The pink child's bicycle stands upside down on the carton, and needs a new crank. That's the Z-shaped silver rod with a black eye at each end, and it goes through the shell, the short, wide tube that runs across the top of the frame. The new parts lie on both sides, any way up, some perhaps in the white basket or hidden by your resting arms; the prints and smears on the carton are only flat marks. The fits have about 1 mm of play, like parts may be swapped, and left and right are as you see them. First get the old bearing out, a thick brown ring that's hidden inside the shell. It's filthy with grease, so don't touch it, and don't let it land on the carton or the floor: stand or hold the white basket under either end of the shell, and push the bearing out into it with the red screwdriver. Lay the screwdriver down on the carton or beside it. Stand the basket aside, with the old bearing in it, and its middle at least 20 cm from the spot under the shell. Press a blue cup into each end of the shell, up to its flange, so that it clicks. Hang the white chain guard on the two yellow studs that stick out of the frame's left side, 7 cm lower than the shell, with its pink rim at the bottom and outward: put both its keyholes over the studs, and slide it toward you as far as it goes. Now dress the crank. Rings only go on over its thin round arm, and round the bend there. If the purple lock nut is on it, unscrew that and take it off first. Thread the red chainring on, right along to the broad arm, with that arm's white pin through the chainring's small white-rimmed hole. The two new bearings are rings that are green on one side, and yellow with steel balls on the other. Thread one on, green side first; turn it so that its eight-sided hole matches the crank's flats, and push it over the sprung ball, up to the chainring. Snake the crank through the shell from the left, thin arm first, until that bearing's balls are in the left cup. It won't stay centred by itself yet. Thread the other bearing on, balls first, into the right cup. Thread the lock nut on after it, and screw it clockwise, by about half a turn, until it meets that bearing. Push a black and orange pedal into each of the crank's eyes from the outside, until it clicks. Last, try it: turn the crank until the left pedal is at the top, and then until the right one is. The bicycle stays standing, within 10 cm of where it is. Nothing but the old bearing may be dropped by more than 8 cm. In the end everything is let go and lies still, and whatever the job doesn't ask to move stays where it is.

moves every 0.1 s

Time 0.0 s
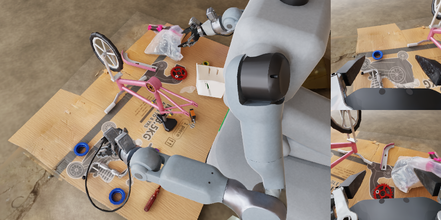C558 R516739504421559517521500598102e655671455 L436734359438555556568502573102e566680283

R503495492498502493500 L495498505507504502500
R507490484495505487500 L490497510513508504500
R504481479495505487500 L486500506515508504500
R503480480495505487500e498471554 L486500507515508504500
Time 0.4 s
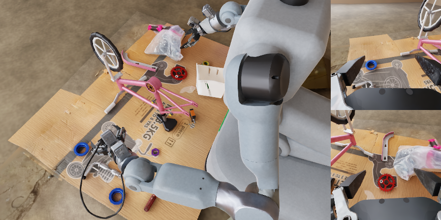C558 R519736499434573518529503596102e653669459 L433732364443539572576493564102e561681284

R502481480495505486500e492439597 L488501507514509502500
R509486478496503482500e478432604 L491501508513511500500
R513488472494503480500e465442585 L493499507511513498500
R512486475495504481500e459456565 L495499507510514496500
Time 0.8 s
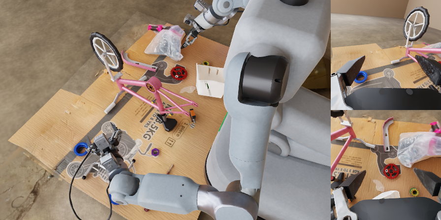C558 R522731491454587515537504593102e646651489 L431730369458524587586482547102e549683285

R509484478496504483500e457472547 L499498507503513493500
R504483480496503485500 L504498506496512491500
R503483481495503486500 L509494505490509491500
R502483482496504486500e460505516 L511494504486505491500
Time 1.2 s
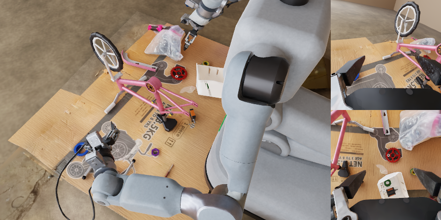C558 R527726482478597510544501590102e631645502 L433730370474536590589472537102e539679281

R499489490498502492500 L515494504484502492500
R494495497 L517494503483499493500
L518494501483497494500
Re496484508 L517493500484496495500
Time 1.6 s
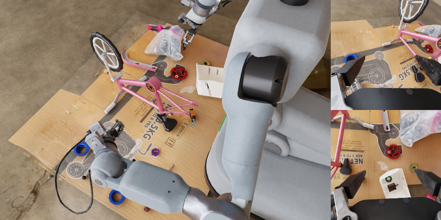C558 R526724480481598509545501589102e625646505 L440729369477560577584472547102e538672274

Re495480510 L517493500484494495500
R501500503 L517493500484493495500e475448461
L520494500485493495500
L525502495482493494500e444413462
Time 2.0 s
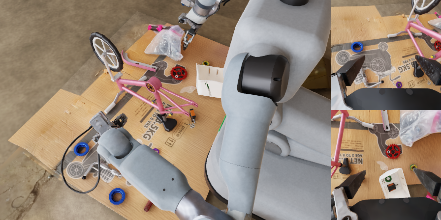C558 R526724480482598509545500589102e624642507 L444726368473576559574477563102e529655262

Re495482508 L529504496482493493500e448430481
Re494480509 L526501496483493494500
R501499502 L524498497485492494500
L524496497487491494500e469481509
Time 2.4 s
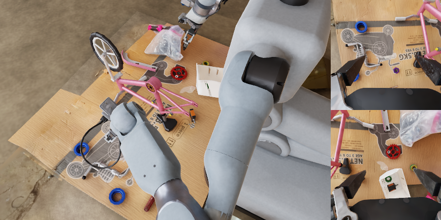C558 R526724481481598509545500589102e623638508 L454727365475590536562487577102e513637260

L522495496488492495500
L519496497490493495500
Re496487506 L515496500493494496500e487508510
Re495486506 L507497501496497499500
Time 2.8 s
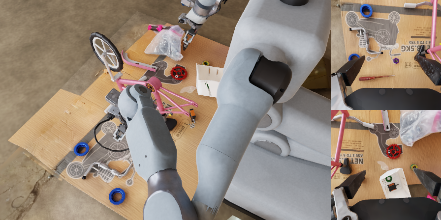C558 R526724480481598509545500589102e622636509 L461726363478595520553494585102e506637263

L506498501497498499500
L509499499497497497500e491500505
L508499500497497498500e490498506
L506499498496497499500
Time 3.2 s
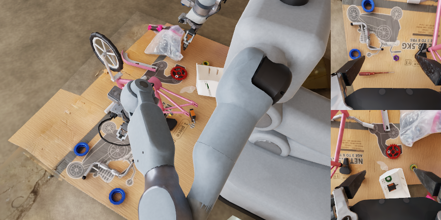C558 R526724480482598509545500589102e621635510 L464725362480597515549497587102e503637265

L507499499496497498500
Re496490504 L507499500497497498500
Re496490504 L505498500498497499500e491495505
L504499501e492492503
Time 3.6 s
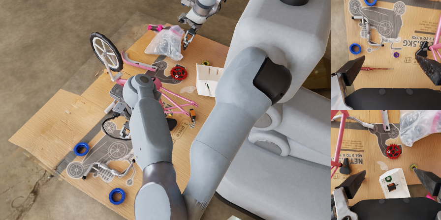C558 R526724481481598509545500589102e621632511 L467725361482598510545499589102e501639267

hold
hold
hold
hold
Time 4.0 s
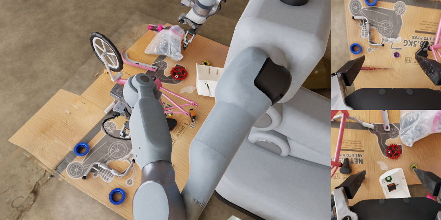C558 R526724480481598509545500589102e620632511 L467725361482598510545500589102e500638267

hold
hold
hold
hold
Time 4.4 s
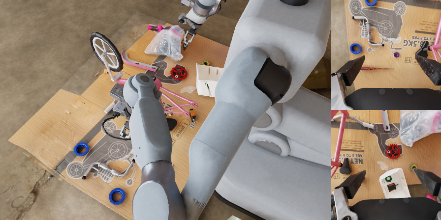C558 R526724480481598509545500589102e621631511 L467725361482598510545500589102e500638267

R506505500499492499460
R512510501498485498460
R518514504498483496465
R518514503497482496484
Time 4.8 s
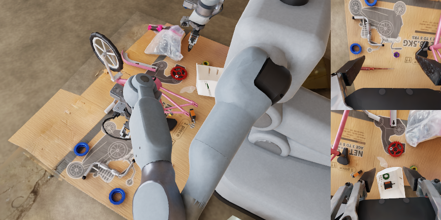C558 R529727479482598502528503596060e622625512 L467725361482598510545500589102e500638267

R518513506498480497495e481441511
R522515508497477496500e478437509
R527516510497475496500e479440506
R531517512497473496500e482447503
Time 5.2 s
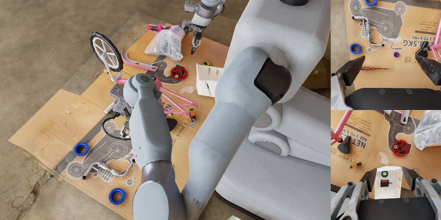C558 R532731478483598494506507600057e616612514 L467725361482598510545500589102e500638267

R534517515497473496500e490459501
R534517515497474496500e494471499
R527515513497480497500
R517513506497482499500
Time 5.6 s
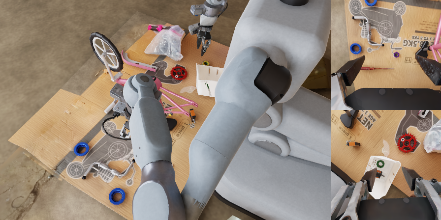C558 R543737480490598484471513595057e613602515 L467725361482598510545500589102e500638267

R516513505497483500500
R516512504497483501500e480484501
R517512505496483501500e476483501
R518512507497482500500
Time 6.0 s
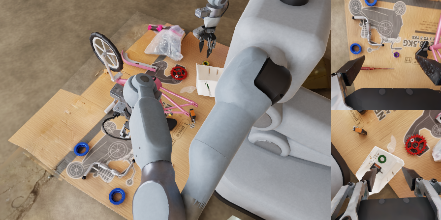C558 R548742480493597476448517583057e607598515 L467725361482598510545500589102e500638267

R518514507497482501500
R517514505496482502500
R519514505495483502500
R518513505495483502500
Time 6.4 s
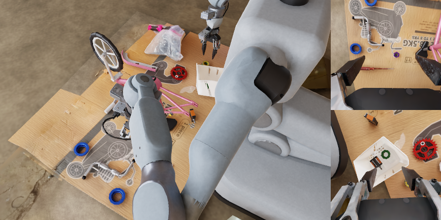C558 R555747481496594467427520565057e602598516 L467725361482598510545500589102e500638267

R518514505496483502500
R517514504496483503500
R517514504495483503500e495511502
R518514505495483504500e496513502
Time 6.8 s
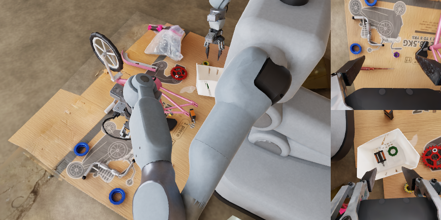C558 R561752481501591459412520543057e598601516 L467725361482598510545500589102e500638267

R515513505495484505500
R516513504495484505500
R514517502495484505500
R514521500494484505500
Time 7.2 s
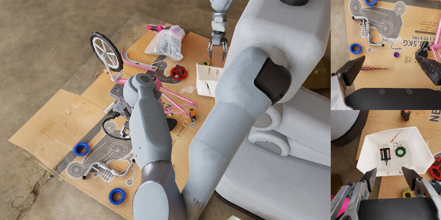C558 R568757481504588452403515519057e595606517 L467725361482598510545500589102e500638267

R509525494497491503500
R504526492e489522500
R502522489
R501513494
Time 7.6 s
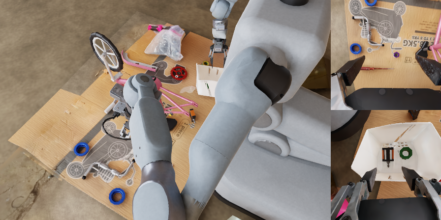C558 R570765478505587451402514514057e590613517 L467725361482598510545500589102e500638267

R500510495
R499511496
R499511495
R499510496
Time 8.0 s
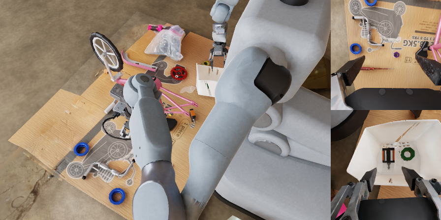C558 R570769476505587451402514514057e587616516 L467725361482598510545500589102e500638267

R499508497
R499508497
R499508497
R499507497
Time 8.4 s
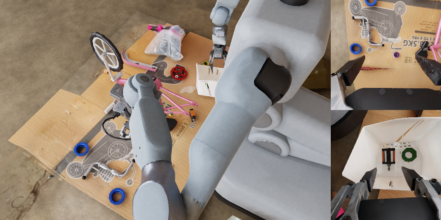C558 R570772474505587451402514514057e586618516 L467725361482598510545500589102e500638267

R499505499
R498503500
R497502501
R497501501
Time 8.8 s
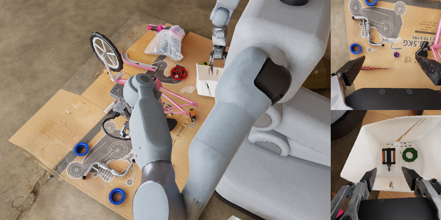C558 R570773474505587451402514514057e585619516 L467725361482598510545500589102e500638267

R498501501
hold
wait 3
R502510495499501502500
R503520491497502505500
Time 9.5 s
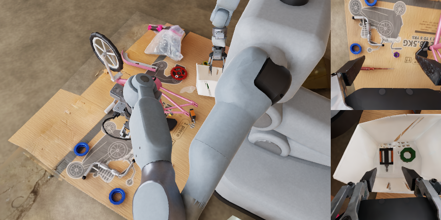C558 R569775473502587450402510515057e584621515 L467725361482598510545500589102e500638267

R507524486498501502500
R506523488
R500515490
R501513493e500513497
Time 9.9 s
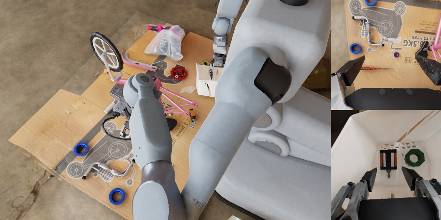C558 R571783469501586449402510515057e582629514 L467725361482598510545500589102e500638267

R501512494e501513497
R501510493
R501507496
R500506497
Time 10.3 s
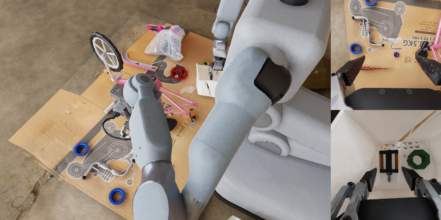C558 R571787467501586449402510515057e581633513 L467725361482598510545500589102e500638267

R500506497
R500506496
R501504497
R501504498
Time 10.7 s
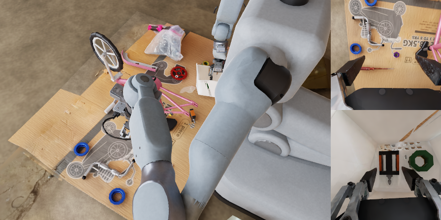C558 R571789465501586449402510515057e580635512 L467725361482598510545500589102e500638267

R500505498
R500504498
R500502499
hold
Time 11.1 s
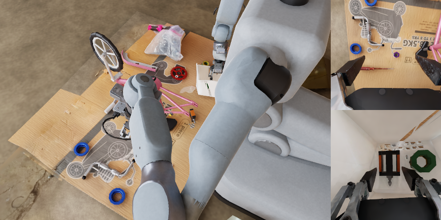C558 R571790465501586449402510515057e580636512 L467725361482598510545500589102e500638267

hold
hold
R500499500499500500460
R500499500499500500460
R500500500500500500460
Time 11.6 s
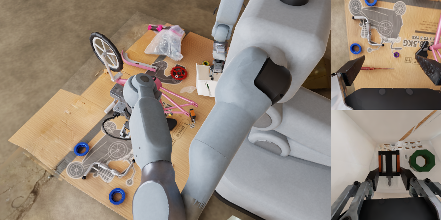C558 R571790465501586449402510515045e580636512 L467725361482598510545500589102e500638267

R501500499500500500460
R501500499500500500460
R501500499500500500460
hold
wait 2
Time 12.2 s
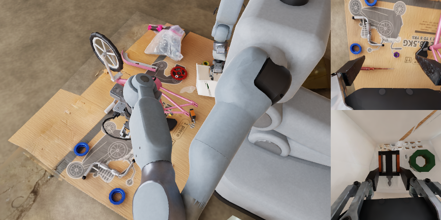C558 R571790465501586449402510515045e580636512 L467725361482598510545500589102e500638267

hold
hold
hold
R500492505 L504496514502503502460
R500484509 L509491528504507505460
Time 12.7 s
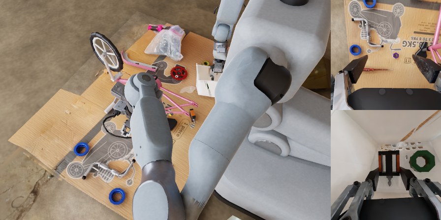C558 R571788465501586449402510515045e581634512 L467724364480597512547499588083e500639268

R498481513 L514489535506508506470
R498480513 L514489535506508506489e492506509
R498478512 L515490535506508506500e489506511
R498478512 L514489535506508506500
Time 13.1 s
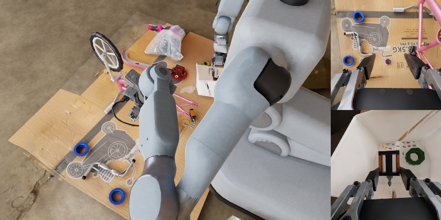C558 R571780470501586449402510515045e586627515 L472720378472594522557498582063e497643272

R497475511e522480505 L515489535505508505500
R498473512e527479505 L514489535505508506500
R496472511 L514489535506508506500e489509516
R494471510 L515489534506508506500e487506516
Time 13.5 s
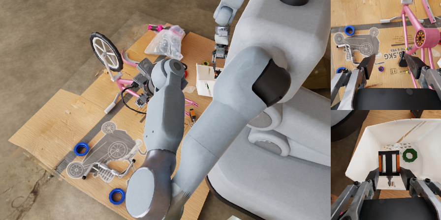C558 R572770474501586449402510515045e595618516 L477715392467589532565497576063e494649278

R496469510 L513489534505508506500
R496469510 L515489535505508506500
R488470507501499502490 L513489534505508506500
R481471504502497502490e524486498 L515490534505508506500e487507520
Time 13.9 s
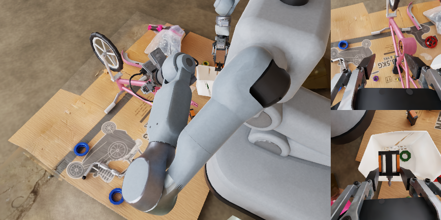C558 R570758477502587450401510514045e604611516 L481711406463583542573498568063e491654286

R477470502502496503490e522489497 L513490534506508506500e485503521
R470473500502496504490 L514489534506509506500
R467476498503495504490 L513490533505508506500
R466476496504494503490 L514490533505508506500
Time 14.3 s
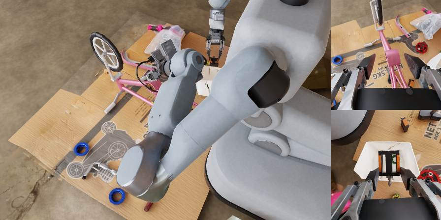C558 R560748477502589454401506508045e608607516 L486706419461575553581500559063e487657294

R478484497502496502490 L508495520503504503500e488498517
R477484497502496503490 L508495520503504503500e486495518
R475482497503495502490 L508491527504507506500
R466477495503494503490 L513490533505508506500
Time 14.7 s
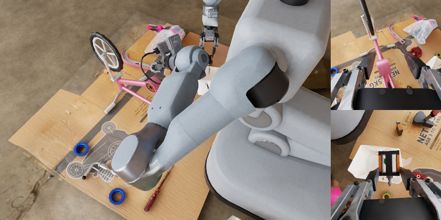C558 R551742475502590457400503502045e605604516 L490703430461569561585502553063e483658301

R477485497502496502490e497498500 L508495520502504504500
R479485498503496502490e498499500 L508495520503505504500e490498519
R475482497503496502490 L509492528504507506500e488496523
R466476495503494504490 L512490533505508506500
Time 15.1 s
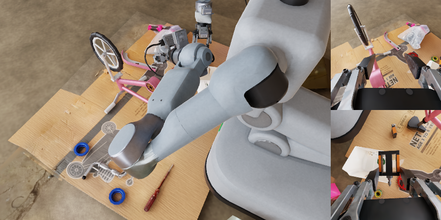C558 R541735474502592461400501496045e602602516 L493699440462563568589505545063e479658309

R478485498502496503490 L508494520503504503500
R480485498502496502490 L507495519503504504500
R476482497503495502490 L509492528504506506500e490496525
R465476496504494504490 L513491533505508506500e488494530
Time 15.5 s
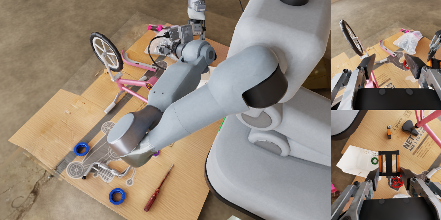C558 R532729473502593464401498489045e597599516 L497696450463556574592509539063e477659317

R478484498503497502490 L506493521503505504500
R479485498502497502490 L501499506
R475482497503495502490
R466476497504494503490 Le494492506
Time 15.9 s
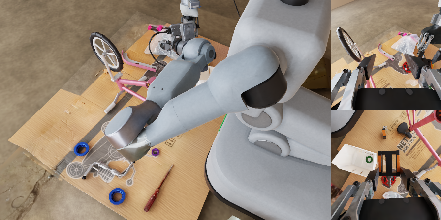C558 R523722471502595468402496483045e591596515 L498695453464554576593510536063e476657320

R478484499503496502490e491498499 Le493491507
R479485500503497502490e492499499
R475482498503496502490
R466476497503494503490
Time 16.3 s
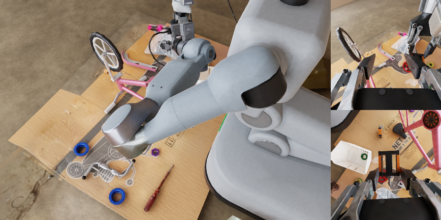C558 R514715469501596472403494477045e585593514 L498695453464554576593510536063e474655321

R477484499502497503490
R478485500503497503490 Le494492506
R475482498503495502490 Le494491506
R468477497504494503490
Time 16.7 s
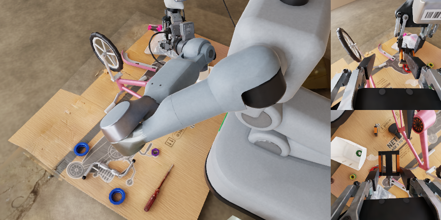C558 R505709468500597475405492471045e579590512 L498695453464554576593510536063e473653322

R477484500503497502490
R483487499502498502490e492499498
R484488500502498501490e493500498
R483488498501497502490
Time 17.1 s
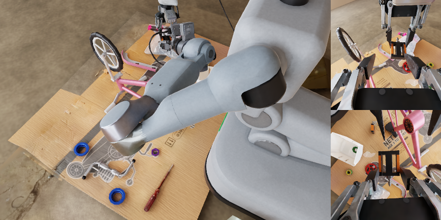C558 R498704467499598478406491467045e575589511 L498695453464554576593510536063e473653322

R485490499501498502490
R489492500501498501490 Le497495505
R491493500 Le497495505
R491493500501499501490
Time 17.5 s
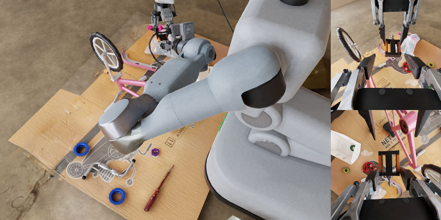C558 R495702467498598479407491464045e572588510 L498695453464554576593510536063e472652323

R492493500
R492493500501499501490
R492494501501499501490
R494495501
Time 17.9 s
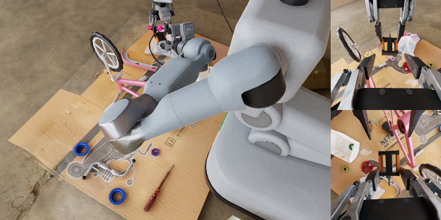C558 R493700467498598480408490463045e571587509 L498695453464554576593510536063e472652323

R496496501
R498497500
R498498500
hold
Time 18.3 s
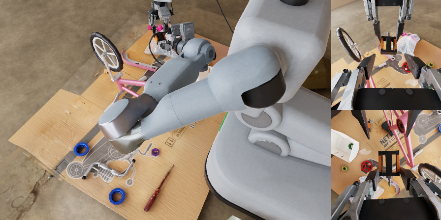C558 R492700467497598480408490463045e570587509 L498695453464554576593510536063e472652323

hold
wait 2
L497506507499500503500
L494511512498500505500
L492512512498501505500
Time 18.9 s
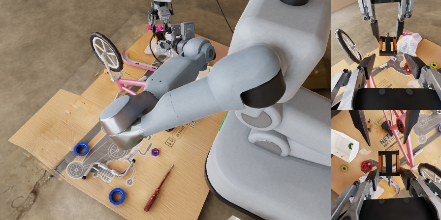C558 R492700467497598480408490463045e570587509 L497697456462554575592514536063e472652327

L493507507498501504500
L495506506
L497505507
L496505506
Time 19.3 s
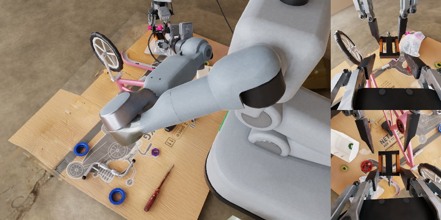C558 R492700467497598480408490463045e570587509 L495700459461554575592517535063e472653329

L497504506
L498502504
L498502504
L497503505e498496506
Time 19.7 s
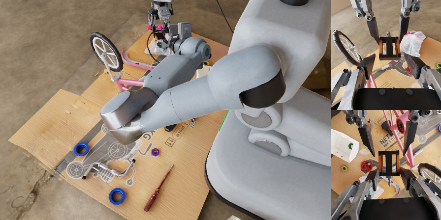C558 R492700467497598480408490463045e570587509 L494701461461554575592517535063e472653330

L497503505e498496506
L499502503
hold
hold
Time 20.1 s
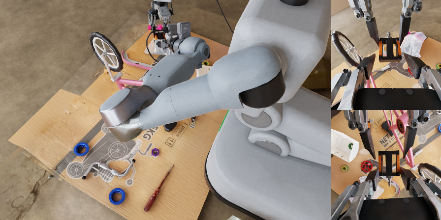C558 R492700467497598480408490463045e570587509 L493702462461554575592517535063e471652332

hold
hold
L500500500500500500460
L500500500500500500460
L500500500500500500460
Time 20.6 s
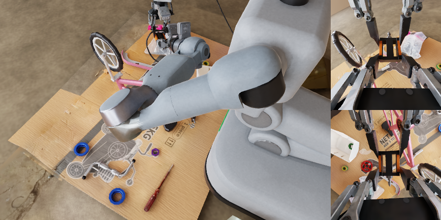C558 R492700467497598480408490463045e570587509 L493702462461554575592517535044e471652332

L500500500500500500460
L500500500500500500460
L500500500500500500460
hold
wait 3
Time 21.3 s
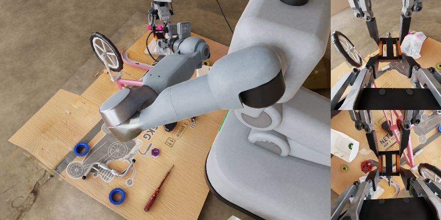C558 R492700467497598480408490463045e570587509 L493702462461554575592517535044e471652332

R500500500500500500514
R500500500500500500514
R500500500500500500512
hold
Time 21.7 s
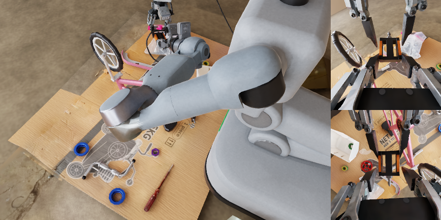C558 R492700467497598480408490463057e571586509 L493702462461554575592517535044e471652332

hold
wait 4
R501485503
R501471506
R499475506
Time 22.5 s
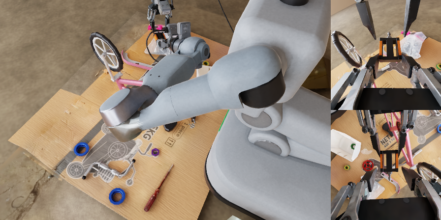C558 R492693468498598480408490463057e574585509 L493702462461554575592517535044e471652332

R512493505499507500500
R527505506498514499500
R533516505497515498500
R531522501496514499500e533520511
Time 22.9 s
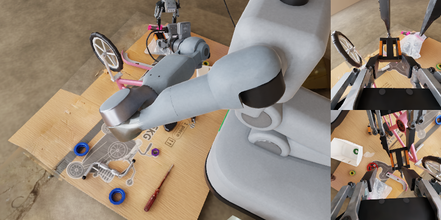C558 R501695471494597478403490480057e584587512 L493702462461554575592517535044e471651331

R527523500497512499500e529521509
R526522499497511498500 L493499487500501499490
R525521499497511499500 L485497474499503498490
R527524500497512499500 L479495467499503499490
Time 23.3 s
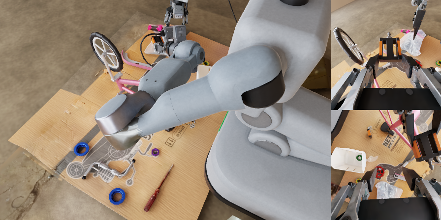C558 R510704471491597475401490497057e595593515 L490702455464555575593516532044e470648322

R519516499498508499500 L488495480
R518515499498508498500 L489502480500502499490
R520518501498511499500 L487507475499503498490
R528524501497512498500 L479510468498502498490
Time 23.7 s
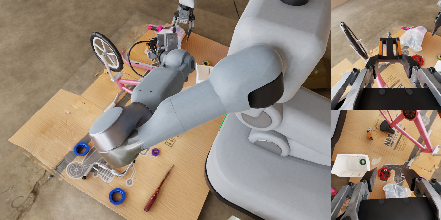C558 R517710472489596474401491511057e603598515 L484703446469557576595514529044e471641309

R520516499498507499500 L489505481e507492472
R518515499498508499500e521514499 L488508481499501499490e509495473
R521518500498511499500 L487513477500503498490
R527523500497512499500 L480517470499502498490
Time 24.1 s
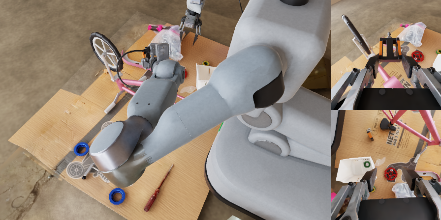C558 R525717472486595473403493525057e612603515 L480707437473558577596512525044e474637297

R518515499498507499500 L487513479
R519516500498508498500 L488512482499501500490
R520518501498511499500 L487517479500503499490
R528524500497513498500 L480524471498502498490
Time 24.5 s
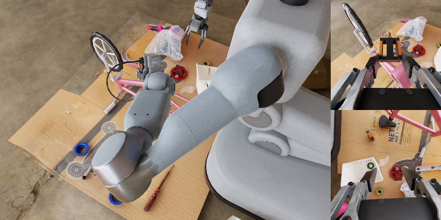C558 R532724473483595473408494538057e620607513 L475713429477559577597510521044e478633288

R519515498497508499500 L486515481
R519515499498508499500 L487515483e509500487
R521518500498510499500 L488519480500502499490e511500486
R529524499497512498500 L484527472499502498490
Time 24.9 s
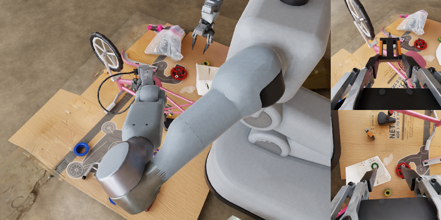C558 R539731474480594472414496550057e628610511 L470720421480560577598508519044e482632283

R519515499498508499500 L487517482
R519515499498508498500 L489519483498500499490
R521518501497511499500 L489522481499502498490
R529524501497513498500 L484529475498502499490
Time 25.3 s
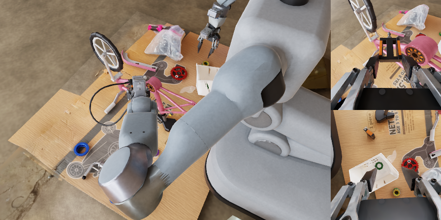C558 R547737474477593472421499562057e635612508 L466728414483561577598507516044e483631281

R520516501498508498500 L488520482
R519515500498508499500 L490520484499500499490
R521518501498511500500 L490523482500502498490
R530524500497513498500 L486532475
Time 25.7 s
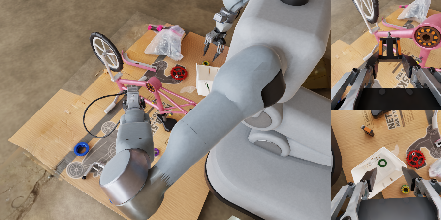C558 R554744474473592473431501572057e639612505 L462737407486562577599505514044e484632280

R520516500498508498500 L489521483e504507498
R517517500498507498500 L492521485498501499490e504509499
R516521500498509499500 L490524485499502498490
R524527499498510498500 L485530480499502499490
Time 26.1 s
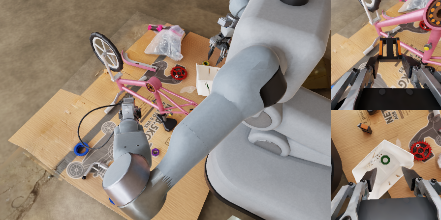C558 R560751475470592474441504580057e638612506 L459746401489563577599504512044e485635280

R518518499499506498500 L490520486
R509518497 L491522485
R498521495 L492526485500502499490
R500526493500500499500 L490534479498502498490
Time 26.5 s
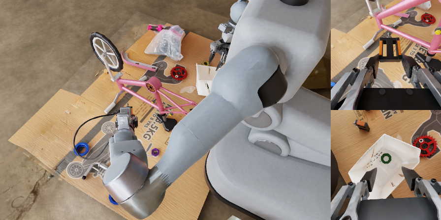C558 R560759473469592475444504583057e628612511 L455755396491563577600503509044e484638282

R505518495e482509506 L491522485
R504518495e488512503 L492522487
R498520496 L493527487500501499490
R494523494 L491536481499502498490
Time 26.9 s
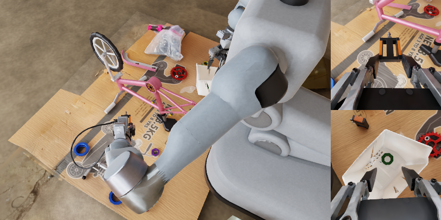C558 R560766471470592474444505583057e618616514 L453765391494564577600501507044e484643286

R499516496 L492523486e504515505
R502507499 L491523487e505516505
R502502501 L491525489500500500490
L492528487499501499490
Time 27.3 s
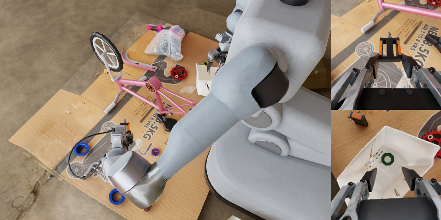C558 R559769471470592475444505583057e613619515 L450775386496564576600500506044e485650290

L492522488
L494518492
L497515496
L499512499
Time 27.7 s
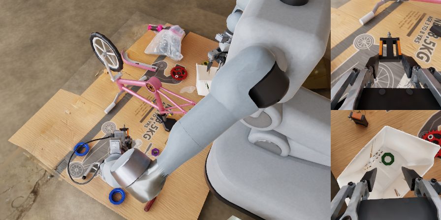C558 R560769471470592474444505583057e613619515 L449782384496565576600500505044e485655294

L498509499
L498508499
L498508499
L499507500
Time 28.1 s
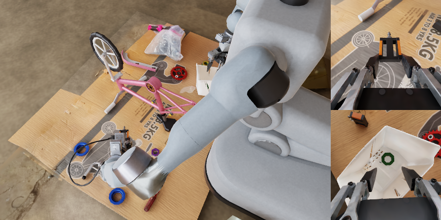C558 R560769471470592474444505583057e613619515 L448786383496565576600500505044e485657296

L499507499
L499505500
L499502500e504505499
Le504503497
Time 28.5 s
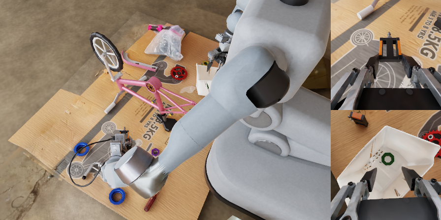C558 R560769471470592474444505583057e613619515 L448787383496565576600500505044e486659297

hold
hold
hold
hold
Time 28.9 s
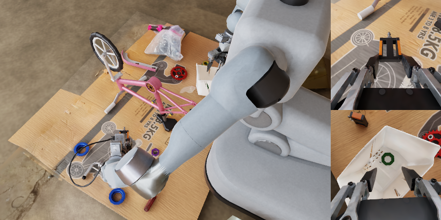C558 R560769471470592474444505583057e613619515 L448787383496565576600500506044e487660297

hold
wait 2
R497509496 L500503500
R494518493501500499500 L500507501
R494524491 L501509502
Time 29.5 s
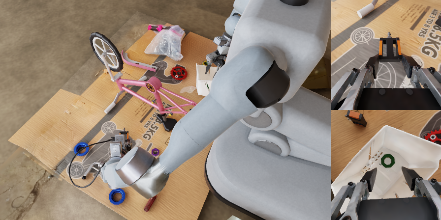C558 R557774469471592475444505583057e607622515 L448789383496565576600500505044e487661298

R495525493 L501508503
R498516496 L500505501
R499513498 L500504501
R497514497 L500504502
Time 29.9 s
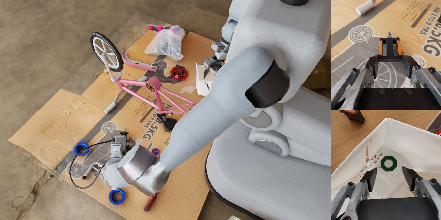C558 R556780467471592475444505583057e600628515 L448791383496565576600500505044e487662299

R496514496 L501504502
R498508498e499509498 L500502502
R499507499e501507498 L500502502
R500508499 L500502502
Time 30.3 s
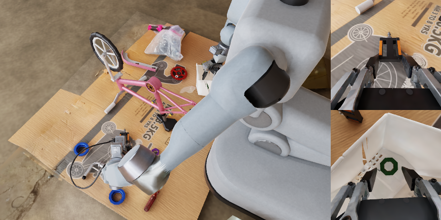C558 R555784466471592475444505583057e598632514 L448792383496565576600500505044e488664300

R499508499 L501502502e505506500
R498506499 L501502502e506506499
R498506499 L500503502
R499507498 L500504502
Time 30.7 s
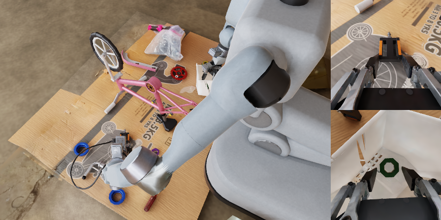C558 R554787465471593475444505583057e596634514 L448793383496565576600500506044e489665300

R499505499 L500503502
R500503500
hold
L501500502
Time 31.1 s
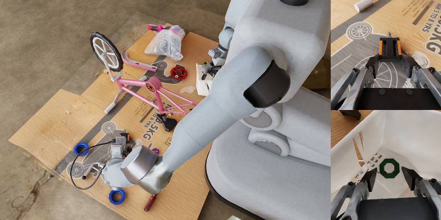C558 R554788465471593475444505583057e595635514 L448794383496565576600500506044e489666301

L501500502
hold
hold
hold
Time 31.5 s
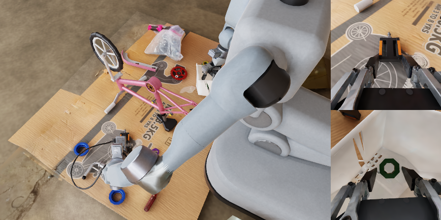C558 R554788465471593475444505583057e595635514 L448794383496565576600500506044e489666301

R500500500500500500460 L500500500500500499521
R500500500500500500460 L500500500500500499521
R500500500500500500460 L500500500500500500519
R500500500500500500460 L500500500500500500506
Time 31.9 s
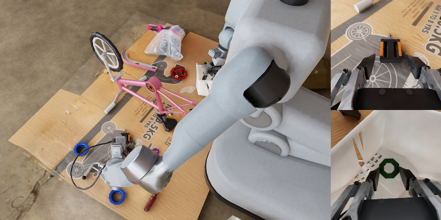C558 R554788465471593475444505583044e595635514 L448794384496565576600499506063e489666301

R500500500500500500460
R500500500500500500460
hold
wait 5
R504487503 L501487491500500500487
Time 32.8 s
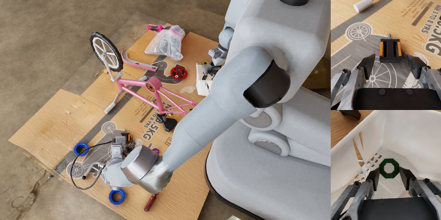C558 R554787465471593475444505583044e596634514 L449793383497565576600499505062e489665300

R508475506 L501475482500500500487
R509471507 L505476472497503501490
R508473505 L513483472495505501500
R506477504 L515488475495505501500
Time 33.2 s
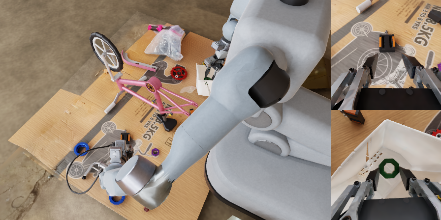C558 R557777468471593476444504583044e605626515 L451785372499569573600501501051e489655289

R506476503 L515491473495506501500
R506473503e535482497 L516494471494507501500
R505471503e539482494 L516495467493507501500e507483479
R501482502 L510497481496504501500e506491486
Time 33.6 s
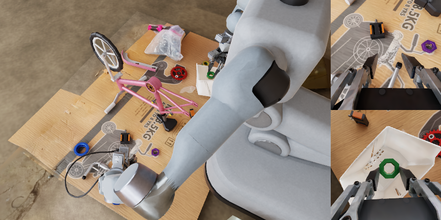C558 R560768470472593476444505583044e618619514 L456783360504575566600502492051e490648282

R499480501 L510496482496504501500
R503474503 L514496475494506502500
R504468504 L515495465493506502500
R500480501 L510496480496504501500
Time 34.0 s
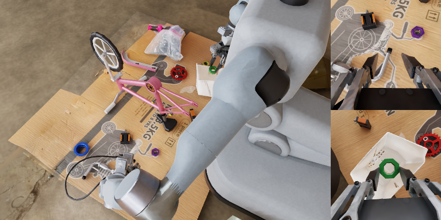C558 R561759471472593475444505583044e629614511 L461782350507580560599503485051e492642277

R488483500500504501490 L511496481496504500500
R481481501500507500490 L513496474494506501500
R476476501500508501490 L516496464492507502500
R484485500501505501490 L511497480496504501500
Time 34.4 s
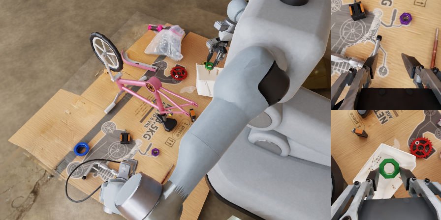C558 R555752472470593478452505587044e632613509 L466781339510585552597503476051e493637272

R478493499501506501490 L511496482496504501500
R470497499500510500490 L513496474494506501500
R462496498500511500490 L515495466493507501500
R478498498501506500490 L510496480496504501500
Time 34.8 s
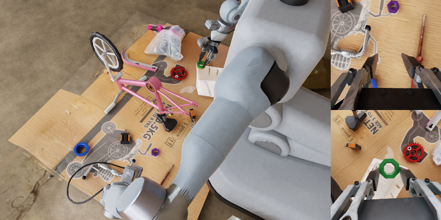C558 R544750472467593483464504593044e624614512 L471779329512589545595503469051e495632269

R478501497501506500490 L511496480496504501500e509491490
R473504498500510499490 L514496473494506501500
R462503499501511500490e469515507 L516496465492506501500
R478502500501506500490e484511503 L510497481496504501500
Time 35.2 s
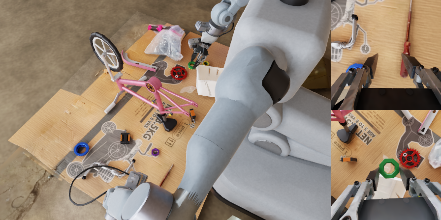C558 R532751472465593489477503597044e613618515 L475778318514592536592502461051e499627265

R479505498500506500490 L512497481496504501500
R473508500501511499490 L515496473494506501500
R462508499501512500490 L518496466492507501500
R477505499500506501490 L512498481496504501500
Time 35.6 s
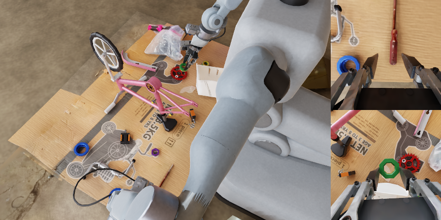C558 R522754471465593494491503600044e602623516 L480777308514595528589500454051e501624263

R478507501501506501490 L509508494499501500500
R473511501501510499490 L507517499499501500500
R463511498501511500490 L509522498498502500500
R477507501501506501490 L506514498
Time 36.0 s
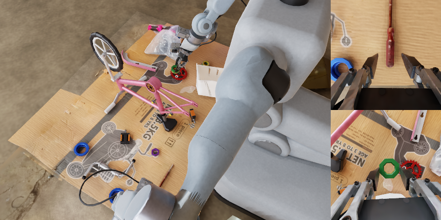C558 R511757471464593500503502600044e591629515 L482782308514595526588500452051e500626264

R480510501501506500490e486517495 L504505497
R474515501500510499490e479522493 L500501498
R465515498500511500490
R478509502501507500490
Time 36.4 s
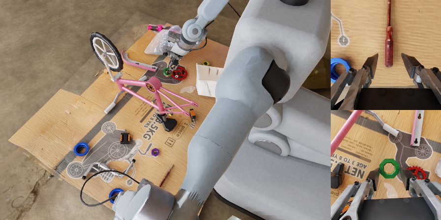C558 R501762471465594504516501599044e582637512 L482783307514596526588500452051e499627265

R480512502501506500490
R475517502501509500490
R468520499501510500490
R480512501501506500490
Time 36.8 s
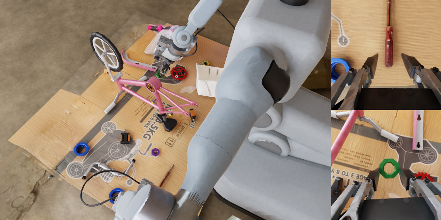C558 R491768470466594509527501596044e574643508 L483783307514596526588500452051e499627265

R484515503501505500490e490517490
R485520503501506500490e490521487
R485522499500506500490
R489516501500505500490
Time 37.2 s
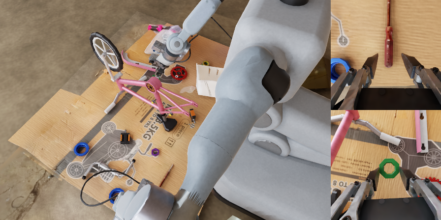C558 R485776470467594512534500594044e569650503 L483783307514596526588500452051e499627265

R494513503
R497513502
R500513501
R500510501
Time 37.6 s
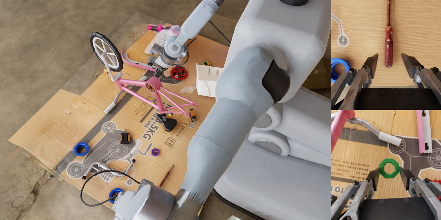C558 R484780471467594513536500593044e567653501 L483783307514596526588500452051e499627265

R501509501
R500508500
R501508499
R500508500
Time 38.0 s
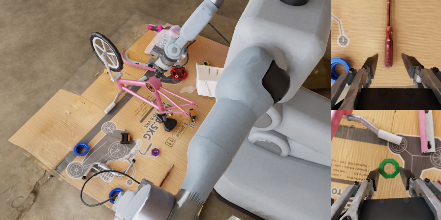C558 R484783471467594513536500593044e567654500 L483783307514596526588500452051e499627265

R501506500
R501503500
hold
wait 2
R500505500499500498490 L502507504
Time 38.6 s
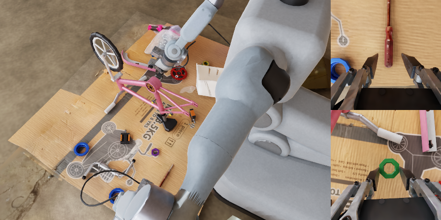C558 R484785471468594512536500593044e566655499 L483783307514596525588500452051e499628265

R500509500499500497490 L503513507499501501500
R500509502500500497490 L505514508
R500506501 L503509505
R500506500499500498490 L502508502
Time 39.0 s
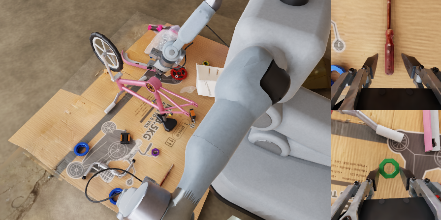C558 R484788471470595512535499594044e564656497 L484788310514596525587500451051e498631267

R501506500 L500508501
R500505501 L501508502
R501505500 L501507502
R501503499 L501504501
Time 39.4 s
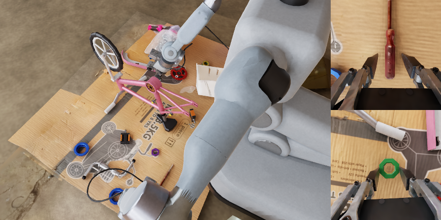C558 R484789471471595511535500593044e563657496 L484791311514596525587500451051e497634268

R501504500 L501504500
R500505501 L500505501
R501505500 L501505502
R501503500 L500503501
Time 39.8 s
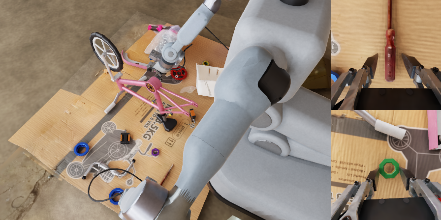C558 R484791471472595511536500593044e563658496 L484793311514596524587500451051e497635269

R500501500
hold
hold
hold
R500500500500500499519 L500499500500500500460
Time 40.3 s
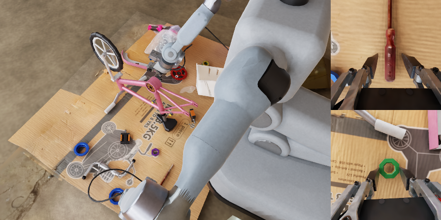C558 R484791471472595511535500593044e563658496 L484793311514596524587500451045e497635269

R500500500500500499519 L500499500500500500460
R499499500500500500517 L500500500500500500460
R500499501500500500506 L500500500500500500478
L500500500500500500478
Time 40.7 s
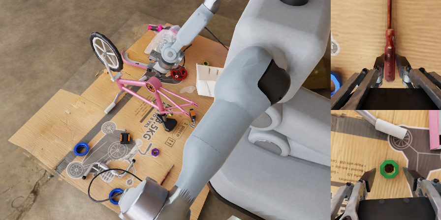C558 R484791471472595511535500594061e563658496 L484793311514596524587500451023e497635269

L500500500500500500478
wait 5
R504486499500500500478 L500482500
R509472497500500500478 L499465501
R514461497499500502484 L490459515500502501490
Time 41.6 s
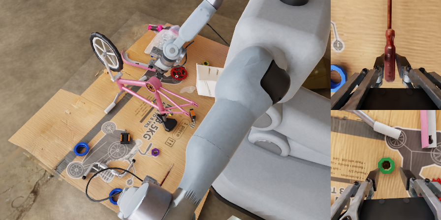C558 R487784472472595512536499593042e567654500 L485785310514596523587499451023e498629266

R519458497498499503500 L483461532501503500490
R528457501498498504500 L477464545503503500490
R531457502498498506500e551478523 L473467545502503501490
R538462504498498506500e558479519 L473469545502503501490
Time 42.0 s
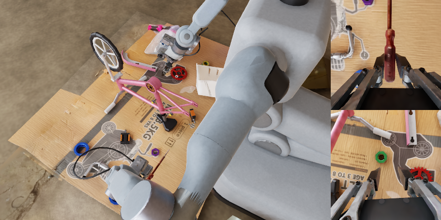C558 R498767475466593510534502594040e583644509 L477771325516596523585498448023e498625265

R541467502497498506500 L472469547502503501490
R538474502497497506500 L476473541502502501490
R534481501498498505500 L479476536502502501490
R534485502498498504500 L482479530501502500490
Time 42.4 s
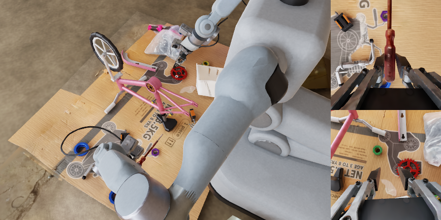C558 R512757477458590507531507595040e603635513 L469762339517596524584499445023e495627268

R521492499498499502500 L488486520e498507503
R522495502499499502500 L487486520501502501490e498507503
R526492503498498505500 L487484522
R538494507498499504500 L482479531502502500490
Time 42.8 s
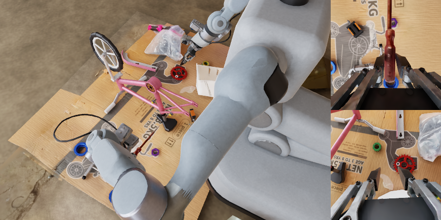C558 R522753479452588504528511595040e614628513 L464756348517595524582499443023e493629270

R525497502 L487486520
R523500501499499503500 L487487518
R527500504498498505500 L486484522500502500490
R542504508498499503500 L481478532502503501490
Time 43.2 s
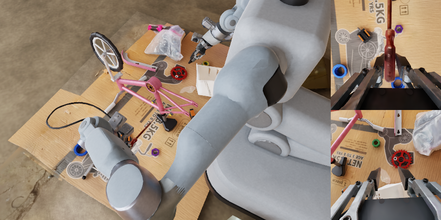C558 R532752481447585501525514596040e624622512 L459750356519595525581499441023e489631274

R525503505 L486486520
R524507505499499502500 L487487517
R527508505499498505500 L486484522500501500490
R541514510499499503500 L481478531501502500490
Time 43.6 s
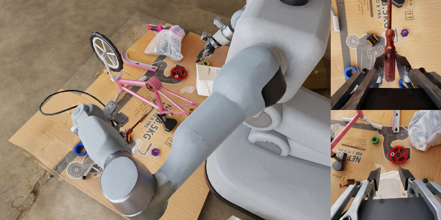C558 R542754483442581499522517596040e630618510 L454744364519595525580500439023e486632278

R527510505 L486485519
R524513507499500502500 L486486518501501501490
R524515505499499504500 L486484522
R534522507499498502500 L483480529501502501490e489508518
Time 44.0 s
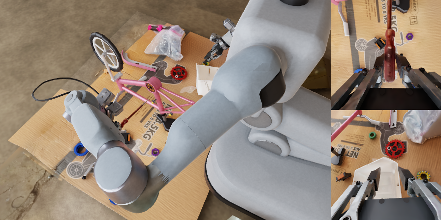C558 R552758486438579497520520596040e631618509 L449738373520595525578500438023e482633283

R523515503 L487485519e493507512
R517514504500499501500 L493494508
R513513501 L498499500
R515514502500499501500
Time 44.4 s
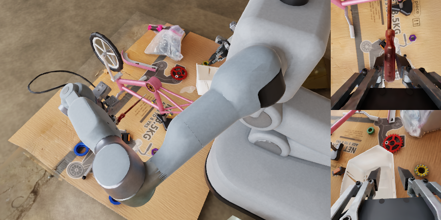C558 R558763487436577496519521596040e630620510 L447736376519595525578501437023e480635286

R512512501
R510510501499499501500
R508508500e502507498
R508508501e503506498
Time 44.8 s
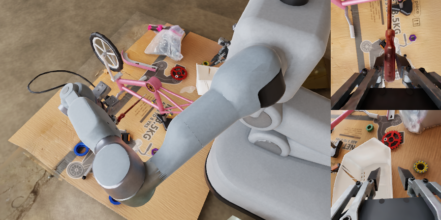C558 R561766488435576495518521596040e629623510 L447736376519595525578501437023e480635286

R507507500
R505506500
R504505500500500501500
R503503500
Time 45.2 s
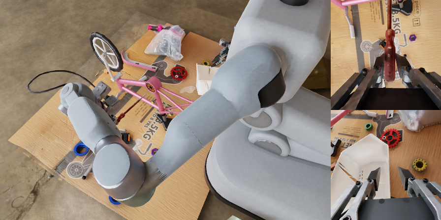C558 R563768489435576495518521596040e629624509 L447735376519595525578501437023e480635286

R503503498
R501501499
R501501498
hold
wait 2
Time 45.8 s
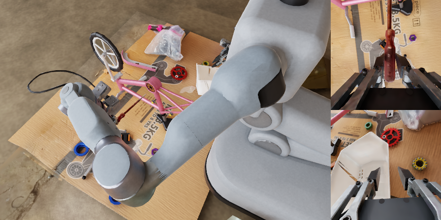C558 R564769488435576495518521596040e628625510 L447735376519595525578501437023e480635286

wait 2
R494507499500500501500
R490513498499500502500
R490514498
R495509501
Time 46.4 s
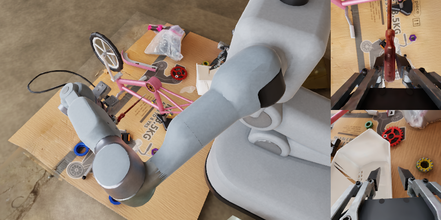C558 R561773487434575494517523596040e626630510 L447735376519595525578501437023e480635286

R494506501
R493506501
R493506501
R494505502e502507497
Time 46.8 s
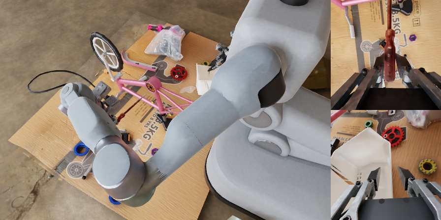C558 R559775487433574494517523596040e624632510 L447735376519595525578501437023e480635286

R496504502e504505497
R496504501
R495505500
R495504500
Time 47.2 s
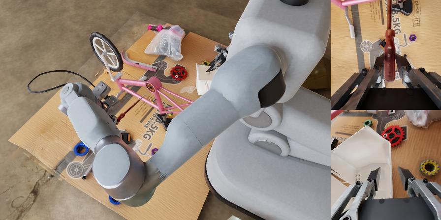C558 R557777487433574494517523596040e625634509 L447735376519595525578501437023e480635286

R497502502
R499500502
hold
hold
hold
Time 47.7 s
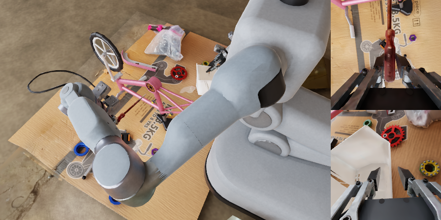C558 R557777487434575494517523596040e624635509 L447735376519595525578501437023e480635286

R499500501501500501460
R499500501500500501460
R500500500500500500472
R500500500500500500492
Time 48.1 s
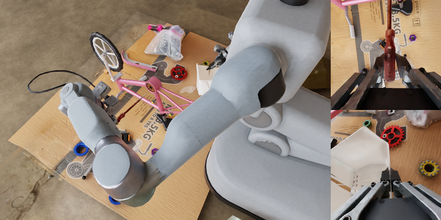C558 R557777487433574494517523596002e624635509 L447735376519595525578501437023e480635286

hold
hold
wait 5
R500483500
R499466500
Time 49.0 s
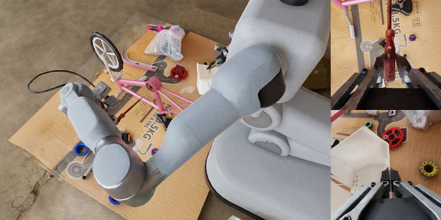C558 R557773487433574494517523596002e626632509 L447735376519595525578501437023e480635286

R485468494502495500498
R470479486503489500498
R468485487502490501498
R468490491503490501498
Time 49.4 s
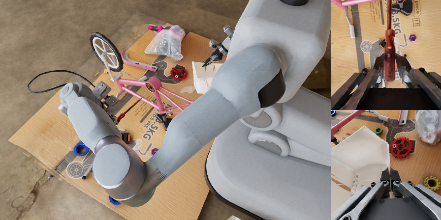C558 R549766483435575488504519598002e627627510 L447735376519595525578501437023e480635286

R468495487503488500498
R466495487503488501498
R466494486503488501498
R466496486503487500498
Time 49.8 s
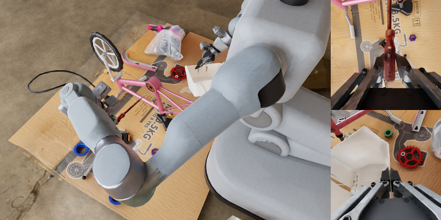C558 R537765477439577480487515598002e624629511 L447735376519595525578501437023e480635286

R466495486502488500498
R465495488503488501498e491512500
R466496488504487500498e489514500
R468496488503489500498
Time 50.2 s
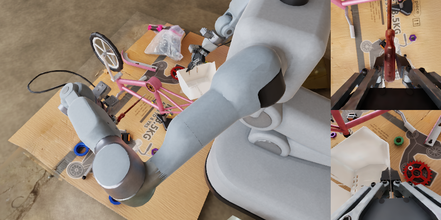C558 R525764471444578472469511595002e618634511 L447735376519595525578501437023e480635286

R467495488503489501498
R465496488504488500498
R467495488503489500498
R466494489503488501498
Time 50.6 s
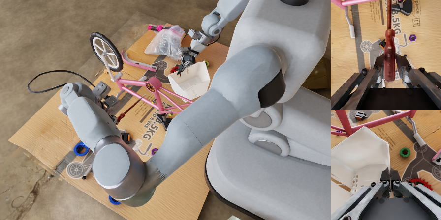C558 R513763465449579466454508588002e610638512 L447735376519595525578501437023e480635286

R467497489504487500498
R467496489503489500498
R467495489503488500498
R468497490504488500498
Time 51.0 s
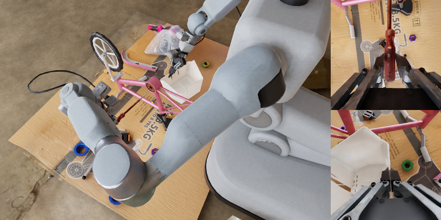C558 R501762460457581461439505579002e599642511 L447735376519595525578501437023e480635286

R469496491503489501498e474511496
R482498495502494500498e486508497
R485499498502496500498
R486500495502494500498
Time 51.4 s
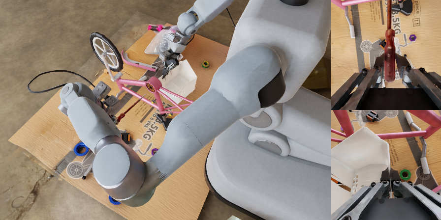C558 R493761457461582459431503572002e592644510 L447735376519595525578501437023e480635286

R483498494502494500498
R487498497502496500498
R490499498501497500498
R492500498501497500498
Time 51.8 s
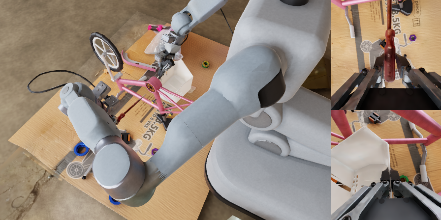C558 R489761455463583458426502568002e586645509 L447735376519595525578501437023e480635286

R492500498501497500498
R492499498501497500498
R492499498501497500498
R494499499
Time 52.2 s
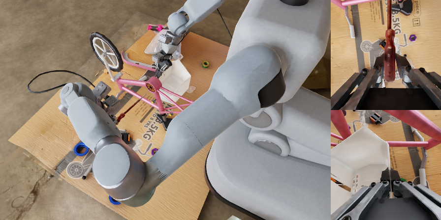C558 R486761454465583457424501565002e583646509 L447735376519595525578501437023e480635286

R497499500
hold
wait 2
R496500496 L504501506
R493500491 L509501512
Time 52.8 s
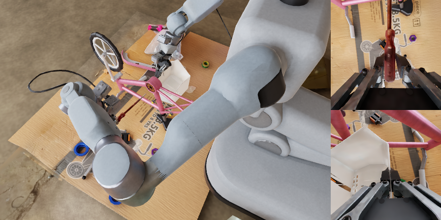C558 R485761453466584457424501564002e582646508 L448736377519595525578501438023e480635286

R490499487 L513501515
R490499488500499500498 L512501513
R493498493 L511501511
R496499498 L510501510
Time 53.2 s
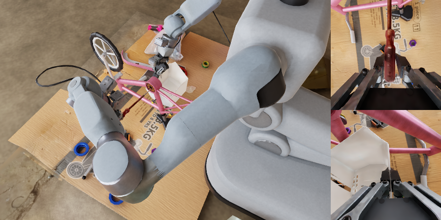C558 R483761449466584457423501563002e579647507 L452736382519595525578501438023e479636288

R499500501 L509501510
L508501509
L508501509
L509501509
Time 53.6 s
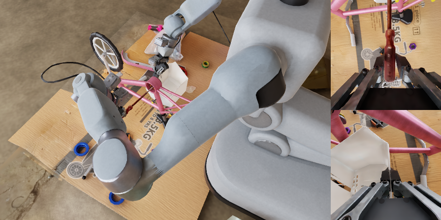C558 R482761449466584457423501564002e579647507 L455736386519595525578501438023e479637290

L508501508
L507501507
L505501506
L506501506
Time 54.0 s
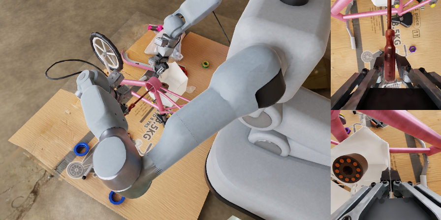C558 R482761449466584457423501564002e579647507 L457736389519595525578501438023e478638291

L506501505
L506501505
L504501503
L502501501
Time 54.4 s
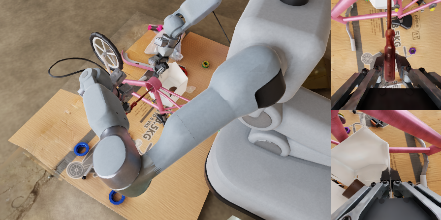C558 R482761449466584457423501564002e579647507 L459736391519595525578501437023e478639292

hold
hold
hold
hold
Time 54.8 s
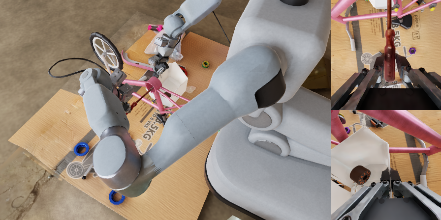C558 R482761449466584457423501564002e579647507 L459736391519595525578501437023e478639292

hold
hold
hold
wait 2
R507500508 L490500489
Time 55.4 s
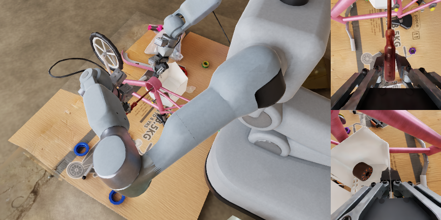C558 R482760449466583457423501564002e579647508 L458736390519595525578501437023e478638291

R514500517 L481500477
R517502521 L478499473
R523504519499506499498 L482501473
R529503516498510500498 L486503471
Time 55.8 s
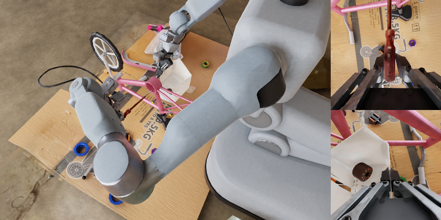C558 R489760456463583458426501568002e586645510 L452737380519595525577501437023e480636287

R531505515498509500498 L488505471
R528503511497509500498 L499511473500498500490
R525502510497511500498 L510516474
R529504512497511500498 L518520471499498499490
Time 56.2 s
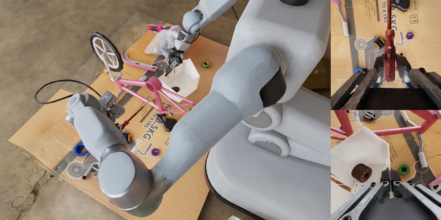C558 R499761462456581461437504578002e599642511 L452742369518595525579502439023e484634280

R520503506498506500498 L512513483
R520503508498507499498e523498499 L512512482500499499490
R522501510498510500498e527497498 L513515479500498500490
R531505513498512500498 L517520470
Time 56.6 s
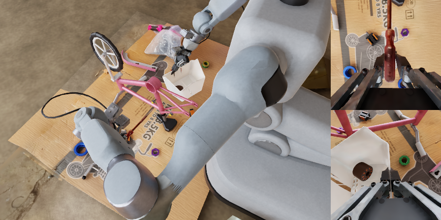C558 R507762466451580464447506585002e608641511 L457748360517595525581501441023e488633276

R522503506498507500498 L512513482
R521503506498507500498 L511513481500499500490e511500490
R523502510497510500498 L513515478500498500490e513499487
R532505513497511499498 L518520470499497499490
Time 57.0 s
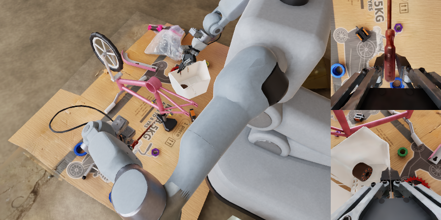C558 R516763469446578468459509591002e615638511 L462754352517595525582501442023e493632271

R521504507499507499498 L510512483
R521504506499507499498 L511512482
R524502508497509500498 L512515478500499500490
R533505513497511499498 L517520469498498500490
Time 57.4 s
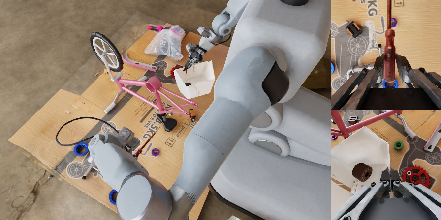C558 R524763473442577473471511595002e621635510 L466760344516595525583501444023e496630268

R523505508499507499498 L512513480
R522504506498507499498 L512513481500499499490
R524502509497510500498 L512516478500498500490
R533505513498511499498 L517521468498497500490
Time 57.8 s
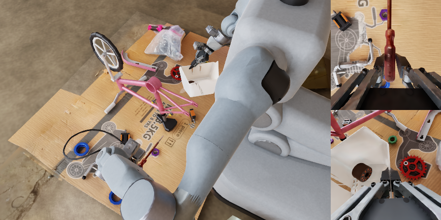C558 R532764477438576478483514598002e625631510 L471766335515596525584501446023e498629266

R524505507499506499498 L512513480
R522504506498507500498 L512512480
R524503510497510500498 L511516477500498500490
R535506513497511498498 L517521468499497499490
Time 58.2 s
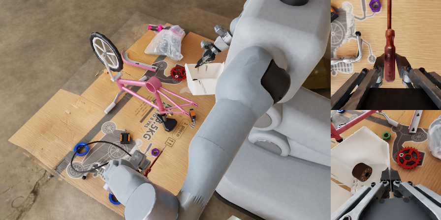C558 R540764480435574483495518598002e628629509 L476772327514596525585501448023e500628265

R524505509499507499498 L511513479
R523504509499507499498 L511512479
R525503510498510500498 L511516477499498500490
R532505512498511499498 L517520468498497500490
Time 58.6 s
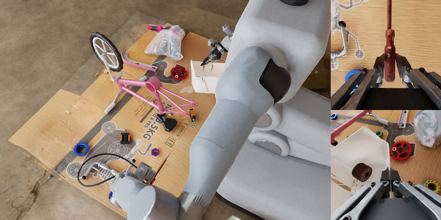C558 R549765485433574490508521597002e630627508 L481778318514596525587501450023e501628264

R525505507498506499498 L511513479
R518510506499504499498 L508514485
R513514506499504499498 L503517490
R514516503499503499498 L506518490
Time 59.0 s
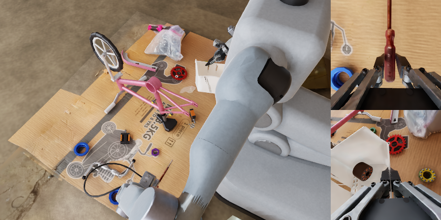C558 R554769487433574493515523596002e631628508 L484784313513596525587501451023e501630264

R510511502 L504512492
R507511501e504508496 L501510495e503510501
R504510500e504509496 L500510499e503511501
R503510500 L500510501
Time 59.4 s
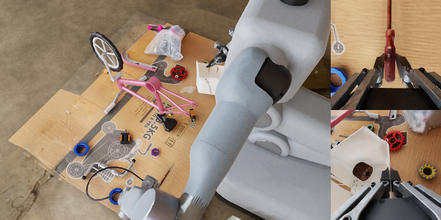C558 R556773487433574494516523596002e631632507 L485789311514596524587500451023e502634265

R503509500 L499508500
R502506500 L498506500
R502506500 L498506500
R502507500 L499507501
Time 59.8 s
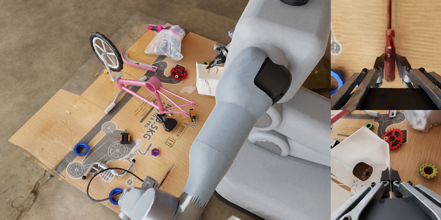C558 R556775487433574494516523596002e631634507 L484791311514596524587500451023e502636266

R502507500 L500507500
R502504500 L500504500
R502502500
R502501500
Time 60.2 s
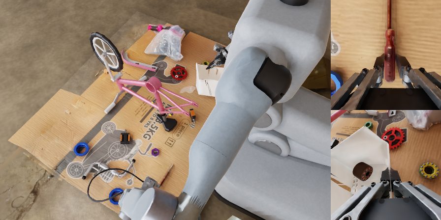C558 R556776488433574494516523596002e630635506 L484793311513596524587500451023e501637266

R502501500
R502501500
R502501499
R502501499
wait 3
R501500500500501500538 L500500500500499500540
R500500500500501500538 L500500500500499500540
R501500500500500499530 L500500500500500500540
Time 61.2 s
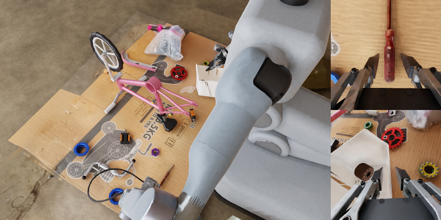C558 R556776487433574494516523596033e630635506 L485793311514596525587500451053e501637266

R501500500500500500511 L499500500500500500540
L499500500500500500532
L500499500500500500520
L500499500500500500508
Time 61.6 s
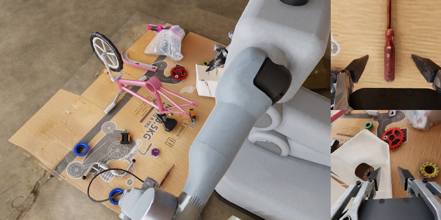C558 R556776487432574494516523596039e630635506 L485793311514596525587500451090e501637266

hold
hold
hold
hold
hold
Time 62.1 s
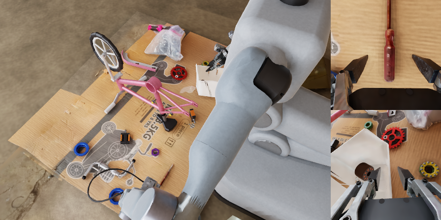C558 R556776487433574494516523596039e631634507 L485793311514596525587500451091e502637266

hold
R511488501 L498487497
R522475502 L496473493
R522468497 L481474495
R512467490499500499500 L470483500500500499500
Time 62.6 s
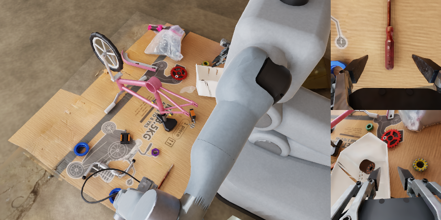C558 R564767488433574494517522596039e633625507 L481785309515596524587499451091e502631264

R503476490 L473491503
R491479487499501500500 L471497501
R482478482498501499500 L471500502500499499500
R474473479 L462499503
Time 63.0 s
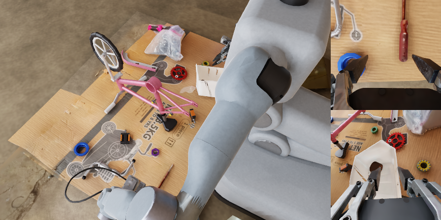C558 R561759483435576494518523595039e635618508 L470783309516596524587497452091e500634266

R480481488 L474499502
R482482487499500500500 L475500501500500500500
R481479485 L472501502500500498500
R473471481499501501500 L460500503
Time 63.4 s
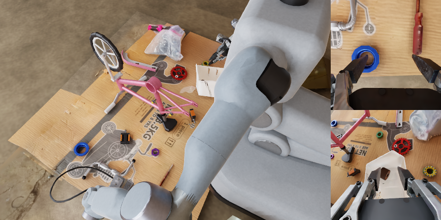C558 R555751477436576494519524595039e636614507 L459783310518596524587496451091e497638270

R482482487 L473500500
R482482487498500500500 L475500500500499500500e496514509
R481479485 L472500501e493519515
R472471482499501501500 L462500503501499500500
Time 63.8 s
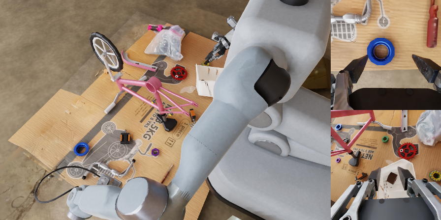C558 R548744472437577493520525595039e636611507 L449782310519595524587495452091e495644275

R483482488 L475500499
R482481487 L488500499
R481479486499500499500
R475473481 L501501502
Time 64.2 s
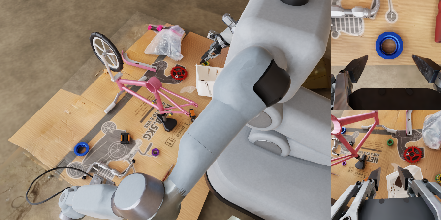C558 R542737466437578492521526594039e637610507 L444782310518595524588496452091e493646277

R482480488499500501500
R486485490
R488487492500501499500
R486485491
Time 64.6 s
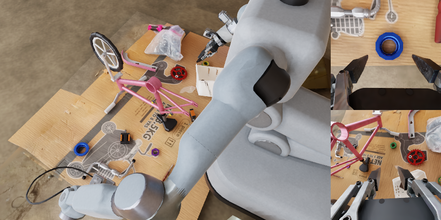C558 R537731463438578493523527594039e637611507 L444782310518595524588496452091e493646278

R487487490
R490490493
R492492494
R492492495
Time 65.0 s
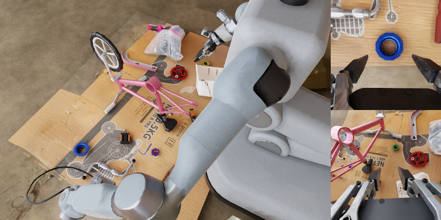C558 R534728461438578493523527594039e636611507 L444782310518595524588496452091e493646278

R493493495
R493493495499500500500
R493493495
R493494497
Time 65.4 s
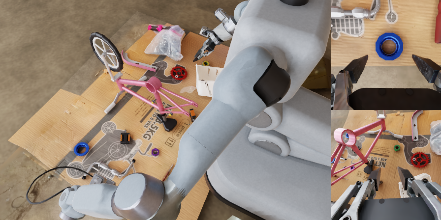C558 R533726459439579492523527593039e636612507 L444782310518595524588496452091e493646278

R496497498
R498498498
R498498499
R498498499
R498498499
R498499499
hold
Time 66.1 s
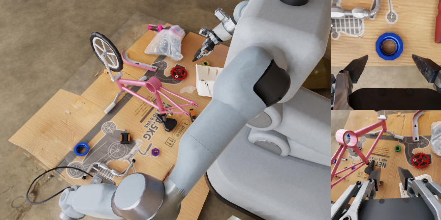C558 R532726459438578492523528593039e636612507 L444782310518595524588496452091e493646278

hold
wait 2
L502506504502500500500
L505511507504501501500
L507512506504501501500
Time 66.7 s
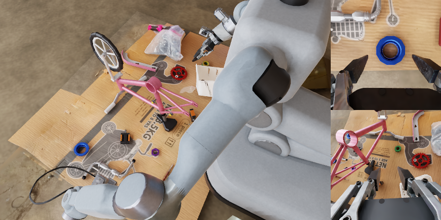C558 R532726459438578492523528593039e636612507 L445785313517594528587499451091e493648278

L504508501
L502507500
L501507501
L503507501
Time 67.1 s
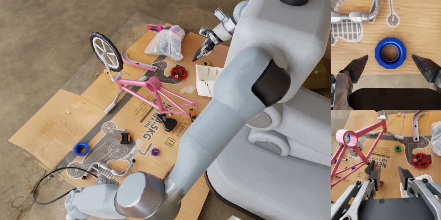C558 R532726459438578492523528593039e636612507 L446788314517594529587499451091e493650280

L502507500
L502507500
L502507501
L502505500
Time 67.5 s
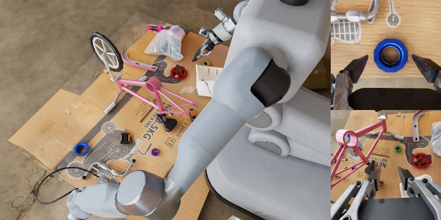C558 R532726459438578492523528593039e636612507 L446791315517594529587499451091e493651281

L501502499
L500501498
L501500498
hold
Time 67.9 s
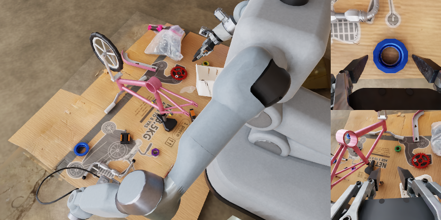C558 R532726459438578492523528593039e636612507 L446791315517594529587499451091e493652281

hold
L500500498
L500500499500500500460
L500500499500500500460
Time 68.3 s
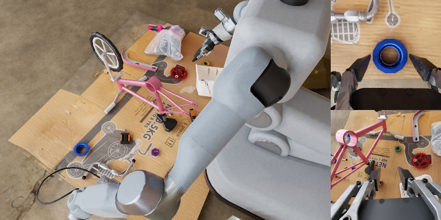C558 R532726459438578492523528593039e636612507 L447791315517594529587499451076e493652281

L500500499500500500460
L500500499500500500460
L500500499500500500460
L499500500500500500460
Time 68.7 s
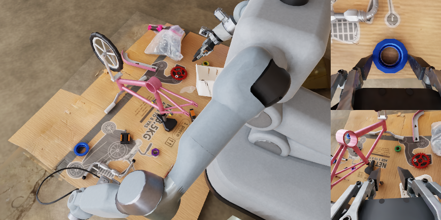C558 R532726459438578492523528593039e636612507 L447791314517594529587499451070e493652281

hold
hold
hold
hold
R487493498500500500540 L500488501
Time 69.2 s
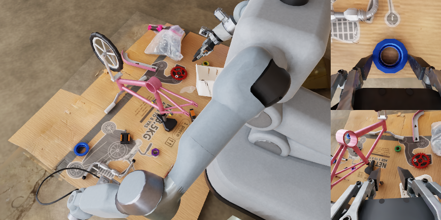C558 R531726459439579492523527593044e636613507 L447790314517594528587499451070e493651280

R474486496499501499540 L500476502500500501490
R465478493499501501540 L499470502
R464478493499500501522 L500470513501503505490
R465479492499500500511 L501471520502504509490
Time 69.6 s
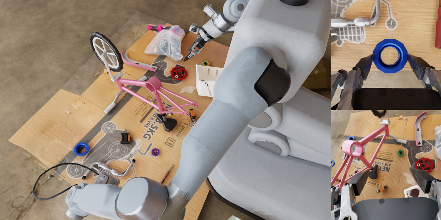C558 R520720457440580492525528593089e632620509 L446780315512595527587503450070e495642273

R465479493 L503471525502505510490
R466479490 L506475525501505510490
R467480489499500500500 L506477528502505511490
R467481489 L507478527502506511490
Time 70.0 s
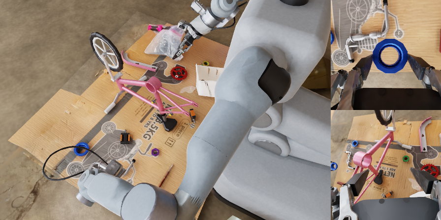C558 R507713453441580491526529592091e622631510 L446770323498596528582517445070e499632266

R466480490499501501500 L506478525502506511490
R467482487498501500500 L506478526502505511490
R467482487e466530498 L507479525501505511490
R468482487499501500500e463529496 L507479525501505511490
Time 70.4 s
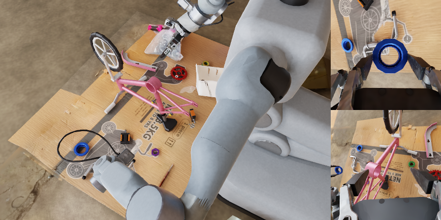C558 R495706447442581491527530591091e609642510 L446762332484594529574531440070e502626263

R469483484 L507478525501505511490
R469483484499501499500 L506478524501505511490
R471483482 L507479525501505511490
R470483482499501500500 L507479524501505511490
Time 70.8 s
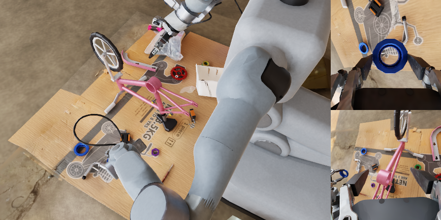C558 R483700440443582490529531591091e592650507 L447753341470590531563543436070e503622261

R472485480498501499500 L507479524501505511490
R473486479 L506478523501505511490
R473486477499501499500 L506478524501505511490
R475487475498501498500 L506479523501505511490
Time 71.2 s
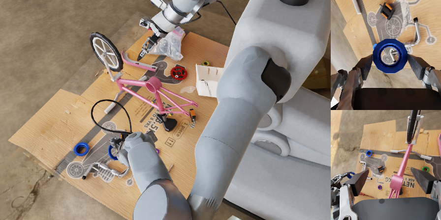C558 R473694431445583489531532590091e575654503 L448744350457584534550553432070e504621261

R477489474e457492490 L506479524502505511490
R479490473498502499500e458487490 L506479523501505511490
R481491472 L506480523501505511490
R484493470499501498500 L507480525501505511490
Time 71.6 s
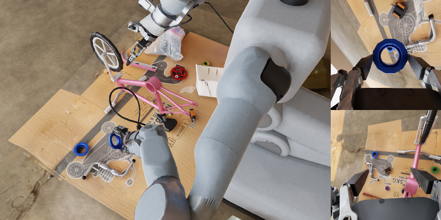C558 R464690419446583488533534588091e558651497 L448736358445575537536561429070e504622261

R487495467499501497500e462486485 L507479524501505511490
R488496467498501498500e464480486 L507480524501505510490
R492497468499501499500 L507480523501504510490e502513501
R498501465 L506480523501504511490e503515501
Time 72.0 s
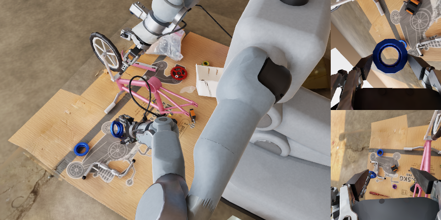C558 R461688406448584487536535587091e545647491 L449727367436565541520566428070e504626262

R500502463499501498500e471487481 L505479523502504511490
R500502479e481479494 L505477525502505512490
R498500496 L505475527501506513490
R500502502 L505481521501504510490
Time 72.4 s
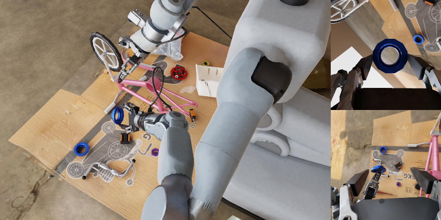C558 R461688398449585487536535586091e538642487 L451718377429552547502569428070e506634262

R501502501e497478508 L504481520501503510490
Re496471509 L503477523501504513490
R498499504 L503480520502504510490
L503482519501504509490
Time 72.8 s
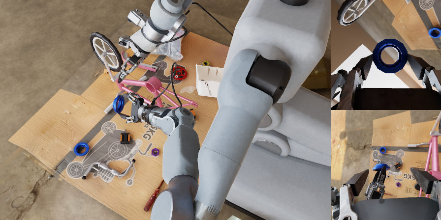C558 R461688398449585487537535586091e537636489 L452709385424539552486568428070e510642263

R501502500e497477505 L502479521501504511490e513523504
Re495470506 L503481520501503510490e517526503
R498498504 L501491508500501505490
L500492508500501505490
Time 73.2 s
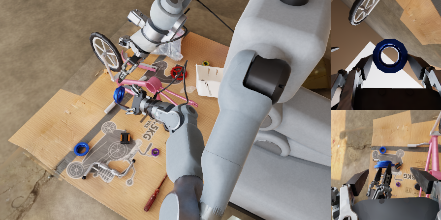C558 R461688398449585487536535586091e536631490 L453703391422530555475566429070e514649264

L501489510501502506490e514514501
Re497479503 L502491510501502505490e518516501
Re497479503 L500492506500501504490
R499499502 L499493505500501503490
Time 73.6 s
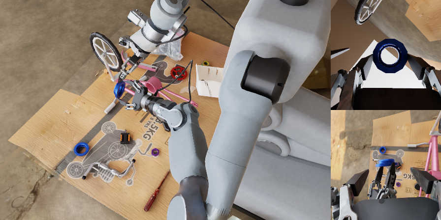C558 R461688398449585487537535586091e535626490 L453700395422525558469565430070e519654265

L500493506501501503490e516512501
L500492506501501504490e521515501
L500495504501500503490
Re499489501 L499495504500501503490
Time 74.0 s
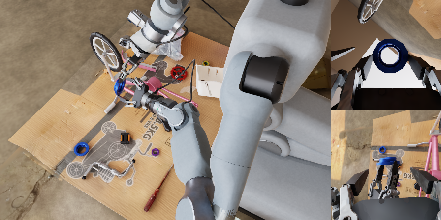C558 R461689398449585487537535586091e535626490 L454698397422521559465564431070e524658266

Re499490501 L499496503
L499497501e509504500
L499498500e509505500
hold
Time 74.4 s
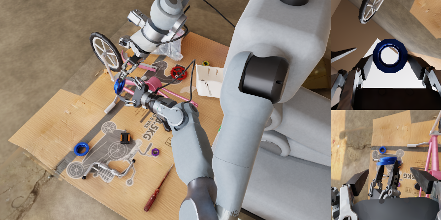C558 R461688398449585487537535586091e535624491 L454697397422520559464563431070e525659266

L500498500
L500498501
hold
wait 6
R495508498500498501500
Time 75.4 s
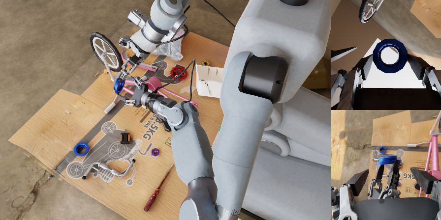C558 R460689398449585486536536586091e535624491 L453697398422520559464563431070e526659266

R491514497500498502500
R492517499501498501500
R495511498
R495509499
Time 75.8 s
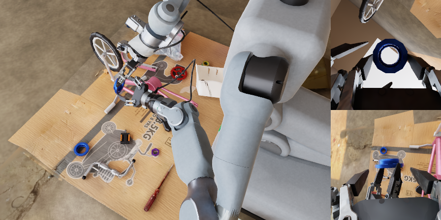C558 R457693397448584486534536587091e535626490 L453697398422520559464563431070e526659266

R495508498
R496509499
R496508498
R498505499
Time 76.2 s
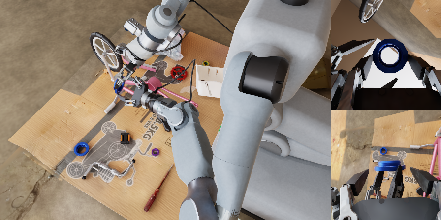C558 R456696397448584486534536587091e534627489 L453697398422520559464563431070e526659266

R498505499
R496506499
R497507499
R498504499
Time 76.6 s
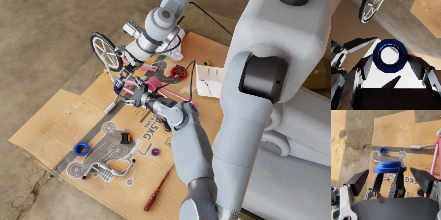C558 R455698397448584486534536587091e534628488 L453697398422520559464563431070e526659266

hold
hold
hold
hold
R500500500500500501460
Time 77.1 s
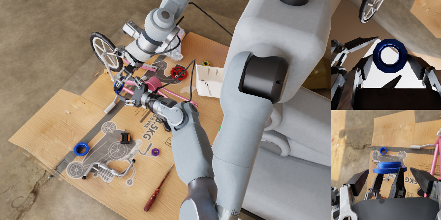C558 R455698397448584486533536587086e533628488 L453697398422520559464563431070e526659266

R500500500500500501460
R501501500500500500460
R501500499500500500460
R501500499500500500460
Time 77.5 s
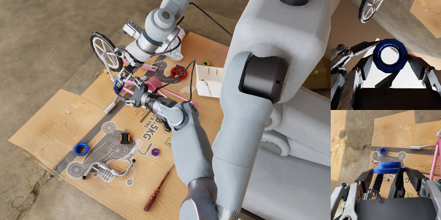C558 R455698397447584486533536587070e533628488 L453697397422520559464563431070e526659266

R501500499500500500460
hold
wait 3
L500500500500500500522
L500500500500500500522
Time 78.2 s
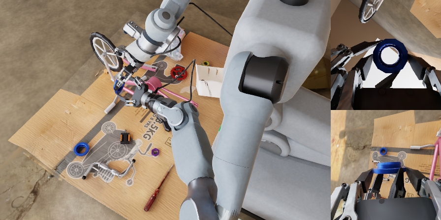C558 R455698396447584486533536587070e533628488 L454697398422519560464563432078e526659266

L500500500500500500520
R498500502 L499502499500499499507
R498500503 L499502499
R498500502 L500502499
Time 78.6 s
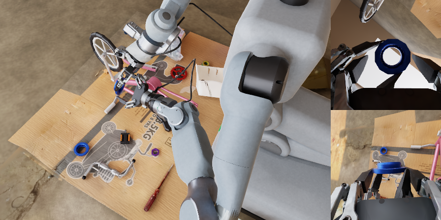C558 R455698396447584486533536587070e533628488 L454697398422520559464564432091e526659265

R499500502 L500501499
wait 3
L512498490
L523495481
L518497487e519490488
L505511488496499499500e524502495
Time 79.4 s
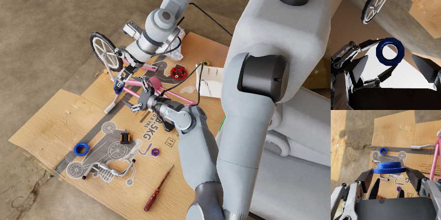C558 R455698397447584486533536587070e534628488 L459696393422521559464563431091e530655262

L496523481493497500500
L496519485495498500500
R508499512500496500490 L490520492495498499500e516511504
R516498524500491499490 L483525494494497499500e518519509
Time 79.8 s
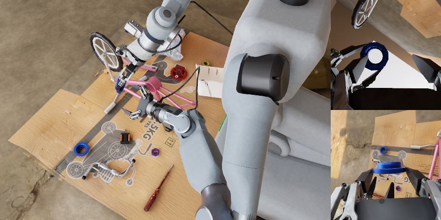C558 R457698399448584483529536589070e537628491 L457705389421526555467558425091e535658262

R520498531501491499490 L478530491493496499500
R521499529500490500490e537498529 L477531491493497500500
R523501527500489500490e540500528 L477529492493497500500
R522502528500489499490 L479531493493497499500e505518513
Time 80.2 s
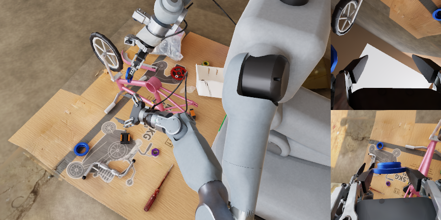C558 R465698412452584476516535592070e552626503 L449717385419533548472550418091e536664267

R521502524500488499490 L479530493493497499500e504519514
R519504526501489499490 L478531492493496500500
R519505525501489499490 L477530492493496500500
R518506522501488500490 L479532493493497499500
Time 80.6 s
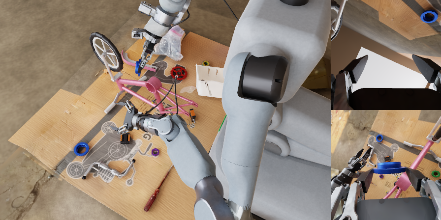C558 R473700422457585469499534594070e565623510 L441730383417538541476543413091e537671273

R517508521501488499490 L478531492492497499500
R518509519500489499490 L479531493492497499500
R515509520500489499490 L479530494493497499500
R515511518500489499490e513484505 L479531493493497499500
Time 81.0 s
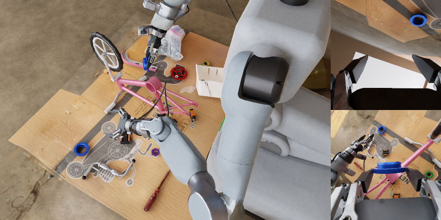C558 R480703428464585462482534592070e575621514 L432742380416543534480534408091e534677279

R514512517501489499490e508478504 L479531492493497499500
R514513517502489499490 L479532492493497499500
R512513515501489498490 L479532492492497499500
R512514514501489498490e495474499 L479532493492497499500
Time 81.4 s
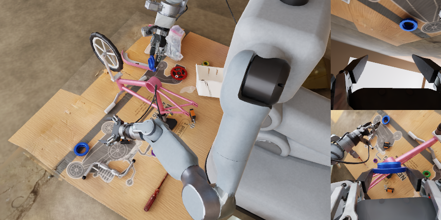C558 R485708434473586457467534588070e576613515 L424754377416547526485525404091e531682287

R510514514502489499490 L479531493493497500500
R510516510501489499490 L479531492493497499500
R510516508500488499490 L479532492492497499500
R509517506501488499490e483484495 L478530493492497499500
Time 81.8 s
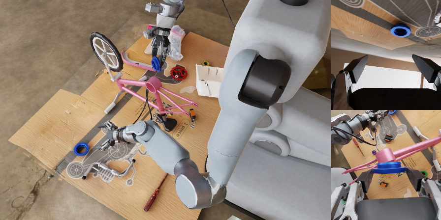C558 R489714437481587454452533582070e574609514 L416766375415550517489515402091e527686296

R508519504501489499490e477480492 L480532492492497499500
R507518505502488499490 L479531491493497499500
R506520504501488499490 L479532492493497499500
R504519500500489499490 L480529492493497499500
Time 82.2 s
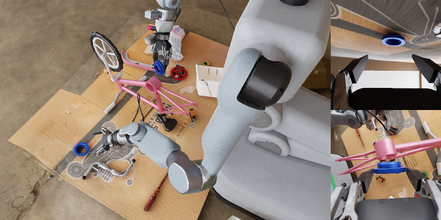C558 R492721438490587452439533572070e565605511 L408779372416553509493506400091e522690307

R504519499501491499490e473490488 L483526493494497499500
R503515499501493499490e474486487 L486520494495498500500
R502513499501493499490 L493510497497499500500
R500514498501494500490 L498503498
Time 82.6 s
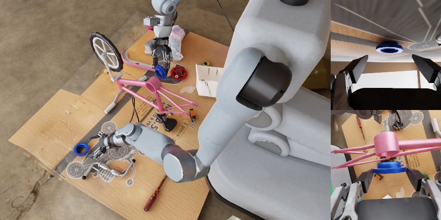C558 R493727437496588452432533566070e557602507 L404785370416554504496501400091e518691314

R500513495500495500490
R501510495500496499490e482496489
R500508496500496499490e482493489
R500507498501496500490
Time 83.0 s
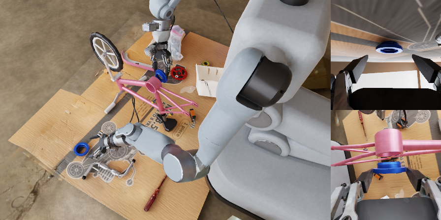C558 R494731435500588452428533561070e551602504 L404785370416554503496500400091e518691314

R500508499501497500490
R500508497500497500490
R500506497500497500490
R500504498e492496494
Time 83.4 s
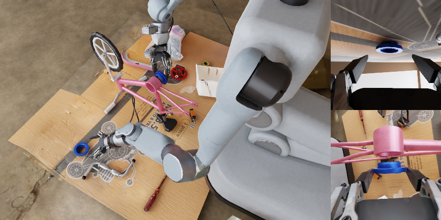C558 R494733434501588452426533559070e548603502 L404785370416554503496500400091e518691314

Re494495495
hold
hold
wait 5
L494503500499502493500
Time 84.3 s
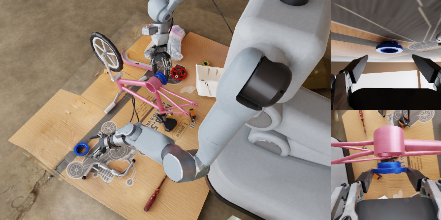C558 R494734434502588452426533558070e547602501 L404786371417556504495500400091e517690314

L489505501499504486500
L480498500500504487500
L480498500500503489500
L487501499499502493500
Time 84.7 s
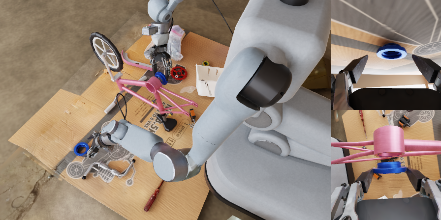C558 R494734434502588452426533558070e547602501 L399788371429570507490500401091e511687314

L490502497
L493505498
L495506500500500499500
L495505501
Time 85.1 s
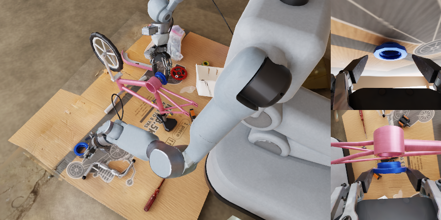C558 R494734434502588452426533558070e547602501 L397790371430571507489499401091e508687317

L494505500
L495505500
L496503500
L498502500
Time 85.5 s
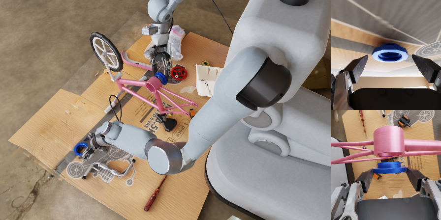C558 R494734434502588452426533558070e547602501 L395791371431572507489499401091e507686319

hold
hold
hold
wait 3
L500500501500500500460
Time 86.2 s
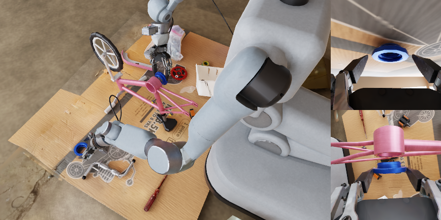C558 R494734434502588452426533558070e547602501 L395791371431572507489499401086e507686319

L500500500500500500460
L500500500500500500460
L500500499500500500460
L500500499500500500460
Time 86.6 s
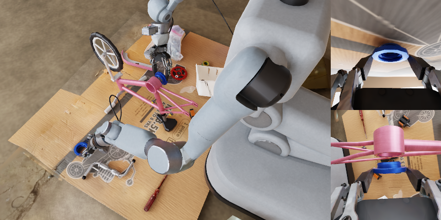C558 R494734434502588452426533558070e547602501 L395791371431572507489499401070e507686319

L500500500500500500460
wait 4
L501482500501500499490
L502464501
L511457509507499496490
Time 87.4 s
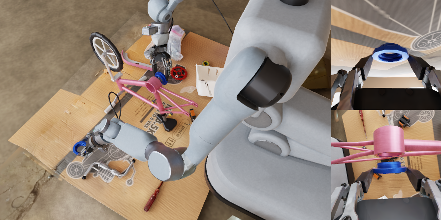C558 R494734434502588452426533558070e547602501 L396784371433573508490501401070e508685313

L525462521512499491490
L530471521513500490490
L527475519513500491490
L522483512509499493490
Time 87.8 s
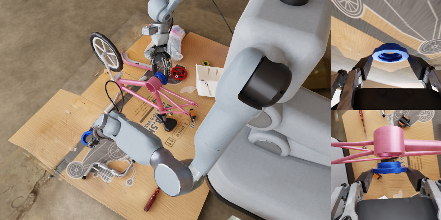C558 R494734434502588452426533558070e547602501 L408774378443580520492519402070e513685303

L521484512509499492490
L526483515511499490490
L519483510509499493490
L521483511509499493490
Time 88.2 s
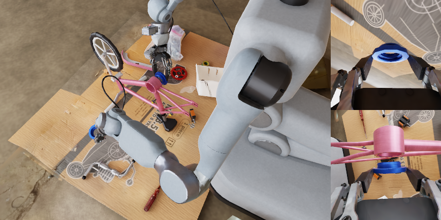C558 R494734434502588452426533558070e547602501 L418768383453583531497533406070e517684299

L526483513510499491490
L521485512509499492490e502494487
L520484511509499492490e500492485
L524483512510500491490
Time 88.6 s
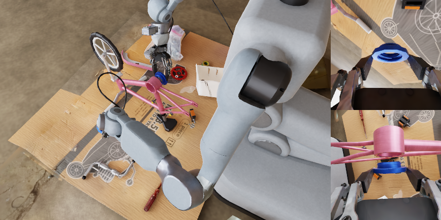C558 R494734434502588452426533558070e547602501 L428762389464583542504546412070e518683294

L522485512509500493490
L521485510508499493490
L526483513510499491490e503493487
L521485512509499492490e500491486
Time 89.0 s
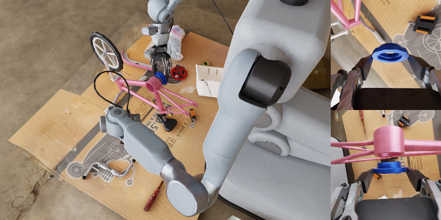C558 R494734434502588452426533558070e547602501 L437756394473580553511557419070e521681291

L521486510509500492490
L527485514510500491490
L522486511508499493490
L522485511509499492490e503494489
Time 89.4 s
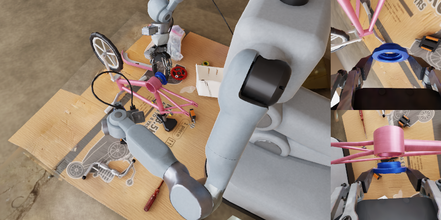C558 R494734434502588452426533558070e547602501 L447750400482575563519566427070e523680287

L526483514511499490490e502492488
L522487510508500492490
L524487512509500492490
L526483514511499491490
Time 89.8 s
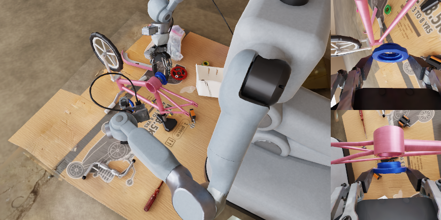C558 R494734434502588452426533558070e547602501 L457745405491567573529572437070e525678284

L522486511509499492490
L523485512509499492490e503494491
L523484513510499492490e501493491
L524488511508500492490
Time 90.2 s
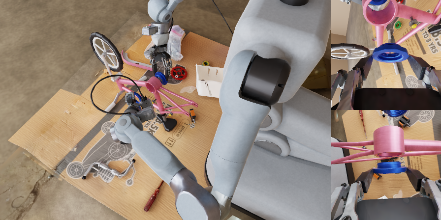C558 R494734434502588452426533558070e547602501 L466738410497557582539576448070e527677281

L515494506504500495490
L511494506504500497490
L512492507505500496490
L512492507505500496490e498496495
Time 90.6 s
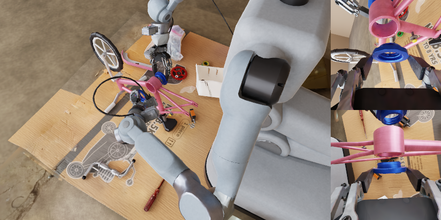C558 R494734434502588452426533558070e547602501 L472736413500552585544577453070e529677281

L508493505504499497490e496494495
L508496504503500497490
L507496504503500497490
L506496503502500498490
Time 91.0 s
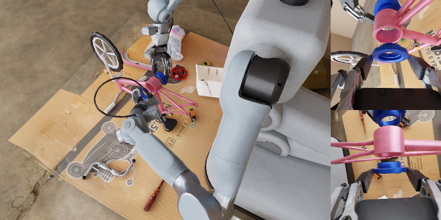C558 R494734434502588452426533558070e547602501 L474734414501549587547577456070e528675279

L507496504503500498490
L507495505503500498490e497496497
L504497503e494495496
hold
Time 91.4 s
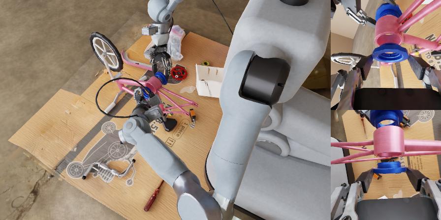C558 R494734434502588452426533558070e547602501 L476733415502547588548577458070e528675278

L500498501
hold
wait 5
R497499497 L502501503501500499490
R495499494 L504502507502500498490
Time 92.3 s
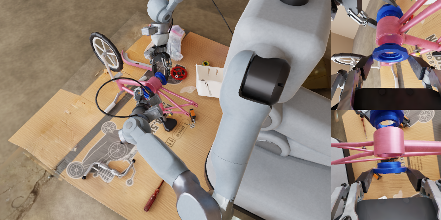C558 R493733433502588452426533558070e546602501 L476733416503546589549577459070e527675279

R494499493 L506502509502501498490
R495499494 L505502509502501498490
R496500495 L504502507
R496500496 L504502505e495498499
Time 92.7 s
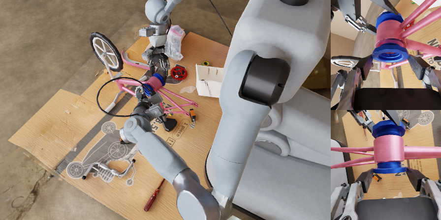C558 R491733431501588452426533558070e545602499 L478734419504544590550577460070e527676281

R497500496e492495493 L504501504e494496498
R497500495e492494493 L504501504
R497500497 L505500505
R497499496 L505500505
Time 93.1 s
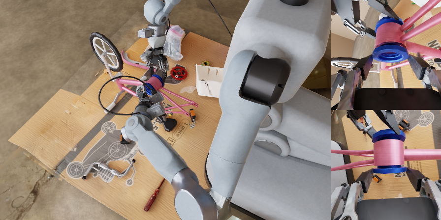C558 R490733430502588453426533559070e542601497 L479734420504544590550577460070e526676281

R497499495 L505500505
R496499494 L506500507
R495499493 L507500507
R496499493e493496494 L506500506e497499501
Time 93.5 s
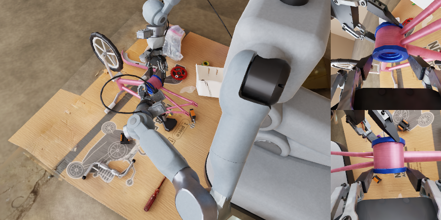C558 R489733429502588453426533559070e541601496 L480734422504544590550577460070e526676281

R497499494e494496494 L504500504e496498500
R497499494 L504500504
R497498494 L504500504
R497498494 L504500503
R497498494 L504500503
R497498494 L504500503
R497498494 L504500503
R497498494 L504500503
R497498494 L504500503
R497498494 L504500503
R497498494 L504500503
R497498494 L504500503
R497498494 L504500503
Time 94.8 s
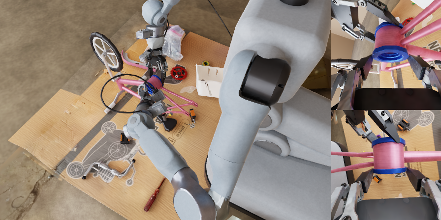C558 R489733429502588453426533559070e540600495 L480734422504544590550577460070e525676281

R497498494499500501515 L504500503500500500514
R497498494499500501515 L504500503500500500514
R497499495499500501513 L504500503501500500513
L501501501500500500505
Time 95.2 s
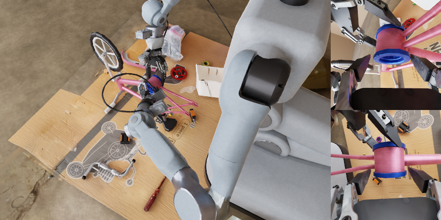C558 R488733427501588453426533559083e540600495 L481733423504543590550577461083e526676281

L501502500
hold
hold
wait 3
R503491512 L497496487
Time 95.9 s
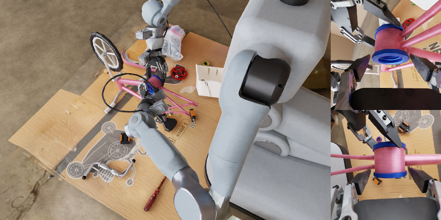C558 R488733428502588452426533559083e540600496 L481733422504544590550577460083e526675280

R506482524500501500500 L494492474
R504485522 L493495476
R502501522501507504500 L492492483502497496500
R502513527502512506500 L491487484505495492500
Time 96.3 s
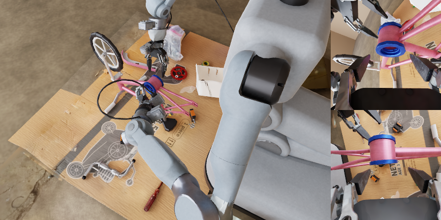C558 R488730437494588454429529564083e547597500 L479730415504541591554576464083e526671275

R506513524502510503500 L490491485504496494500
R505516518501510504500 L490493491504495493500e498492493
R500522521502513507500 L489490496506492489500e499495496
R505520517501511504500 L492494497504494492500
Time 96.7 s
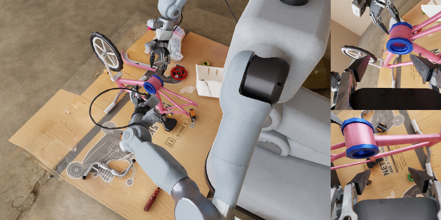C558 R488737447480589459439521576083e556601506 L475725412501534594566571474083e526668273

R505519515501510504500e519519512 L492494497504494492500
R499522521502513507500 L488490498506492490500
R503519516501511504500 L490493498505494492500
R503519515501511504500 L492493498505494492500
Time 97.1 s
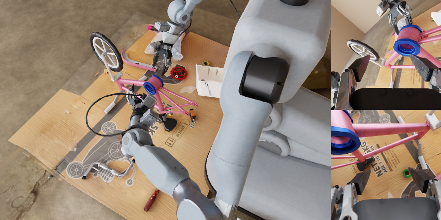C558 R488744455466588465450515586083e563609510 L472722412496527596576563486083e527668272

R498521521502513507500 L490490498506492489500
R504520517501510504500 L492493499505494492500
R504520516501511504500 L492493499505494492500
R498523524502514507500e516526504 L489490498507492489500
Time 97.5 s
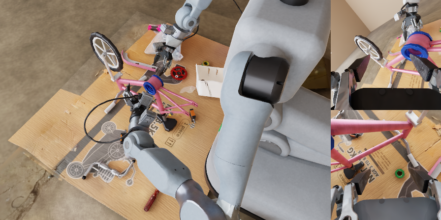C558 R487752463453584475465508593083e567615512 L469718412490519598585552499083e529669272

R504521518501511504500e514523503 L491493498505494492500
R503521518501511504500 L491493498504494492500
R496521522502514507500 L489489498506492489500
R502520519502511505500 L493491499505494492500
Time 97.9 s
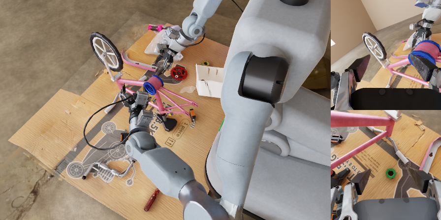C558 R487760471443581486481504598083e571625512 L465714411483514598591540510083e532670272

R504521518502510505500 L493492499505494492500
R498522524503513507500 L489489499507492490500
R502521519502511504500 L492491499505494492500
R501521516501511504500e506526495 L492492499505494492500
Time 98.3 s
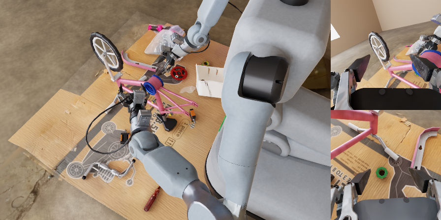C558 R487767479435576498497500600083e572634510 L462711411475509597594527522083e534671273

R497522523502513507500e506532492 L489488498507493490500
R501520518502510505500 L493491499505494492500
R502521518502511505500 L492491499505494492500
R496522523502514507500 L490488499507492489500
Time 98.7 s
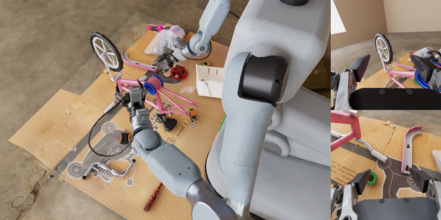C558 R486775488429569512515498599083e574644507 L458707411467504594594511532083e537672273

R501521516502510504500 L492491499505494492500
R502521518502510505500 L493491499505494492500
R498522524502514507500e507536482 L489489498506492489500
R501521518502510504500e510531485 L493491499505495492500
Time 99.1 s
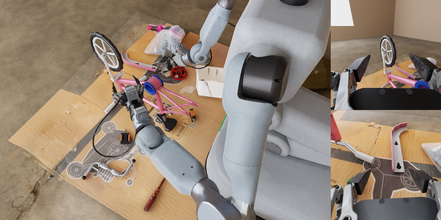C558 R486783495427563526531497595083e574655502 L455703411459502591591495541083e541674275

R502510508501504502500 L492489499506494492500
R498501503 L488488498507491488500
R498499500 L488485499508490487500
L488483499509491487500
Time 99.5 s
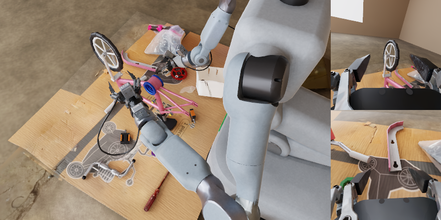C558 R486785497427562528533497594083e576659500 L450699410448501586583475550083e545676277

Re508504500 L488484499509491487500
Re509505499 L488484498508490487500
R502501502 L488484498509490487500e518512514
L488483499509490487500e517513517
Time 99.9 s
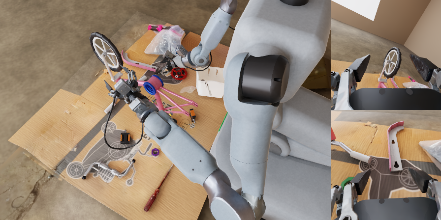C558 R486785497427562528533497594083e578659500 L445694410437503578568453557083e550680282

L488485498508491488500
L491486499507493490500
L492488498505494492500
Re509504499 L495492499503497496500
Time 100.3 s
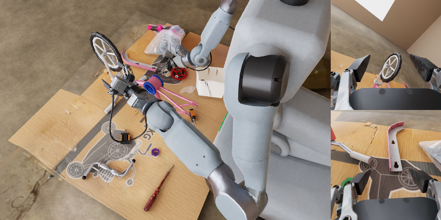C558 R486784497426562528533497594083e578660500 L442689410431506572555440558083e554684287

Re510505499 L495493499503497497500
L494495499503496496500
L494492499503496495500
L494492499504496495500
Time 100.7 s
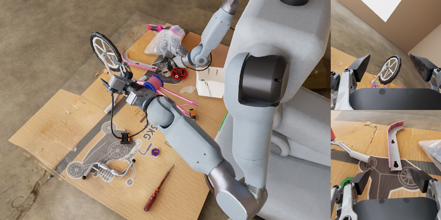C558 R486785497427562528533497594083e580660500 L441688410428508569548434558083e555686290

L494491498504496495500
L496496499502497497500
L498496499
hold
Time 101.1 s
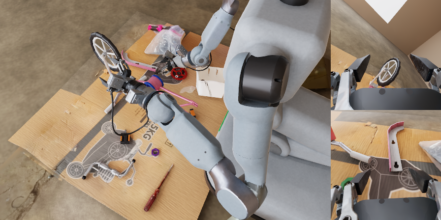C558 R486785497427562528533497594083e580661500 L439686410426508567544431557083e556687292

hold
hold
hold
R497503501500500499460
R493505503500500499460
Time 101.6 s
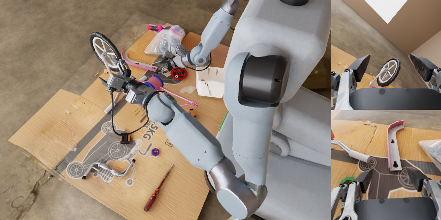C558 R486785497427563528533497594064e580661500 L439686410426508567544431558083e556687292

R490505503500500500460
R490505503500500500462
R491507503500500500473
R490508504500500500485e499509493
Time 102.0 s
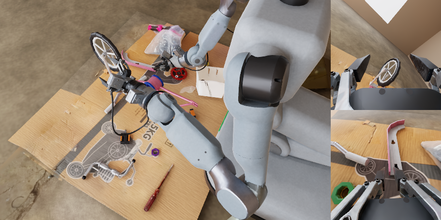C558 R482788499427563527533497594018e578663498 L439686410426508566544431558083e556687292

R491508503e500509493
R493506503
R493505501
R494505501
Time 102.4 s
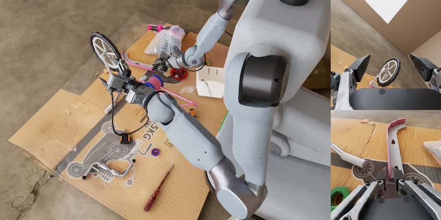C558 R479790500427563528533497594016e577666495 L439686410426508566544431558083e556687292

R494505501
R494505501
R495503500
R497502500
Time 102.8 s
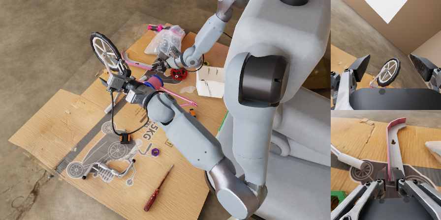C558 R478792501427563528533496594016e576667494 L439686410426508566544431558083e556687292

hold
R499500498
R499500497
R499500497
hold
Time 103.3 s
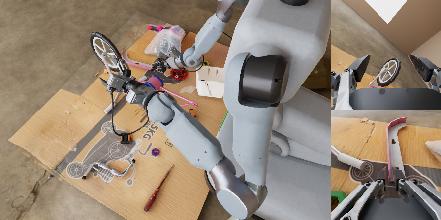C558 R478792501427563528533497594016e576667494 L439686410426508566544431558083e556687292

hold
hold
hold
R500500500500500500484
R500500500500500500484
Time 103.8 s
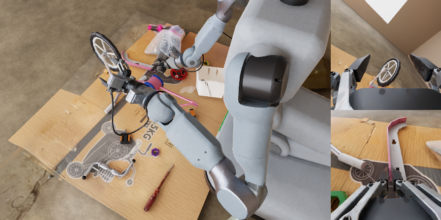C558 R477792501427563528533497594006e576667494 L439686410426508566544431558083e556687292

R500500500500500500492
hold
hold
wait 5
R501488499 L503494513501500501460
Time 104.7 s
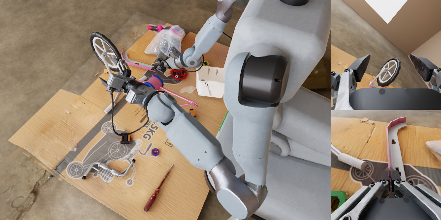C558 R478791500427563528533497594004e576666494 L439686410425508566544431558079e556687293

R503477498 L506488526503500501460
R503470499 L509484535504501501460
R501481499 L505489522502501501462
R500480496501499501497 L505490522503501501473
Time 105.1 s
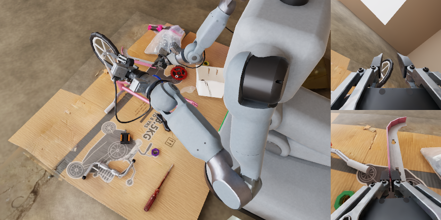C558 R479783500427563528533496594004e579660500 L442681420426504567545430555026e554691300

R502474495503499501497 L506488528503500501485
R502467495503500502497 L509485536504500501500
R500479495e511493507 L506490522e486504510
R498478492503499502497e510496504 L506491522502501500500e482503507
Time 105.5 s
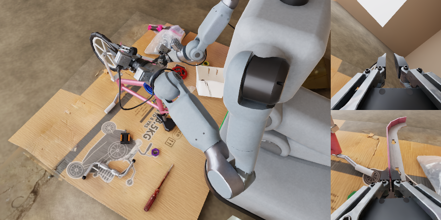C558 R479773498426560530532493594004e582656503 L444676430425501566545428553017e552694308

R498471491507500503497 L506489528502501501500
R496465487508499504497 L509484535503501502500
R497477489504499503497 L506491523
R499479491505499503497 L502497509e481499497
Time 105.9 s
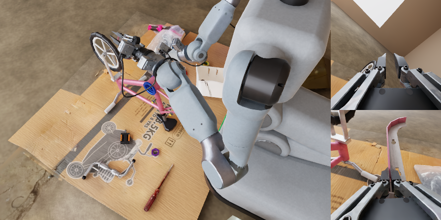C558 R478762493423554535532486594004e583654504 L446672440425498567547427550017e548696314

R498471490508499504497 Le479496489
R495466485509499504497 L500500502
R497478490505499503497e504501500 L502500503
R497479488505499503497e505503499
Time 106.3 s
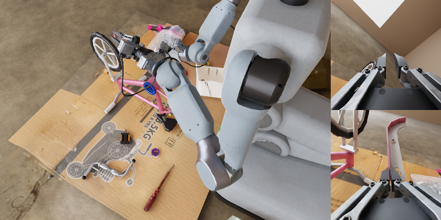C558 R477751489420546539532477592004e582654505 L446672440425498567547428550017e543695311

R498472489508500504497 Le487497492
R496466484509499505497 Le485496491
R496479487506499503497
R497480487506499503497
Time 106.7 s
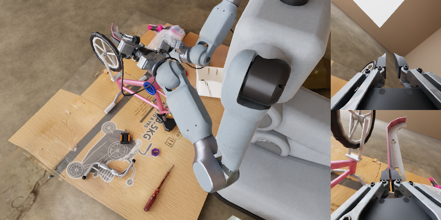C558 R476741484418537543533469589004e582655504 L446672440426498567547428550017e540695310

R496472486509499504497
R494467481510498505497e502509495
R496479487506499504497e507510495 Le490497494
R499481489506500504497 Le490497494
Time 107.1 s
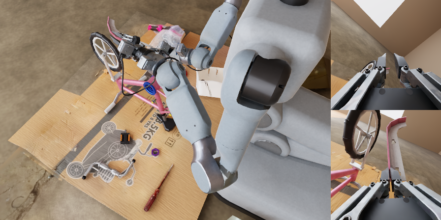C558 R474730479415526546533460585004e582658502 L446672440426498567547428550017e539694309

R497473486510499505497
R494468480511498505497
R495469480511499505497e507517490
R494468480512499506497e512521488
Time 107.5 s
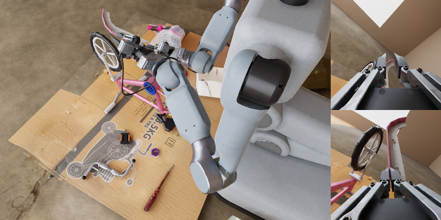C558 R472717471412511547535449578004e581661499 L447672440426498567547428550017e538694309

R498475484510500505497
R496473483511499506497
R495470481512499507497e506517487 Le494498497
R495476483511499505497e512519486 Le494498497
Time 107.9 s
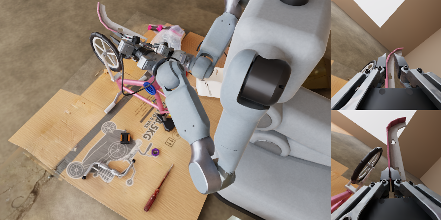C558 R470705463411496546539439570004e582667495 L446672440426498567547428550017e537694308

R497482487510500504497
R496480486510500505497
R496481486509500505497e506514488
R497488490507499503497e514514489
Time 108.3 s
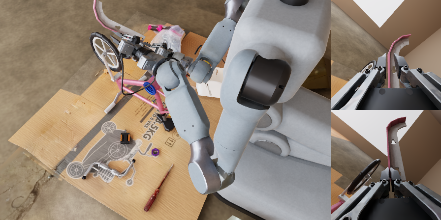C558 R469697457411484543542433561004e584673491 L446672440426498567547428550017e537694308

R499495495505500502497
R499493494506500502497
R498492493506500503497e508511489
R498494494505500502497e513513488
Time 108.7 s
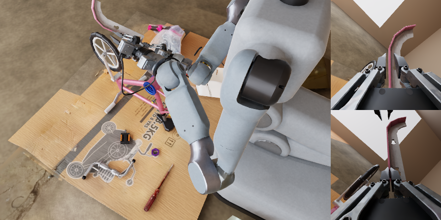C558 R468694453412477541544430556004e586676487 L446672440426498567547428550017e536694308

R499499498503501501497
R499496498503501502497
R498495497504500502497e510509490
R499494496504500502497e514511489
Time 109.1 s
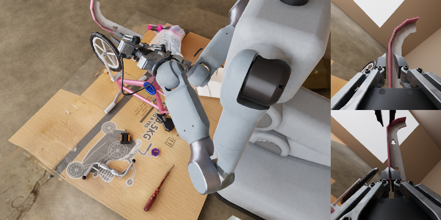C558 R467692451412473539546429553004e589679484 L446672440426498567547428550017e536693308

R501500500
hold
Re505502498
Re505502498
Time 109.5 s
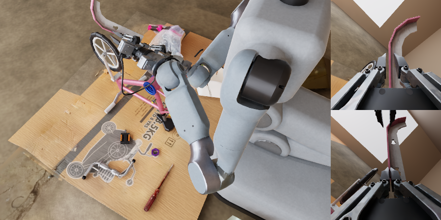C558 R467692451412472540546428552004e591681482 L446672440426498567547428550017e536693308

R500501502
hold
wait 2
L494500505
L489499510500499500500
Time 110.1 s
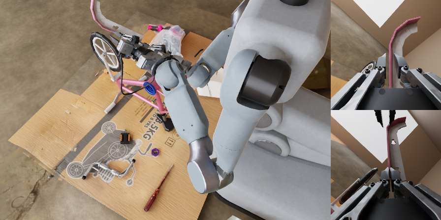C558 R467692451413472540546428552004e592681482 L445672441425498567547428551017e535694309

L488499511
L493499508
L494500506
L494500506499500500500
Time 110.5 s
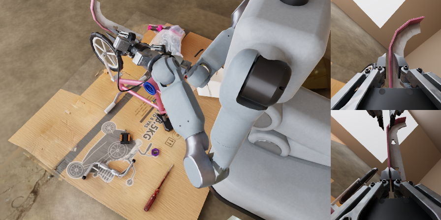C558 R467692451413472540546428552004e592681482 L442671444425498566547428551017e533694313

L494500506e488499504
L495500505e488498502
L495500505
L495501505
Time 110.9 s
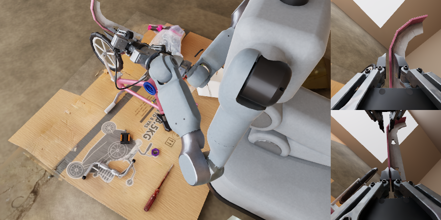C558 R467692451413472540546428552004e592681482 L439671446425498566547428552017e529694314

L496500504
L499500503
hold
hold
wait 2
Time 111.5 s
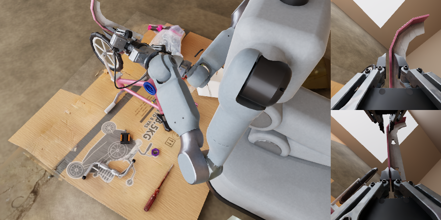C558 R467692451413472540546428552004e592681482 L439671447425499566547428552017e529694315

L500500500500500500483
L500500500500500500484
L500500500500500500491
hold
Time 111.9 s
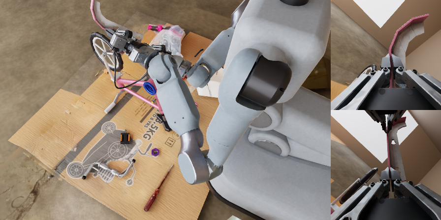C558 R467692451413472540546428552004e592681482 L439671447425499566547428552004e529694315

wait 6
R500500500500500500517
R500500500500500500517
R500500500500500500514
hold
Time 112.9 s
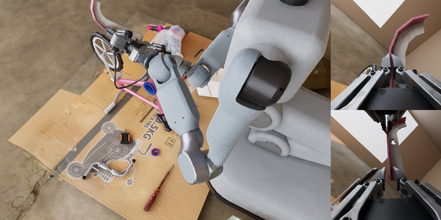C558 R467692451413472540546428552019e592681482 L439671447425499566547428552004e529694315

hold
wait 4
R513504494
R526508488
R521510489e526509488
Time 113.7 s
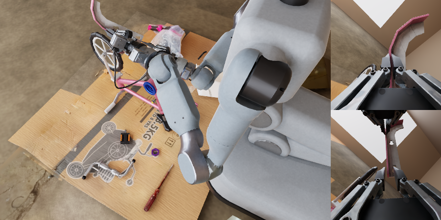C558 R473693448413471539547428552019e595682481 L439671447425499566547428552004e529694315

R518516492500496497500e531505492
R522523496500495495500
R518520496501496496500 Le493497497
R512519495501493496500 L499510489501503498497e495493480
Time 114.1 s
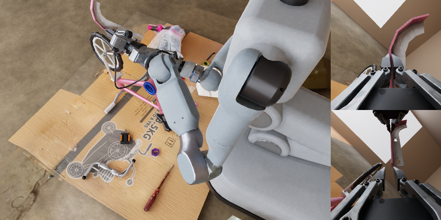C558 R480700446409475533540426554019e605681481 L439672446426499567547427550004e528693313

R511523496501490494500e522489509 L499519478501506496497
R513527499502489492500e525487511 L496524470501506495497
R515526498502490493500 L498523472501507495497
R515524497502489493500 L499525471501507494497
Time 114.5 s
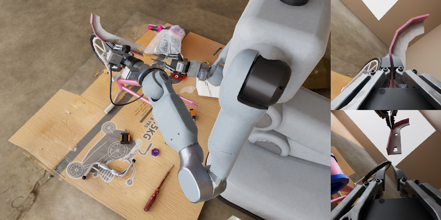C558 R485710445403483518524422557019e612676486 L439681436433502574546423544004e529688299

R515526494502489493500 L499525472501507494497
R516523494503490493500 L500527474501508494497
R518524492503489493500 L501530475501508493497
R519523492502489493500 L501531475501507493497e506487478
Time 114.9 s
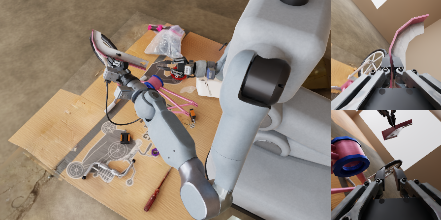C558 R491719442400492503508418557019e615670492 L441691427443506582543417536004e530682287

R520523492503490492500 L503532477501508493497e506489482
R521523492503489492500 L504533478501509493497
R521521492502489493500 L503532479501508493497
R523521493503490493500e511486508 L504533480501508493497
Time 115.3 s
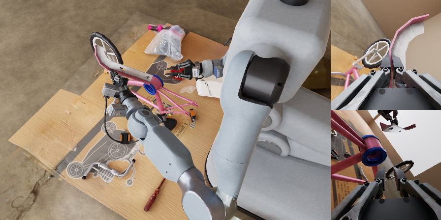C558 R499727439401502487491416554019e618663496 L444703420456508589539412527004e531678281

R526523492503489492500e512485507 L506535482502509492497
R525522493503491492500 L505533483501508493497
R526520494503491492500 L506533486501508493497
R530521491502489492500 L509532488501509492497
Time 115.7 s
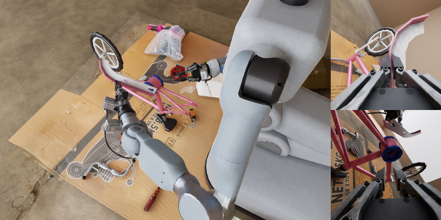C558 R510736435405514473474416549019e621658499 L448715414469509595533407519004e528676280

R528519494503490492500 L508532489501508493497
R528519495503491492500 L508531491501508493497
R530518494503490492500 L511533493501509492497
R531518493503490492500 L511532494501509493497
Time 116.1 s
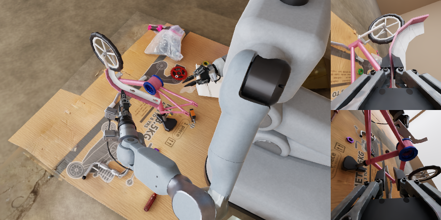C558 R522743433412525461459418540019e623652502 L454726411483509598525404513004e524677282

R517510497501494496500 L512533496502509493497
R505503499 L513534498502509492497
L513533499501508493497
L513531501501508493497
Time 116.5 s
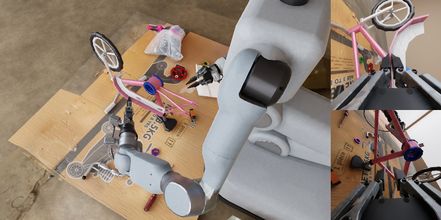C558 R524745433413527458456419538019e624650503 L460738411497506600516402506004e519680290

L515531504501509493497e477505524
L514530505501508493497e476504525
L508521502500505496497
L507516503499504497497
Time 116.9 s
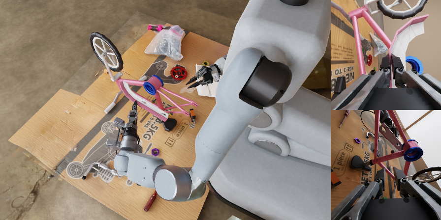C558 R524745432414527458456419538019e624650503 L466747413507504600509400503004e512682298

L507513504500504497497
L508513506501504497497
L506512504500503498497
L503510502500502498497e488497510
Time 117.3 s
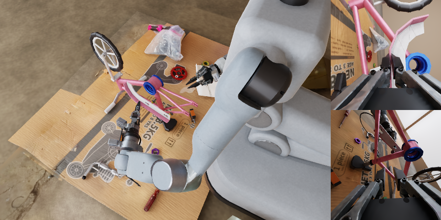C558 R524745432414527458456419538019e624650503 L469751415512502599505400501004e510684304

L503507502e487496508
L505508502499502499497
L505507502499503499497
L503506502500502499497
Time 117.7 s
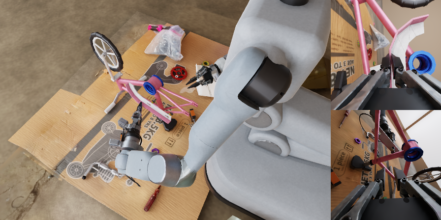C558 R524745432414527458456419538019e624650503 L471754416515502599503400501004e507683308

L501505502
L501504500
Le494498503
Le494497502
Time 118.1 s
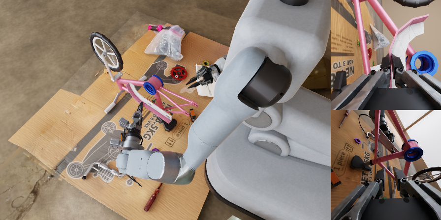C558 R524745432414527458456419538019e624650503 L472755416515501599502400501004e506683309

L499501498
L498500498
L497500499
L498500499
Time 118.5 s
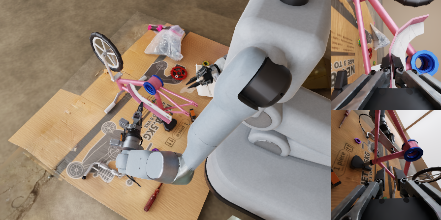C558 R524745432414527458456419538019e624650503 L472755416516502599503400501004e506683309

hold
hold
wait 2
L501500504500501500497
L503501507
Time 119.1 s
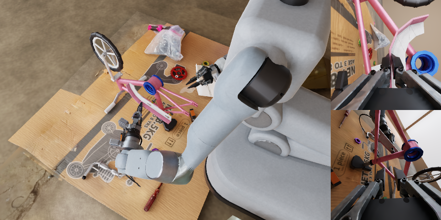C558 R524745432414527458456419538019e624650503 L472755417516502599503400501004e505683310

L503501506
L505502505
L505502505
L506501506e495498502
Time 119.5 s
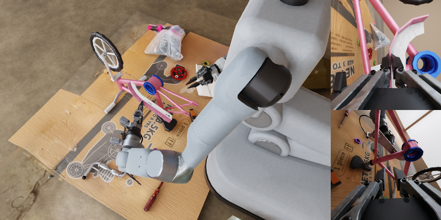C558 R524745432414527458456419538019e624650503 L473755418516501599503400501004e505683310

L506500506e494497502
L508502505
L506501506
L503501504
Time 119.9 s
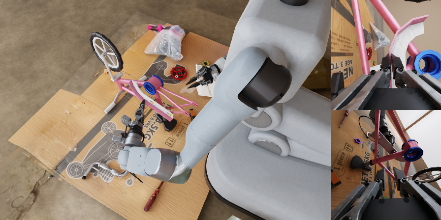C558 R524745432414527458456419538019e624650503 L474755420516502599503400501004e504682310

L503501502
L502501501
L502501501
L502501501
L502501501
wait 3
L502500499
L504500497
L506500495
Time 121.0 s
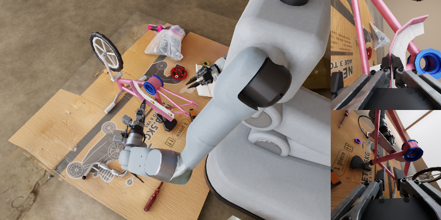C558 R524745432414527458456419538019e624650503 L476756420516502599503400501004e505682310

L506501494
L506501495
L506500495
L504500496e496496496
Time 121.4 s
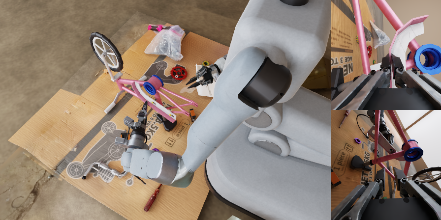C558 R524745432414527458456419538019e624650503 L477756418516501599503400501004e505682308

L502500498e495496498
L503501499
L502501498
L502501498
L502501498
L502501498
L502501498
L502501498
L502501498
L502501498
L502501498
L502501498
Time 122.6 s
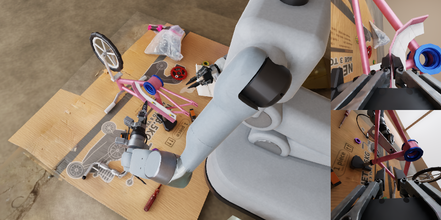C558 R524745432414527458456419538019e624650503 L477756418516501599503400501004e504681307

L502501498500501500540
L502501498500501500540
L498501500499500500540
L498500501500499500527
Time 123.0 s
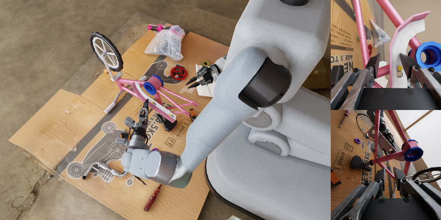C558 R524745432414527458456419538019e624650503 L479756418517502599503400501047e504681307

L497498500500499500515
L498499500500500500507
hold
hold
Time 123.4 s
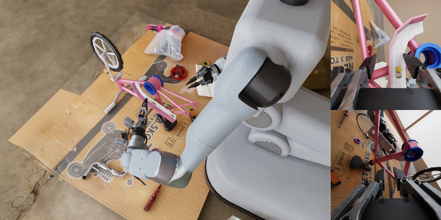C558 R524745432414527458456419538019e624650503 L478756418517502599503400501057e504681307

hold
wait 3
L492500490
L483500479
L484506471493499504500
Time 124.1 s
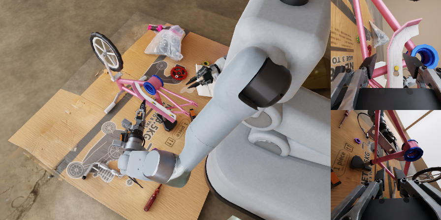C558 R524745432414527458456419538019e624650503 L475756413517503598503400503057e503680306

L491511469487499507500
L502508474486500509500
L509507482486501509500
L512506484485501509500
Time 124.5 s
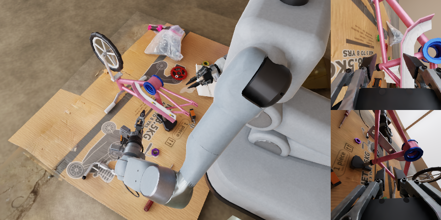C558 R524745432414527458456419538019e624650503 L474763402515528595516405526057e503671290

L511506484485500509500
L511505484485500509500
L512506484485501509500
L512506484485501509500
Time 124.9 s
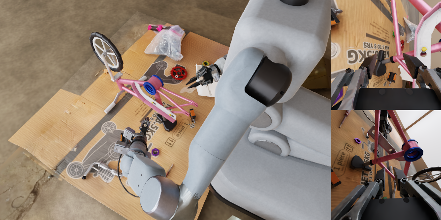C558 R524745432414527458456419538019e624650503 L478768394509552585529417548057e504661279

L512507483485501509500
L512507483484501509500
L512508483484501509500
L513508484485501509500
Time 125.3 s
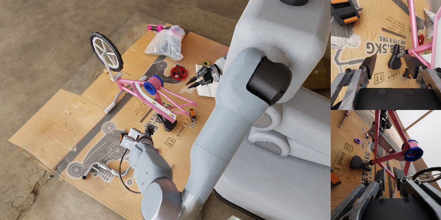C558 R524745432414527458456419538019e624650503 L481772386501572570539436566057e505655273

L514509483485500509500
L513509482484500509500
L514509482484501509500
L512509483484501509500
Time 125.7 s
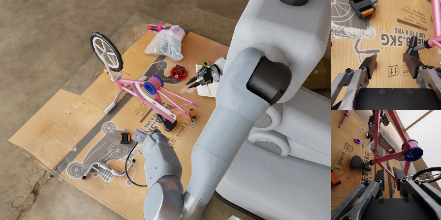C558 R524745432414527458456419538019e624650503 L484777377489586550547460579057e506654272

L513510483484500509500
L510505493492500504500e507509501
L511505494493501503500e507509502
L503507488490500506500
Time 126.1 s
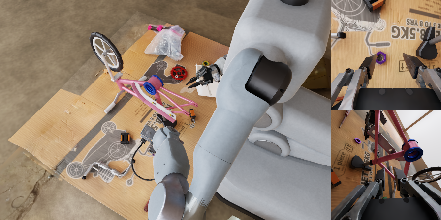C558 R524745432414527458456419538019e624650503 L486780372481592535550478584057e507657273

L508506491491500505500
L508504494495500502500
L506504495495500502500
L503504494494500503500
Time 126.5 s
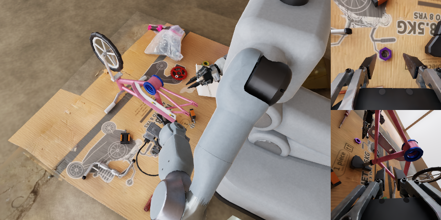C558 R524745432414527458456419538019e624650503 L488782369476593526551489585057e508660275

L506504495495501503500
L505504494495500503500
L506505493495500502500
L505504495495500502500
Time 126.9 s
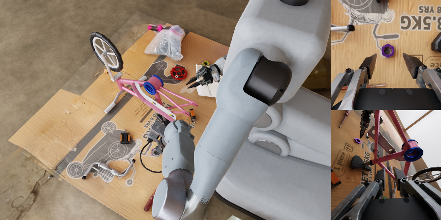C558 R524745432414527458456419538019e624650503 L489783367472594519551498586057e509662276

L503503495497500501500
L503502499
L501501498
L501501498
L501501498
L500501498
hold
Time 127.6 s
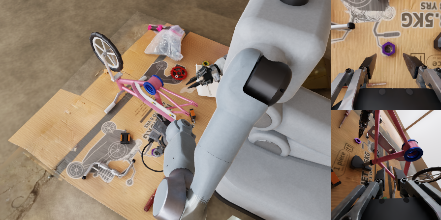C558 R524745432414527458456419538019e624650503 L490784366472594518552499586057e509663277

hold
hold
hold
L498509501
L497517502
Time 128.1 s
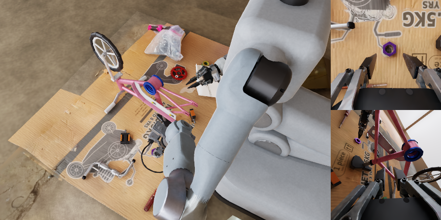C558 R524745432414527458456419538019e624650503 L490786366472594518552499586057e509664277

L496518503499501501500
L496511502
L497508503
L497508503
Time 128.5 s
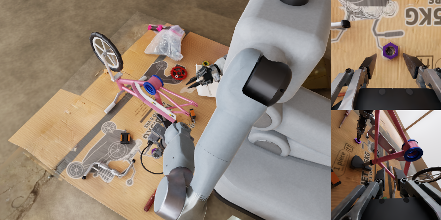C558 R524745432414527458456419538019e624650503 L488791367471594517552500585057e510667280

L498508503
L498507503
L498506503
L497505503
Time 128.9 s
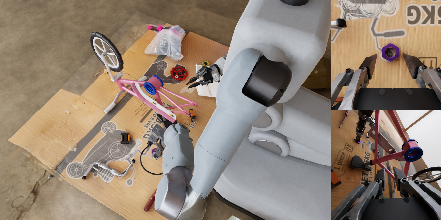C558 R524745432414527458456419538019e624650503 L488794367471594517552500585057e510668281

L497505503
L498505504
L499503503
L499500502
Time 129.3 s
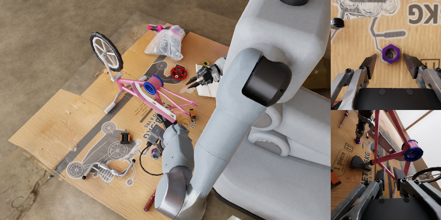C558 R524745432414527458456419538019e624650503 L487795367471594517552500585057e510669282

L499499502
L499499502
L499499502
L500499502
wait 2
L500500501500500500460
L500500501500500500460
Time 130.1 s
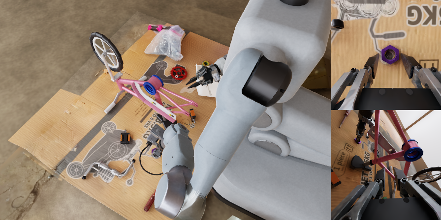C558 R524745432414527458456419538019e624650503 L487795368471594518552500585041e510669282

L500500500500500500460
L500500499500500500465
L500500499500500500465
L500500499500500500465
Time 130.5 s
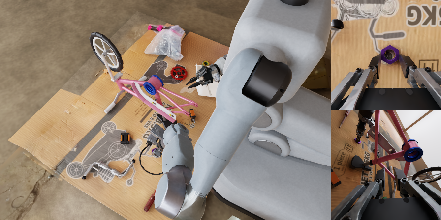C558 R524745432414527458456419538019e624650503 L487795368471594518552500585036e510669282

hold
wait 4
R485482500496495497534 L500483501
R470465500492490494534 L500466501501500499490
R456450504490489495525 L498457511507499496490
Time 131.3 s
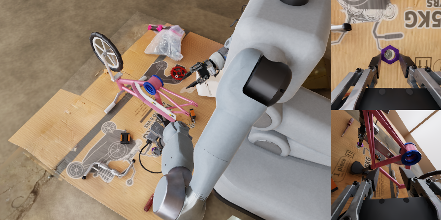C558 R518738432420530448446426541049e622645506 L488787368473594519552498585036e509665279

R456449502490488495507 L495455519512499494490
R459451502490487495500 L493458522515499493490
R458451503491488496500 L493463522516499492490
R458453504491488496500 L493465521516498491490e501479485
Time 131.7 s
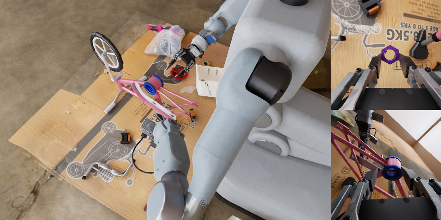C558 R503719431434527430432439541053e615641509 L487771376484591538549474583036e507654272

R458453502491488495500 L491465521516498491490e502482487
R458454504491488495500e470508503 L492466520516498491490
R459454504491488495500e465511500 L492467519515498492490
R458456505491488495500 L493467519515498492490
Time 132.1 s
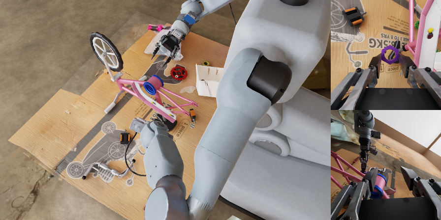C558 R488701431451521415419453535053e603643510 L485757385494581559541448575036e507647267

R458455506491488495500 L493467520515499491490
R473474506495494498500 L491468518515499491490
R488494506e495508496 L489469518514498492490
R501504502e505511496 L492482510508498495490
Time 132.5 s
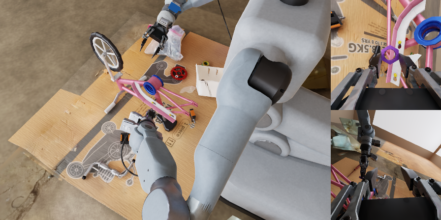C558 R479692432459517411415457531053e592645510 L483745393503567574533430563036e506644266

L493481511509498495490
L495473516513499493490
L494481511509499495490
L493481511509498495490
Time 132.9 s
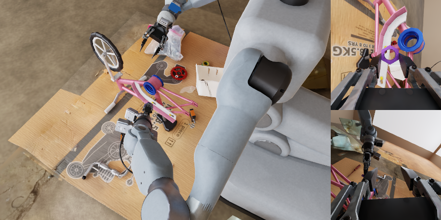C558 R479692432458517411415457532053e593647509 L482736398506556583526419552036e506644266

Re504510496 L495473517513498492490
Re505511495 L495481512509499495490
L494482512509499495490
L494473517513499492490
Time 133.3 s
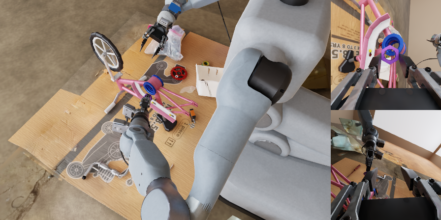C558 R479692432458517411415458532053e594649508 L481726404510541591516409539036e506646267

L494480513510499495490
L493480512509498495490
Re504510495 L494473517513498492490
Re504511494 L495480513510499494490
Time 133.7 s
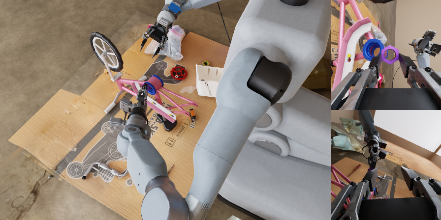C558 R479692432459517411415457531053e595650508 L479717410512525596507403524036e506650269

L494481513509499495490
L494473517513498493490
L495479514510499494490
L495483511508499495490
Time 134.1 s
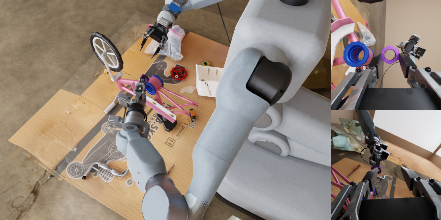C558 R479692432458517411415457532053e595651507 L478708415512510599499401511036e506654272

Re503510495 L494478512510499494490e494506509
Re503510494 L496478513510499494490e492506510
L498491508505500497490
L499492507504500497490
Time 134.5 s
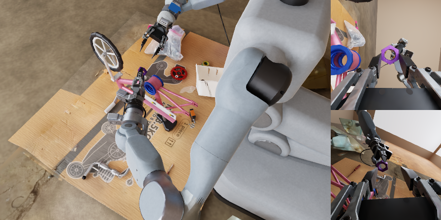C558 R479692432458517411415458532053e596654506 L476701419511499599492400500036e504656275

L498490507505499497490
L498489507505499497490
Re503509495 L497491506504499497490e492500505
Re503510494 L497492505504500498490e491498505
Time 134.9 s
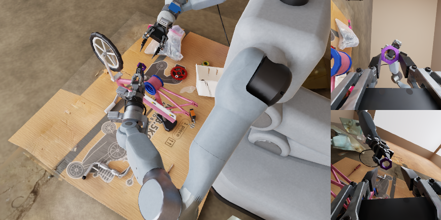C558 R479692432459517411415457531053e596655505 L476697422510492599488401493036e503657276

L499495504503500499490
L499495504503500498490
L499494505503500498490
L499495504502500498490
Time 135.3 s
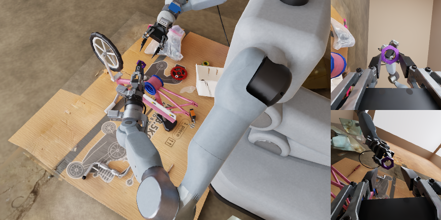C558 R479692432458517411415457532053e597656505 L476695423510488599486401489036e502658278

L499497502e494496502
Re501506496 Le494496502
Re501506497
hold
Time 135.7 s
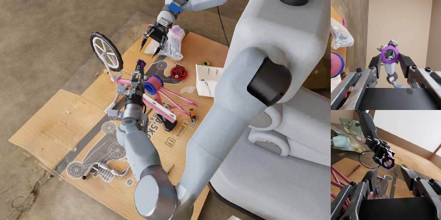C558 R479692432458517411415458532053e597657504 L476695423510487599486402489036e501657278

hold
hold
R497501492
R495503485500501500500
R495501483
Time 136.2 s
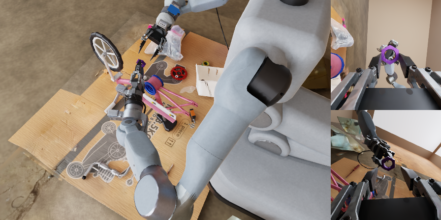C558 R477693429458517411416457532053e596658503 L475694423510487599486402489036e501657278

R498502489
R497501491e500509494
R496502492e501510493
R497500491
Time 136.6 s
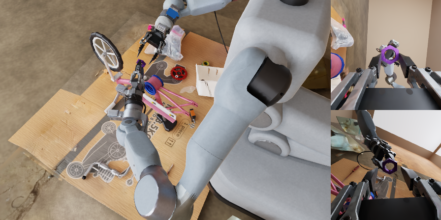C558 R476694425458517411415458532053e595661501 L475695423510487599486402489036e500657278

R497501493500501500500
R497501493
R497500493
R497500494
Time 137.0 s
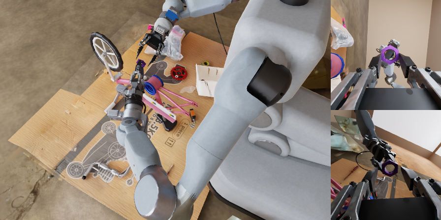C558 R475694423457517411416457533053e595662501 L475695423510487599486402489036e500657278

R499501497
hold
hold
hold
R500500500500500500460
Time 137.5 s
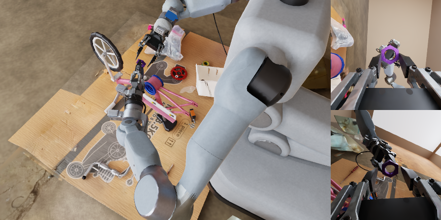C558 R475694422457517411416458533048e594663500 L475695423510487599486402489036e500657278

R500500500500500500460
R500500500500500500460
R500500499500500500465
R500500499500500500465
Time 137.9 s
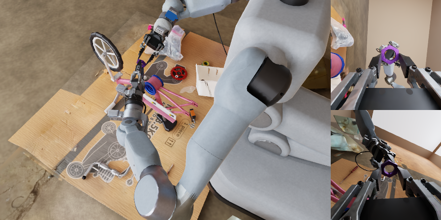C558 R475694422457517411416457533035e594663500 L476695423510487599485402489036e500657278

R501500499500500500465
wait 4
L500500500500500500522
L500500500500500500522
L500500500500500500520
R498500502 L500500500500500500507
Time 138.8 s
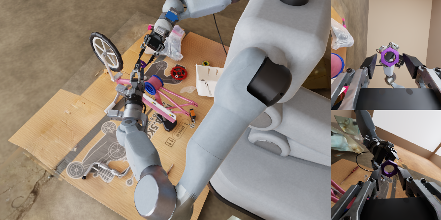C558 R475694421457517411416458533035e595663500 L475695423509487599486402489056e500657278

R498500502
R498500502
R499499501
R499499501
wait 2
L499502485
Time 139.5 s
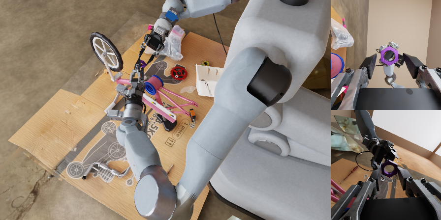C558 R475694422457517411416458533035e595663500 L475694422509487599486402488057e501657278

L498504471
L498507476
L495511479498502506500
L492514473498505511500
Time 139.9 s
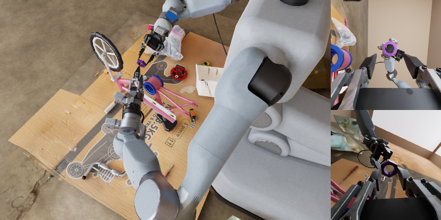C558 R475694422457517411416458533035e595662501 L475697413513488598491401489057e501653275

L488513477498503508500
R510508508506498498490 L487514485498504509500e488493505
R521515517512495496490 L490516488497506513500e485494509
R519513517511496497490e510491506 L488514490497504511500
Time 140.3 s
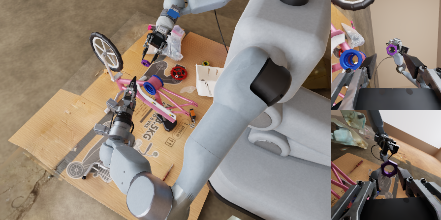C558 R479698426461527412413457525035e596659502 L470702406521494598506400492057e497651276

R517516514511496497490e508494504 L489513490498505510500
R521522515512496496490 L490517489497506513500
R517519515511497497490 L488514490497504511500
R516521512511496497490 L488513490497504510500e488495508
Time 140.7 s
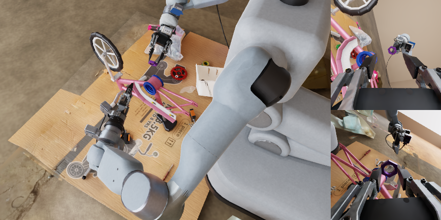C558 R486705432467542415410458514035e599657504 L466708401528501596521402495057e494650279

R518527511512495496490 L490516490497506512500e486495510
R516525512511496496490 L490515490497505511500
R515525512511496497490 L489514490497504511500
R516529513513495497490 L489516488497505512500
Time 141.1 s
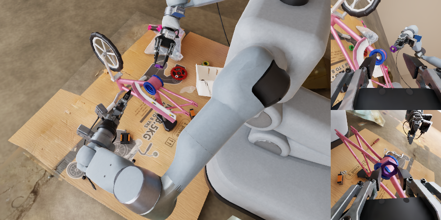C558 R492716437475557422408460501035e599655505 L462714397535510593537407496057e491649282

R515527512511496496490 L489514490498505511500
R514527511511496497490 L489514490497505511500
R514531513512495497490 L489516489496505512500
R514528511511496497490 L489514489497504511500
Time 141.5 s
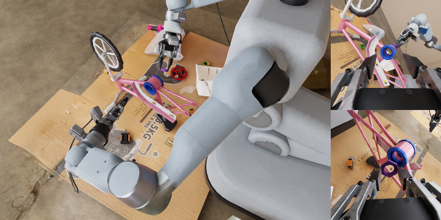C558 R498728442482571431407465489035e598654506 L458720392539520590552415497057e488649285

R511529512511496497490 L489514489497505511500
R512531512512495497490 L489516488496506512500
R510529510511496497490e496507496 L488514490497505511500
R509529511511496498490e496509495 L489515489497505511500
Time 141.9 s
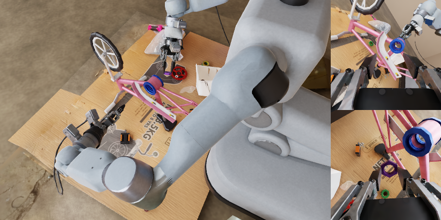C558 R501739447488582444407471477035e596655505 L453726388541531586565424496057e485648287

R508532511512495498490 L489517488496505512500
R508530510511496498490 L489514489496504511500
R507531509511496498490 L489515489496505511500
R505533512513495498490 L488517487496506512500
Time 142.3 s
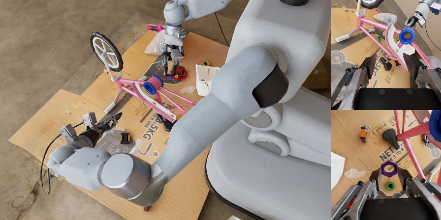C558 R504752452494591458409478466035e593658503 L449732383541543581577436494057e484647289

R504530508511496498490 L489515489496505510500
R503530508511496498490 L489515488496505510500
R501534511512495498490 L488517487495505512500
R501530508510495499490 L489516489496504511500e494492503
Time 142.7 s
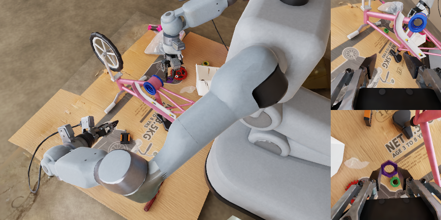C558 R504764456498596473411486457035e587662500 L444738378539553575586449492057e482646291

R499530506511496499490 L490515488496505510500e494492503
R496534506512496499490 L489518485494506511500
R496534502511495499490 L488516487494505511500
R495534503511496499490 L489515489495505510500
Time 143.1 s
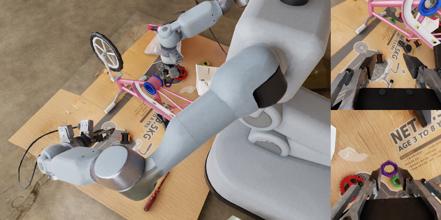C558 R502777458499599490414494450035e580667495 L439745372535564568592462489057e480644292

R493535501511496499490 L490515488495505510500
R491537499511495500490 L488516487495505510500
R496524501507497500490 L494510493497504506500
R502510501 L490514489495505508500
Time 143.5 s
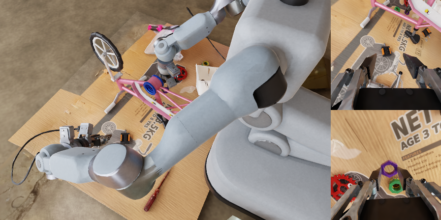C558 R499788458500600501417500445035e573672489 L435750368531573562595473484057e479643292

R502502503 L485522483492507513500
L489515489494504508500
L491514489494505508500
L485521483492507512500
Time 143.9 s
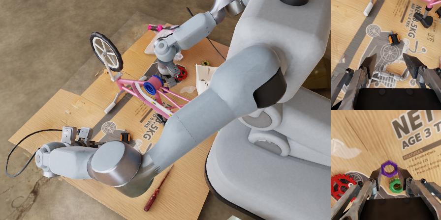C558 R499788458500600502417501445035e573672489 L428758362523583551597486479057e478642293

L491515489495505508500
L491516489494505507500
L484522483490507510500
L489516488493505507500
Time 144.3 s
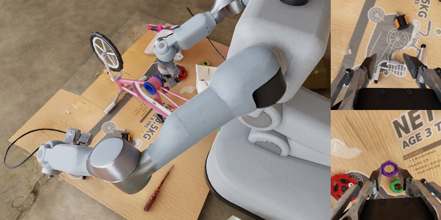C558 R499788459500600502417501445035e573671489 L423765356516590541596495472057e477642296

L489516488493506507500
L484522481490508510500
L488517487492505507500
L489517487492505506500
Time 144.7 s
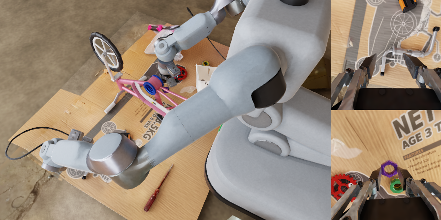C558 R499788458500600502417501445035e573672489 L418772350509595529593502464057e476643299

L486519484491506507500
L488518486492506506500
L493510491495503503500
L494509492495502502500
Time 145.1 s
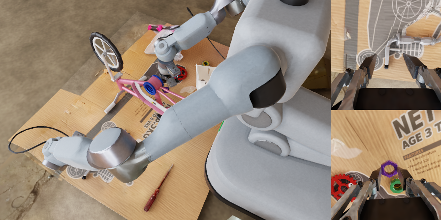C558 R499788458500600502417501445035e573672489 L413777345504598520591505458057e475645303

L493510492495503503500e501508506
L493510493495503503500e501508506
L495508494497501502500
L496506495497502502500
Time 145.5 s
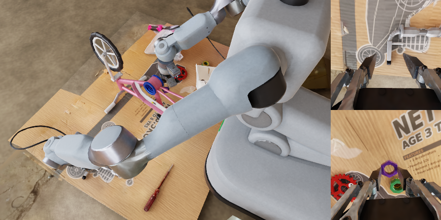C558 R499788458500600502417501445035e573672489 L411780343501599514589506455057e475647306

L497506494497502502500
L498507496497502502500
L497507495497502502500
L498506495497501501500
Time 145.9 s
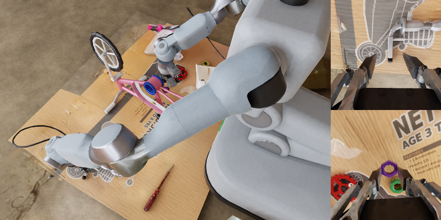C558 R499788458500600502417501445035e573672489 L409782341498599511588507452057e474648307

L499504496
L501502498
L502502498
L502502499
L501501498
L501501498
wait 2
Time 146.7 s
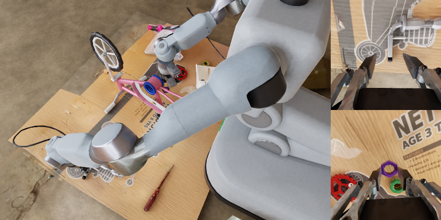C558 R499788458500600502417501445035e573672489 L409783341498600509588506452057e474649308

hold
hold
R500504500 L501509501499500500473
R499507500 L502516502497500500473
R500507499 L503517504497501500481
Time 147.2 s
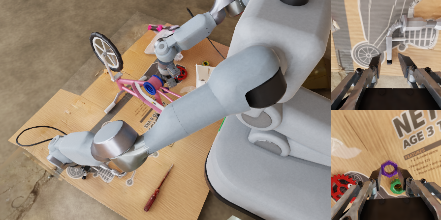C558 R499790459500600502416501445035e573672488 L410787341498600507588505452034e475651311

R500504498 L500509501498500500495
R500504499 L498507499
R499505499500501500490 L498508500
R500506498 L500509501
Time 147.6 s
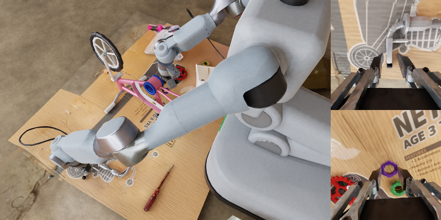C558 R499791459500600502416501446035e573673487 L410790342499600505587504452031e475654316

R500504498 L499507501
R499505499 L499505500
R499506499 L499504502
R500507498 L499504502
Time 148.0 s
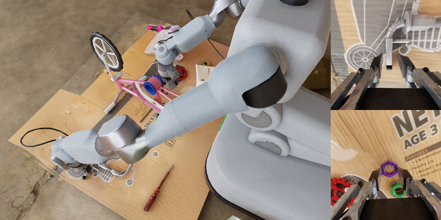C558 R499793459499600502416501446035e572673486 L410792341499600505588504452031e475656318

R501506499 L499505502
R500503499 L499503501
hold
R499500498
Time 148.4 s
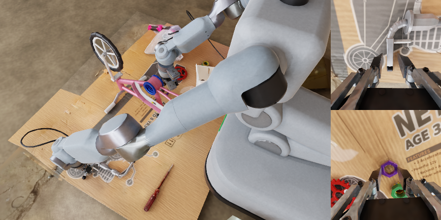C558 R499794459500600502416501446035e572674486 L409793341499600505588504452031e476657320

R499500498
hold
hold
hold
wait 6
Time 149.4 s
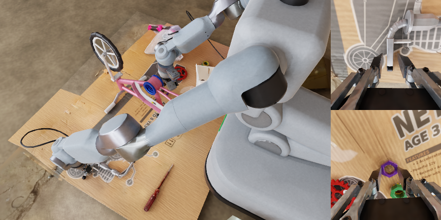C558 R499795458500600502416501446036e572674486 L409793341499600505588504452031e476657320

R500500500500500500517 L501501501501500500469
R500500500500500500517 L501501501501500500469
R500500500500500500515 L501500501500500500480
R500500500500500500505 L500499501500500500489
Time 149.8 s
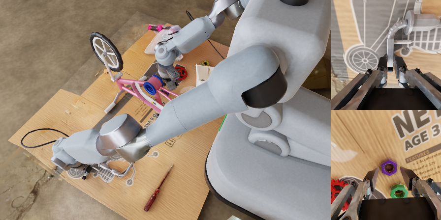C558 R499795458500600502416501446051e572674486 L409793342498600506588504452012e476657319

L500499501500500500489
L499499500500500500489
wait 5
R500486500 L500483501
R500472500 L500466502
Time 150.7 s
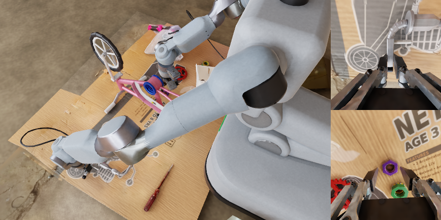C558 R500792458501600502416502446051e573673487 L409789341498600505588504453012e475654316

R503472509502503502500 L501461511503501499490
R508481517504506503500 L506466523505501498490
R514489519505506502500 L507472524504501498490
R517493521506506503500 L505472524505500499490
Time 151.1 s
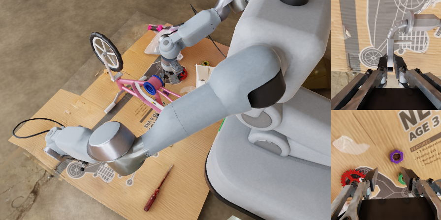C558 R503784465497600509412502452051e579670492 L411776347501600510588504452012e473645306

R518496524507507504500 L506473526506500498490
R521498526507508503500 L507473527506500498490
R520498525507508503500 L506473528505499498490
R520498526507509503500 L506472528506499498490
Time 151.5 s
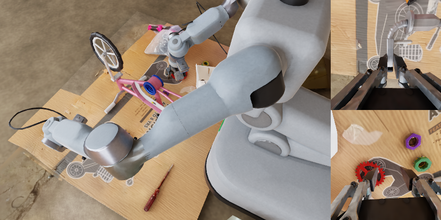C558 R510783476494598520407502463051e587668496 L414766357504599517589505454012e473641302

R521498527507509503500 L505472528506500498490e502496492
R520498527507508503500 L505472526505500498490e502497492
R520498527507508503500 L506472528506499498490
R520498526507508503500 L507473527506499498490
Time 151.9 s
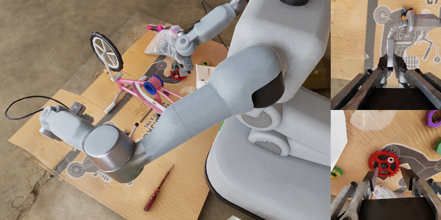C558 R518783488493595531403501475051e594666498 L416755368507597524589505455012e473639300

R512499515504505502500 L505472526506500498490
R505499504 L506472527506500498490
L505472527506499498490
Re504503498 L506472526505499498490
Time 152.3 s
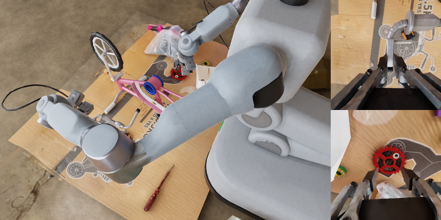C558 R520782490493594533403501477051e596665498 L419745378510594531590505456012e473636299

Re504503498 L505471526505500498490
L505471527506500498490
L505472526506499498490
L506472526506499498490
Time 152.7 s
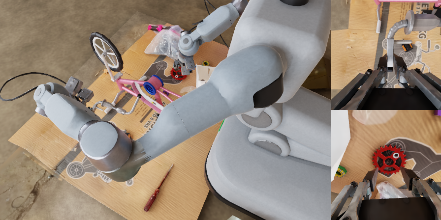C558 R520782490493594533403500477051e597666498 L422734389513591538590506457012e472635299

L506472526506500498490
L506471526505500498490
L506471527505499498490e500503502
L507471529506500498490e500504503
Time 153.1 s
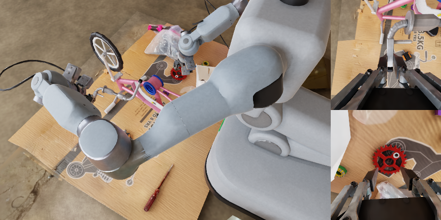C558 R520782490493594533403500477051e597666498 L424723398515588545591506458012e472634300

L507473528506500498490
L507473527506500498490
L506471528506500498490
L506471527506499498490
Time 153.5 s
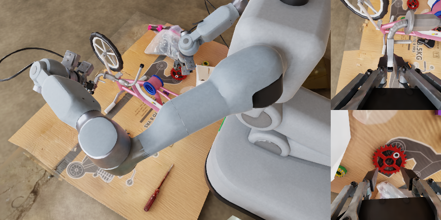C558 R520782490493594533403500477051e597666498 L427713409518584551591506459012e471634302

L507471527506499498490
L506474525505500498490
L504482518504500499490
L503485514503500499490
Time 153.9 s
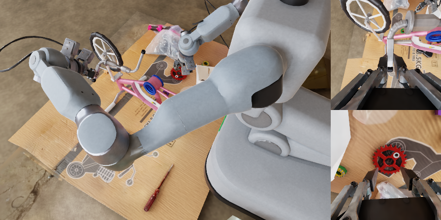C558 R520782490493594533403500477051e597666498 L429705417519580556591506460012e470633304

L502486513503500499490
L503485514
L502488511502499499490
L503490509
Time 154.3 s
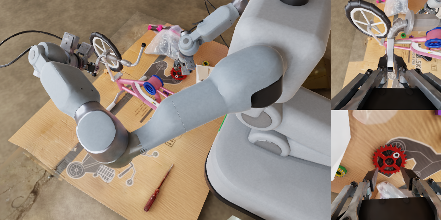C558 R520782490493594533403500477051e597666498 L430700421520579558592506461012e469633305

L502492508502500500490
L502492508
L501492507502500500490
L502492508
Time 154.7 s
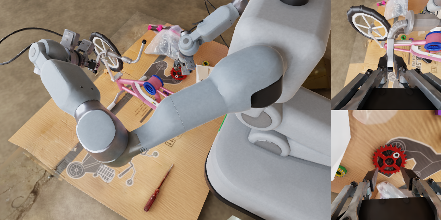C558 R520782490493594533403500477051e597666498 L430698423520578560592506461012e469633306

L501492507502500499490
L501494505
L500497502
L500498502
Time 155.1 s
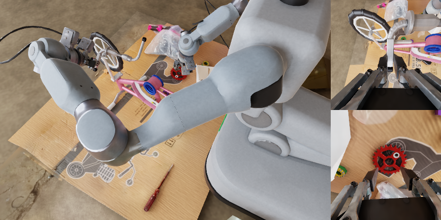C558 R520782490493594533403500477051e597666498 L431697424521577561592506461012e469633306

L500498502
L500498502
L500498501
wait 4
R499510502504500504500
R499517504507501507500
R504521500506501505500
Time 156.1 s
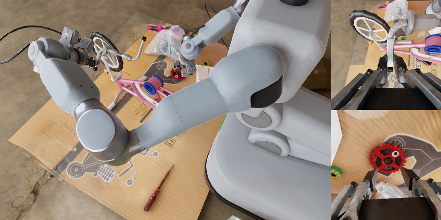C558 R519786492487591540403496478051e598668496 L431697424521577561592506461012e469633306

R503517501503500503500
R500513502
R499510503501501501500e504510490
R498508502e504511490
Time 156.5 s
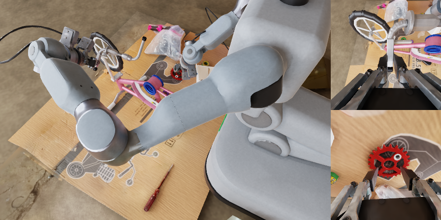C558 R519790493485590542403494478051e598671493 L431697424521577561592506461012e469633306

R500508501
R499507503
R498507502
R498507501
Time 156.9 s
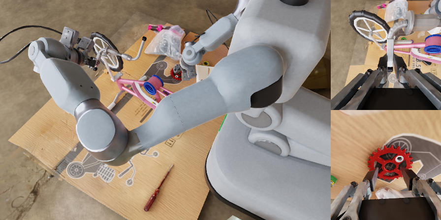C558 R519793494485590542403494479051e599673492 L431697424521577561592506461012e469633306

R499504500
R499501499e502504496
R499501498e503504496
R499501497
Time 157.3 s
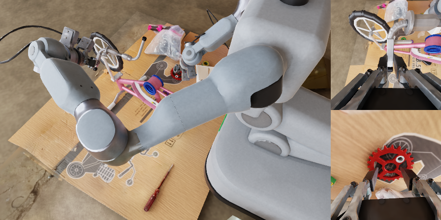C558 R519793494485590542403494479051e599674491 L431697424521577561592506461012e469633306

R499501498
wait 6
R499500499
hold
hold
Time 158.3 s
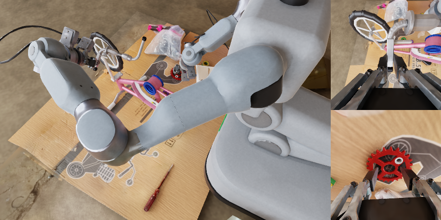C558 R519794494485590542403493479051e599674490 L431697424521577561592506461012e469633306

hold
hold
hold
R500500500501500500460
R500501500501500500460
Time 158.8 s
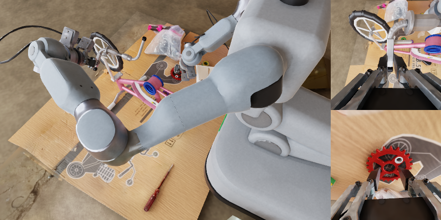C558 R519794494485589542403494479040e599674490 L431697424521577561592506461012e469633306

R500501499500500500460
R501501499500500500462
R501501500500500500462
R500501500500500500462
R500501499
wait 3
R500484499
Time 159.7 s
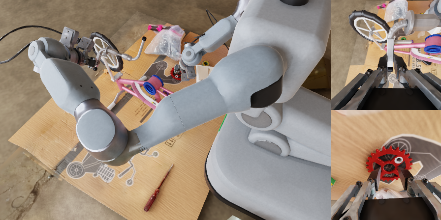C558 R519793494485589542402494479039e599673491 L431697424521577561592506461012e469633306

R500466499
R493452496499495503490
R487448490499491505490
R486446485499487506490
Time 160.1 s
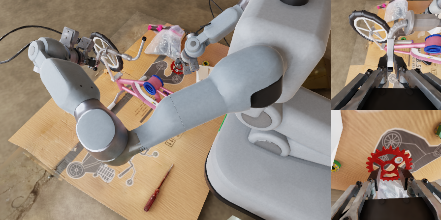C558 R518776492479589540405491471039e605666497 L431697424521577561592506461012e469633306

R484446480498485508490e523476515
R485446480497484508490e524475513
R485446478497484508490
R483445479498484509490
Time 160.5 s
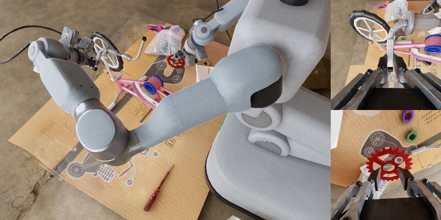C558 R512756484462588530415480451039e613655503 L431697424521577561592506461012e469633306

R482445479498483509490
R483446480498483508490
R483447480498483509490
R483448480498483509490
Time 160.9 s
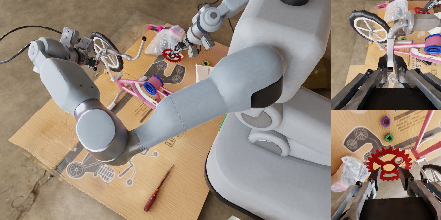C558 R506736475447583516432470433039e619643508 L431697424521577561592506461012e469633306

R485449481498483508490
R484449481498483509490
R484450481498484509490
R484452481499484508490
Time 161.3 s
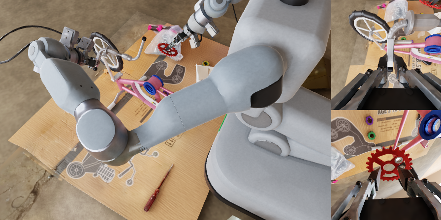C558 R501717466437577498454461420039e624632510 L431697424521577561592506461012e469633306

R483452482499483509490
R484453482498483509490
R485455484499484509490
R484456483499484509490
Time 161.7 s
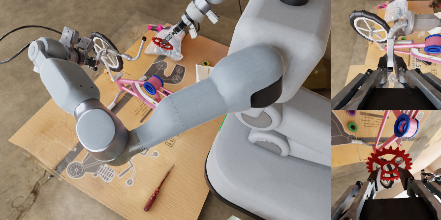C558 R496700457431569479480454413039e627626510 L431697424521577561592506461012e469633306

R485457483499484508490
R484458484499484508490
R483459485499484509490e496506500
R483461484498484509490e492510501
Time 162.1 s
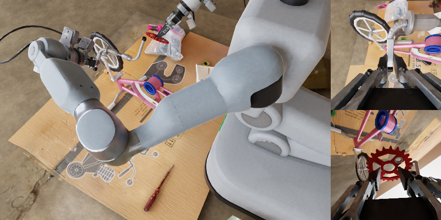C558 R490684449432561460507451413039e625626511 L431697424521577561592506461012e469633306

R484462484498485509490
R484464484498485509490
R484465483498484509490
R483468484498484508490
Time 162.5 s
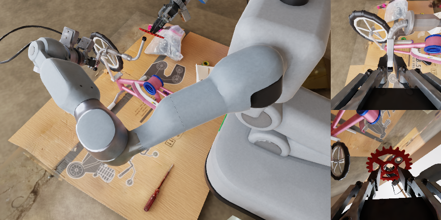C558 R485671441437551441533450420039e619631512 L431697424521577561592506461012e469633306

R483468484498484508490
R488480492499491506490e482501504
R494492501e495494503
R500500503
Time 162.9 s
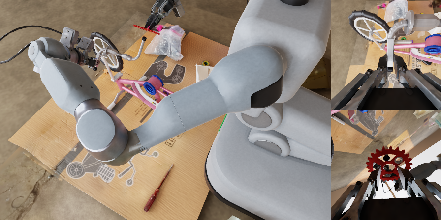C558 R482665437441547434545451425039e612633513 L431697424521577561592506461012e469633306

hold
R499498501
hold
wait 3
R499506499498500501490
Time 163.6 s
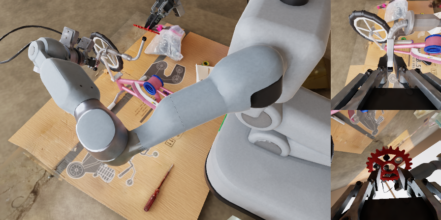C558 R482664438441546434545451425039e612633513 L431697424521577561592506461012e469633306

R498512498496500502490
R498518495496500500490
R496516491
R495513487e490501502
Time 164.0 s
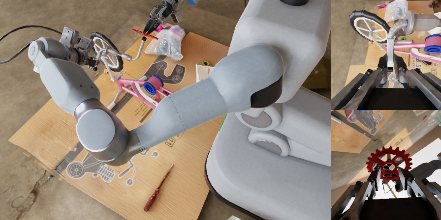C558 R480670436440543432546449427039e611635512 L431697424521577561592506461012e469633306

R494513486e489500502
R493515484
R492517482
R493518481
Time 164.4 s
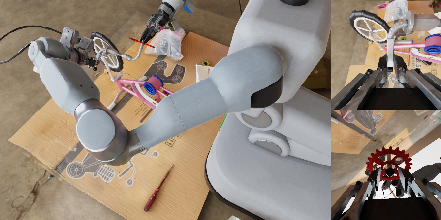C558 R477675430440543432546449427039e606637512 L431697424521577561592506461012e469633306

R493518482
R493516483
R494514485e486504500
R496511489500502502490e494500500 L501503497499497498490
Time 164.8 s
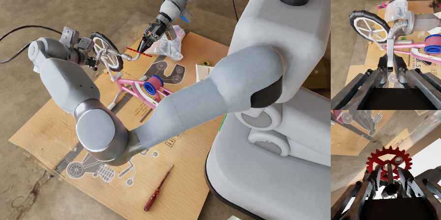C558 R474681424439542433545449427039e602641512 L431697424521577561592506461012e469633306

R497508492501504504490 L502505494499495496490
R500505492502506505490 L504508491498494495490
R502504493502506505490 L504509490498493494490
R503503494501506505490 L505508490498493494490
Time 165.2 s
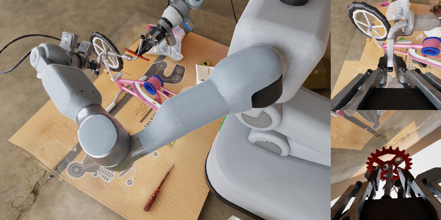C558 R472682423430539440542455421039e603642511 L432699421521577561595498470012e471634303

R502503495501506505490 L505508489498493494490
R503503495502506505490 L506507490498493494490
R503503495502507505490 L507508490498493494490
R503503494501507505490 L507507490498493494490
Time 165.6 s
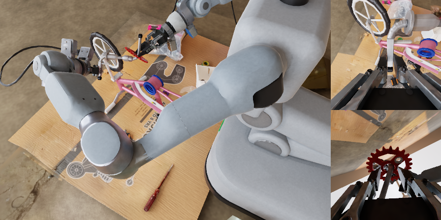C558 R472683423421534449537461416039e606644510 L434702417521577561597489480012e473635299

R503503494501506505490 L508507490498493494490
R502503494501506505490 L508507490498493494490
R501502494501506505490 L508507491498493494490e504495490
R502502493501505505490 L507506492498494495490e503493491
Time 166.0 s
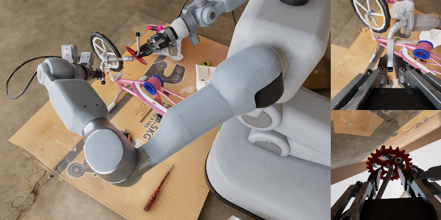C558 R472684422414529458531466411039e607647508 L437704413521576561598480491012e475635295

R502502494501504504490 L507506492498496496490
R502503494500504503490 L507505493499496496490
R501501495500504504490 L507505493498495496490
R501502495501504504490 L507504493498495496490
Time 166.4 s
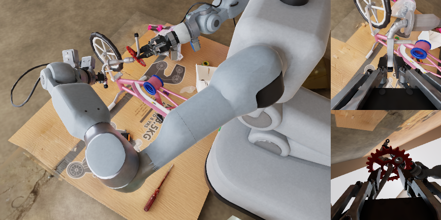C558 R471684422409524465527470409039e607651507 L439706410521577561597475499012e476634292

R501502496501505503490 L508503495499496495490e501491493
R501502495500505503490 L508504494499495495490e501489493
R501501494500504504490 L506505492498495497490
R501503495501504504490 L508505493498496496490
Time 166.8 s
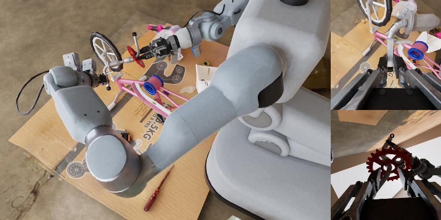C558 R471684421406519472522473406039e606655504 L441707408521576561595469506012e477631289

R500503496501504504490 L509504494498496495490
R501503496500504503490 L508503494499495496490e502491494
R501503497500505503490 L508503494499495496490e501488493
R501502497501505503490 L508504493498496496490
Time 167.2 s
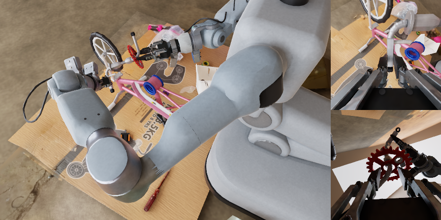C558 R471684421403514479517476404039e605660502 L444708405521576562592463513012e478629286

R502503497501504503490 L508504495498497497490
R502502497500503502490 L506503497499497498490
R502503497500503502490 L507503496499497497490
R501500497501503503490 L507502495499497496490e499488497
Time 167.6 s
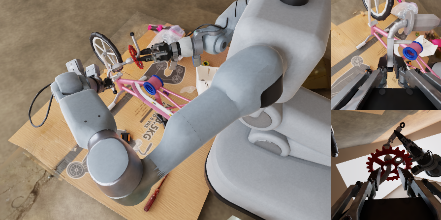C558 R471684421402510484513478403039e605663499 L447709404521576562590460519012e479627285

R501502498501502502490 L506502496499498497490e499488498
R501502498 L503502498
R500502498 L501501499
R500501498
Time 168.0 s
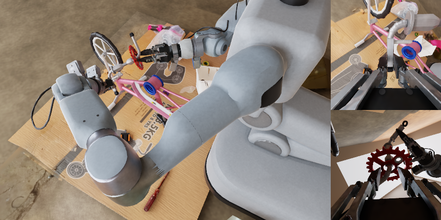C558 R471685420401509486512479403039e605664498 L448710403522576562589458520012e479625285

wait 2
R499501498
R498502498501500499490
R495503498
R492503498
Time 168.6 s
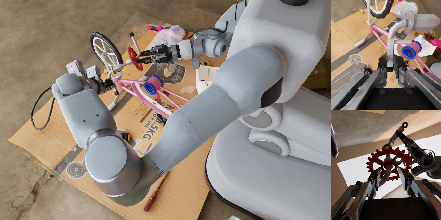C558 R470686419401510486512479403039e603665498 L448710403522576562589458520012e479625285

R491503498
R492503498
R491503498
R491503499
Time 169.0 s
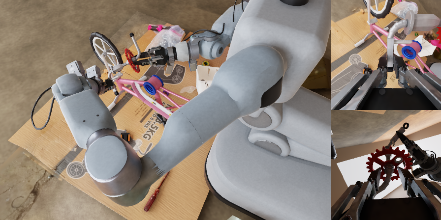C558 R467687419401510486512479403039e601667496 L448710403522576561589458520012e479625285

R490503499
R489504498
R489504498
R489504498
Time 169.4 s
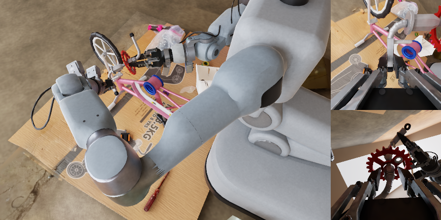C558 R463689418401510486512479403039e598669495 L448710403522576561589458520012e479625285

R490503499
R491503499
R492502499
R493502499
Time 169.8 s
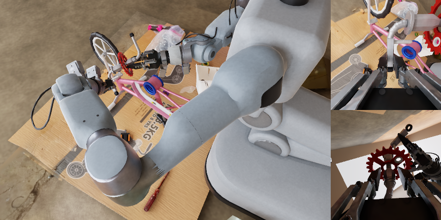C558 R460691417401510486512479403039e596671494 L448710403522576561589458520012e479625285

R493502499
R492502499
R495500500
R497499501
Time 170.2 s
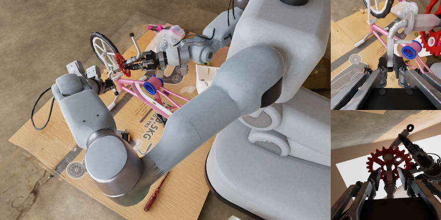C558 R459691417401510486512479403039e594672493 L448710403522576561589458520012e479625285

hold
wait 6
R497502499
R493504498499500500490
R490505497
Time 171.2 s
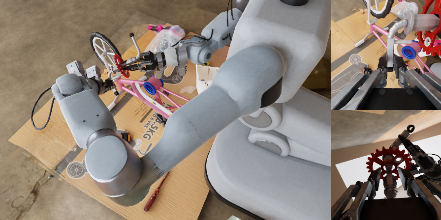C558 R456692416402510486512479403039e593672492 L448710403522576561589458520012e479625285

R489505498
R489505498500501501490
R490505498
R493504498
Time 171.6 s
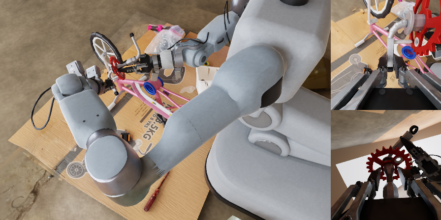C558 R452694415401509486511479403039e589674490 L448710403522576561589458520012e479625285

R494503499500501501490
R494503499
R496503499
R496503499
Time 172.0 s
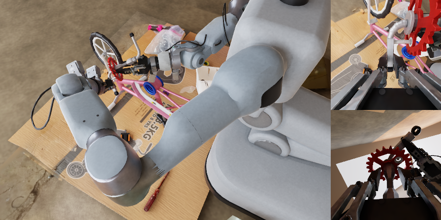C558 R450695415401508487511479403039e588676488 L448710403522576561589458520012e479625285

R494503499
R495502499
R498501500
hold
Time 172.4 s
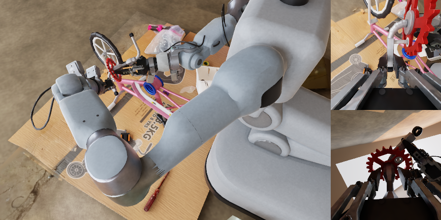C558 R449696415401508487511479403039e587676488 L448710403522576561589458520012e479625285

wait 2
R500500500500500500514
R500500500500500500514
R500500500500500500512
hold
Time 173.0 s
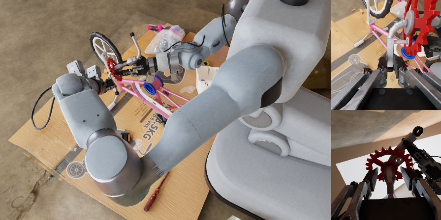C558 R449696415401508487511479403051e587676488 L448709403522576562589458519012e479625285

hold
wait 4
R513501501
R525501503
R535507504
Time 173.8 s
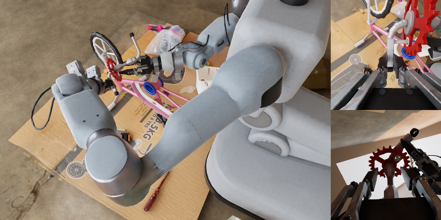C558 R455696416401508487511479403051e591675489 L448710403522576562589458520012e478624285

R537508503 Le497488502
R526507501 Le496485503
R523509507500500498500
R527510514500501497500
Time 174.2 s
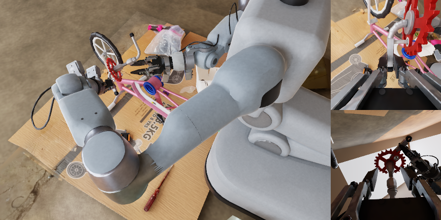C558 R466698418401509488510479403051e600672493 L448710403522576561589458520012e478621285

R528513515500501496500
R524512517500501496500 Le496485503
R522513524500502495500 Le495483504
R523515527500502494500 L499501498
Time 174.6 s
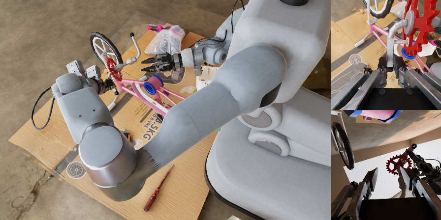C558 R475704427402516490507478403051e608665497 L448710403522576561589458520012e477618286

R515509516500501497500
R515509517500501497500
R519512522500501495500 Le496486504
R522515529501502494500 Le496484505
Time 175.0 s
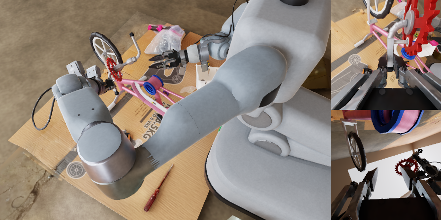C558 R482709435403522492503477403051e615658501 L448710403522576562589458520012e476616287

R514508517500502497500e517489503
R515510516500502496500e516490501 L497498504500504502490
R520514521500502494500 L493496509501508504490
R523517527500502493500 L490494513502510505490
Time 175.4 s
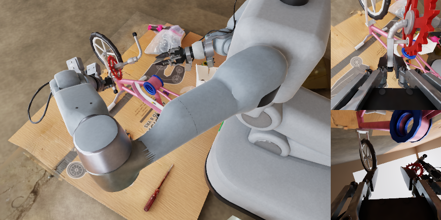C558 R489713443404528494499477403051e621652503 L447709406524576560591461512012e474614290

R514510517500501496500 L491497507501506504490e491484516
R514510517501502496500 L491497506501506504490e491483516
R519514521500502495500 L490497505501509505490
R523518526500502494500 L488495509502510505490
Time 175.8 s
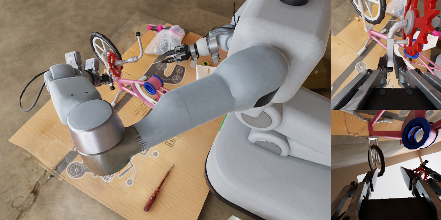C558 R496718451406534496495477403051e625646505 L444708409527576559594467500012e470611297

R516512517500502496500 L490497505501506503490
R516513517500502495500 L489497505501506504490
R520516520500502494500 L489496506501508505490
R524519526501502493500e514483501 L488494510502510505490
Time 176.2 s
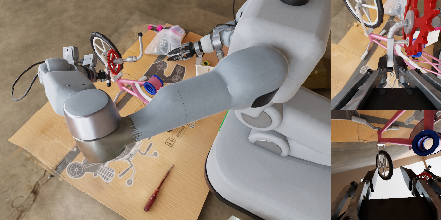C558 R503724459409541499491477403051e628639506 L442706413530576557595472488012e467611303

R517514517500502495500e511490499 L490496506501506504490
R516514518500502495500 L488497504501506504490
R519516521500502494500 L488495506501509505490
R524520527501503492500 L487494509501510506490
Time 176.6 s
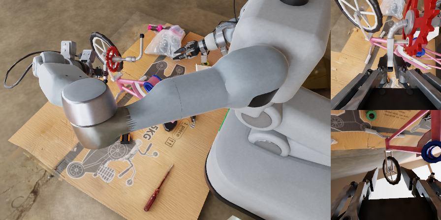C558 R510730467412548502486477404051e631634506 L439705416532577555594478476012e465610309

R516513517501502495500 L489495505501506504490
R516514516501501495500 L492497500
R521518519500502493500 L495499497
R526522525500503492500 L498499497
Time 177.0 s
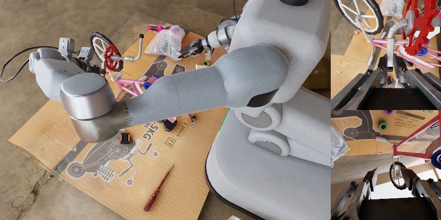C558 R517735474417555504481479404051e633630507 L437705417533577555594480473012e464610312

R517514516500501495500 L498499497
R517515516501502494500 L498498499
R521519519500503493500
R525522524500503492500
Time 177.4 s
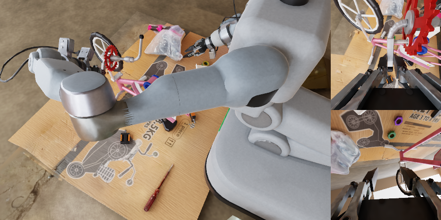C558 R524742481421562507476480405051e634627507 L436704417532577555594480473012e464609312

R518516517501501494500
R517515516501502494500
R521519518500503492500
R526523523500503491500
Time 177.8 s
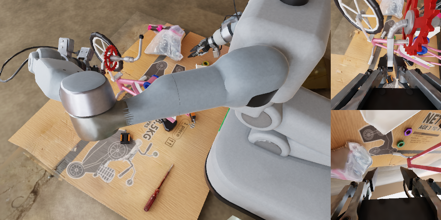C558 R531749488428569509471482406051e634625507 L436704417532577555594480473012e464609312

R518515516500501494500
R518516515501502494500
R522520518500503492500
R526525521500503491500
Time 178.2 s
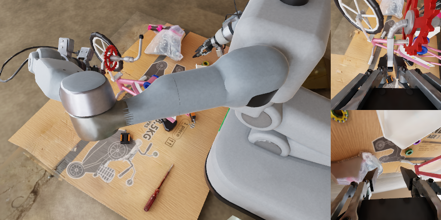C558 R539756494435575511466485407051e634624507 L436704417532577555594480473012e464609312

R517516514500502494500
R517517514500502493500
R520521515500503492500
R523524520501503491500
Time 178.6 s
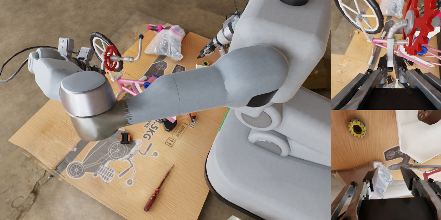C558 R546763500444582513462488408051e634625507 L436704417532577555594480473012e464609312

R515516513500502494500
R515517512500503493500
R519523513500503491500
R521525515500503491500e502513496
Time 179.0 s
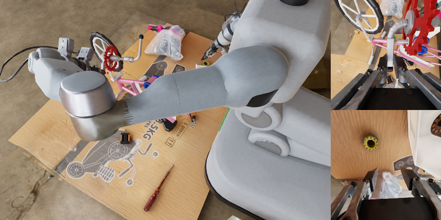C558 R553772505454588514457492410051e633628507 L436704417532577555594480473012e464609312

R515517513501503493500e502510496
R513515509500503494500
R511516505500502494500
R511515506500502495500
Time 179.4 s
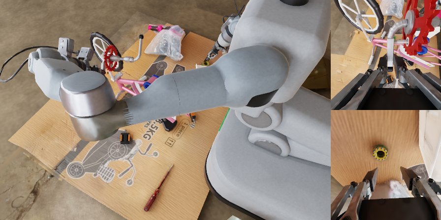C558 R559778508462591516454496411051e633632506 L436704417532577555594480473012e464609312

R508511505500502496500
R508509505501502496500
R506508503501501497500
R505507502500501497500
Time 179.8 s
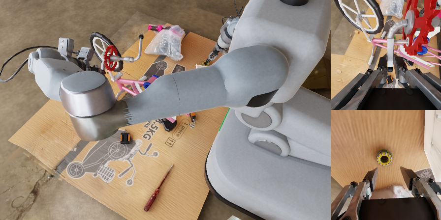C558 R561782509467593517452499412051e633635505 L436704417532577555594480473012e464609312

R506507503500501497500
R505506503500501497500
R505507503
R503504503
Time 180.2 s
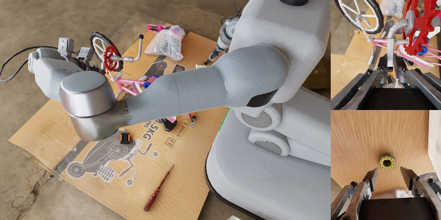C558 R563784510470594517451500413051e632636505 L436704417532577555594480473012e464609312

R502502502
hold
hold
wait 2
R500509501500499499515
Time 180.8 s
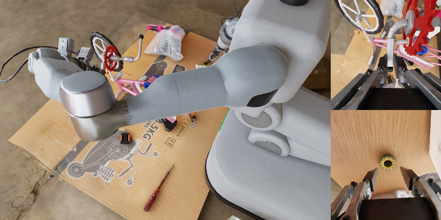C558 R563785510470594517451500413053e632637505 L436704417532577555594480473012e464609312

R499516503500499499515
R498517504500500500511
R500510504
R499508503
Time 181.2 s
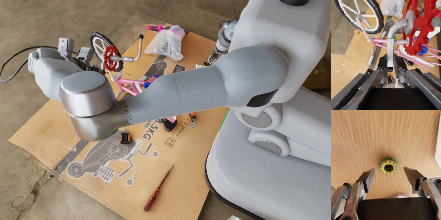C558 R562790511470594517451500413066e631642504 L436704417532577555594480473012e464609312

R498508503
R498508502
R499507502
R498506501
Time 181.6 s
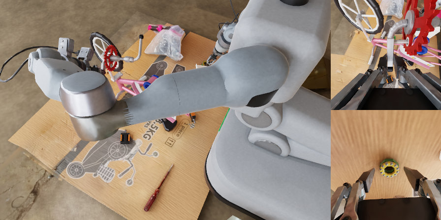C558 R561793511470594517451500413066e630644503 L436704417532577555594480473012e464609312

R498505501
R499505502
R499505502
R500503501
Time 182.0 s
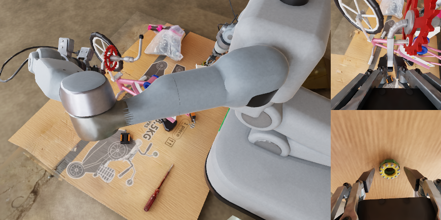C558 R561795512470594517451500413066e629646503 L436704417532577555594480473012e464609312

hold
hold
hold
R500500500500499500460
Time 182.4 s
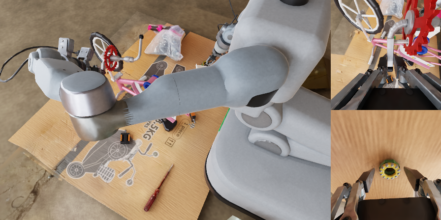C558 R561795512470594517451500413061e629646503 L436704417532577555594480473012e464609312

R500500500500499500460
R501500500501500500460
R501500500501500500460
R500500499500500500460
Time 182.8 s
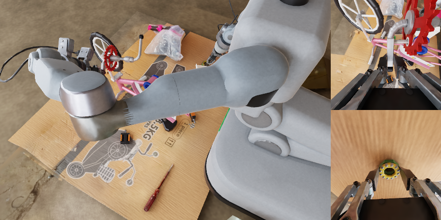C558 R561795512470594518452501413045e629646503 L436704417532577555594480473012e464609312

R500500499500500500460
hold
hold
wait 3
R499482499
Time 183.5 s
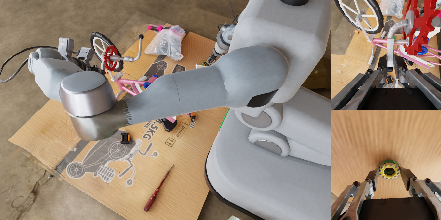C558 R561794512470594517452501413045e629645503 L436704417532577555594480473012e464609312

R498465499
R488455493497497502490
R478454484494494504490
R470454478493492506490
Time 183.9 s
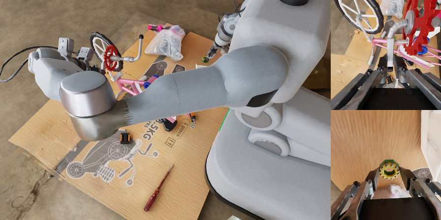C558 R557778507467594511456495410045e632633506 L436704417532577555594480473012e464609312

R467455477493492506490
R466456475492492506490
R465455475492491506490
R466455477493491506490
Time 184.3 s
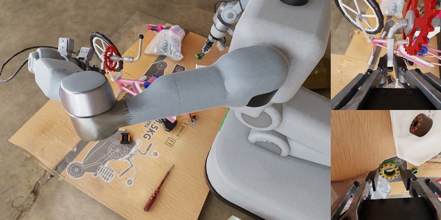C558 R545761497460592495468481407045e633624508 L436704417532577555594480473012e464609312

R466455477493492506490
R467455477493492506490
R466455476492491506490
R466455477492491506490
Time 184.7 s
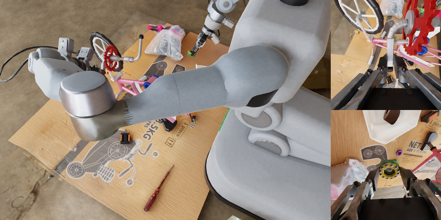C558 R532744486455587479482469407045e634620508 L436704417532577555594480473012e464609312

R466455478493492506490
R467455478493492506490
R467455477493492507490
R466455477493492507490
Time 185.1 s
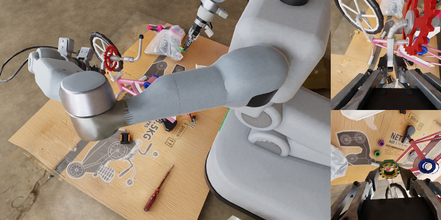C558 R520727476452581465495458409045e633620508 L436704417532577555594480473012e464609312

R466455475492491506490
R465455476492492506490
R465455479493492506490
R467455478493492506490
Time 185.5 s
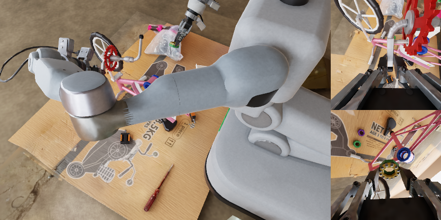C558 R508710465452572450510448415045e628625510 L436704417532577555594480473012e464609312

R466455478493492507490
R467455478492492507490
R467455479492492506490
R468457479493492506490
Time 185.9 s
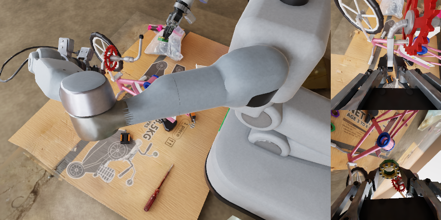C558 R496692455453561436524439424045e618629512 L436704417532577555594480473012e464609312

R468457479493492506490
R469458478493492505490
R469458478493492505490
R469457478493492505490
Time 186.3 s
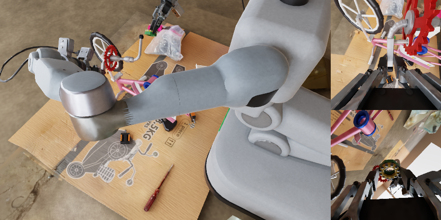C558 R484675444458550424537433435045e604625515 L436704417532577555594480473012e464609312

R469457478493492505490
R480474489496495504490
R492492499
R499502504
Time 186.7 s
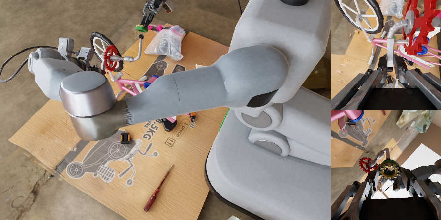C558 R477667440461544420544432441045e595623516 L436704417532577555594480473012e464609312

hold
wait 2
R499503496502499499490
R498508491503497497490
R498509486502497498490e484488501
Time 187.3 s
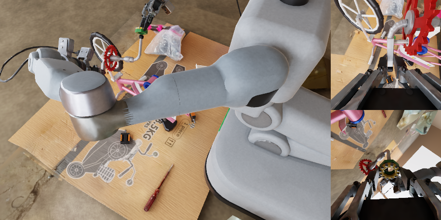C558 R477668437463547420544432441045e592622516 L436704417532577555594480473012e464609312

R498511486
R499513486
R500512482
R499515479e487492500
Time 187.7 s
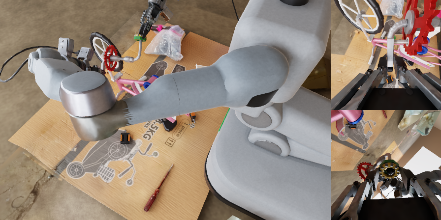C558 R476673432463547420544433440045e588621516 L436704417532577555594480473012e464609312

R499517476e484490499
R500517479
R500514481
R499511484501502501490 L501501499499499500490
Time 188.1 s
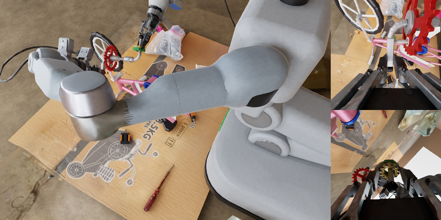C558 R474679425462548421543433439045e584620516 L436704417532577555594480473012e464609312

R500510486502504503490e500497500 L502501498499498499490
R501506489503507505490e508495502 L503502495499497498490
R501505493504509507490 L503503493499496497490
R502503494504509508490 L505504492498496496490
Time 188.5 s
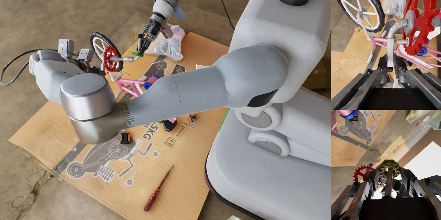C558 R473682422449547428542440431045e587620516 L437705415532577555595477478012e465609310

R502504494504509507490 L506504493498496496490
R502502494504510507490 L506504493498496497490
R502502494504510507490 L506504493498496497490
R502502495504510507490 L507503493498496496490
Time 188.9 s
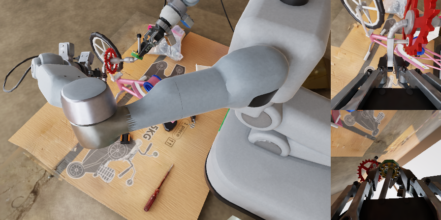C558 R472683421434545440536449422045e592622516 L438706413532578555595473484012e466609307

R501502496504510508490 L506503493498496496490
R502501496504510508490 L506504493498496497490
R502502496504510507490 L507504493498496497490
R502502495503508506490 L507503493499497497490
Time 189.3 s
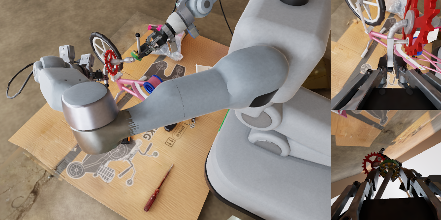C558 R472683420421540454529459414045e592625516 L440707411531578555594469490012e467609305

R501501495502507505490 L506503494499497497490
R501501496503507505490 L505503495498497497490
R501501496503507505490 L506503495498498497490
R501501496502506505490 L506503495499498497490
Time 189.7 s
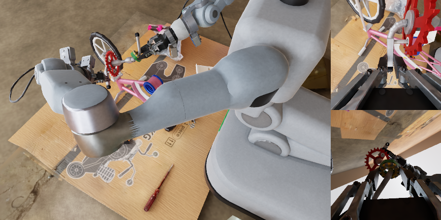C558 R471684420413536465523465409045e589630515 L442707409532577555594465494012e467609304

R500502496502506505490 L505503494499497497490
R500503497503507504490 L505503494499497498490e501493497
R500502496503507504490e490520493 L505502494499497498490e501492498
R501501495501503503490e496515495 L503502495
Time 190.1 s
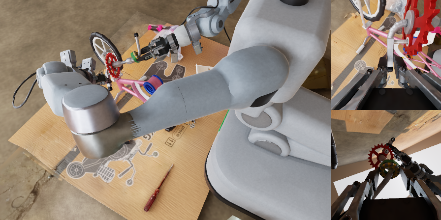C558 R471685420409531474516470406045e586635513 L443708408532577555593462499012e468608303

R501500497 L502501498
hold
hold
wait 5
R501501500501502501490
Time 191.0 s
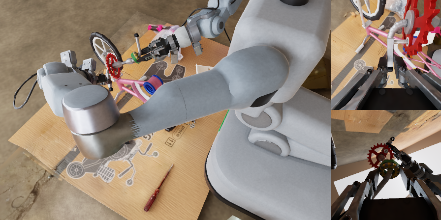C558 R471684419408530475516470406045e586637512 L443708407532577555593462499012e468608302

R501501500501503501490
R502503498501503501490 L502501498499499499490
R501502497501503502490 L503501497
R501502497501503502490 L503501497499498499490e500493502
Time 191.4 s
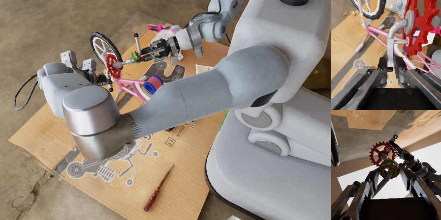C558 R471684420406528480512473405045e584639511 L444709407532577555592461501012e468607302

R500502497501504502490 L503501498499498498490e499491503
R500503498502504502490 L502501498
R500503498502503502490 L502501499499500499490
R500503498501503502490 L502500500500499499490
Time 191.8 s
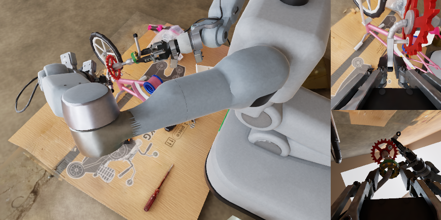C558 R471684419404524486508475403045e580643509 L444709406532577554591460503012e468605302

R500503499501504502490 L503500500
R500503498501503502490 L503501499499499499490e500493502
R500503499501503502490 L504501499499499498490e499491504
R500502499501503502490 L503500499
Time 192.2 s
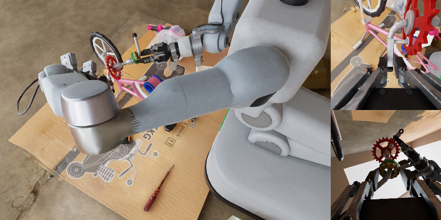C558 R471685419403521491504477403045e578647507 L445709405532577555591458505012e468604303

R500503498502504502490 L503500499500499499490
R500503499502504502490 L504500499
R500503498501503502490 L505501499499499499490
R500503499501503502490 L505500500499499498490e499492504
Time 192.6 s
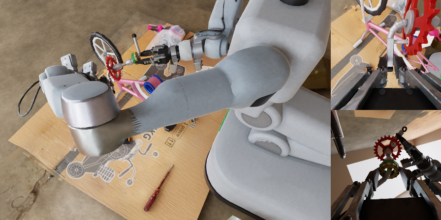C558 R471685419402518496500479402045e576651504 L445709404532578555590457508012e468603302

R500502499501503502490 L505500500e499490505
R499504498 L504500500
R497504498e500509495 L504499501
R496504499e501508496 L504499503
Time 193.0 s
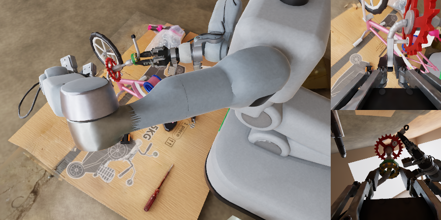C558 R470686418401516498499479402045e575654503 L445710403531578554590457509012e468601303

R495504500 L505498504
R496503500 L506498504e499494505
R498502500 L508497504e499494505
R498502500 L508497505
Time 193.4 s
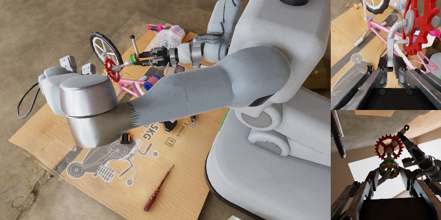C558 R469686418401516498499479402045e575654503 L444710403531578554590458510012e468600304

R498502500 L509497505
R499502500 L509497505
R499502501 L509497505
R499502501 L509497505
R499502501 L509497505
R499502500 L509497505
R499502500 L509497505
R499502501 L509497505
R499501501 L509497506
R499501501 L509497506
R499501501500499498490 L509497505
R500500501499496496490 L509497505
R501499502499495496490 L509496506
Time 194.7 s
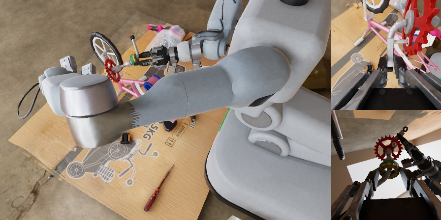C558 R470686418402519494501478402045e576652504 L445710403531578554590458510012e468600304

R501498502499495496490 L508496506
R500498502498495496490 L507496505
R500498502498495496490 L506497505
R501498502498495496490 L505497504
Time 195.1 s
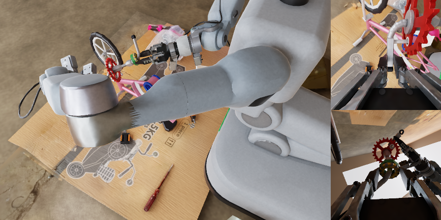C558 R470686418404525486507474404045e580646508 L446710403532578554590457509012e468599304

R501497502498494496490 L504497504
R501497502499494496490 L503497503
R500498502499495496490 L502498503
R500498502498495496490 L501499501
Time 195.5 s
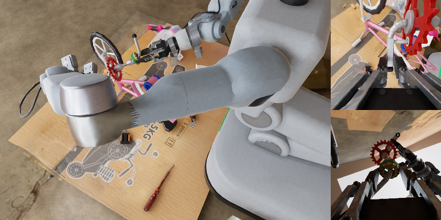C558 R471685419407530477513470405045e585640511 L446710404533577554590457508012e468599304

R501498502498495496490
R501498502498495496490
R501499502498495496490
R501498502499494496490 L498501500
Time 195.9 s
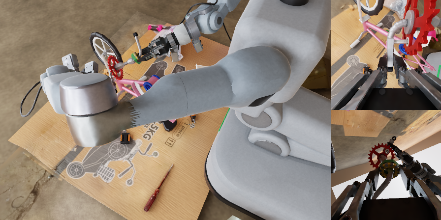C558 R472685419411535469519466408045e589635513 L448709405534576555589455507012e468599304

R500497503499495496490 L496502498
R499497503499497498490 L495503496
R499499502 L496503496
L497502497
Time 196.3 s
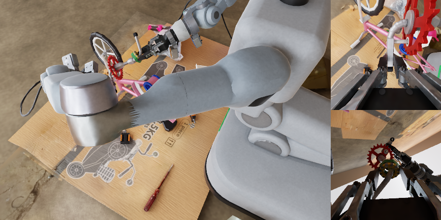C558 R472684419414536465522464409045e591632514 L447709405533577555590456507012e468599304

L498502497
L499501498
hold
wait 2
R501500500500501500490
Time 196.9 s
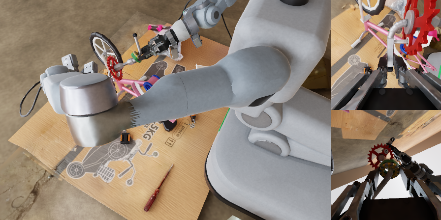C558 R472684420414537465521465409045e591632514 L447709404533577555590456508012e468599304

R502499499499502501490
R501499498499503502490 L501501499500499499490
R501500498500504502490 L502501499
R501501497501504503490 L503501499499498499490e500494502
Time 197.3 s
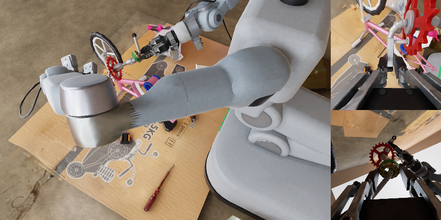C558 R472684420411534470518466408045e590634514 L447709404532577555589456509012e468599304

R501501497501504503490 L504501498e500492503
R501501496501503502490 L504500498499499499490
R500501497501503503490 L504500500
R500501497501503503490 L504500500500499498490
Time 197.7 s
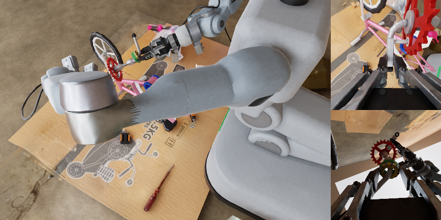C558 R472684420408531475515468406045e587637512 L447710403532577555589455511012e468597304

R501502497501504502490 L504500499499498498490
R501501498501503502490 L503500499e500493503
R501501497501503502490 L504500500e500492505
R501501497501503502490 L503500500500499499490
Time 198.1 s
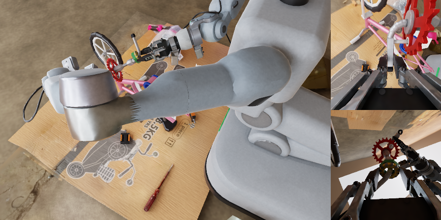C558 R472684419406528480511471405045e585641511 L448710402532577555588454514012e468596305

R501501497501503502490 L504500500
R501501498501503502490 L504500499500499499490
R500501498501503502490 L504499499499499498490
R500501498501503502490 L504499500e500493505
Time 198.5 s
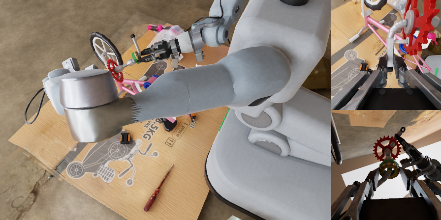C558 R472684419404525485508473404045e582644509 L449710402532577554587452516012e468595304

R500501498501504502490 L504499501500499499490e500492506
R500501498501504502490 L504500500500499499490
R500502498501503502490 L504500499
R499502498 L504499500
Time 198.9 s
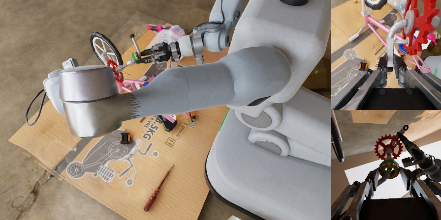C558 R471685419403523490504475403045e580647507 L449710401532577555586452517012e468594305

R498503498 L504499501
R496503498 L504499502e499494506
R495503499 L505498503e499493508
R497502500 L505497504
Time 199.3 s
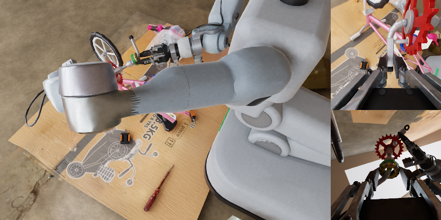C558 R470686418403523490504475403045e579648507 L448711400531578554586453518012e468592306

L506497505
L506497505
L506496505
L506496505
L506497505
L506497505
L506496505
L507496505
L507497505
L506497505
L506497505
L506496505
R499500499498498499490 L506496505
R500499500497495497490 L507497505
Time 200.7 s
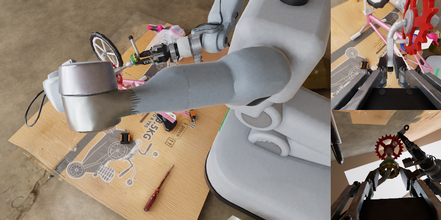C558 R470686418404524488506473404045e580647507 L448711400531578554586453519012e468592307

R501498501498494496490 L507496506
R501497501499494496490 L506496506
R501497501498495496490 L505496505
R501497501498495496490 L504497504
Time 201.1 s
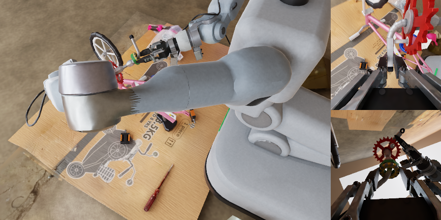C558 R471685419407529479511470405045e584641511 L449711400532578554586452518012e468592307

R501498501498494496490 L503497503
R501498501498494497490 L502498503
R501498502498494497490 L501498502
R500499501498494496490
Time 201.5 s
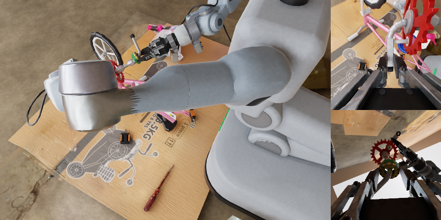C558 R472685419411533470518466408045e589635513 L450710401533577554586451517012e468592307

R500498502498495496490
R500498502498495496490
R501499502498495496490
R500498502498495496490
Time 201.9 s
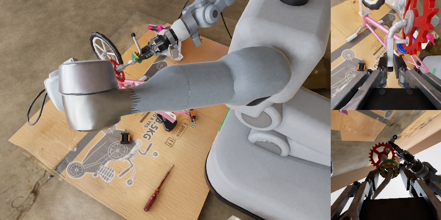C558 R472684419416538462523461411045e592631515 L451709402534576555586451516012e468592307

R500498502498494496490 L498502499
R500497503498494497490 L497503497
R499498503499497499490 L497503497
R499498502 L498502497
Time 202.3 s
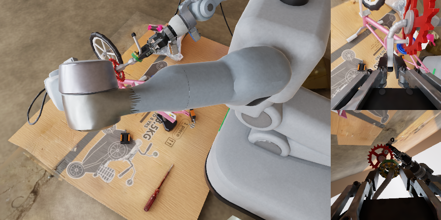C558 R472684420420540456527458413045e594628515 L451709402533577555586451516012e468592307

L498502497
L499502498
L499501498
L500501499
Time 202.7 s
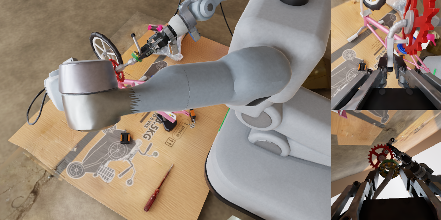C558 R472684420420540456527458413045e594628515 L450710402533577555586451517012e468592307

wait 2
R500499499501502500490
R500499499502504500490
R500499497502504502490 L502500499499499499490
R500500497502504503490 L503500499499498498490
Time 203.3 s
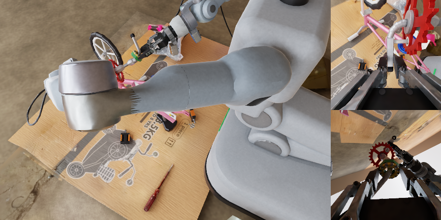C558 R472683420417539461523461411045e592629515 L450710401533577555585451518012e468592307

R501502498501504502490 L503500499
R501503497501503502490 L503500499500498499490
R501503498502504502490 L503500499e500493504
R501503497501504502490 L504499499499499498490e500492506
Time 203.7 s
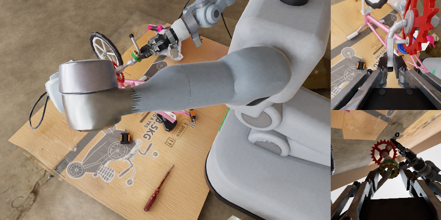C558 R472683420413537466520464409045e591632514 L451710400532577555584450521012e469591307

R501503497501503502490 L504499499
R501502498501503502490 L504499500499499499490
R501502498501504502490 L504499501500498499490
R501501498501504502490 L505499500
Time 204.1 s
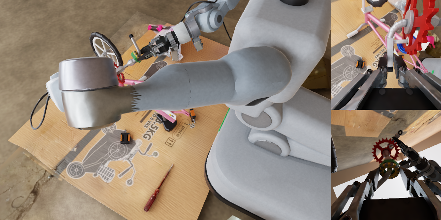C558 R472684420411535471517466407045e589634513 L451710400532577555583450523012e469590307

R501501497501503502490 L505499500500499498490e500494505
R500501498501503502490 L504499500e500493507
R501502498501503502490 L504499500499500499490
R501501498502503502490 L505499500499499498490
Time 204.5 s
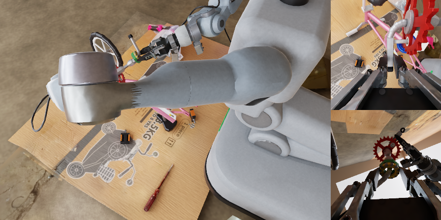C558 R472684419408532476514469406045e586637512 L452710399532577555582448524012e469588308

R501502499502504502490 L505499501
R501502498501504502490 L505499501500499499490
R501502498501503502490 L505499500500499499490
R500501498501503502490 L506499500499499498490e500494504
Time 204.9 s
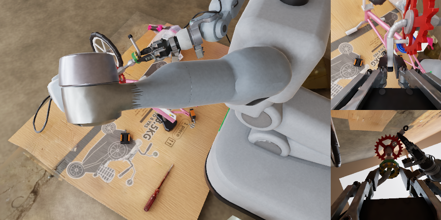C558 R472684419406530481510471405045e584640511 L453710399532577555581448526012e469588307

R499502498 L504499501e500493507
R498504497 L503499501
R497503497 L503498503
R496503498 L504497504
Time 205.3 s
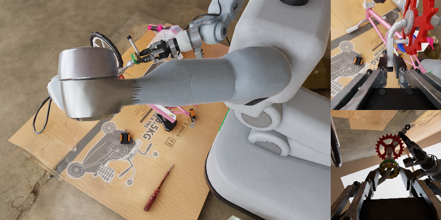C558 R471685419406529482509472405045e582642510 L452711398532578554581448528012e469587309

R497502498 L505497504
R499501498 L506496505
R499501498 L507496505
R499501498 L507496505
R500501498 L507496505
R500501498 L507496505
R500501498 L507496505
R500501498 L507496505
R500501498 L507496505
R500501498 L507496505
R500501498 L507496505
R500501498 L507496505
R500501498 L507496505
R500500498499497498490 L507496505
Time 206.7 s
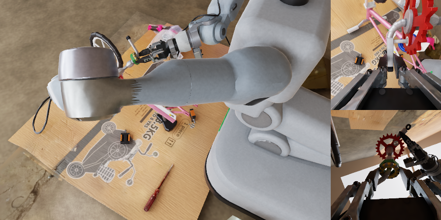C558 R470685419406529482510471405045e582641510 L452711397531578554581448528012e469587309

R501500499498495497490 L507496505
R501498501498495497490 L507495506
R501498501498495496490 L506495506
R501498502498494496490 L505495506
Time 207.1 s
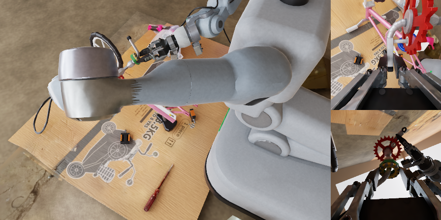C558 R471685419410534473515467407045e586637512 L453711397532578554581448528012e469587309

R501498502498494497490 L504496505
R500498502498495497490 L502496505
R500499502498495496490 L501497504
R501499502498494496490 L501498503
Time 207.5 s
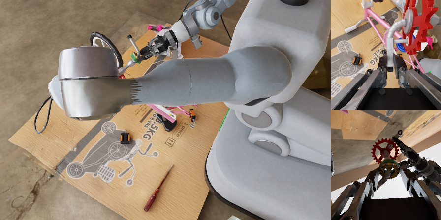C558 R472684419414537464521463410045e590632514 L454711398533578554580447527012e469587309

R501499502498494496490 L500498503
R501499502498495496490 L500499502
R500499502498495496490
R501500502498494496490
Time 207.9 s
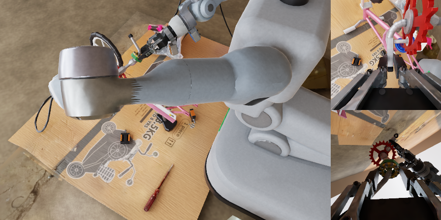C558 R472684420420541456527458413045e593628515 L454710399533577554580447527012e469587309

R500499502498495496490
R500499503498495496490 L498500499
R501499503498495497490 L498501498
R500500503499497498490 L498502498
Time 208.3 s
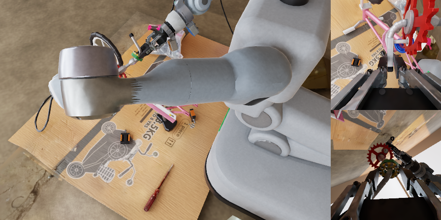C558 R473683420426543449531454417045e594626516 L454710399533577555580446526012e469587309

R500501502 L498502498
L498502498
L499502498
L499501498
L500501498
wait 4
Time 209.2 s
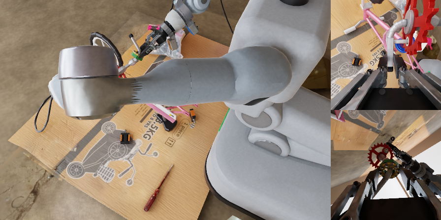C558 R473683420426543448531454417045e594626516 L454710399533577554580447527012e469587309

hold
R500501499500502500490
R501501499500503500490
R500501498500503501490
R500501498501503502490
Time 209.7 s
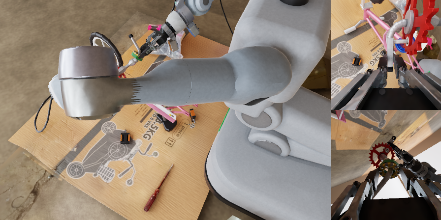C558 R472683420424543452528454416045e594626516 L454710399533577554580447527012e469587309

R500502497501503502490
R500502497501503502490
R500501497501504503490
R500500497501504503490
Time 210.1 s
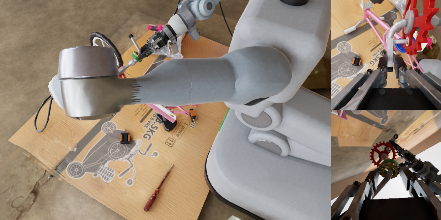C558 R472684420420541456525457413045e593628515 L454710399533577554580447527012e469587309

R501501497501504502490
R501500498502503503490
R501500498502503503490
R500501498501504502490
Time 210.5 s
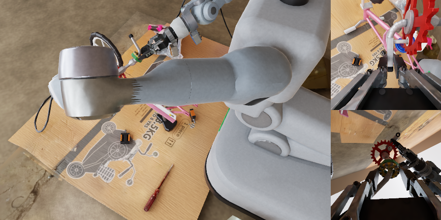C558 R472684420416539462522460411045e592630515 L454710399533577554580447527012e469587309

R500501497501504502490
R500501498501504503490
R500500498501504503490
R500500497501503503490
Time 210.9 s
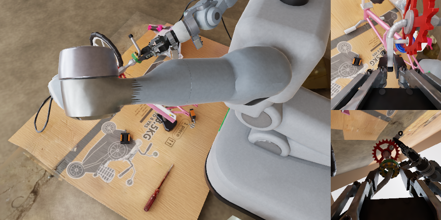C558 R472685420413537467519463409045e590633514 L454710399533577554580447527012e469587309

R500500497501503503490
R499500497501504503490
R499500498501504502490
R499500498501504502490
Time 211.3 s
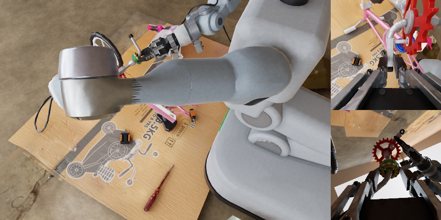C558 R472685419410534473515466407045e587636513 L454710399533577554580447527012e469587309

R499499499501504503490
R499500499501504503490
R498500500501504503490
R498500500501504503490
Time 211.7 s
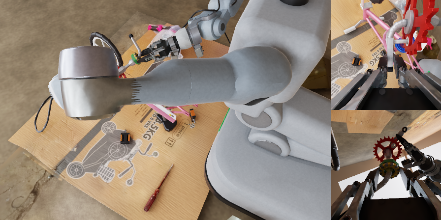C558 R471685419407531478512468406045e584639511 L454710399533577554580447527012e469587309

R497501499501504503490
R496501499501504503490
R497500500
R499500500
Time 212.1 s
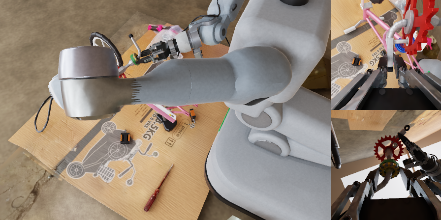C558 R471686418406529482509470405045e582642510 L454710399533577554580447527012e469587309

hold
hold
R499499500500499499490
R499499500500497498490
R499498500501497498490
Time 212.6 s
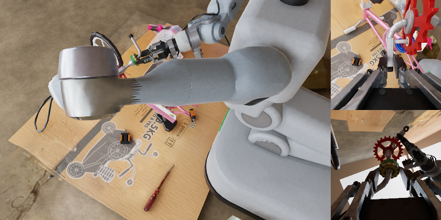C558 R470686418407530480511470405045e582641510 L454710399533577554580447527012e469587309

R498500500501497497490
R496501498
R493502499
R492504498
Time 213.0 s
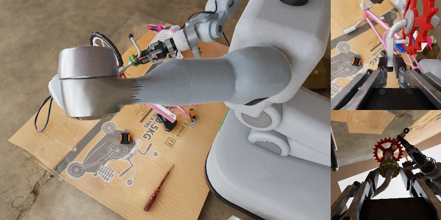C558 R469687418408533478512470405045e581640511 L454710399533577554580447527012e469587309

R492504497
R491505497
R490506497
R490505497
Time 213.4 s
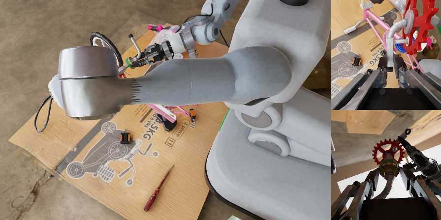C558 R465689417408533478512470405045e578642509 L454710399533577554580447527012e469587309

R492504497
R493503498
R494503498
R494504497
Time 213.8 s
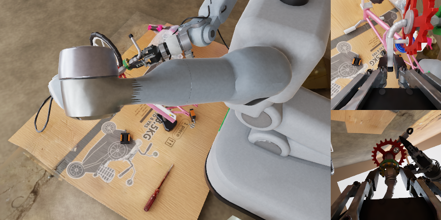C558 R463691416408532479512471405045e576643508 L454710399533577554580447527012e469587309

R494504497
R496503498
R499501498
R500501498
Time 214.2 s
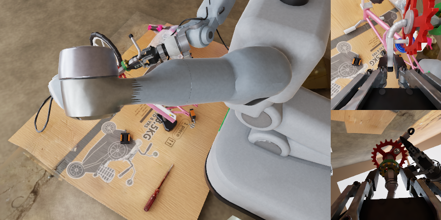C558 R461692416408532478512470405045e574644508 L454710399533577554580447527012e469587309

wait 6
R501500499499500502490
R501501499499501504490
R498506500
R495507499
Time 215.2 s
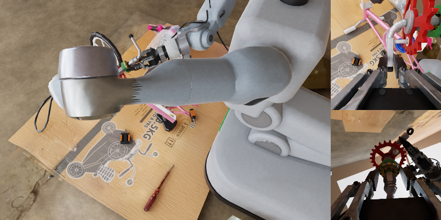C558 R461693415407529479512470405045e574646507 L454710399533577554580447527012e469587309

R492505499
R492504497
R492504498
R492504498
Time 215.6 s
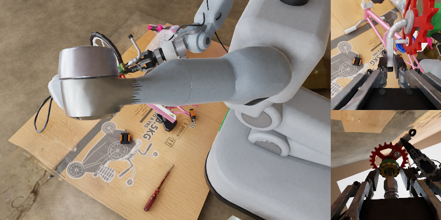C558 R458695414407530479512470405045e571647505 L454710399533577554580447527012e469587309

R494502499
R495502499 L501499501
R494502499500501502490
R494502499
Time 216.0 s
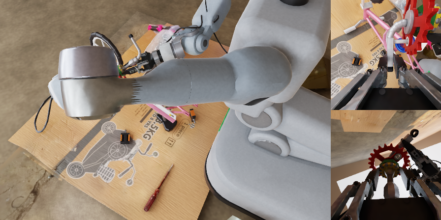C558 R456696413407529479512470405045e570648504 L454710399533577554580447527012e469587309

R495502499
R494503499
R494502499501501501490
R497501500
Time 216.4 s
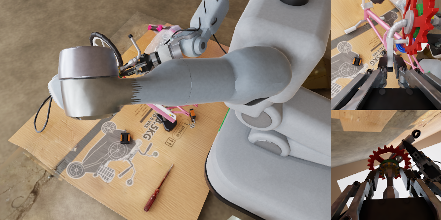C558 R454697413406528480511470405045e568649503 L454710399533577554580447527012e469587309

hold
hold
hold
hold
hold
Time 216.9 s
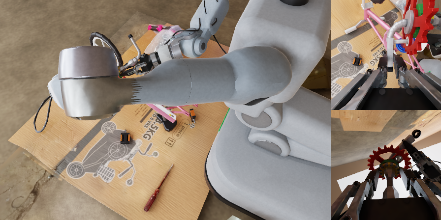C558 R454697412406528480511471405045e568650503 L453710399533577554580447527012e469587309

hold
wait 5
R499500500500500500521
R500500500500500500521
R500500500500500500519
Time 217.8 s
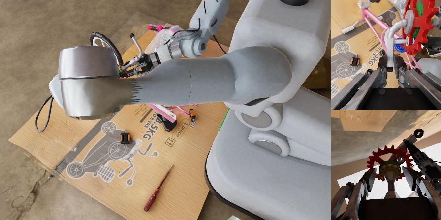C558 R454697413406528480511471405062e568650503 L455710399534577554580446526012e469587309

R501499500500500500506 L495501499
L495501499
L497501499
L498501499
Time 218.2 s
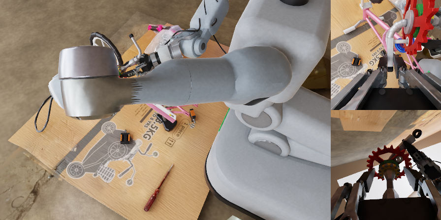C558 R454697412406528480511471405065e568650503 L454710399533577554580447526012e469587309

hold
hold
R510508499
R521516497
R530526496
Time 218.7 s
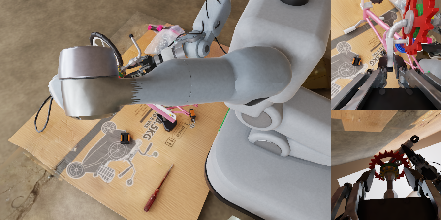C558 R459700412406527481511471405065e570651503 L454710399533577554580447527012e469587309

R531528497
R520519499
R518516509500501497500e520505503
R519513520501502497500e528500507 Le500495506
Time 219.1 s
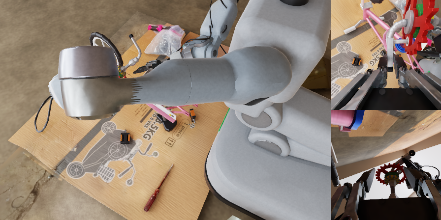C558 R467707415406529482510471405065e577653504 L454710399533577554580447527012e469586309

R520516521501502496500 Le500495506
R516512522500502496500
R516511527501502495500
R516512531502503495500
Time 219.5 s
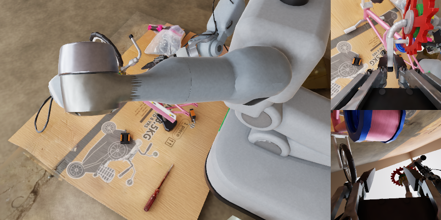C558 R474712426407535486505473404065e587650507 L454710399533577554580447527012e469586310

R515514529502503495500e525492506
R515517528501503495500e525493505
R515518529501504494500
R513518529502504494500 L493486502500501504490
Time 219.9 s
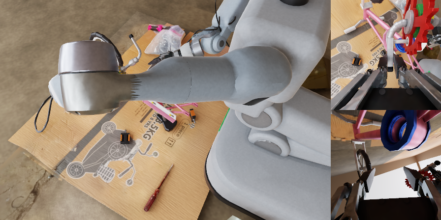C558 R480719437410542491498475403065e595646510 L454710399533578554581448527012e469585310

R512519527502503494500 L486473504500501508490
R512521527502503494500 L482465506500502511490
R508515518502502497500 L490478503500501507490
R508517517502502496500 L491479502500501507490
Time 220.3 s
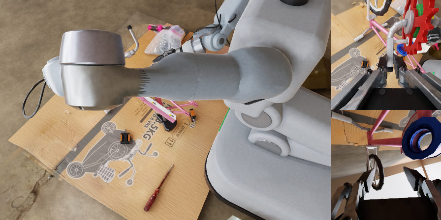C558 R483725446412548496493478403065e599644511 L448699401524581553587457525012e473577308

R510522520501503494500 L488474502499501509490
R512527526502504494500e510501499 L484466505500502511490e513476497
R508517515502502496500e507503498 L490478503500502507490
R508520514502503495500 L491483501499502508490
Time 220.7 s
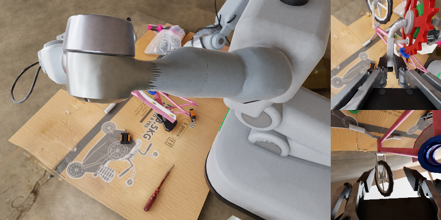C558 R487733454416554500487481403065e601644510 L443689402516584553592468523012e477570306

R507524518502504495500 L489480500499502511490
R509531521502504493500 L487473503500502512490
R509534519502504493500 L488475502500502512490
R507534516503504493500 L488478500500503513490
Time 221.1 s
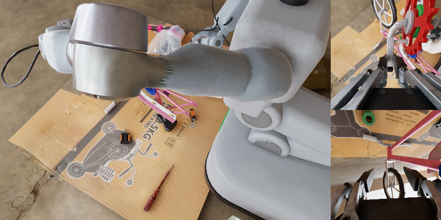C558 R490744462421561507480485403065e600646510 L438680403503586552597485520012e482564304

R508536515503504493500 L489479501500503513490
R506536513502504493500 L491482501500502513490e513486496
R506539512502504493500 L492484500499502513490e513487496
R504538510502504493500e492520490 L493486498499503513490
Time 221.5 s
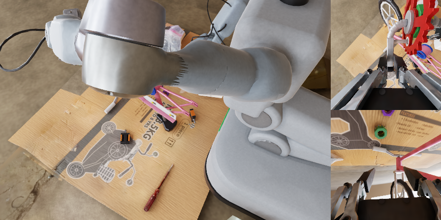C558 R492759467428568513473490404065e596651507 L434672403489585551599503517012e487560301

R504539507503504493500e490523488 L493487499499502513490
R501538504502505494500 L494489499500502512490
R500538502502504494500 L496490499500503512490
R499538501502504494500 L495492497500502513490
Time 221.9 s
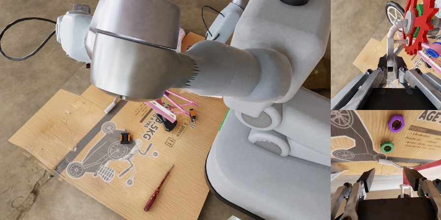C558 R492773468435573520467496406065e591660502 L431668402475582551597521513012e490557299

R498539498502504494500 L496494497500502513490
R497538495502503494500 L498495497499502512490
R498523498502502496500 L498497496499503514490
R499508501 L498498496500504518490e503505488
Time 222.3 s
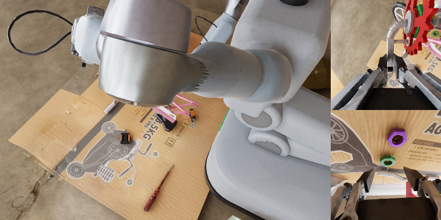C558 R491784467440577524463500407065e585666496 L428666401460576552591541509012e493557296

R500502502 L501504494500504518490e500509487
L505508494499504518490
L507512492499503518490
R500500498 L509516491499503517490
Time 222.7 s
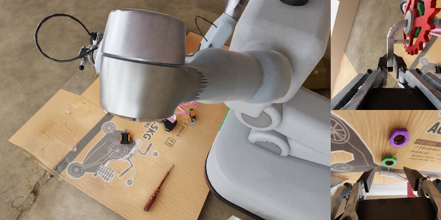C558 R492785468441577524463501407065e584666496 L428667398443562553576565504012e491560294

L511522490499504516490
L511525490499504517490e478524504
L514531487499503517490e471533507
L516536486499503517490
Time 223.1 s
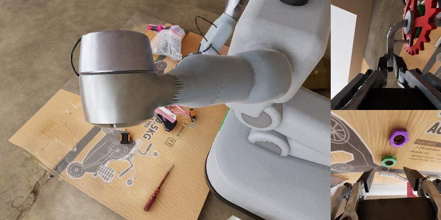C558 R492785468441577524463501407065e584666496 L431675395431545557555584500012e483570296

L518539486499503513490
L518541486499502511490
L514535487499502510490
L509523492499501505490e488530503
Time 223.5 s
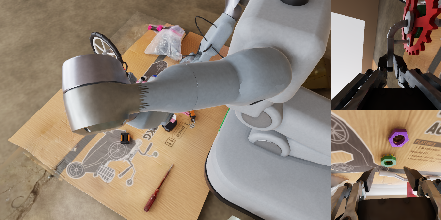C558 R492785467441577524463501407065e584666496 L437689390427535558541591497012e472586302

L506516495499501505490e492525500
L505511497501501507490
L507516495500501505490
L505513496500501504490
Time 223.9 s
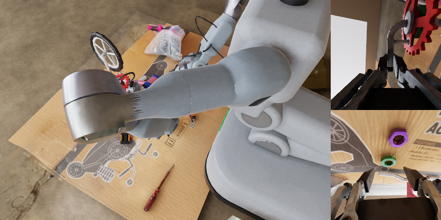C558 R492785467441577524463501407065e584666496 L439694388425530559535594496012e469596303

L504509498500501504490e499521494
L503506499500501504490e501519490
L502505498
L502504499501500503490
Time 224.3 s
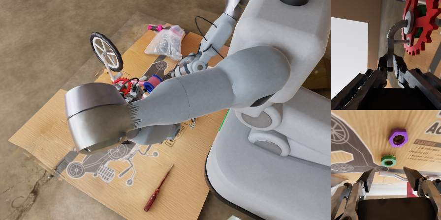C558 R492785467441577524463501407065e584666496 L440698387424528559532595496012e469602301

L503503499501500504490
L504505499501501503490e503516491
L502502501e505511487
L499499498
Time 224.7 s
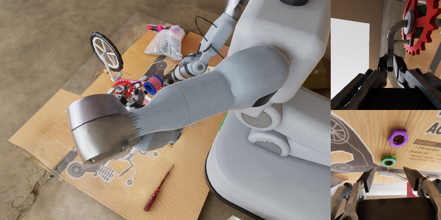C558 R492785467441577524463501407065e584666496 L441700386424526560529595496012e469607299

L500496501
L500497501
L500497501
L500497501
L500497501
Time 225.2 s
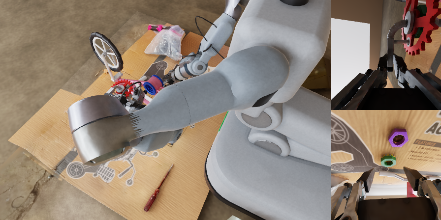C558 R492785467441577524463501407065e584666496 L441699386424525560529596496012e470607298

hold
hold
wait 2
R495507502
R492513504
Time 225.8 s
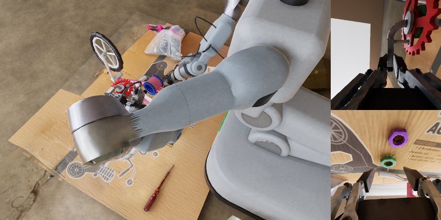C558 R490786467441577524463500407065e584667496 L441699387424525560529596496012e470607298

R491514506
R495509506
R495507504
R495507503
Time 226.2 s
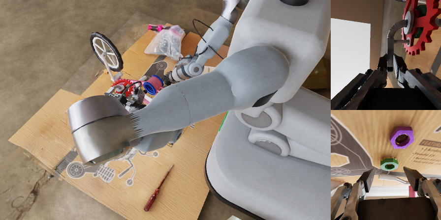C558 R488790469441577524463500407065e582669494 L441699387424525560528596496012e470607298

R495507502
R496507503
R497504502
R497504502
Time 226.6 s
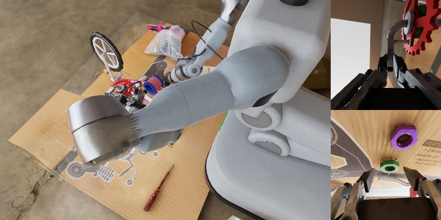C558 R487792470441577524463501407065e580670492 L441699387424525560528596496012e470607298

R495505502
R496504501
R498502501
hold
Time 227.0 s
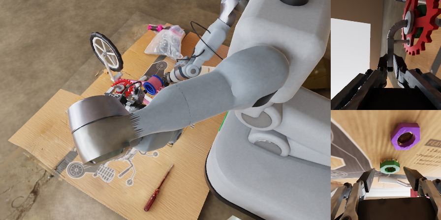C558 R486793470441577524463501407065e580671492 L441699387424525560528596496012e470607298

hold
hold
R499500500500500501460
R500500500500500501460
R500500500500500500460
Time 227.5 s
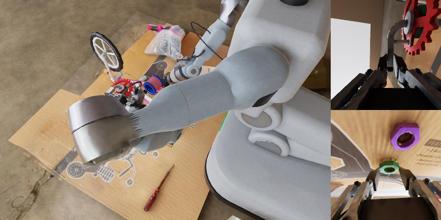C558 R486793470440576524463500407043e580671491 L441699387424525560528596496012e470607298

R500500500500500500460
R500500500500500500460
R500500500500500500460
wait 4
R500483500
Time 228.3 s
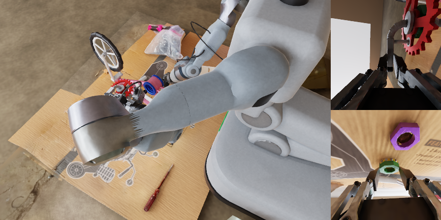C558 R486793470441577524463501407043e580670492 L441699387424525560528596496012e470607298

R500466500
R496452497497502497490
R494448492494503493490
R489441488493504491490
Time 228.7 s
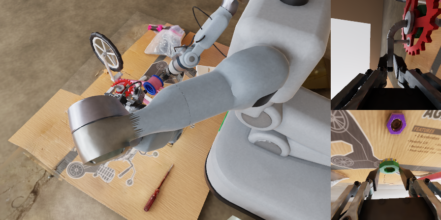C558 R487776469449583522459500409044e581662499 L441699387424525560528596496012e470607298

R489440488492505490490
R488439486491505490490
R488439488492505489490
R488439489493505489490e486488504
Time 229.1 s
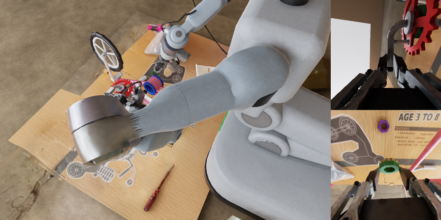C558 R486754463468594515451498413044e577653504 L441699387424525560528596496012e470607298

R487439489493505490490e483488502
R488441488492505489490
R487441490492505489490
R487441492492506489490
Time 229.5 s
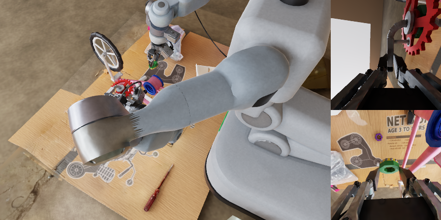C558 R484732457488599504444497417044e567647504 L441699387424525560528596496012e470607298

R488442493493506489490e468465502
R488442493493506489490e465452503
R489442496494506489490
R492466502498503494490
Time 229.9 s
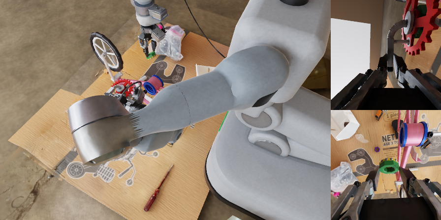C558 R481710452504600493438497422044e556632504 L441699387424525560528596496012e470607298

R494488507e493480501
R502502503e499494501
hold
hold
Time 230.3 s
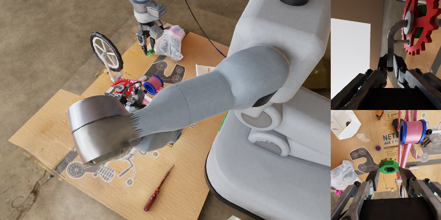C558 R481709453505600494438498422044e554627504 L441699387424525560528596496012e469607298

hold
L503500505
L507500509
L510500513
L510500514e500511500
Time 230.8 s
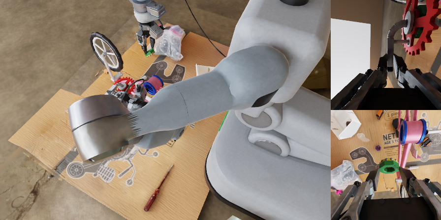C558 R481709453505600494437498422044e554627504 L444699390424525560528596496012e469609300

L509500514e501511498
L509501512
L509501512
L511500513
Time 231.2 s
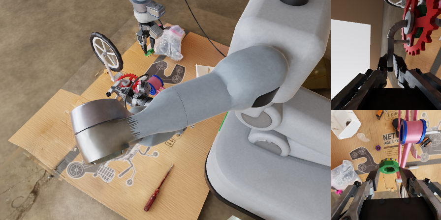C558 R481709453505600494437498422044e554627504 L447699395424525560528596496012e468614301

L511500513
L511501513e499511503
L511502514501501498490e500514503
L512503515502500498490
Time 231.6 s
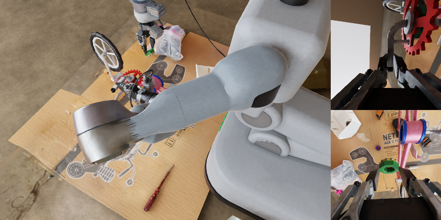C558 R481709453505600494437498422044e554627504 L451699400424525560529596497012e468618303

L512506513504499497490
L512509511506499495490
L506515502508498493490
L502518496511497491490
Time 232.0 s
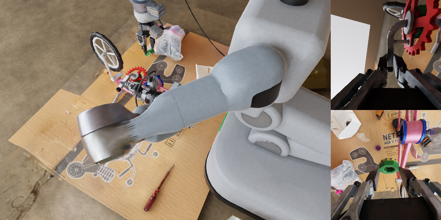C558 R481709453505600494437498422044e554627504 L455703402425525561537593508012e468625304

L500521492511496490490e511522482
L499521491511496491490e514524478
L500522491511495491490
L501522493511496490490
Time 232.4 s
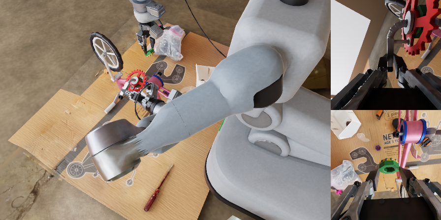C558 R481709453505600494437498422044e554627504 L455711399425525561548584525012e472633299

L501521494511496490490e513520486
L501521494511496491490e515522484
L503522494511496491490
L504522496510497491490
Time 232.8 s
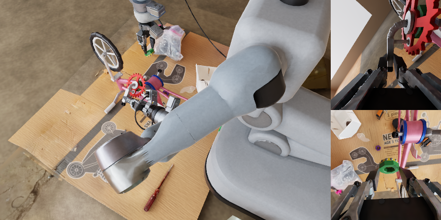C558 R481709453505600494437498422044e554627504 L456719397425525561557571541012e477640295

L505521499510497491490e512520494
L505521500510496491490e514522493
L506522499511496490490
L508521501510497490490
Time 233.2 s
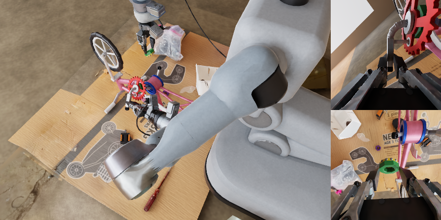C558 R481709453505600494437498422044e554627504 L458727397425525561562556554012e481647293

L509521502508496489490
L510521504508496487490e513516495
L511519505508496486490e514514492
L510519501507495485490
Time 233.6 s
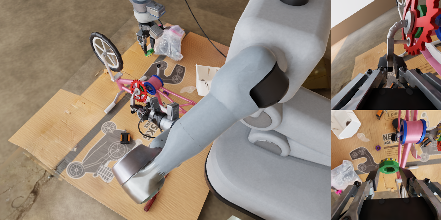C558 R481709453505600494437498422044e554627504 L462736397426533559567537564012e484652292

L512517502504495484490
L515515504503495482490
L518510506503494482490
L518509505502494482490e505502495
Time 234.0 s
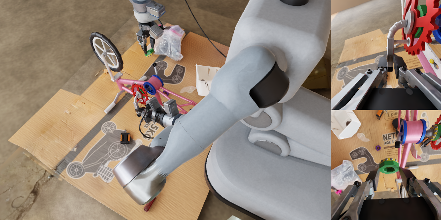C558 R481709453505600494437498422044e554627504 L467743397431549553568518571012e485653292

L518507506501495483490e505502495
L515504505501495486490
L513501506501496489490
L512500506500498492490
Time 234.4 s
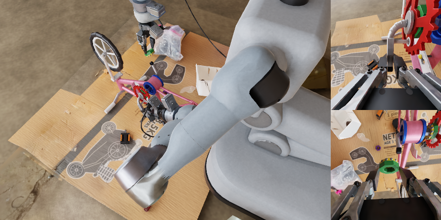C558 R481709453505600494437498422044e554627504 L473745397437562548565506576012e486653291

L510499508500499494490
L508498509499499495490
L508498508499499495490
L508497509500499495490
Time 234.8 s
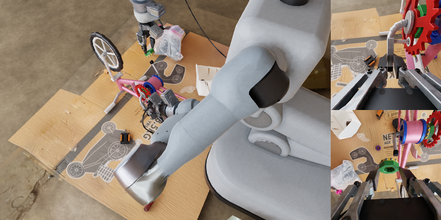C558 R481709453505600494437498422044e554627504 L476745399441567545563504578012e485654292

L507498507500500496490
L504498506
L502499504
L502499503
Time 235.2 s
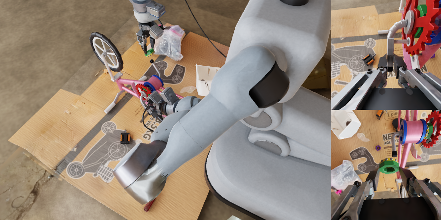C558 R481709453505600494437498422044e554627504 L477745400443569544563502578012e485654293

L502499503
L502499503
L501500502
hold
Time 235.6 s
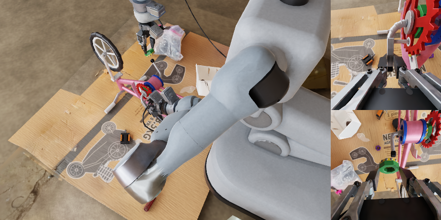C558 R481709453505600494437498422044e554627504 L477745400443569545563502577012e485654293

hold
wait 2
L502500502499500499490
L504500504498500498490
L505499505
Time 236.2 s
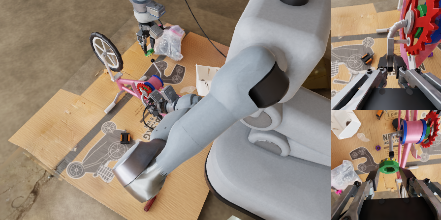C558 R481709453505600494437498422044e554627504 L478745401444570544563502577012e485654294

L505499506
L505500505
L504500503
hold
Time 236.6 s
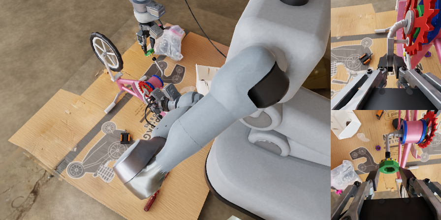C558 R481709453505600494437498422044e554627504 L480745403444570544563502577012e484656296

hold
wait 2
R504504498499500500490
R508508496497500499490
R511512494497499500490e506490505
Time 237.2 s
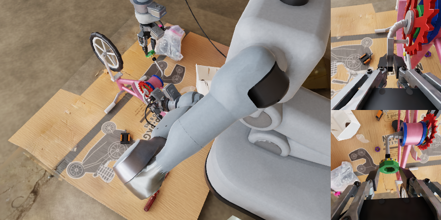C558 R482711452505600491438496422044e555628505 L480745403444571544563502577012e484656296

R511514493497497501490e506485506
R513513494497495502490
R514515493496494503490
R516517490493490506490
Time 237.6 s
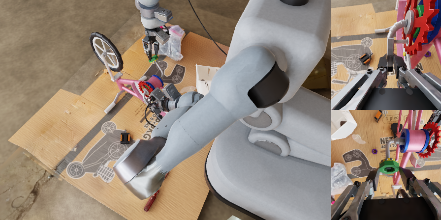C558 R486716449500599486445489417044e560626508 L480745403444571544563502577012e484656296

R518519487490487507490e527501512
R518518488489487507490e528501511
R516516491490486508490
R514514492489489509490
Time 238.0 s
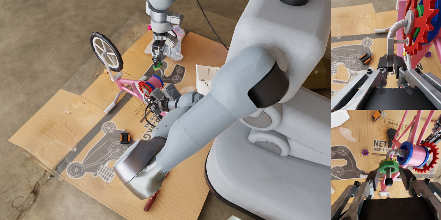C558 R491723445492595471465470411044e572628511 L480745403444571544563502577012e484656296

R513512492487493509490
R510508495486499511490
R508506496486503512490e543503507
R508505496486505512490e540499505
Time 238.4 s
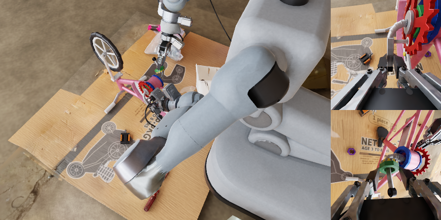C558 R493726443476585453474448419044e587632514 L480745403444571544563502577012e484656296

R508506497486505512490
R508506496486507512490
R507506495487509511490
R507505494488510511490
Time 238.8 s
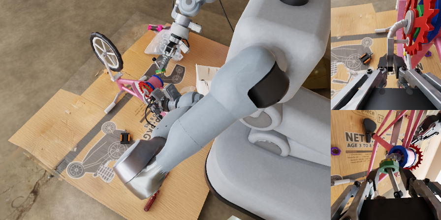C558 R494727442456569443477430433044e601633514 L480745403444571544563502577012e484656296

R505503495488510511490
R505503495488511511490
R505504495488512510490
R506504494488511508490 L501500502
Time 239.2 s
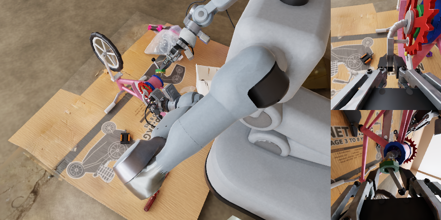C558 R495728442436551442480417448044e609635513 L479745402444571543563503578012e484656296

R506504493489510507490 L502500503
R505503492490510507490 L502499503
R504503491491509506490 L502499503
R504503490491508505490 L501499502
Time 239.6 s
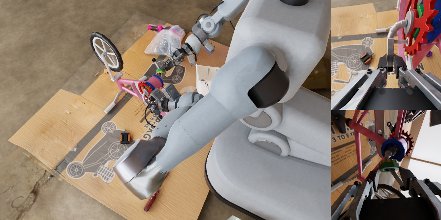C558 R495729443423537448482409462044e612639511 L479745402444571543563503578012e484656296

R504502489491508505490 L501499502
R504503488491508506490 L501499502
R504503486490508506490 L501499502
R505503486493504502490 L502499502
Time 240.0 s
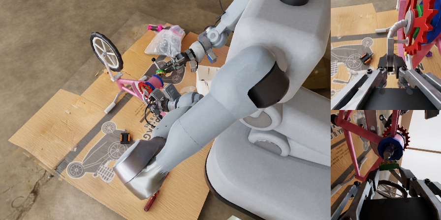C558 R495730440415525454486404474044e612645509 L480745403444571544563502577012e484656296

R504502489 L501499502
hold
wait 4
R501500499499504496490
R501500499498509491490
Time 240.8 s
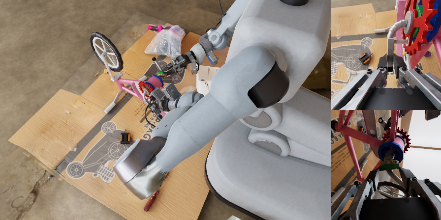C558 R496730439414528458480405477044e612646508 L480745403444571544564502577012e484656296

R501499499498510489490
R500498498498510489490
R500498499498510489490
R500498499498510489490
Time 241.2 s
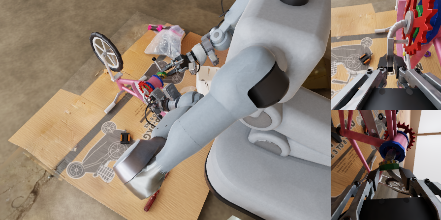C558 R496731439414542470462409484044e614644509 L480745403444571544564502577012e484656296

R500498500499511489490
R499497500498511489490
R498496499498510490490
R497496499498510490490
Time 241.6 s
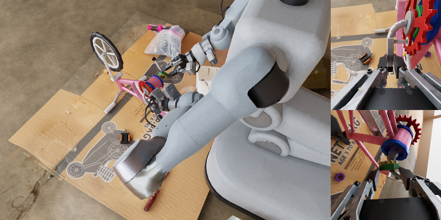C558 R497731439419556482445417493044e613645508 L480745403444571544563502577012e484656296

R497496499498511490490
R496496499498511490490e495514495
R497496499498510490490e494516494
R498497500498511489490
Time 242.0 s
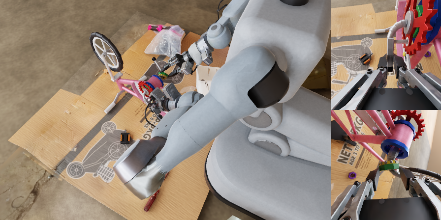C558 R497731439427568492431427505044e612651506 L480745403444571544563502577012e484656296

R497497501498511489490
R497497500498511490490
R499499503498509494490
R500500503498505498490
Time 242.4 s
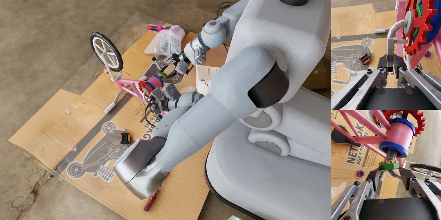C558 R496730438435576498425436514044e617665495 L480745403444571544563502577012e484656296

R499501504
R499501502
R500501503
R500501503
R500501502
R500501502
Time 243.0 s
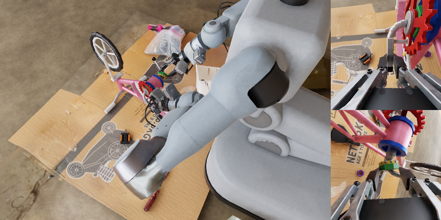C558 R496730439435576499425436514044e617666495 L480745403444571544563502577012e484656296

hold
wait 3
R499500500498501500490
R499500499497502500490
R498500499497502500490e510511487
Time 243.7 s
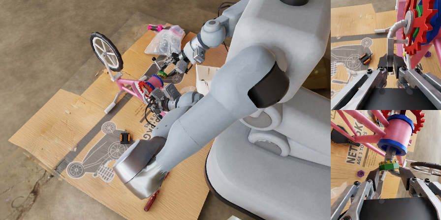C558 R496731439435576498425436517044e618667494 L480745403444571544563502577012e484656296

R498500497496502500490e512515482
R499501497497503501490
R500502498498503501490
R500502497497503502490e513512482
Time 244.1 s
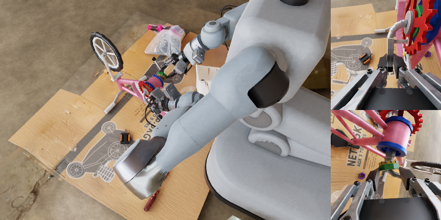C558 R495731438434575498426436521044e621671489 L480745403444571544563502577012e484656296

R500501498497504502490e517514477
R502502497496504501490
R501501498497503502490
R500500499497503502490e515510478
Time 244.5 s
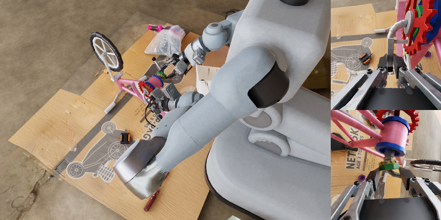C558 R495731438432573498429435527044e627674482 L480745403444571544563502577012e484656296

R501501498497504502490e517513472
R501502498496504502490
R501501498497503502490
R500500499497504502490e513510474
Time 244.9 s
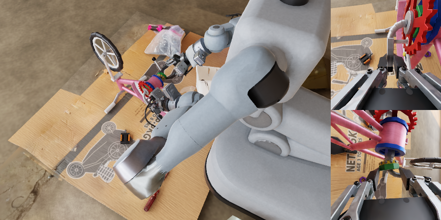C558 R495731437430571499433434533044e632678474 L480745403444571544563502577012e484656296

R500501498497504502490e515512467
R502502498496504501490
R501502500497504502490
R500500499497504502490e512507473
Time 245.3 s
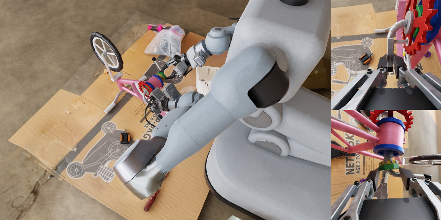C558 R495731437428569500436433538044e636681465 L480745403444571544563502577012e484656296

R501502497497503502490e512508467
R501501498496504502490
R501501500497504502490
R500500500498502501490e505503484
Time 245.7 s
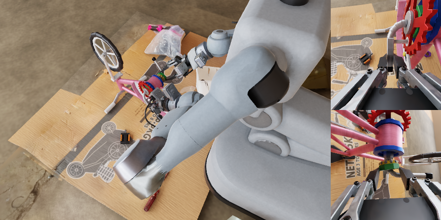C558 R495732437426567501440433543044e640682456 L480745403444571544563502577012e484656296

Re503503487
hold
hold
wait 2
R500500498499501501490
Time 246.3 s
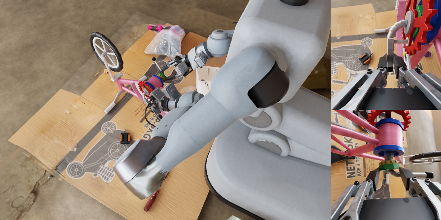C558 R495732437426567501440433544044e641683453 L480745403444571544563502577012e484656296

R500500498498503502490
R500501498497504502490e506503475
R499501499497504502490e506504471
R500501499497504501490
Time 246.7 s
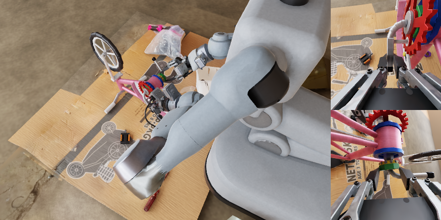C558 R495732435424565502444434550044e642684445 L480745403444571544563502577012e484656296

R499500500498504502490
R498500498498504502490e502502478
R498501496498503501490e501503476
R497501495
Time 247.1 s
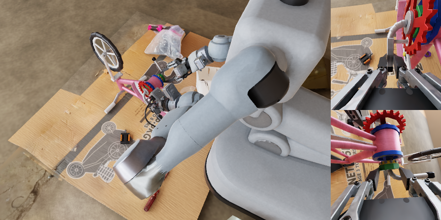C558 R494732434423563503448434554044e643685438 L480745403444571544563502577012e484656296

R496500496
R497500497
R498499499
hold
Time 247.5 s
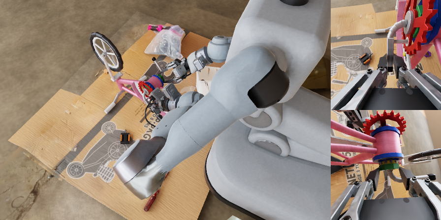C558 R493732434423563503448434554044e642686437 L480745403444571544563502577012e484656296

hold
R499500498
R498500497501500499490
R497500496
R496499495e495504490
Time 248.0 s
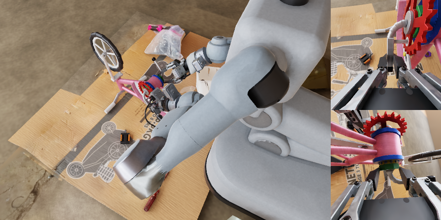C558 R492732433423564504447434553044e641686437 L480745403444571544563502577012e484656296

R496499495e496503488
R497500496
R499500498
hold
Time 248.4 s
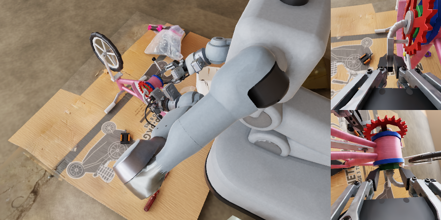C558 R492732431423564504447434553044e640687434 L480745403444571544563502577012e484656296

hold
hold
R499500499500500500517
R499500499500500500517
R500500499500500500515
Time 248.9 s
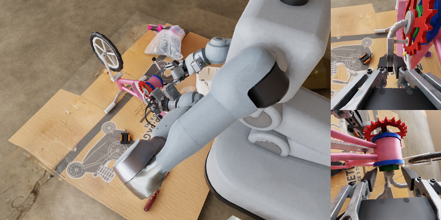C558 R491732431423564504447434553057e640687434 L480745403444571544563502577012e484656296

R500500500500501500505
R500500500
hold
hold
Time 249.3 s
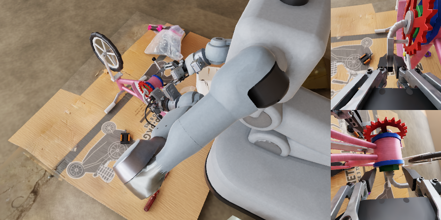C558 R491732431423564504448434554059e640687434 L480745403444571544563502577012e484656296

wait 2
R511494508
R522487516
R527482521
R527481520
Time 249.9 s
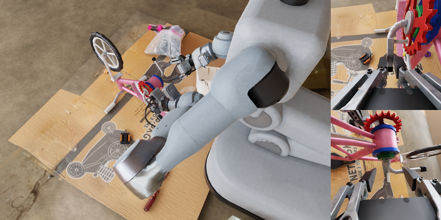C558 R500727437423564504448434554059e647682436 L480745403444571544563502577012e484656296

R518487513
R511507513495504498500e507496486
R508524514490509497500e500502477
R507524514493508497500
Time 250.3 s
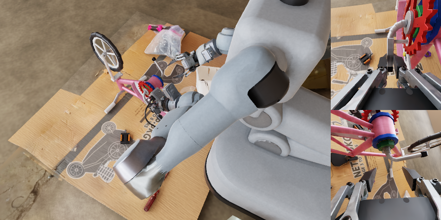C558 R504730441425566504450440562059e651680432 L480745403444571544563502577012e484656296

R504526512493508496500
R501530511490510496500
R501529511491509497500
R501530512492509497500e491506497
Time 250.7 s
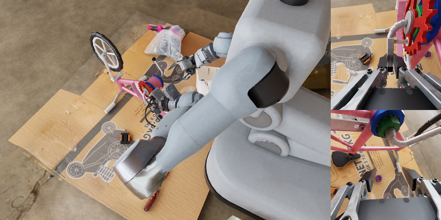C558 R505741445429570504456451575059e648682427 L480745403444571544563502577012e484656296

R501533512491510496500e489508500
R501530511492508496500
R500530511492508497500
R500533512490510497500
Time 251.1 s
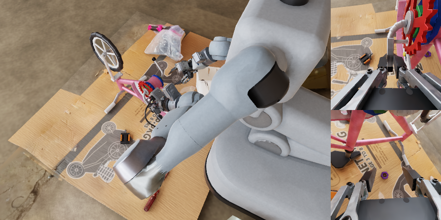C558 R505754449433574503464464586059e643685426 L480745403444571544563502577012e484656296

R500529511491509497500e489507503
R500529512492509497500e489507509
R500533513491509496500
R501530510492508496500
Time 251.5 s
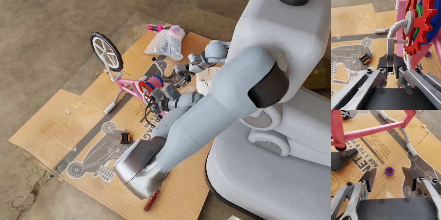C558 R506766452437578502474477594059e638688427 L480745403444571544563502577012e484656296

R501529511492509497500
R501530510491509497500e487507508
R501529511491508497500e488506514
R500517509496504498500
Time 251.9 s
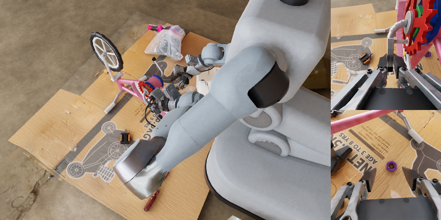C558 R506777456440580499484489598059e633691428 L480745403444571544563502577012e484656296

R500513506497504498500
R500513506496505498500
R499513506496504499500e495502512
R499511505496503499500e498501516
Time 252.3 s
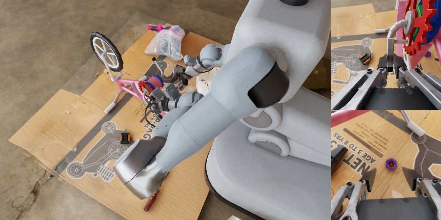C558 R506782457442581498490495599059e631692429 L480745403444571544563502577012e484656296

R501510505498502498500
R500508503498502499500
R499507502498502500500
R499507503498502500500e498500511
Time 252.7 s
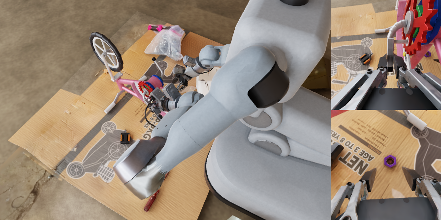C558 R506786458443582497493499600059e630692432 L480745403444571544563502577012e484656296

R499506503498503499500e499500514
R500505504
hold
hold
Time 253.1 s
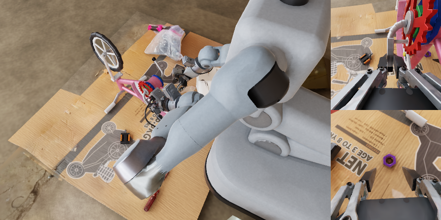C558 R506787459444582497495500600059e629692435 L480745403444571544563502577012e484656296

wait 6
R493506500
R488512499
R487513499
R493509498499501501500e493502509
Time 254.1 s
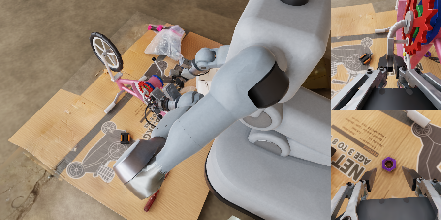C558 R502791459443582497495500600059e625694436 L480745403444571544563502577012e484656296

R494507499e496500511
R496508499
R495507499
R496506500
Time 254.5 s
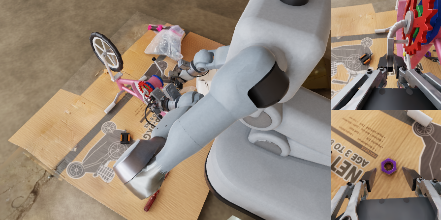C558 R501793459443582497496500600059e623694439 L480745403444571544563502577012e484656296

R496506498e495501509
R495505498e495500511
R497505499
R497505499
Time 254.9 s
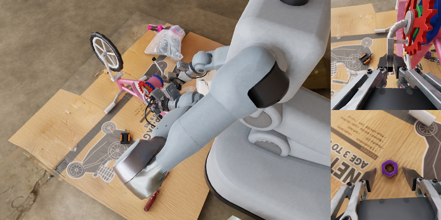C558 R499795459443582497496500600059e622694441 L480745403444571544563502577012e484656296

R498503500
hold
R499500498
R499500498
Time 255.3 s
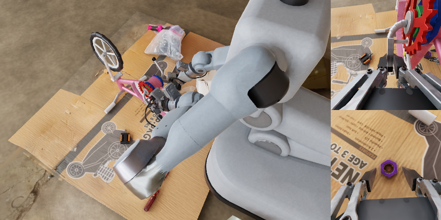C558 R499796459443582497496500600059e621694441 L480745403444571544563502577012e484656296

R499500498
hold
hold
hold
R500500500500500500460
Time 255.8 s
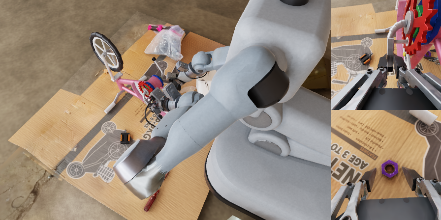C558 R499796459443582497496500600054e621695441 L480745403444571544563502577012e484656296

R500500500500500500460
R500500500500500500460
R500500500500500499465
R500500500500500499465
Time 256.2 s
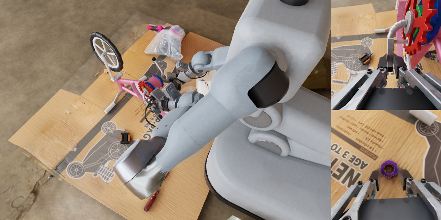C558 R498796459443582497496500600035e621695441 L480745403444571544563502577012e484656296

R500500500500500500465
hold
hold
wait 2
R500482500
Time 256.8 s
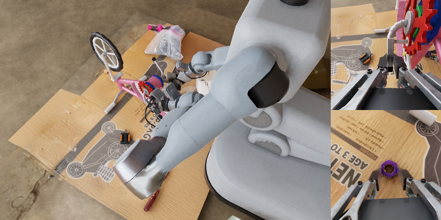C558 R499795459443582497496500600036e621694442 L480745403444571544563502577012e484656296

R500464501500499500490
R486452505495495500490
R476451509490491499490
R467451517489489500490e473493556
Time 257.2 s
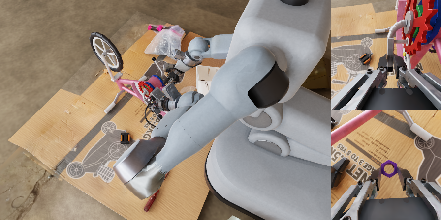C558 R494779459446583483487512598036e619692452 L480745403444571544563502577012e484656296

R466455517488488499490
R471461513488487497490
R473463512488487497490
R478465513490486494490
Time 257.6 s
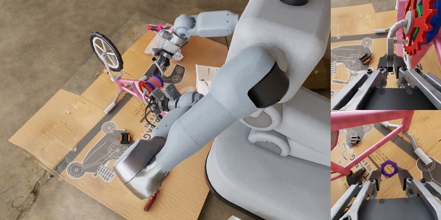C558 R483762461455578457471533590036e604683478 L480745403444571544563502577012e484656296

R479465512491485494490e447459557
R481465512491485493490
R481464510490486493490
R480460509491487492490
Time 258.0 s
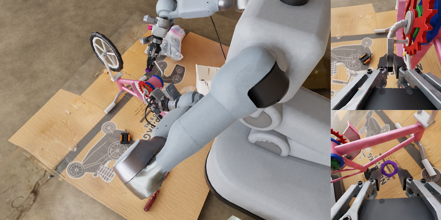C558 R477748463474573437457550575035e582669493 L480745403444571544563502577012e484656296

R481458507492488491490
R484453503493488489490e437456510
R488450502493489487490e437445509
R497448499496493487490
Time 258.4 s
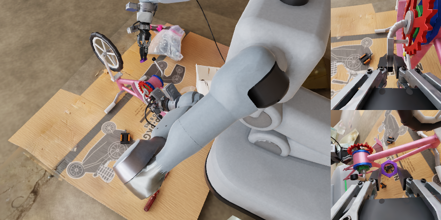C558 R471727460496565424455567559035e559650498 L480745403444571544563502577012e484656296

R506450496500497488490
R527462489503500490490
R541467481503504493490e516402530
R538482487502503495490e518434520
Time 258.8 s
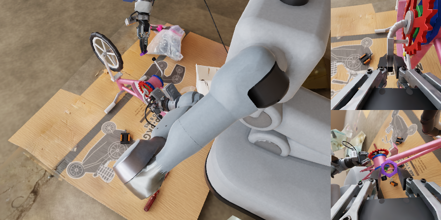C558 R476712455499565424462570560035e555622506 L480745403444571544563502577012e484656296

R528495495502501496490e511468509
R512502499
R502499500
hold
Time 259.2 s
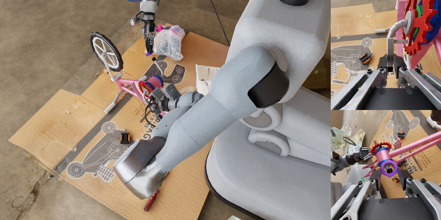C558 R481711454501566425464571561035e558616508 L480745403444571544563502577012e484656296

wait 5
R502503500500501501490
R503505500499502502490
R506507496
R507509493e496491498
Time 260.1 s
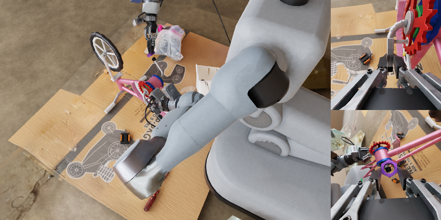C558 R482713454498565424464571561035e560616509 L480745403444571544563502577012e484656296

R508509490e492487497
R511512493
R511513492
R511513490
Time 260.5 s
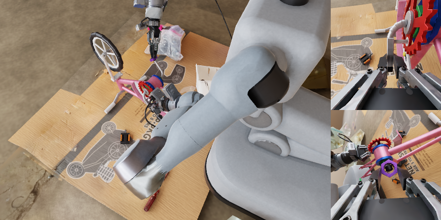C558 R485717451498565424464570561035e559613509 L480745403444571544563502577012e484656296

R514517488e496497498
R519522484e494497497
R524527482501497498490
R528531479501496496490 L500500502
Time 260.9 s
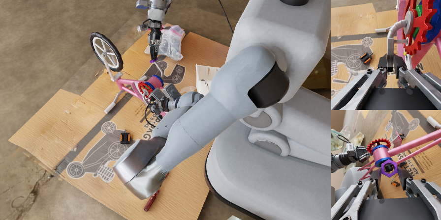C558 R487721448495565424463569562035e560612509 L480745403444571544563502577012e484656296

R530534477499499497490 L500500502
R516517486496504502490
R506506494492509506490e518509507
R505504494489512507490e524514508
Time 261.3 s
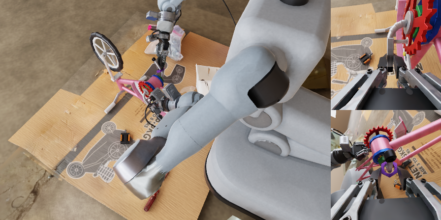C558 R493728443487559420465572559035e564618511 L480745403444571544563502577012e484656296

R506506496489513507490
R505506495489514507490
R503504494489514508490
R503503495489514508490
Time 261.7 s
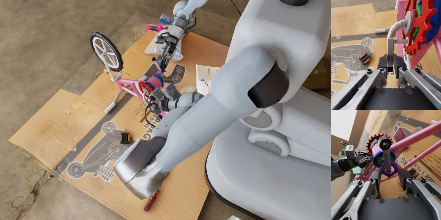C558 R494730442464543417467577555035e575626513 L480745403444571544563502577012e484656296

R503503494488514508490
R503503494488514508490
R503504494488513508490
R503504495489513508490
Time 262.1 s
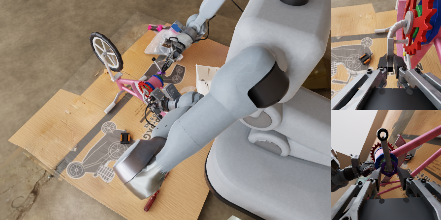C558 R494730440443524421468582548035e583635512 L480745403444571544563502577012e484656296

R502504496490512507490e517528493
R502503496491511506490e515526493
R500502498492510506490
R500502497493509506490
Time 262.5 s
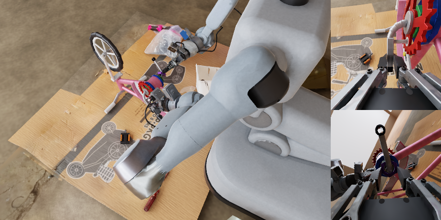C558 R494731440430509429467584543035e588645509 L480745403444571544563502577012e484656296

R499502496493509506490
R500502495492510506490
R500502495492510506490
R499501495492509506490
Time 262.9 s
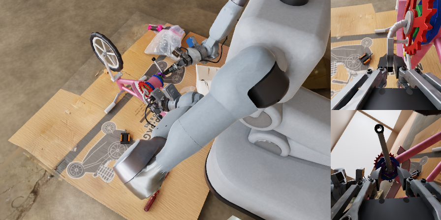C558 R494731439420495440466586538035e590655505 L480745403444571544563502577012e484656296

R499501496492509506490
R499501496492510506490
R499501496493510506490e514529480
R499501496493509506490e516529478
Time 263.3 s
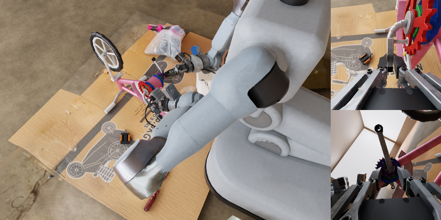C558 R494732437414483452464587533035e593665498 L480745403444571544563502577012e484656296

R500500500492510506490
R500501500492510506490
R500501500493510506490
R499501500493510506490e516528470
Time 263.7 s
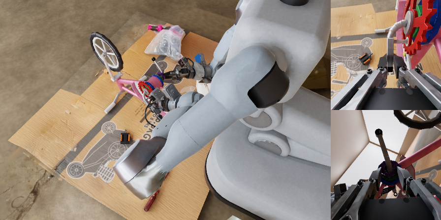C558 R494732437410471467461588529035e596675490 L480745403444571544563502577012e484656296

R499500499495506504490e514519479
R499499501498503502490
R499499502
hold
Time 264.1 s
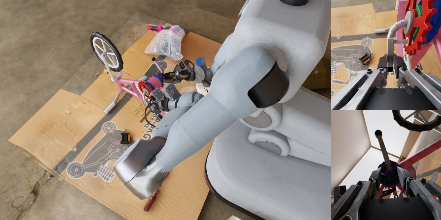C558 R494732437410468471460588528035e600679485 L480745403444571544563502577012e484656296

hold
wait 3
R501500499
R502501498500499499490
R502502497
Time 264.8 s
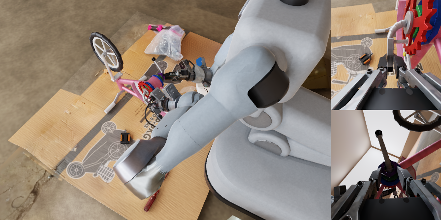C558 R494732437410468471460587528035e600679485 L480745403444571544563502577012e484656296

R502503497e510504495
R502503498e510504494
R501502501
R501502500
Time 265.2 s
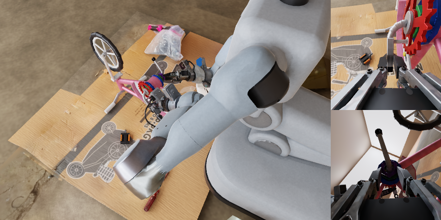C558 R495732437410468470460587528035e602680484 L480745403444571544563502577012e484656296

R501502499
hold
hold
R500501499
R499501499499501500490
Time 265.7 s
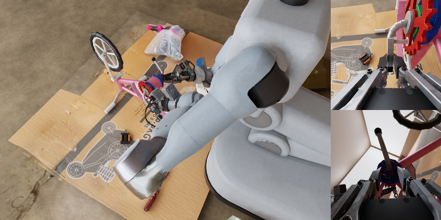C558 R495733436410469470461588528035e602680484 L480745403444571544563502577012e484656296

R499501498
R499500498e509505492
R498499499e511505492
R497499499
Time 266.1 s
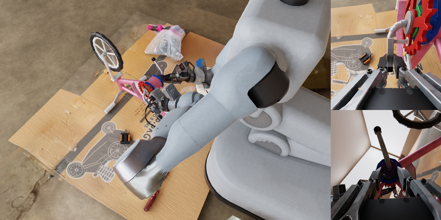C558 R494733436410469471461588527035e605681482 L480745403444571544563502577012e484656296

R497499497
R497499496
R497499496
R497499496e506504493
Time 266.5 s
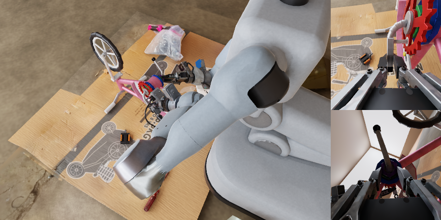C558 R493733435410469471461588528035e605682481 L480745403444571544563502577012e484656296

R498499497e507504494
R498499498
R498499497
R499499497
R499499497
R498499497
R499499498
R499499498
R499499498
R499499498
R499499498
R499499498
R499499498
R499499498497500497490
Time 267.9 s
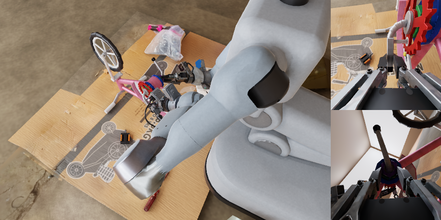C558 R493733435409469472462588527035e607682480 L479745403444571544563502577012e484656296

R499499498495500494490
R499499497493500493490
R499499497493499493490
R499499498493499492490
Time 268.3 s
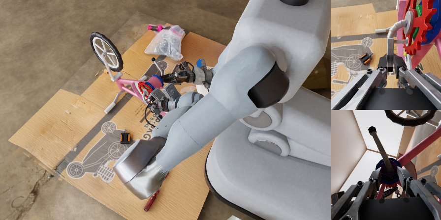C558 R493733435407476474470594519035e610680482 L479745403444571544563502577012e484656296

R499499498494499492490e512493506
R499499498494500492490e512494505
R499499498493500492490
R499499498495500496490
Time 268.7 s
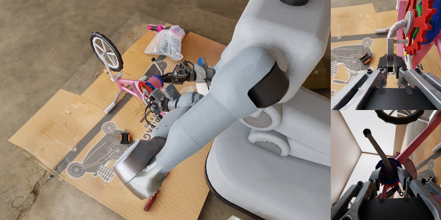C558 R493733435405483475480597511035e613677485 L479745403444571544563502577012e484656296

R499499498
hold
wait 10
R499499498497499496490
R500499498493499492490
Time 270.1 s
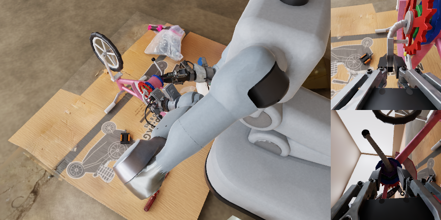C558 R493733434404486476484598508035e614676486 L479745403444571544563502577012e484656296

R500499498492499490490
R500499498492499490490
R500499498492499490490
R499499498492500491490
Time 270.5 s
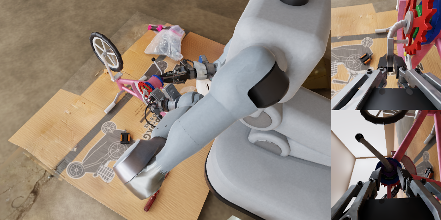C558 R493733434403497476498600496035e617671490 L479745403444571544563502577012e484656296

R499499498492500491490
R500499498491499490490
R499499498491499490490
R499499498492499490490
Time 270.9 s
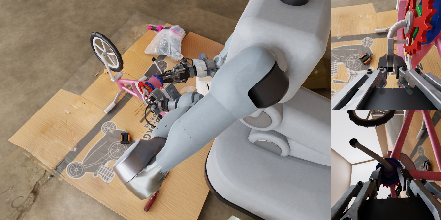C558 R493733434403508476512598484035e619667493 L479745403444571544563502577012e484656296

R500499498496499494490e506495502
R499499498e505500498
hold
hold
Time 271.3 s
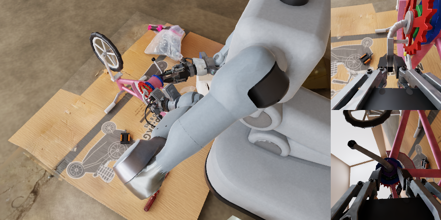C558 R493733434404511475515597482035e620666494 L479745403444571544563502577012e484656296

hold
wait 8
R500500498495500495490
R500500498490500490490
R499499498489499487490
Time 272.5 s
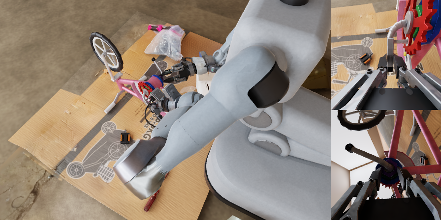C558 R493733434405517474524593474035e621664495 L479745403444571544563502577012e484656296

R499499498490498487490
R499499498490499487490
R500499498489499488490e509493501
R500499498489499488490e511495499
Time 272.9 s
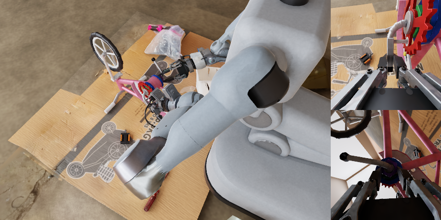C558 R493733434410530469541582461035e623659498 L479745403444571544563502577012e484656296

R500499499489499487490
R500499499494499492490
Re503501498
Re504503497
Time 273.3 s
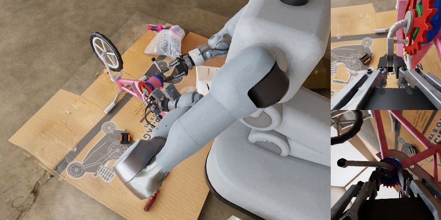C558 R493733434413536466549575455035e625658498 L479745403444571544563502577012e484656296

hold
hold
hold
R500500499500500500527
R500500499500500500527
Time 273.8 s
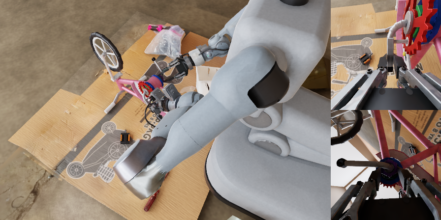C558 R493733434413536466548575455046e625658497 L480745403444571544564502577012e484656296

R500500499500500500524
R501501502500500500508
R501501502
R500501502
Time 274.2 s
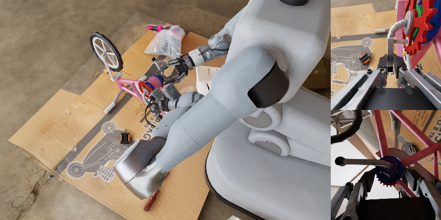C558 R493733433413535465549575455061e625658497 L480745403444571544564502577012e484656296

R500501502
R500501502
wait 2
R500499501505501506500
R500499501510501512500
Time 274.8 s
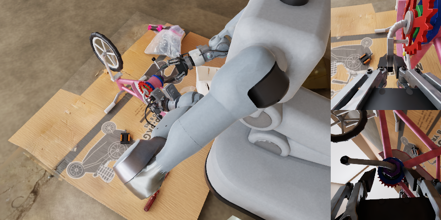C558 R492732435411531468543581459061e626659496 L480745403444571544563502577012e484656296

R503504497511500512500
R503505498511500512500e507516484
R501504499510501513500e506517483
R501504501510502513500
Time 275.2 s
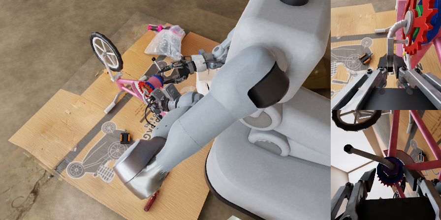C558 R493732434406518473525593473061e627665491 L480745403444571544563502577012e484656296

R501504501511501513500
R501504499511500512500
R501505499511501512500
R500504500511501513500
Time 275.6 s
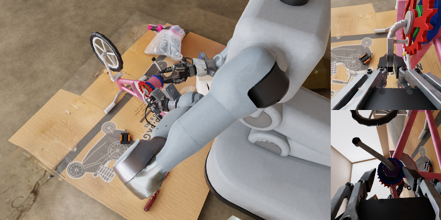C558 R493732434403503475506599489061e625671487 L480745403444571544563502577012e484656296

R501505499511500513500
R500504500512501512500
R499503500512501512500e494517482
R499502499511500513500e493518481
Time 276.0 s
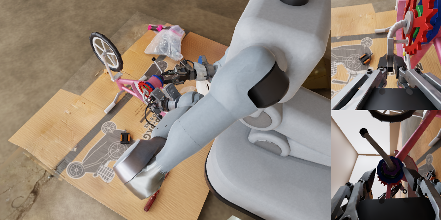C558 R493732434404489474486599506061e623677481 L480745403444571544563502577012e484656296

R499504503511501513500
R499504503511501513500
R498503502507501508500
R498503502502501502500
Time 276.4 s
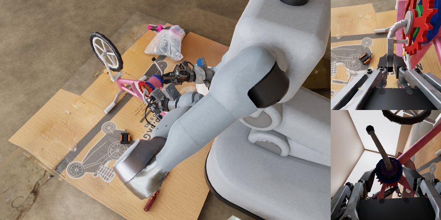C558 R493733434406478473473595518061e619682476 L480745403444571544563502577012e484656296

hold
R498498500
R499498499
R499499499
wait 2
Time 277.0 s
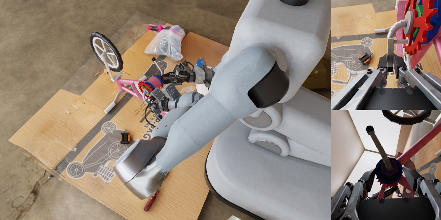C558 R493733434406478474473595518061e619682476 L480745403444571544563502577012e484656296

hold
hold
R500500500500500500460
R500500500500500500460
R500500500500500500460
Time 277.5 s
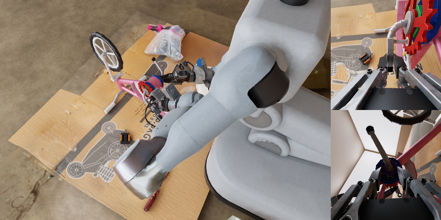C558 R493733434406478474473595518036e619682476 L480745403444571544563502577012e484656296

R500500500500500500465
R500500500500500500465
R500500500500500500465
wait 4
R500500500495500494490
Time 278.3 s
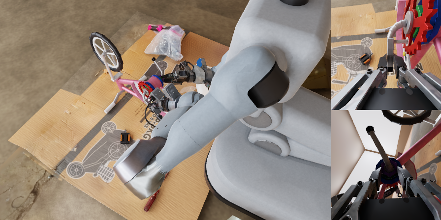C558 R493733434406479474474595516036e620681476 L480745403444571544563502577012e484656296

R500500500490500487490
R501499500488499485490
R501499500487499485490
R501500500487500485490
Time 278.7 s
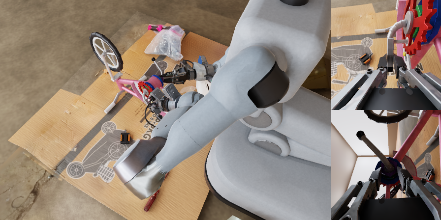C558 R493733434403494475495600499036e624676482 L479745403444571544563502577012e484656296

R501500499488500485490
R501500500488499485490
R501500500488499485490
R501500499488499485490e511487507
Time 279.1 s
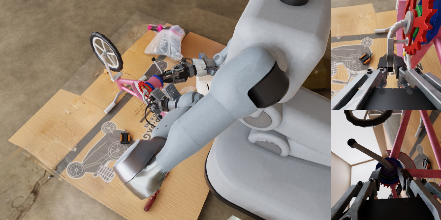C558 R493733434404511474516597480036e628670487 L480745403444571544563502577012e484656296

R501500499488499485490e510488506
R501500500488500485490
R501500499488500485490
R501500499488499485490
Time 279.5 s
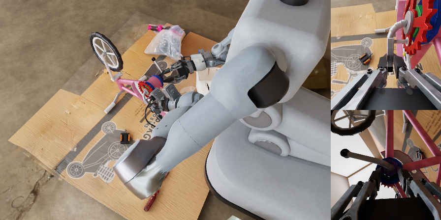C558 R493733434408526471536586463036e630665489 L480745403444571544563502577012e484656296

R501500499488499485490
R501500499494499492490e504497500
Re505501496
hold
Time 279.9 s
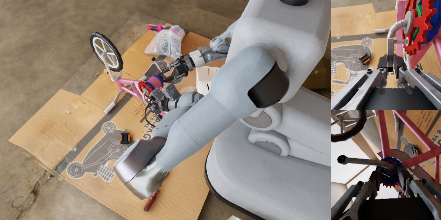C558 R493733434411532468544579457036e631663490 L480745403444571544563502577012e484656296

R501501500
R501501500
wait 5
R501501500497500497490
R501501500495500494490
R501501500495500493490
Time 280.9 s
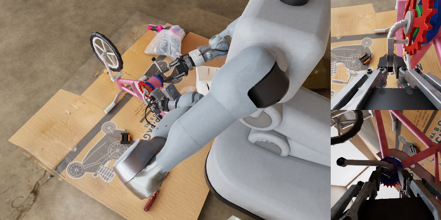C558 R493733434413535466548574454036e631663491 L480745403444571544563502577012e484656296

R501501500495500493490e507504492
R501501500497500496490e508505491
hold
hold
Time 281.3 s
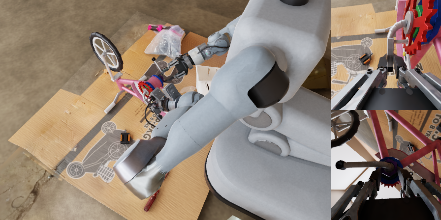C558 R493733434415538464552571451036e633664489 L480745403444571544563502577012e484656296

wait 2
R501501500500500500523
R501501500500500500523
R500501500500500500520
R499499500500500500506
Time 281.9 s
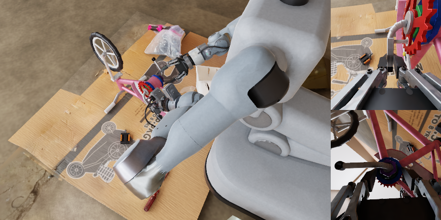C558 R493734434415538464552570451056e633664489 L480745403444571544563502577012e484656296

hold
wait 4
R500500500505500506500
R500500500510500511500
R502504498510500512500
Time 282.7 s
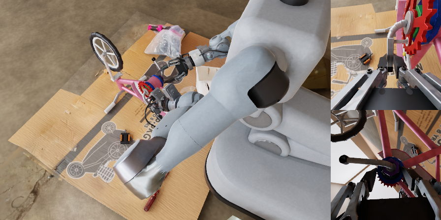C558 R493732434411532468543580459057e634665487 L480745403444571544563502577012e484656296

R502504499510501513500e507513482
R502505500511501513500e507514481
R502505500511501512500
R500504502511501512500
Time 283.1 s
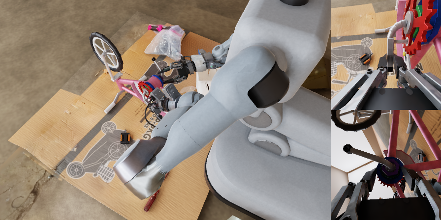C558 R492732434406518472526593473057e635670481 L480745403444571544563502577012e484656296

R501504500511501513500
R502505500511501513500
R502506500511501512500
R501505501511500512500
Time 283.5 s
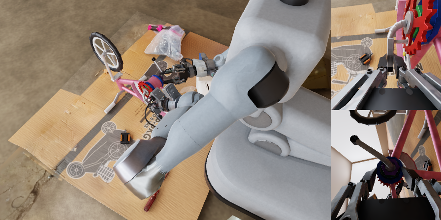C558 R493732433403504475507599489057e633675477 L480745403444571544563502577012e484656296

R500504502511500513500
R499504503511501513500
R500505501511501512500
R500504501512501513500
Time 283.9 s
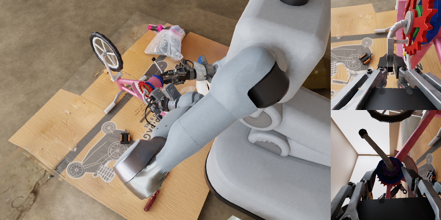C558 R493732434404489474487599506057e629680473 L480745403444571544563502577012e484656296

R500504501512501513500e488516483
R499505501507500507500e493510488
R499504504
R499501503
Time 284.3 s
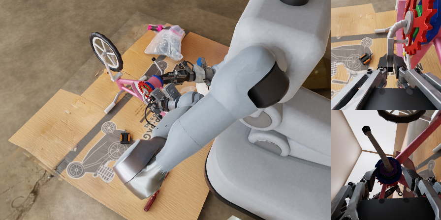C558 R493734434405483473478597514057e627683469 L480745403444571544563502577012e484656296

hold
hold
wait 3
R500500500500500500460
R500500500500500500460
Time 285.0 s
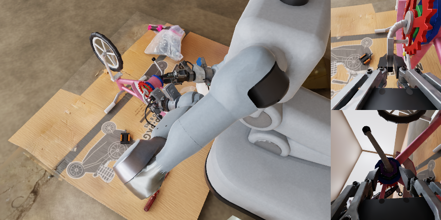C558 R492733434405482473478597514041e626683469 L480745403444571544563502577012e484656296

R500500500500500500460
R500501500500500499465
R500500500500500500465
R500500500500500500465
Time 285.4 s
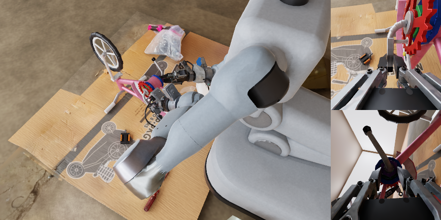C558 R492733434405482473478597514036e627683469 L480745403444571544563502577012e484656296

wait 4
R500501500496500496490
R500501500493500492490
R500500500493500490490
R500500500493500490490
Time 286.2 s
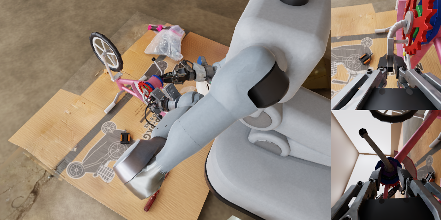C558 R492733434404490474488599505036e630681471 L480745403444571544563502577012e484656296

R501500500492500491490
R501500499492500491490
R501500499492500491490
R501500499492499491490
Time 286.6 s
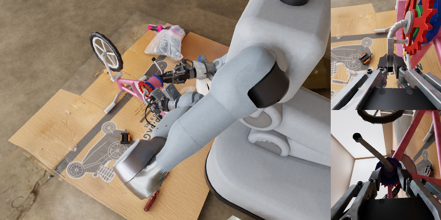C558 R492733434403499475501600493036e633678473 L480745403444571544563502577012e484656296

R501501499496499494490
R501501500
hold
hold
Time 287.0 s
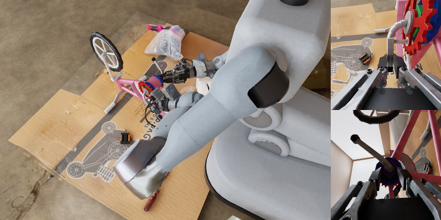C558 R492733434403502474504600491036e634676475 L480745403444571544563502577012e484656296

hold
R501501500497500496490
R501501499494500493490
R501500499493500492490
R501500499493500492490
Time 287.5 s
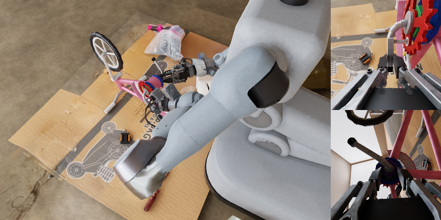C558 R492733434404509474513598483036e635674477 L480745403444571544563502577012e484656296

R501500499493500492490
R501501499493499491490
R501501499493499491490
R501500499493500492490
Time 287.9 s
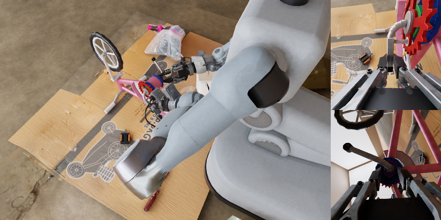C558 R492733434406518472525593474036e636672479 L480745403444571544563502577012e484656296

R501500500496500495490
R502501500
hold
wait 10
R501501500500500500525 L500500500499500500519
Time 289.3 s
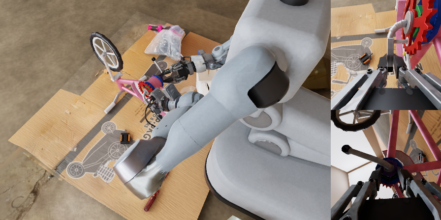C558 R493733434406520472528592472036e636671480 L480745403444571544563502577013e484656296

R501501500500500500525 L500500500499500500519
R501501500500500500522 L500500500500500499516
R500499500500500501507 L502501499500500499505
hold
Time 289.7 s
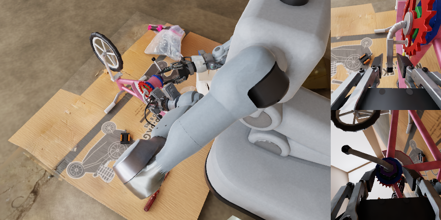C558 R493734434406520472528592472059e636671480 L479745403445571544564502577030e484656296

hold
hold
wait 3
R514497504 L501489496
R528494508 L502477492
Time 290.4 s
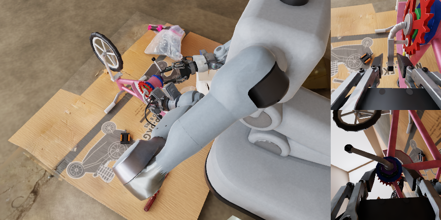C558 R496733435406519472527592472059e638668481 L480742402445571543563502577030e484654294

R521497507 L501481495
R521495507 L500481492501502501500
R527492510 L499478485501504501500
R522497507 L500484489
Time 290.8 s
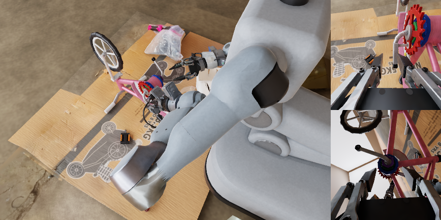C558 R506731438406519472528592472059e643660485 L480734398445570546566502576030e485647287

R516508500502497492500 L494499486502508502500e511480472
R517516497503495486500 L487509478504514504500e518469461
R516520496504494484500 L478523469501515505500
R513521493504494484500 L478528477500516504500
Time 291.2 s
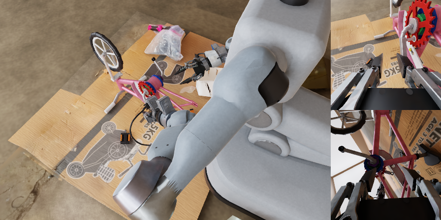C558 R514739437414539467547585478060e644654489 L476738392454565560580501560030e490637276

R505510496502497491500 L483519486499509503500
R504509496502497492500e499499501 L482520487498508502500
R508518495503495488500 L484524492498513501500
R504512498502497490500 L479523487497509502500
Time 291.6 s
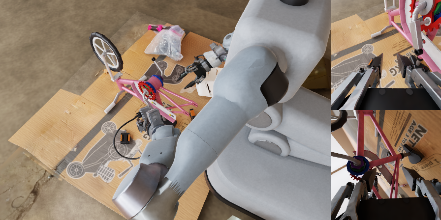C558 R517746435423553463561578484060e642654491 L470747388462565566588504547030e491634274

R503510498502497491500 L480524488497508501500
R506515495503496489500 L483529490496511500500
R506514496503496490500 L480529489495510501500
R504512495502496490500 L480529490495510500500e497509506
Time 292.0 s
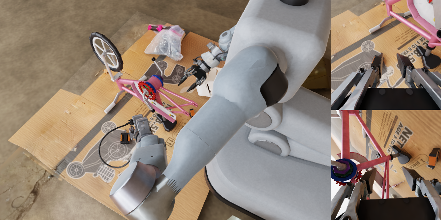C558 R520752433435565462573568491060e640655491 L464757384473569567594505533030e489635276

R506515495503496489500 L481531490494511499500e496511509
R504513495503496490500 L478531489494509499500
R505514494502496489500 L478531491494508498500
R505514495502496489500 L478532492493508498500
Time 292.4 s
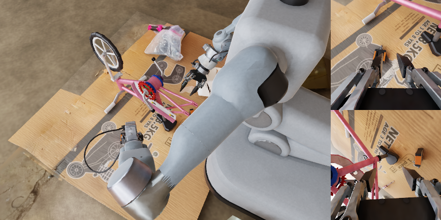C558 R524759431449577461584555498060e636659491 L458770381485575565598504519030e486640281

R505515497503496490500 L478532491493508498500
R505516497503496489500 L478532494493508497500
R505516496503496488500 L476533496493507497500
R504515496503497489500e485518492 L475531499493506498500e492521528
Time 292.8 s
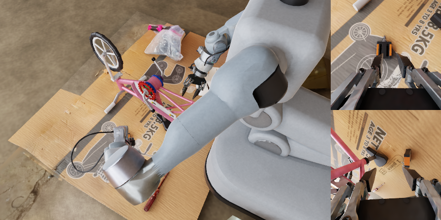C558 R527766429465586462592540505060e629665490 L452783380496581559600500507030e481646291

R507519495503496487500e481521490 L483518497495503499500e498514515
R509523494503495485500 L491506498
R506522496504495486500 L498501498
R506518497504495487500
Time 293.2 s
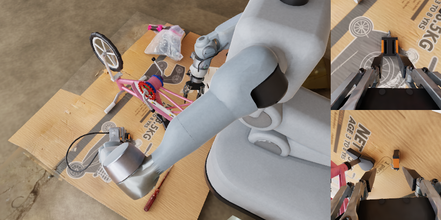C558 R531774426487592464597519514060e620674486 L448785379497583556600499506030e481649294

R505515497503496489500
R501509500501498495500
R502508500501499496500
R504508499502499494500
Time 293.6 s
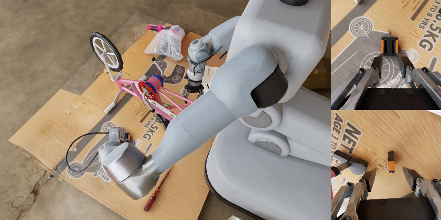C558 R533778426497594466598510518060e614677484 L448785379497583556600499505030e481649294

R502507497501498495500
R502506499501498496500
R503507500501499495500
R502506498501499495500
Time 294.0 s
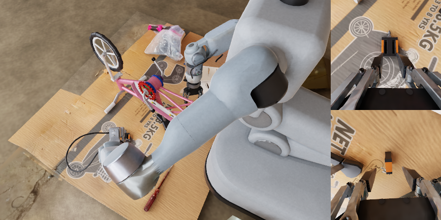C558 R534781425504594467598503520060e610680482 L448785379497583556600499505030e481649294

R502506499501499495500
R501504500
hold
hold
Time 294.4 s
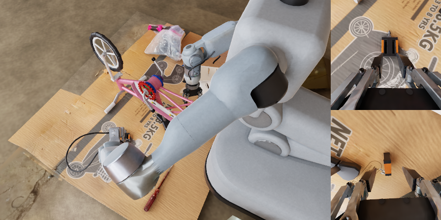C558 R535782425507594468598499521060e607681481 L448785379497583556600499505030e481649294

hold
hold
R499506497500499500485 L500500500500500500536
R499513494500498501485 L500500500500500500536
R499515493500498501489 L500507506500501500526
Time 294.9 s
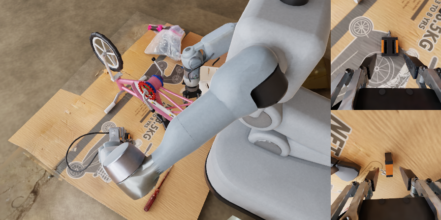C558 R534785423507594468597500522047e606682480 L448786379498583556600499505061e481649295

R501513494 L500513510500501500509
R501510495 L501512510
R501508497 L499510506
R501507498 L498509506
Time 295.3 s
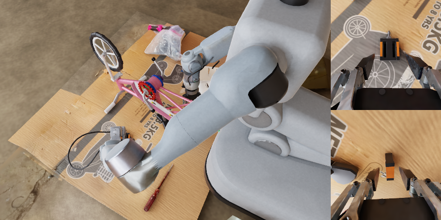C558 R534789422508594468597500523045e605683478 L449791383498583556600499504066e481653299

R501506498 L499507507
R501505498 L500506504
R501506497 L499505504
R501507497 L499505504
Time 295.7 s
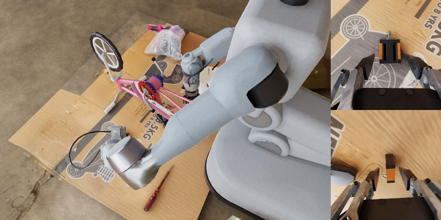C558 R534791421507595468597500523045e605684477 L448793385498583556600500504066e481655302

R502505498 L499503503
R501504499 L500503502
R501505498 L500503503
R501503498 L500502504
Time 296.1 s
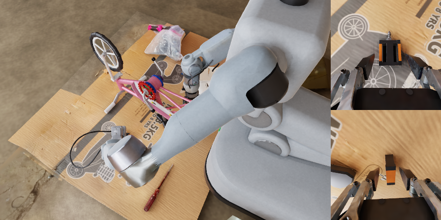C558 R534793420508594468597500523045e604685477 L448795385498583556600500504066e481656303

R501501499 L499500502
hold
hold
hold
R500500500499499500460 L500499501501500500460
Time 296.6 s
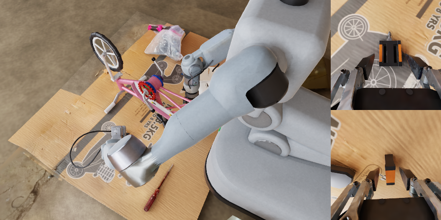C558 R535793420508594468597500523039e604685476 L448795386498583556600500504061e481656303

R500500500499499500460 L500499501501500500460
R499501501500500500466 L500500499500500500460
R499500501500500500483 L500500499500500500460
R499500500500500500483 L500500500500500500460
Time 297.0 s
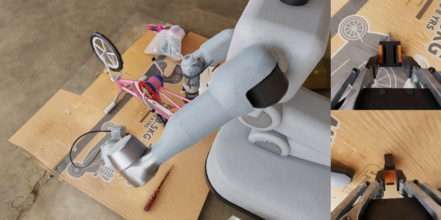C558 R535793420508594468597500524018e604684477 L448794386498582557600499504044e481656303

R500500500500500500483 L500500500500500500460
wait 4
R499482500 L500484500
R499465501 L500469500
R491453507499503506490 L504460502501505501490
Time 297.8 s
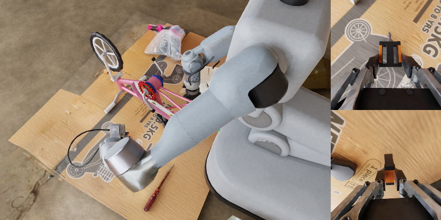C558 R534784421507594467597501523018e607682480 L448787385498583556600500504044e480651298

R486449512497506510490 L514460505501511501490
R484449517496508512490 L521464503500515501490
R480450519496510514490 L523467503500517501490
R480452522497511515490 L524468502500517501490e501484486
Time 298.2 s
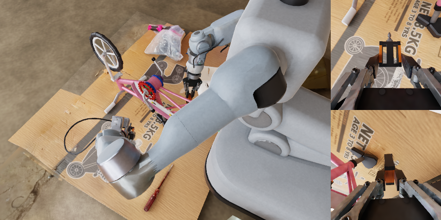C558 R527765428486592463598519509018e619673487 L456773385509583555598501482044e479641292

R481455522498512515490e537478507 L522468502501517501490e503485486
R482458521498512514490e536481501 L521467503501517501490
R483460521498513514490 L521467504501517502490
R482462523500513514490 L522467503501517502490
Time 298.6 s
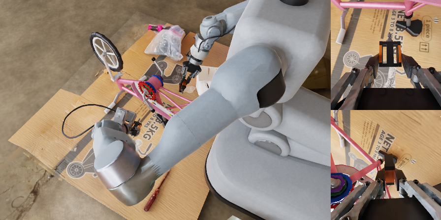C558 R518748437460585466592539491018e632664489 L465761385521583551591503459044e479635288

R483464522501513513490 L524469501501518501490
R483467520501514512490e524491491 L522468502501518501490
R483469521502514512490e524497485 L522468501500517502490
R483471520502514512490 L513481502500510501490
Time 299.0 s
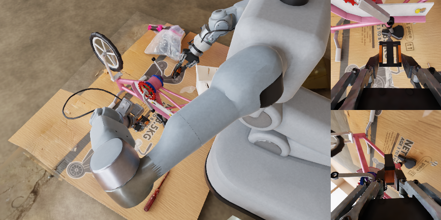C558 R511735447440577479579555475018e641660486 L473749385531584545579504439044e479630286

R483472520503514511490 L505493503501503500490e502501498
R490484511502508506490 Le502504498
R489484510503508507490e508509485
R485481517504512509490e508513480
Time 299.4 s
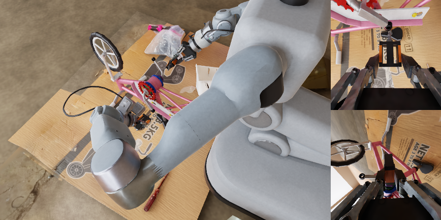C558 R505728454429570493568566466018e645662482 L474749385531583545578504438044e479630285

R490486509502509506490
R491489509503507505490
R489489512504508506490
R490489510503508506490
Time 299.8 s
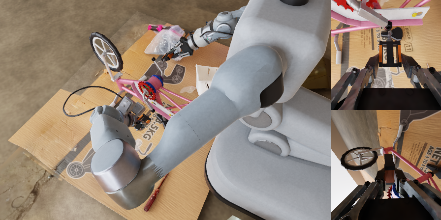C558 R500723459423563506557573462018e646666476 L474749385531583545578504438044e479630285

R494494504502505503490e502512483
R495496503502504503490e502513481
R495496506502505503490
R496497507502505503490
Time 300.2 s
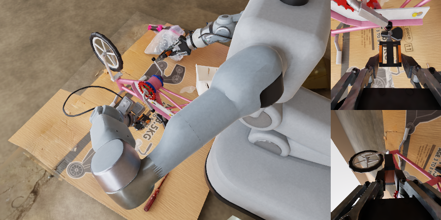C558 R498721462421559513551577461018e646671470 L474749385531583545578504438044e479630285

R495497505502504502490
R496498504502504502490e500513480
R495497504502503502490e501514476
R497499504501504502490
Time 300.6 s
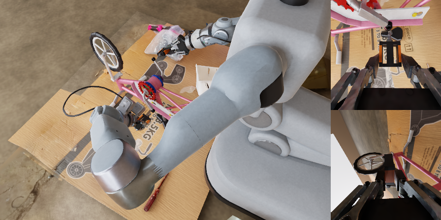C558 R496719464419556519546580461018e645675464 L474749385531583545578504438044e479630285

R498499504501503501490
hold
Re501503493
Re501503492
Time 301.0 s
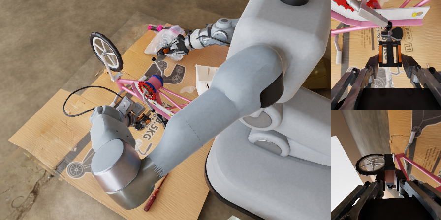C558 R496719464420556521545580461018e645676462 L474749385531583545578504438044e479630285

hold
hold
hold
R498500498 L502500503
R496500496 L503500505
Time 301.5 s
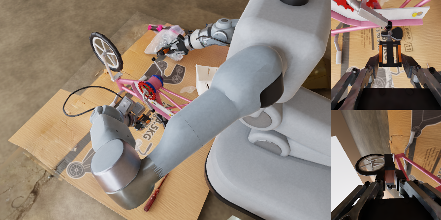C558 R495719464420556521545580461018e645677460 L474749385531584545578504438044e479630285

R495499494 L504499507
R496500494e498510480 L504499508
R496500495e499511476 L504500507501501499490
R497501496 L505500507
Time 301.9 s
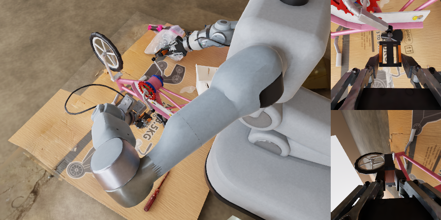C558 R494719462420556521545580461018e644680455 L476749388532583545578504437044e479631286

R496500496 L504500506
R497499497 L503500504
R498499497e500503491 L502499504
R499499498e501502492 L501500502
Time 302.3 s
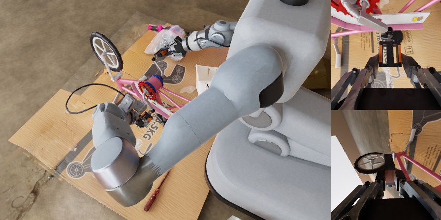C558 R493719461420556521545580461018e643681453 L476749388532583545578504437044e479631287

L501500502
L501500502
L501499502
L501500502
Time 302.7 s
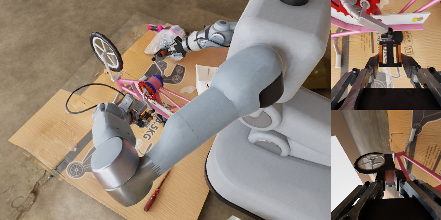C558 R493719461420556521545580461018e643682453 L476749389532583545578504437044e478631287

hold
hold
hold
hold
R499500498 L501500502
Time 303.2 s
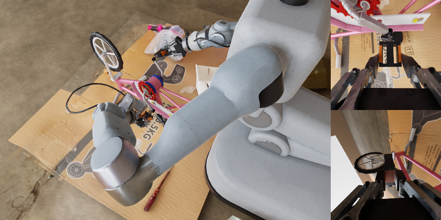C558 R493719461420556521545580461018e643682452 L477749389532583545578504437044e478631287

R498500496 L502500503
R498500495 L504500505
R497500495e497507483 L504499505
R496501495e497508480 L505499506
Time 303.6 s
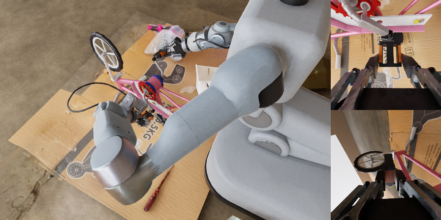C558 R492719459420556521545580461018e642683449 L477749390532583545578504438044e478631288

R497501495 L506499506
R497501497 L507499507
R496501496 L506499506
R498501498e497504490 L505499504
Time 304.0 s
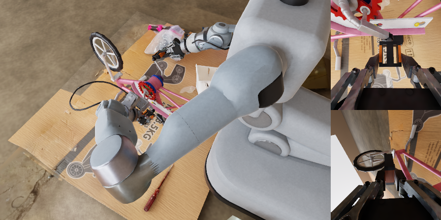C558 R491719458420556521545580461018e641685446 L478749392532583545578504438044e478632288

R499502498e499503491 L503499503
R500502498 L503499503
R499501498 L503499503
R499501498 L503499503
R499502498 L503499503
R499501499 L503499503
R500501499 L503499503
L503498503
L503499503
L503499503
L503498503
L503498503
R499501498 L503499503
R499501497 L503499503
R498501496 L503498503
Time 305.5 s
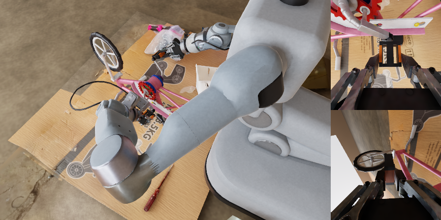C558 R491719458420556522545580461018e641685444 L479749392532583545578504438044e478632288

R498501496e497503489 L503498503
R498501496e498503490 L502499503
R499501496 L502499503
R499501496 L502499503
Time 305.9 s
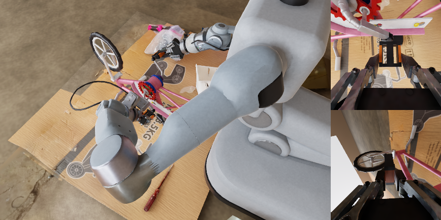C558 R491719458420556522545580461018e640686442 L479749392532583545578504437044e478632288

R499501496 L502499503
R499501496 L502499503
R499501496 L502499503
R499501496 L502499503
R499501496 L502499503
R499501496 L502499503
R499501496 L502499503
R499501496 L502499503
R499501496 L502499503
R499501496 L502499503
R499501496499500500528 L501500501
R499501496499500500528 L500500500
R500501498499500500524
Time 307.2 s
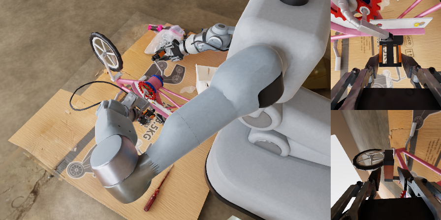C558 R490719456419556521545580460041e641686441 L479749392532583545578504437044e478632288

R501501503500501500507
R512495505
R523489505
R530485510
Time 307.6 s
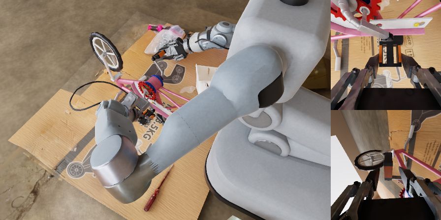C558 R496716457420556521545580460044e645683442 L479749392532583545578504437044e478632288

R530483515
R523487514
R522487515e522482498
R525486519e524478498
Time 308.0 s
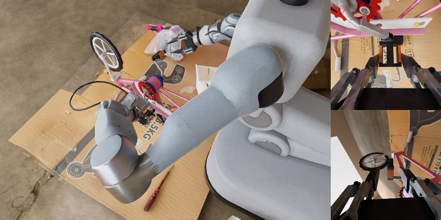C558 R505711463419556520545580459044e655674443 L479749392532583545578504437044e478632288

R526485522
R526485523 L503496498
R527485522 L506492496
R526485522 L508491495
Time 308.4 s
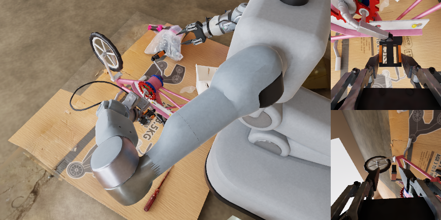C558 R515706471419556521545580459044e664665442 L480748391532583546578504437044e479631287

R516491514 L508488495
R506497506 L509485494
L508482495
L507482496
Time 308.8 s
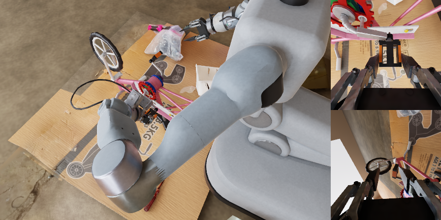C558 R518704473420556521545580460044e667661442 L482742389532583545578504437044e481628283

L506481497
L505480498
L503480500
L502480500
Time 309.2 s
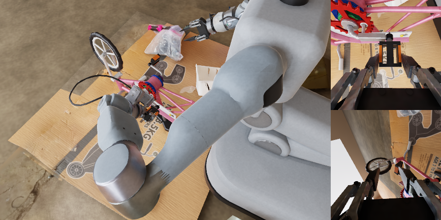C558 R518704473420556521545580460044e667661442 L484735388532583545578504437044e483625280

L500480502
L499479503
L497479504e505499494
L496480505e505500495
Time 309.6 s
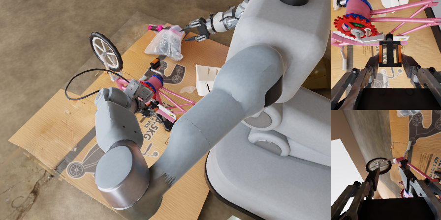C558 R518704473420556521545580460044e667661442 L483728388533583545578503437044e484623278

L495481506
L494481507
L492481509
L491482509
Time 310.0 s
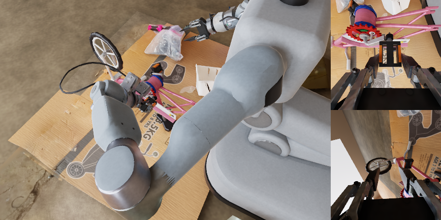C558 R518704473420556521545580460044e667661442 L481721390533583545578503437044e484623278

L489483511
L488484512
L487486512
L486486513
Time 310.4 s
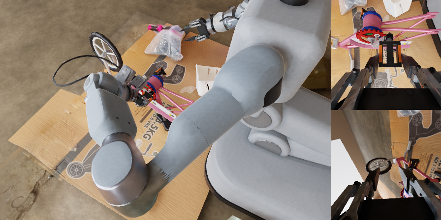C558 R518704473420556521545580460044e667661442 L478716393533583544577503437044e482622280

L484487515
L483489515
L484492514
L486495511
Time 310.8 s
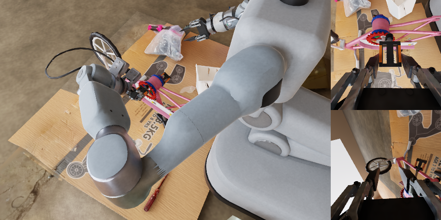C558 R518704473420556521545580460044e667661442 L473713398533583545577503437044e479622283

L488496509
L493498506
L494499505
L493500505
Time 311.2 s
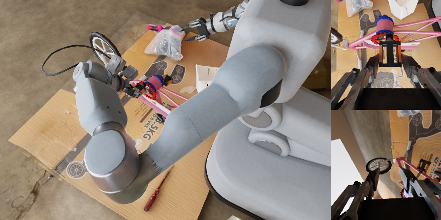C558 R518704473420556521545580460044e667661442 L470712400533583545577504437044e478622286

L492500506
L493500506e498506504
L494501505e498506504
L496501503
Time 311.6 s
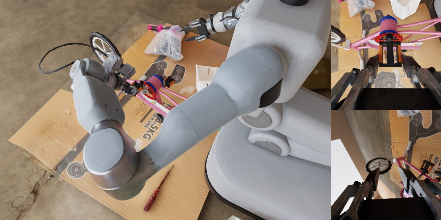C558 R518704473420556521545580460044e667661442 L468711402533583546578504437044e477624287

L498501501
hold
hold
L504502495501499500490
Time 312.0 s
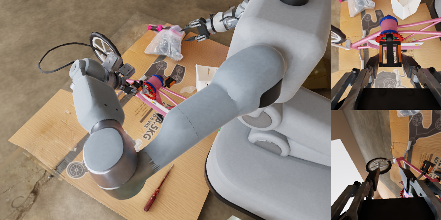C558 R518704473420556521545580460044e667661442 L467712402532583546578505437044e477624287

L509503490501500499490
L514504486
L514506486
L514508486
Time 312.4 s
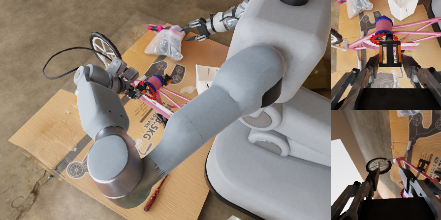C558 R518704473420556521545580460044e667661442 L472712399533582547578505437044e480623283

L515509486
L515512486
L514513486
L514515487
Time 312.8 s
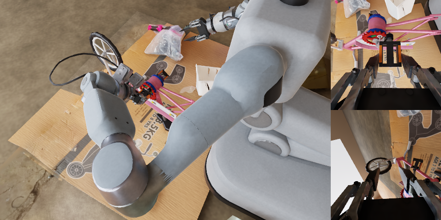C558 R518704473420556521545580460044e667661442 L477716394533582547577505437044e482623279

L513517487
L511517489
L509518490
L507518492
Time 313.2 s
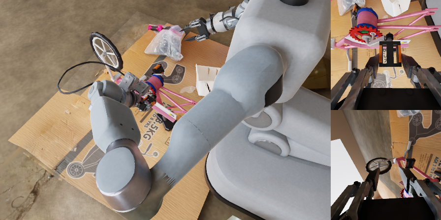C558 R518704473420556521545580460044e667661442 L481722391534582546577504437044e484624277

L506518493
L504518494
L503518495e504508498
L501518496e503510499
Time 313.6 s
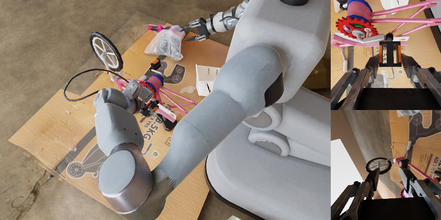C558 R518704473420556521545580460044e667661442 L484729389534582546577504437044e485626277

L500518497
L499519498
L498519498
L497520499
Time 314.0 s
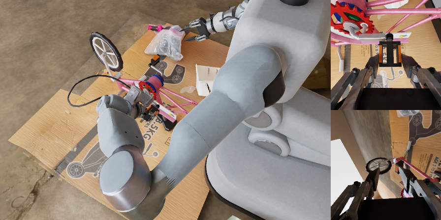C558 R518704473420556521545580460044e667661442 L484736388534582546577504437044e485629279

L496519500
L494519501
L493519502
L492518503
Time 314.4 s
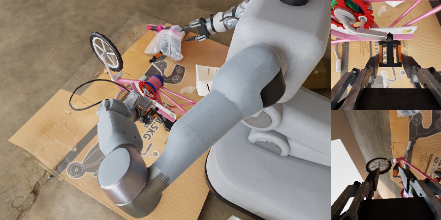C558 R518704473420556521545580460044e667661442 L482743389534582546577504437044e483633282

L491517503
L490517504
L489516505
L488515506
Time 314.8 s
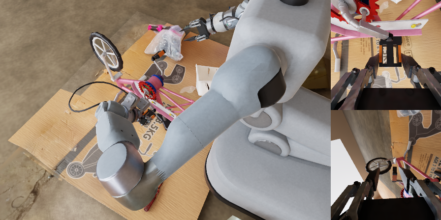C558 R518704473420556521545580460044e667661442 L479749392534582546577504437044e481636286

L487514507
L486513507
L486512507e498512510
L485510508e498512510
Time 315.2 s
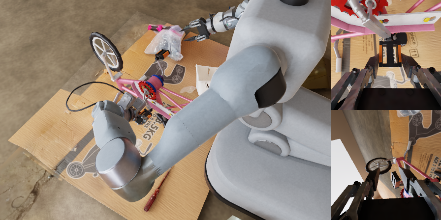C558 R518704473420556521545580460044e667661442 L475753395534582546577504437044e479640291

L485509509
L485507508
L487505507
L488504506
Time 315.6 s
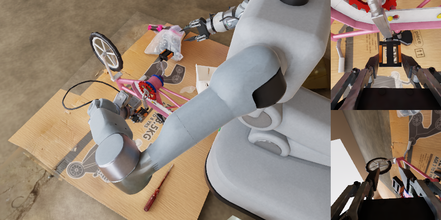C558 R518704473420556521545580460044e667661442 L470755399534582546577504437044e477643295

L492503503
L493502502
L492502503
L490502504
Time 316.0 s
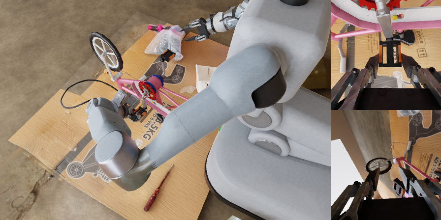C558 R518704473420556521545580460044e667661442 L468756400534582546577504436044e477644298

L490501505
L491501504
L493501503
L494501501
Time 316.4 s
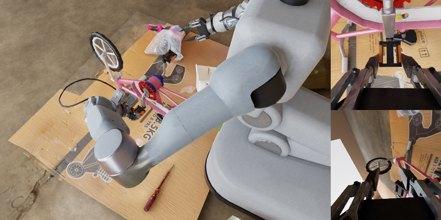C558 R518704473420556521545580460044e667661442 L467756401534582546577504436044e476644299

L495501500
L496501500
L496501500
L496501500
L496501500
L496501500
L496501500
L496501500
L496501500
L496501500
L496501500
L496501500500499501523
L496501500500499501523
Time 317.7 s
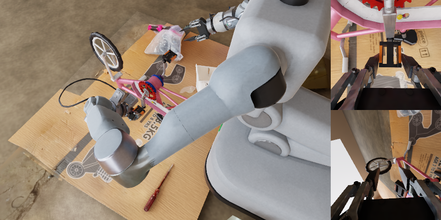C558 R518704473420556521545580460044e667661442 L467756402534582547577504437052e476644299

L496501500500499501520
L497500498499499500507
L498500498
hold
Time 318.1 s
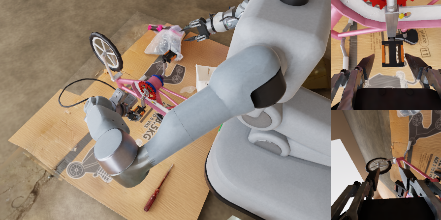C558 R518704473420556521545580460044e667661442 L466756402533582546578504437066e476644299

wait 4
L494492493
L489485486
L483479480
L483478479
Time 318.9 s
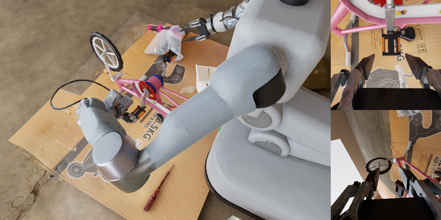C558 R518704473420556521545580460044e667661442 L461750395533582546578503437066e477640295

L479476474
L476474471
L473473469
L473474469
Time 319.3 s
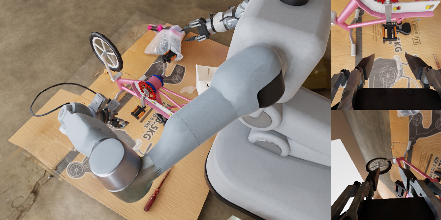C558 R518704473420556521545580460044e667661442 L452740383534582546578503437066e479634288

L473474469e508492485
L472474469e508494487
L482485482
L493496494
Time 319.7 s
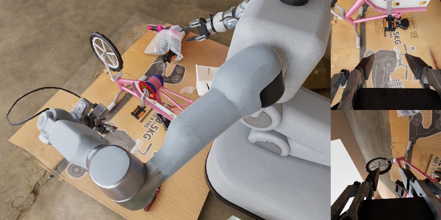C558 R518704473420556521545580460044e667661442 L444732373533582546578504438066e481632284

hold
L502501501
L502501501
hold
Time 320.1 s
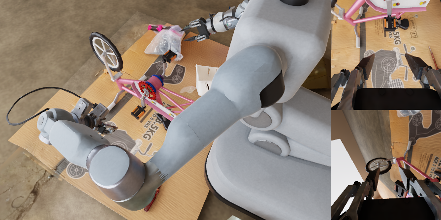C558 R518704473420556521545580460044e667661442 L444732373533582546578504438066e481632284

hold
hold
hold
hold
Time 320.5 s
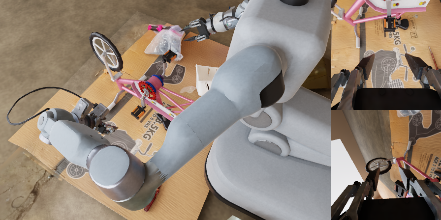C558 R518704473420556521545580460044e667661442 L444732373533582546578504437066e481632284

hold
hold
hold
hold
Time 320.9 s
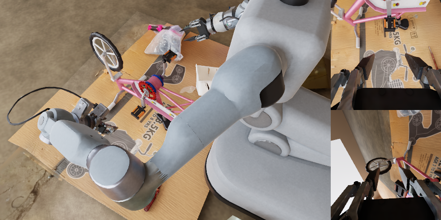C558 R518704473420556521545580460044e667661442 L444732373533582546578504437066e481632284

done
